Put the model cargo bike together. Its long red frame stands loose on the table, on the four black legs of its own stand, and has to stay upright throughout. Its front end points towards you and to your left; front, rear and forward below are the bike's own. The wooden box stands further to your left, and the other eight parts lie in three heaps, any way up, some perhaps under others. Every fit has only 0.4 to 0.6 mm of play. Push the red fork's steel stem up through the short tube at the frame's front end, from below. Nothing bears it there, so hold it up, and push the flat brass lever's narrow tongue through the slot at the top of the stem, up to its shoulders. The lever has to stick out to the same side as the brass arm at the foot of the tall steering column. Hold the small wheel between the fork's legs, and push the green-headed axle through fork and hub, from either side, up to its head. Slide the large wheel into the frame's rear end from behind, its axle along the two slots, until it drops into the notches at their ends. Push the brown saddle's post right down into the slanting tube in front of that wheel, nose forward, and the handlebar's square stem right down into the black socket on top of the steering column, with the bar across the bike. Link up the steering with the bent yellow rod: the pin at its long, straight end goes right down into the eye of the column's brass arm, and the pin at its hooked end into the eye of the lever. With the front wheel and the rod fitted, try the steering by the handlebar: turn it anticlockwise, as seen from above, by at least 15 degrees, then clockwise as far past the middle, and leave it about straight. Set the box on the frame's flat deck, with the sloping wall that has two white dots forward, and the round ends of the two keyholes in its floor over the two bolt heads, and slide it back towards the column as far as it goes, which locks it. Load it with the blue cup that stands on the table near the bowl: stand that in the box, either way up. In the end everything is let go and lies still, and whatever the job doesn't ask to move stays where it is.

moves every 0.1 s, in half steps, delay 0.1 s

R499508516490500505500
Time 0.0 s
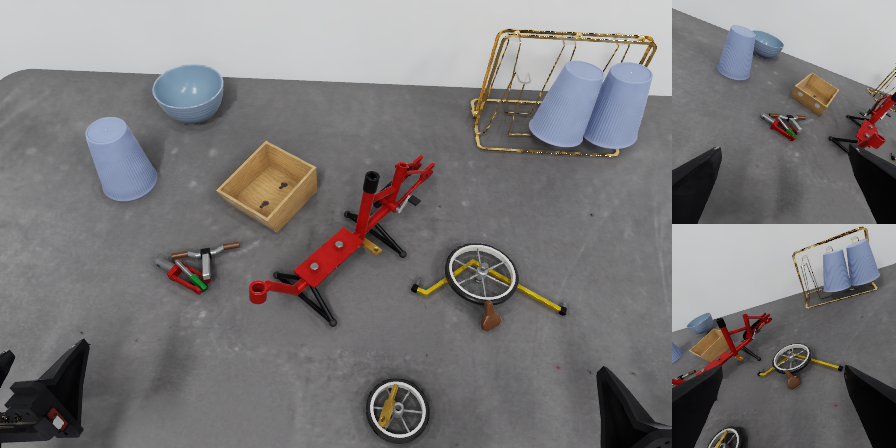C552 R561602290484522596592538507089 L430612299519530593592462493089

R496516530483500509500
R493522547467502518489
R491522557457504523489
R492526563446510529477
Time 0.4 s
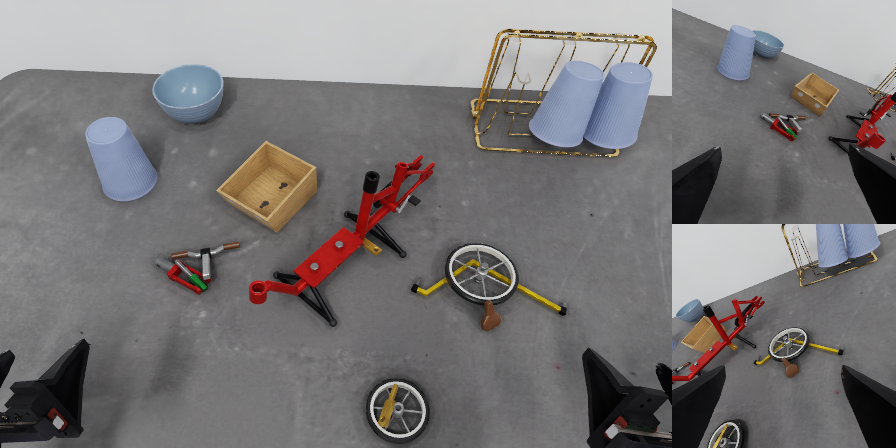C552 R560607297482541589589546497079 L430612299519530593592462493089

R492530565436514532482
R492534559428520532474
R493538553426524531482
R493542547423528527474
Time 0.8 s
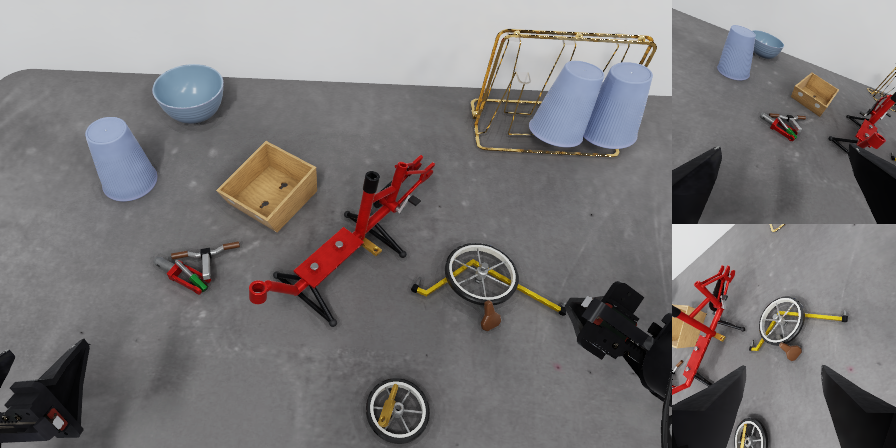C552 R558613310480573566577553465046 L430612299519530593592462493089

R493540545421528525482
R495540542421532521484
R494540540421534517492
R494544540421536513500
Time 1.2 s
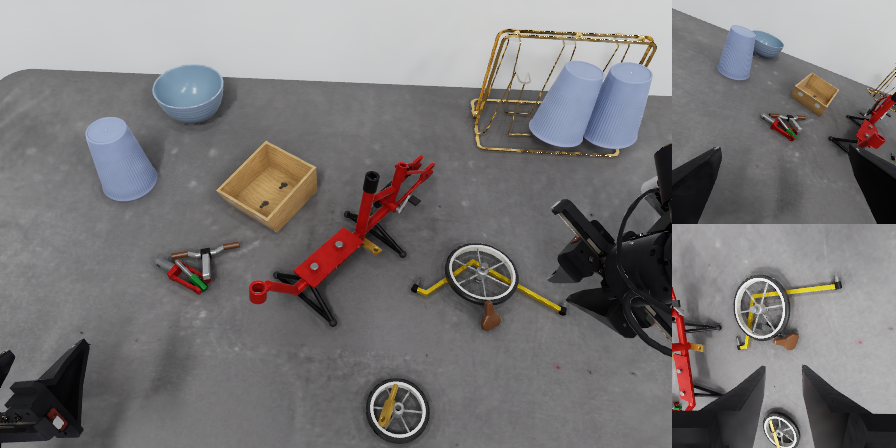C552 R556619322477593529561537430022 L430612299519530593592462493089

R492544541420536509500
R492546535430530504500
R494546526440526502500
R494540504460516500500
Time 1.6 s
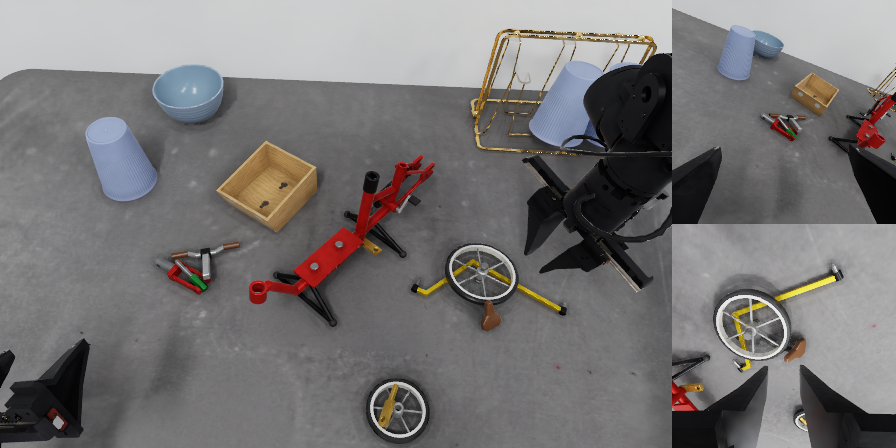C552 R555627334475597496545508411022 L430612299519530593592462493089

R493540484476508499500
R495522484488504499500
R498512492494502498500
R502508494
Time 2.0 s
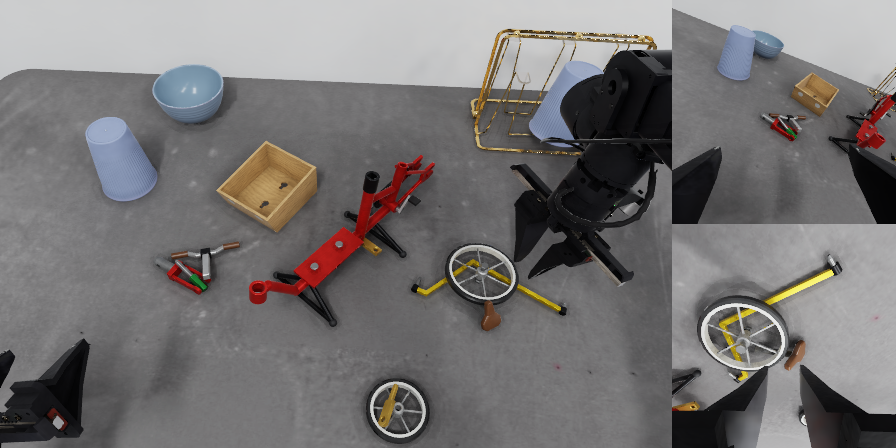C552 R554630333474596489542501409022 L430612299519530593592462493089

R502508494494502498500
R502508492494502498500
R504508492494502498500
R504508494
R502506494
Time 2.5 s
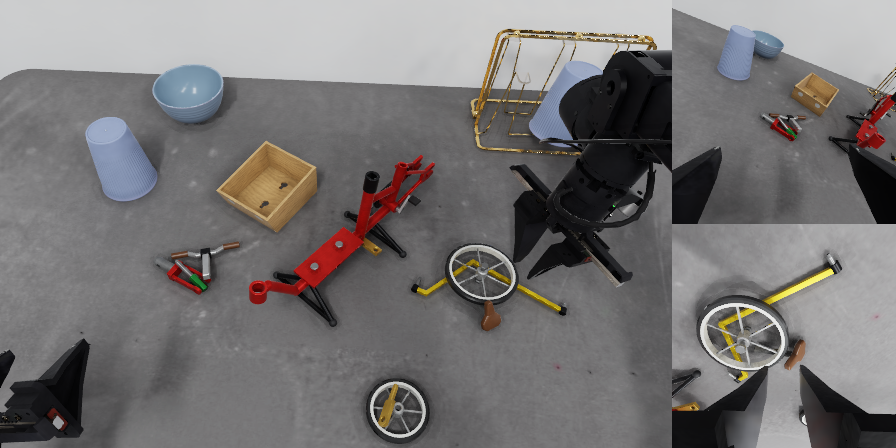C552 R554631333474596488542499409022 L430612299519530593592462493089

R502504496
hold
hold
hold
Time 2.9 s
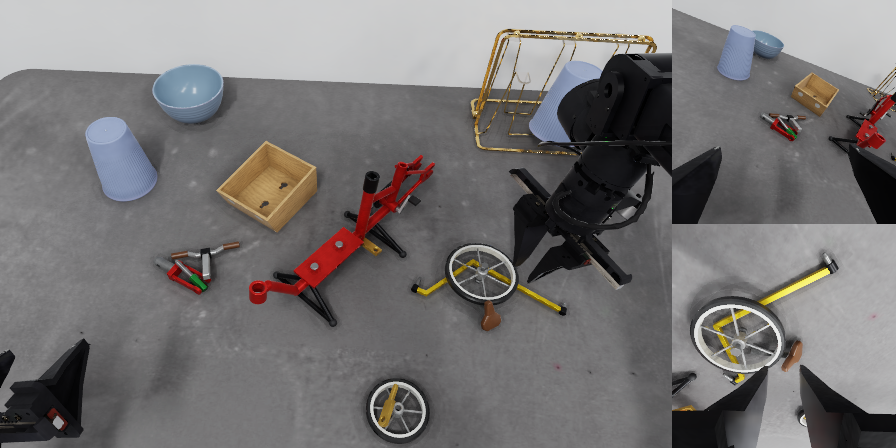C552 R554632332475596487541498409022 L430612299519530593592462493089

hold
R496516500
R492530500500498502500
R488548501
R484558501500496502500
R484548501
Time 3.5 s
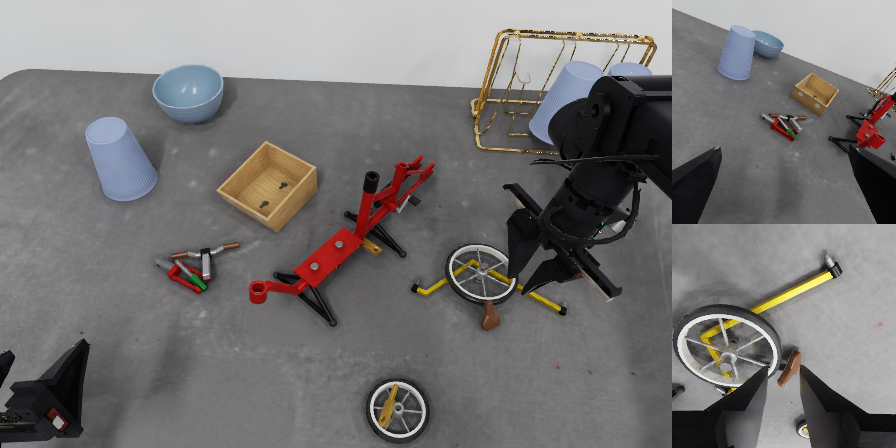C552 R553640331475596484542496409022 L430612299519530593592462493089

R486536503
R490524503
R492520504
R494510504
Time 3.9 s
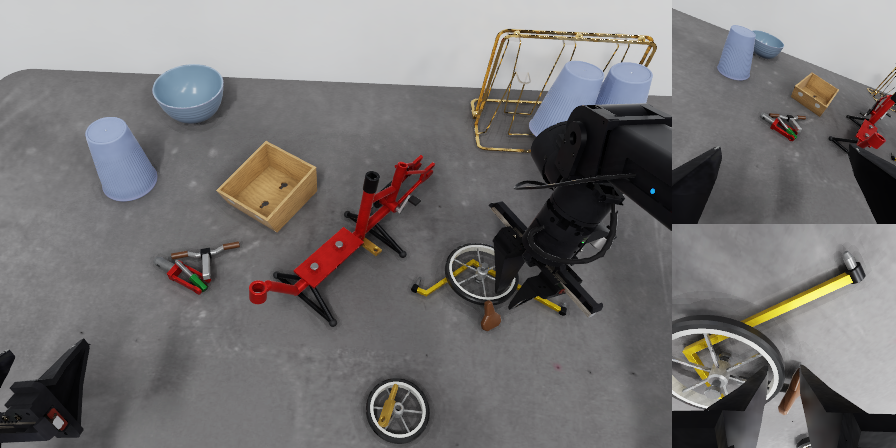C552 R551646330475596485543497410022 L430612299519530593592462493089

R494504502
R496500502502500502479
R496500502502500502479
R496498502502500502491
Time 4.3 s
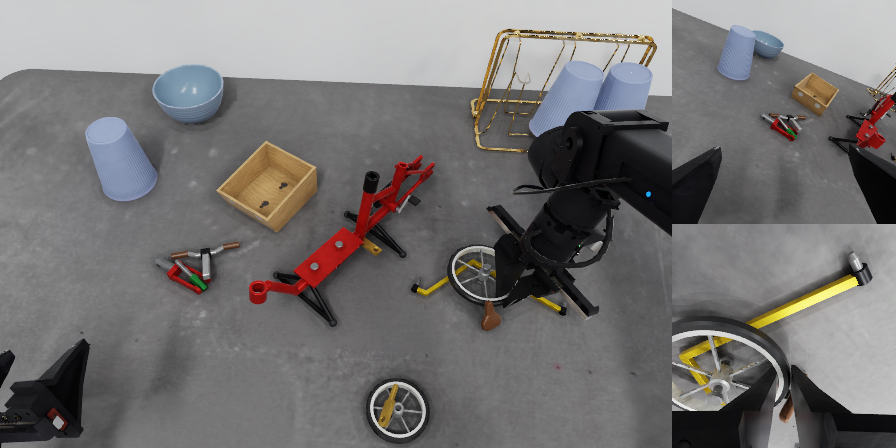C552 R551646330475596485543497410009 L430612299519530593592462493089

R496498504502500502492
R496498504502500502492
R498498502502500502492
R498488500
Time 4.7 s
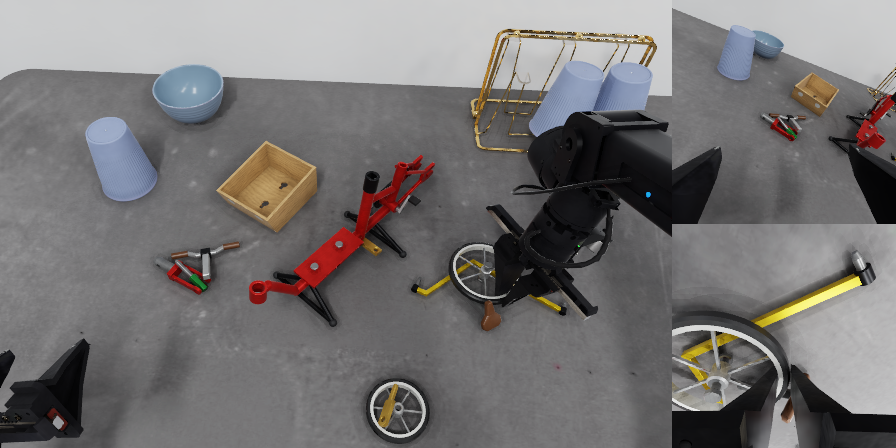C552 R551646331475596485543498410009 L430612299519530593592462493089

R498478500
R500462500
R500452498
R500440496
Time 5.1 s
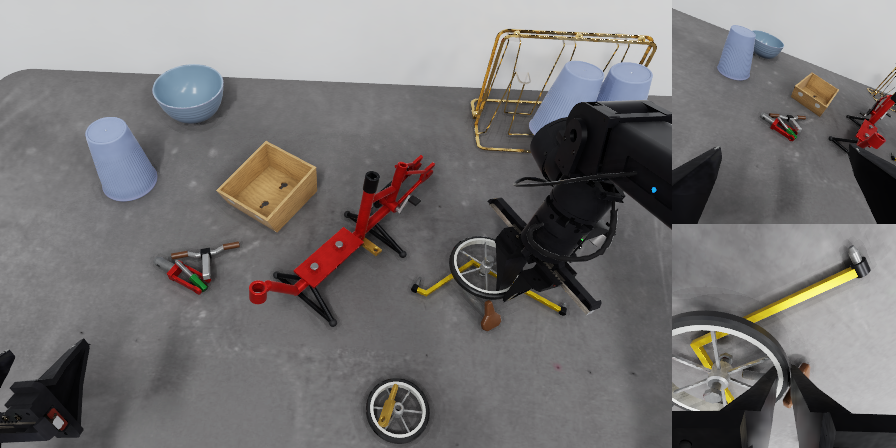C552 R550642331474596486543498410009 L430612299519530593592462493089

R500432496
R500444494
R500460492
R500482494
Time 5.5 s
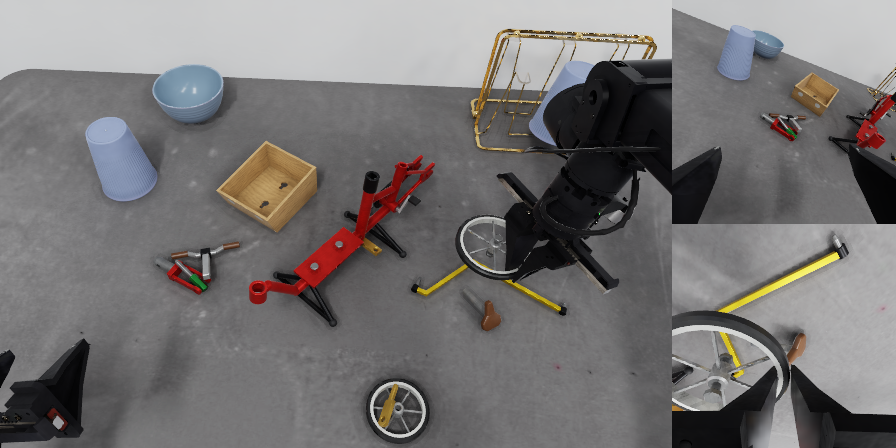C552 R550631331474596486543499410009 L430612299519530593592462493089

R500492498
hold
hold
hold
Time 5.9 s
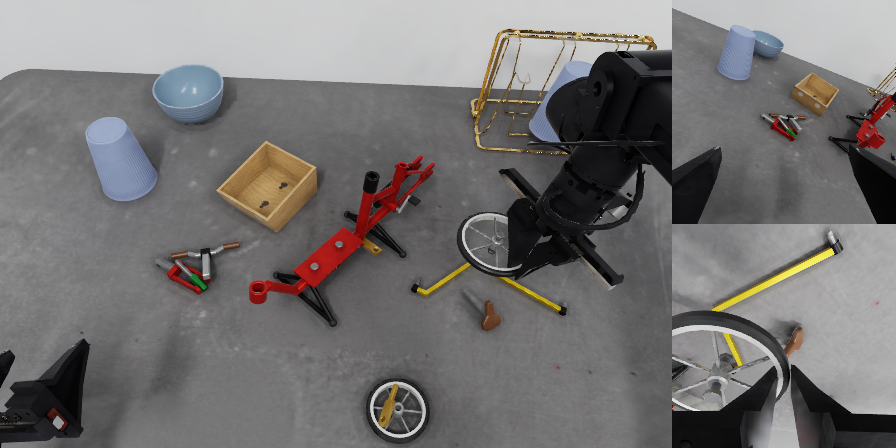C552 R550630331474596486543499410009 L430612299519530593592462493089

hold
R500484502502500502492
R500468508504498504492
R497468542523486511492
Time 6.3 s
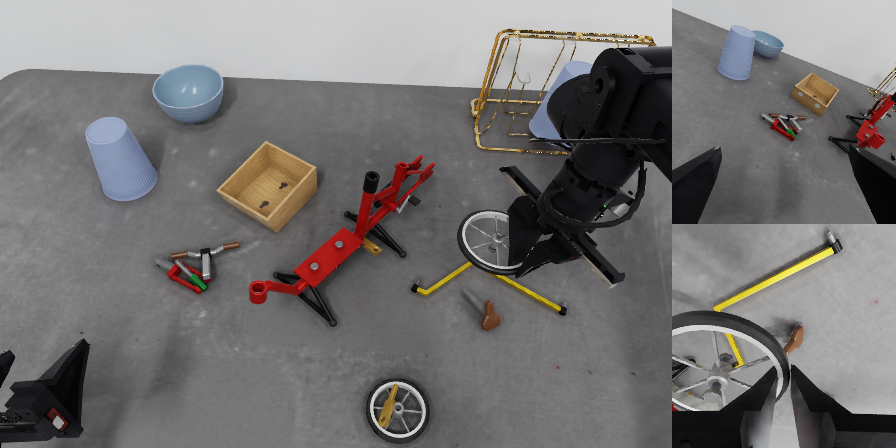C552 R550627332474596488543500410009 L430612299519530593592462493089

R493476575539476518492
R492490599557464521492
R491494609569458520492
R488492607577454515492
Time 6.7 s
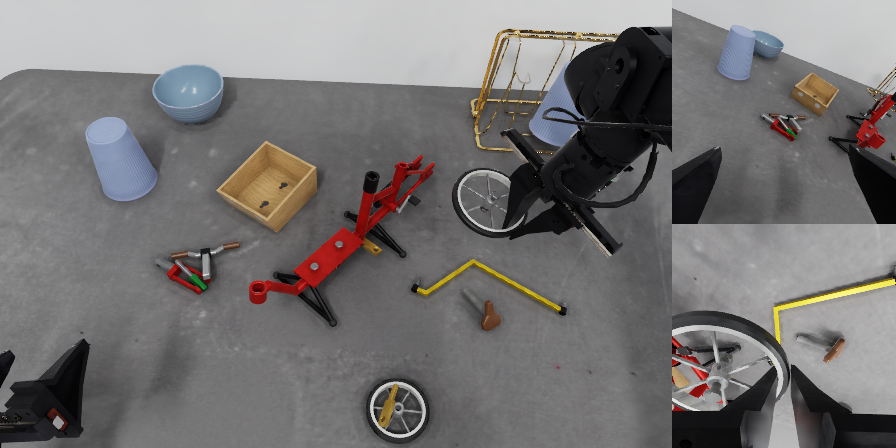C552 R549625346463592509557530423009 L430612299519530593592462493089

R488486603583452513492
R488482599585452507492
R490482599586452503492
R490482595588454499492
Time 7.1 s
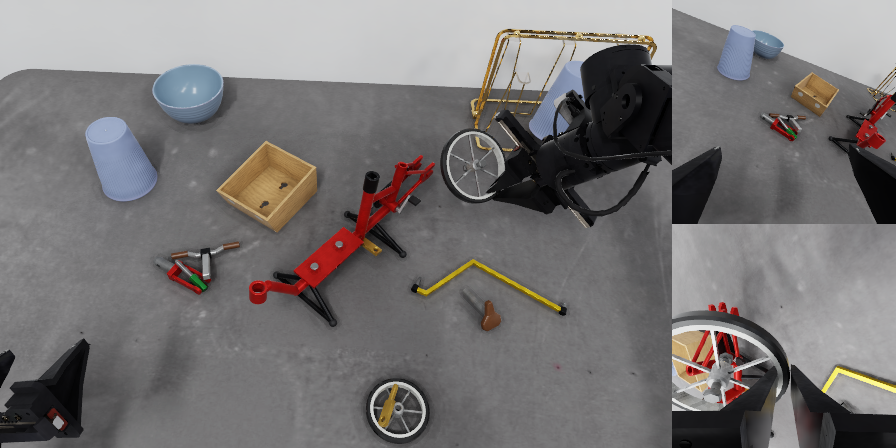C552 R547626363450578537570562464009 L430612299519530593592462493089

R490480593590454495492
R490482593590456491492
R490486593589458487492
R489494591587460483492
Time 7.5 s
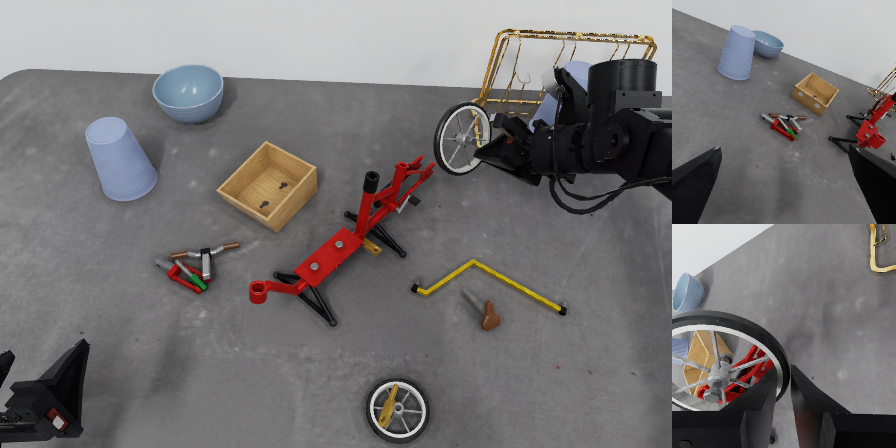C552 R545625379440555558575564517009 L430612299519530593592462493089

R489494591589460481492
R487514581587462479493
R486536567583466479492
R475544522561474484492
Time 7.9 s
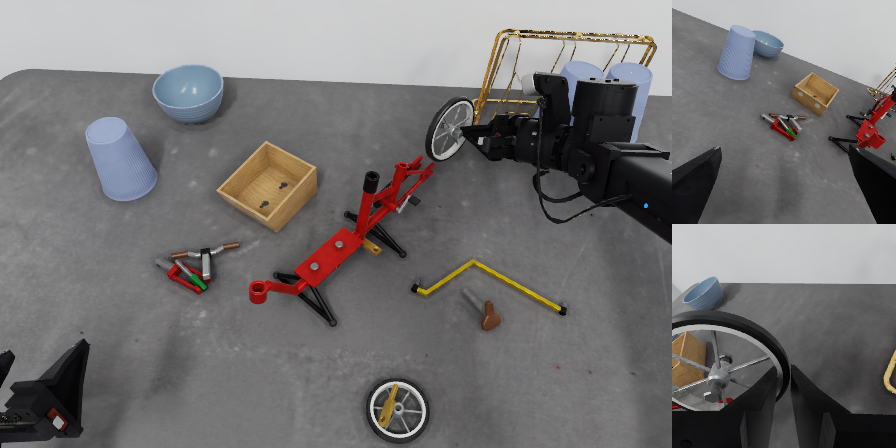C552 R543631394431532565572536559009 L430612299519530593592462493089

R463540482539482490492
R469514478526490494492
R473502484516494499492
R488488493512496499492
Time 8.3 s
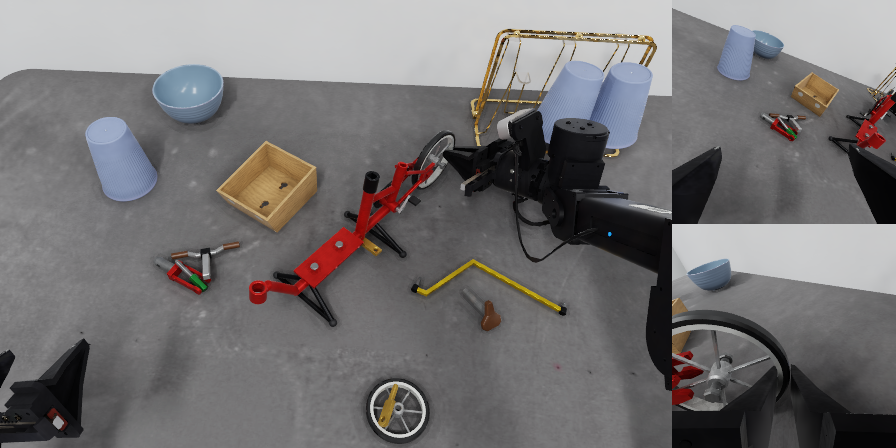C552 R537640390427526563568525569009 L430612299519530593592462493089

R498482500510498499492
R502482502508498500492
R502486502506498500492
R500486502506498500492
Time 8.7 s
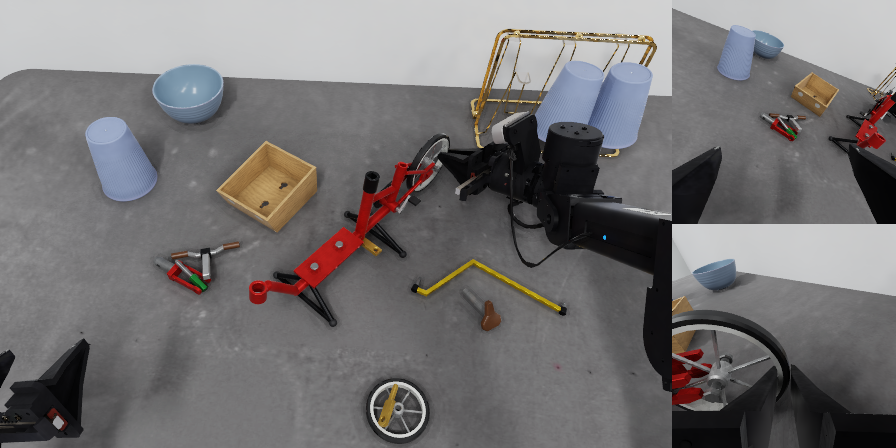C552 R537639390427525563568524569009 L430612299519530593592462493089

R500486502506498500492
R500488502506500500492
R500490502
R500496500
hold
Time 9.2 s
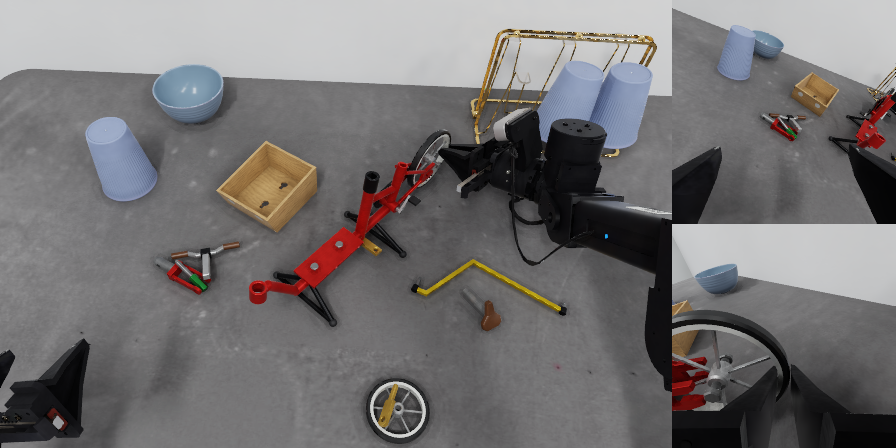C552 R537637391427523564568522570009 L430612299519530593592462493089

hold
hold
hold
R500500498
R498500494
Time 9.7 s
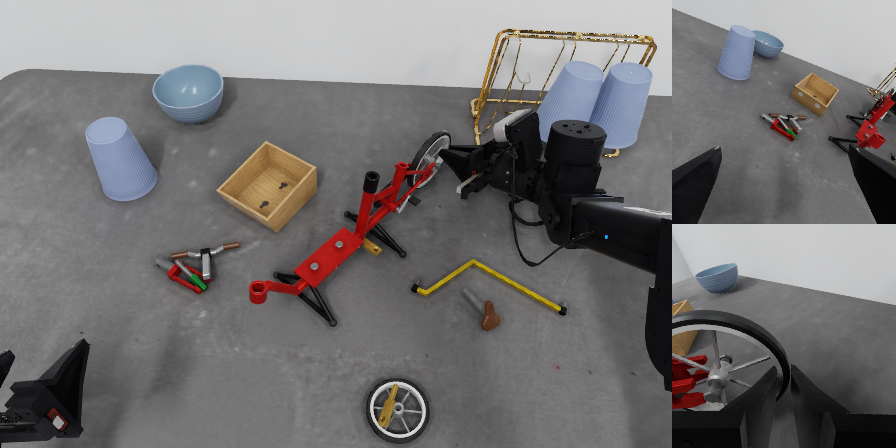C552 R537638390427524564568522570009 L430612299519530593592462493089

R496498492
R496498494502502502492
R496498496
R494498496
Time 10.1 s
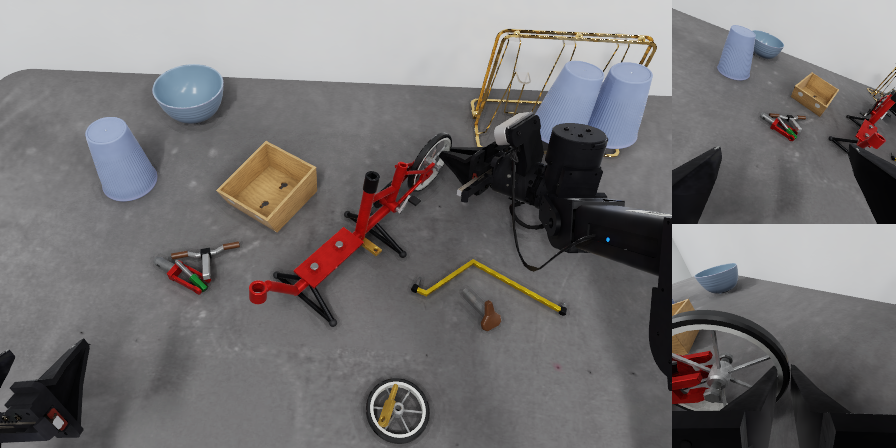C552 R537638389427523565569522569009 L430612299519530593592462493089

R489498491
R487498489
R487500491
R492504492
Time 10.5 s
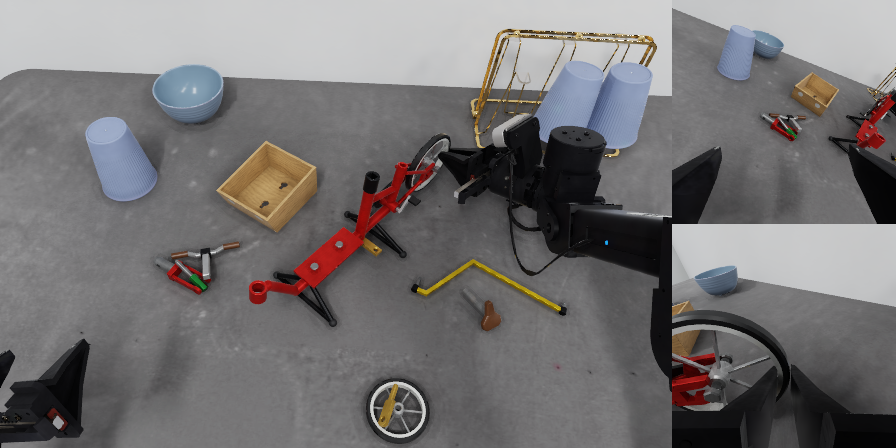C552 R536637388428523566569521569009 L430612299519530593592462493089

R496500496
R498500496
R498500498
R496500498
hold
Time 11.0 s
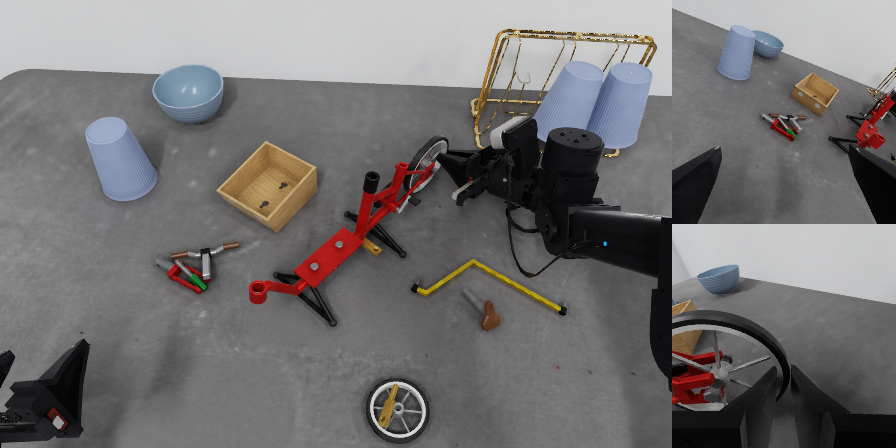C552 R536637388428523565569521569009 L430612299519530593592462493089

hold
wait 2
R491500491
R483500483
R483506485
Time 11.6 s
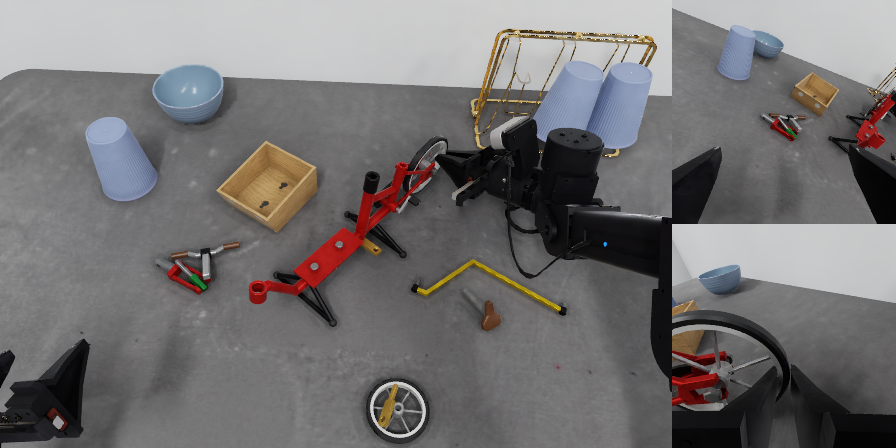C552 R534637386427523564568522569009 L430612299519530593592462493089

R492510492
R500506500
hold
hold
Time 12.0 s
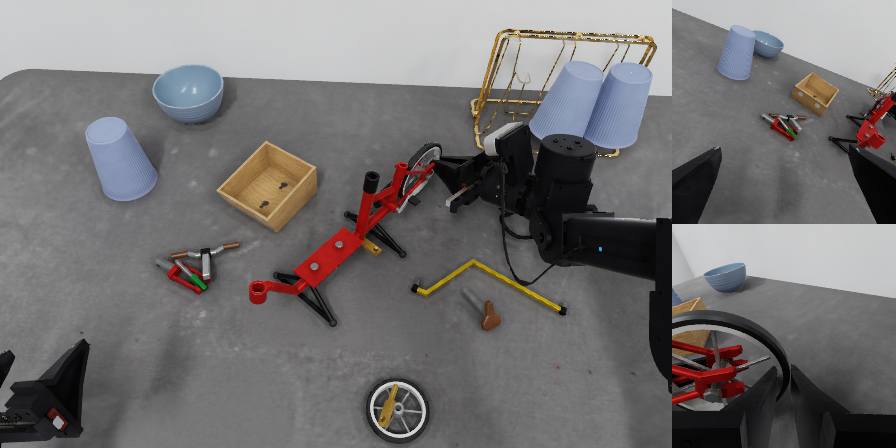C552 R533638385427523565568522569009 L430612299519530593592462493089

hold
R500502500500500500514 L518500505498510506500
R500502500500500500513 L537502510499518510500
R511500491500500500510 L569496520501534522500
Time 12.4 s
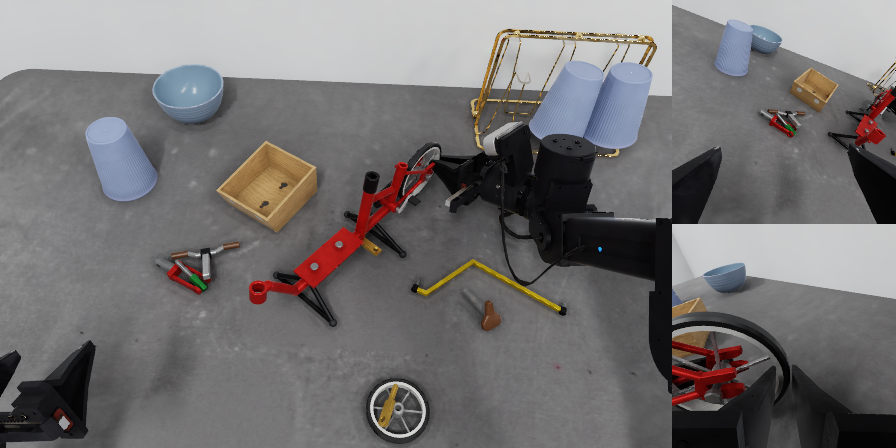C552 R533637385427522565568522570019 L433614299524533591593464489089

R521498483 L588490527504544532500
R538488468 L606488534509552546484
R554480459504502498500 L616490537511558553484
R562470430506508496500 L614492537516558559478
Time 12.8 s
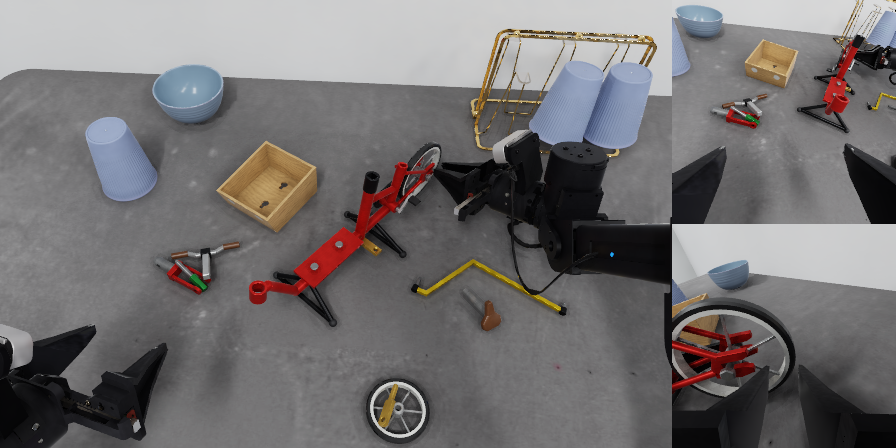C552 R538637379427523565569523569020 L453615304543543579590487458075

R560464406506514494500 L610494535518558561486
R558456396508518492500 L608500533520558561480
R562454394507524490500 L604506532520558563486
R566456392507528490500 L602516528520560563480
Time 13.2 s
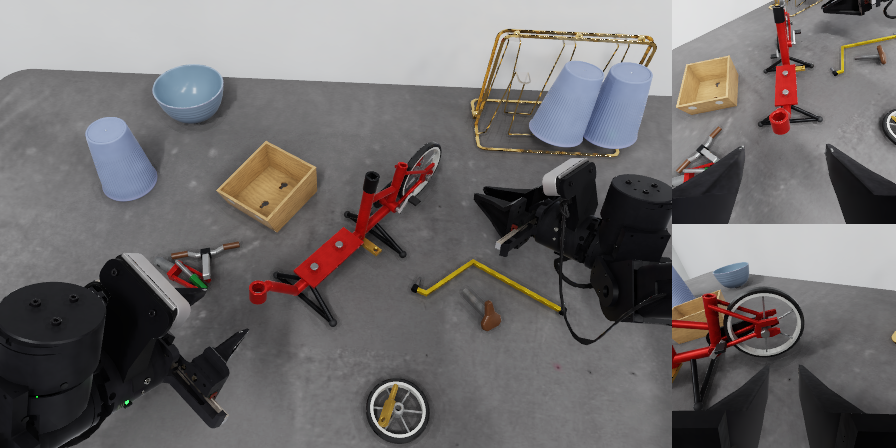C552 R547631361434525571575520563020 L472615311552554566569519430052

R566456392507530490500 L600520528520560563486
R566458392509532487500 L600526526520562561480
R565458390507532488500 L598530526522564559486
R565458390507532488500 L600536526519566557490
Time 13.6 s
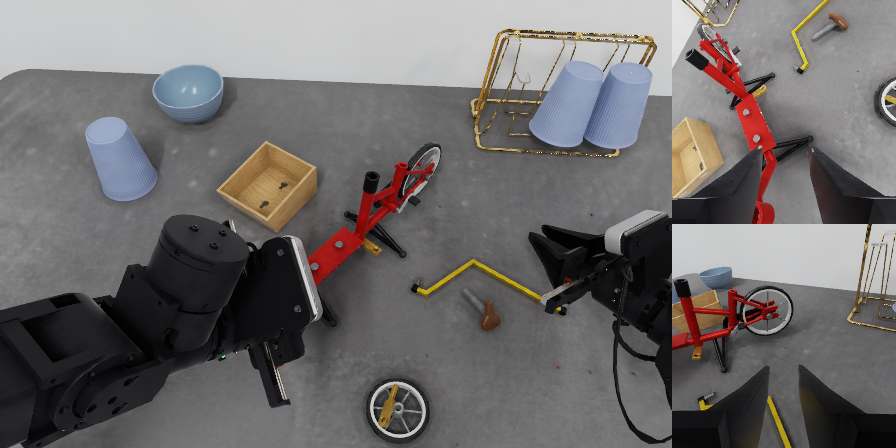C552 R560621336452525584588512547020 L494619318552568551519550415024

R565460388505532488500 L602540526519566557500
R563466388501528490500 L608546526519568555500
R563468388499526490500 L610552525517570555500
R552476399498520492500 L610556525515566549500
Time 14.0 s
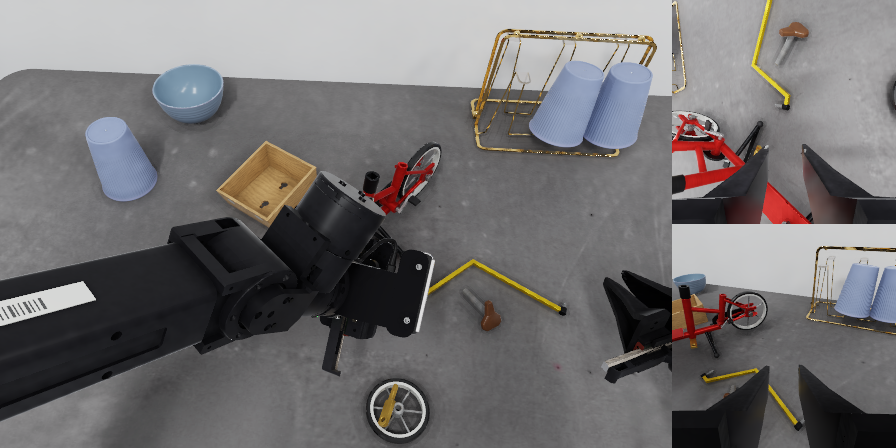C552 R573611315471523593596503529020 L517625325548579539466558426021

R539484411498512496500 L608558524511562545500
R524494436496506498500 L585556519506548536500
R515498455 L565556512504536528500
R507502476 L534550506501520518500
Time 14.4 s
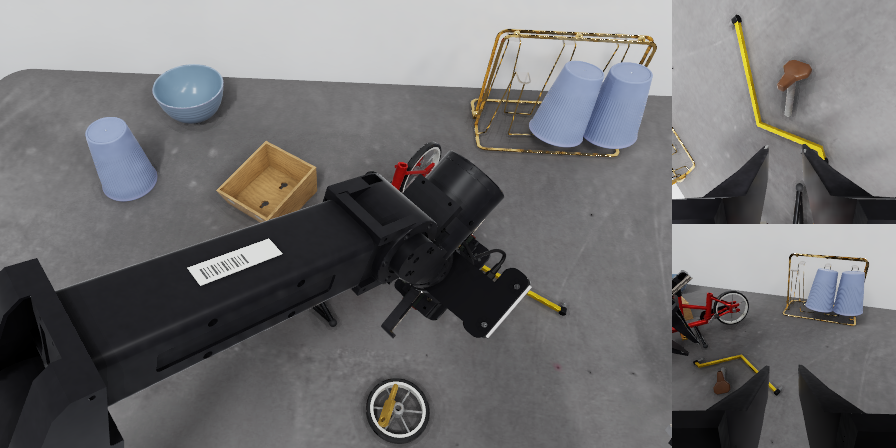C552 R579608302478524595597501522020 L536632331542585531434552446021

R499500490 L516546503499510510500
L504532500496504506500
L500522498
L498516496
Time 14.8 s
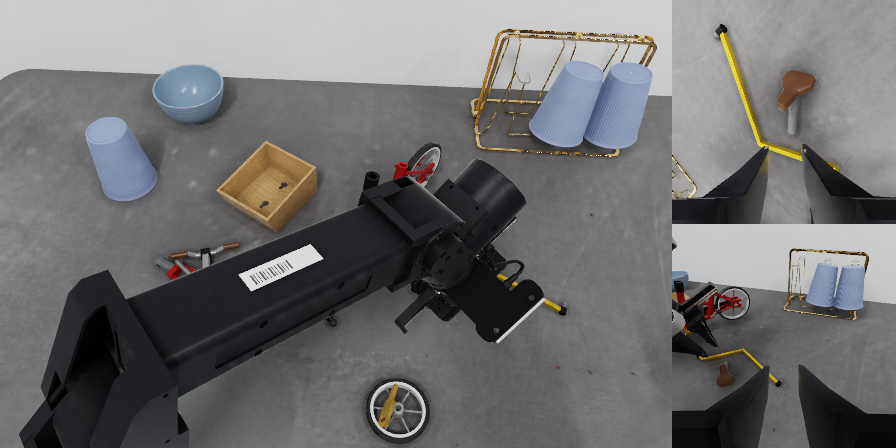C552 R579608300477525594597502523020 L538636331540587530430550449021

R502496498 L498516498
L498516498
L498518496
L498516496
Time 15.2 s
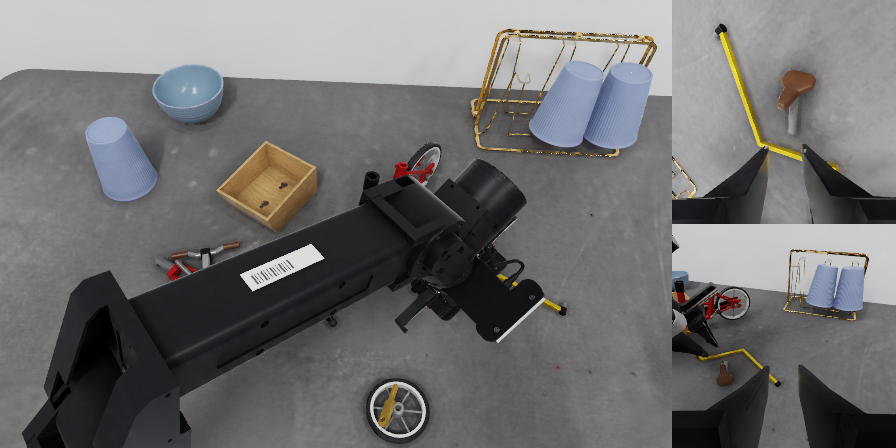C552 R579608300477525594597501523020 L538637331539587529429549449021

L500506498
hold
hold
hold
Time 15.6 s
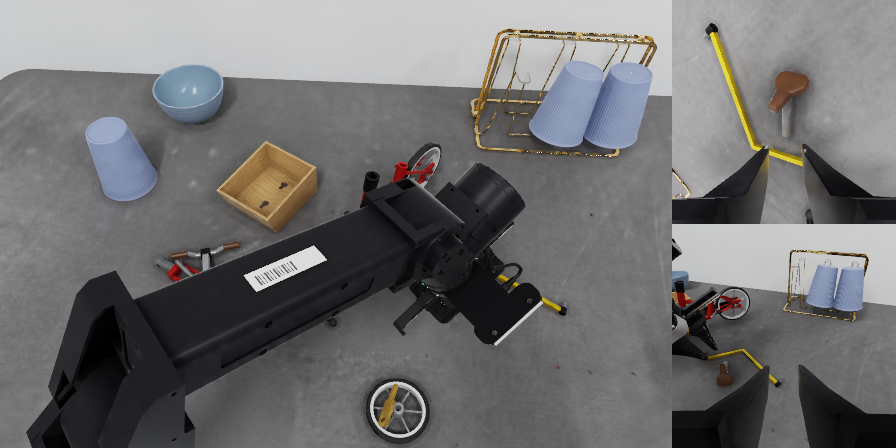C552 R579608300477524594597501523020 L538638331539588529429548449021

L498500496494492492500
L496500494489484487500
L496494494479470477500
L500484496472460470500
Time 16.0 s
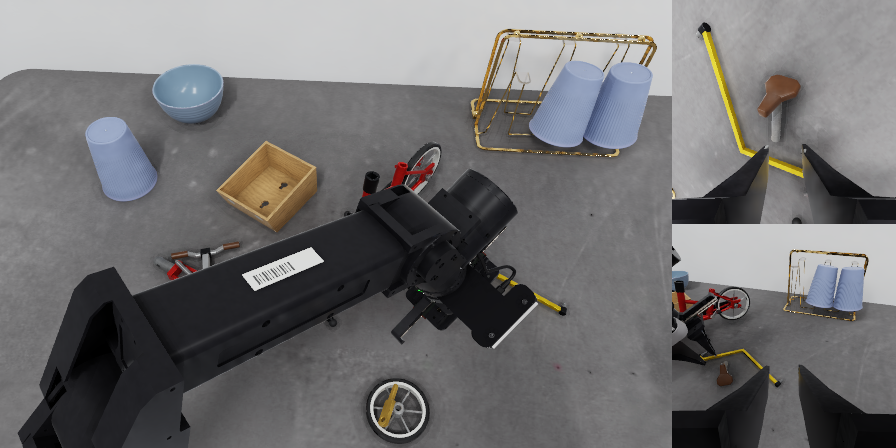C552 R579608300477524594597501523020 L536640330541587526436548440021

L500484492462450462500
L497488490453444459500
L499488490447442457500
L502484492445442457500
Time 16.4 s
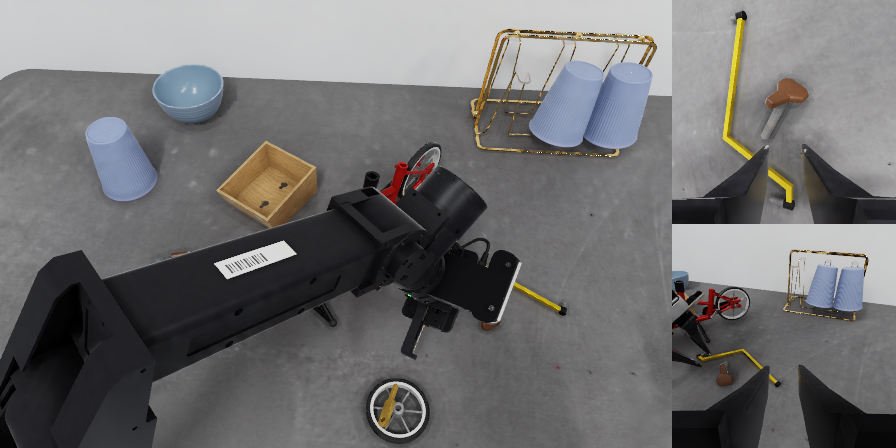C552 R579608300477524594597501523020 L535640328553583518471537412021

L502484492443442459500
L502484492441444459500
L502484492440446462500
L502484492438448464500
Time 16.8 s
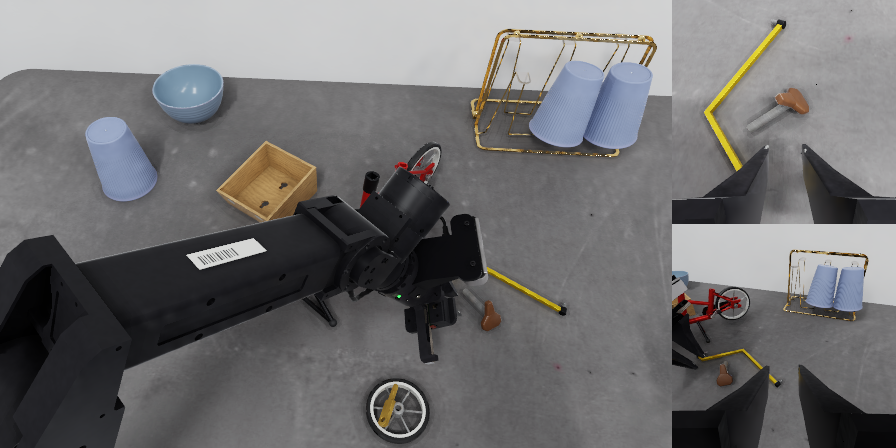C552 R579608300477524594597501523020 L534640325564576511506509401021

L501482490436452466500
L501482490434454468500
L506486494440462474500
L510490497447468477500
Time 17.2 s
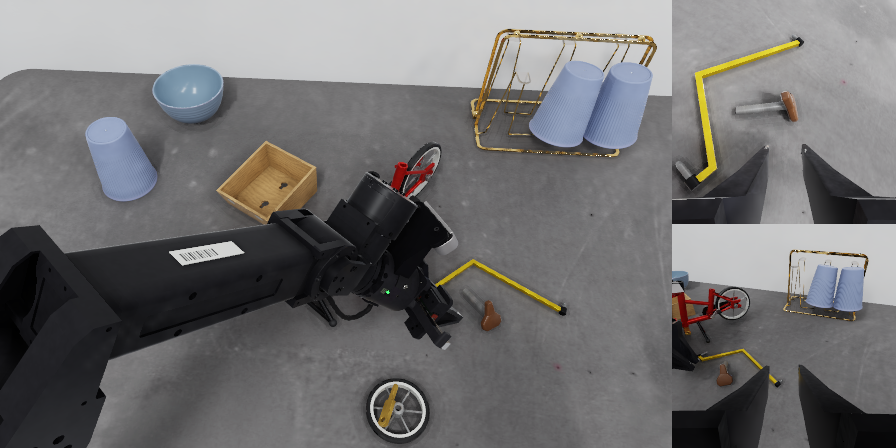C552 R579608300477524594597501523020 L533639323576565502536461415021

L518498499467480486500
L524512499484490493500
L518508499496496498500
L512496501
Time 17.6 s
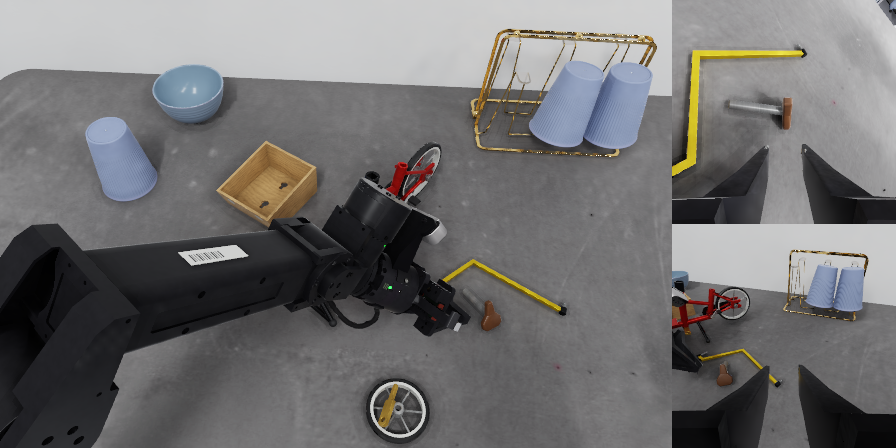C552 R579608300477524594597501523020 L536641322579561499540446426021

L506490506
L502494506
L502494506
L502494506
L502496506
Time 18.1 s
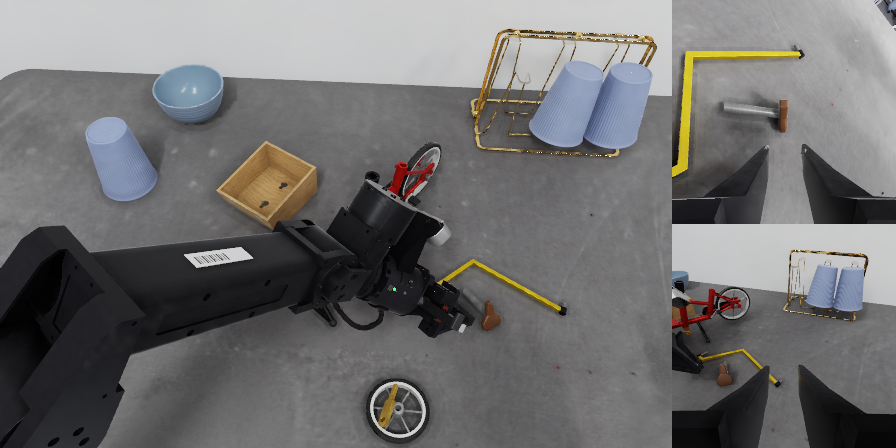C552 R579608300477524594597501523020 L537641322580560499540446426021

L500496504
L500498504
hold
hold
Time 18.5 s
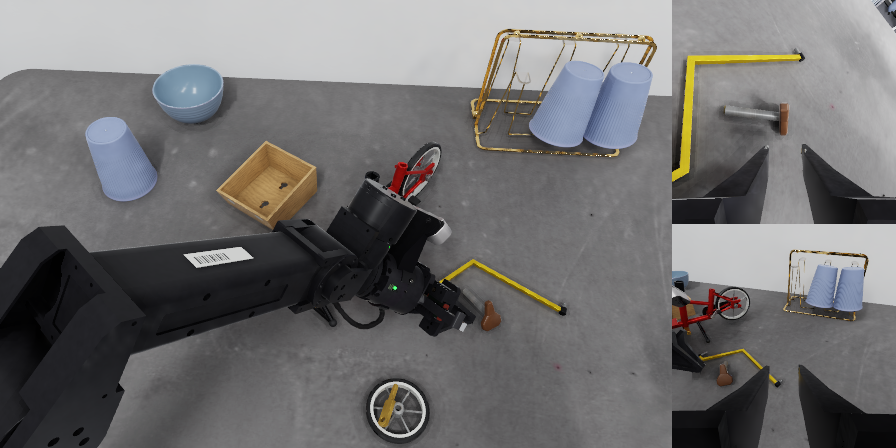C552 R579608300477524594597501523020 L537640322580560500540447426021

hold
L500496502510504501500
L500492504520508505500
L500490506537518512500
L500486504549528515500
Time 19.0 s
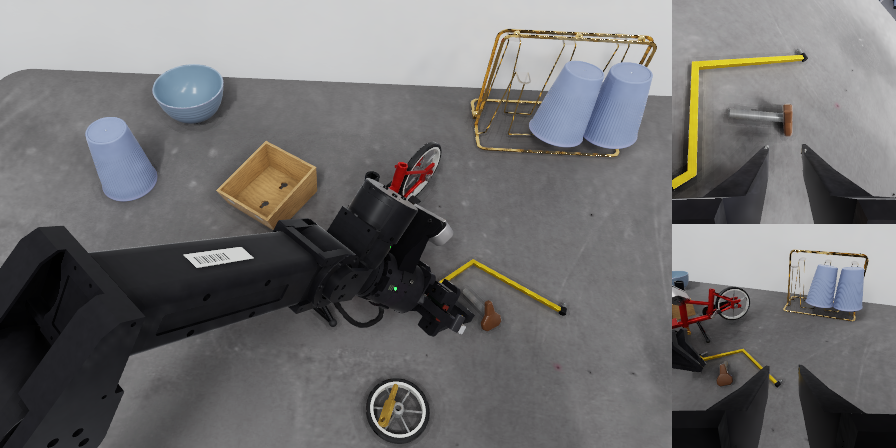C552 R579608300477524594597501523020 L537640324578563503538457418021

L498488504561536522500
L496492504568542526500
L494492504568546530500
L494492504568550532500
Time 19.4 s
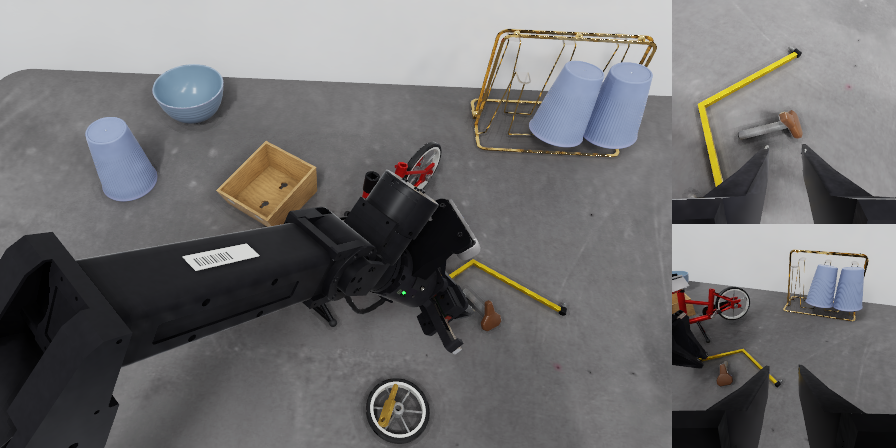C552 R579608300477524594597501523020 L537638325570570511519497402021

L494494504566552534500
L494494502564552536500
L494494502560554538500
L494498502557556541500
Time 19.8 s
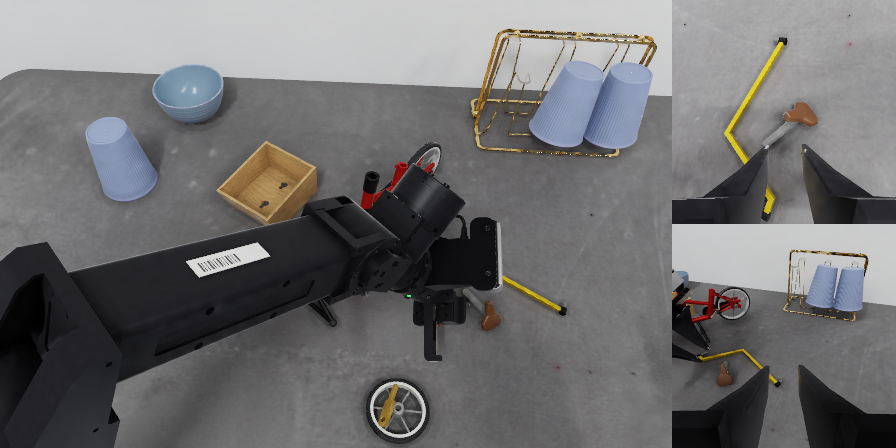C552 R579608300477524594597501523020 L537635327560577521483538409021

L494502504553556543500
L492508504551556545500
L494514500543550541500
L496518500534544536500
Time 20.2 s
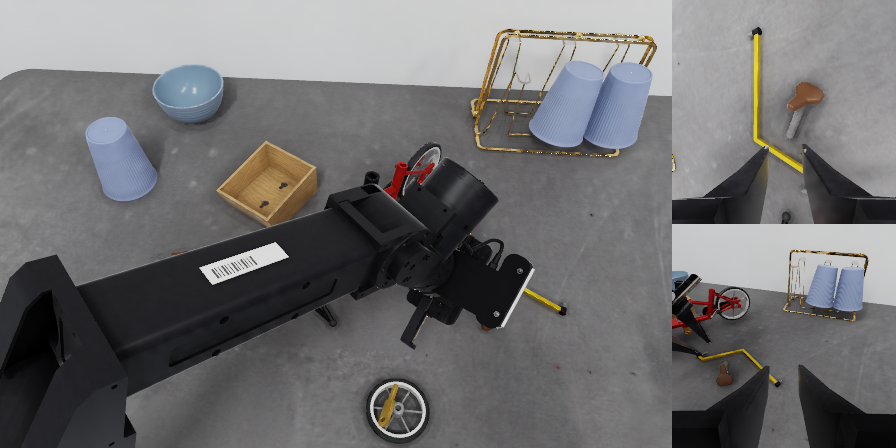C552 R579608300477524594597501523020 L537633329549582530445555437021

L502526500520528525500
L504532502509516513500
L502526500500506508500
L502516498
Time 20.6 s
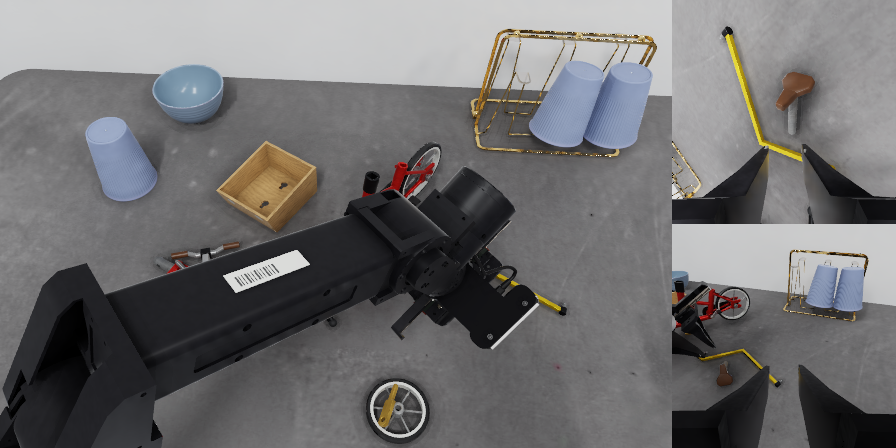C552 R579608300477524594597501523020 L538637331544584532432554451021

L500508494
L498510492
L498510492
L498510492
L498510492
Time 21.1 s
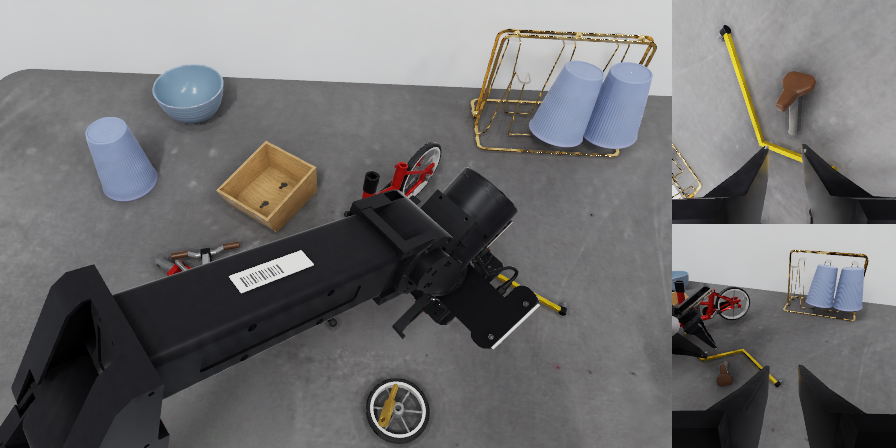C552 R579608300477524594597501523020 L538637331543584532432554450021

L500508496
L500506496
L500504498
hold
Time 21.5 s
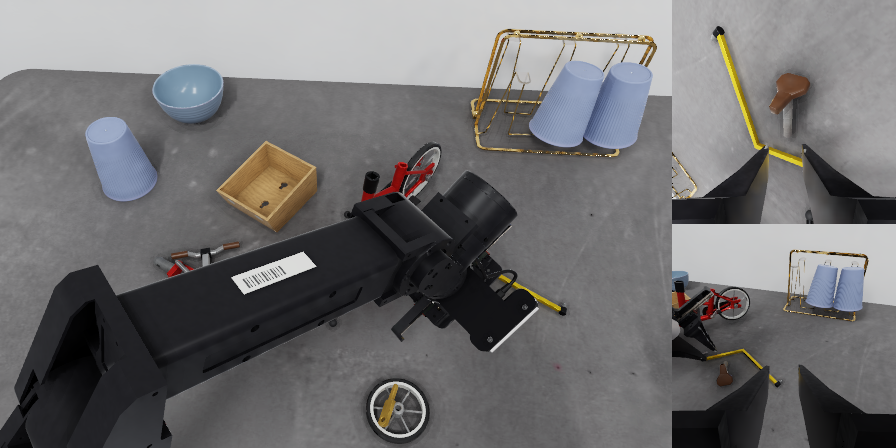C552 R579608300477524594597501523020 L538637330543585531431553450021

hold
hold
hold
L508514508498502504500
L519528517497502510500
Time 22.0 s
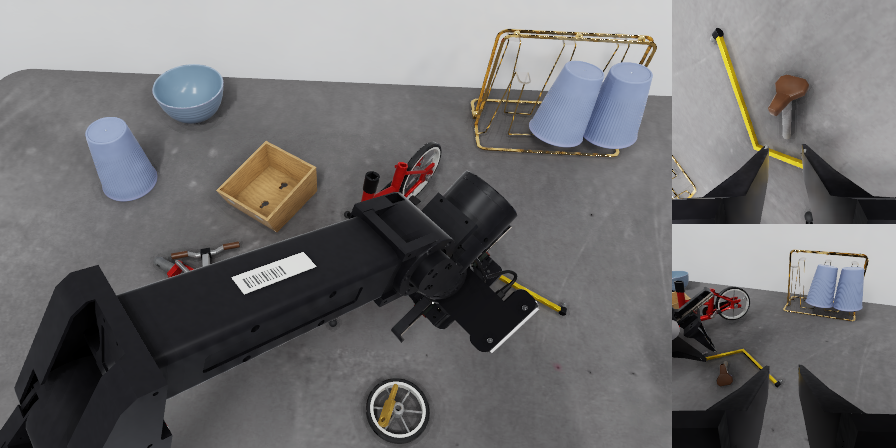C552 R579608300477524594597501523020 L539638331543585531431553451021

L519542517495502512500
L511544511495502512500
L506532508498500508500
L504522508
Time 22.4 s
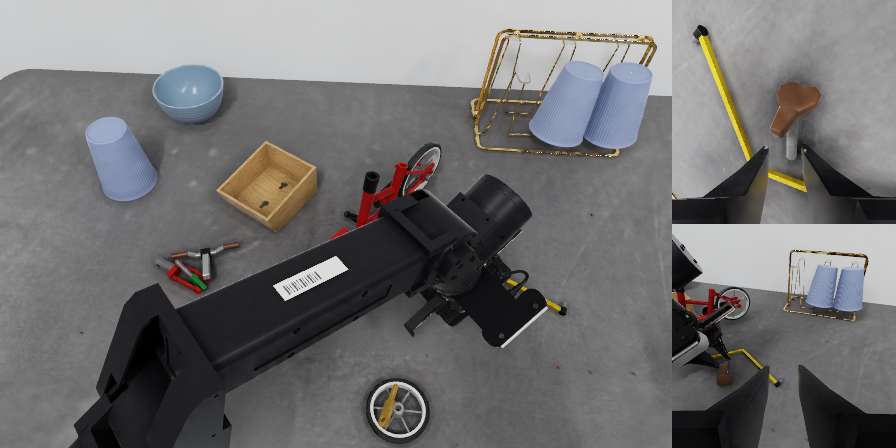C552 R579608300477524594597501523020 L542646333538588527427547450021

L502508506
L500502504
L500498504502500500479
L500498504502500500479
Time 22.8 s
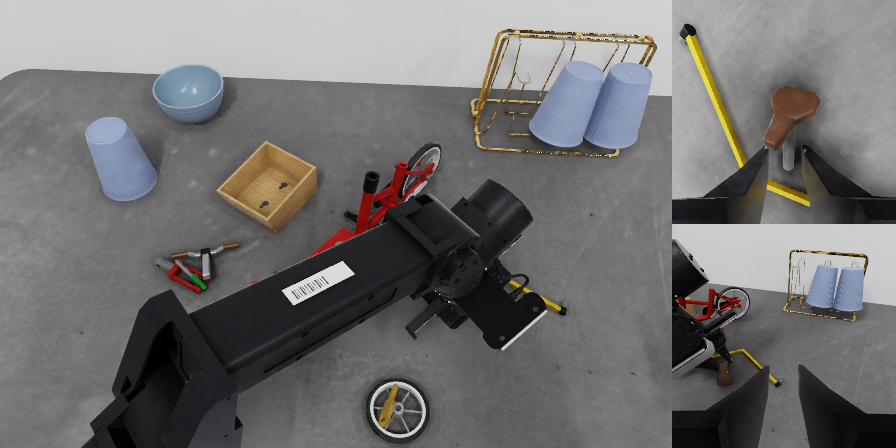C552 R579608300477524594597501523020 L542647334538588527427547450008

L500498504502498500492
L500498504502498500493
L500498504502498500493
L500498502502498500493
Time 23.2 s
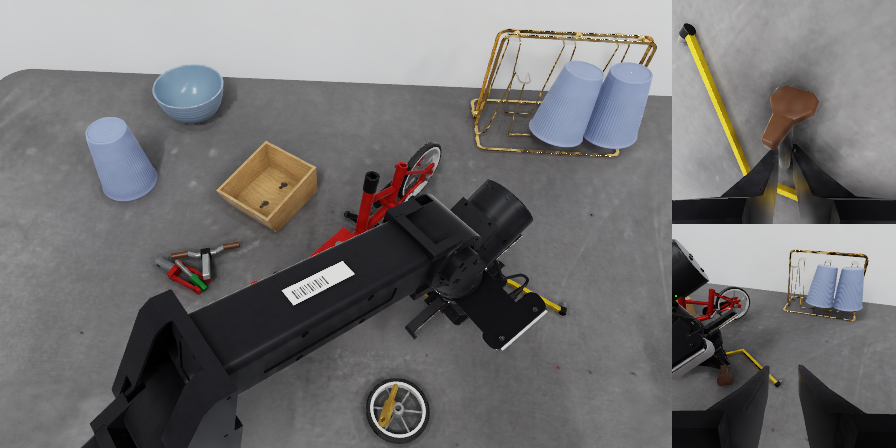C552 R579608300477524594597501523020 L542647334538588528427547450007

L498488500
L496478496
L485462489
L479446483
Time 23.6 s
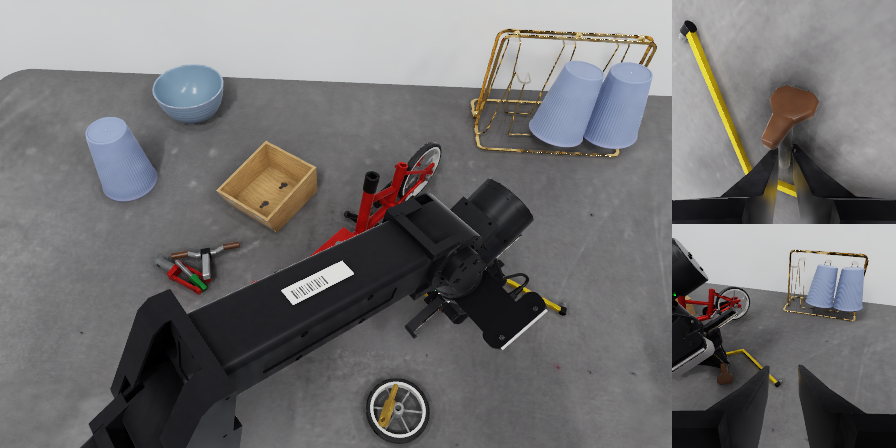C552 R579608300477524594597501523020 L541645333537589528427546450007

L481448485
L483460487
L489480491
L496488496
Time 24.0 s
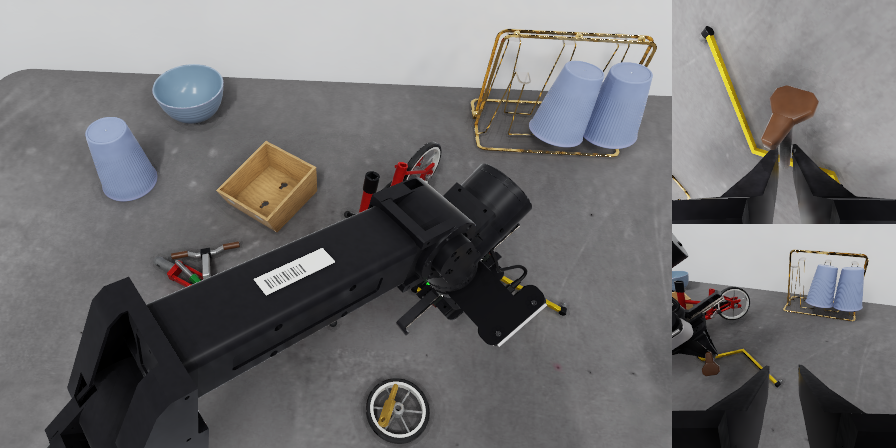C552 R579608300477524594597501523020 L538638331537588528427547450007

L500492498
L498492500
L498492498
L500492500
L500492500
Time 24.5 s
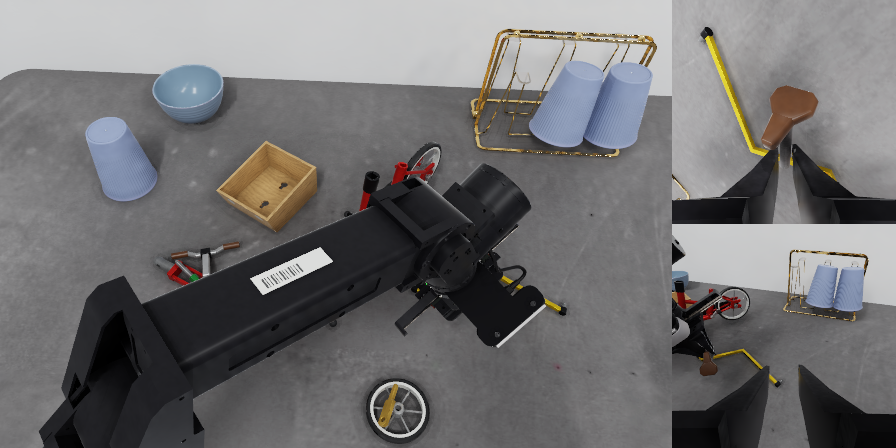C552 R579608300477524594597501523020 L538638331537588528427547450007

L500494500
L500496500
hold
hold
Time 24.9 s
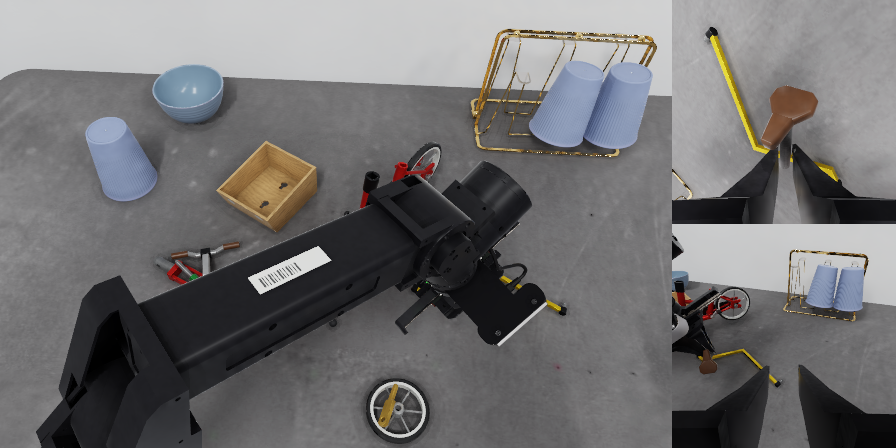C552 R579608300477524594597501523020 L538637331538588528427547450007

hold
R483494511498494506500 L494482502500494498494
R467488520499488514500 L488464503498488496494
R444476533494478530500 L466444506495466488494
R427464545491472543500 L447436511493444480494
R409456552483466557500 L441432518492426468494
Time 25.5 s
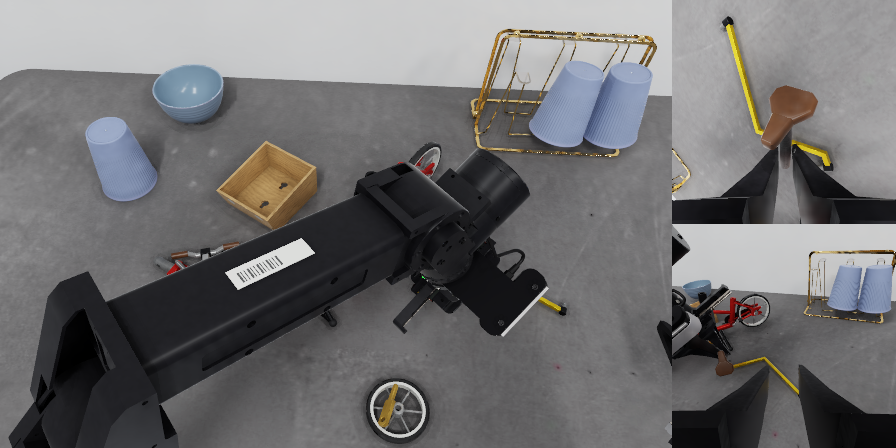C552 R570604306461523589592517536020 L533628331537587533440549437007

R403456554476464568500 L443434521492416462494
R405456552466464572500 L447438519491414456494
R407456550458466571500 L449442517491414454494
R409454550452468567500 L449442517493416448494
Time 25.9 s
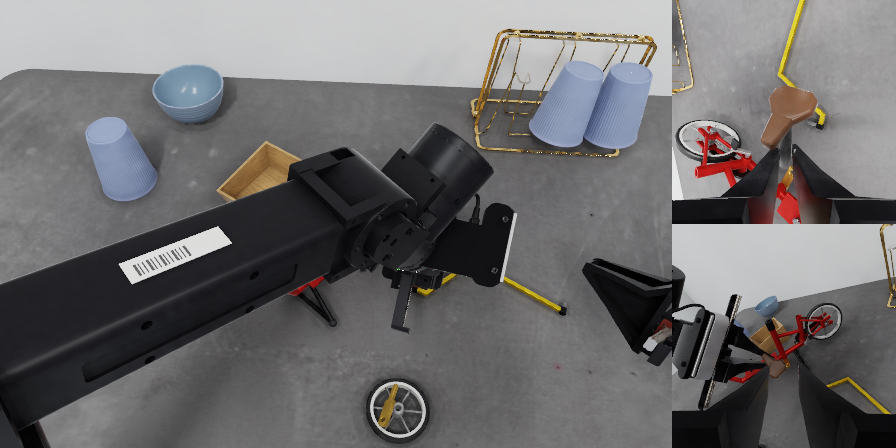C552 R551596317433516572565561546020 L522617333535580549493554416007

R411458548446468563500 L449442519493418446494
R409458550441468558500 L451440519494420442494
R407458550437466554500 L451438519496420440494
R401458552435464548500 L447436519496422438494
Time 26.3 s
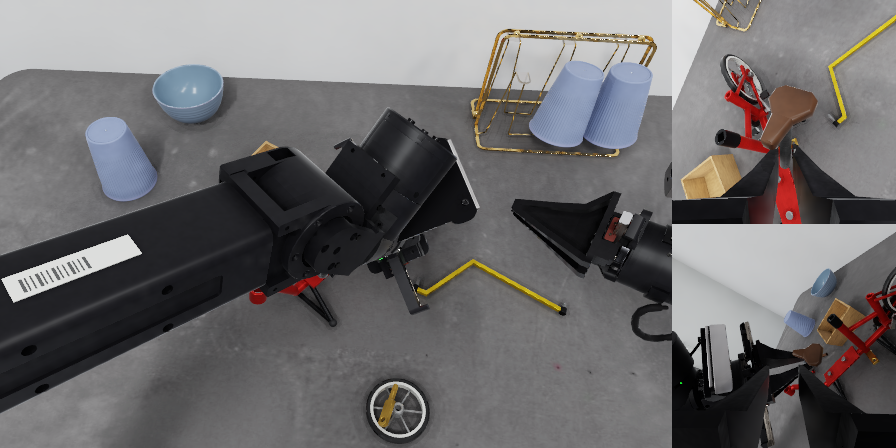C552 R533588327415509551527592528020 L512607334531571563551544426007

R397458556432464542500 L443434519496424436494
R405464548444468529500 L443436519498434442494
R416476539455474519500 L445438517501442448494
R439494526473486510500 L457452515502458462494
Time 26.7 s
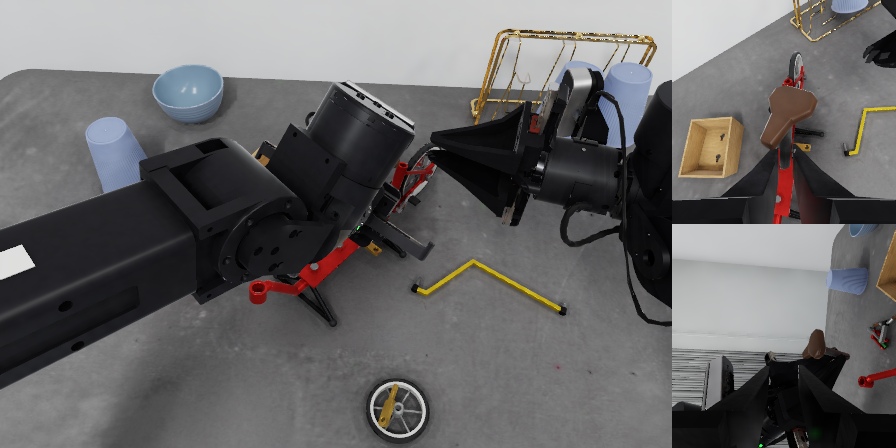C552 R515580337404504529503600498020 L502595337526562574588517455007

R457506517486496505500 L465462512502468474494
R479508509 L479480509501482488494
R492504508 L488490505502492496494
R500504508 L494494504
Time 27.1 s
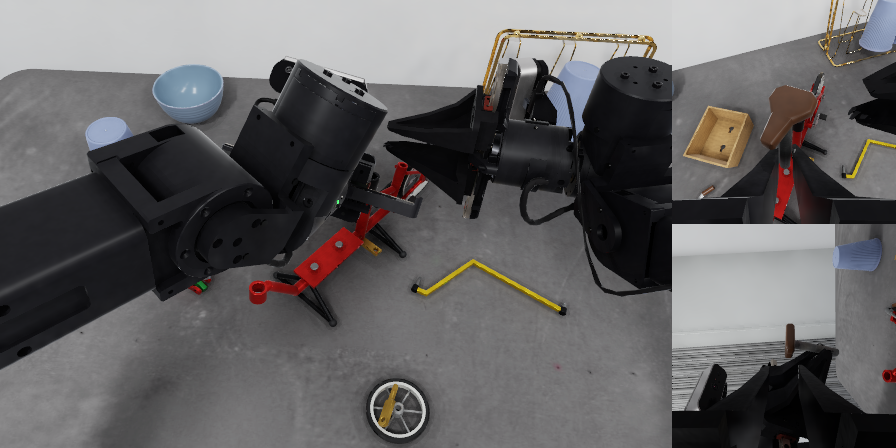C552 R509580338403503526501600492020 L498591338523559577594507467007

R500504506 L496494504
R500504506 L496494504
R500506506 L496494504
R500504506 L496494504
R500502504 L498496502
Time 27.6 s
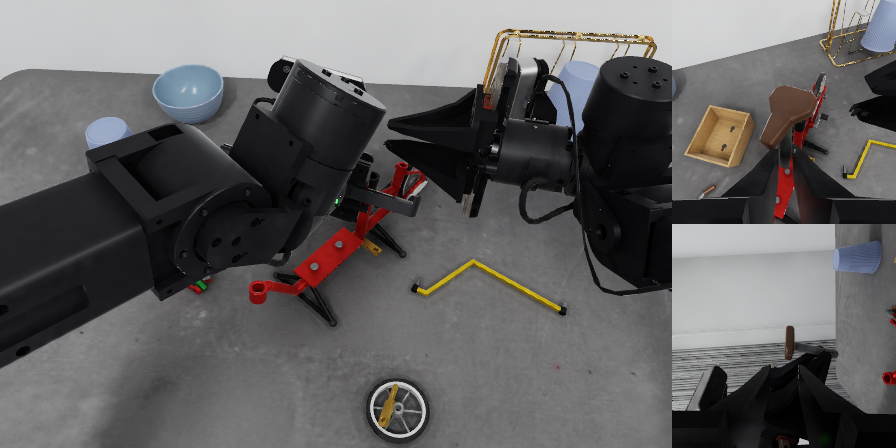C552 R509580338404503526501600492020 L498591338522559578594507468007

hold
hold
hold
hold
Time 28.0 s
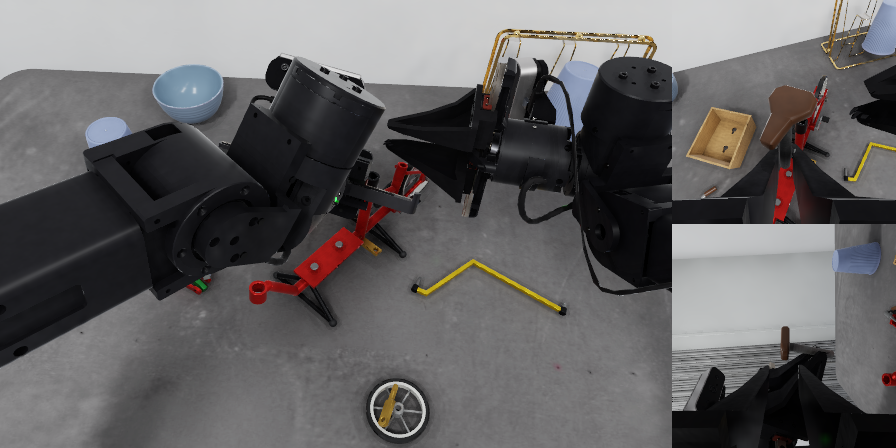C552 R509580339404503527501600492020 L498590338522558578594507468007

R485502509502500496500
R469504518
R461508516500500494500
R463508512
R473506510
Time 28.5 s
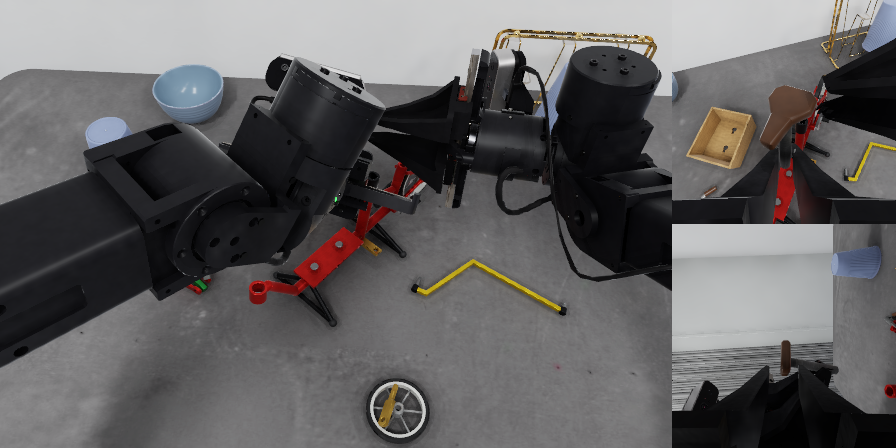C552 R503581342404506527504600493020 L498590338522558578594507468007

R478504507
R488504505
R494502500
R498502500500500500480
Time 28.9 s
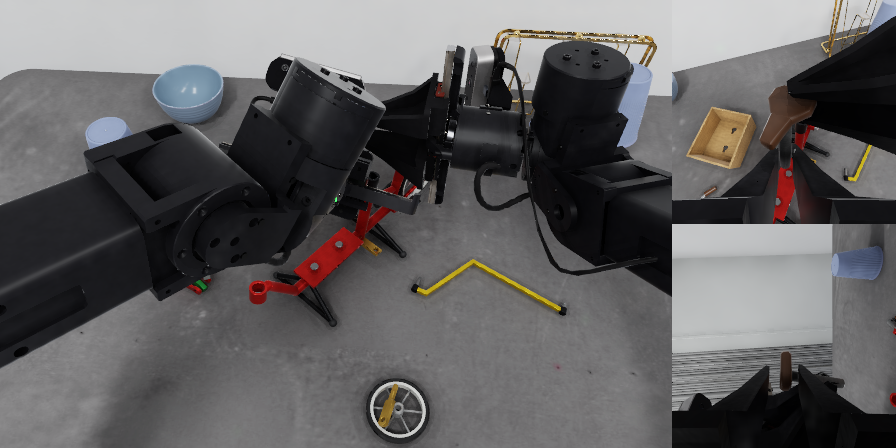C552 R500581343404506527504600493020 L498590338522558578594507468007

R500502500500500500480
R500502498500498500492
R500502498500498500493
R500502498500500500493
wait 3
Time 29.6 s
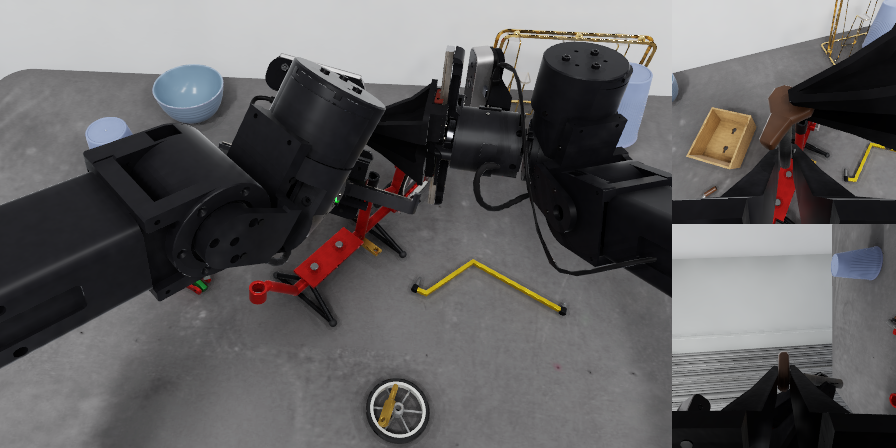C552 R500581343404506527504600493008 L498590338522558578595507468007

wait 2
L500500500500500500514
L500500500500500500514
L500500500500500500511
hold
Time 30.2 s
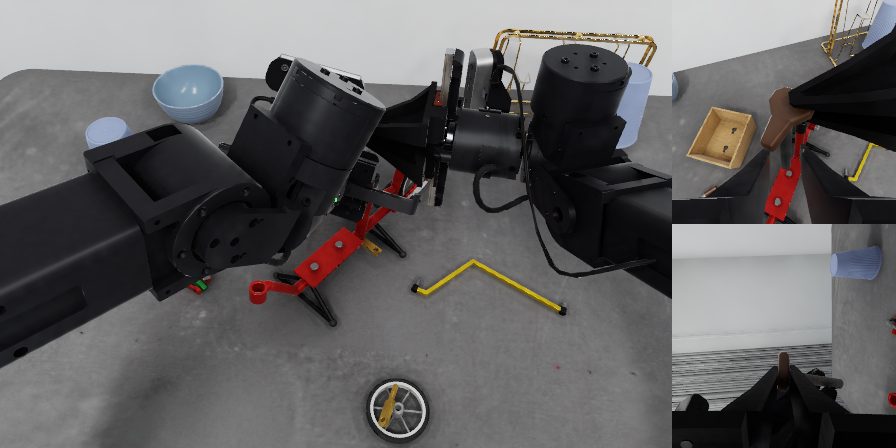C552 R500582343404506527505600493008 L498590338522558578594507468019

hold
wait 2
L498492492
L497486482
L492476468
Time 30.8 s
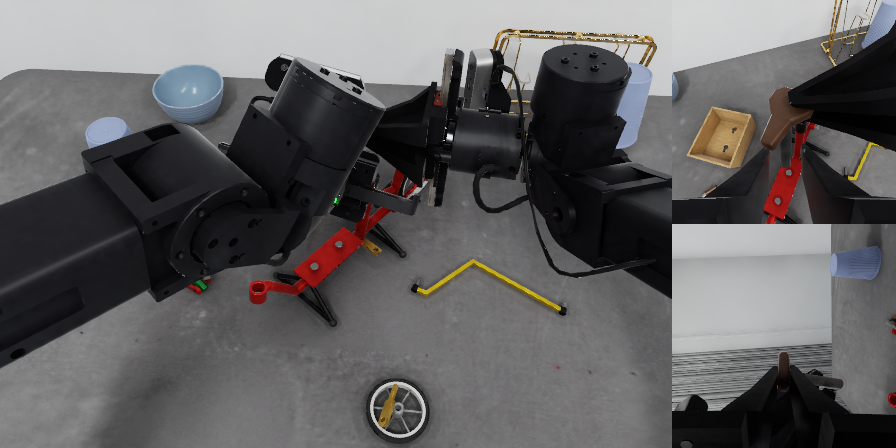C552 R500582343404506527505600493008 L498589337522558578594507467019

L486472461
L486478465
L488484471
L491496485
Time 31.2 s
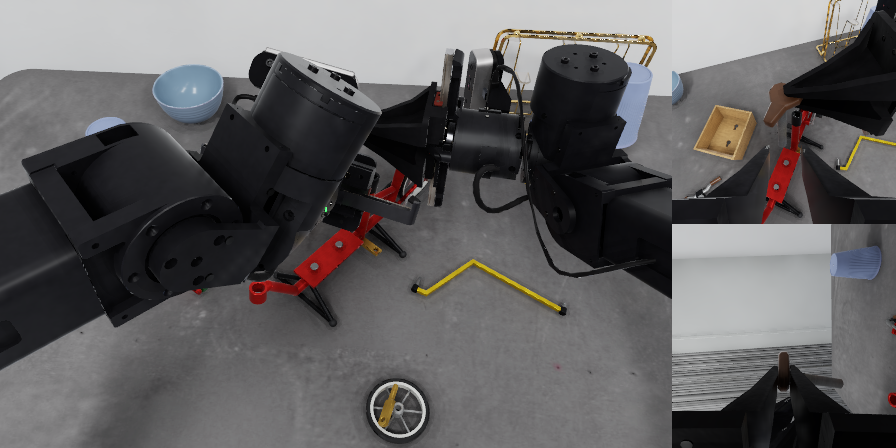C552 R500582343404506527505600493008 L496584330523558578594507467019

L494500494
L496502500
L496502500
L496502502
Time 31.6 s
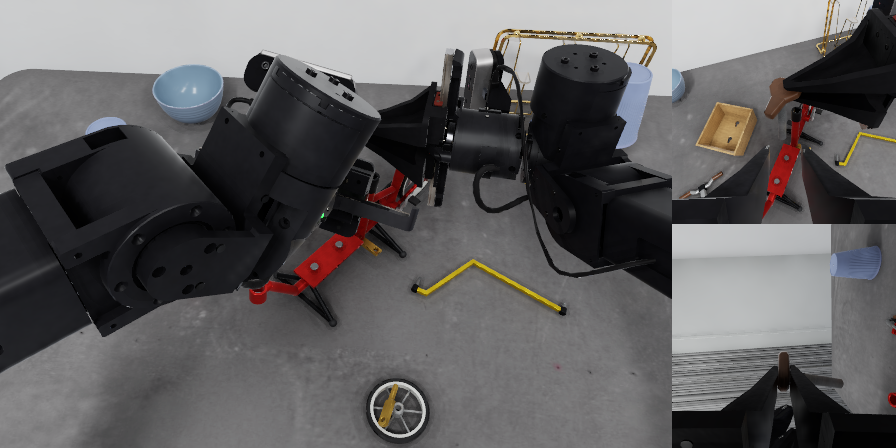C552 R500582343404506527505600493008 L496584329522558578594508468019

L496502502
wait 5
R504492508 L488516507492492494500
R511484515 L475530516485486489500
R530512540502498500493 L459552525472472476500
R550550565502496498493 L454566529462462466500
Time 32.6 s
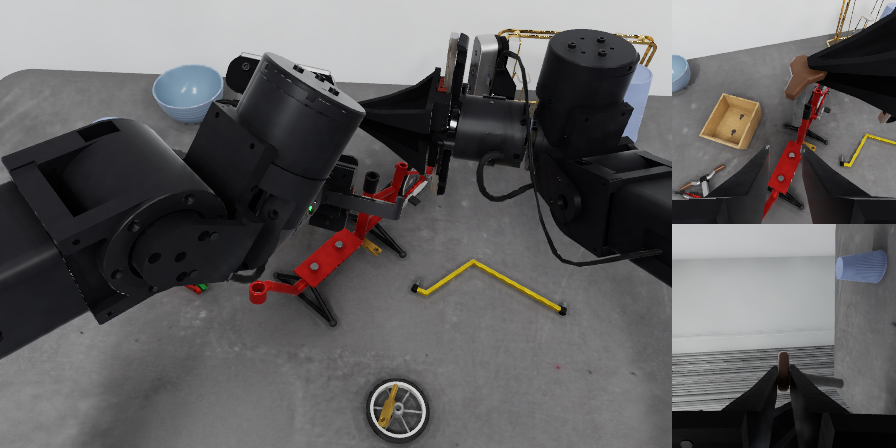C552 R502578346404505527504600495008 L491588332518563576597499478019

R565580584502494498493 L452570529453452457500
R569582588504492500493 L453568525449446453500
R569580586506492502493 L459560523449440451500
R567576582508492502493 L461558520447436453500
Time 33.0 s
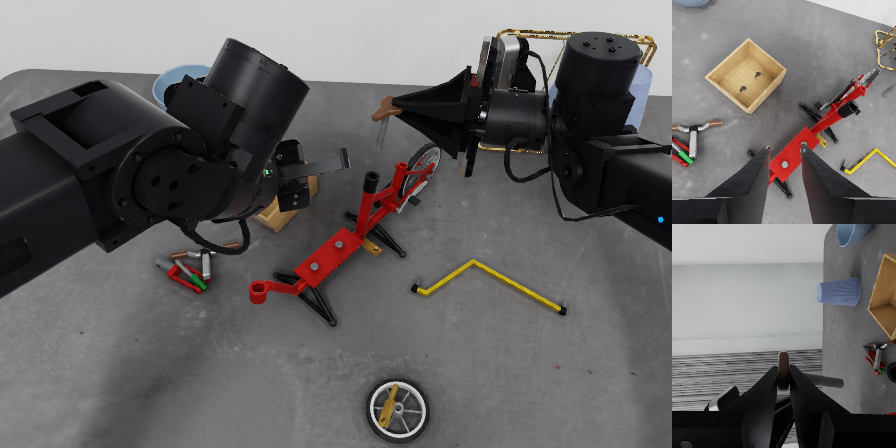C552 R516593364403505525504600496008 L480600339513579560594472517019

R548568559506492500493 L463556518447434455500
R530564536504494500493 L461554516449432459500
R509552511 L463552516450430461500
R496544498 L463552516450428463500
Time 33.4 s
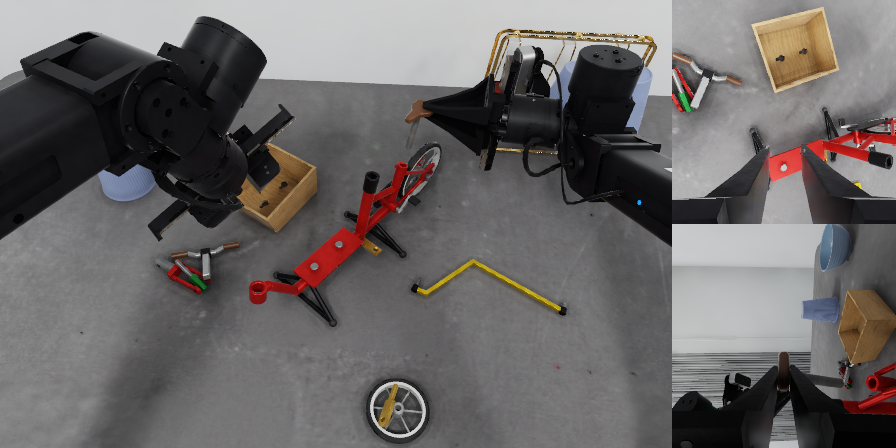C552 R524604373403504523504600498008 L472610344513591539566463565019

R494526494 L463552516450426467500
R496518496 L461554514450426469500
R498514498 L459556517450424471500
R498514498 L457558519450424473500
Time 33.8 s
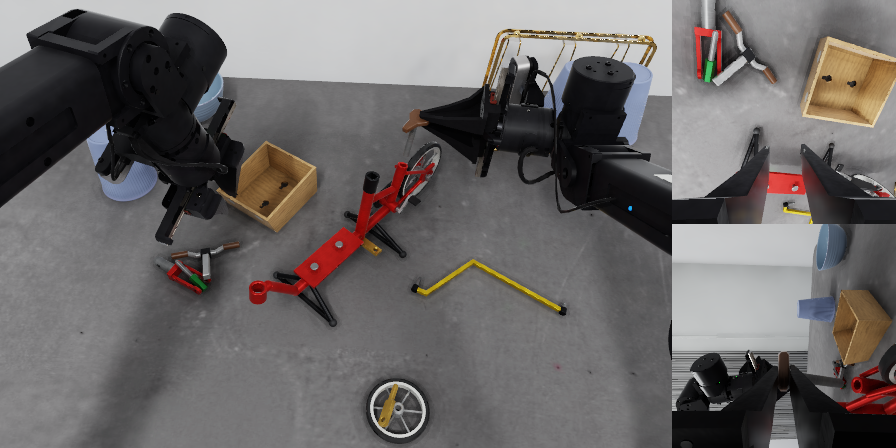C552 R523606373403504523504600500008 L464619349518597518520478595019

R500514498 L461560516457432477500
R498514498 L463560514461440480500
R500512498 L484550507473462488500
R500506498 L504544500484482493500
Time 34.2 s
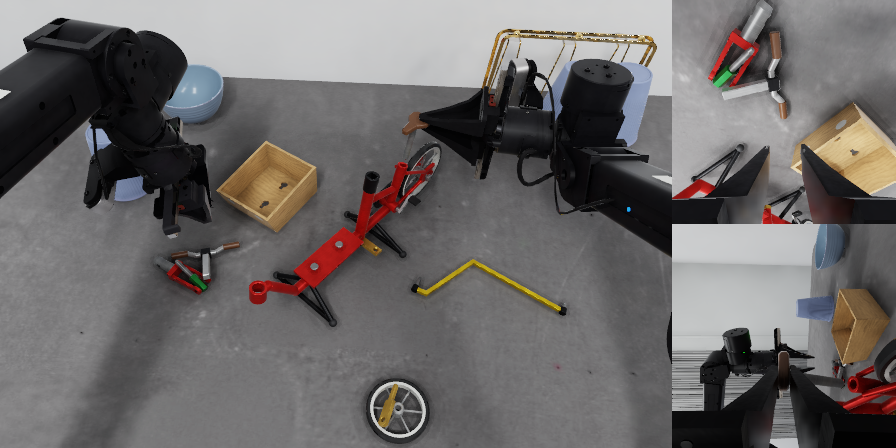C552 R523607372403504522504600499008 L456630354524597505480500598019

L512524495492494496500
L510514493
L504508494
L504506494
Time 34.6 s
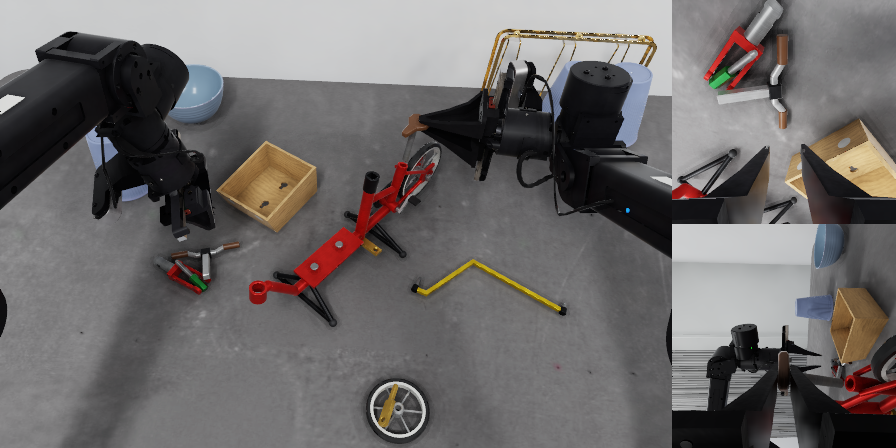C552 R523607372403504522504600499008 L457633354526597504478502597019

L504506494
L504506494
L502504494
L502502496
L500502496
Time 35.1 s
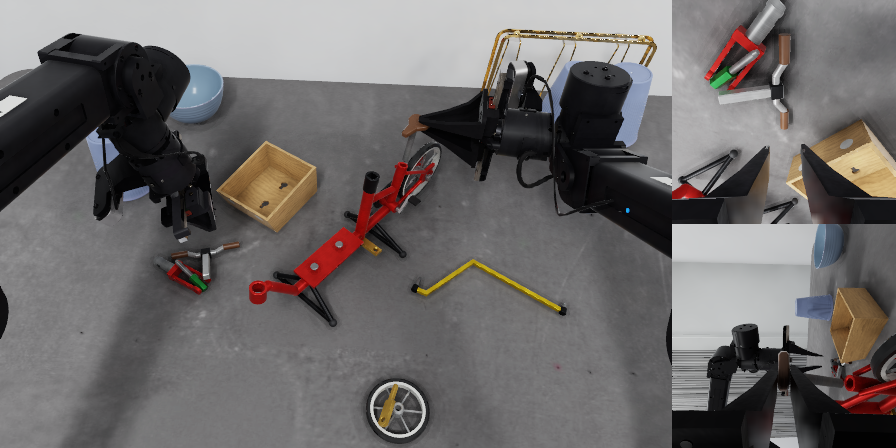C552 R523607372403504522504600499008 L457633353526597503478503597019

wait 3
R500502500
R500506498500504502493
R500508498
R500502502500506504493
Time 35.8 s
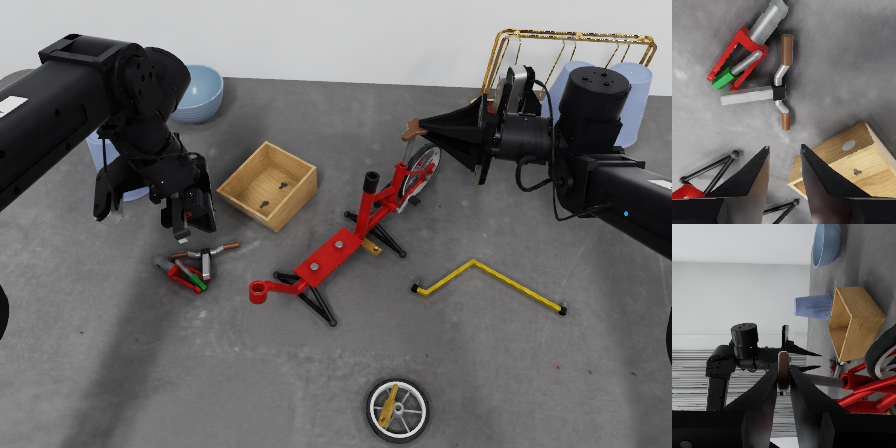C552 R523609371403503522503600499008 L457633353526597503478503597019

R498500502
R498502502
R498504502
R498506502
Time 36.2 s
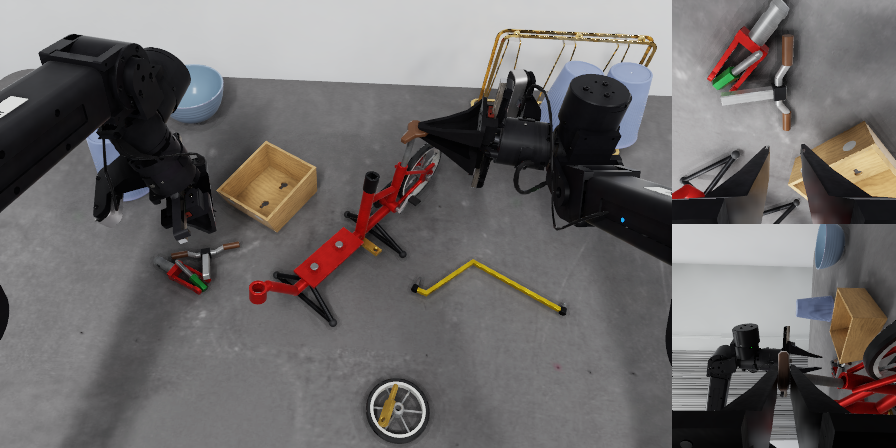C552 R523609371403502524502600501008 L457633353526597503478503597019

R498508502
R498508502
R498512502
R496514502
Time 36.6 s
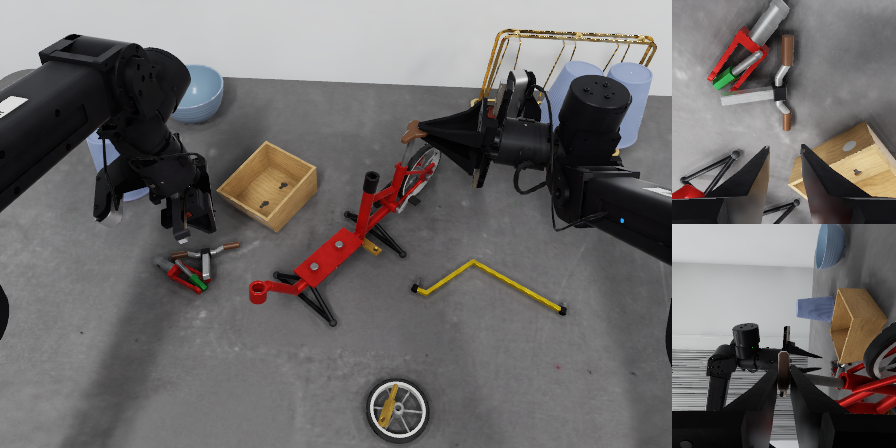C552 R523609371403501524502600502008 L457633353526597503478503597019

R496514502
R496514502
R496514502494502498493
R496514502494502498493
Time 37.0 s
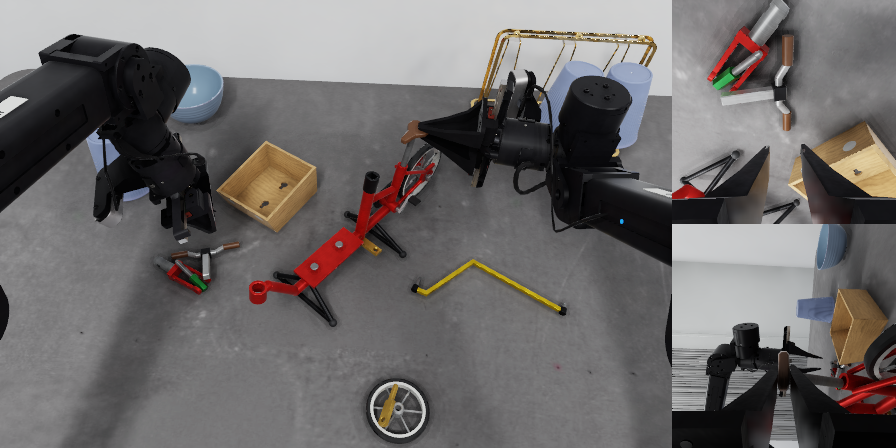C552 R523609371403501524502600503008 L457633353526597503478503597019

R496514502494502500493
R500506500
R502494500
R502490502
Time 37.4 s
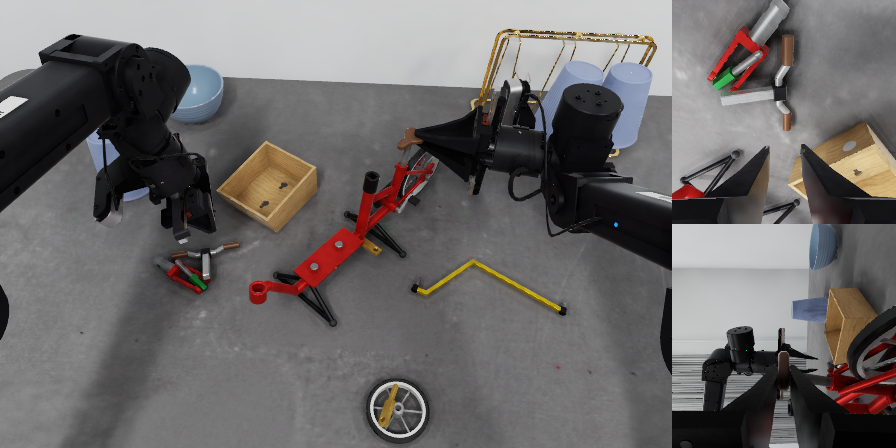C552 R522612371403502525502600499008 L457633353526597503478503597019

R502492502
R502492500
R500494500
R500494500
R500496500
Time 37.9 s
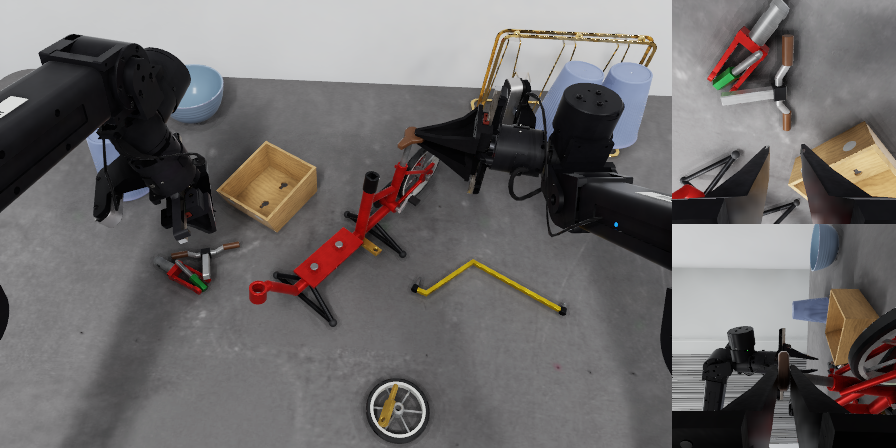C552 R522612371403502525502600499008 L457633353526597503478503597019

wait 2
R498508498
R498518496502502498493
R498522494
R496522494
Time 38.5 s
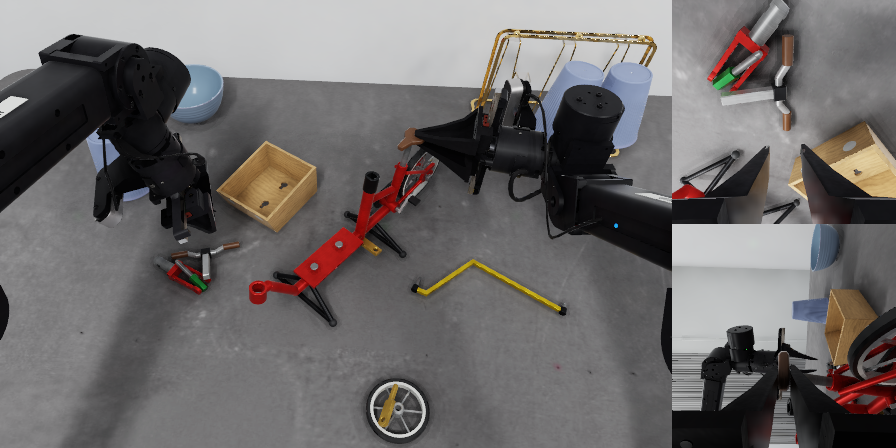C552 R522613371403502526502600500008 L457633353526597503478503597019

R498514498
R500510498
R500510498
R500510498
R500510498
R500510498
R500510498
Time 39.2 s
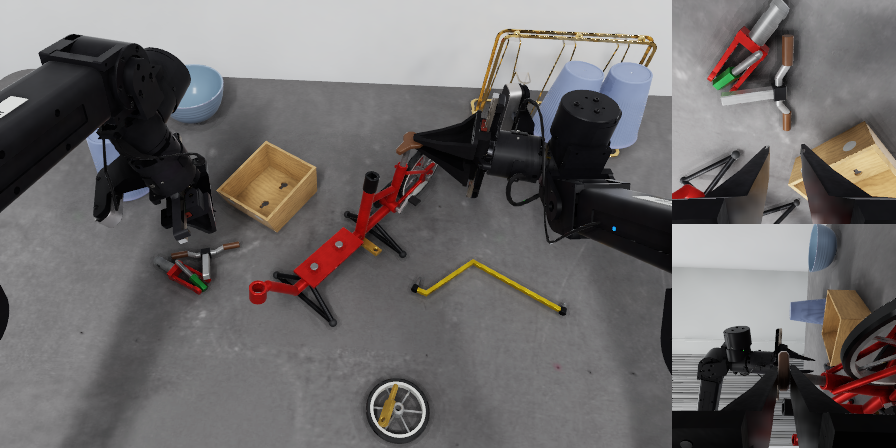C552 R522613371404502526502600501008 L457633353526597503478503597019

R500510498
R500510500
R500508500
R500508498
R500508500
R500506500
R500506500
R500506498
R500506498
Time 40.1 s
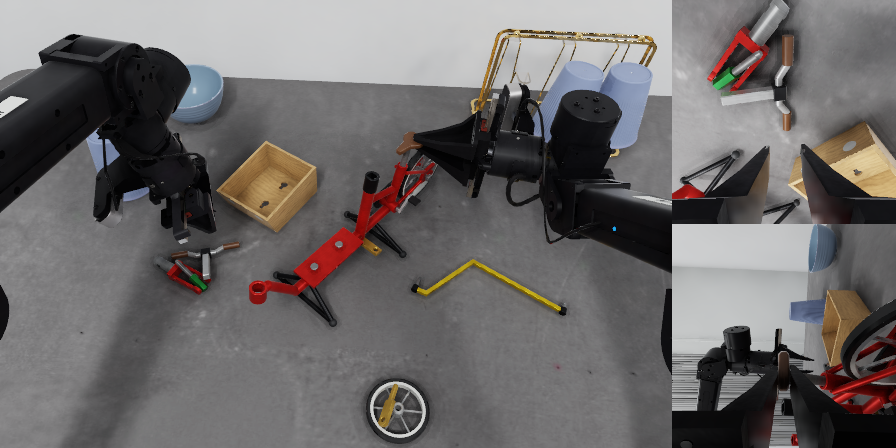C552 R522613371403502526503600502008 L457633353526597503478503597019

R500504500
R500504500
R500504500
R500504500
R500504500
R500504500
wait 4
R500502500500500500514 L506516502502500500500
R500502500500500500513 L510530505
R512498497498500500510 L517548509506502502500
R524486495 L521560513506500502500
R545484487502502500500 L517556511
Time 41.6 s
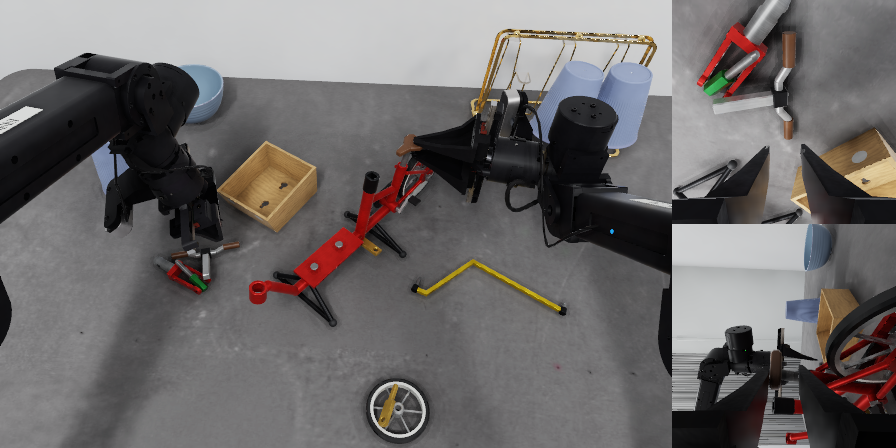C552 R522616370403503526503600501021 L460641353526597503479502598019

R567484482504504500500 L511542511
R561482452527516490500 L504530508
R542476427551528479500 L502524506
R515452425576530467500 L502516504
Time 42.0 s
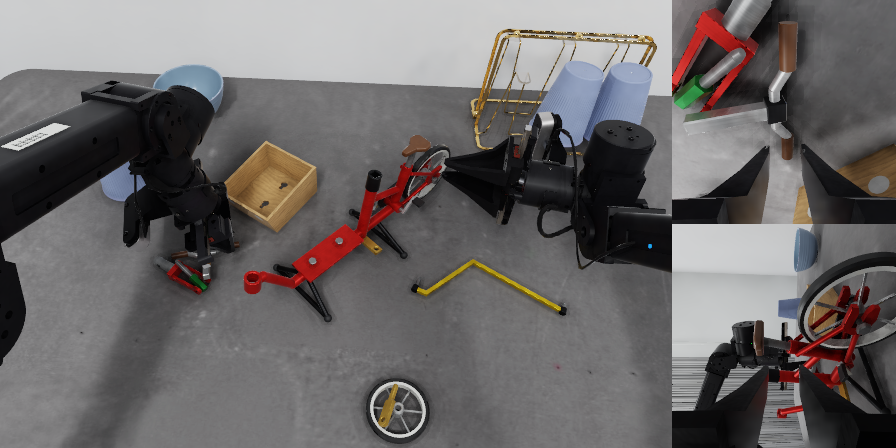C552 R533620360406507534509599506021 L462647354526596505479501598019

R508444435586530459500 L500510504
R511454443583530453500 L500508502500500502480
R513458445579530449500 L498508502500500502480
R513456445577526443500 L498506502500500502492
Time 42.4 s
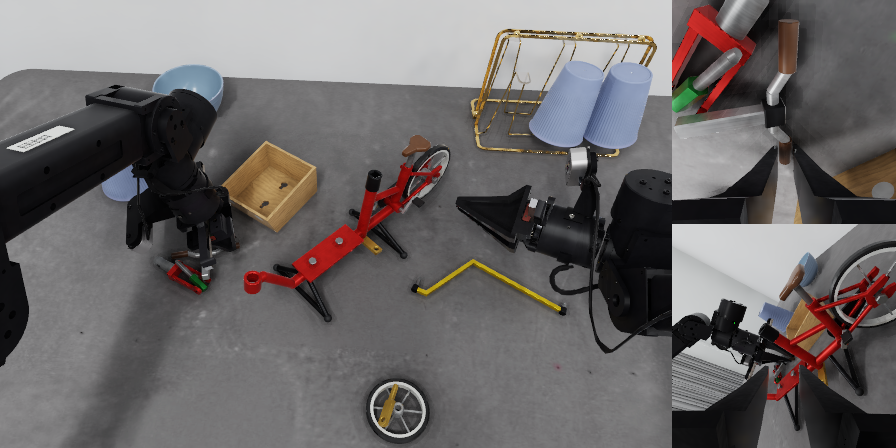C552 R534617344415513551540580544021 L462647354526596505479501598008

R513456445574522439500 L498506502500500502493
R513458443568518438500 L498506502500500502493
R514462439562518436500 L498506502
R514462441555514443500 L498494502
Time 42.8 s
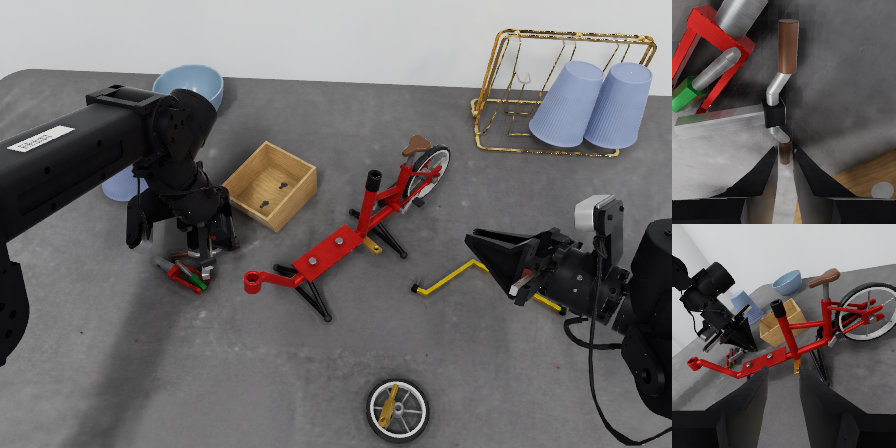C552 R535614330428522565568537563021 L462647354526597505479501598008

R515464445547510449500 L498482500
R512468459534508464500 L498462498
R510468469525506476500 L500444496
R507468488515504489500 L500442496
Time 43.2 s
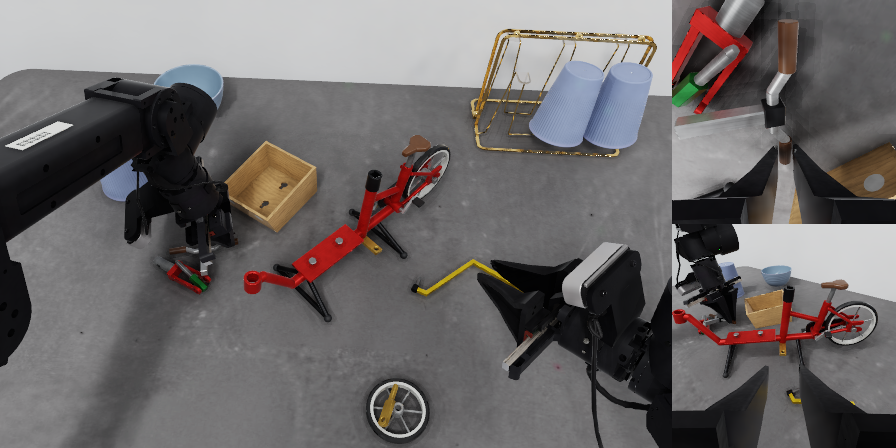C552 R537613320436527571575505566021 L462644355525597504478501598008

R506468502510504497500 L500448496
R504470508508504502500 L500464496
R502466508510504503500 L500480496
R503464510510504505500 L500486496
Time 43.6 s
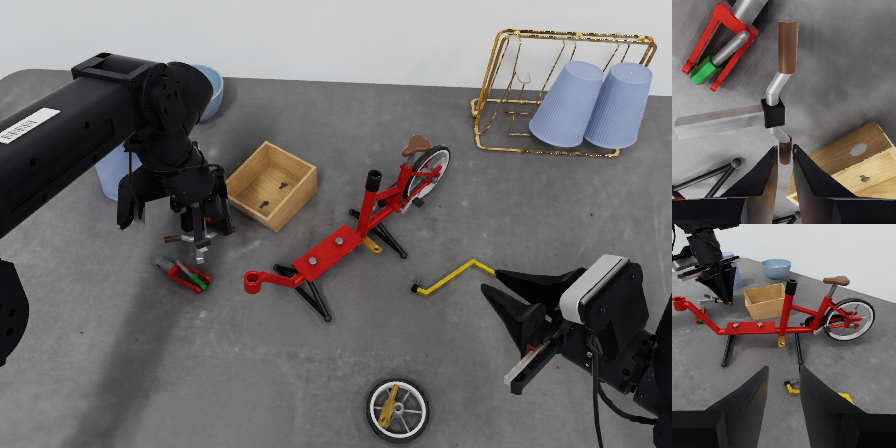C552 R537614319437529572575503566021 L462639354524597504478501598008

R503464510510504505500 L500486498
R502472508508504504500 L502486498
R502482504 L502486498
R502490502 L500490500
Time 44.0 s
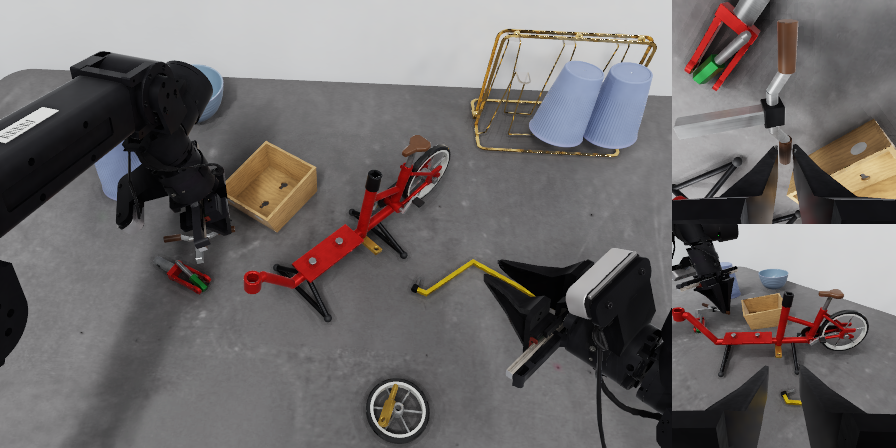C552 R537610320437525573576501565021 L462638354525597505478501598008

R500496502 L500494500
L502496500
L502496500
hold
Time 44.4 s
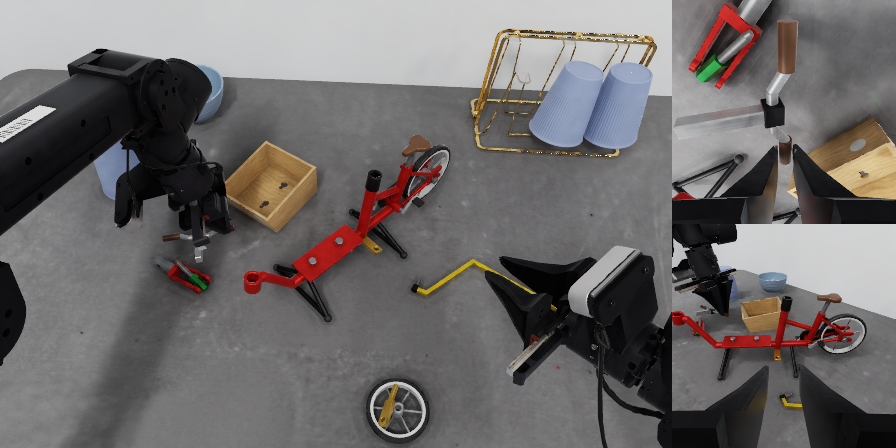C552 R537609320437525574576501565021 L461637354525597504478501598008

hold
hold
hold
R492492498506496492500 L504486498502504500493
R484482497509490481500 L506470496504508500493
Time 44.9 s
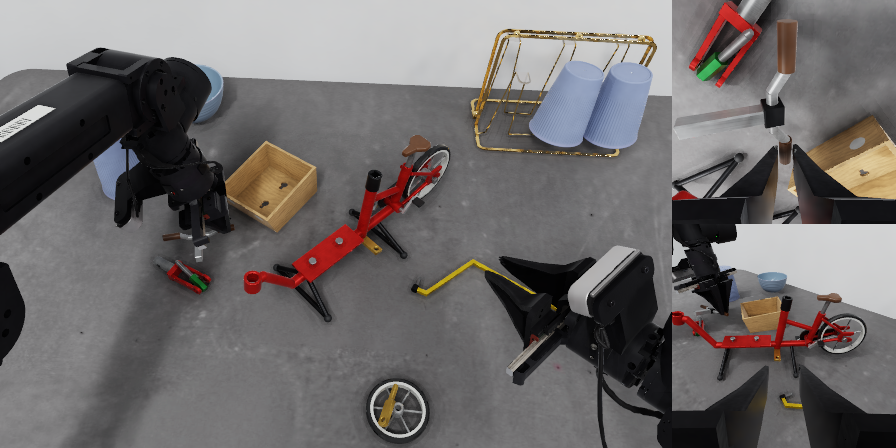C552 R537609320437525574576500565021 L462637354525597504479501598008

R476474493518484465500 L517460481510530497493
R471474492525478454500 L530458468516552495493
R469474490533472442500 L539462458520572493493
R469474490538468434500 L541464457524580493493
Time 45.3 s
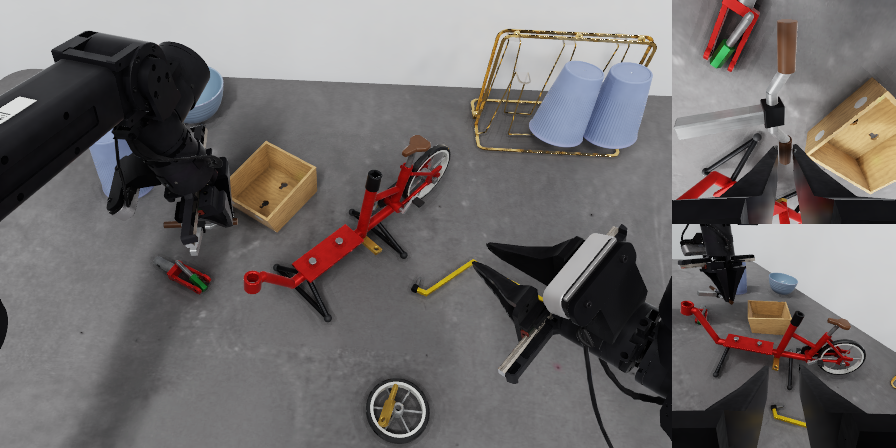C552 R531602320435530570563470572021 L466628349530595505505493600008

R469476490542466429500 L538466462529584490493
R471480490542464429500 L538466466533586490493
R473482490540462431500 L536468468535586490493
R475482489542458431500 L536470468537586490493
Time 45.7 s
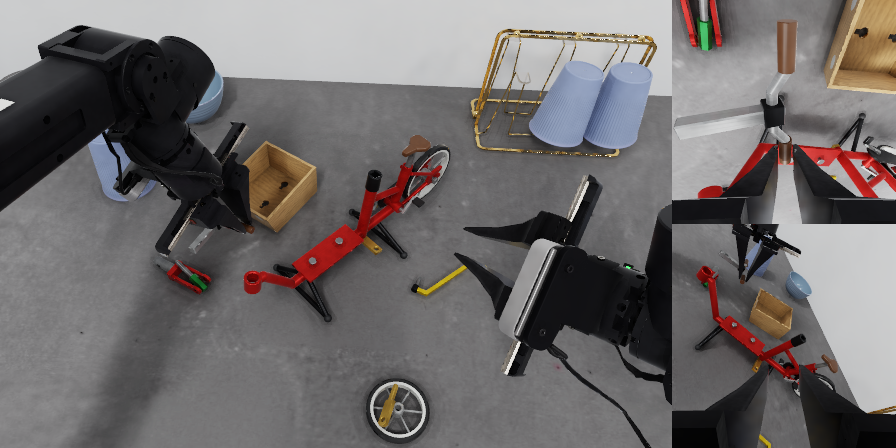C552 R525595319434539564525431568021 L473621341539592504553474581008

R475484489542456433500 L534470470539584490493
R475484489540454433500 L534470472541582489493
R473484488540452435504 L534470474543582489493
R473484488540450437500 L534470472543582487493
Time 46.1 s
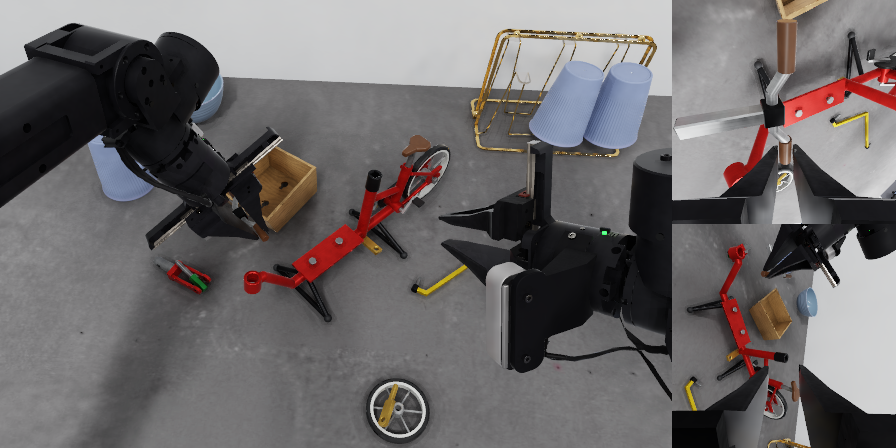C552 R520590318435549558476415546022 L478615335547588503581455538008

R473482488540448439500 L534470472545582487493
R473480488541446441500 L534468472547580487493
R471478488539444444500 L536466470551580485493
R469480488537444444500 L538466470551580483493
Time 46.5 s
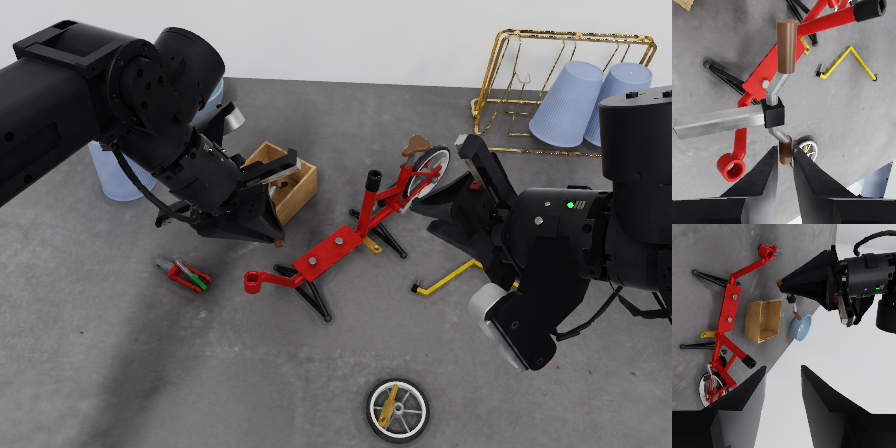C552 R514583318436558551437423508024 L483610329555584501582446483008

R467490490531448452500 L540464470551578483493
R468500494526454460500 L540464468553578483493
R474518502515472477500 L542462465553576481493
R478528505505488490500 L542458463553576481493
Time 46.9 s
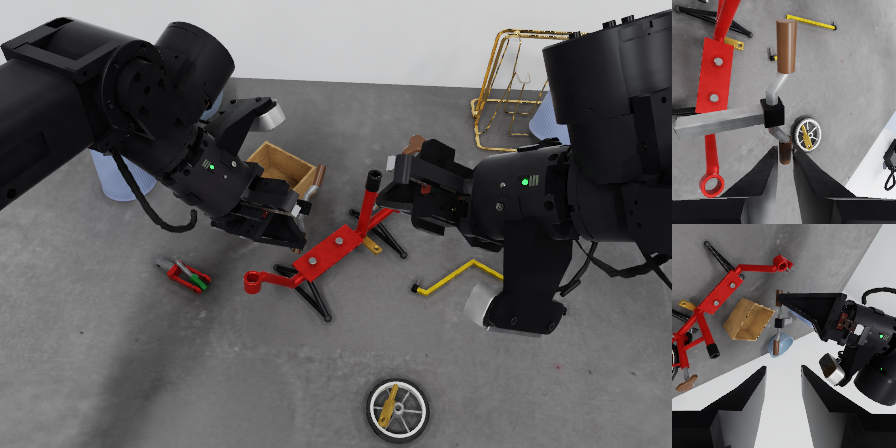C552 R508581318438564544423441476024 L489604323562578497557452433008

R488522505 L542460463547566481493
R496512500 L540460464541558483493
R500506498 L532466472529542486493
R502506498 L525474478519530489493
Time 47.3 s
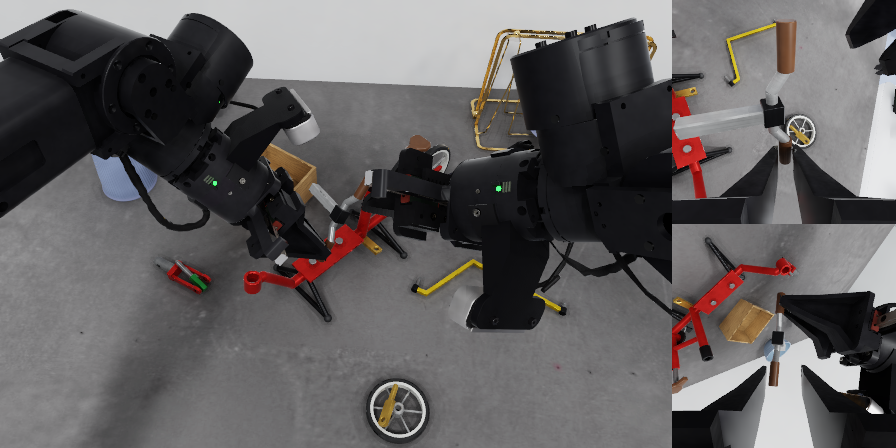C552 R506583319438565544422443475024 L496598316567574492524469408008

R502506498 L515484489509518491493
R500506496 L510488495506510494493
R500506496 L508494500502504494493
R502506498 L508496500
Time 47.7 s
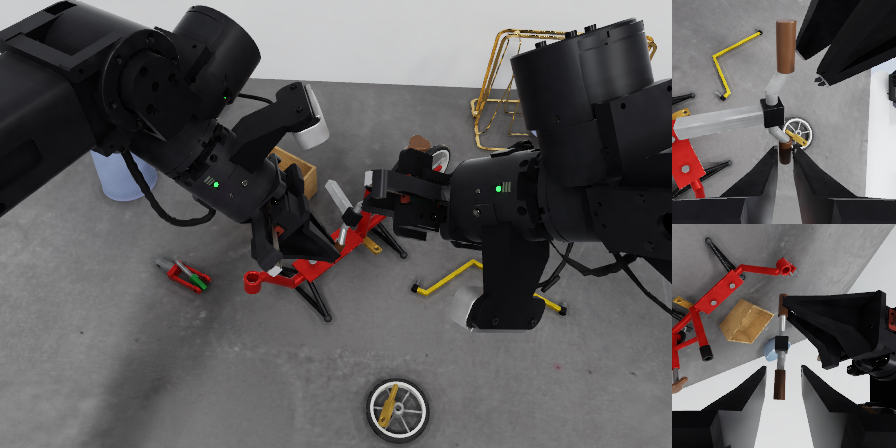C552 R506583318438565544422443475024 L496596315567573491518472406008

R500504498 L508496500
L508496500
L506498500
hold
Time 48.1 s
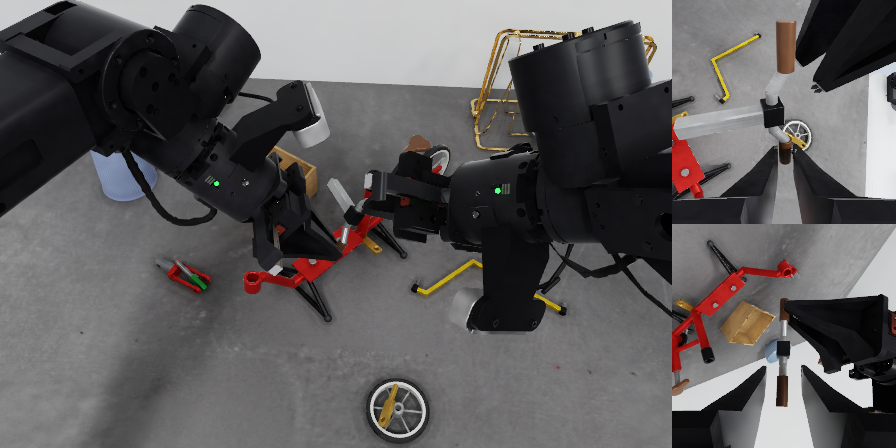C552 R506584318438565543422443475024 L497595315569572491517472405008

hold
hold
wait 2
R492512504
R485524511498498500500
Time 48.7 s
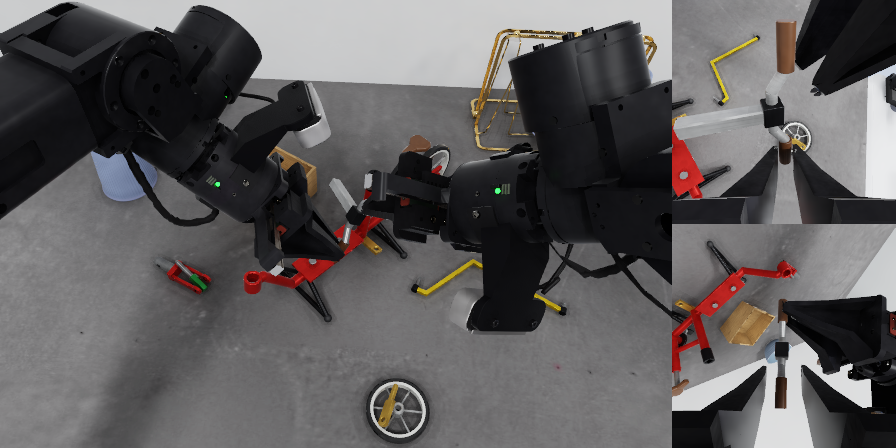C552 R506584318438566543422443475024 L498596315569572490516472405008

R479526515
R479522515
R481512513
R485510513
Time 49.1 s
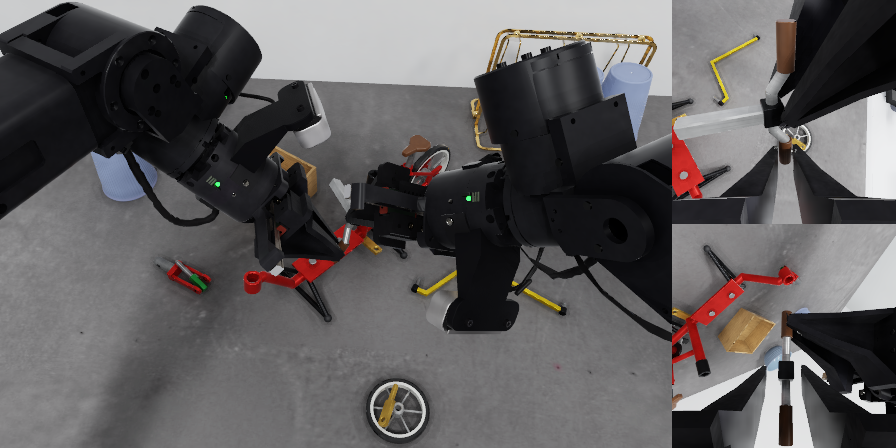C552 R502589320437566541422442474024 L498596315569572490516472405008

R492504508
R498500506
R500498504500504502476
R500498504500504502476
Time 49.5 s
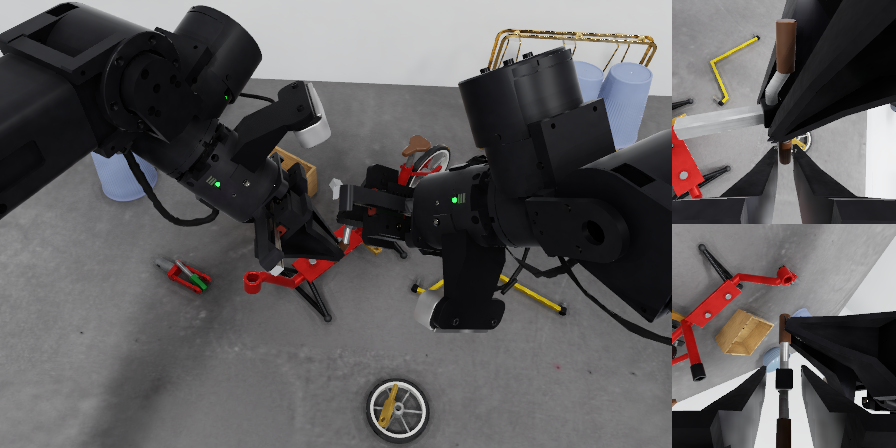C552 R501590321437566541423442474012 L498596315569572490516472405008

R502498504500502500489
R502498504500502500489
R502498504500502500489
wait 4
L498500500500500500514
L500500500500500500514
L500500500500500500511
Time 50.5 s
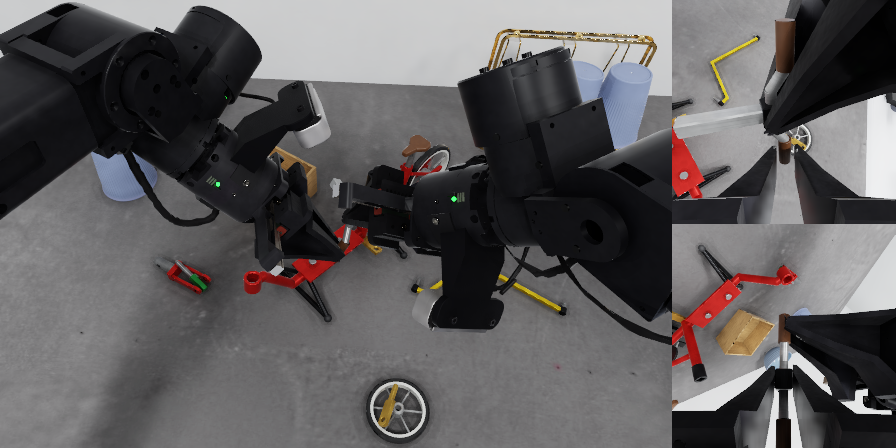C552 R501590321438566542422442476012 L498596315569572490516472405019

hold
hold
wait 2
L490492501
L482484503
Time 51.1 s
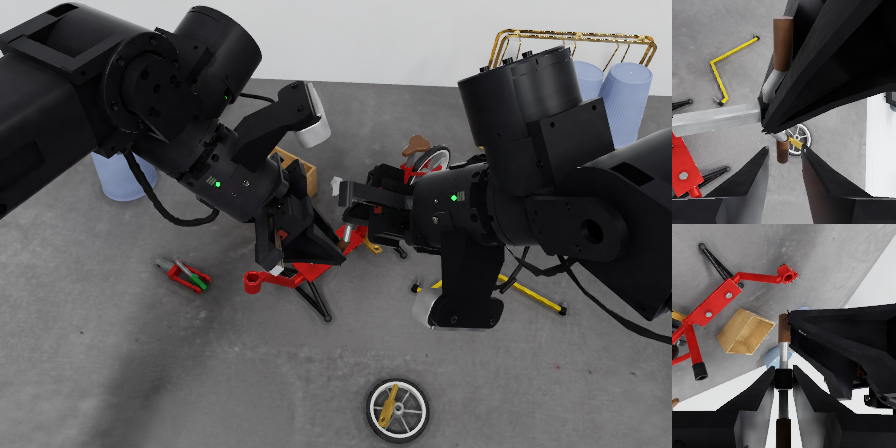C552 R501590321438566542422442476012 L497595315569572490516471406020

L470470504
L464462504
L468468502
L474476500
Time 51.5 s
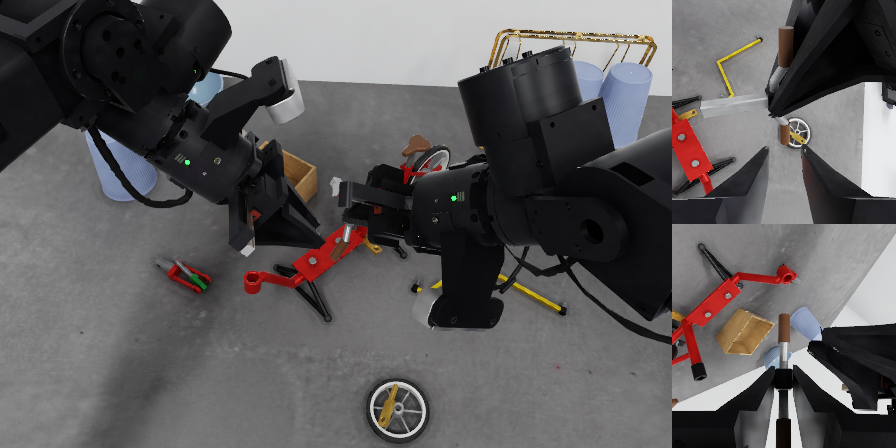C552 R501590321437566542422442475012 L491589317569572492517473405020

L486490497
L494498498
hold
hold
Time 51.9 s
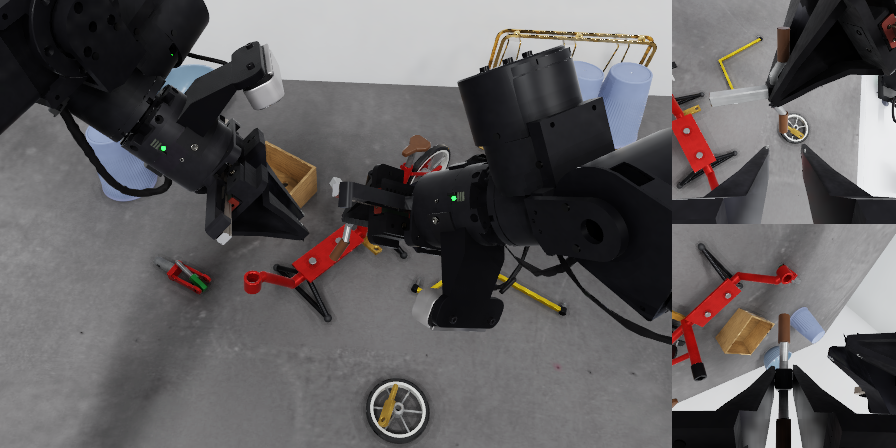C552 R501590321437566541423442475012 L490587316569572491516472405020

hold
R500488502496504502490
R502476506494508504490
R507486524477526513490
R512504539461542522490
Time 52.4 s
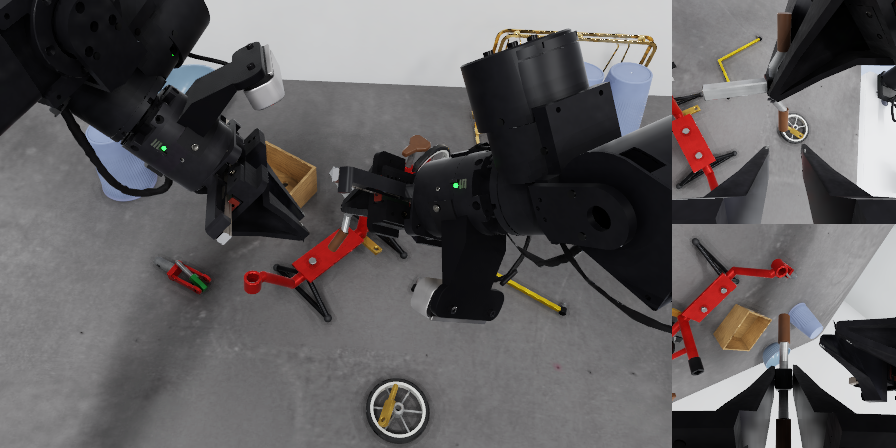C552 R501586323437565543424438481012 L490588316569572490516472405020

R515516547448554529490
R515514545442562536490
R513512543440564540490
R513514541438566542490
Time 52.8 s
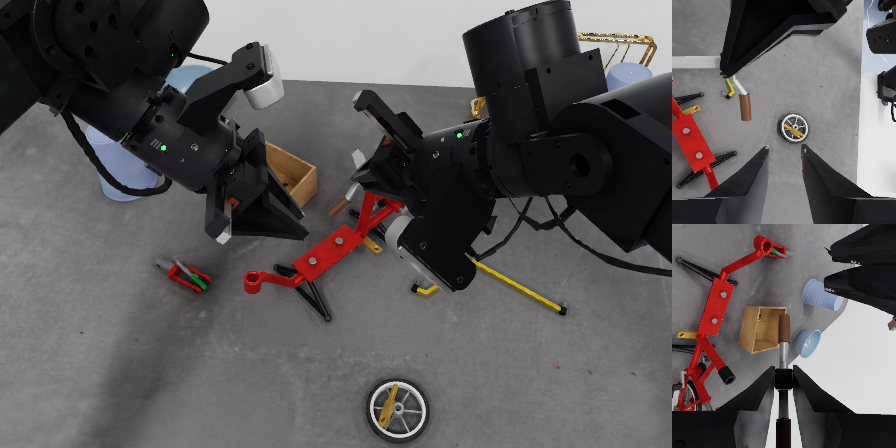C552 R504589333440567544439426529012 L490588316569572490516472405020

R510512539438566542490
R510512537438566542490
R510512537438564542490
R510514537438566542490
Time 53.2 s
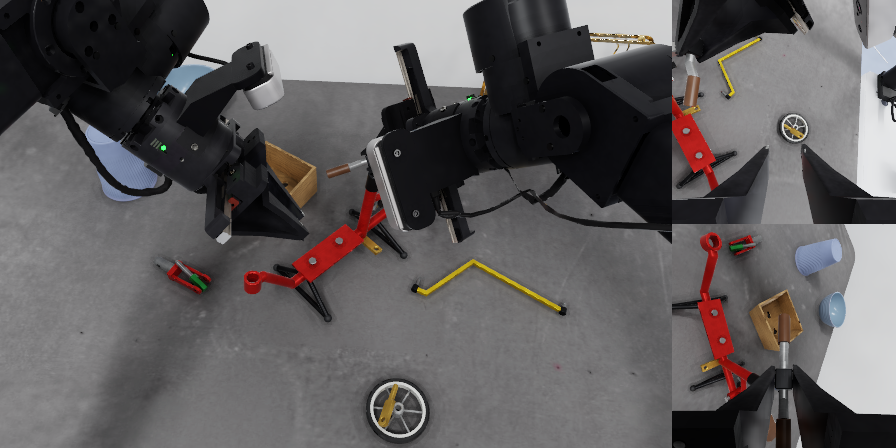C552 R506591341441568544479434573012 L490588316569572490516472405020

R510514537439566544490
R508514538441566544490
R510514539441566544490
R511516541440566542490
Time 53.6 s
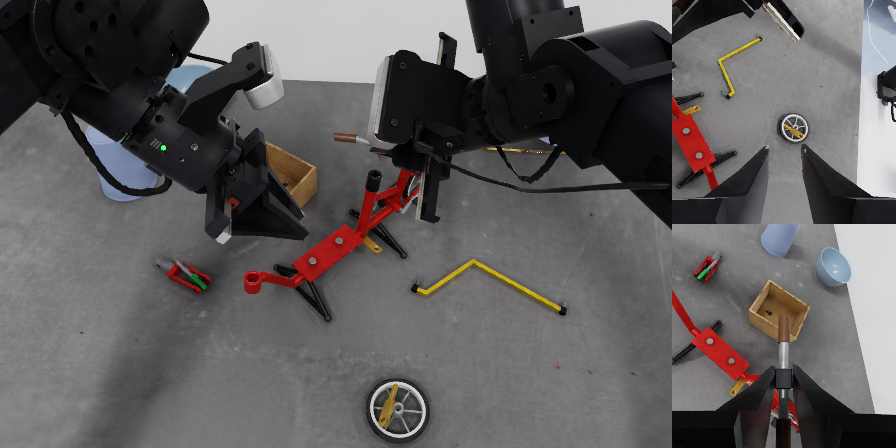C552 R508593349442569544527465590012 L490588316569572490516472405020

R511516543442564542490
R513518547442564542490
R510524539452554535490
R508530532460546528490
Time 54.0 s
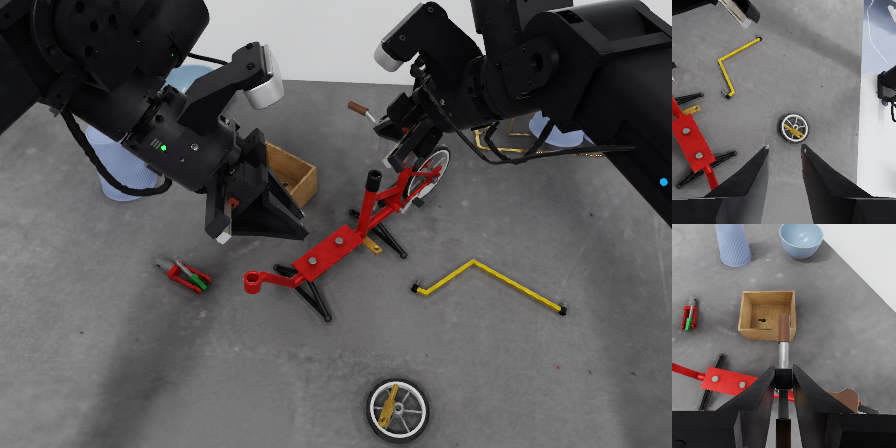C552 R510596358443569544565504576012 L490588316569572490516472405020

R499532514477526517490
R494532502491512509490
R494518500
R496498502
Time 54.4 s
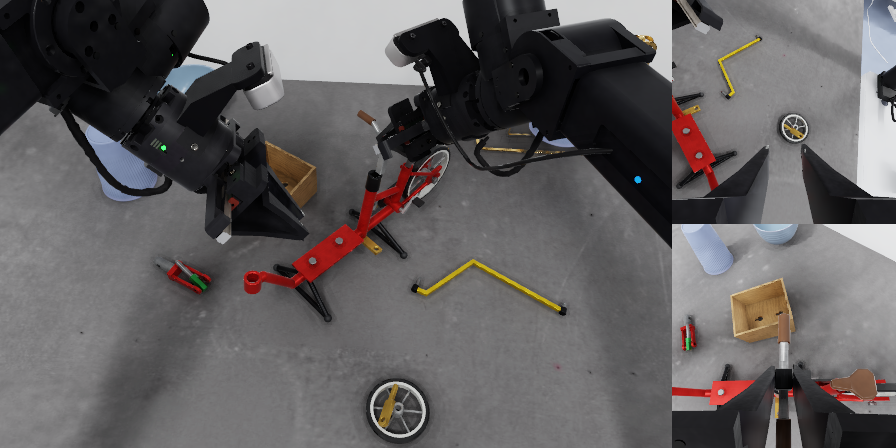C552 R510603359444571543572517567012 L490588316569572490516472405020

R498490502
R498496502
hold
hold
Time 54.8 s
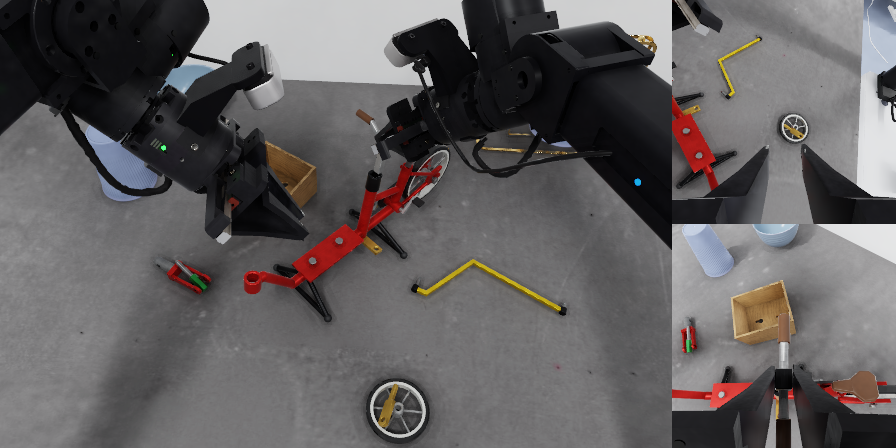C552 R510602360443570544572517567012 L490588316569572490516472405020

hold
hold
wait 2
R500506500496498498490
R500510500492498500490
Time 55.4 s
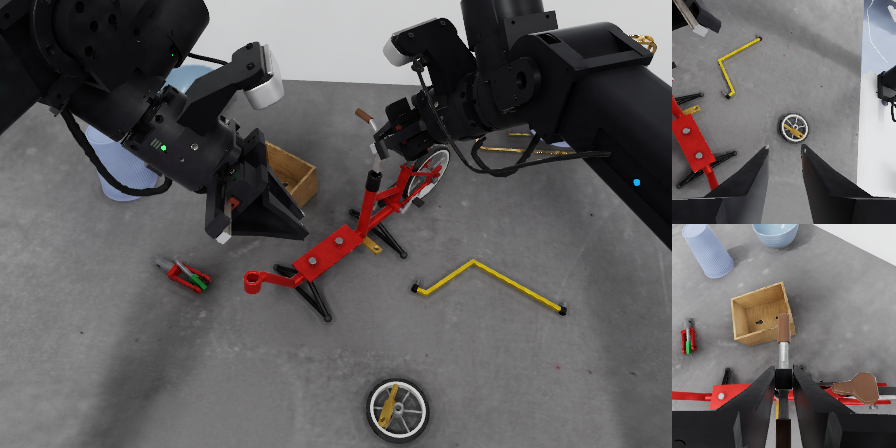C552 R510601360443570544573517567012 L490588316569572490516472405020

R500512498494498500490
R498514494
R498512496
R498508498
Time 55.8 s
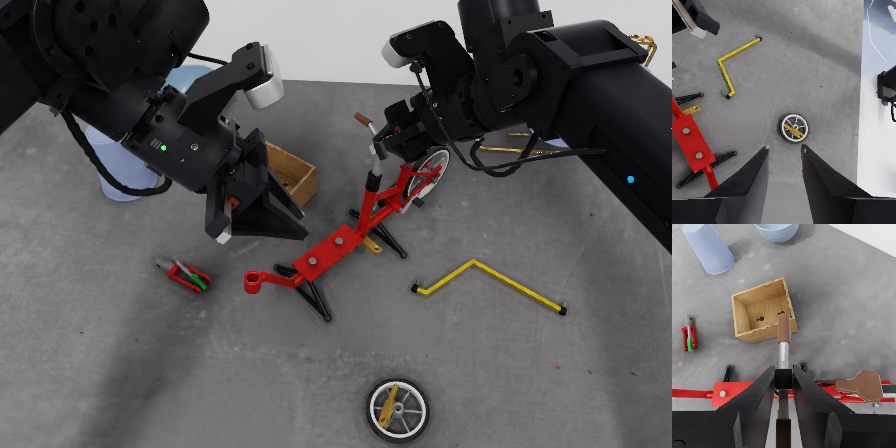C552 R510603359443571542572518567012 L490588316569572490516472405020

R500506500
R500506500
R500510500
R500514500
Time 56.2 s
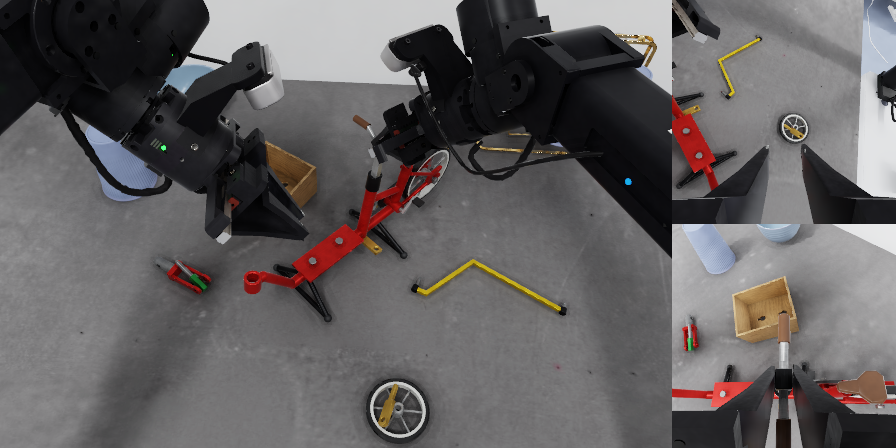C552 R509604359443571542572519567012 L490588316569572490516472405020

R500514500
R500512500
R500510500
R500510500
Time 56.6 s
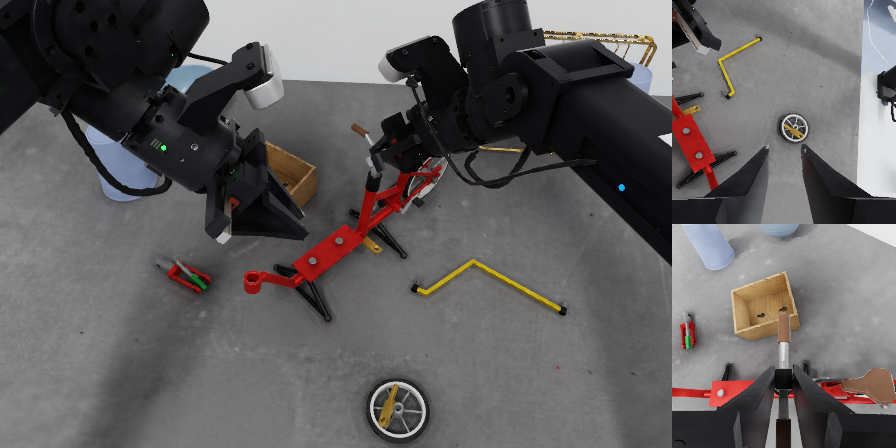C552 R509607359443571541572519567012 L490588316569572490516472405020

R500506500
R502504500
R500504500
R502504500
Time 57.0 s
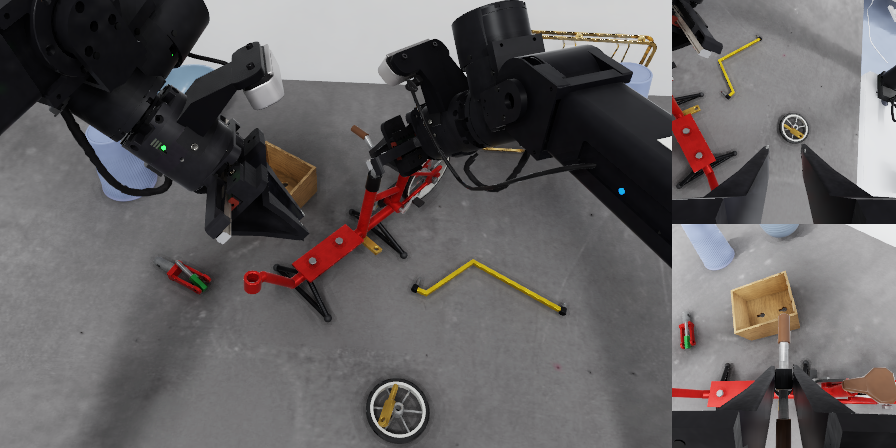C552 R509607359443570542572519567012 L490588316569572490516472405020

R502504500
R500504500
R500504500
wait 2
R500502500500500500514 L490512507496490506500
R500502500500500500513 L479522511491480511500
R508494496500500500510 L463540522481462519500
R515482491 L452546531476448526500
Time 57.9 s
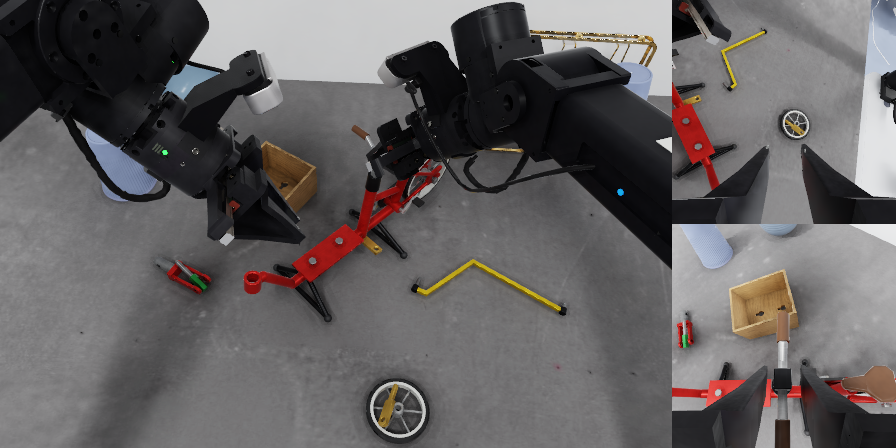C552 R509608359443571542572518567023 L487591318566575492527467410020

R527466480 L448552535470436532500
R536452474 L446556535468426536500
R547454447512500507500 L446558535468420536500
R555462422523502511500 L446558535470418536500
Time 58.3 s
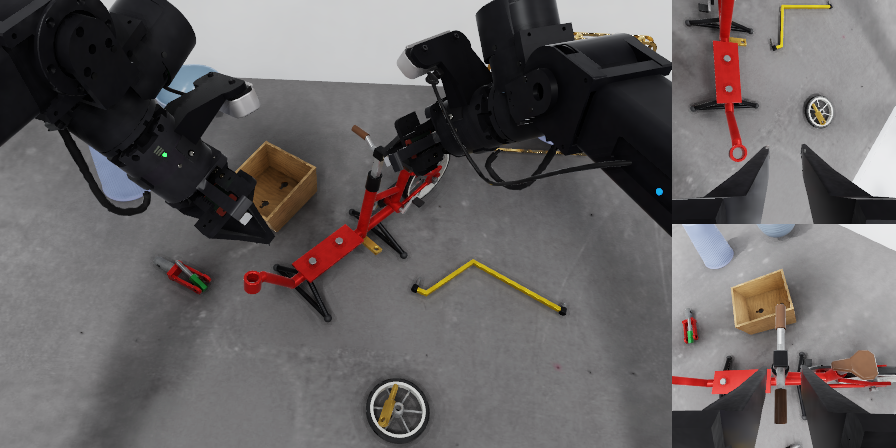C552 R516603352443570543573518566023 L478601323550586501568462437020

R559470412541504518500 L446556535474416536500
R561476410553506523500 L446554533478414535500
R559500414558506525500 L446554533482410533500
R555514422558508525500 L446554533488410533500
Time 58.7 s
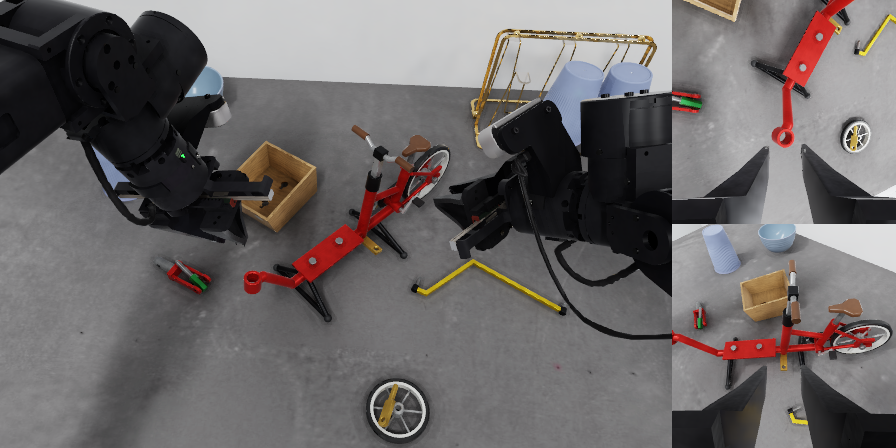C552 R528603333439550562575510566023 L469610329528596508595473486020

R544518437547506521500 L444556533494410532500
R535512448539504516500 L440556534498408532500
R524502464529500510500 L436558538506408530500
R517498475518498507500 L432560540510408529500
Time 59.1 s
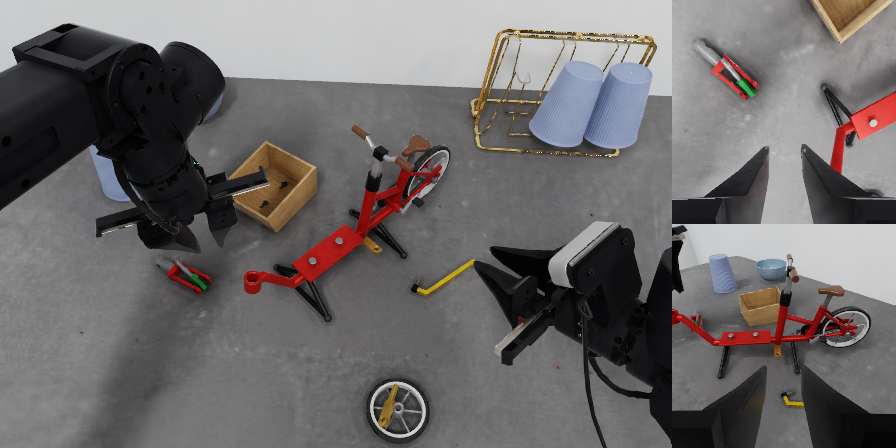C552 R536610322438530573577503564023 L460621334504599513592491539020

R507490488512498505500 L434560540514418525500
R502488494506498502500 L436558538515428523500
R498488498 L454548529511454517500
R500492500 L469540520509476511500
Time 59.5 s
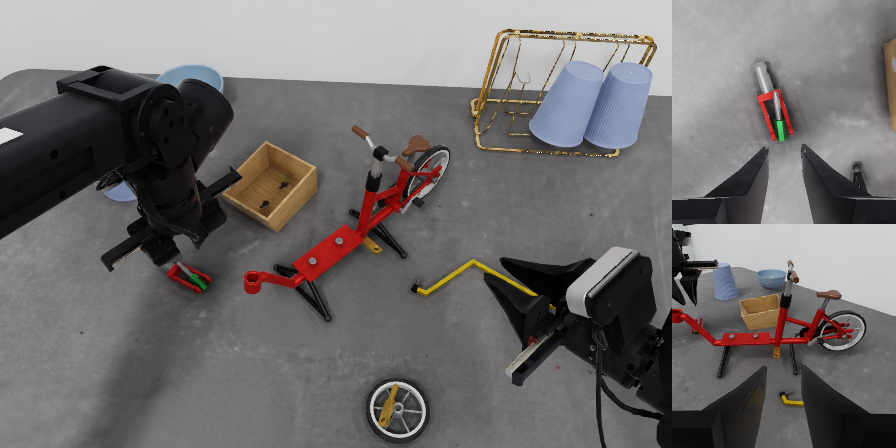C552 R537610320438526574577501564023 L451632340485598516568498573020

R500492500 L483522509504490508500
R500494500 L486508505502494508500
R500496498 L486502503502496508500
R500496500 L486500503502496508500
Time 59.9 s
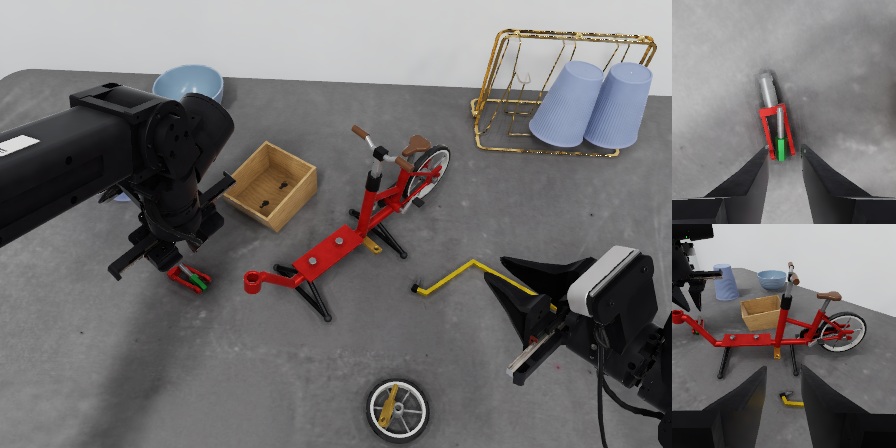C552 R537609320437525574576501565023 L450635341484597516565498576020

L488500503502498506500
L488500503502498506500
L492500502
L494500500
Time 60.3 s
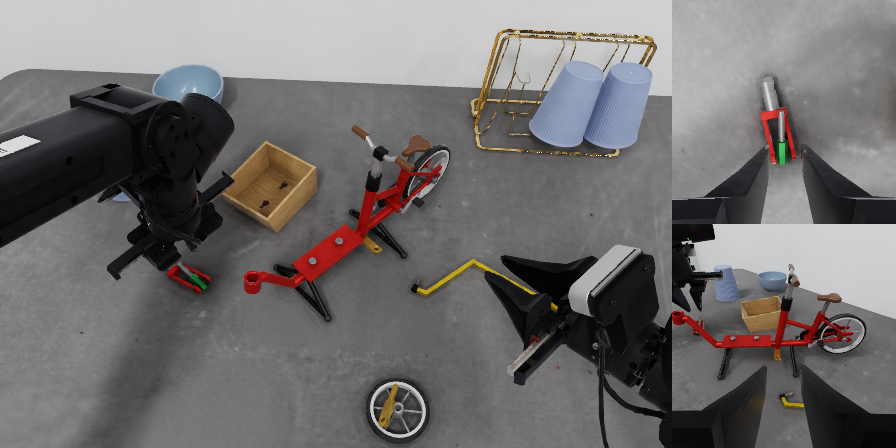C552 R537609320437525574576501565023 L449635341482597517565498576020

hold
hold
hold
hold
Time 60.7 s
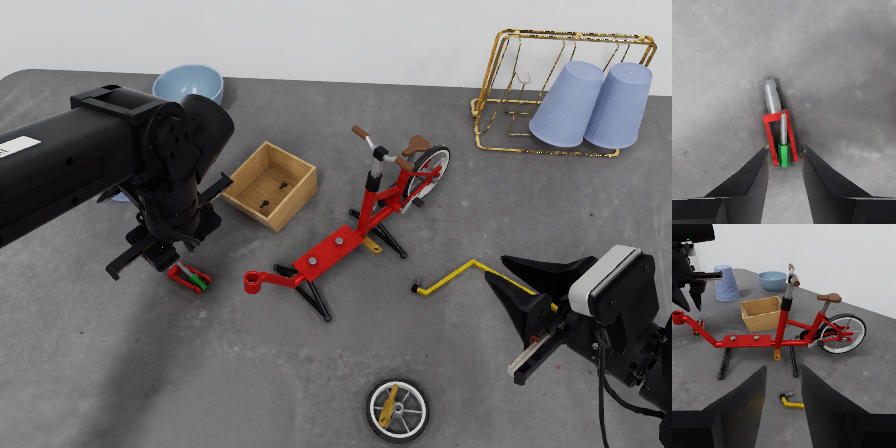C552 R537609320437525574576501565023 L449635341482597517565499576020

L494518504
L491536509
L491544511500500502500
L493544510
L496534508
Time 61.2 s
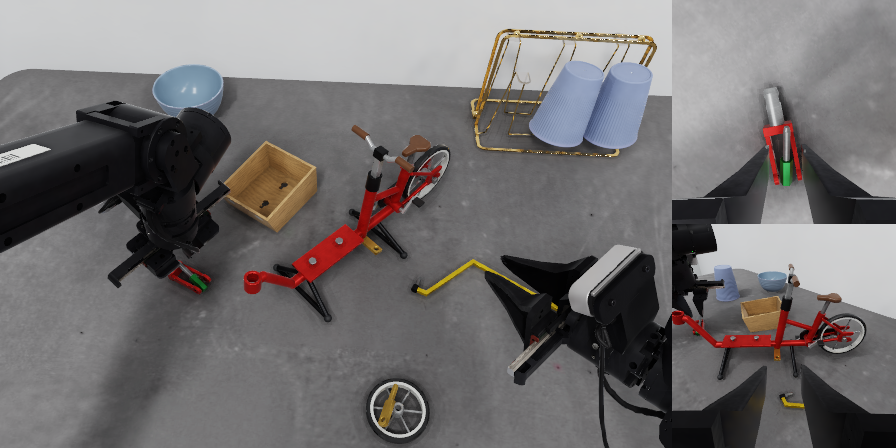C552 R537609320437525574576501565023 L447641342481597517564499577020

L496526506
L498514504
L500506502
L500502500498502500479
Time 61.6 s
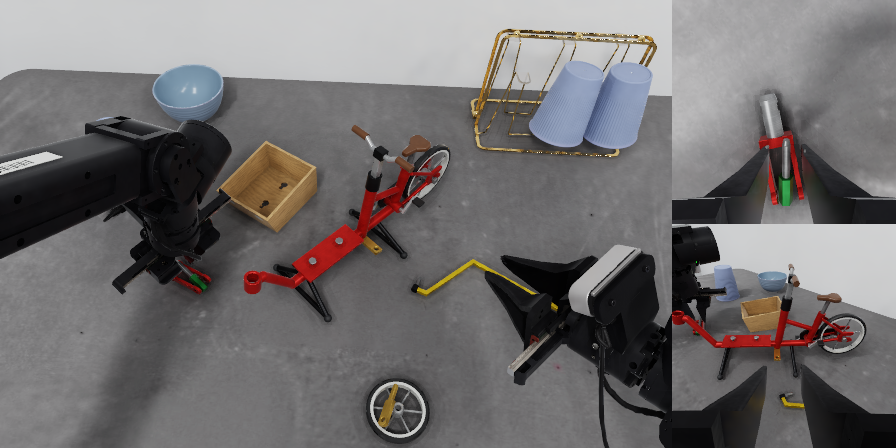C552 R537609320437525574576501565023 L446645343481597518564499577020

L500502500498502500479
L500502500498502500491
hold
hold
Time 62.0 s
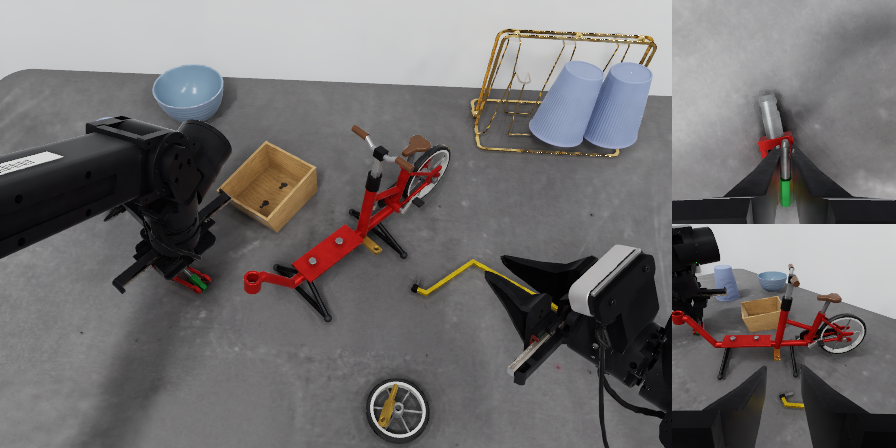C552 R537609320437525574576501565023 L446645343481597517564499577005

hold
L502490498
L502478500
L500460500
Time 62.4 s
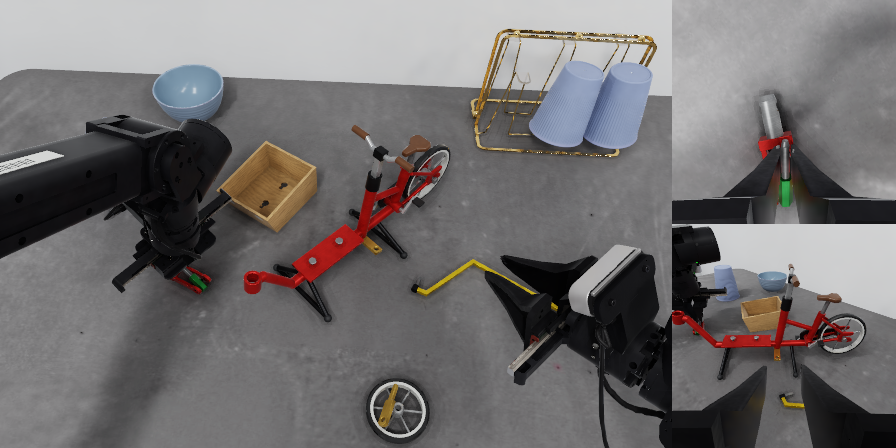C552 R537609320437525574576501565023 L446644343480597516564500576005

L500446500
L500446498
L500452498
L500472498
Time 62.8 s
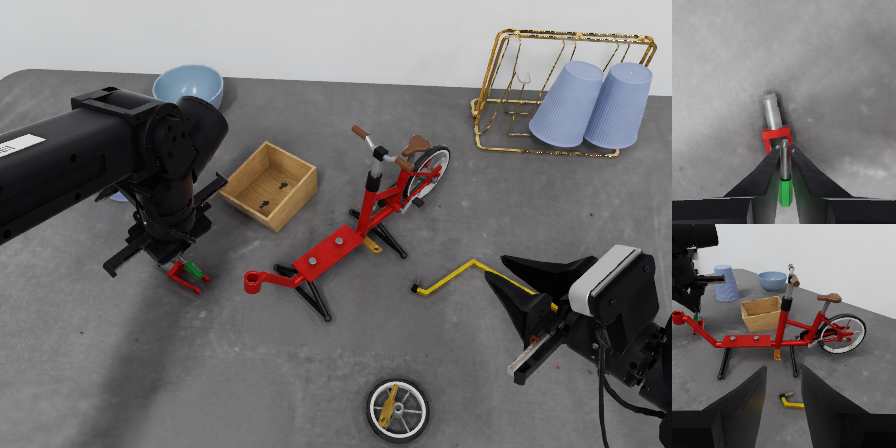C552 R537609320437525574576501565023 L446636343480597516565500576005

L502486498
L502492500
L502492500
L502492502
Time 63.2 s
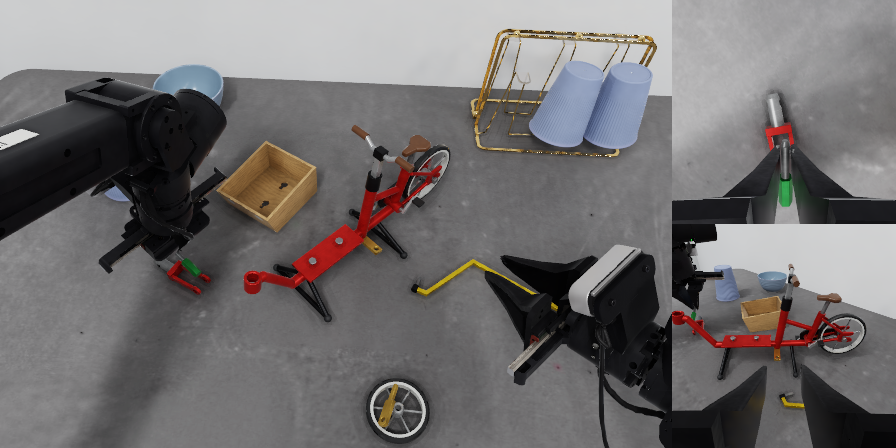C552 R537609320437525574576501565023 L446635343480597516565501576005

L500492502
L500494500
L502496500
hold
hold
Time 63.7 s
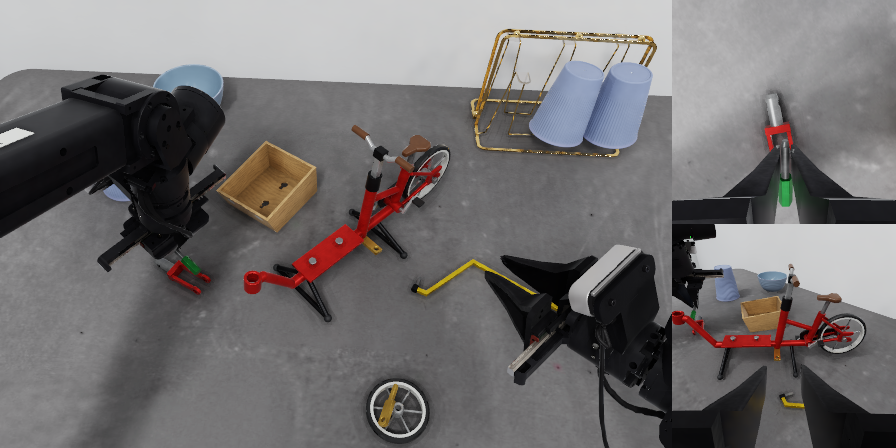C552 R537609320437525574576501565023 L446634343481597517565500576005

hold
L492494494498498498496
L485488491
L458500472490496499496
L435516456482494497496
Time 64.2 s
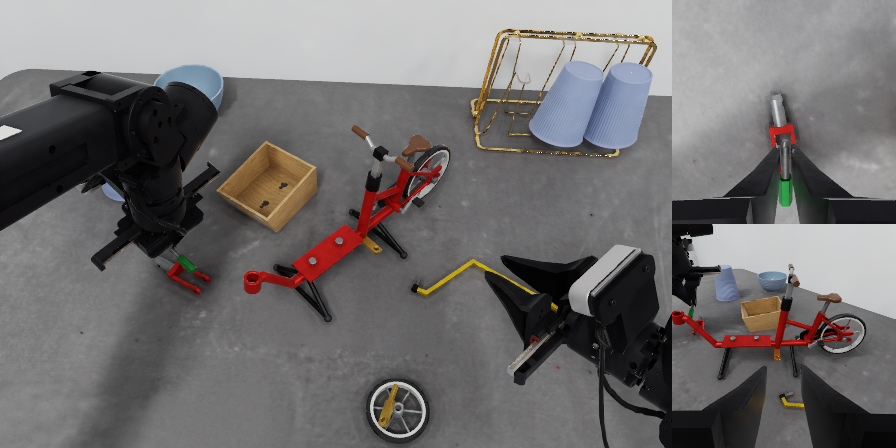C552 R537609320437525574576501565023 L443633341482597515563500577005

L412530443470490496496
L402534436464490494496
L406536432463490492496
L412536433467492492496
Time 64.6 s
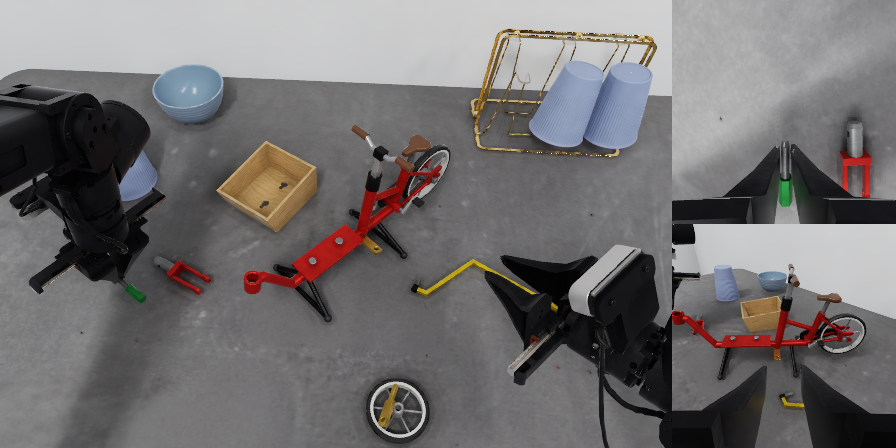C552 R537609320437525574576501565023 L425639330485599493556514581005

L437534450476496493496
L458534464484498495496
L483532481490500499496
L496530492
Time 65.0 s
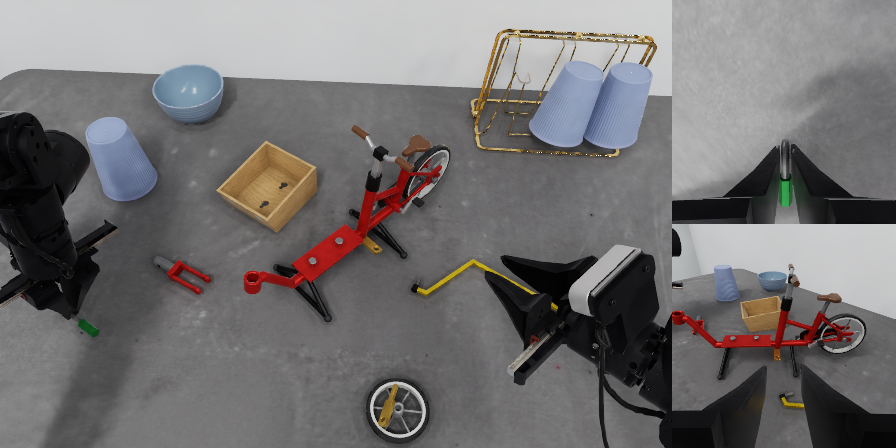C552 R537609320437525574576501565023 L415644323489598482554521581005

L502526498
L502522498
L500514498
L500508496
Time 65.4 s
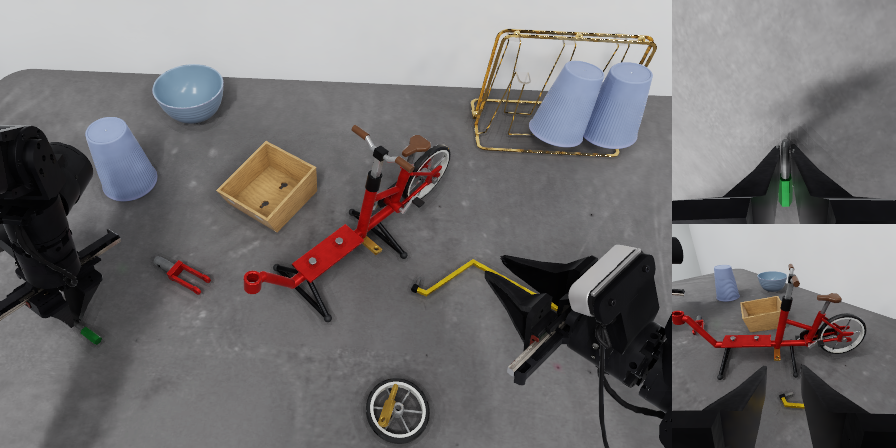C552 R537609320437525574576501565023 L415647323489598482554521581005

L500506496
L500506496
L500506496
L500504496
L500504496
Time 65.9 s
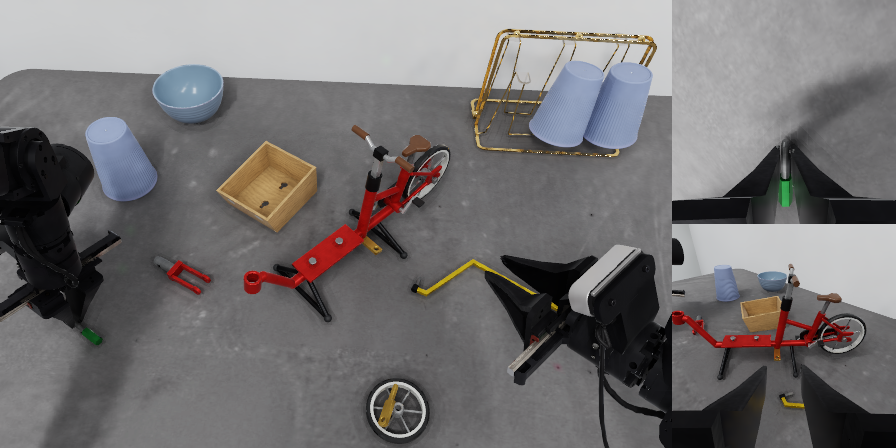C552 R537609320437525574576501565023 L415648323489598482554522581005

L500502496
hold
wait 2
R491506489488504505500 L500500498500500500514
R483512479479506509500 L500500498500500500513
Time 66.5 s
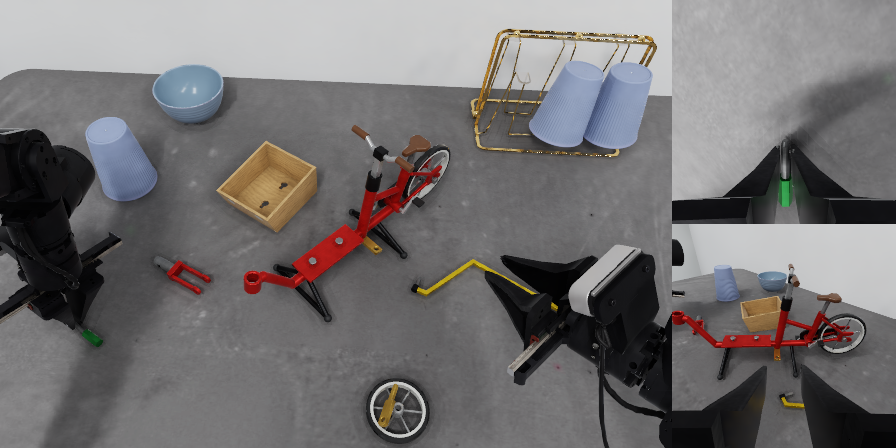C552 R537609320437526573576502564023 L415648323489598481554522581007

R474524468457516515500 L502488502500500500509
R472536462441522518500 L502472508
R469540456427534516500 L509448511
R471542454419542513500 L513432513502500498500
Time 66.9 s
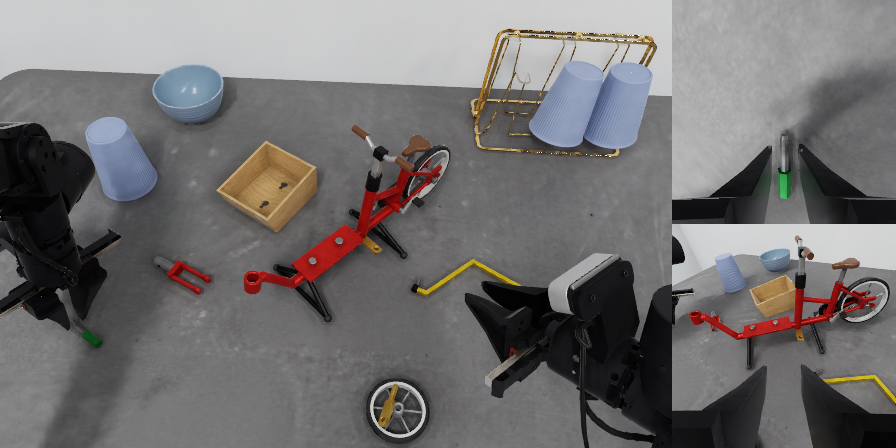C552 R530613312441543569581528551023 L416644324489597481555522580016

R473544452416550505500 L554442529505496486512
R477548449418556497500 L595460544506490474512
R477548443429564482500 L626476554506486462516
R476548441436570470500 L630482554505484458511
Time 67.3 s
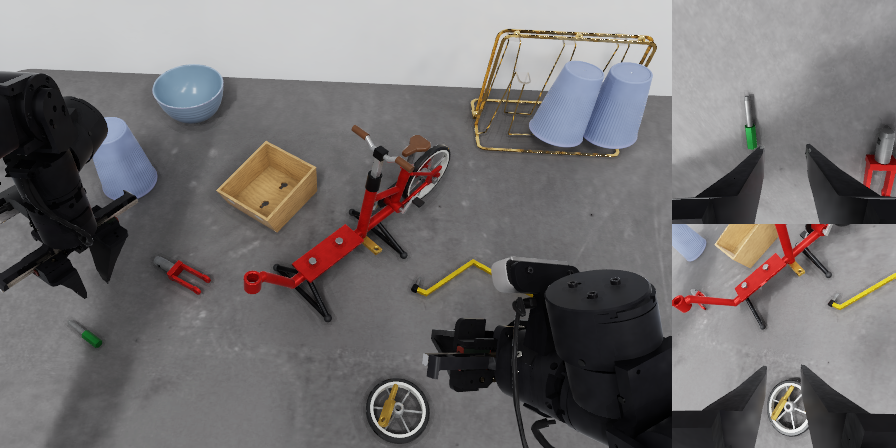C552 R522619303462575554591542507023 L430636332501599485555512583031

R476548437463576456500 L613486547504484464506
R478550433485578445500 L599490540502486472500
R474546429525566446500 L561510520501490484500
R472542432553552451500 L528524504499494490500
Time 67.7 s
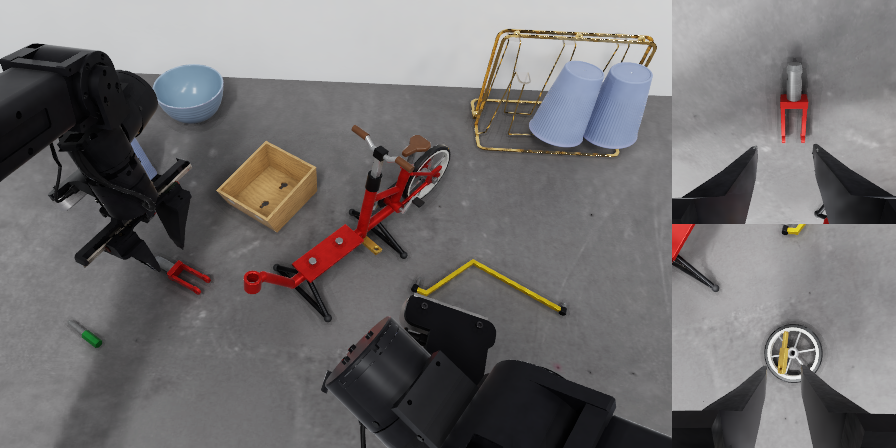C552 R513629290508586550593511465023 L449635340519597488550500586037

R470534442566528468500 L508520504
R471526454567512484500 L504506506
R491518489546506493500 L504500504
R509514519524506497500
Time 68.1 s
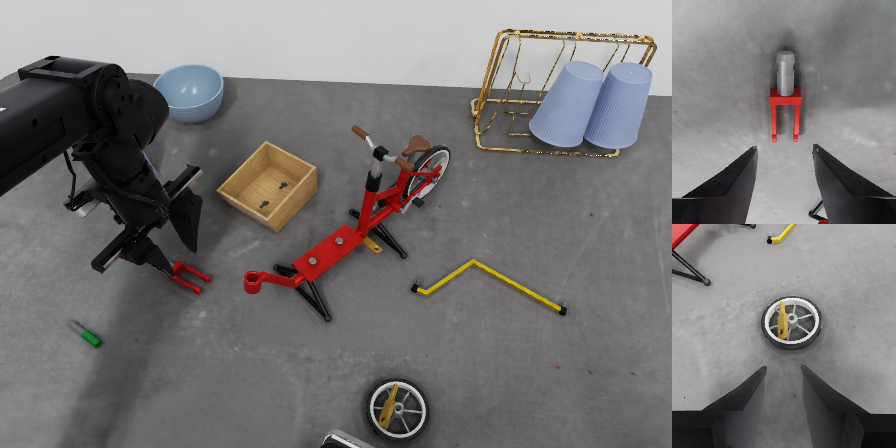C552 R505637279525562575591511460023 L449637340521597488550500587037

R514502525512506497500
R509498511508502496500
R506496504506498494500
R506496504506498494500
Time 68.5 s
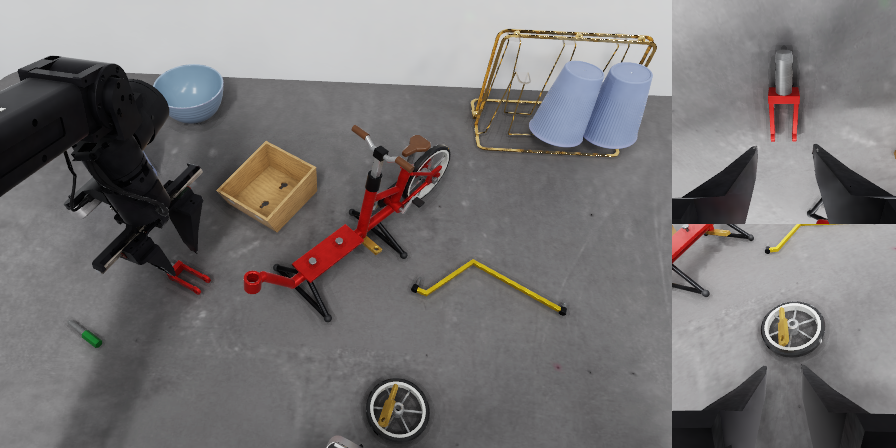C552 R506638282527560576589514457023 L450637340522597488549499587037

R506496504504498494500
R508496502504498494500
R506498502504500494500
R504498502
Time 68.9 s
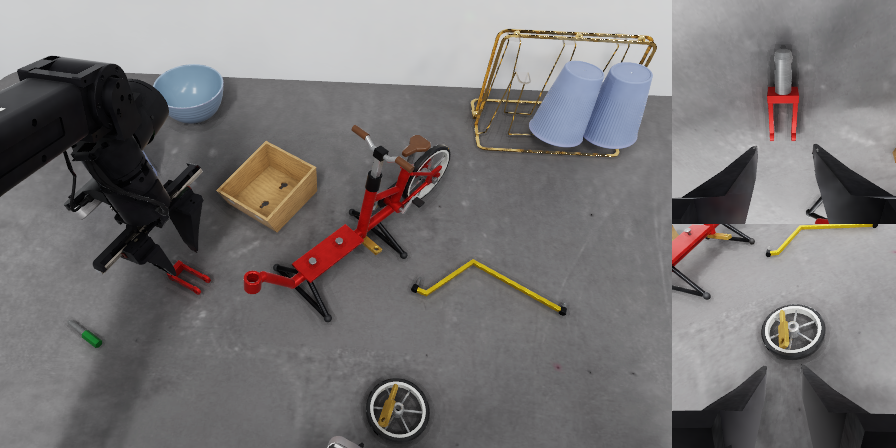C552 R507637283527558577590513458023 L449637340522597489549499587037

hold
hold
hold
R505506514500498506496
R512512525499496510500
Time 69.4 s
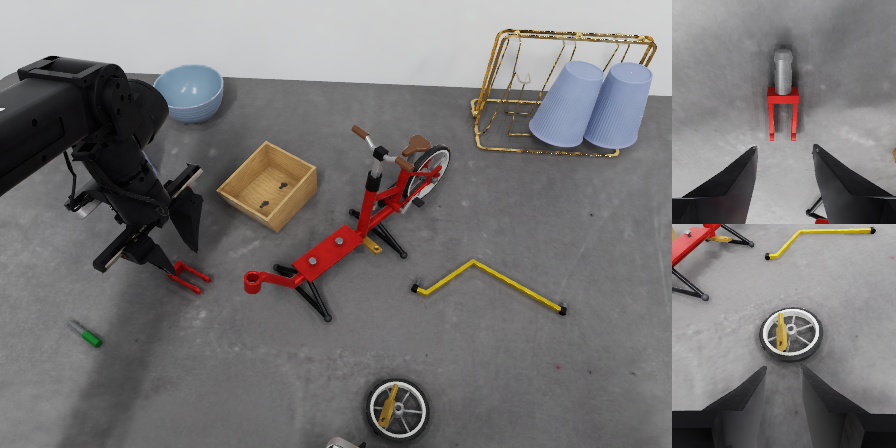C552 R508638283527557577590513459023 L449637340522597489549499587037

R513524543499492516500
R509534552497490520500
R501532544497492516500 L502518498
R492524533498494508500 L506538496500502502500
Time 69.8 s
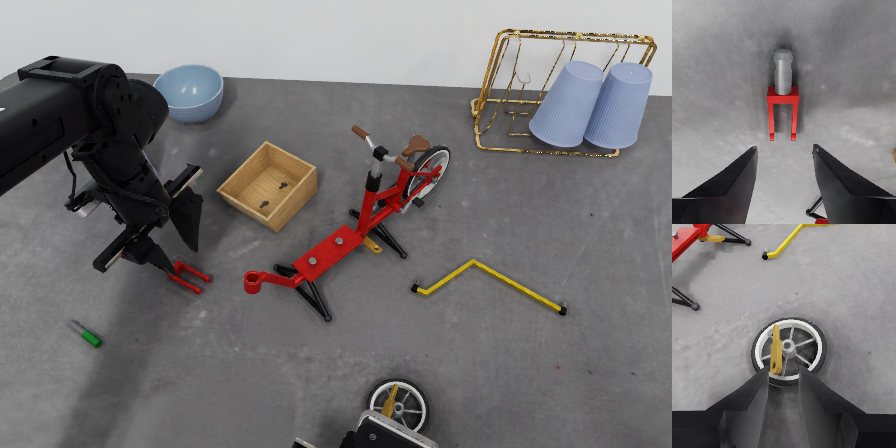C552 R512643292520560578589521460020 L449638340522597488549500587037

R491518523498494504500 L510546495
R497518516 L512546497
R496510508 L508536500
R496506502 L504526502
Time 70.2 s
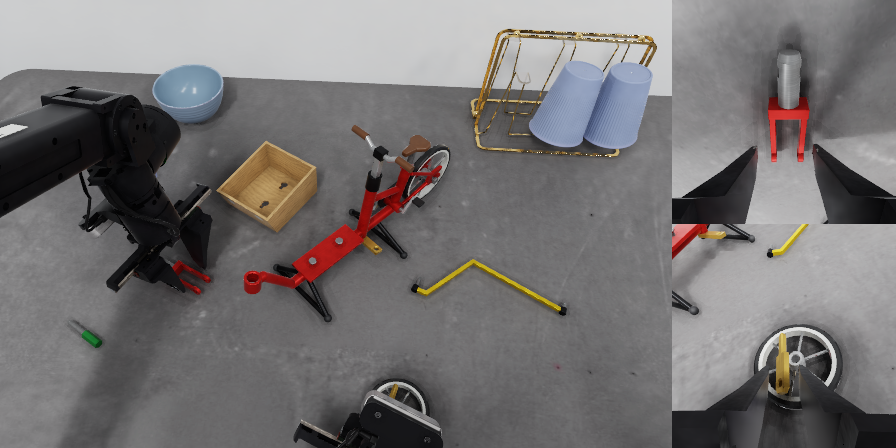C552 R512645295518560578590522462020 L451647338522597488549500587037

R496506500 L500512502
R496506500 L500504502
R496506498498500502480 L500502502502502502462
R496506498498500500480 L500502500502502502462
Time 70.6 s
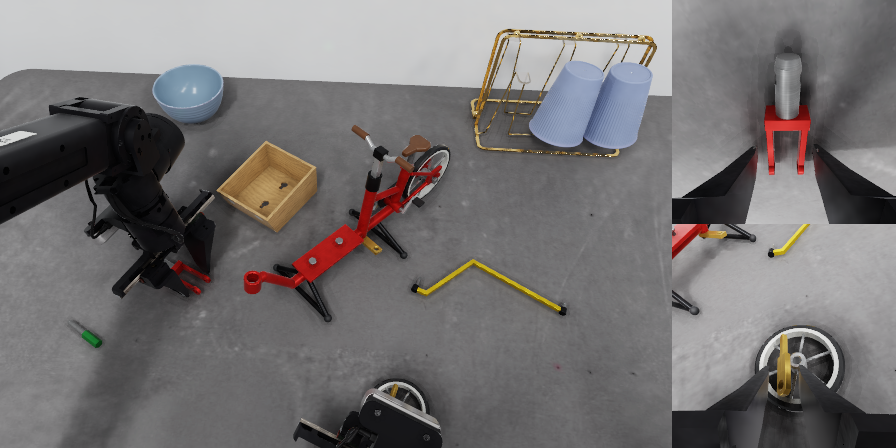C552 R512645295518560578590522462008 L451648338522597488549499587024

R498504498498500500492 L498500500500502502476
R500502498498500500494 L498500500500502502476
R500502498498500500494 L498500500500502502476
R500502498498500500494
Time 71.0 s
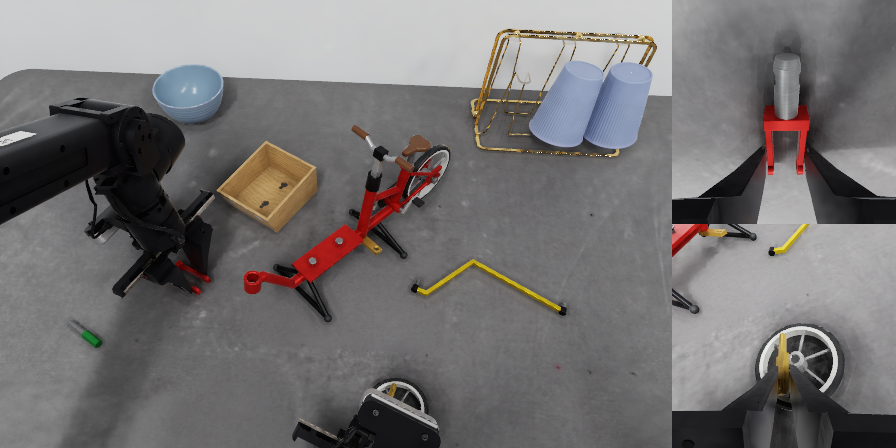C552 R511645295518560578590522462007 L451648338521597489549499587024

R498492498 L498490500
R498480498 L498478500
R500460500 L500460500
R500444502 L500444500
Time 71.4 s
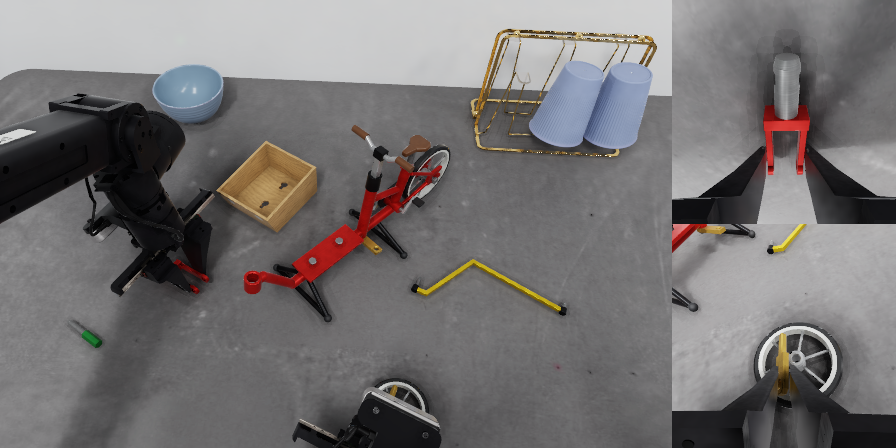C552 R511643295518562576590520462007 L451646338520597488550501587024

R500446504 L500444500
R502456502 L500450498
R502474502 L500470498
R502486502 L500482498
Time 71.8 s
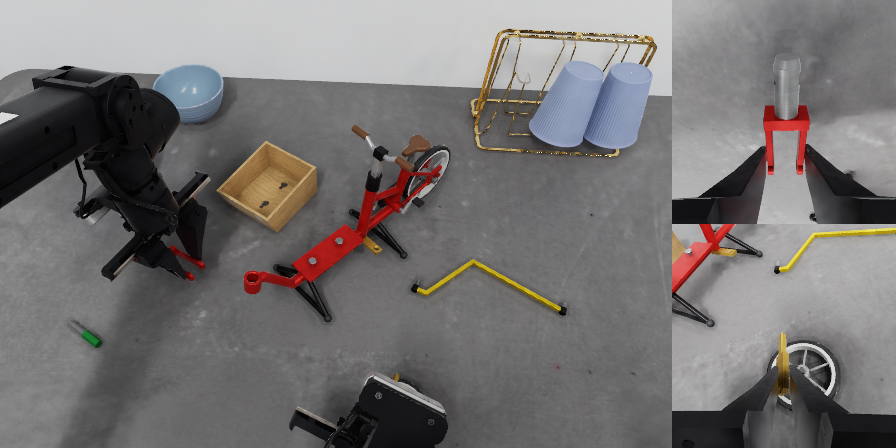C552 R511635295518562576590521462007 L451638338520597487550501587024

R500492502 L500488502
R500490502 L500490502
R500492502 L500490502
R500492502 L500490502
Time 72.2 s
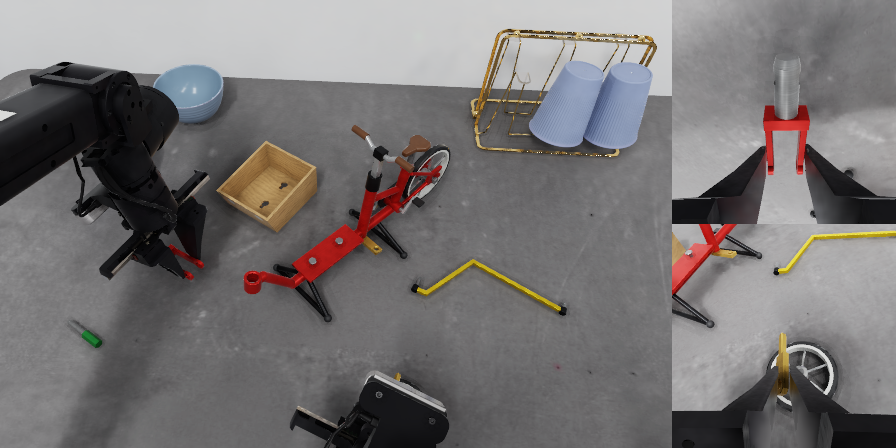C552 R511635295518562576590520462007 L451638338520597487550501587024

R500492504 L500492502
R500492504 L500496502
R500494502
hold
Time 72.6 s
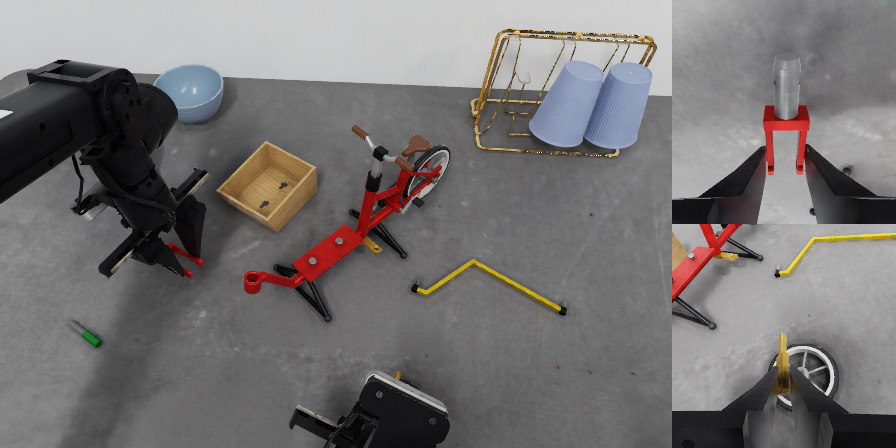C552 R511634295518561577590521462007 L451637338521597488550500587024

hold
hold
hold
R498488502498500504494 L502486496506504498490
R498474502494498508494 L504474494510508495490
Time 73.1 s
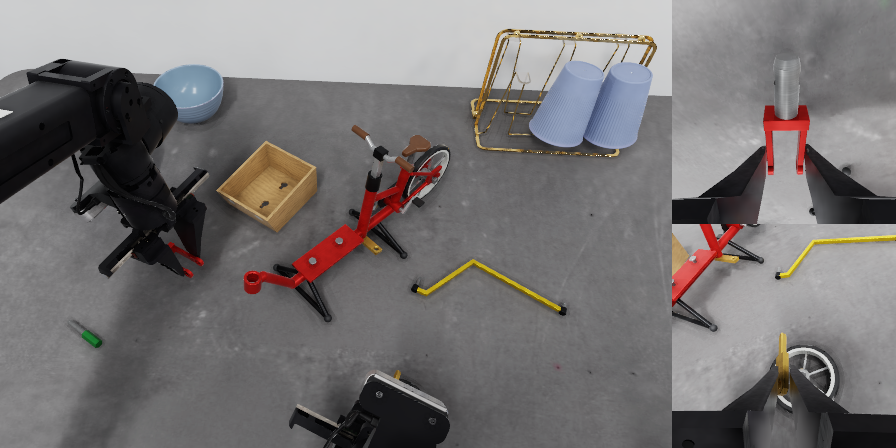C552 R511633295518561577590522462007 L451637338521597489550499586024

R483474511482496527494 L513486483525526488490
R471484520468494542494 L518506473539544486490
R459490523463486558494 L524514474555558485490
R451490523466480570494 L529512484565564484490
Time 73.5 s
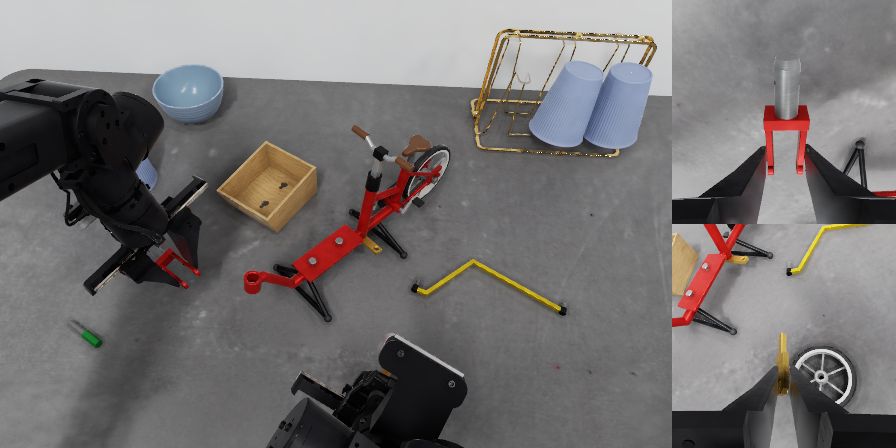C552 R508628299501573568583538459007 L453636331527596503568479571024

R447488521477470576494 L529508490571566486490
R445486521485464577494 L527506490573566488490
R443480521499454576494 L528504492578566493490
R441474524511450575494 L528502492580564497490
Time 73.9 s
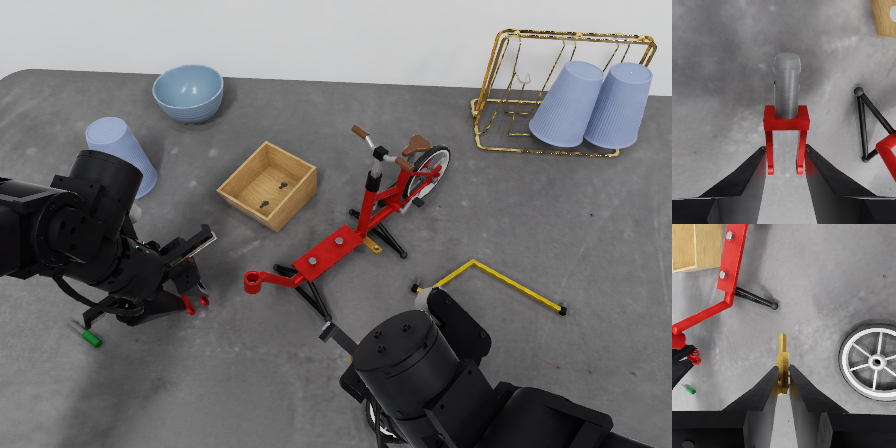C552 R501628304455571555564568464007 L456639325540588528585454525024

R441466522524444571494 L528498492582562501490
R441462524536440566494 L528494492584560503490
R445458521544440557494 L529492490586558505490
R451456519547440549494 L531490488589556507490
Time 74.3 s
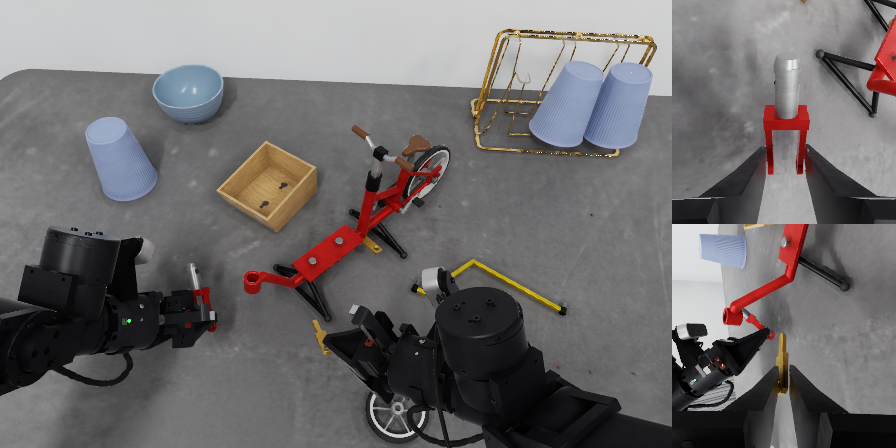C552 R493625310418538542538592491007 L459642320552571548586457471024

R457460517542450536494 L533488486589552509490
R463466514536460526494 L533486482587550511490
R469478512523474515494 L533486490575540509490
R474488508512486507494 L534484500564532506490
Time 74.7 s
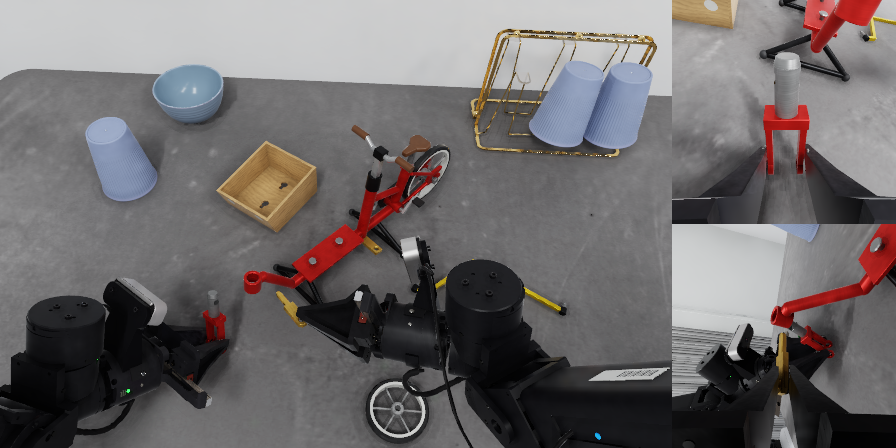C552 R486621314405516527521597515007 L463645316563550559573486433024

R486492503506492504494 L533486510540520502490
R494496496504494502494 L531488516522510499490
R498498494504494502494 L521490513510506497490
R498500492504494502494 L508492506506502498490
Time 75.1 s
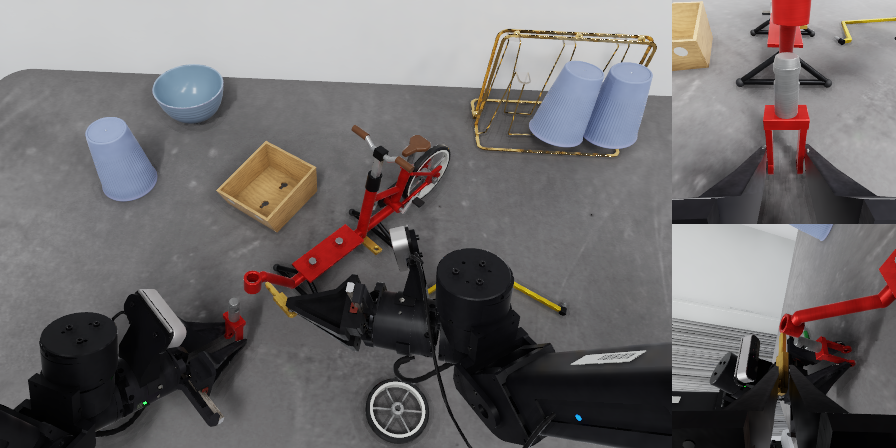C552 R485620316405515527520597517007 L468644318567542561567498426024

R498498492504494502494 L504494500
R498498492504494502494 L502494500
R498498494 L502492500
L502492500
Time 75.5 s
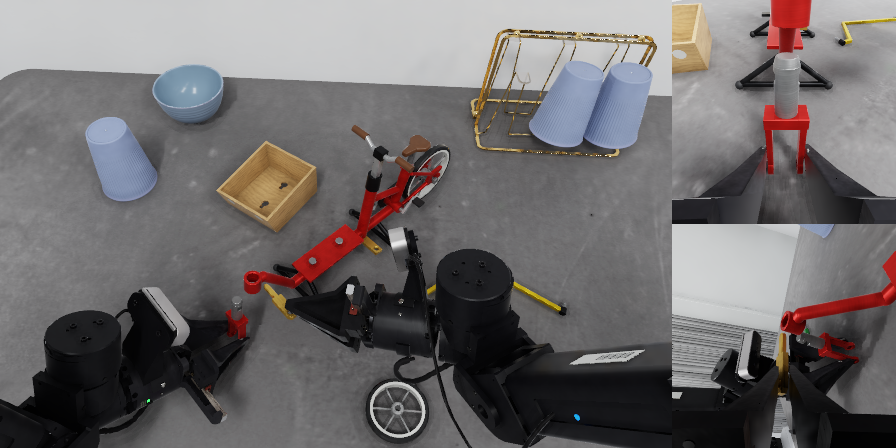C552 R484620315404514525519596518007 L468644319567542561567499426024

L502494498
hold
hold
hold
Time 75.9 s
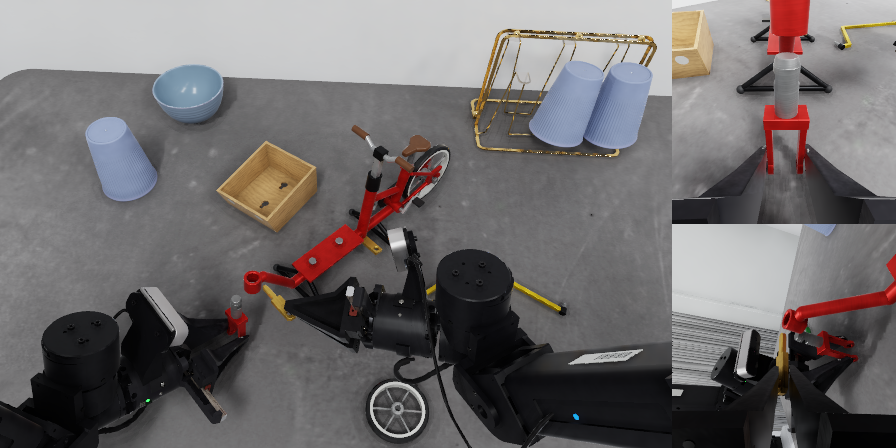C552 R484620315404514524519596519007 L468643319568541561567499426024

hold
hold
L510502507
L521502517
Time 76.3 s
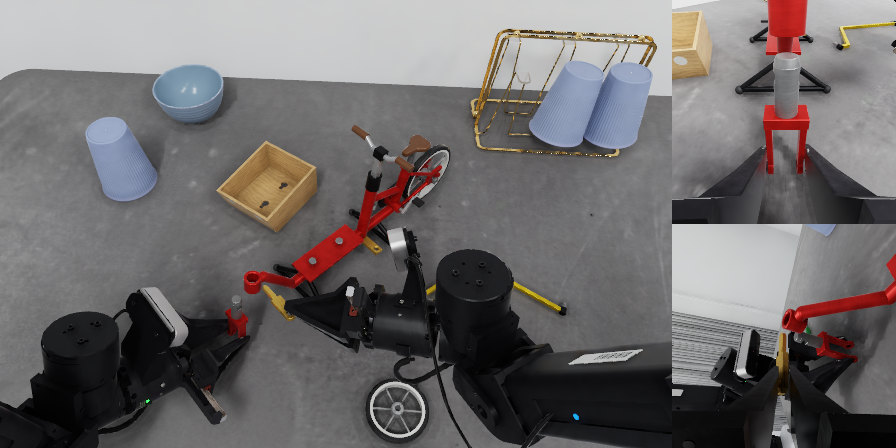C552 R484620315404514524519596519007 L469644319568541561567499425024

L521500521
L513502517
L507504512
L502504508
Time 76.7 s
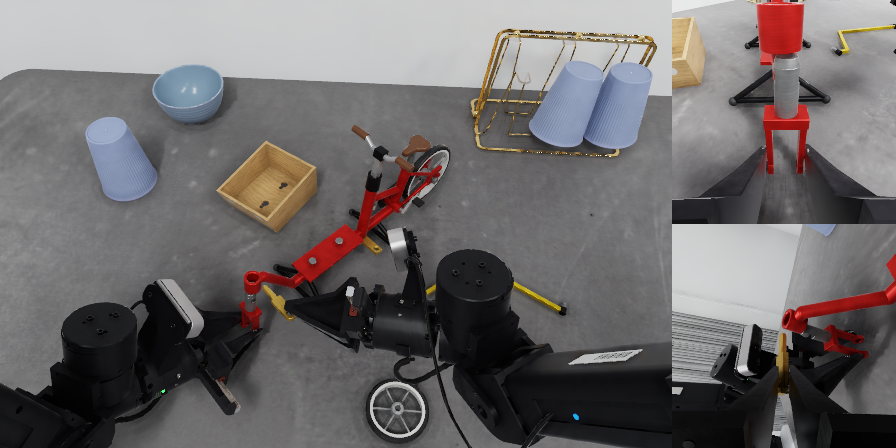C552 R484620315404514524519596519007 L472644321569540560566500425024

L500504506
L498504504
L498502504
L498500504
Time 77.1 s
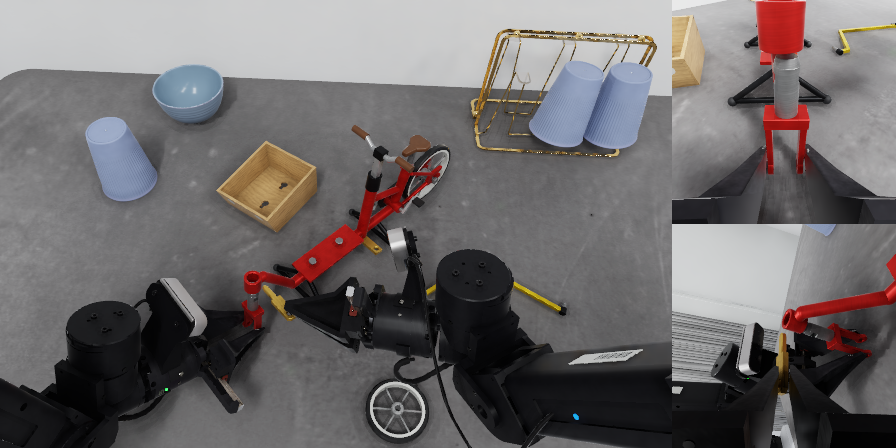C552 R484620315404514524519596519007 L473644322569540560566499425024

L498500504
hold
hold
hold
hold
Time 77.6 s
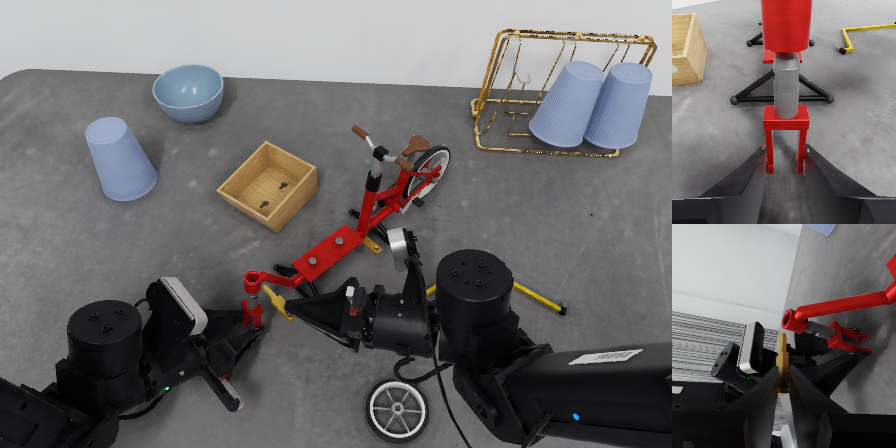C552 R484620315404514524519596519007 L472644322568541561567499426024

R496500506502498500494 L502494500
R491498511 L502490502
R491500509502498500494 L502486502
R494502504502498498494 L500486502
R496502500 L502480502
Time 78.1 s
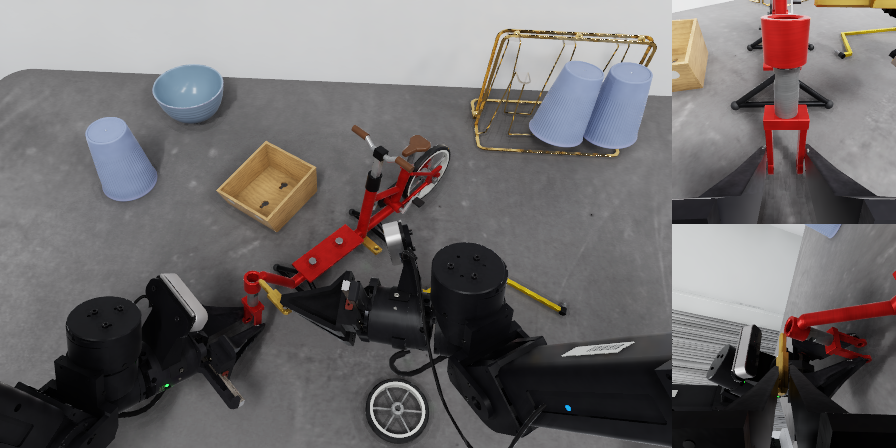C552 R483620317404513524519596521007 L473642322568541561567499426024

L504474502
L504472502
L502474502
L502482502
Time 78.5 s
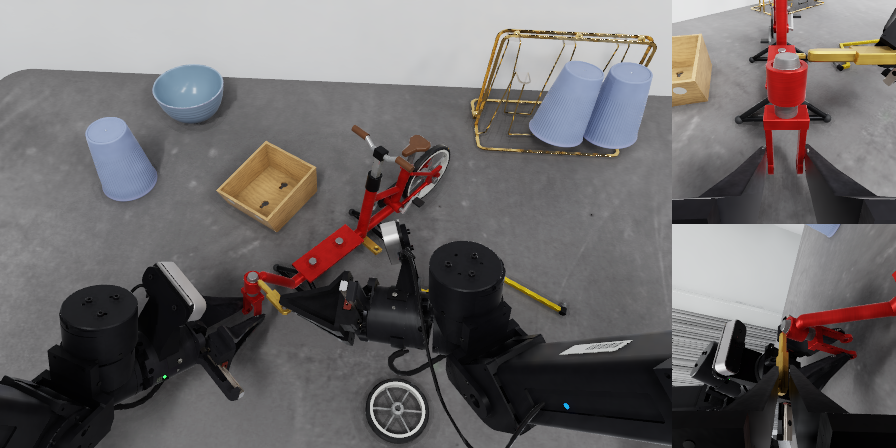C552 R483620317404514523519596521007 L473637323568540561567499426024

L502488500
L502494500
hold
hold
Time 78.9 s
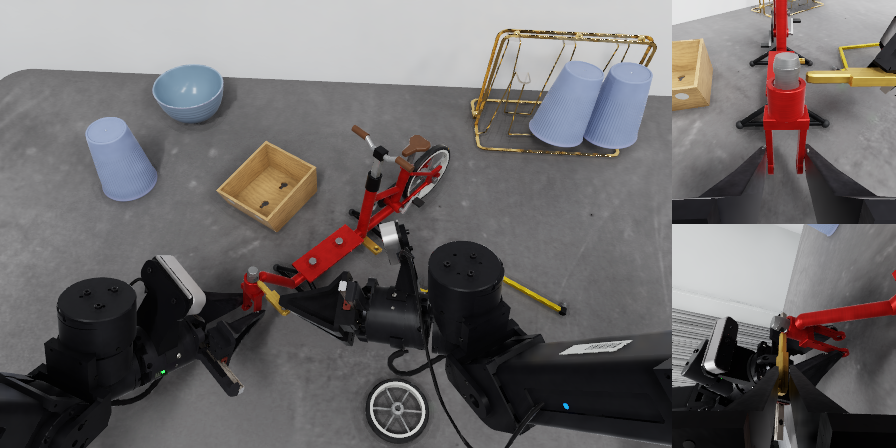C552 R483620317404514523519596521007 L473635323568541561567499426024

hold
R500498502
hold
R500498504500498500494
hold
R498500504
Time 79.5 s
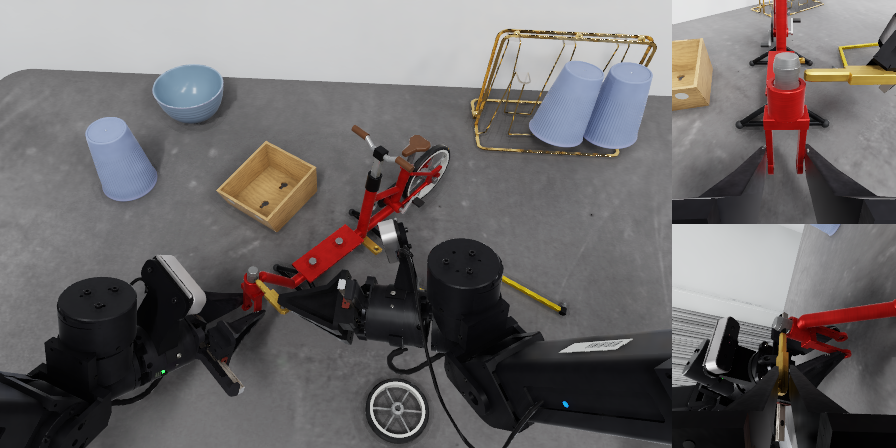C552 R482619317403514522519596522007 L473635323568541561567499426024

R496504504
R492504508
R491506513
R495506510
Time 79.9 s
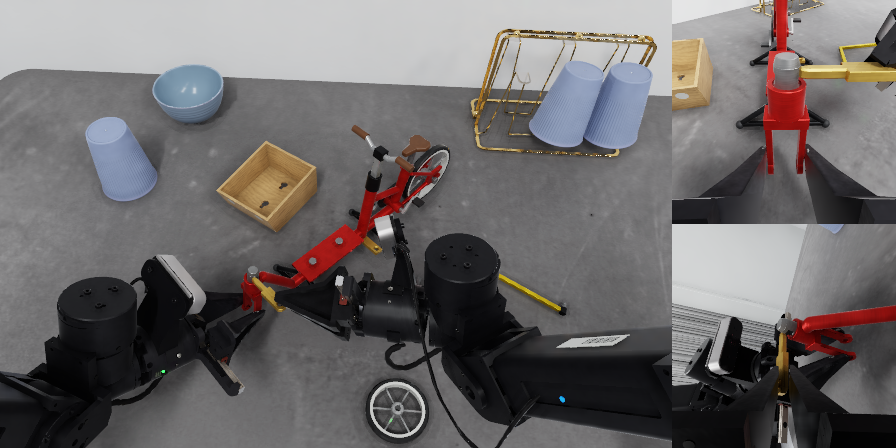C552 R481619317403514520518596522007 L473635323568541561567499426024

R501506510
R502506508
R502506506
R502506506
R502506506
R502504506
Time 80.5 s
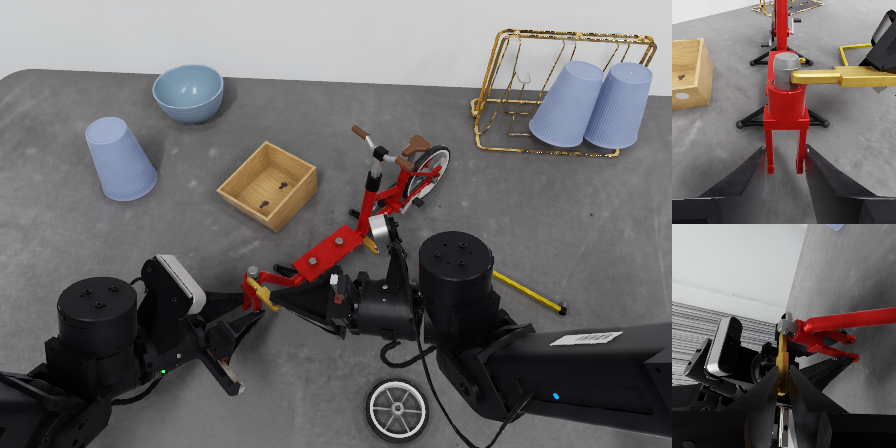C552 R480619317403514520518596522007 L473635323568541561567499426024

R502502506
R502502506
R502502506
R502502506
R502502506
R502502506
R502502506
R502500506
R502500506
R510502497
R517500491
R518500495
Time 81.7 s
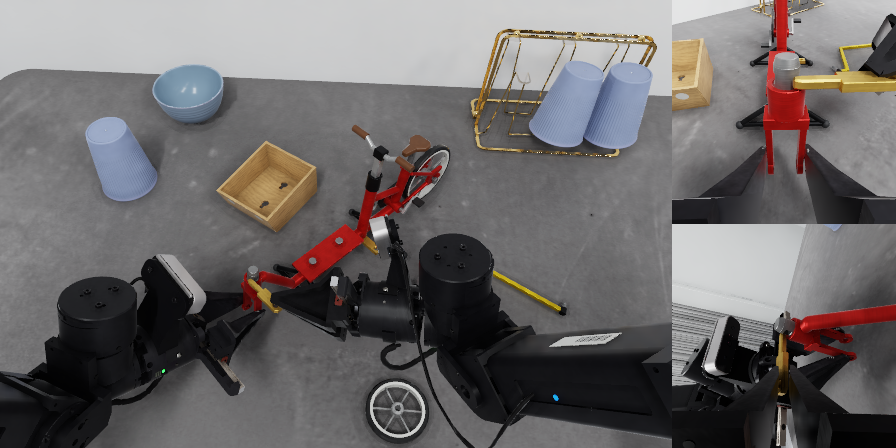C552 R482620317403514522519596521007 L473635323568541561567499426024

R512498497500500500494
R499496486500494502494
R493494476500488502494
R488490475502486504494
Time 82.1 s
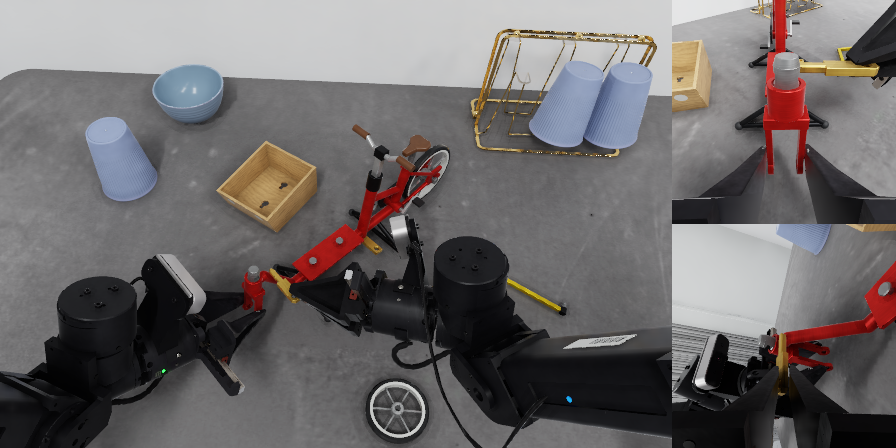C552 R485622321406516530523596519007 L474635323568541561567499426024

R488490473502484504494
R488488471502484504494
R488490471500484504494
R488490471500484504494
R489490477502486504494
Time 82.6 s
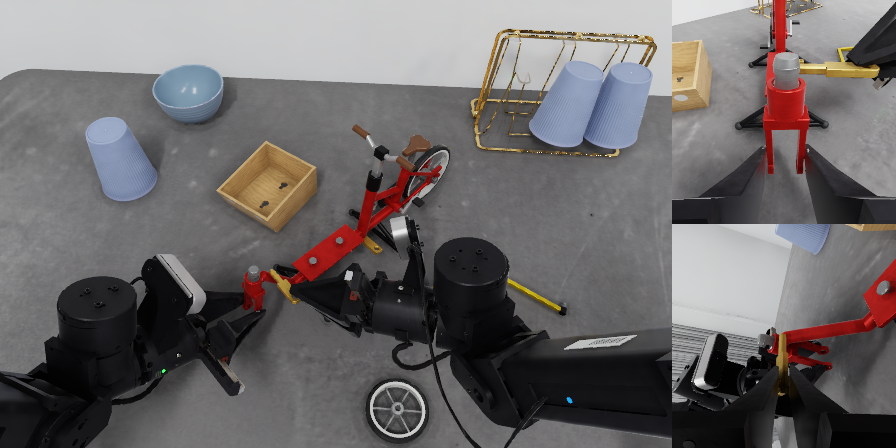C552 R485621320405516528522596519007 L474635323568541561567499426024

R493492484502490502494
R495496490
R498498496
hold
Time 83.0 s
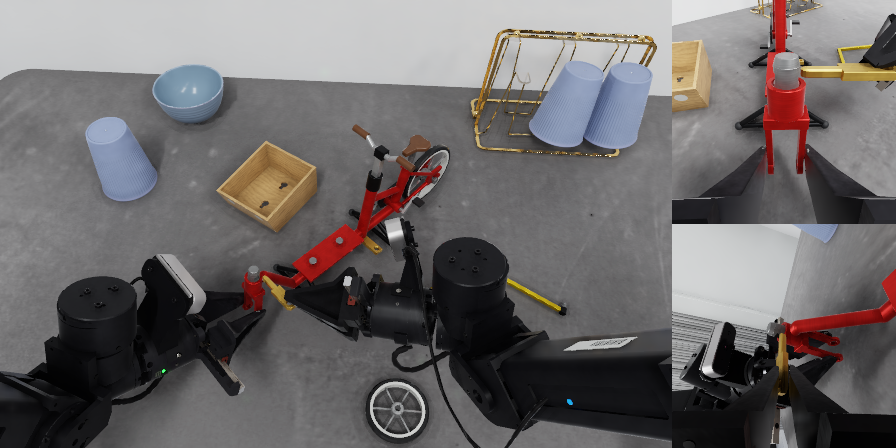C552 R484620318404515524520596521007 L474635323568541561567499426024

hold
hold
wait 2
R498496496
R496494492498500500494
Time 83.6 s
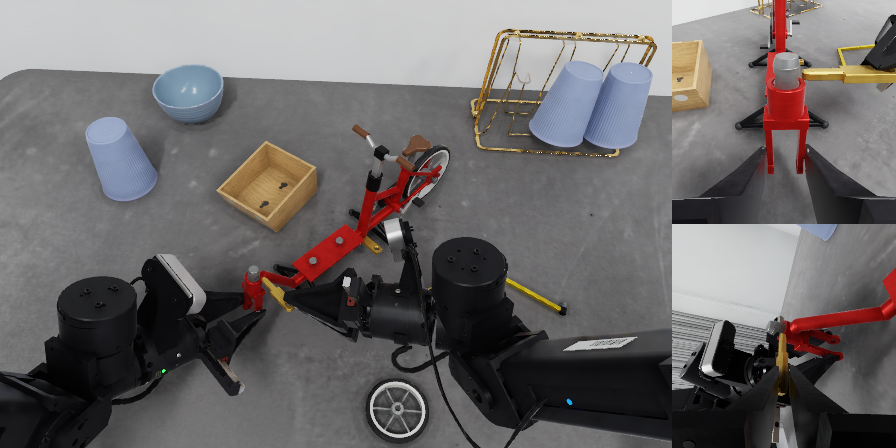C552 R484620318404515524520596521007 L474635323568541561567499426024

R496496492
R498502496
R500504498
hold
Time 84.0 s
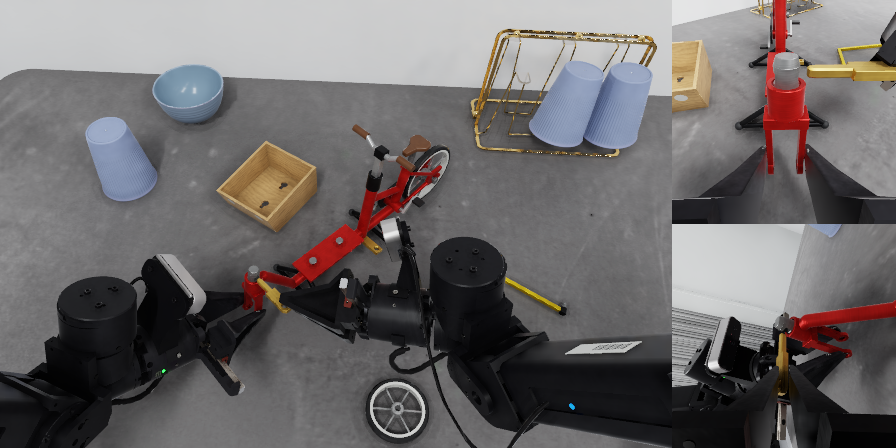C552 R483619316404515523520596521007 L474635323568541561567499426024

hold
hold
hold
hold
hold
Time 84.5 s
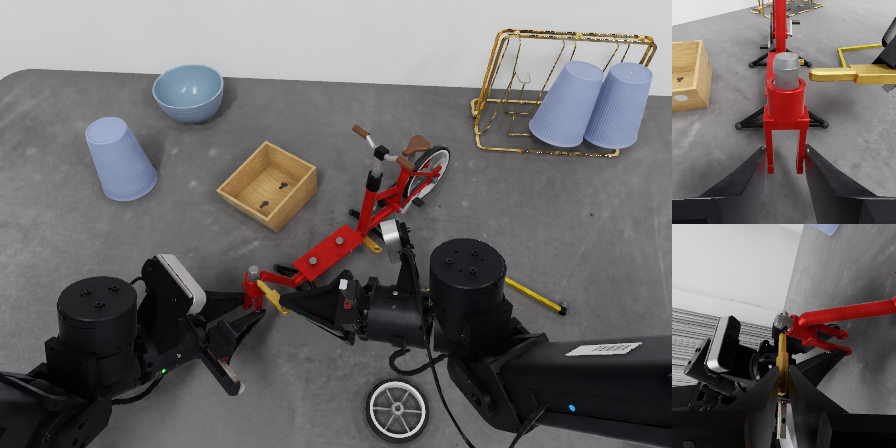C552 R483619316404515523520596520007 L474635323568541561567499426024

hold
hold
R500500502500502502494
R500502504
R498500504502504502495
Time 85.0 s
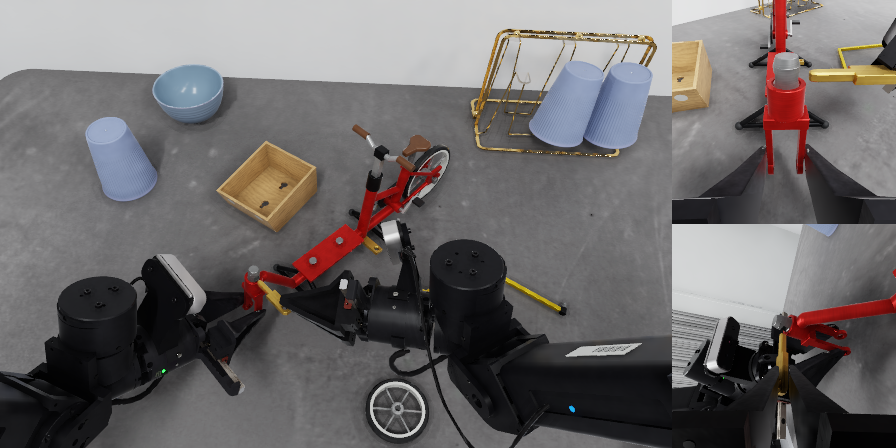C552 R483619316404514524519596520007 L474635323568541561567499426024

R498502504
R500502504
R500504502
R500504502
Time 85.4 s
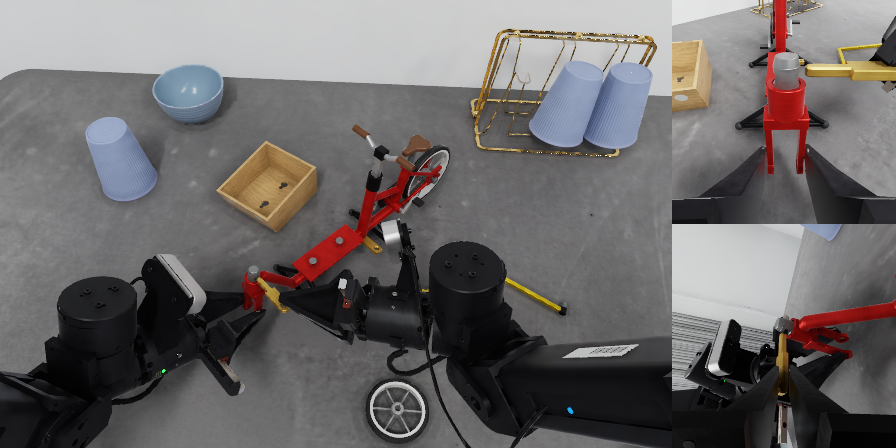C552 R483619317404514525519596520007 L474635323568541561567499426024

R500504502
hold
hold
hold
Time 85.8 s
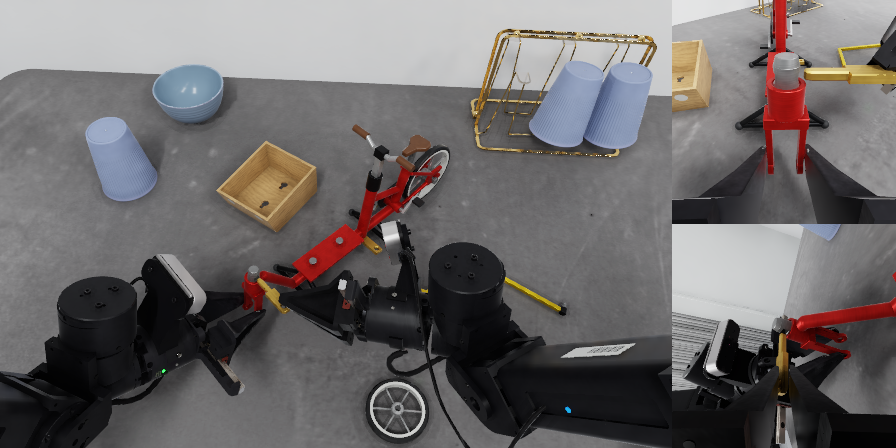C552 R483620317404514525519596520007 L474635323568541561567499426024

hold
R500500502
hold
R500500502498498500495
hold
R498502502
R496502502
R492500506
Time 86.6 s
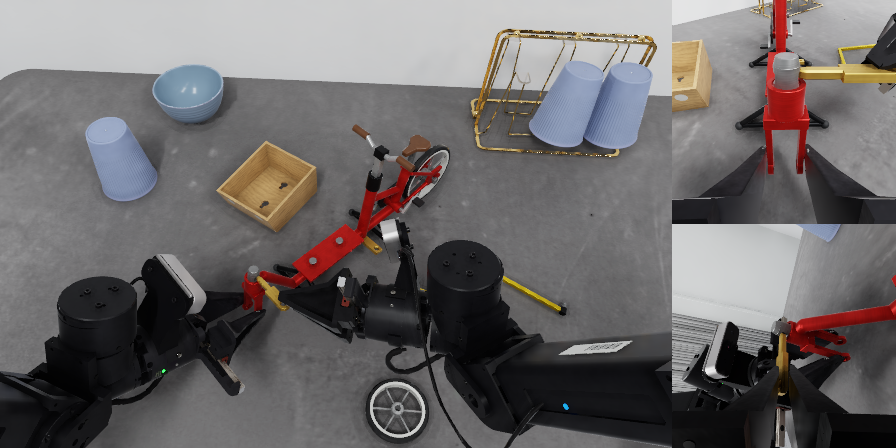C552 R482620318404514525520596520007 L474635323568541561567499426024

R491500509
R494498506
R498498504
hold
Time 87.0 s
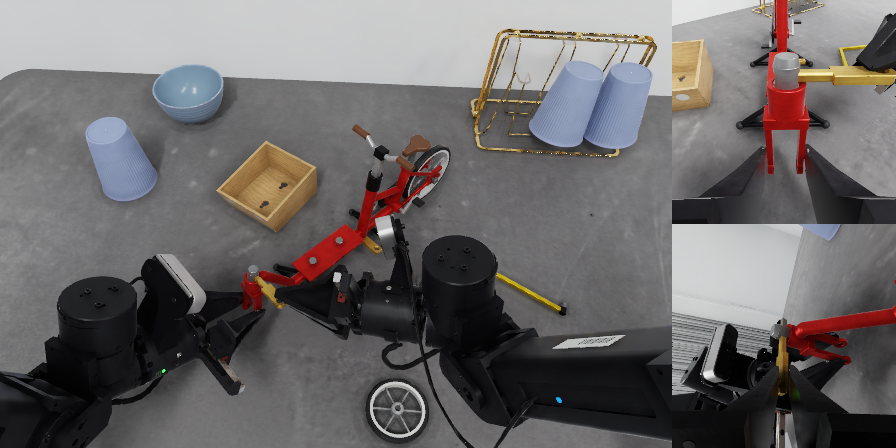C552 R481620318404514524519596520007 L473635323568541561567499426024

hold
R491498511
R483500519500498500495
R485500519
R489500513
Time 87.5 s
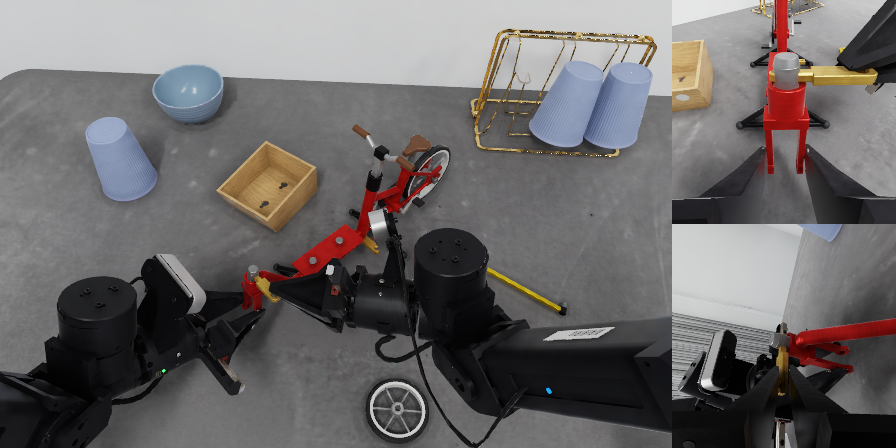C552 R479620321404514523519596520007 L473635323568541561567499426024

R494500506
hold
hold
hold
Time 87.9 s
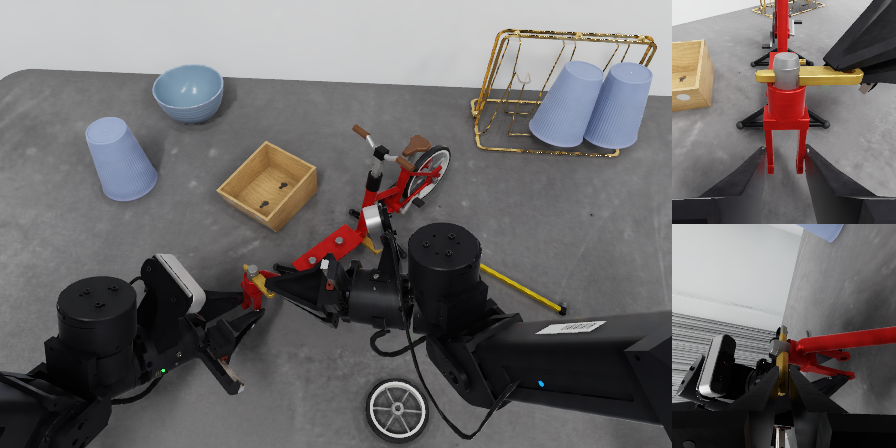C552 R478620322404514523519596520006 L473635323568541561567499426024

R500500502500500500514 L502500498498502500514
R500500502500500500513 L502502498498502500513
R500500500500500500510 L502500498498502498511
L494512498
L494514498
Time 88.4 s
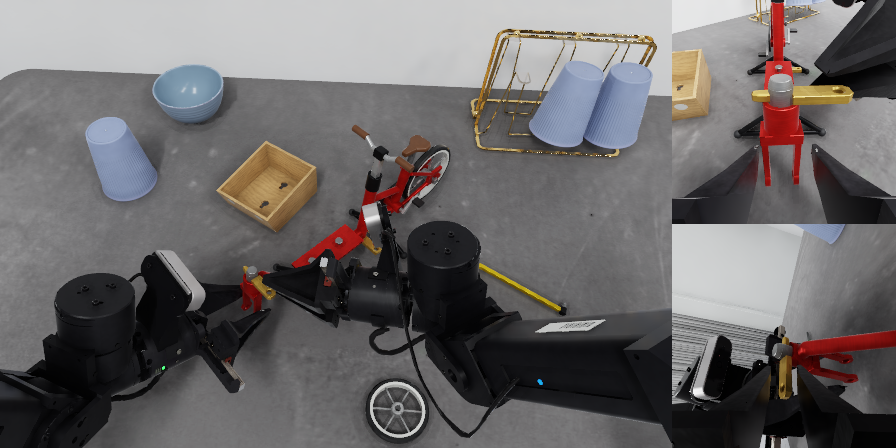C552 R478619322404514523519596520018 L474633323570539560566499425035

L494512498
R514500495 L485506491
R526496492 L477498483
R547490489498502500500 L464484470500500506500
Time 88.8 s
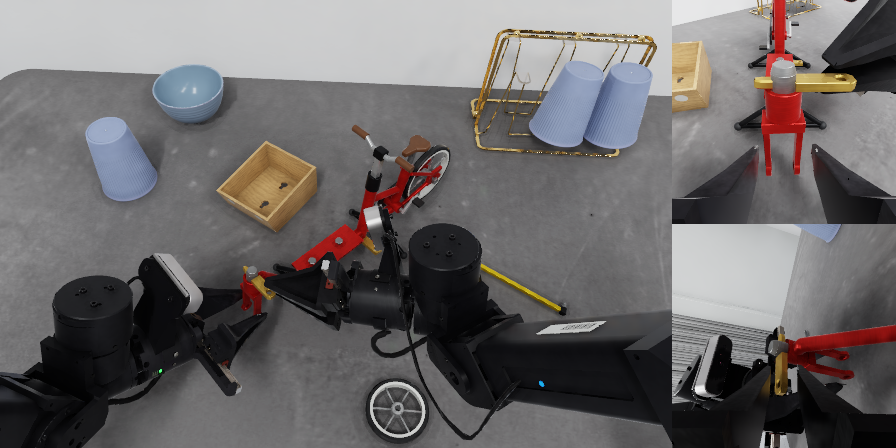C552 R480620322404515524520596518018 L472634322568541561567498426035

R561486484496502500500 L456476461502502508500
R561500478468512496500 L440490472504502538500
R557512475443524489500 L427506484506504566500
R551524475425532487500 L423516493505512584495
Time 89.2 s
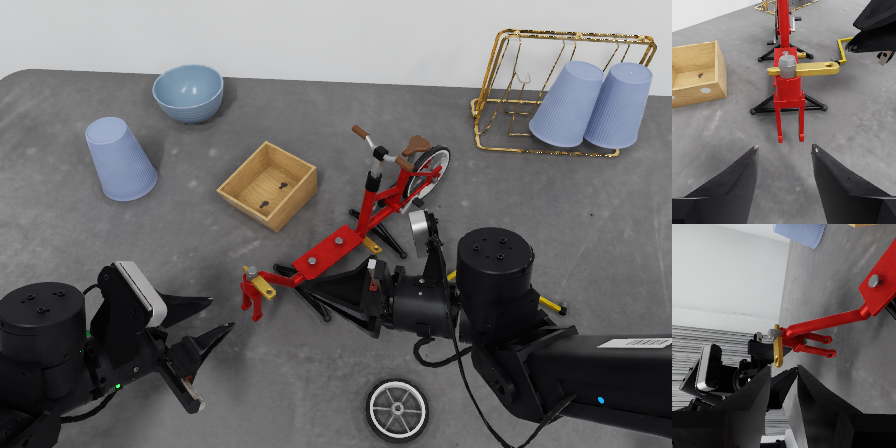C552 R492619318407522528523597501018 L462630317560550562565514425035

R549530479419536485500 L425522493501518590495
R549532479417540483500 L433520490497530590494
R547530477417542481500 L435516490493536587500
R545528477419544479500 L439514492487544583495
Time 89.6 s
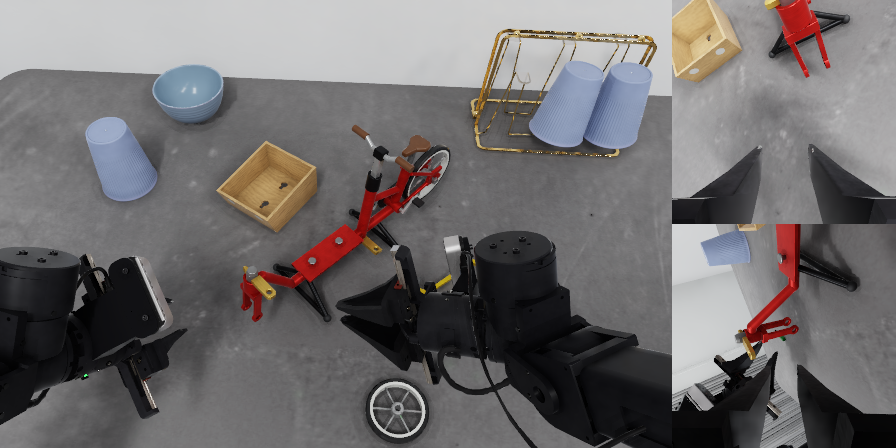C552 R500624314418547532527582449018 L449631317534577555536543417029

R545528475420544477500 L441514490483546579500
R548530473422546473500 L441512490479552575500
R550532471422548471500 L441510490474554572500
R554532467426550466500 L437508488468558568500
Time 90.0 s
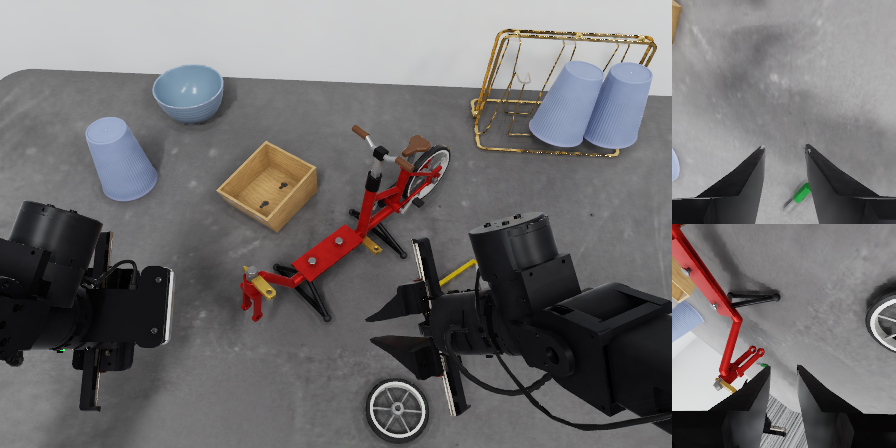C552 R509628311436573525517545412018 L439633317508592537488538408026

R558534462428552464500 L433508488464558564500
R558536462438548466500 L435510488463552554500
R556536463448542467500 L439512488465546544500
R530536474467526478500 L459520490476530528500
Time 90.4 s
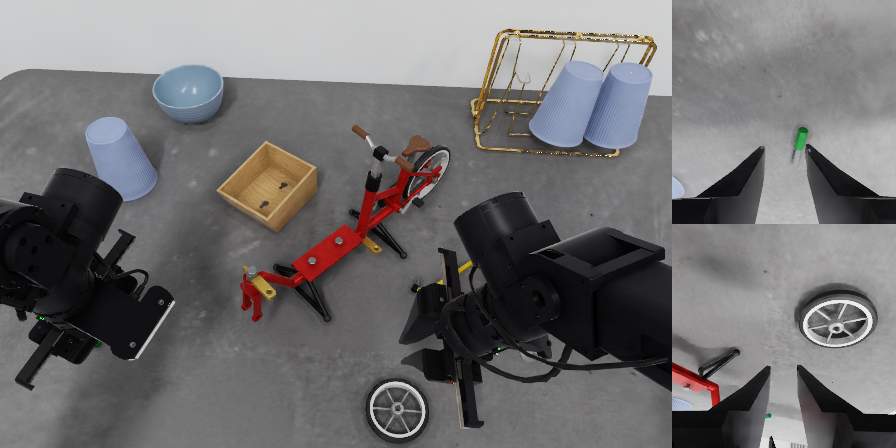C552 R518634306458590509495507400018 L427634317484597519450508414026

R507534486481514487500 L476528495487516515500
R500520494492506494500 L490518497494506504500
R500506496 L496508496
L498502496
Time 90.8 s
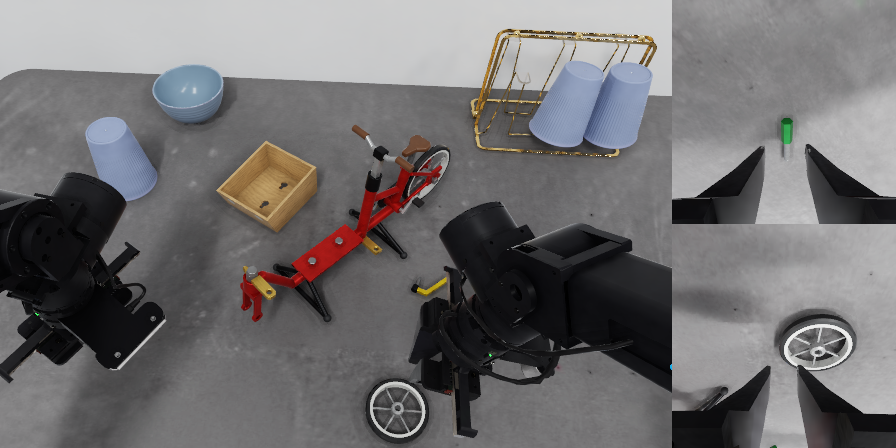C552 R519638304463593504490500400018 L425638317479597516445502417026

R504500498 L500502494
R504500498 L500502494
R504500498 L498502494
R504500496 L500502494
L500500494
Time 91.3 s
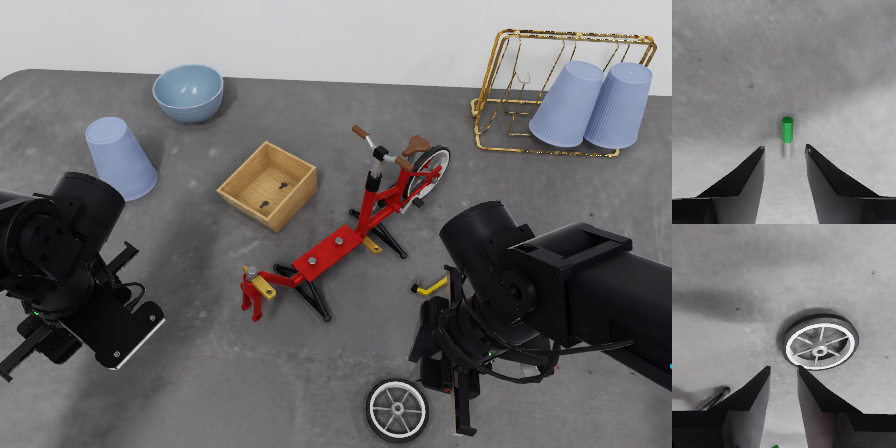C552 R519638305463593504490501401018 L424638317479597515444501417026

L500500496
hold
hold
hold
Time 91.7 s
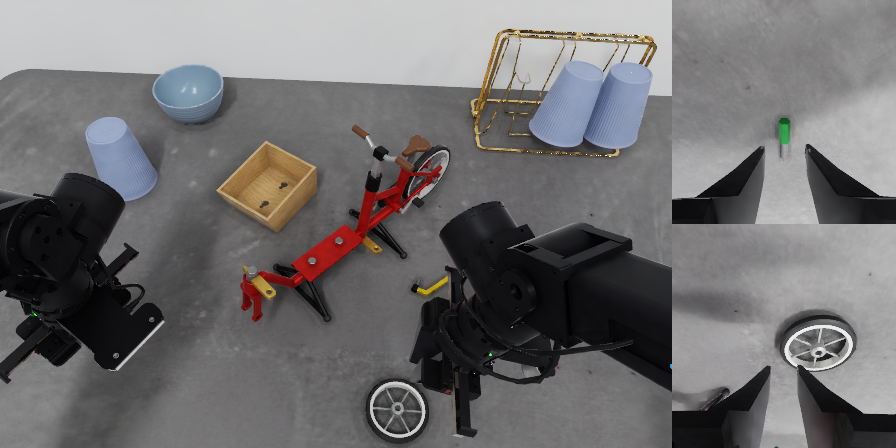C552 R519638304463593504489500401018 L424638316479597515444501417026

R496518500502502500500 L494518502508500496500
R492536500500506502500 L488534505515500489500
R486546503 L489540513519500487500
R482544505 L495536522519502489500
R482532505 L499526522512502493500
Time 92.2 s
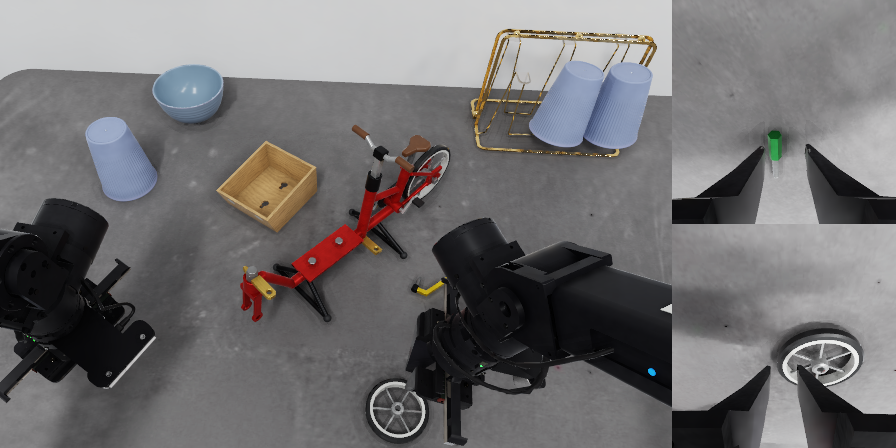C552 R517645304463593504487499401018 L422646316484596521445510417026

R488526503 L501518518508502496500
R494514502 L503510510
R498508500 L502504506
R498504500500502500482 L502500506502500500474
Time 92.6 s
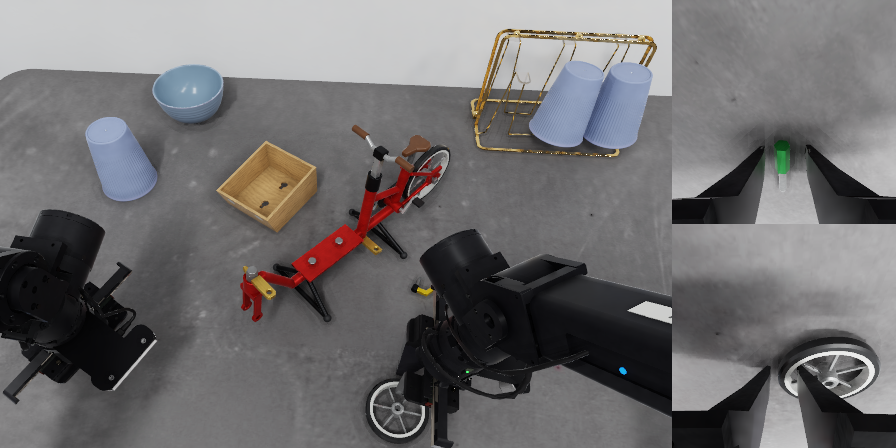C552 R516648304463593505487500401018 L422648318486596524445512418026

R498504498500502500482 L502500504502500500474
R500504498500500500492 L500500504502500500487
R500504498500500500492 L500498504502500498490
R500504498500500500492 L500500502500500500490
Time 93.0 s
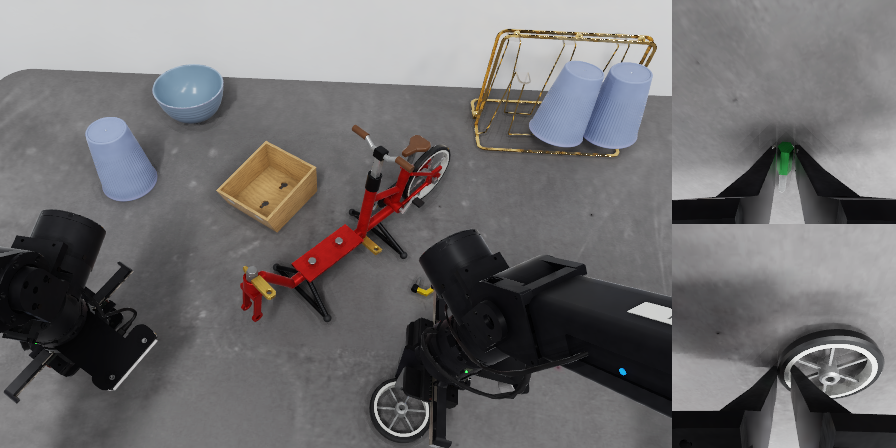C552 R516648305463593505486500401009 L422648318486596524444513418011

L502500502500500500490
R500492498 L500488502
R500480498 L500478502
R500462498 L500460500
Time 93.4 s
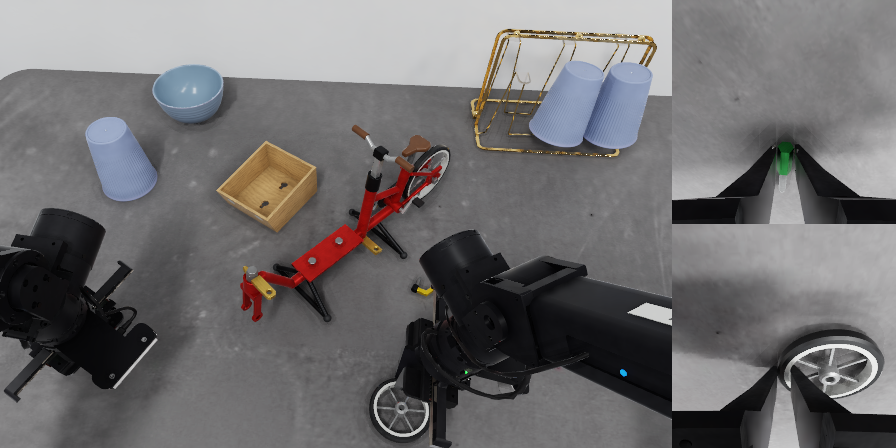C552 R516648304463593505486500401009 L422647318486596524444513418011

R500442500 L500446498
R500446502 L500450498
R502456498 L498460496
R502474498 L498478496
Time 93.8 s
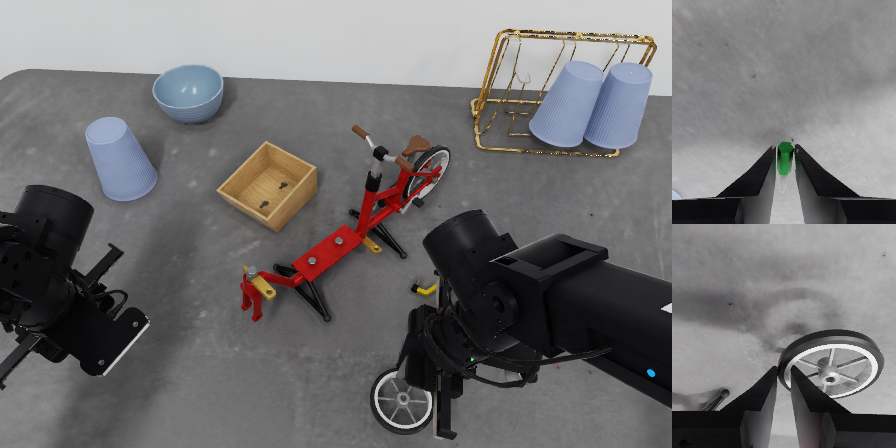C552 R516639305463593505486500401009 L422638318486596524444513418011

R500484500 L498490498
R500492502 L500494500
R500492502 L500494500
R500492502 L498496500
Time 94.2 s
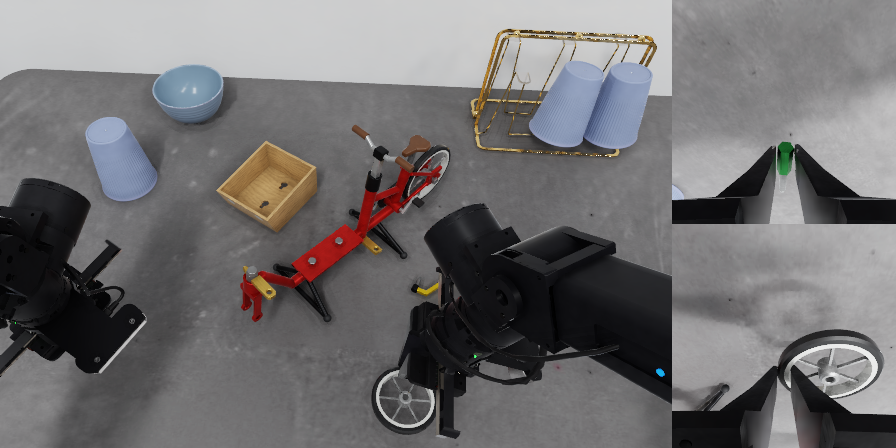C552 R516638304463593505486500401009 L422637318486596524444512418011

R500492502 L498496502
R498492502
R498496502
hold
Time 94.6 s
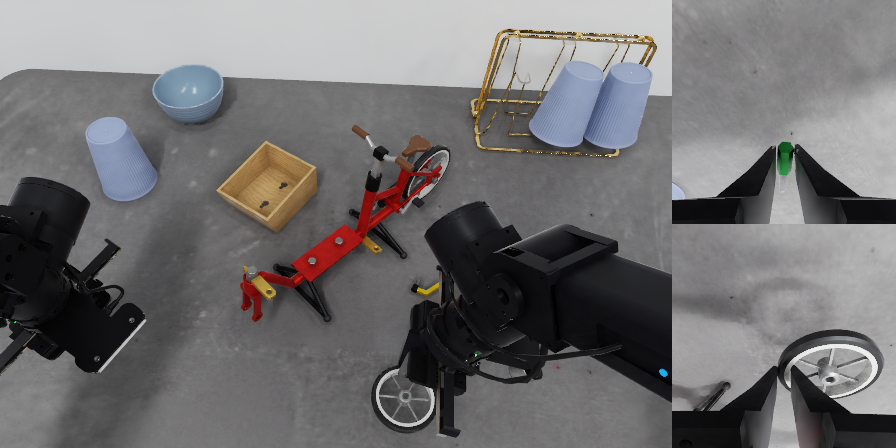C552 R516638304463593505486500401009 L422637318486596524444513418011

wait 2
R496486500504494500493 L502486500500496496490
R494472500506490500493 L504474502502490494490
R482474499520472497492 L519482511505470480490
R474488500534454494493 L531496516504452470490
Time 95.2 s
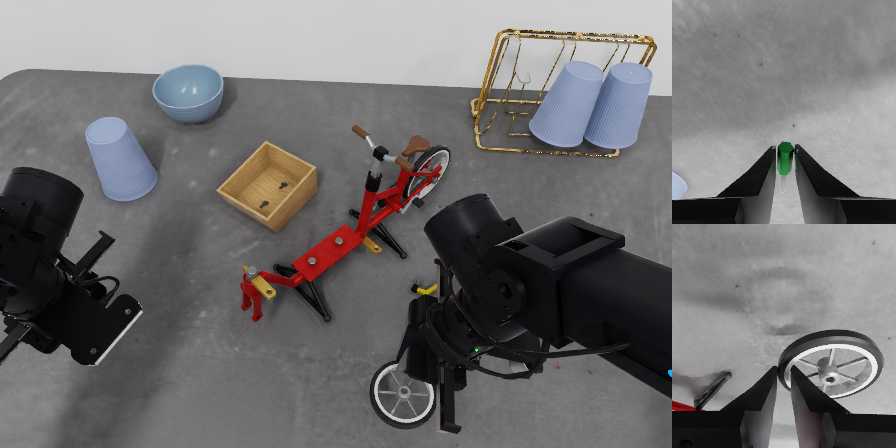C552 R514634305463592507492505400009 L423633319488596525451516415010

R464496500546438491493 L539506520503436458490
R460496506554432491493 L541508522501426452490
R460492508559428488493 L542508524501420448490
R461492510561428486493 L540506526499418448490
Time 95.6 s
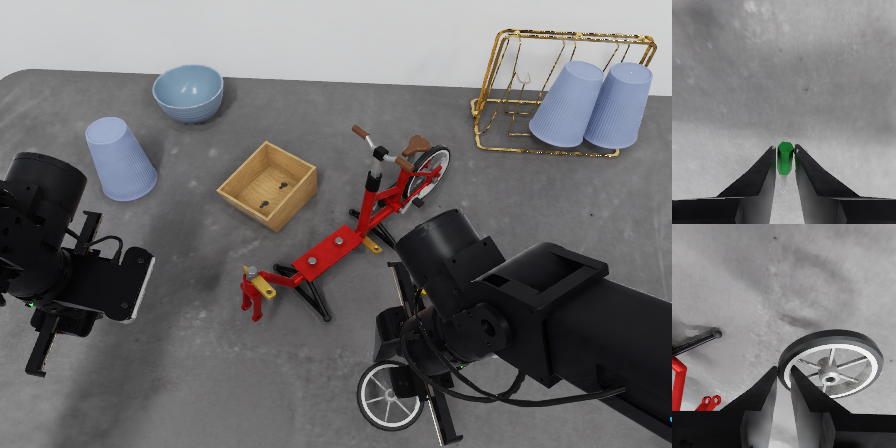C552 R507633304462590519532532411009 L429634323503597525496525403010

R463492510563430484493 L538504524493418448490
R463492510565430482493 L538504524491418448490
R463492512567432480493 L538504524487418449490
R463490514569434480493 L536504524485420447490
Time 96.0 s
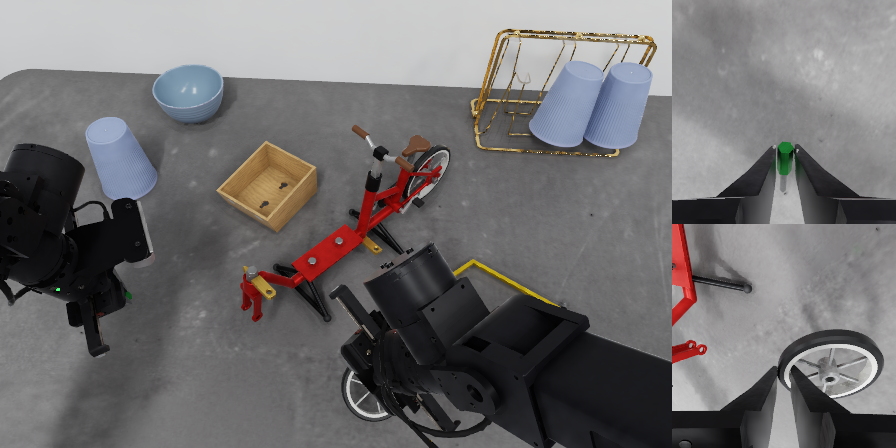C552 R500632304459584534569553451009 L435635326518595526550513415010

R463488514571438478493 L536502524483422447490
R461488514573440476493 L534502524479422447490
R459488515575442473493 L536502524475424447490
R459488515577444473493 L536502526473426446490
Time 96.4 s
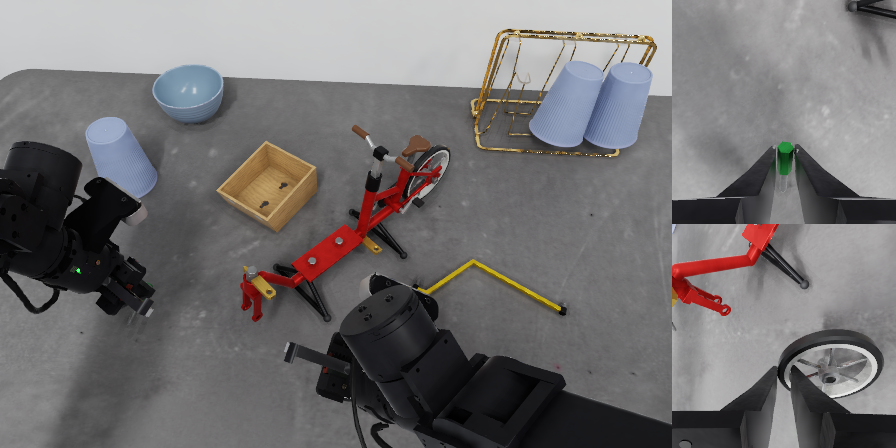C552 R493632304454573550586551504008 L441636329534590526584483449010

R457490513578448469493 L536502528469426446490
R455490511578450467493 L538502528465428446490
R451488511580454467493 L538502528461432448490
R451490513582458465493 L540500528457434447490
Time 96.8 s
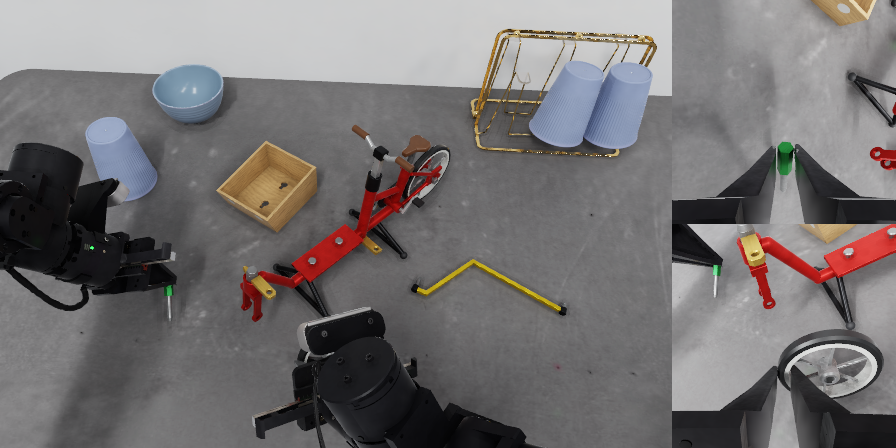C552 R485633305448558563584521550008 L448637333550583526586449496010

R443494512584464463493 L542500530455438449490
R436494510584468463493 L544502529453442449490
R410508505561478476493 L543502521457454459490
R386522507539486488493 L543502509462466464490
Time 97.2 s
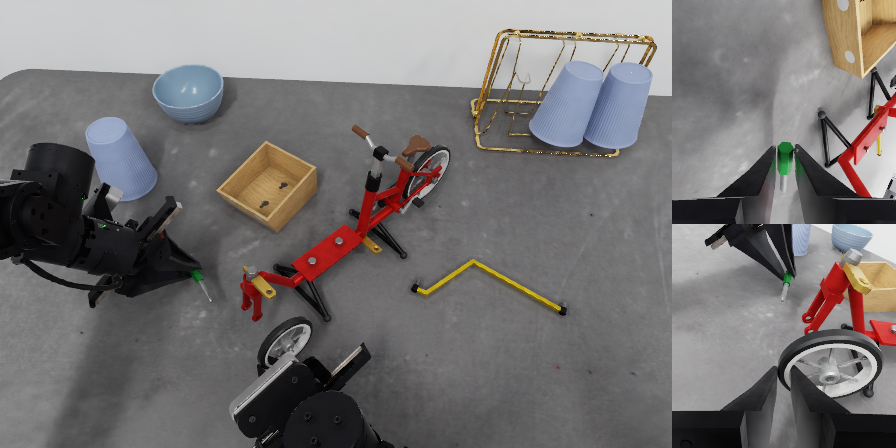C552 R473636306444539573570476567008 L455637337564573524561433542010

R399528514520494497493 L536500496479482479490
R425534525508498500493 L529500486491492491490
R480518537 L517502489
R520506539 L506500500
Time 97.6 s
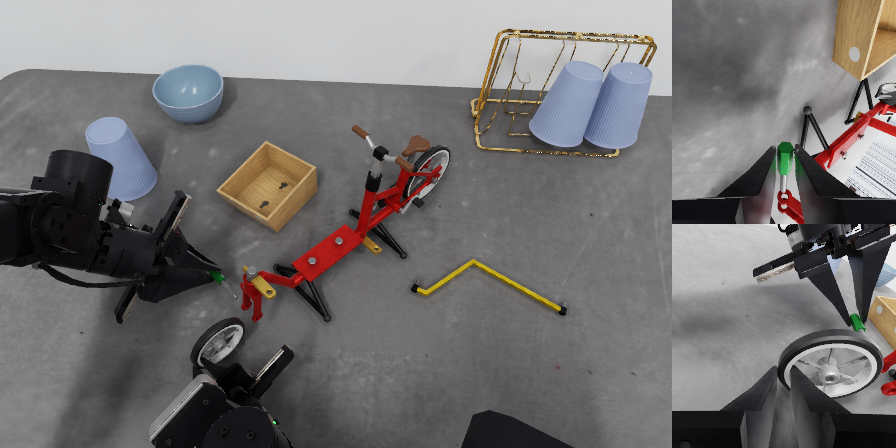C552 R457642309442535574567469567008 L461637335568570522551433553010

R530500534 L500502504
R521496521
R504492508504496504493
R498490500504498504493
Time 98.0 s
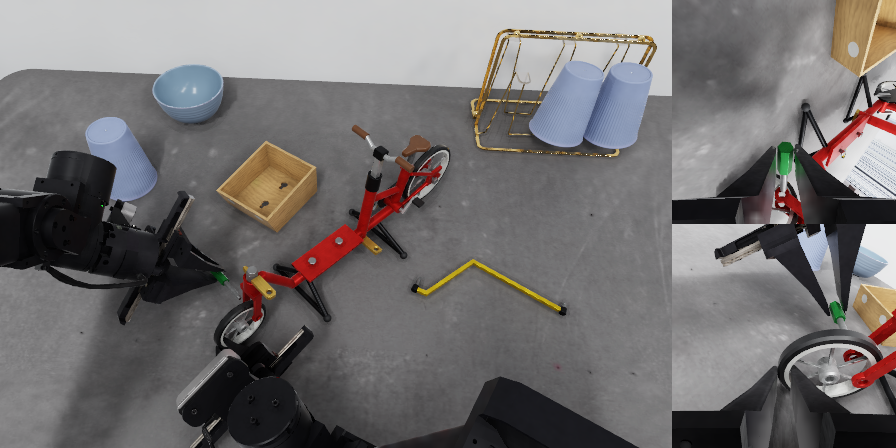C552 R463643315444536575568469566008 L461637335568569522551432553010

R496492498
R496494498
R498494498
R498494498
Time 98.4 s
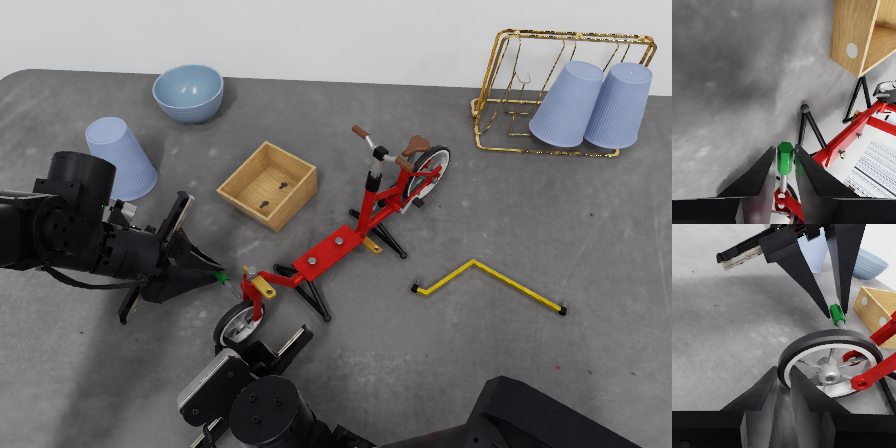C552 R463643315444535575568469566008 L461637335569569523551432553010

R498496498
hold
hold
hold
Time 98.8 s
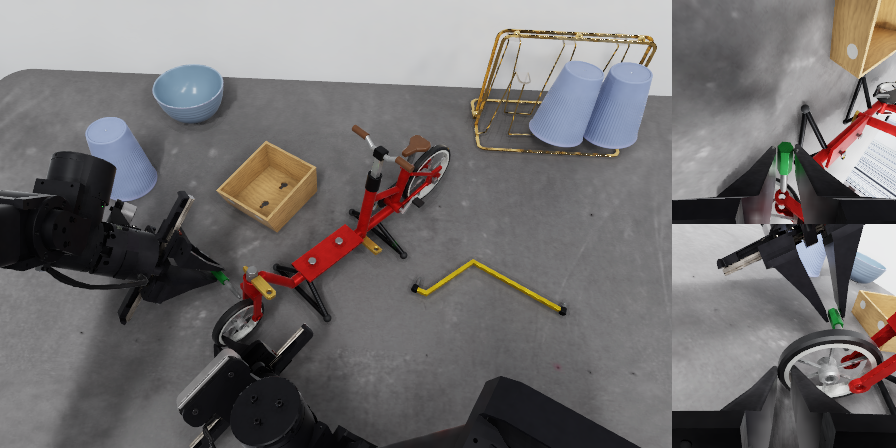C552 R463642315443533575569469566008 L461637336568569523551432553010

hold
R508500508500498500493 L502500496502498502490
R517500515498496498493 L504500492
R519496519 L506496494502498502490
R517492519 L506496498
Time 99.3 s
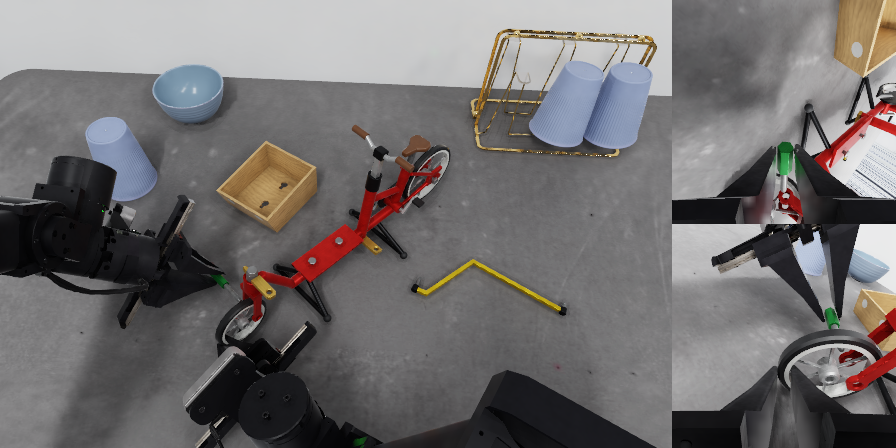C552 R465642317442534574567469567008 L461638334567570524551432553010

R511496509 L504498498
R506498506
R504498502
L502496502
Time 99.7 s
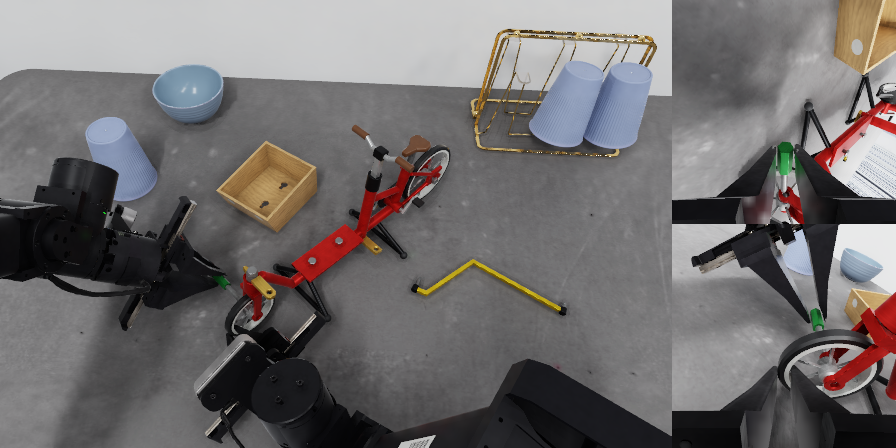C552 R466641318442534574567469567008 L461638334567570525551432553010

hold
hold
hold
hold
hold
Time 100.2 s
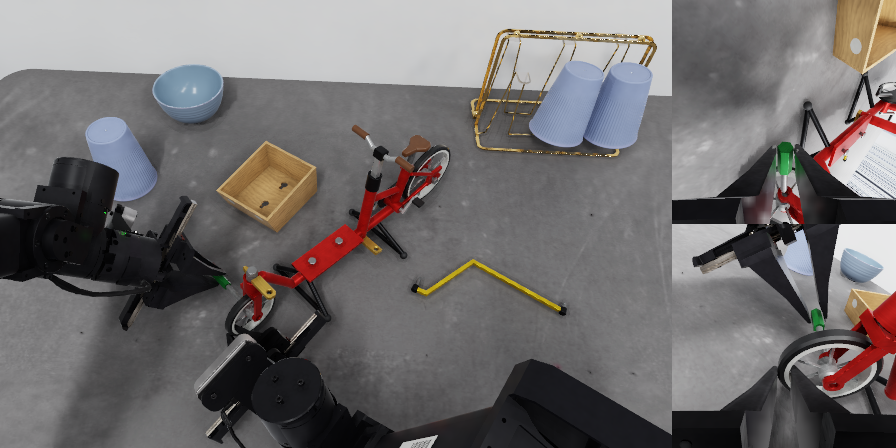C552 R466641318442534574567469567008 L462637334567570525551432553010

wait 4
R500502500 L502500498502502502490
R498502500500502502493 L506500496
L508502492
L507504490
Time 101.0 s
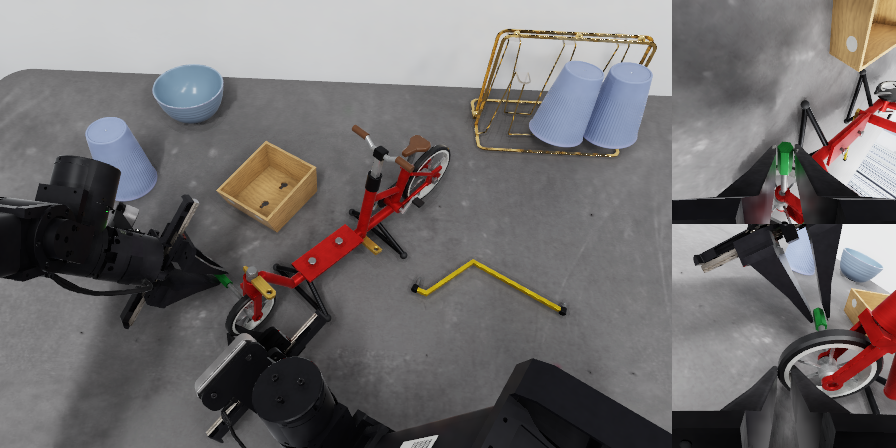C552 R466641318442534574567469567008 L463637334567570525552432552010

L507504490
L508502492
L504502494
L502502496
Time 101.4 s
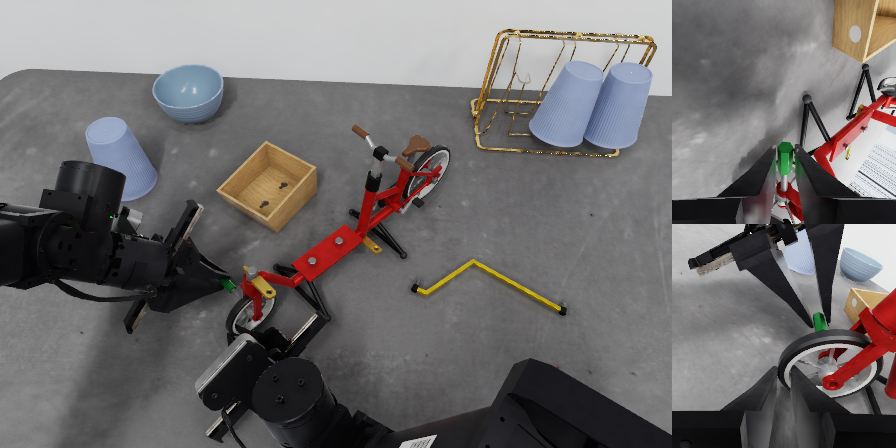C552 R466641318442534574568470567008 L464637333566571525552432552010

hold
L502502496
L502502498
L502502498
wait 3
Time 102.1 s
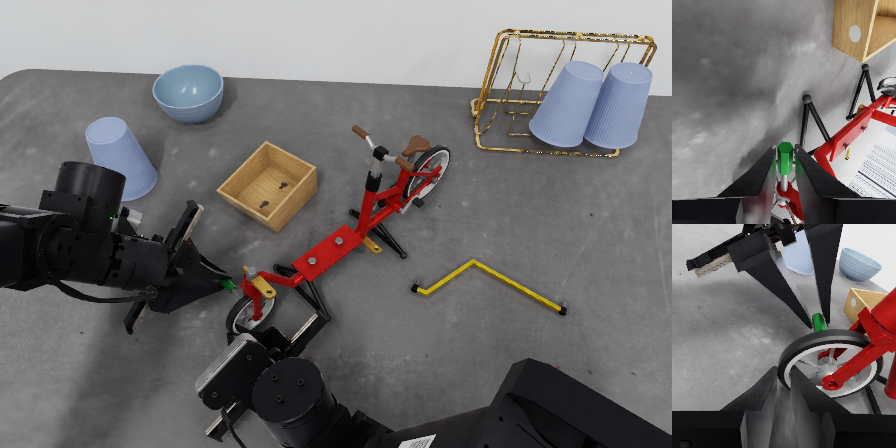C552 R466641318442534574568470567008 L464637332566570525552432551010

R500500500 L509500489
R500500502 L517500481
R500502500 L521500477
L519500481500500500490
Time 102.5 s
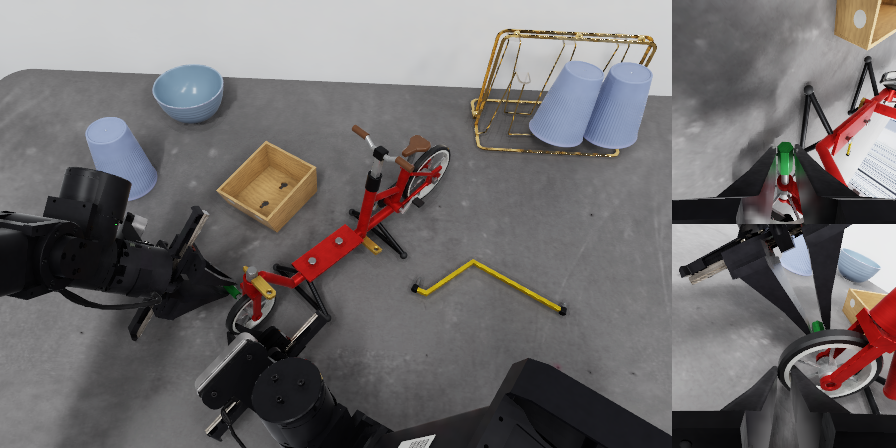C552 R466641318442534574568470567008 L466637329567570524552432551010

L511500487
L509500489
L506500494
L502500496
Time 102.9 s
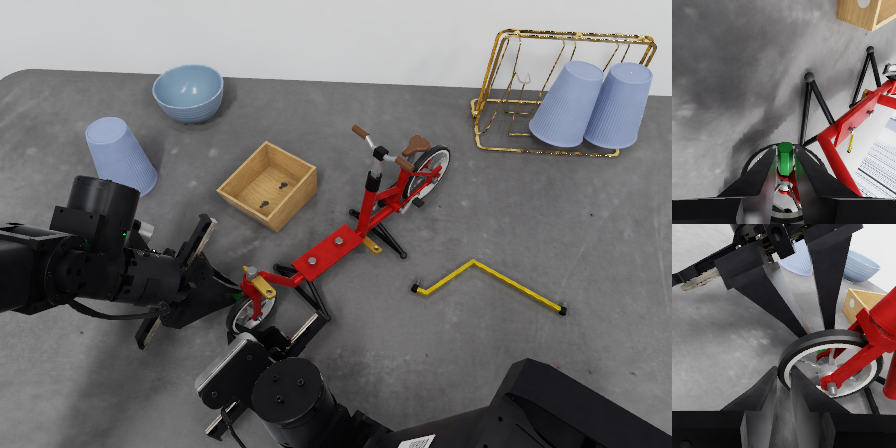C552 R466641318443534575568470566008 L468637328567570525552432551010

L502500496
L502500496
L502500496
L502500496
L502500496
L502500496
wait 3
R500500500500498500514 L502500498498502498514
R500500500500498500507 L502500498498502498513
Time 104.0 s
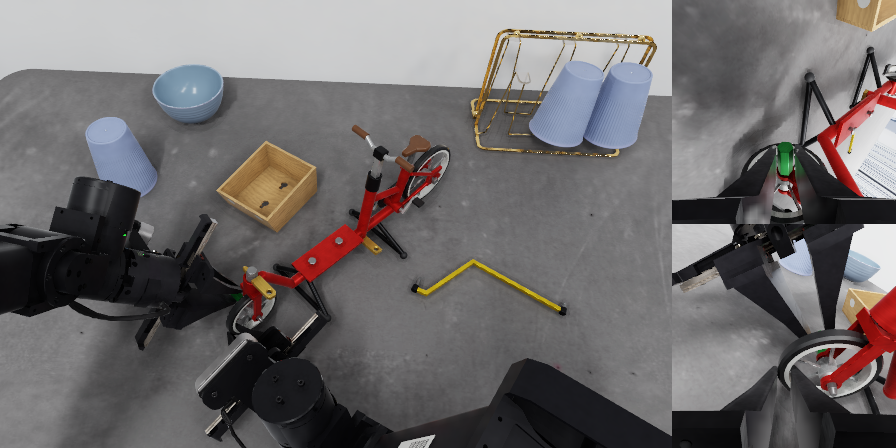C552 R466641318442534574568470567010 L468637327567570525552432551012

L502500500500502500510
L495502510
L493500512
L495500510
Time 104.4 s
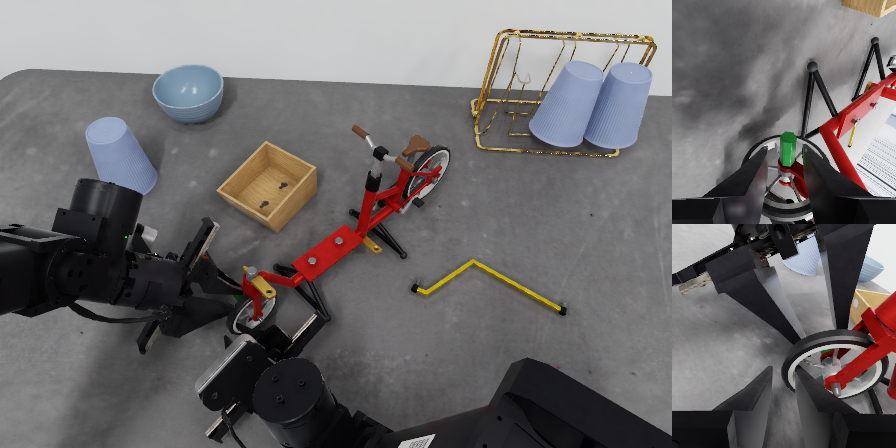C552 R466641318441534574567470567015 L469637326568570523552432552022

L496502508
R508494492 L488492501
R515488481 L480482495
R526478466 L467466488504500500500
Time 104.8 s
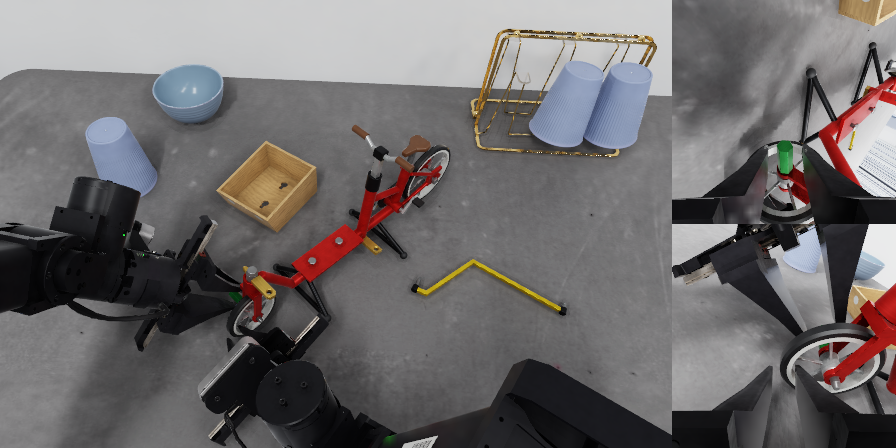C552 R468642316442535573567469568015 L467636327567570524553432551022

R533468454 L461456482508504500500
R567472482497504490500 L473454484534518504500
R599478518493508476500 L487458485557530511500
R625490545482510461500 L500460492575538513500
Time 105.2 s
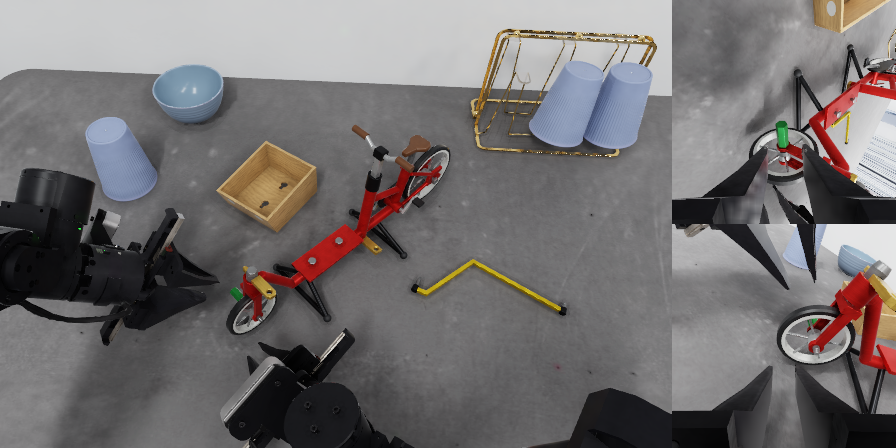C552 R480637313446540574566467567015 L461628324567567532558426533022

R629502544475506453500 L502460500583538517500
R631508538463500450500 L502460502585536519500
R631506538457498451500 L502460504586536523500
R630506536449498457500 L502458504588532525500
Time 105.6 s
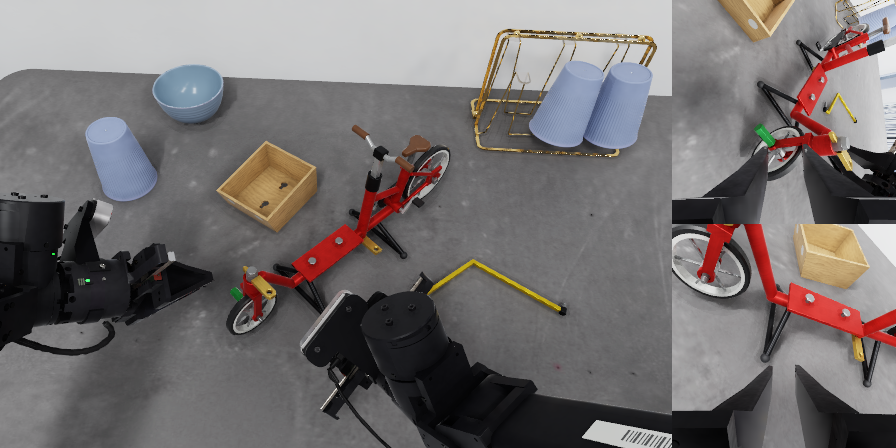C552 R506635323465567566559461571015 L461622324570554547568430480022

R630508532446496463500 L502460504588530527500
R630506528442498473500 L504456502588528527500
R628506526441500482500 L504454502588524529500
R626504524445502491500 L504454500580520527500
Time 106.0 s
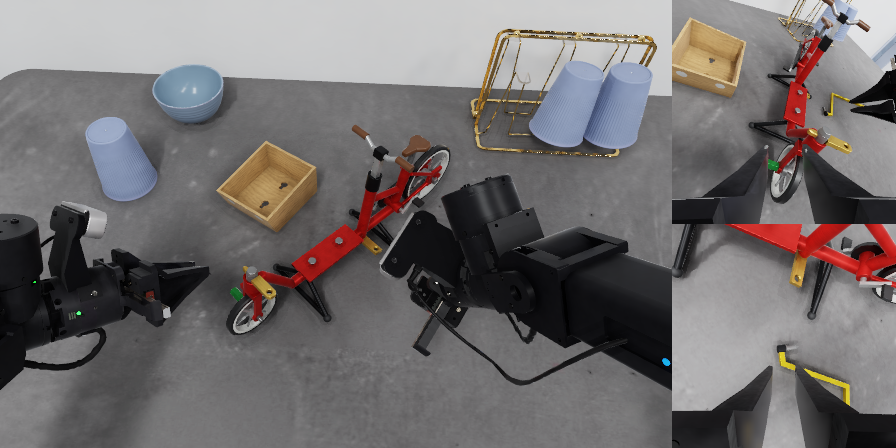C552 R531635333480590540555477580015 L461616325571537559570464438022

R622502525450504499500 L502456500570516524500
R603502520460506504500 L502464500551510517500
R583502515470508506500 L502472498535506512500
R538516506482502505500 L502482496518504507500
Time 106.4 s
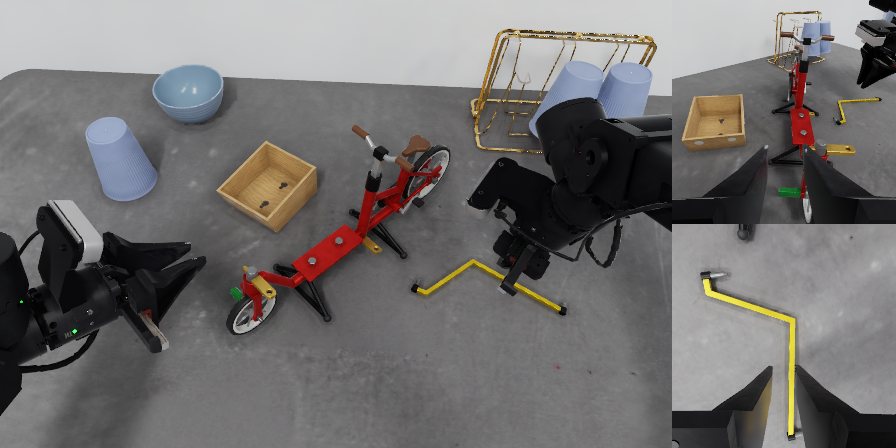C552 R554635340482597518561497579015 L461610325572525565568497426022

R504528500490498505500 L502492496508502502500
R488520499494496504500
R490506501
R494496500
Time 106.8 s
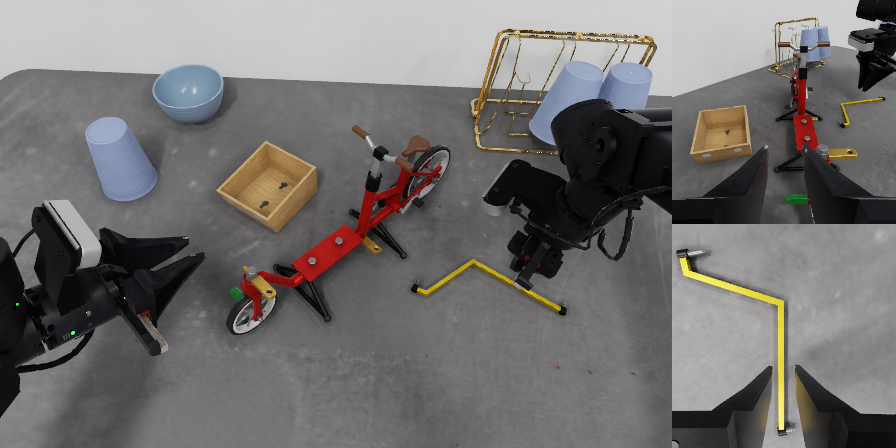C552 R555639340481597513561501579015 L461609325572523565567501426022

R494496500
R494496498
R496498498
hold
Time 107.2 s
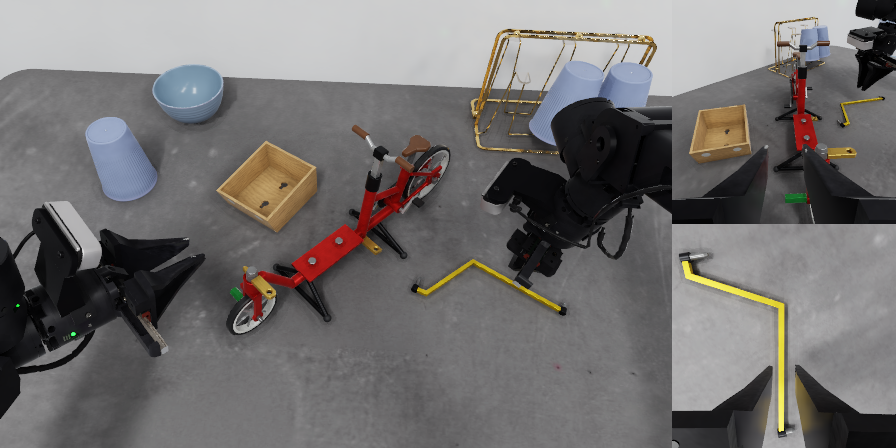C552 R555639340480597513561501580015 L461609325572523565567500426022

hold
hold
R494518504
R489536509498498502500
R487546509
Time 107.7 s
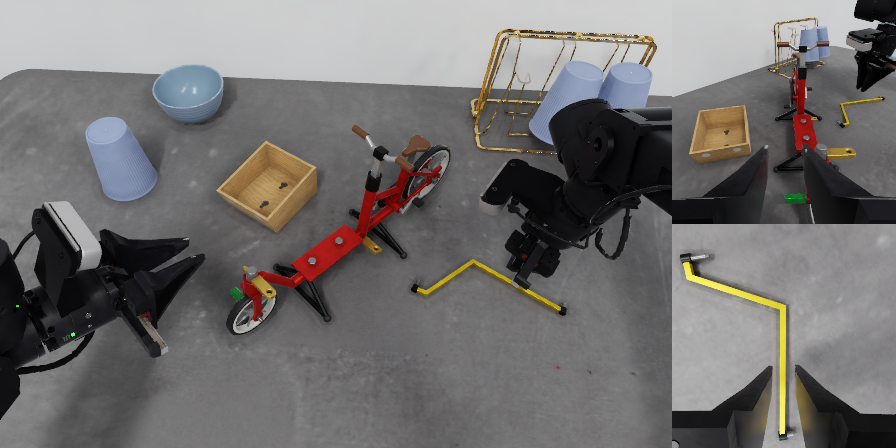C552 R554641341480597513560502580015 L461609325572523565567500426022

R488548507498500504500
R492536508
R494526506
R496512504
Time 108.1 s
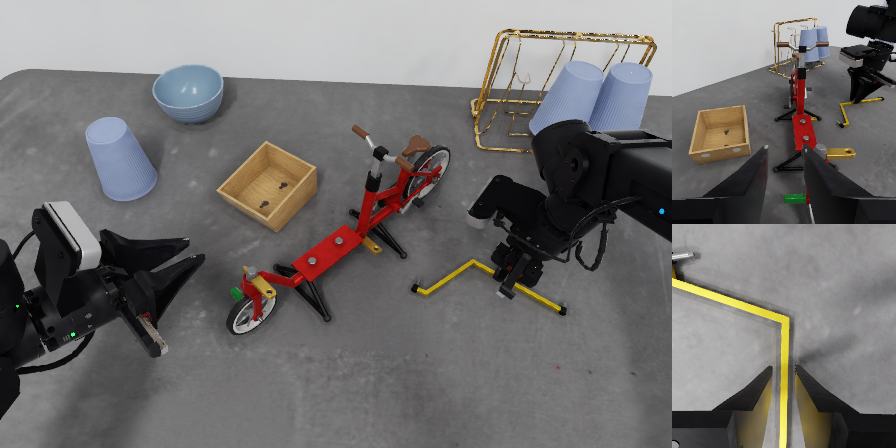C552 R552648342478597511559504581015 L461609325572523565567500426022

R498506502
hold
hold
R500504500500502500485
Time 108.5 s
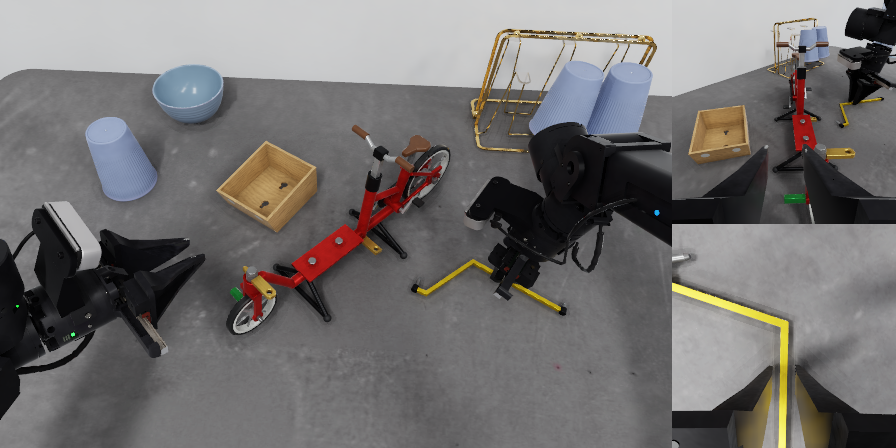C552 R552649342478597512559504580015 L461609325572523565567500426022

R500502498500502500485
hold
hold
hold
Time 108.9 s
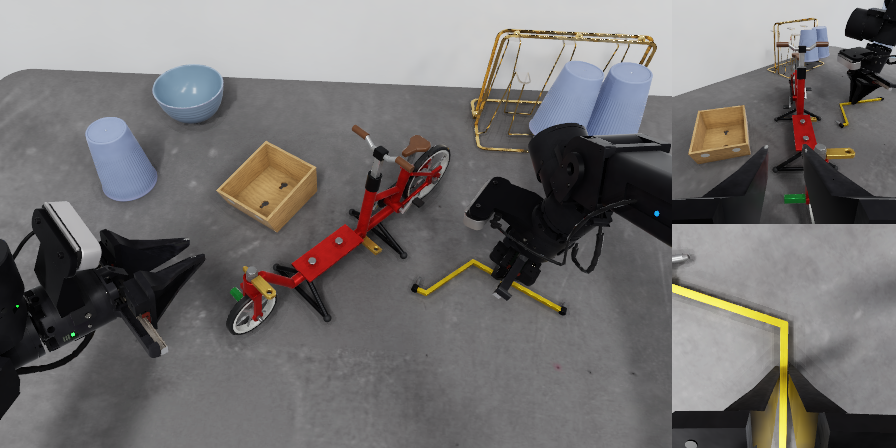C552 R552649342478597512560504580006 L461609325572523565567500426022

R500492500
R500482500
R500464498
R500448500
R500432502
R500424502
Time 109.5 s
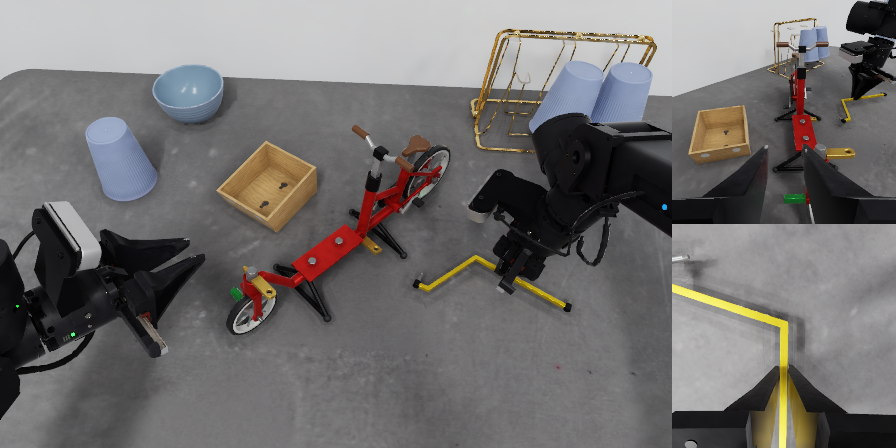C552 R552642342478597511560504580006 L461609325572523565567500426022

R500438498
R500454496
R500474498
R500484500
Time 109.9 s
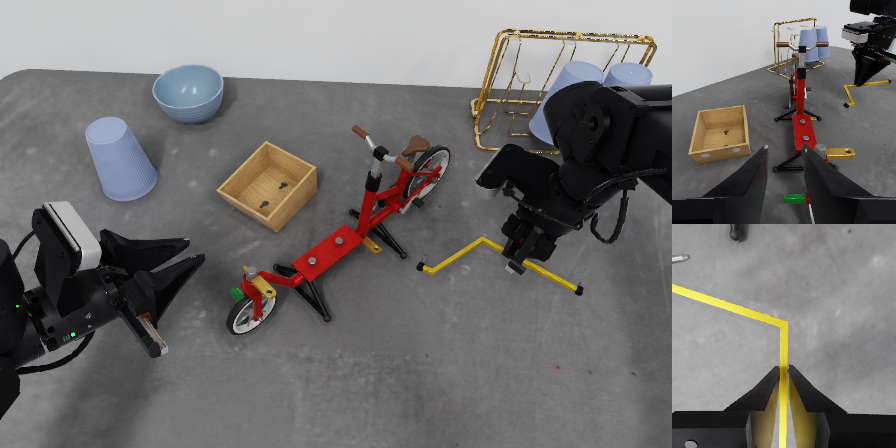C552 R552635342478597511560505580006 L461609325572523565567500426022

R500488502
R500488502
R500488502
R500488502
R500490502
R500494502
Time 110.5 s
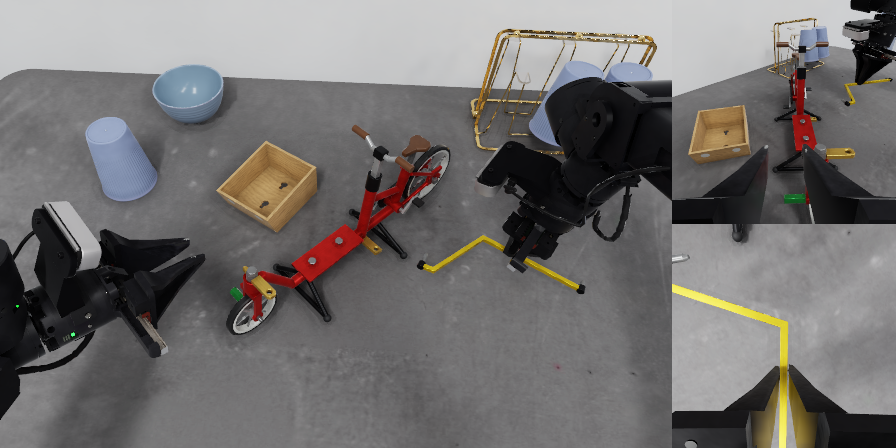C552 R552634342478597512560504580006 L461609325572523565567500426022

hold
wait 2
R496480498502498502495 L509488491506502506500
R490464495502496504495 L521476485515504509500
R457444483505490518495 L534460474533504516500
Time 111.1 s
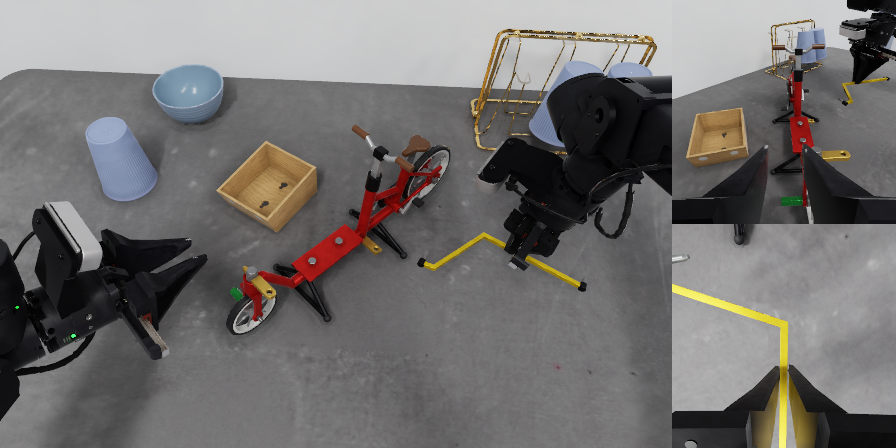C552 R551630342478597513560503580006 L463606323574521564565504424022

R428434468506484532495 L544450469545502523500
R399422458511476549495 L550436465564498526500
R389416453514472561495 L552430463576494527500
R385412453516468569495 L556422461580488525500
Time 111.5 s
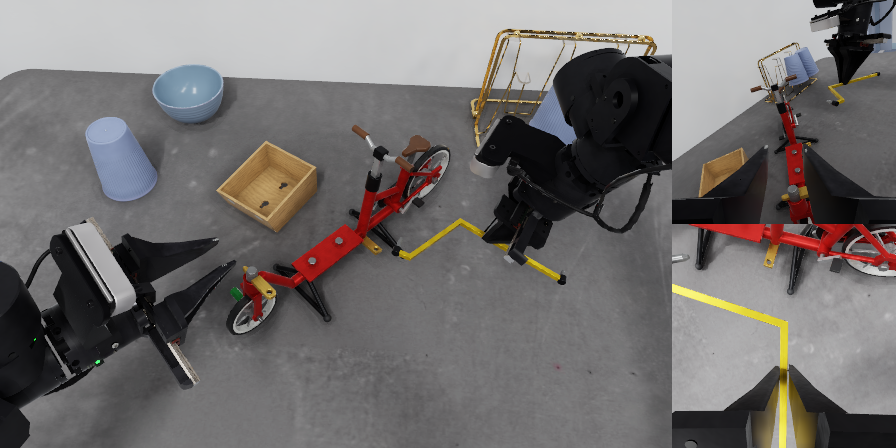C552 R536616335452586514547512587006 L474596315574508567559540430022

R383408455518464573495 L560414460579484521500
R385406453518460571495 L555424475563484512500
R387404453518458569495 L548438491545486507500
R399414456513460557495 L535460512524490503500
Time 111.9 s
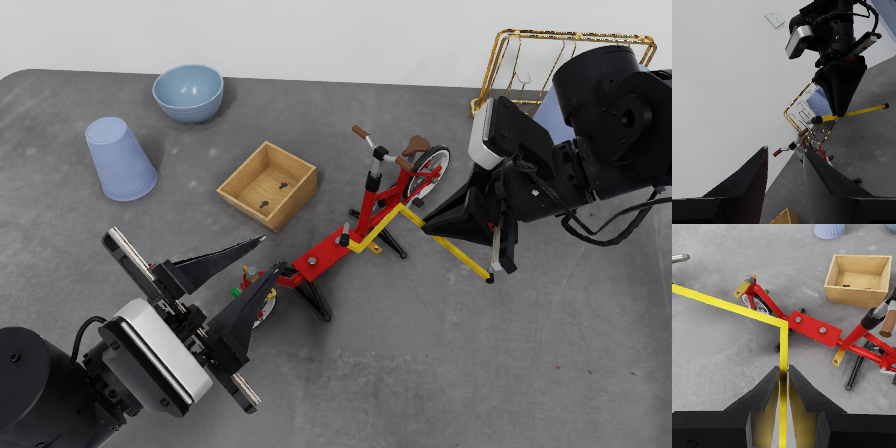C552 R514599326418556507519516597006 L487582309571487569556570456022

R413424461509464546496 L524476525510494501500
R440446474506476528496 L509492521
R461466482503484518496 L501496512
R481484491501492510496 L498500506
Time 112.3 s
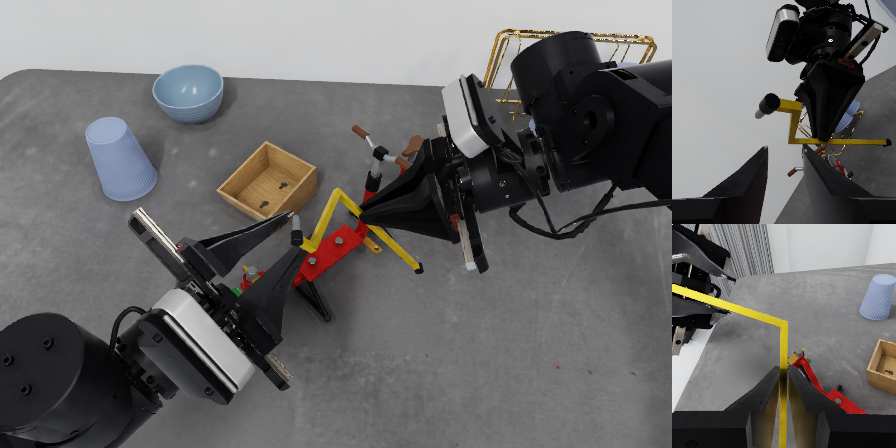C552 R501588320408539494499513599006 L490579311570484570557572460022

R494494498498496506495 L498500504
L498500504
L498500504
L498500504
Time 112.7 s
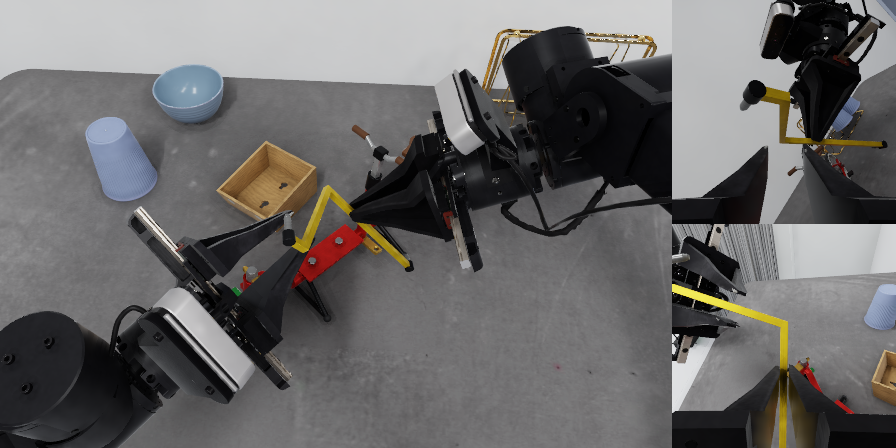C552 R501587320408537493498513599006 L490579311570484570556572460022

hold
hold
hold
hold
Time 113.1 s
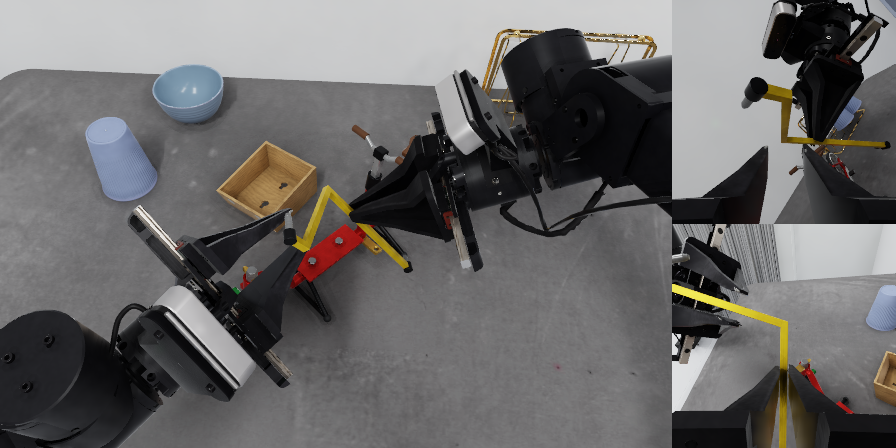C552 R501587320407536492497514599006 L490579312569484570557572460022

hold
L511498511502498498500
L519496521
L521492521
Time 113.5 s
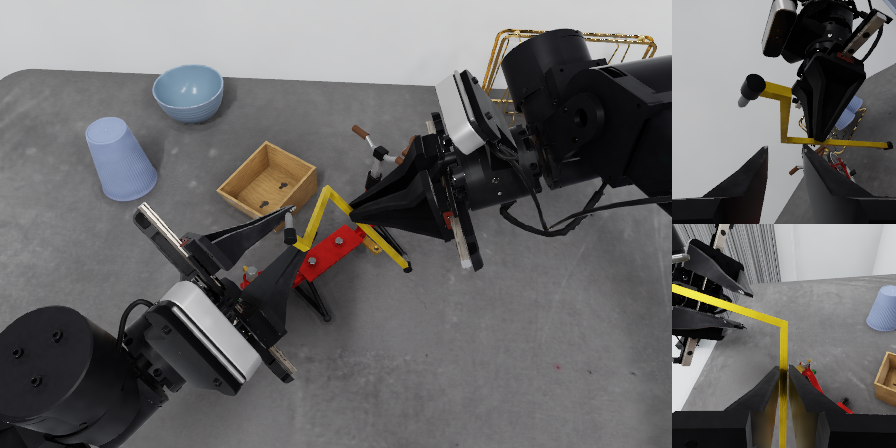C552 R501587320407536492497514599006 L492580314569484571557572461022

L519488517
L517492515
L515494513
L508498506
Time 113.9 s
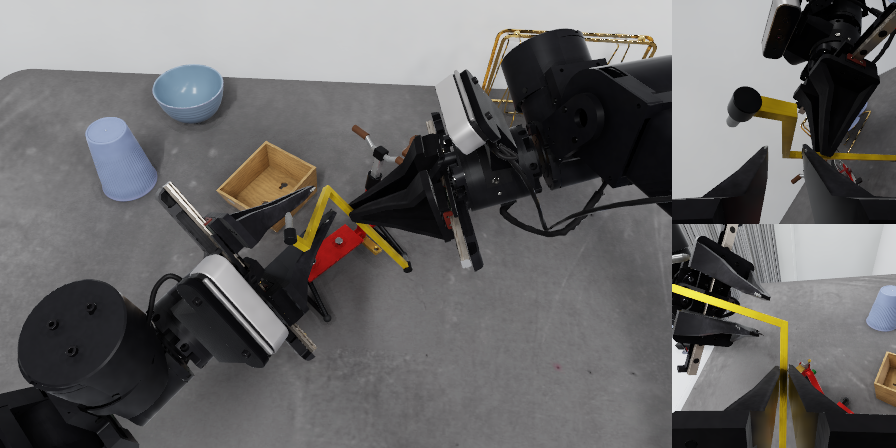C552 R501587320407536492497514599006 L495578317568484571558572461022

hold
L500500498502500498478
L500500498502500498478
L502500498500500498490
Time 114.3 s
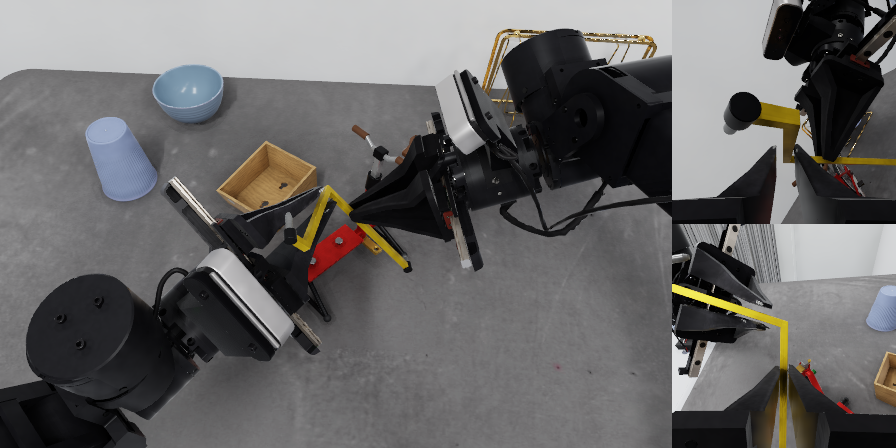C552 R500587320407536492497514599006 L495578317568483571558572462005

hold
hold
hold
hold
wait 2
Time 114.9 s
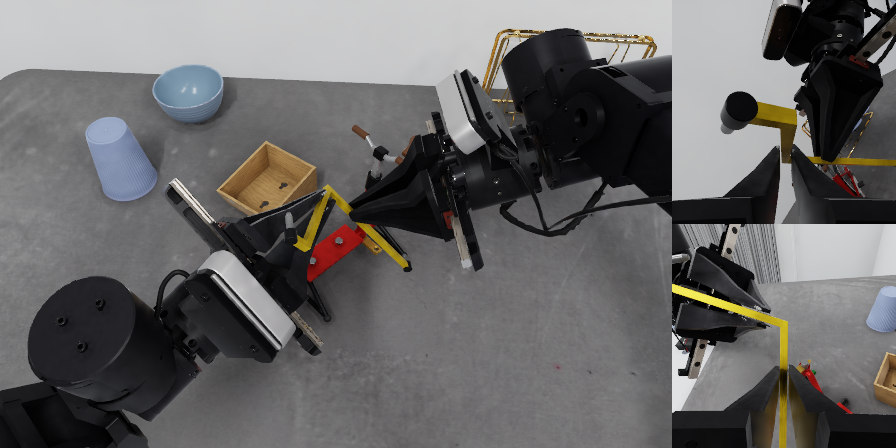C552 R501587320407536492497514599006 L495578317568483571558572462005

hold
R500500500500500500514
R500500500500500500514
R500502500500500500510
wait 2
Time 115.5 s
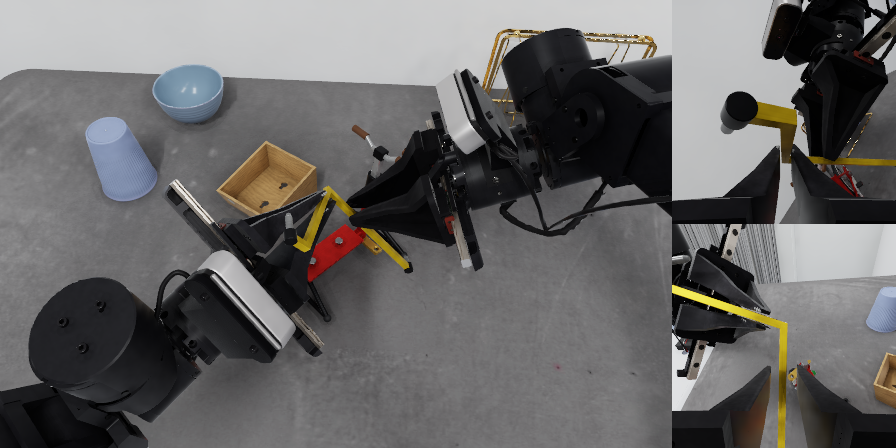C552 R500587320407536492497513599018 L495578317568483571559571461005

hold
R510498499
R522494501
R538486502
R548482501
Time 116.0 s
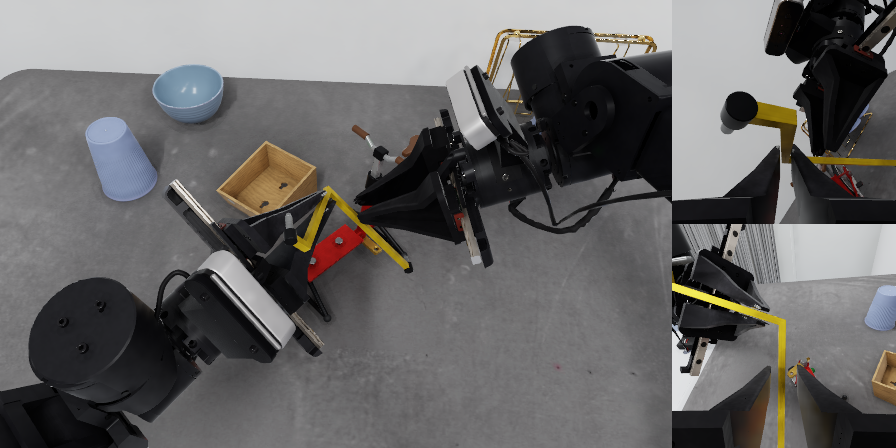C552 R504585321407536493498514599018 L495578317568483571559571461005

R544486499
R534490496
R516496495
R504498496
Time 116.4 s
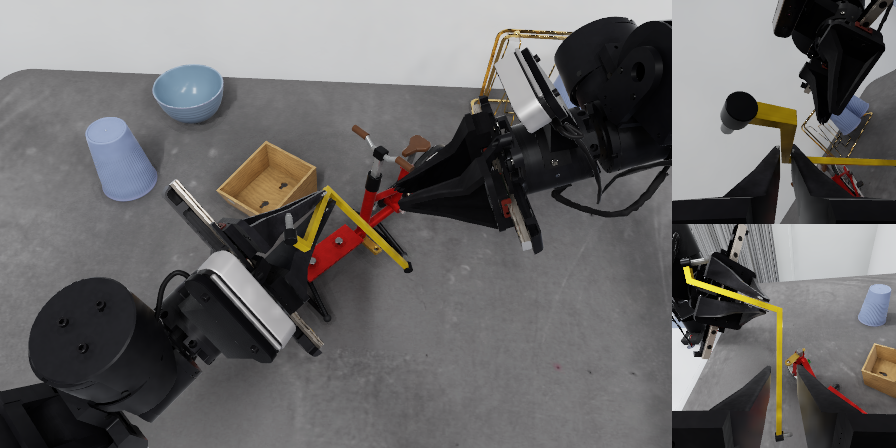C552 R511583321407536493498514599018 L495578317568483571559571461005

hold
hold
R508492496502504498500 L498490500496500498496
R518484493502508496500 L498482502490500497495
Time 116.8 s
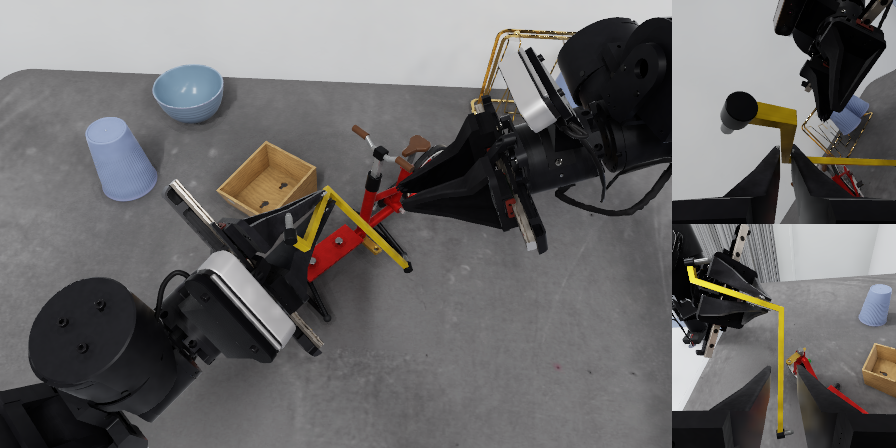C552 R511583321407536493498514599018 L495578317568483571558571461005

R551512487505528490500 L496506506465498490495
R583546485507546484500 L495540512445494483495
R604566492513570483500 L493566516425488479495
R608568493517584487500 L493568516416482473496
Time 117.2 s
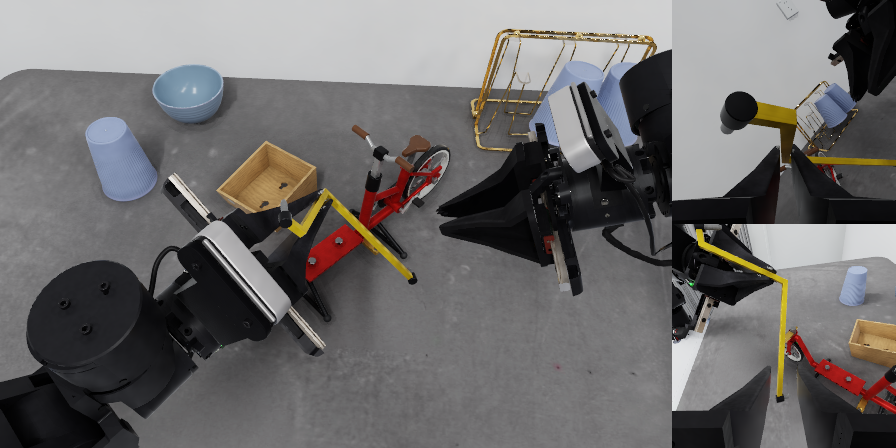C552 R525590315411543517524511596018 L495583319565499576565553445005

R608560499522590499500 L491562513414472469496
R608554501527590508500 L491564513416466471496
R600544502527580514500 L489564511420458471496
R592532502527570518500 L489566511422452473496
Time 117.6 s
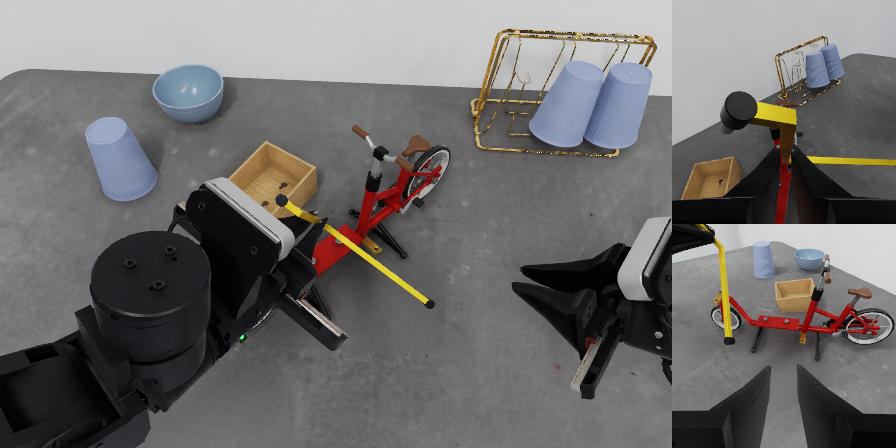C552 R544605312434537565571502571018 L493593321551530581582510444005

R570516502523548515500 L487566509428442474496
R552504503517532509500 L485564509434436476496
R528494504512518503500 L483568509443426477496
R514492505506510502500 L481566509451420479496
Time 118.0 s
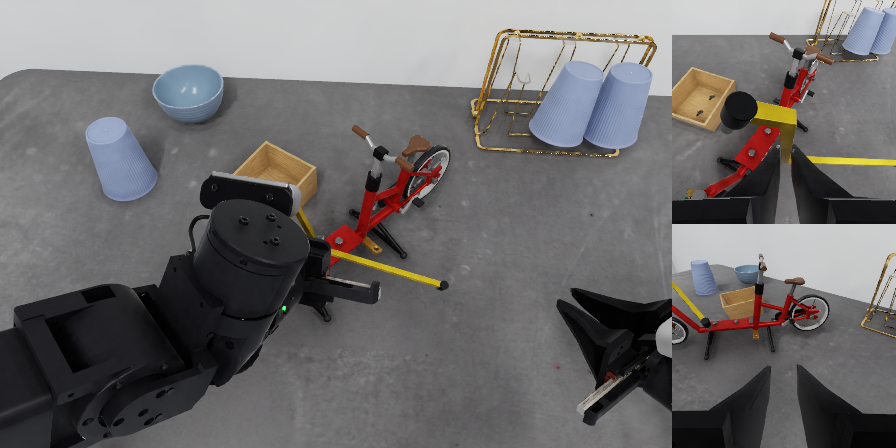C552 R554609311448526581585502553018 L493604323527557578596480482005

R506490506504506500500 L478570507463414484496
R506492504 L476570507473410488496
R506492504 L473576510487410491496
R506492504 L471576510498412494496
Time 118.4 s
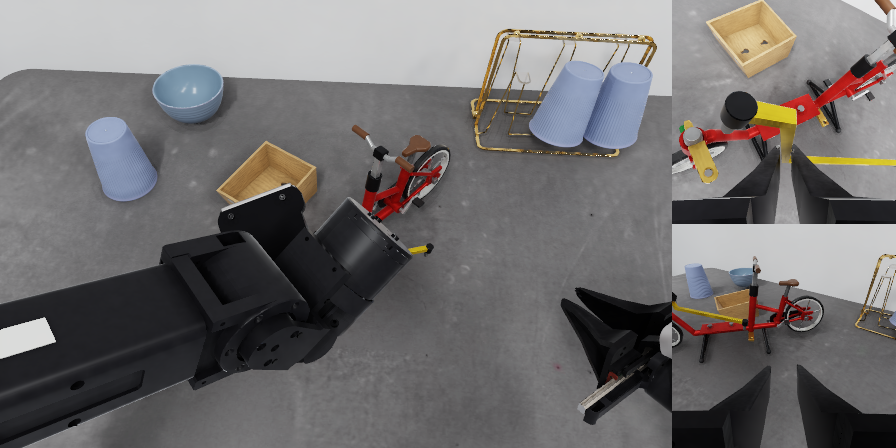C552 R554608311449525582585502552018 L491618325493571570589473537005

R504494504 L472570508506430500496
R502496502 L474560502510448501496
L478542499508470504496
L484528499506486504496
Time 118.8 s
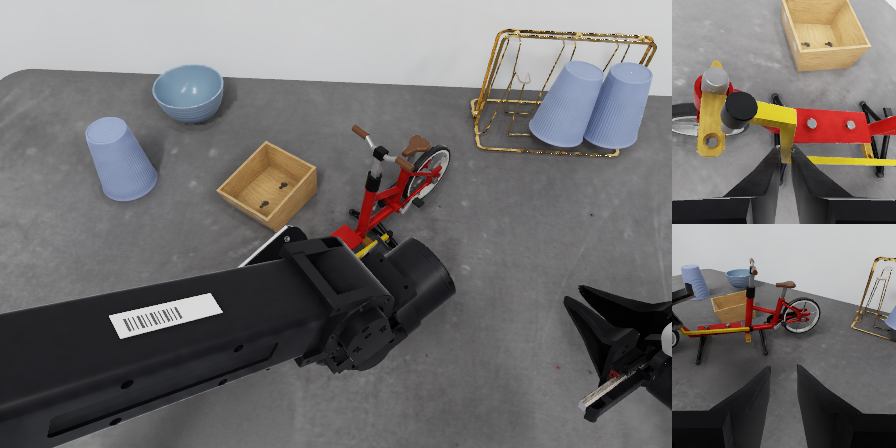C552 R555608312450525583586501551018 L488630326470570565571470564005

L488510499504496506496
L490504501502498506496
L490500501502498508496
L490500499502498508496
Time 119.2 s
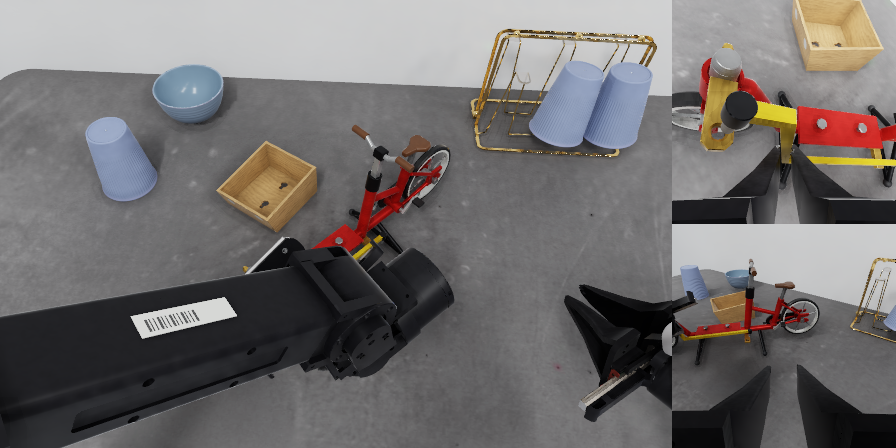C552 R555608312450525583586501551018 L488632326470569565569469565005

L490500499502498508496
L490500499502500508496
L492500500
L496500500
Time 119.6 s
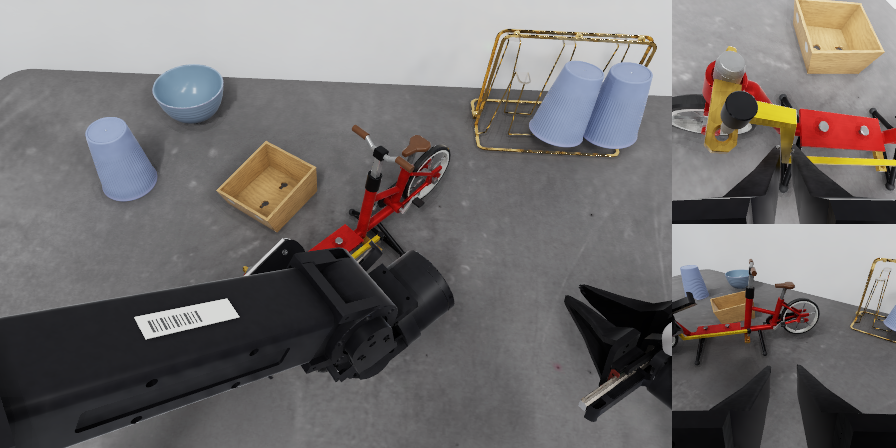C552 R555608312450525583586501551018 L487632326468568566570469565005

hold
hold
hold
hold
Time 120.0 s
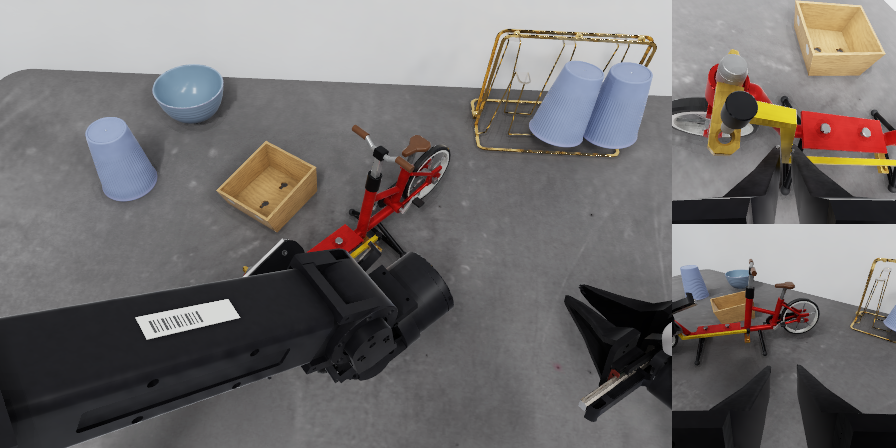C552 R555608312450525583586501551018 L487632326468568566570470565005

L500504498
L502508498502502502496
L502512498
L502514498
L500514500
L500514500
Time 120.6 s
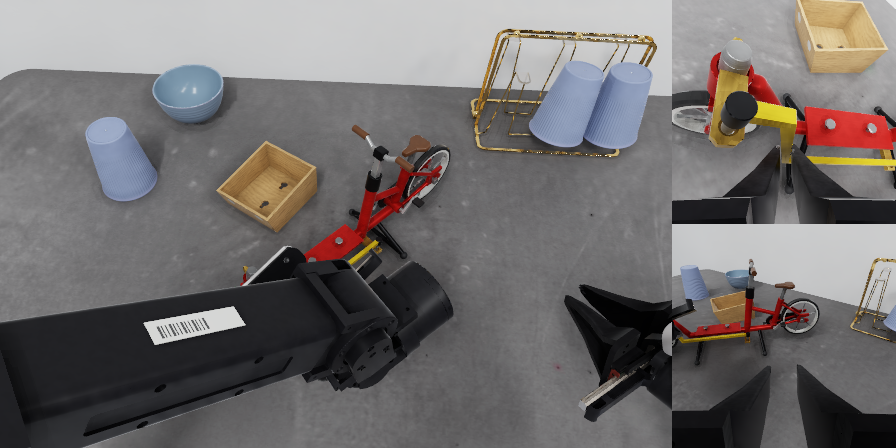C552 R555608312450525583586501551018 L487634326467567567571470564005

L500508500
hold
hold
hold
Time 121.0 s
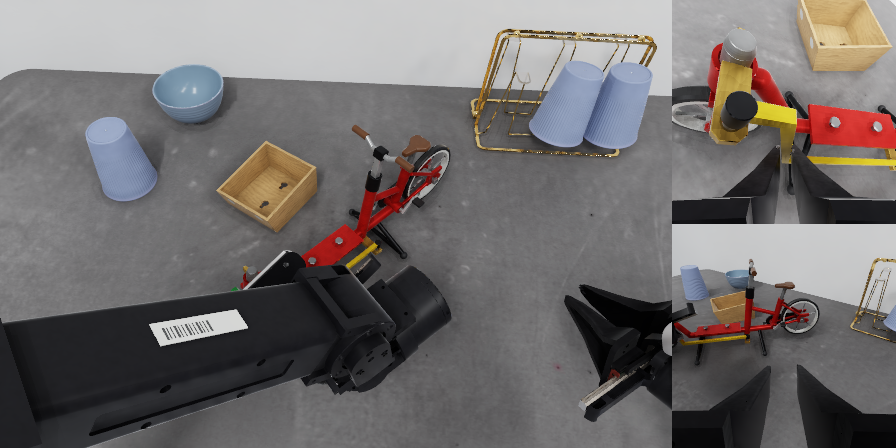C552 R555608312450525583586501551018 L487635326468567567571470564005

L500506498
L498512496500500502495
L498510498
L500506498
hold
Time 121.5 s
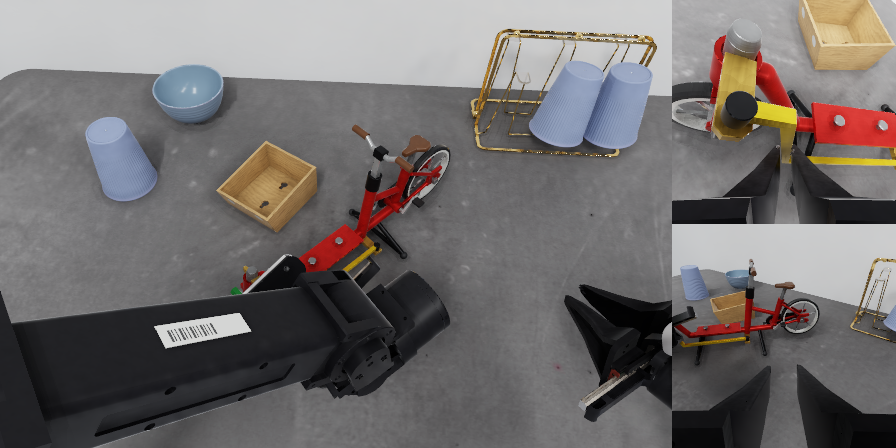C552 R555608312450525583586501551018 L487636326467566568571470564005

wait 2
L500502498498500500514
L500502498498500500513
L500502498498500500510
hold
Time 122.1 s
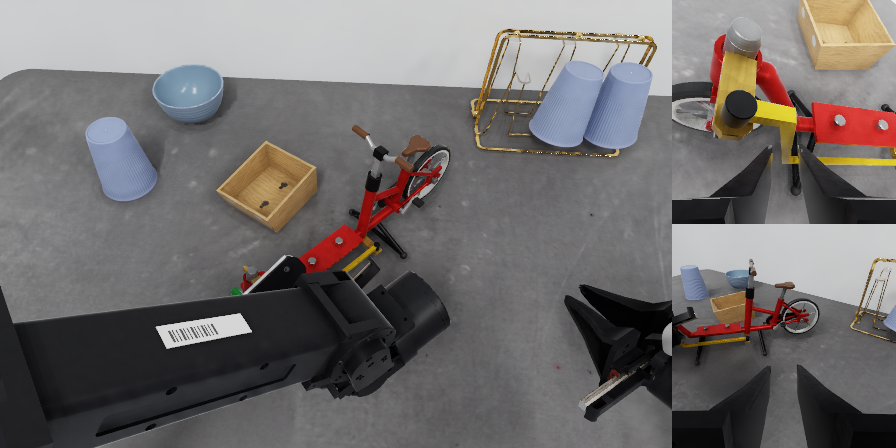C552 R555608312450525583586501551018 L487636325467566567571470564016

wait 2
R485500515500498502500 L506492492
R470500530500496502500 L511482481
R447496555496494504500 L516466465498502498500
R430496572494492506500 L519454455496504496500
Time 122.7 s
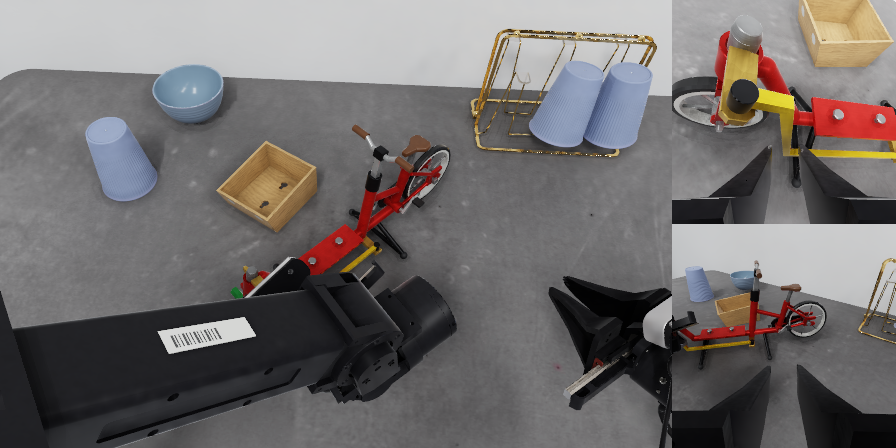C552 R549608317447525581584503554018 L488634322467566567572472564016

R413496589493488510500 L510430469479526487500
R406498598491484513500 L499418484461548480500
R402496600489484513500 L488418501464568476500
R402498600489484513500 L488432503474582476500
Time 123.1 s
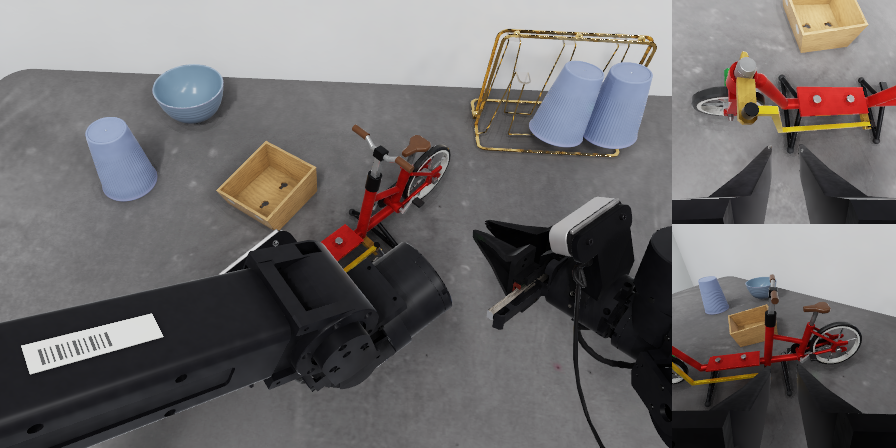C552 R530606336437525573577511562018 L488619318490580559581472551016

R415504585489486511500 L482452505497590476500
R428510570488490507500 L473458510516590473500
R449514547492496504500 L469466514539586476500
R464520532 L469468518553582479500
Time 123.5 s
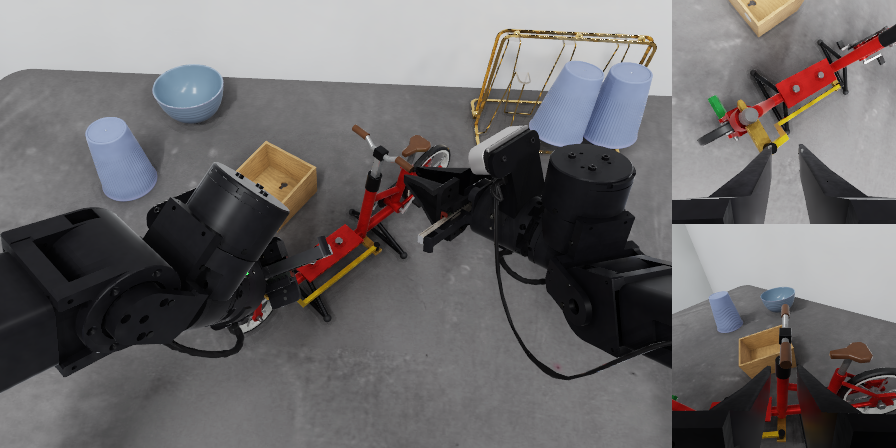C552 R515606350430524567572518567018 L479614319532578554591458505016

R485518517 L469470520567574486500
R496510506 L469470518578568491500
R500506502 L465468518586560499500
R500508502 L465464518590554503500
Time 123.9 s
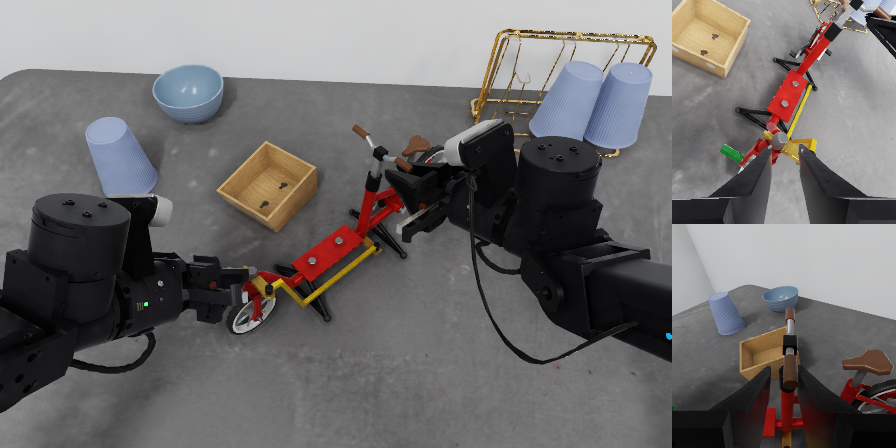C552 R513607352430525567572519567018 L470614321559553560580462454016

R500508502 L465464516585542507500
R500506502 L467464514577532509500
R502506500 L475468510559522508500
R500504500 L480470505545516507500
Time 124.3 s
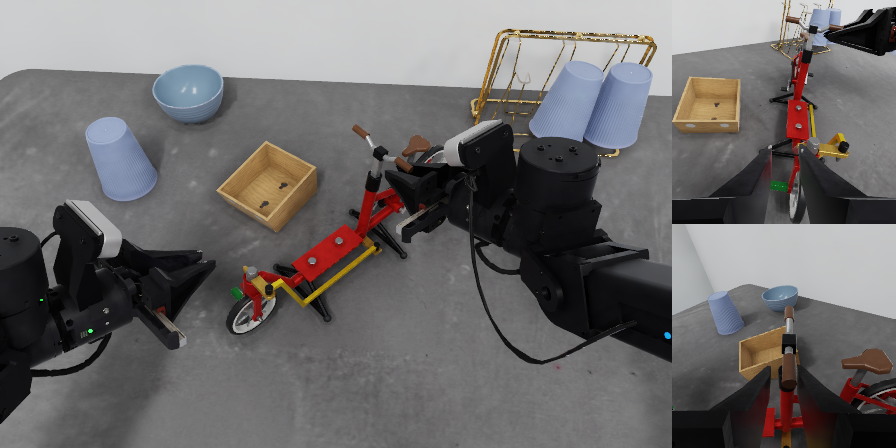C552 R513608352431525567572519567018 L462612325569530565570491430016

L492476500526510502500
L500482498514506501500
L504486496508506500500
L504488496506504500500
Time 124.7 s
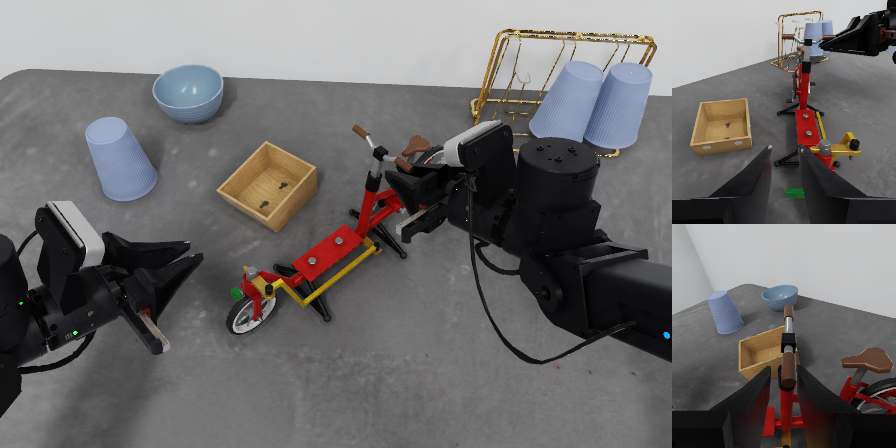C552 R513608352431525567572519567018 L461611325571526566568498427016

L504488496506504498500
L504488498506504498500
L504490498
L502494498
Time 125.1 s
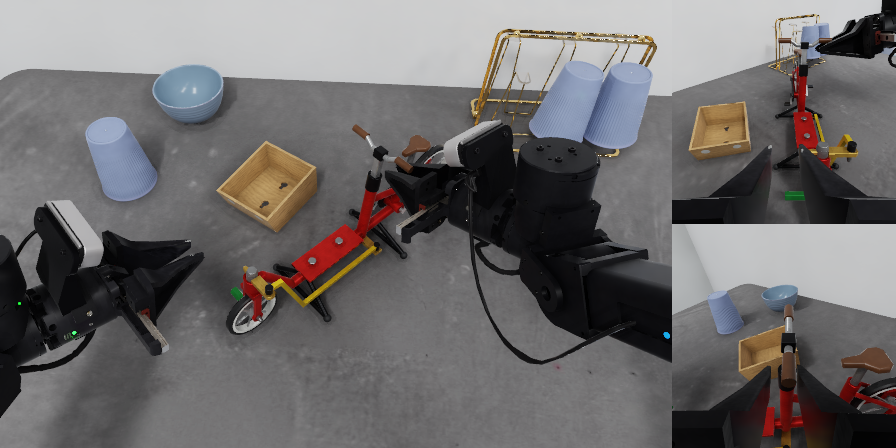C552 R513608352431525567572519567018 L461609325572524565567499426016

hold
hold
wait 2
R493504512
R485508523498504500500
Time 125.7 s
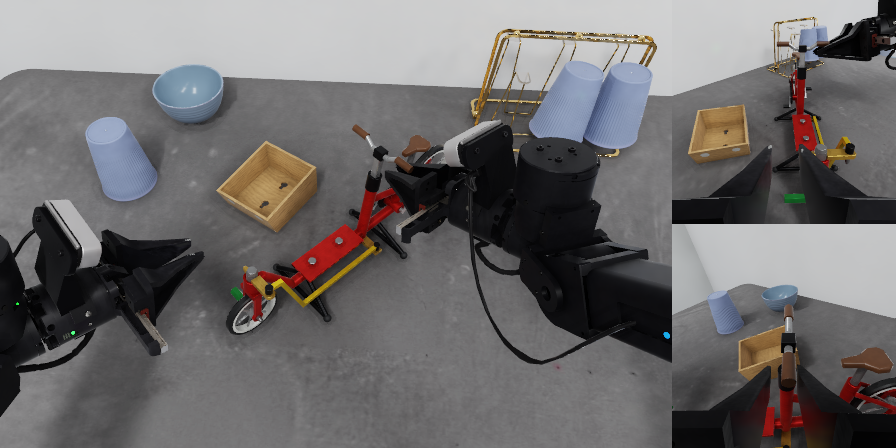C552 R513608353431525567572519567018 L461609325572523565567500426016

R481508525
R479506521
R483506519
R487506515
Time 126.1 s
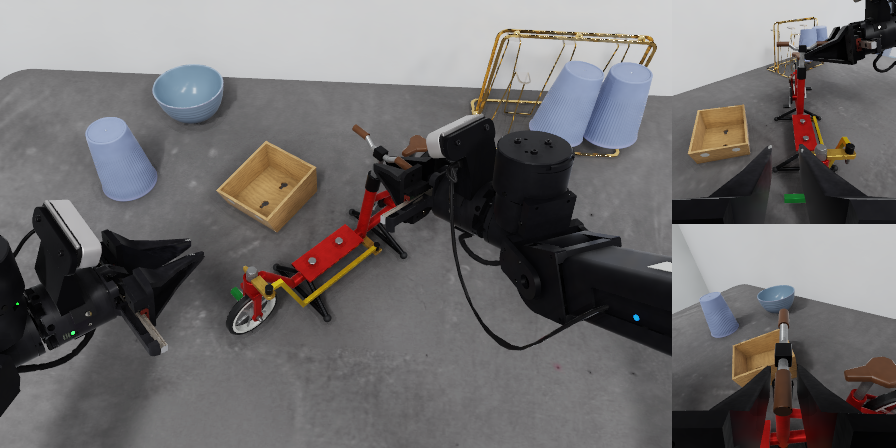C552 R510610358432526569573520565018 L461609325572523565567500426016

R492502506
R496500502
R498500502500502498482
R498500500500502498482
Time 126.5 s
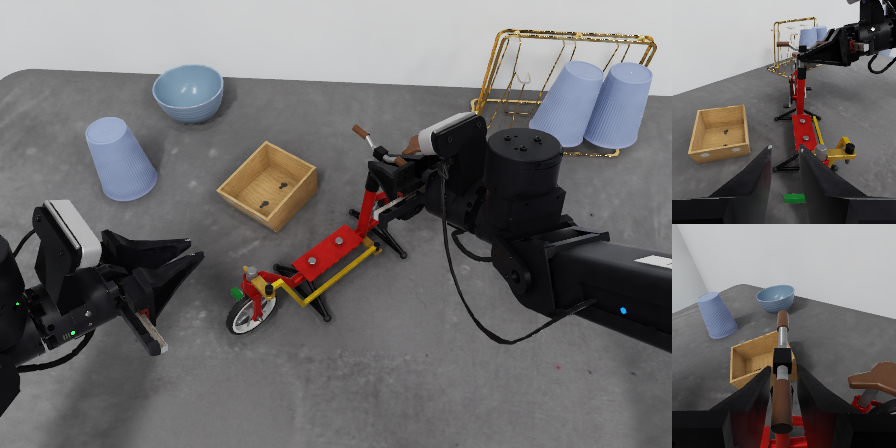C552 R509610358432526569573520565012 L461609325572523565567500426016

R500500500500502500490
R500500502500502500490
R500500502500500500490
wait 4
R500500500500492500490
R502500500502482502490
R498500496506466504490
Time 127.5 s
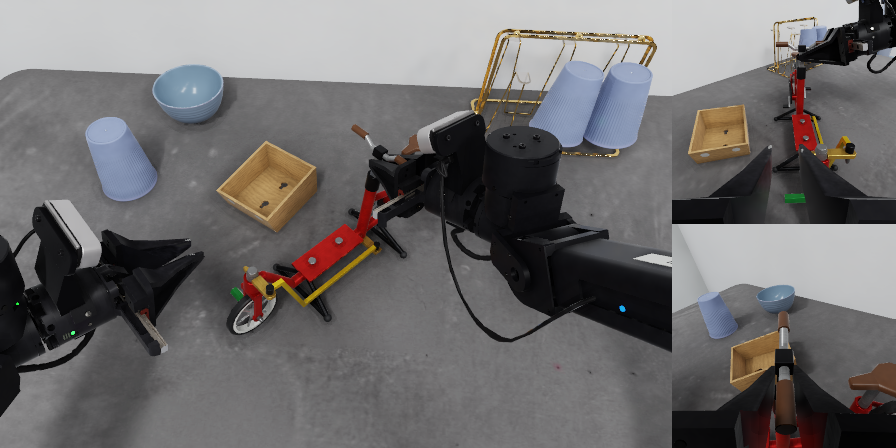C552 R508610359431526567572520567011 L461609325572523565567500426016

R498500496506456504490
R496500494506452504490
R496500492506452504490
R498500492506462504490
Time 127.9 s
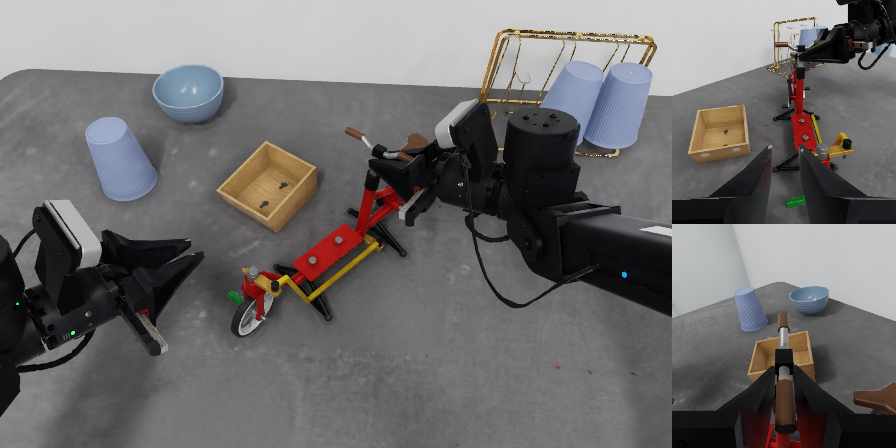C552 R508610359413521544548519586011 L461609325572523565567500426016

R498500492504472502490
R500500494502486502490
R500500494502494500490
R500500496
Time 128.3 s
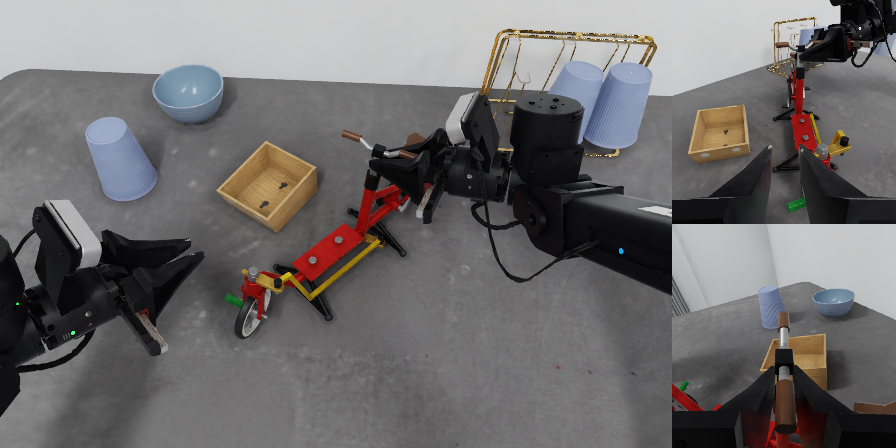C552 R508610359409520536539518590011 L461609325572523565567500426016

R502502496
R502500496
hold
hold
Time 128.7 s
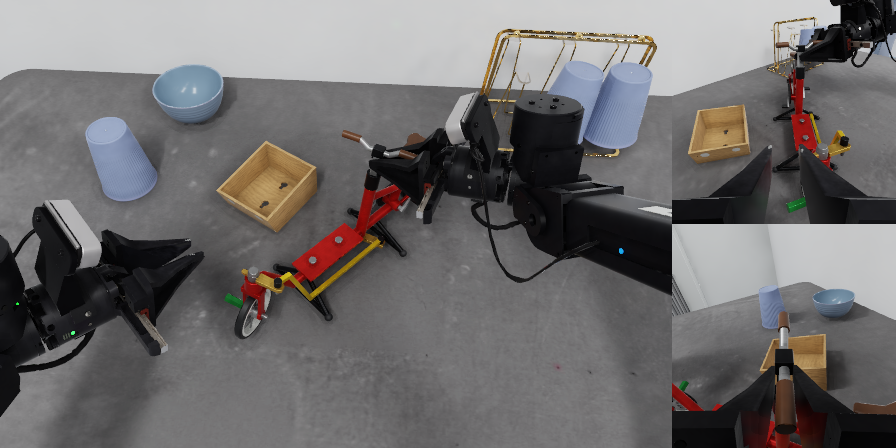C552 R508610359409520536539518590011 L461609325572523565567500426016

hold
hold
R500500498498508500490
R500500498496520500490
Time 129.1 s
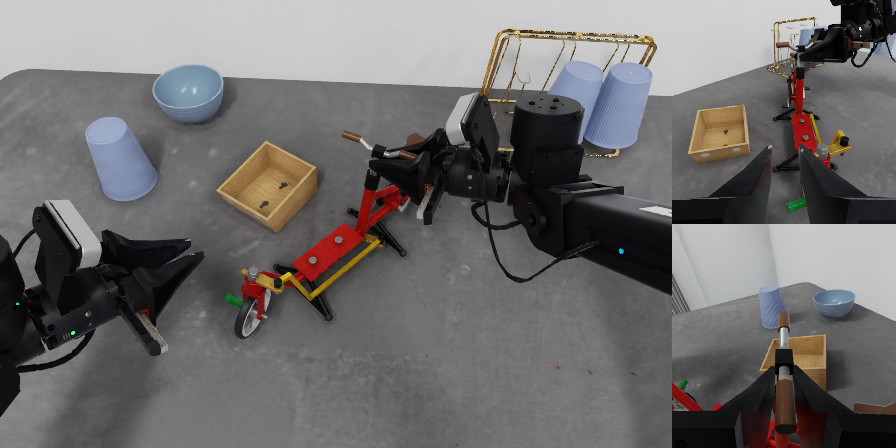C552 R508610358409519537540516590011 L461609325572523565567500426016

R500500500492536498490
R502500502490548497490
R504500504490554497490
R504500504490554497490
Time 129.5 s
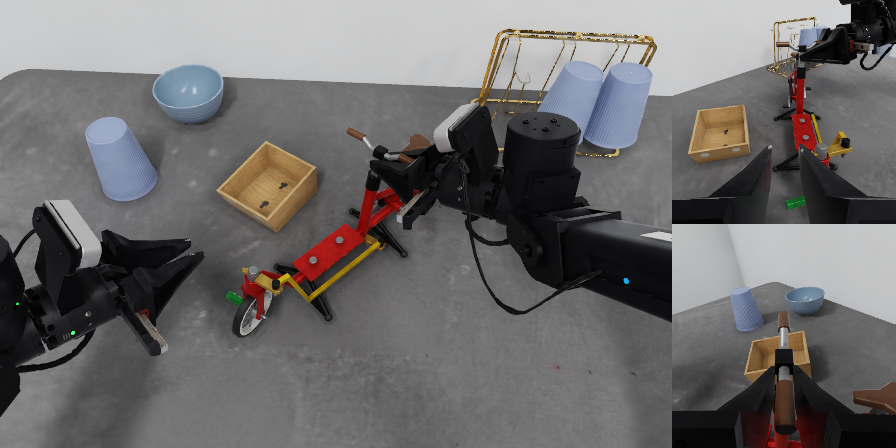C552 R509610359424524560564517575011 L461609325572523565567500426016

R504500504490554499490
R504500504490556499490
R504500504490556499490
R506500502490554499490
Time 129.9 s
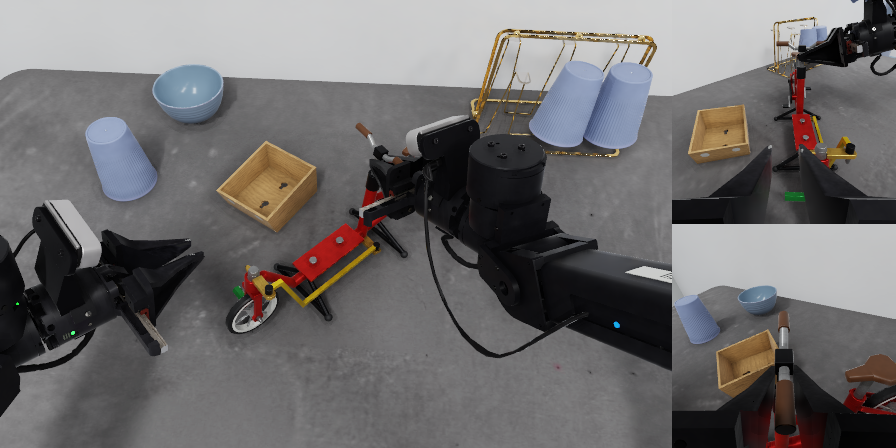C552 R509610359449530581586517548011 L461609325572523565567500426016

R506500502492542498490
R504500502494532500490
R504500502496518500490
R502500500498508502490
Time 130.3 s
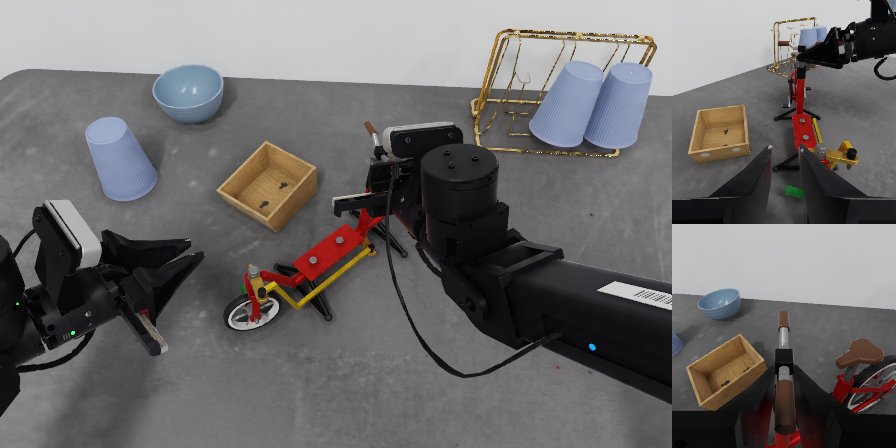C552 R509610359467533588594517529011 L461609325572523565567500426016

hold
hold
R502500500500492502490
R500500500502482504490
R498500500504466504490
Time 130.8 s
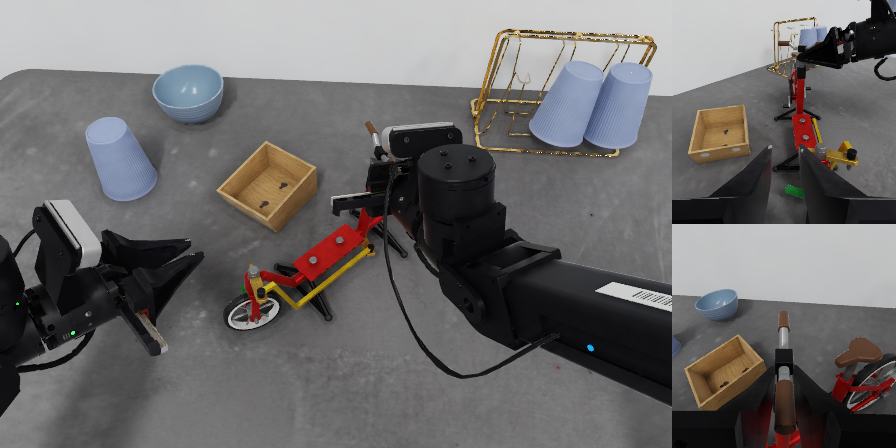C552 R509610359462532587592518533011 L461609325572523565567500426016

R498500498506456504490
R496498498508452504490
R494500498508452504490
R496500498506464502490
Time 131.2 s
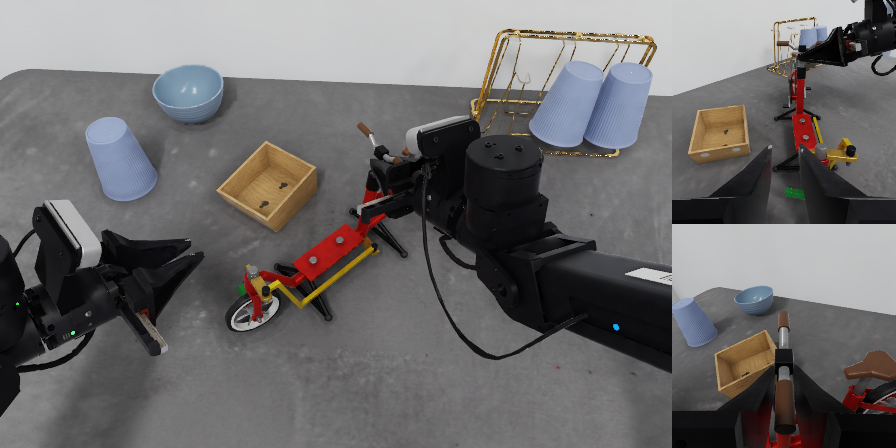C552 R509610359438528573578520559011 L461609325572523565567500426016

R496500498506474502490
R496500498504486500490
R498500500502494500490
hold
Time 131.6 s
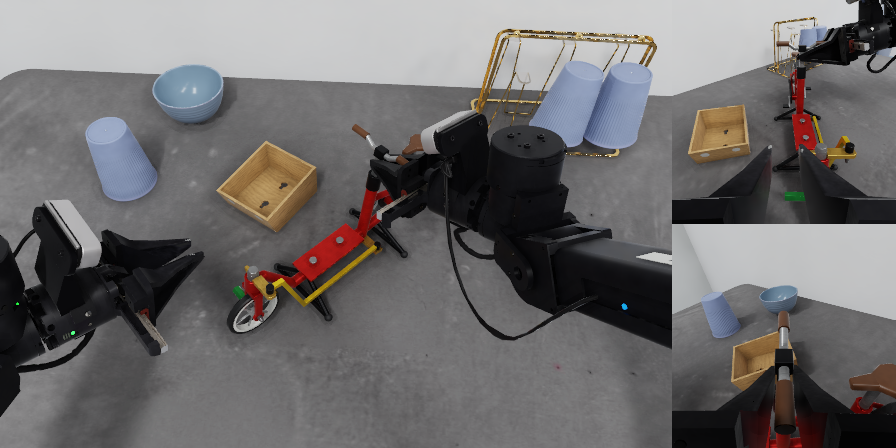C552 R509610359430525567571519567011 L461609325572523565567500426016

hold
R498500500500498500514 L499508520496498504500
R498500500500498500511 L498516540494496506500
R508496492500498500508 L495530574487490513500
R519490485 L492542601479486517500
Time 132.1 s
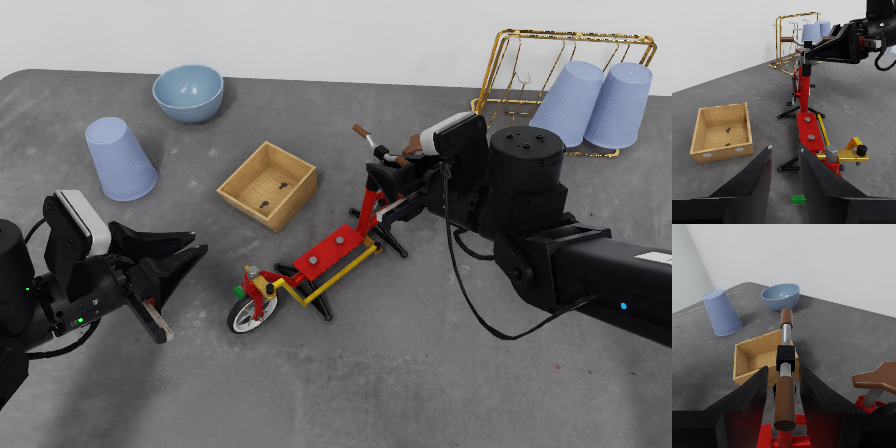C552 R509611358429526566571520568021 L461611332571528565567499426016

R536482468 L489554623470482526506
R547476457 L488562631464480532506
R566476434504504498500 L488568631462478534505
R579482415506510494500 L488572625460478534500
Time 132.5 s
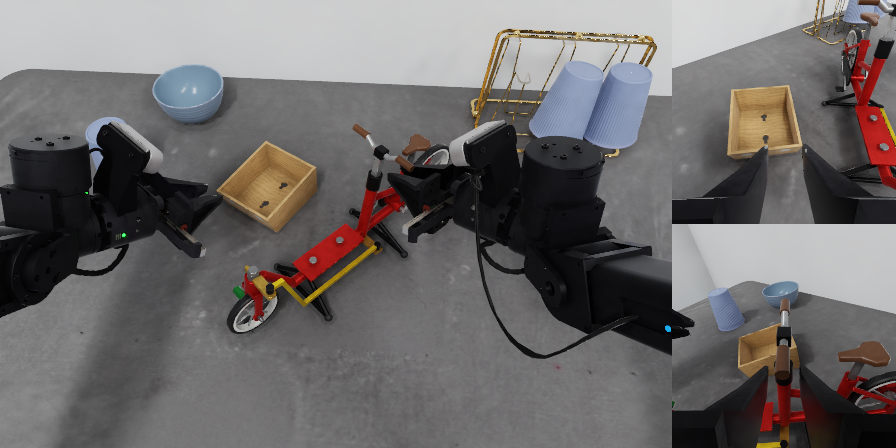C552 R518609349430527566571521567021 L460620358556551565576499435022

R580488401511510491500 L488566607466482528500
R576494395515508489500 L489560589473486522500
R562498404519504487500 L499550556483492513500
R547498417521502485500 L508544530490496507500
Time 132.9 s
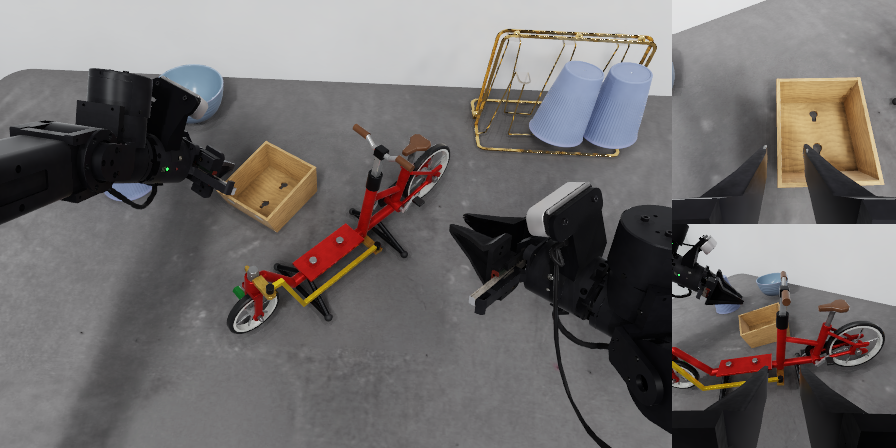C552 R533609329436527572576512564021 L459630376542568559582500442023

R528498440517500487500 L509526511
R518498459513498491500 L504514506
R509496479510498495500 L498506504
R504494492506500498500 L498506504
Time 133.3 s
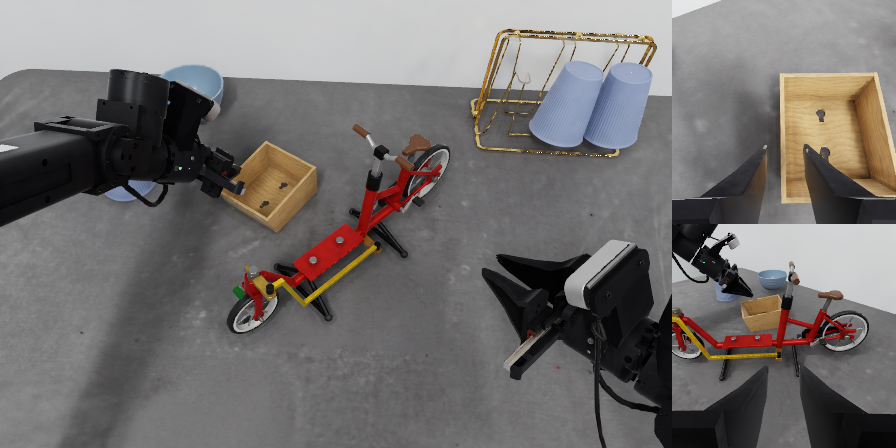C552 R537610320437526573576503565021 L460633377542570558581500442023

R502490500 L498506504
R502492500 L500506504
R502494500 L500504502
R502494500
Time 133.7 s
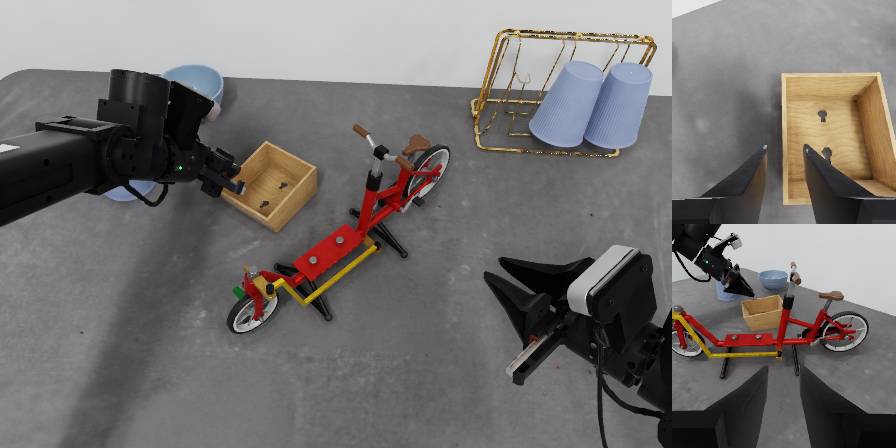C552 R537609320437525573576502565021 L460633378541570558581500442023

R502496500
hold
hold
hold
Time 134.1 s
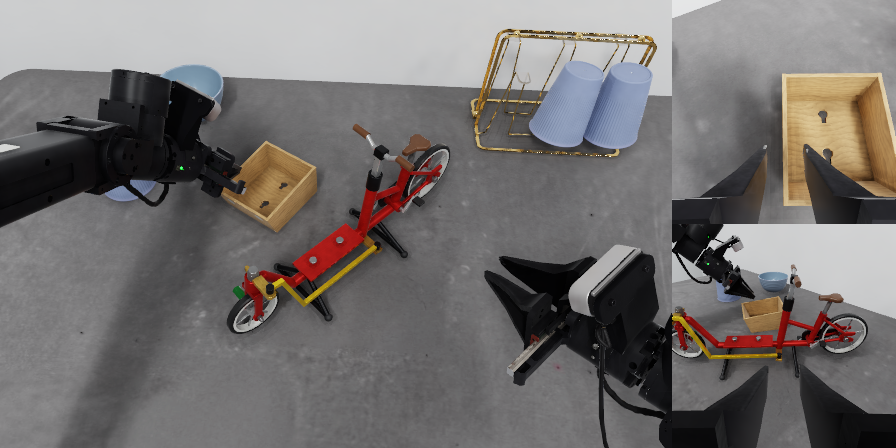C552 R537609320437525574576501565021 L460633378541570558582500442023

hold
L507516510
L513530519
L516536525498502500500
L516530525
L513518521
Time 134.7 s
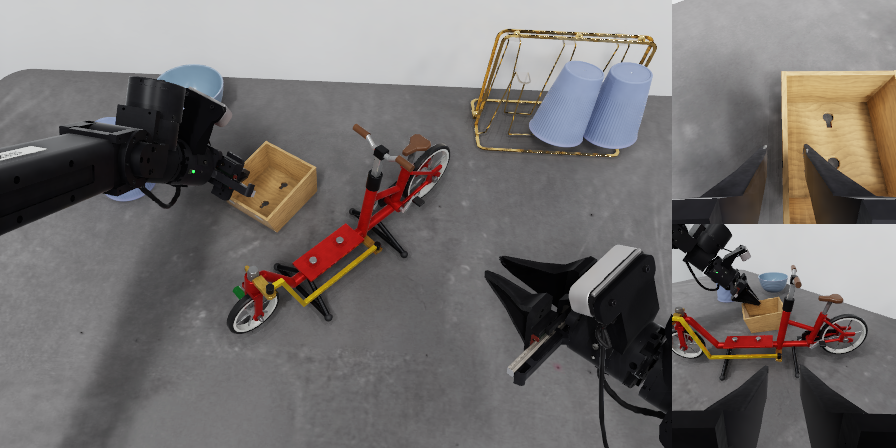C552 R537609320437525574576501565021 L462639382541571557581500442023

L513516513
L506508508
L500502504
L498498502502500500476
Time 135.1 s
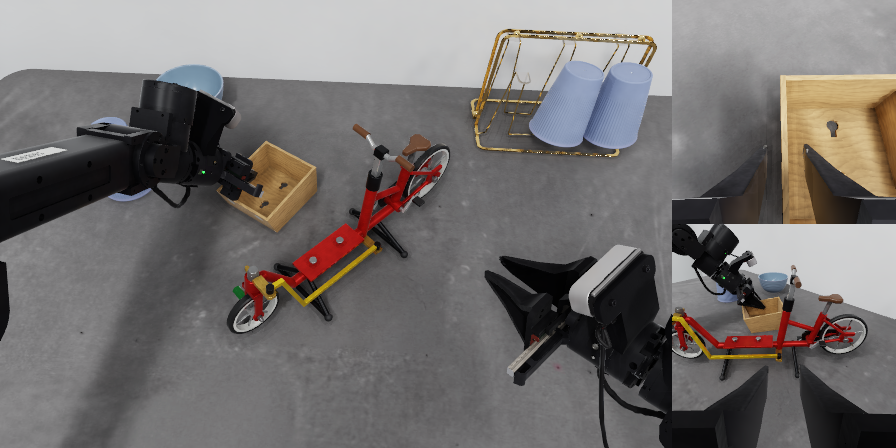C552 R537609320437525574576501565021 L464642383542571557581499441023

L498498502502500500476
L498498502500500500489
hold
hold
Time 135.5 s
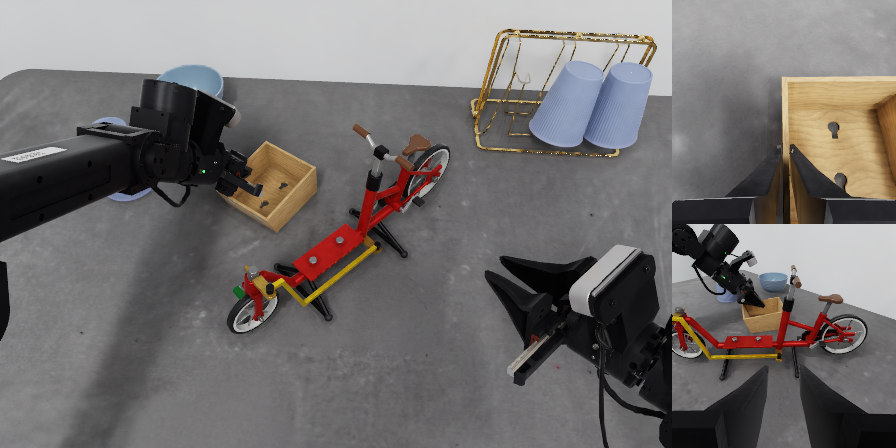C552 R537609320437525574576501565021 L464642383541571557581500442004

hold
L500490498
L500480494
L497462490
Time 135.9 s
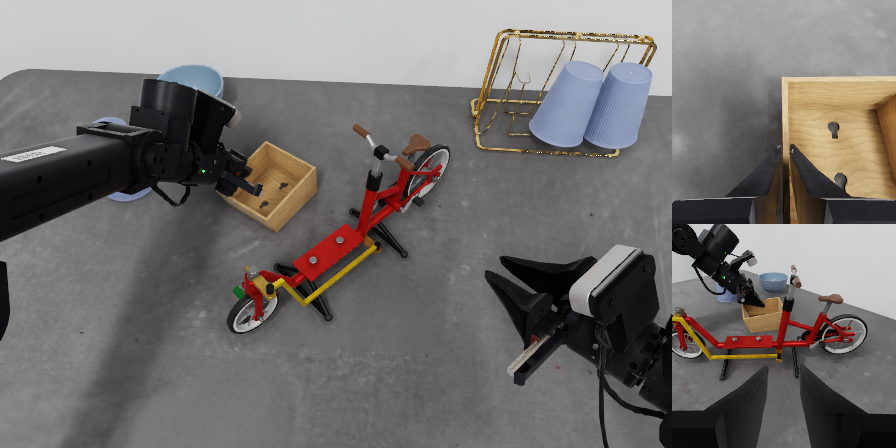C552 R537609320437525574576501565021 L464641383541571557581499442004

L495446486
L495432484
L495428482
L497442484
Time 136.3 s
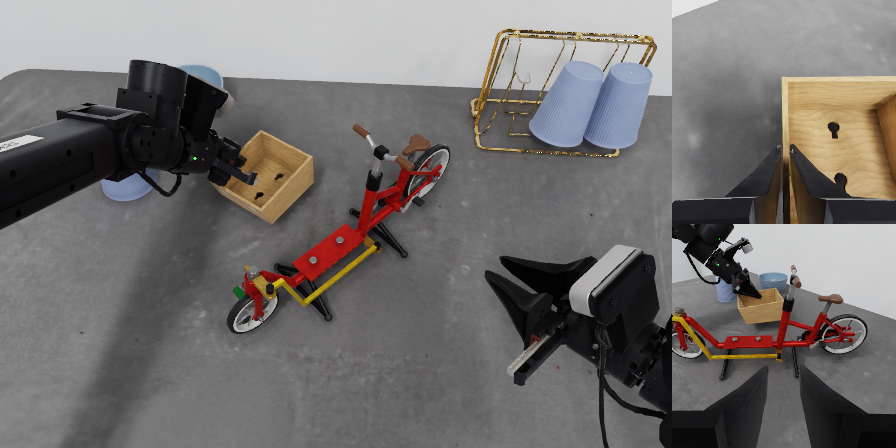C552 R537609320437525574576501565021 L463631381541571557581499442004

L499454488
L502474492
L502484496
L502488500
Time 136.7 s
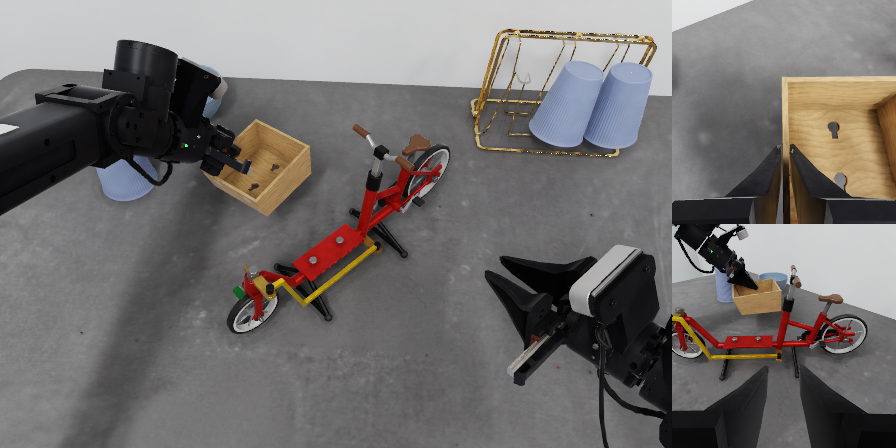C552 R537609320437525574576501565021 L462627379541572556582499442004

L502488500
L502486500
L502486500
L502488500
L502492500
hold
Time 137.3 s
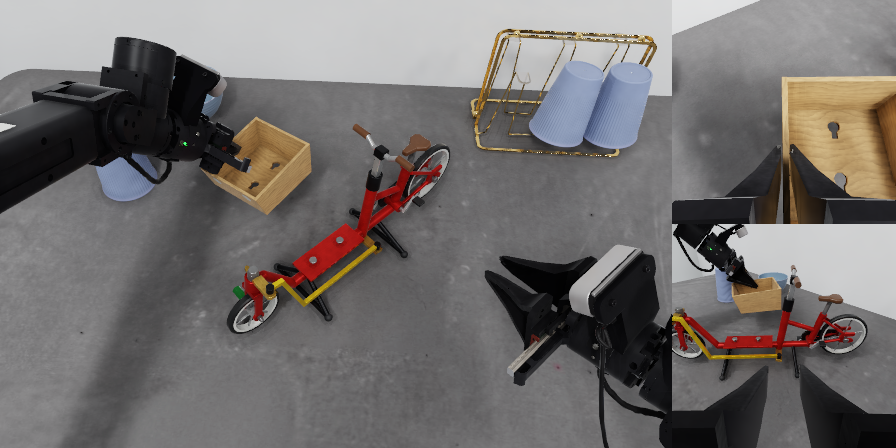C552 R537609320437525574576501565021 L463626379542571557581499442004

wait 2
L504486496
L509472489
L530474462502506500497
L550486437500510502497
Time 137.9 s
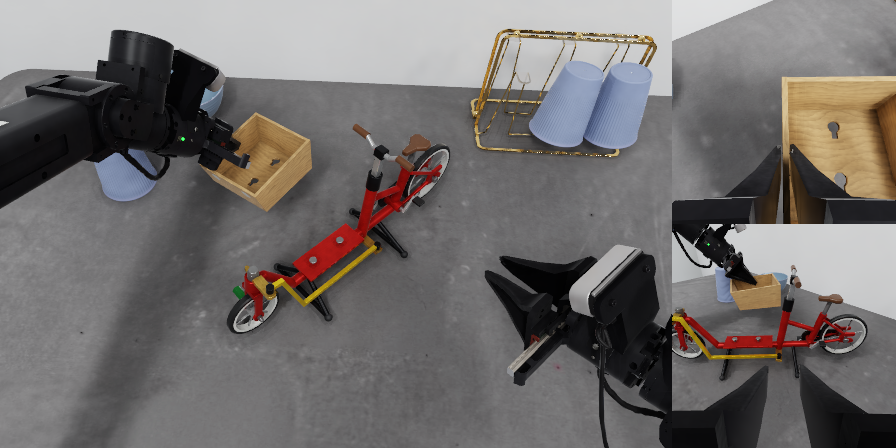C552 R537609320437525574576501565021 L464621377543570557580499440004

L571496414500518502497
L576500403500520502497
L573498409500518500497
L567498418502516500497
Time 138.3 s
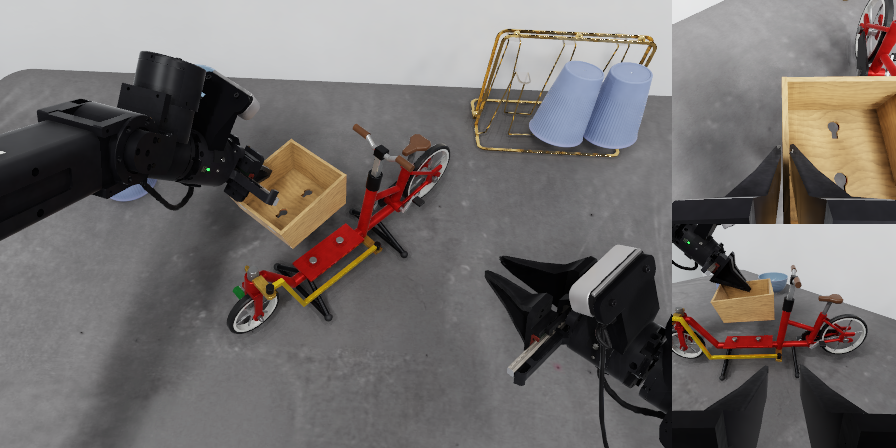C552 R537609320437525574576501565021 L479620358550571550571499430004

L545512443502510502497
L528524464
L507530488500498502497
L498530500
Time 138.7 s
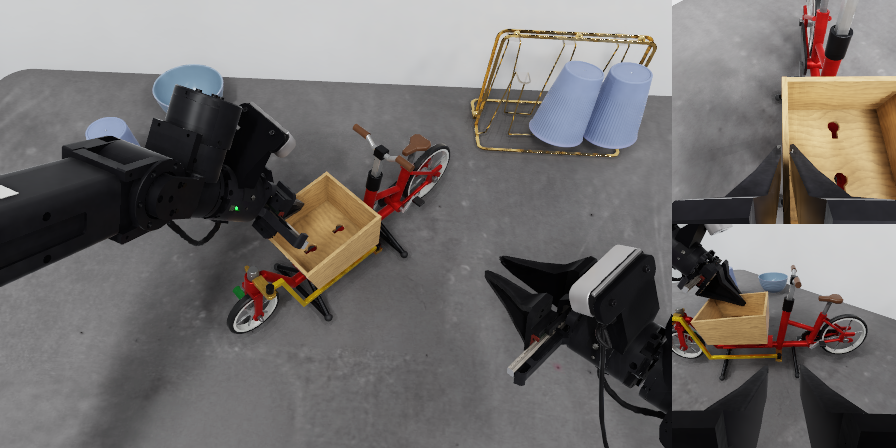C552 R537609320437525574576501565021 L486623349553571547567500426004

L498518504
L498514502
L496512502
L496512502
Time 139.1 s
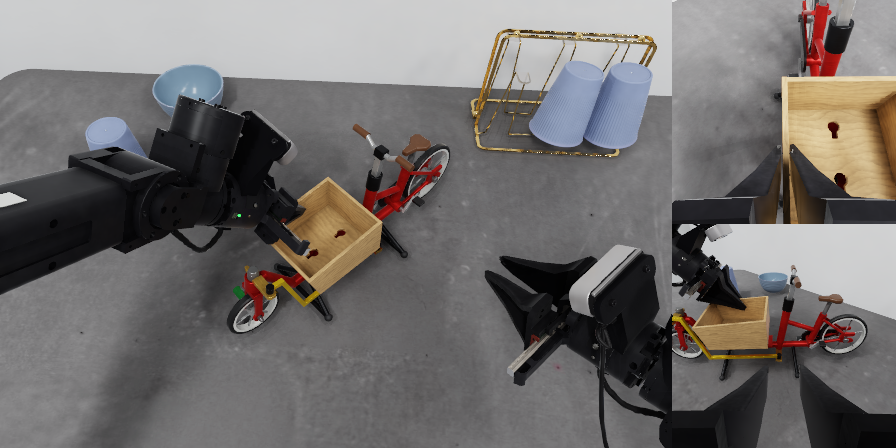C552 R537609320437525574576501565021 L486623350553570548567500426004

L496512502
L496512502
L496510500
L498506500
hold
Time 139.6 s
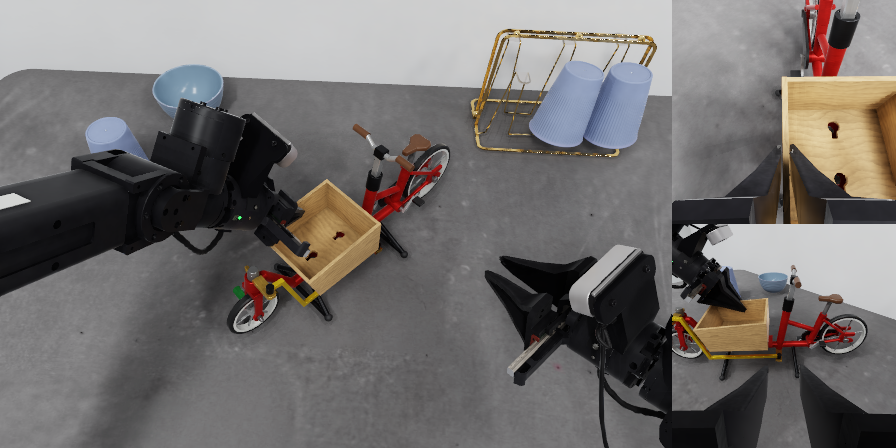C552 R537609320437525574576501565021 L486625350552571548568500426004

hold
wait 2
L500504500
L498508500
L498508500
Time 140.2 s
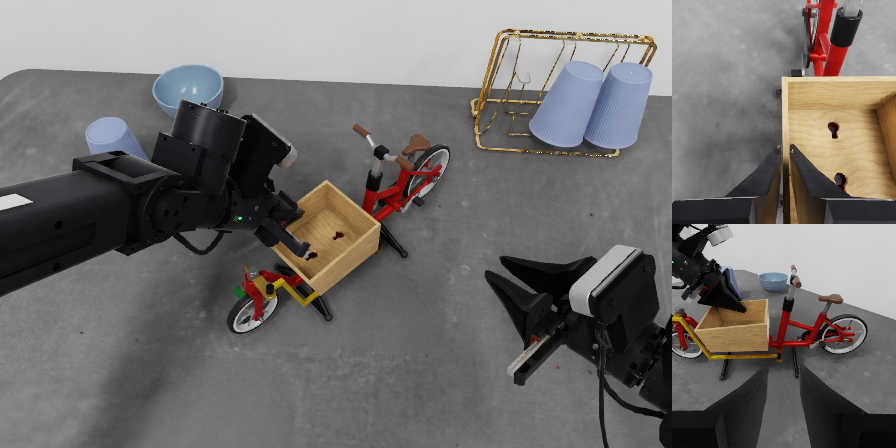C552 R537609320437525574576501565021 L486625350552571548568500427004

L500508500
L500506500
L500506500
L500506500
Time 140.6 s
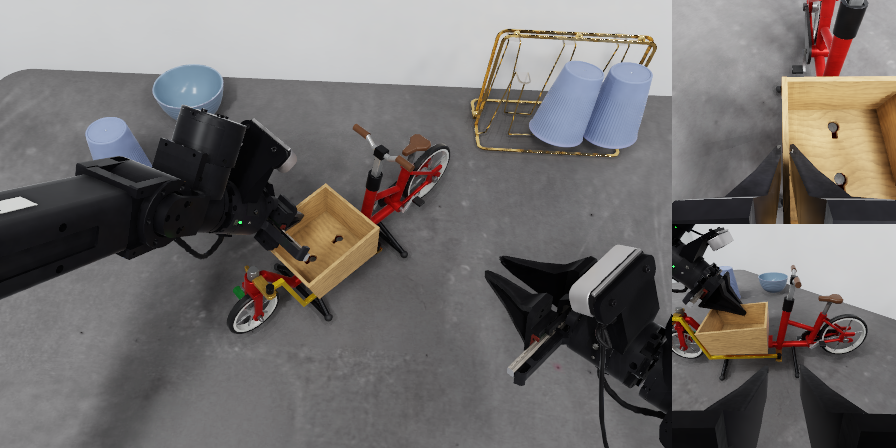C552 R537609320437525574576501565021 L485627350552571548568500427004

L500504500
L500506498
L500506498
L500510500
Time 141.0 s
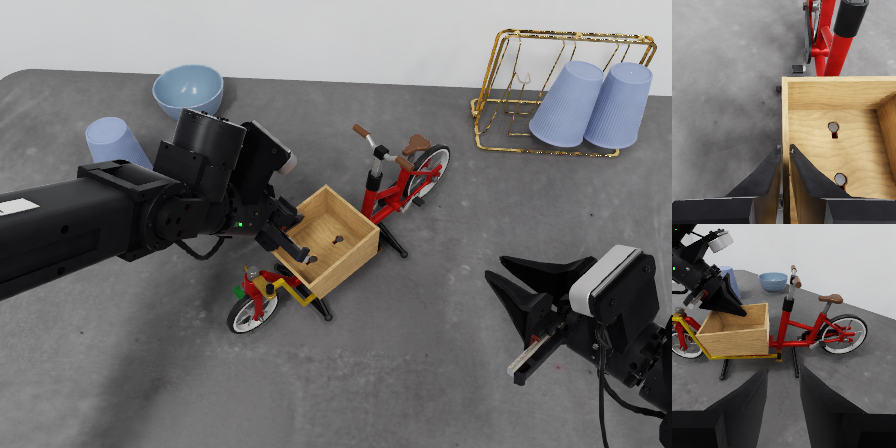C552 R537609320437525574576501565021 L486628350552570548568500427004

L502512500
L502508500
hold
hold
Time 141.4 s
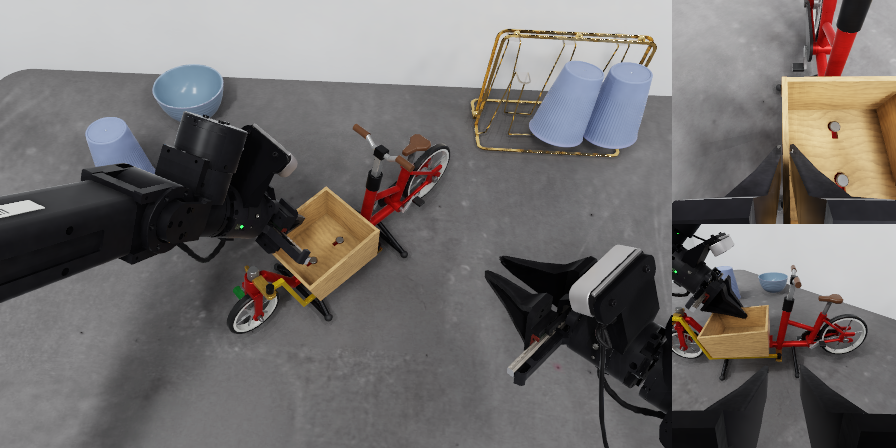C552 R537609320437525574576501565021 L486629350552570548568500427004

hold
L498504498
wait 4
L506502504
L513502509
L515500509
L510500507
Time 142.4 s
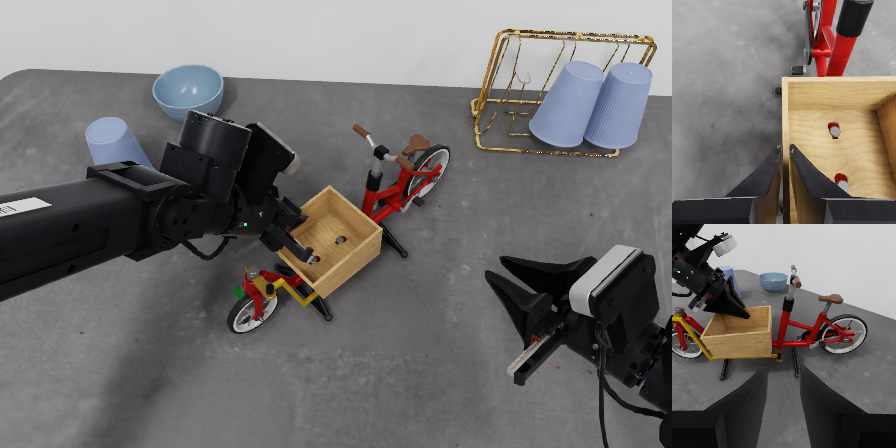C552 R537609320437525574576501565021 L487629351552570548568500426004

L504502504
hold
hold
hold
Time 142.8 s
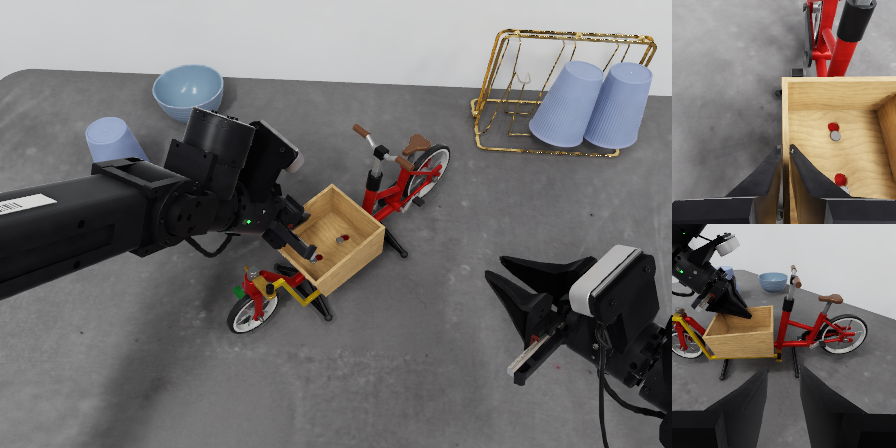C552 R537609320437525574576501565021 L487629352552571548568500426004

L504500502
hold
hold
hold
hold
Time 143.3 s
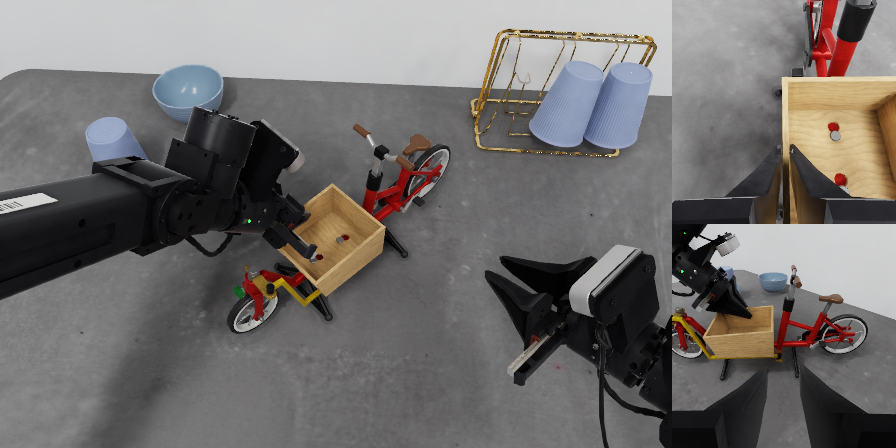C552 R537609320437525574576501565021 L488629352552571548568500426004

L502500502500500498514
L502500502500500498513
L502500500500500498509
L500492500
L500492500
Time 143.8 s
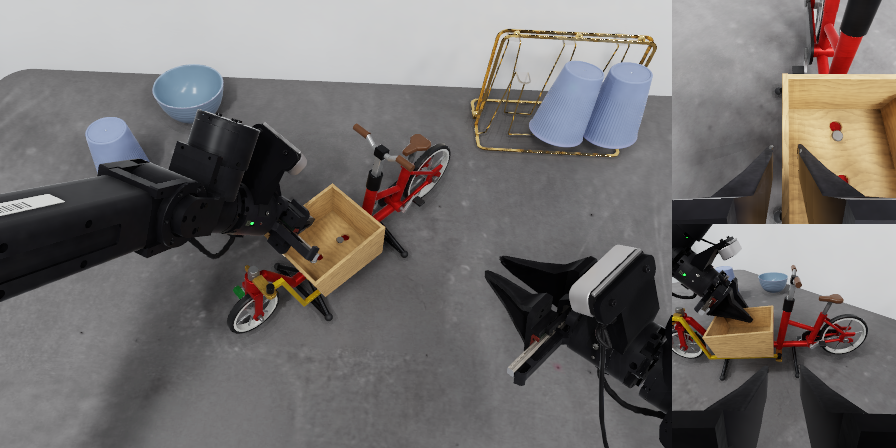C552 R537609320437525574576501565021 L488630352552571548568500427015

L500494498
L492486492
L485480487
L475466477
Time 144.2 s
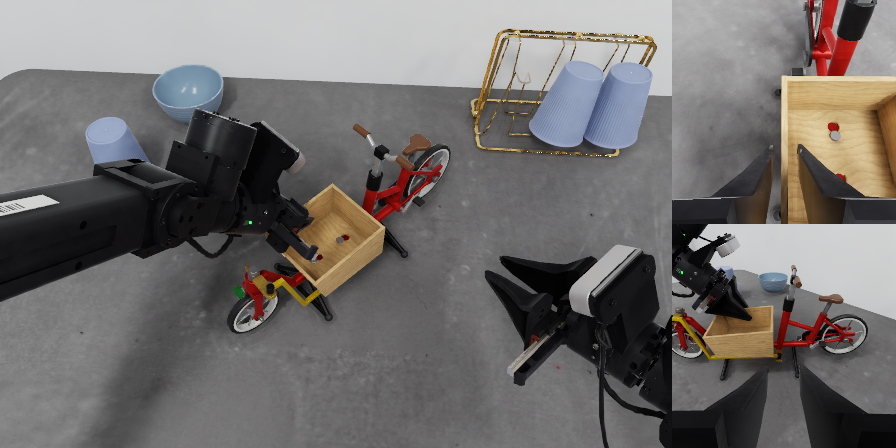C552 R537609320437525574576501565021 L487627351552570549568500427015

L468460468
L437462484500492502500
L410470505498484502500
L384484529498470502520
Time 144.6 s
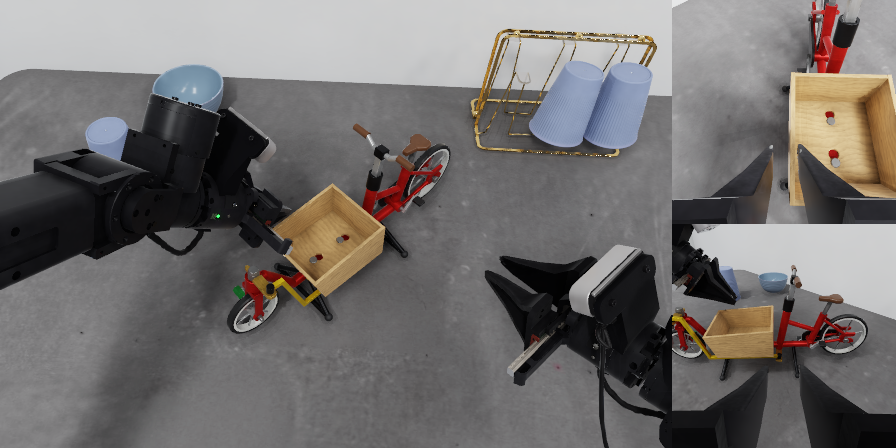C552 R537609320437525574576501565021 L476619349549570552573500431015

L376488540498462500520
L373490546498454500531
L373490548498450500522
L371490550498448500532
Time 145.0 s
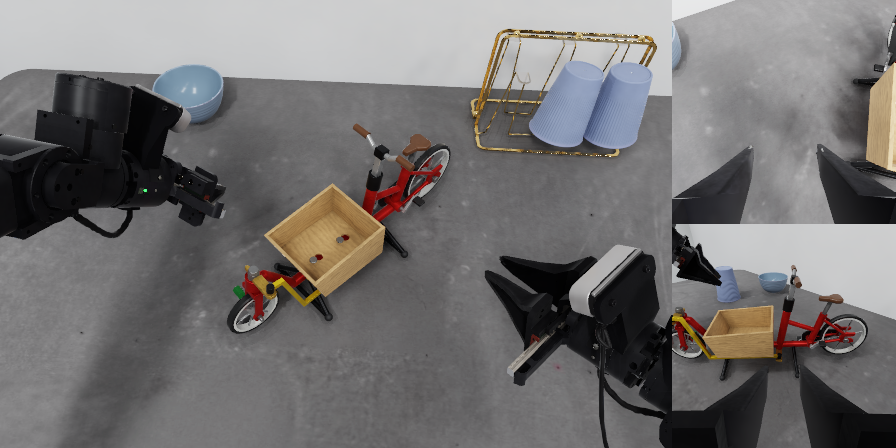C552 R537609320437525574576501565022 L452617358533570563589500454053

L371484554500448500522
L373490552498452500515
L373494550496456500505
L393498545498466500500
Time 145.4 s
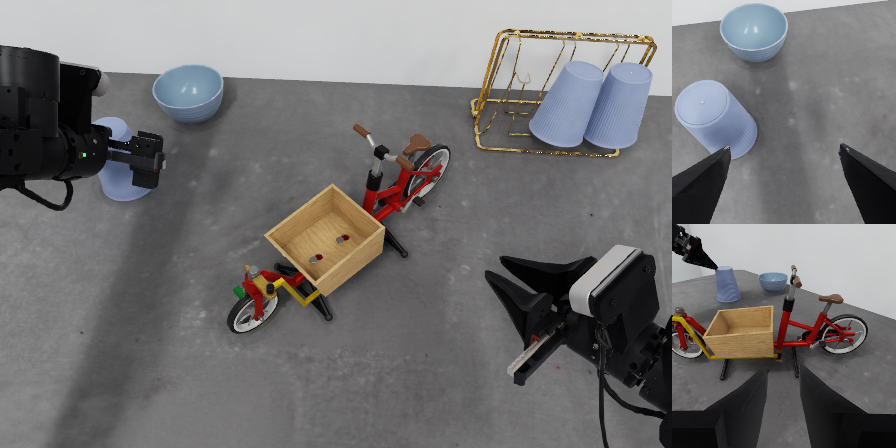C552 R537609320437525574576501565022 L428614368513570571599499483078

L410502538498474502500
L452512531498486502500
L484522527498494500500
L499518514
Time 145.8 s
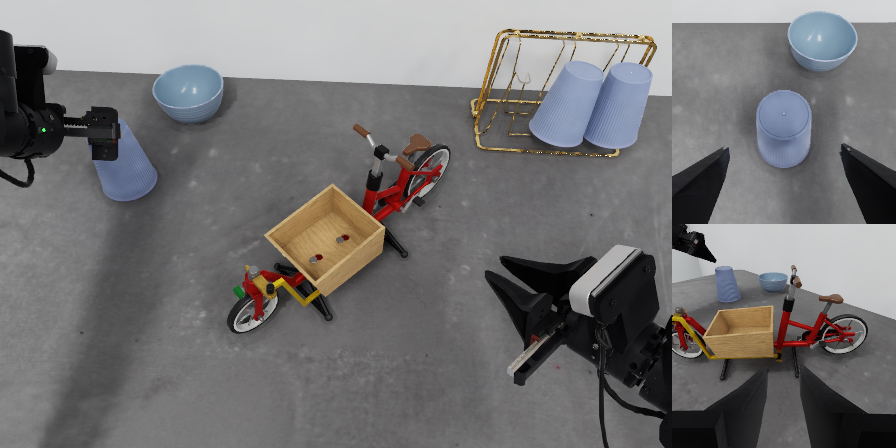C552 R537609320437525574576501565022 L416615374504570571600500495078

L500508508
L500500504
hold
hold
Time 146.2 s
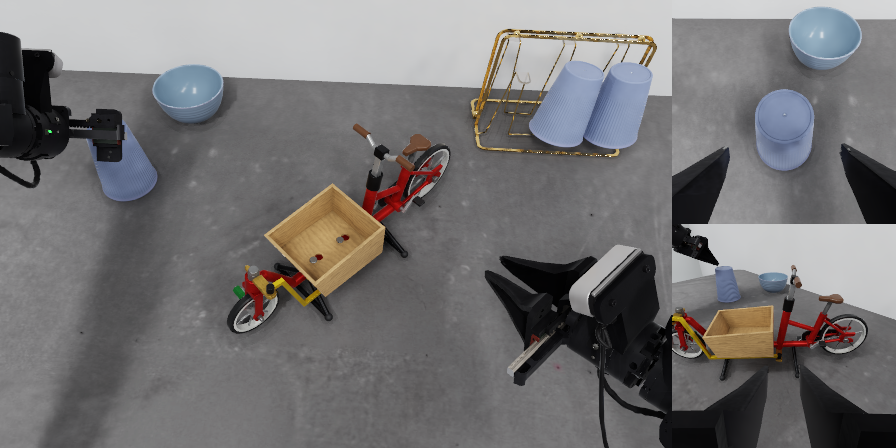C552 R537609320437525574576501565022 L416616375504570571600500495078

hold
L501512514
L501522524
L502536536
L503542544
L502536538
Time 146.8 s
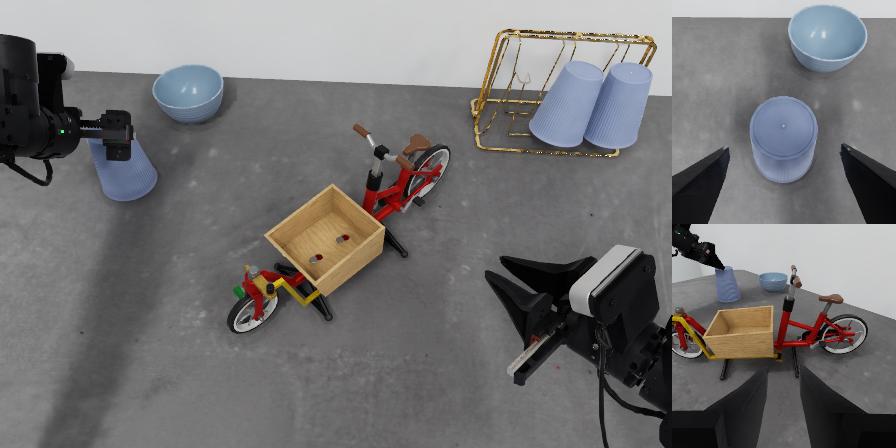C552 R537609320437525574576501565022 L417622381504570571600499494078

L500526528
L499514522
L499512516
L498508508
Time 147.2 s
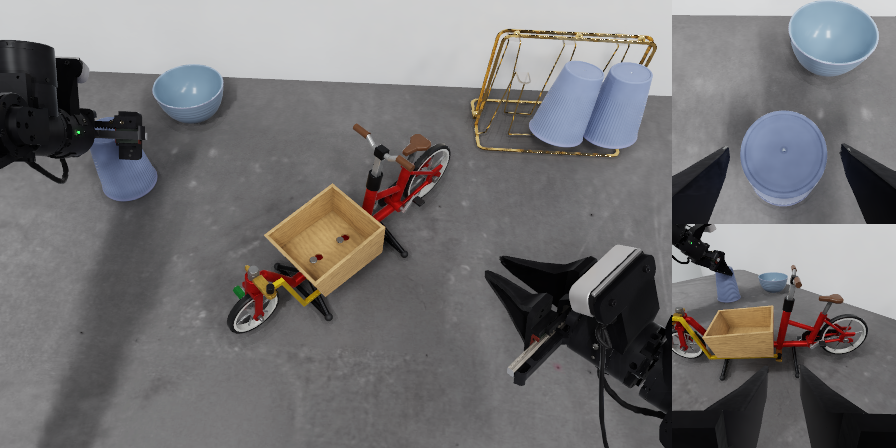C552 R537609320437525574576501565022 L417626386505570571600499494078

L498504504
L498500502498500500460
L498502500498500500460
L498506498498500500460
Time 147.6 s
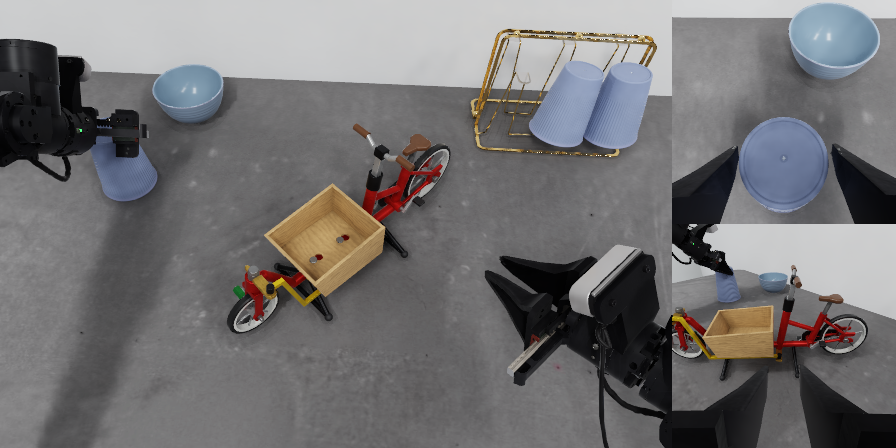C552 R537609320437525574576501565022 L417626387504570571600500494059

L498508498498498500460
L498506498498500500460
L498506498498500500460
L500494494
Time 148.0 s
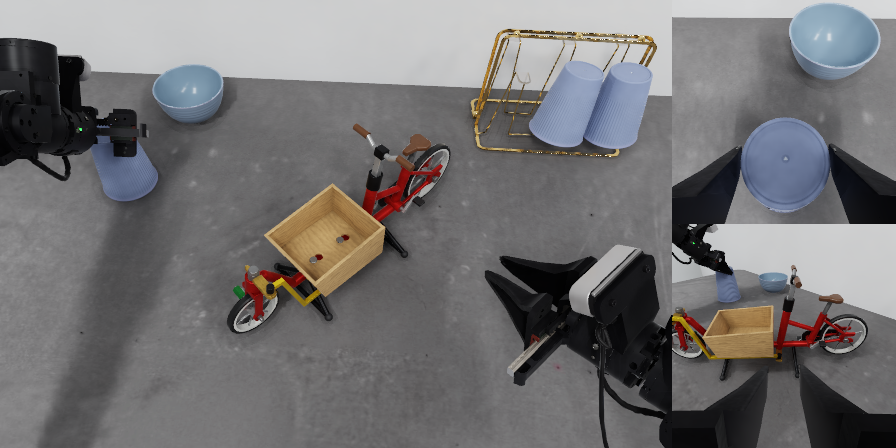C552 R537609320437525574576501565022 L417626387504570571600499494059

L499484488
L499466480
L498444474
L499438480
L499446486
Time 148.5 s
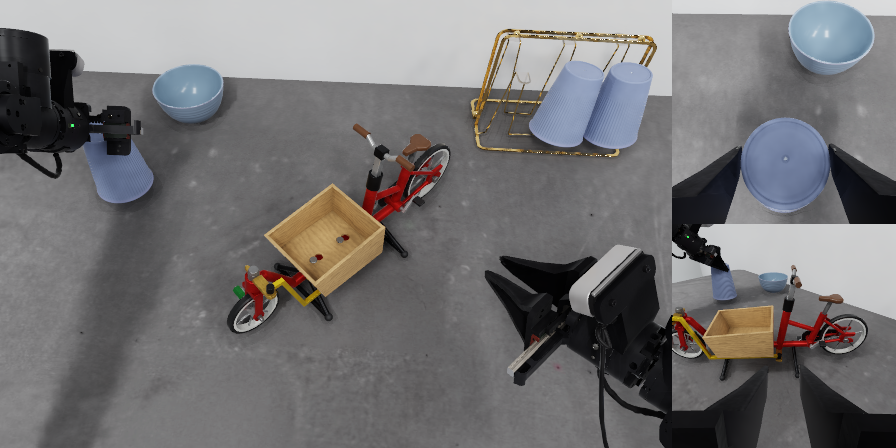C552 R537609320437525574576501565022 L417620382504572569600499495059

L500466492
L500478498
L500482502
L500482502
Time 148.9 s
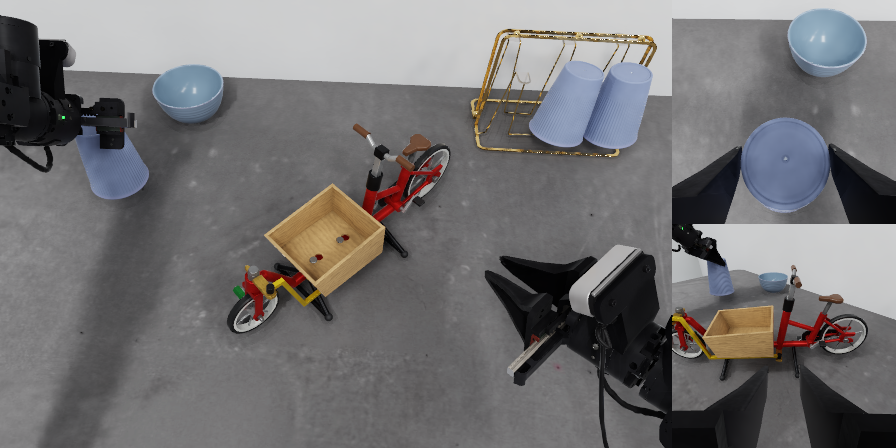C552 R537609320437525574576501565022 L417618381504572569600499495059

L500482502
L500482502
L500486502
L498490502
L500494502
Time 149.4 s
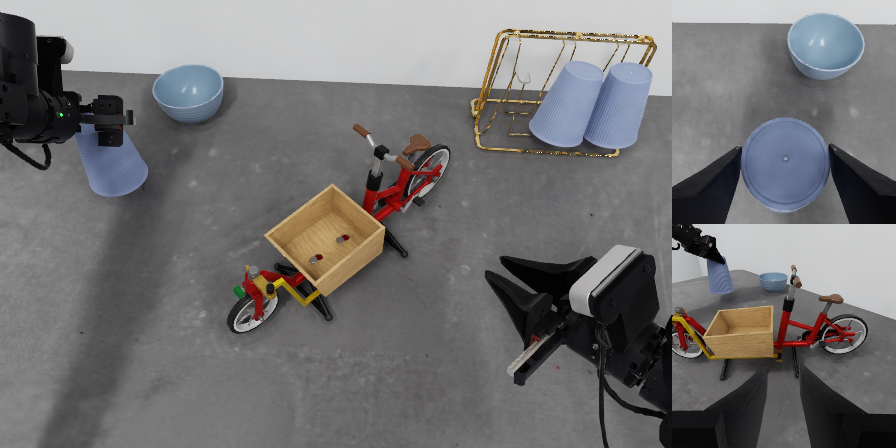C552 R537609320437525574576501565022 L417617381504572570600499495059

L500494502
L500496502
hold
hold
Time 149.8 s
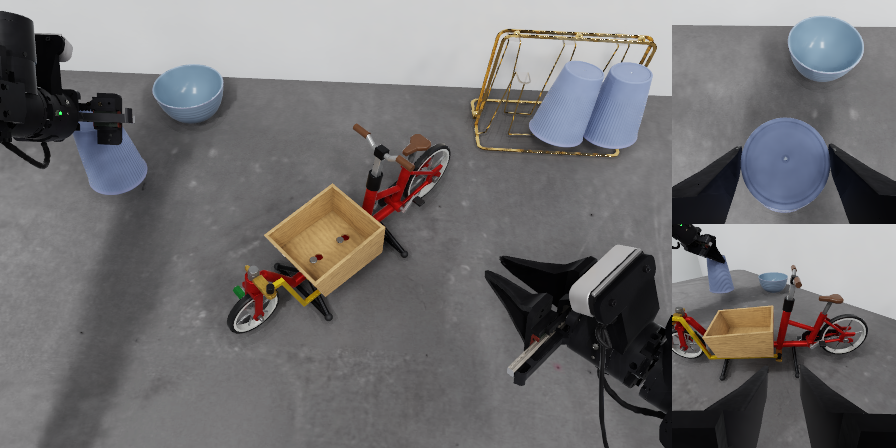C552 R537609320437525574576501565022 L417616381504571570600499495059

hold
L510484495
L519470491500504500490
L556466473498516502490
L588474457496528502490
L619480441494542502490
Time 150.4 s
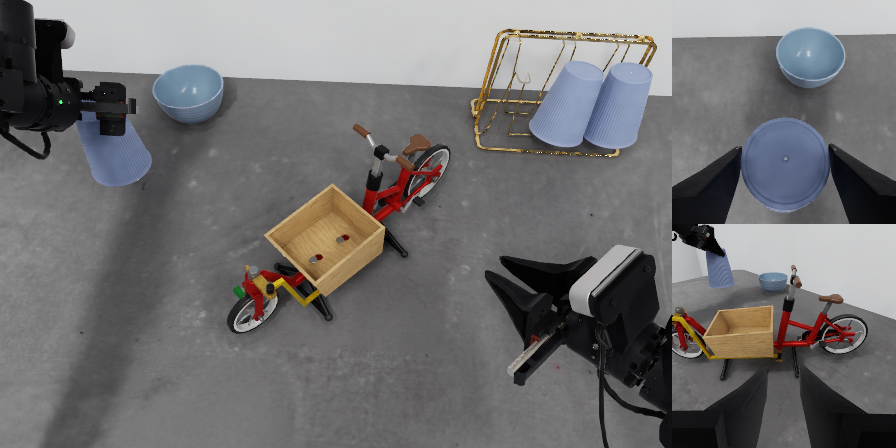C552 R537609320437525574576501565022 L426609378509570571599501487059

L630482434494548500490
L634482430494552500490
L634480430496556502490
L634482428496558502490
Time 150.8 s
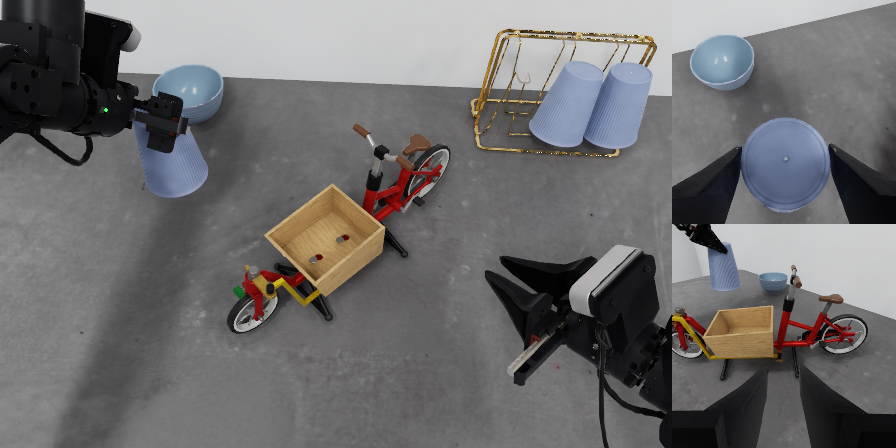C552 R537609320437525574576501565022 L451603367531571564590501456059

L634482428496558502490
L634476430498558500490
L634474428498558498490
L628480430498554498490
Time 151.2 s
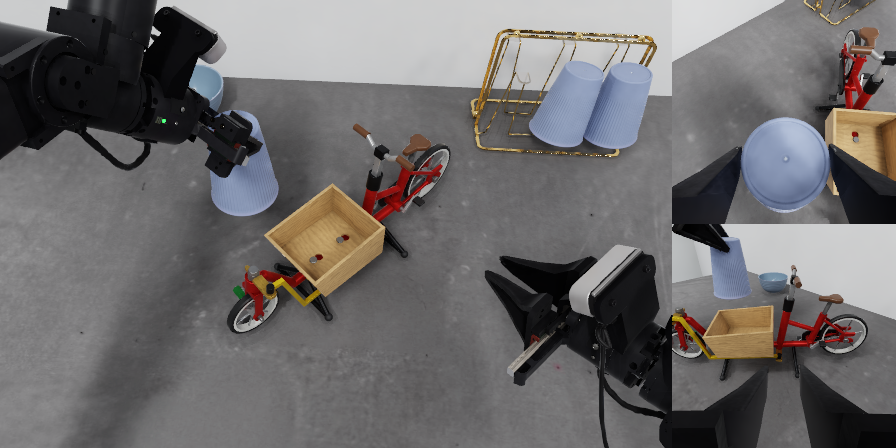C552 R537609320437525574576501565022 L476596354552570549568501427059

L622488432496550500490
L591508448496538500490
L564520460496526500490
L529530482496514500490
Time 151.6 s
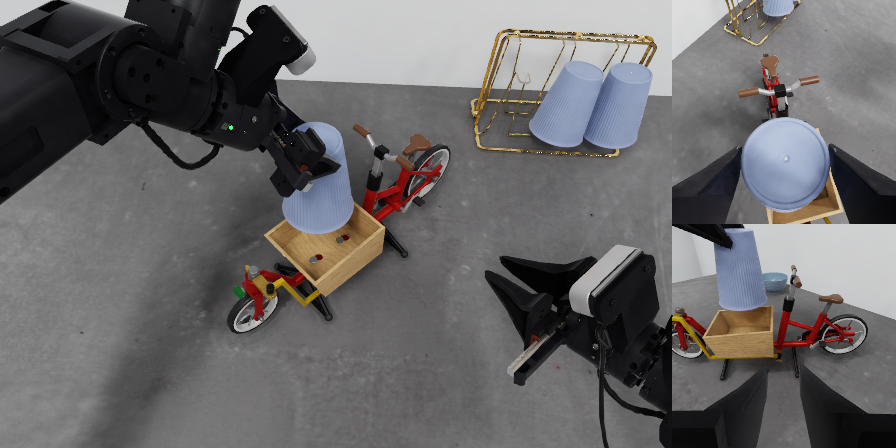C552 R537609320437525574576501565022 L495594345563569535548501412059

L512534493496506500490
L504528496
L502518496
L502512496
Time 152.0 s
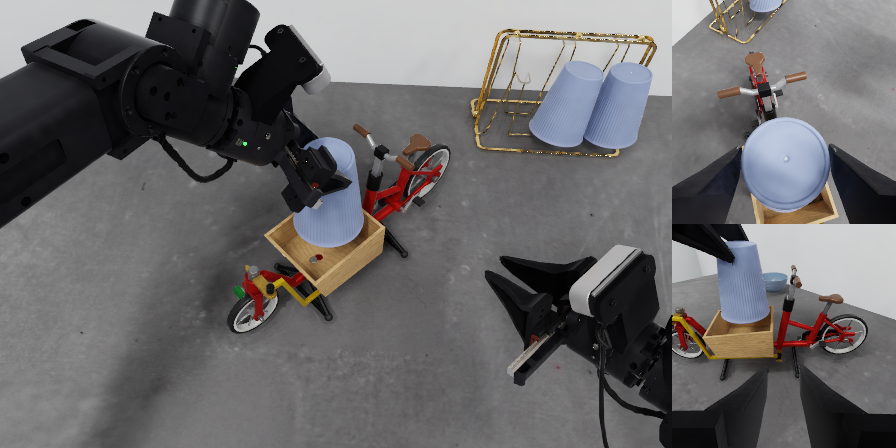C552 R537609320437525574576501565022 L496597344563570534546501411059

L502510496
L502510496
L502510496
L502510496
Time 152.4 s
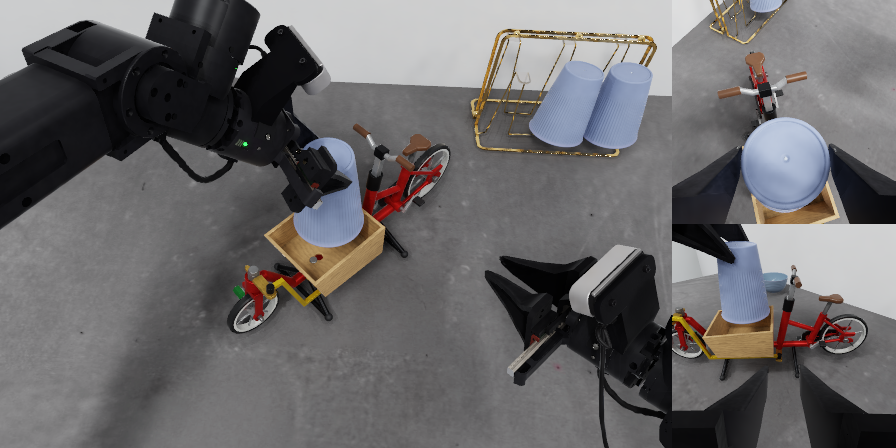C552 R537609320437525574576501565022 L496597344564570533546501411059

L500508498
L500506498
hold
hold
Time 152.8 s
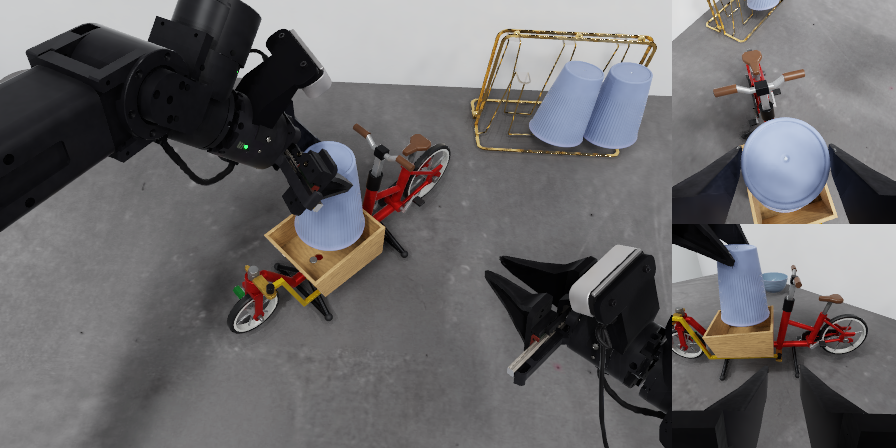C552 R537609320437525574576501565022 L497598344564570532545500411059

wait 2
L500504500
L498510500
L500514500
L502512502
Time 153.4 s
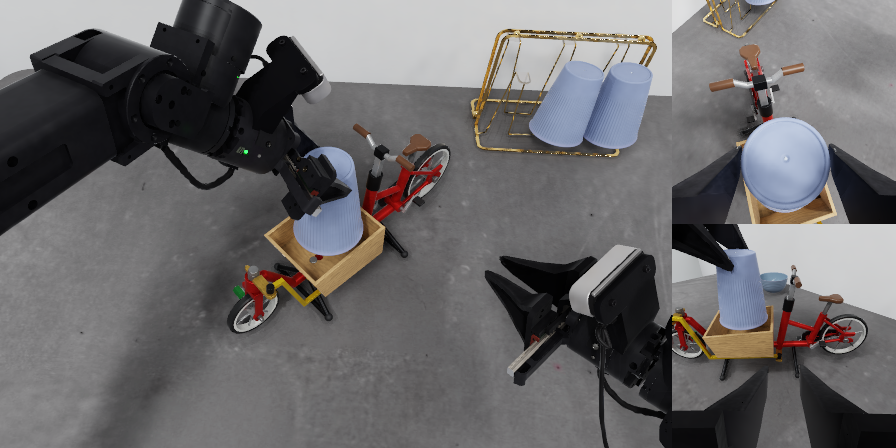C552 R537609320437525574576501565022 L496601343563571531545499411059

L502522504
L500538504
L502544504
L502542506
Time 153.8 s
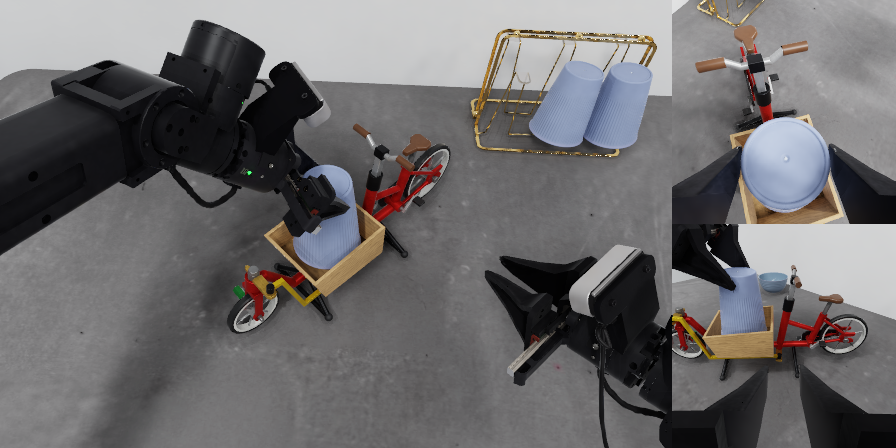C552 R537609320437525574576501565022 L496609343563571531545498411059

L504526506
L504514506
L502506504
L500504502
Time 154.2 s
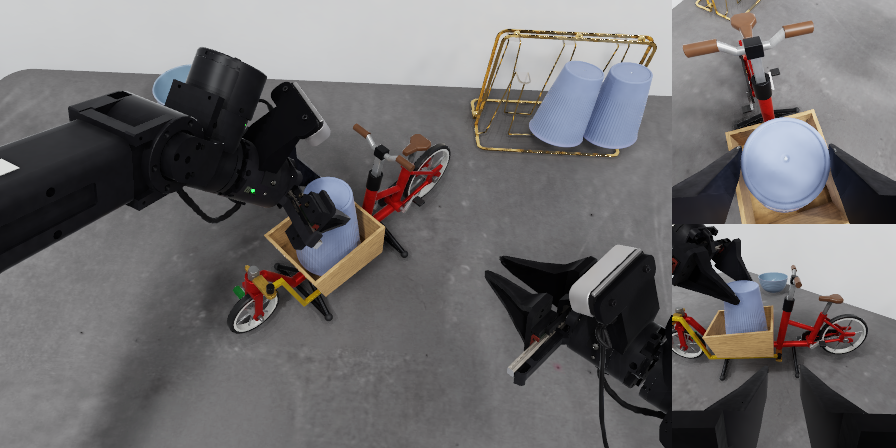C552 R537609320437525574576501565022 L496612344564570532545500411059

L500506500
L500504500
L500504500
L500506500
L500504500
L498504500
L498504500
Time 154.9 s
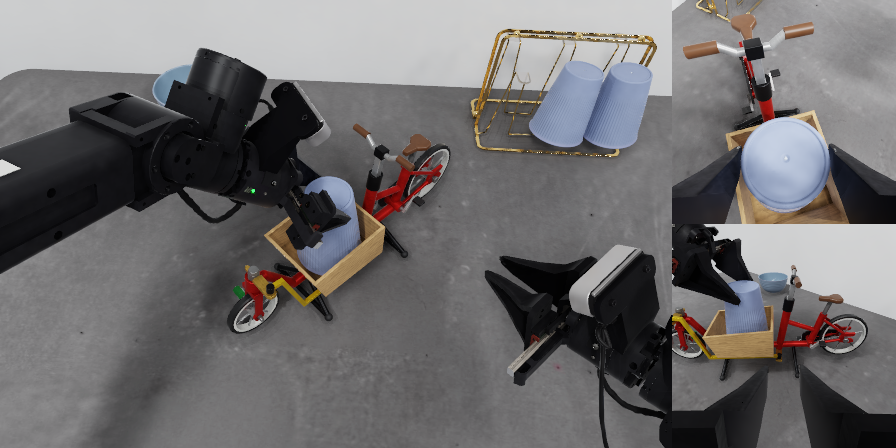C552 R537609320437525574576501565022 L497612344564569532545500411059

L498504500
L498504500
L498504500
hold
L498504500500500502522
L498502500500500502522
L500502500500500502518
L502492500
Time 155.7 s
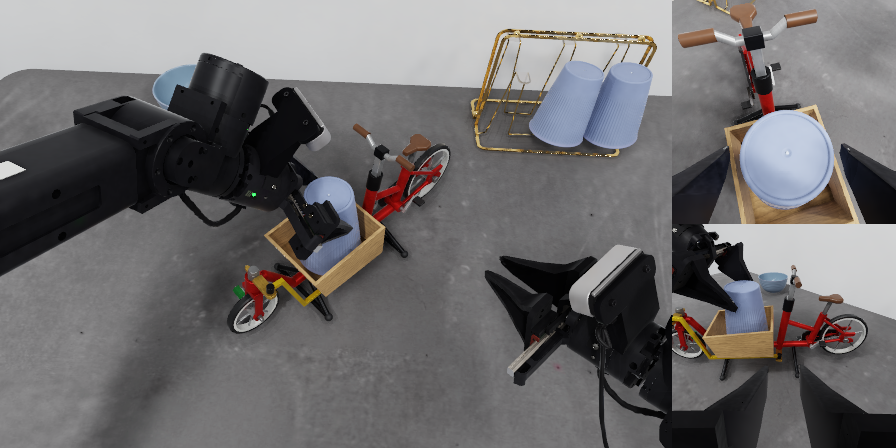C552 R537609320437525574576501565022 L496614344563571532546499411079

L504490502
L502490502
L502490502
L494482498
L486474493
L469460484
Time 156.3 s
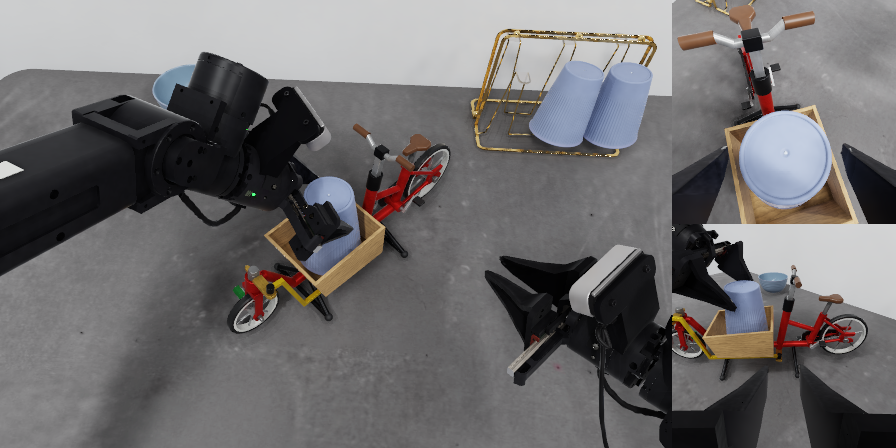C552 R537609320437525574576501565022 L495611344563570533545501411079

L457454477
L448448469
L444446465
L456460469
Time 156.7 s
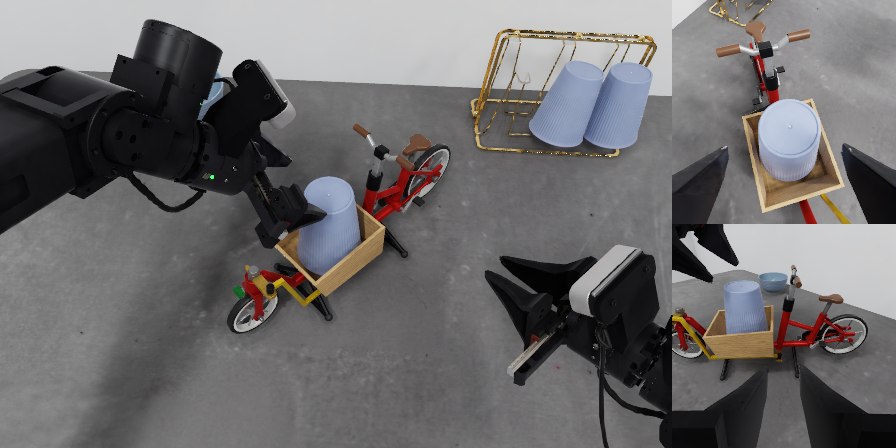C552 R537609320437525574576501565022 L486601340563570534546502411079

L470472476
L487490485
L496496492
L500498496
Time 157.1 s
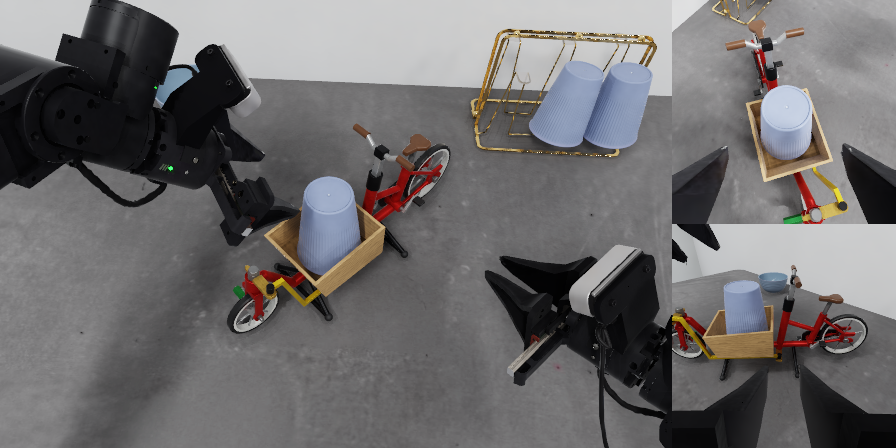C552 R537609320437525574576501565022 L482597337563570533546501411079

L500498496
L500498496
L500498496
L500498496
hold
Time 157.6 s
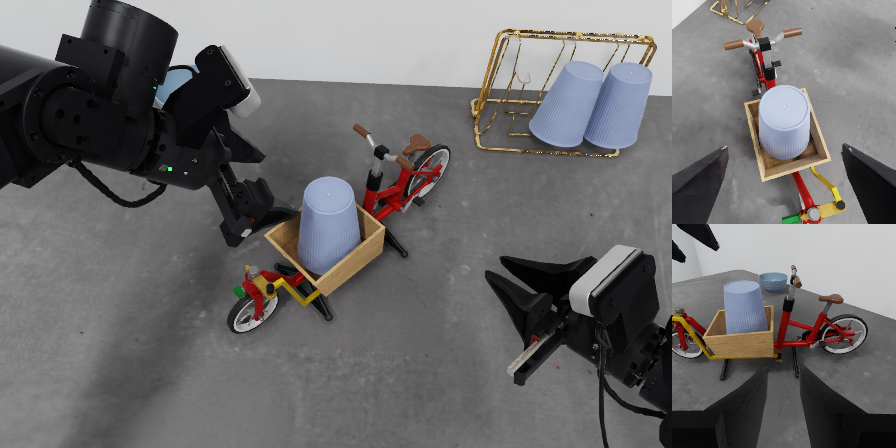C552 R537609320437525574576501565022 L482597337563570532545500411079

hold
hold
hold
hold
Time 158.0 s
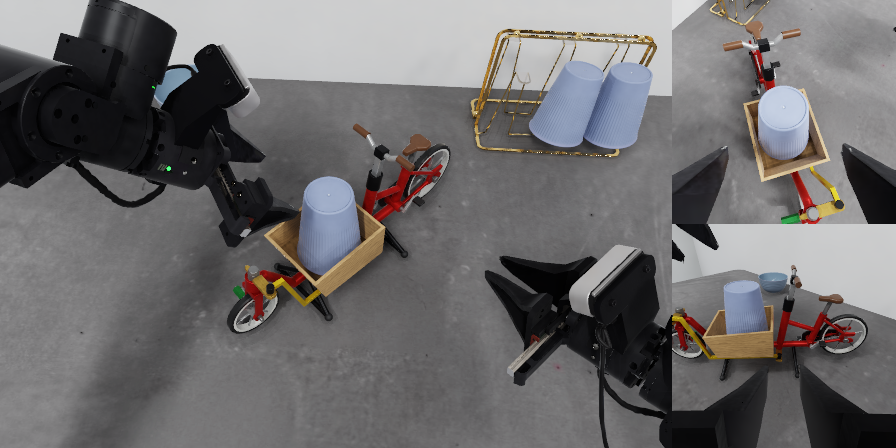C552 R537609320437525574576501565022 L482597337564570532545500411079

hold
hold
hold
hold
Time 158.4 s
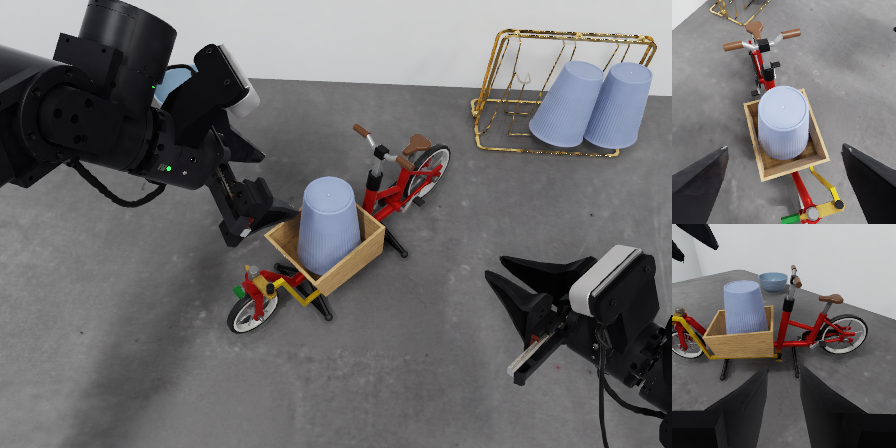C552 R537609320437525574576501565022 L482597337564570532545500411079

hold
hold
hold
hold
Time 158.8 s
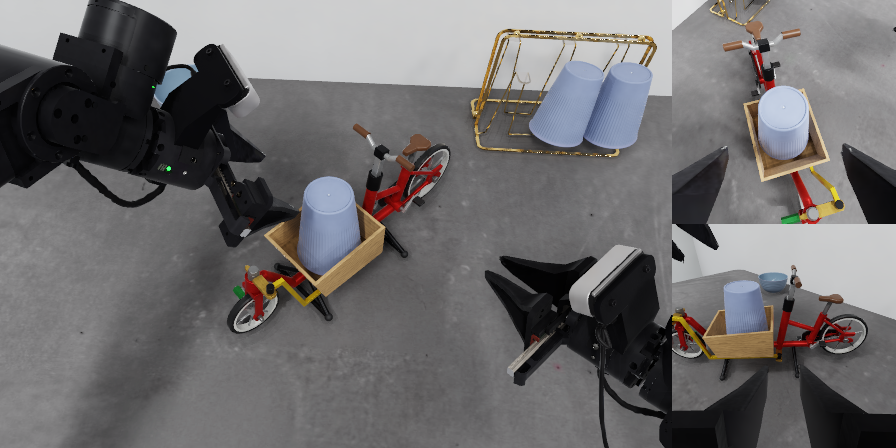C552 R537609320437525574576501565022 L482597337564570532545500411079

done
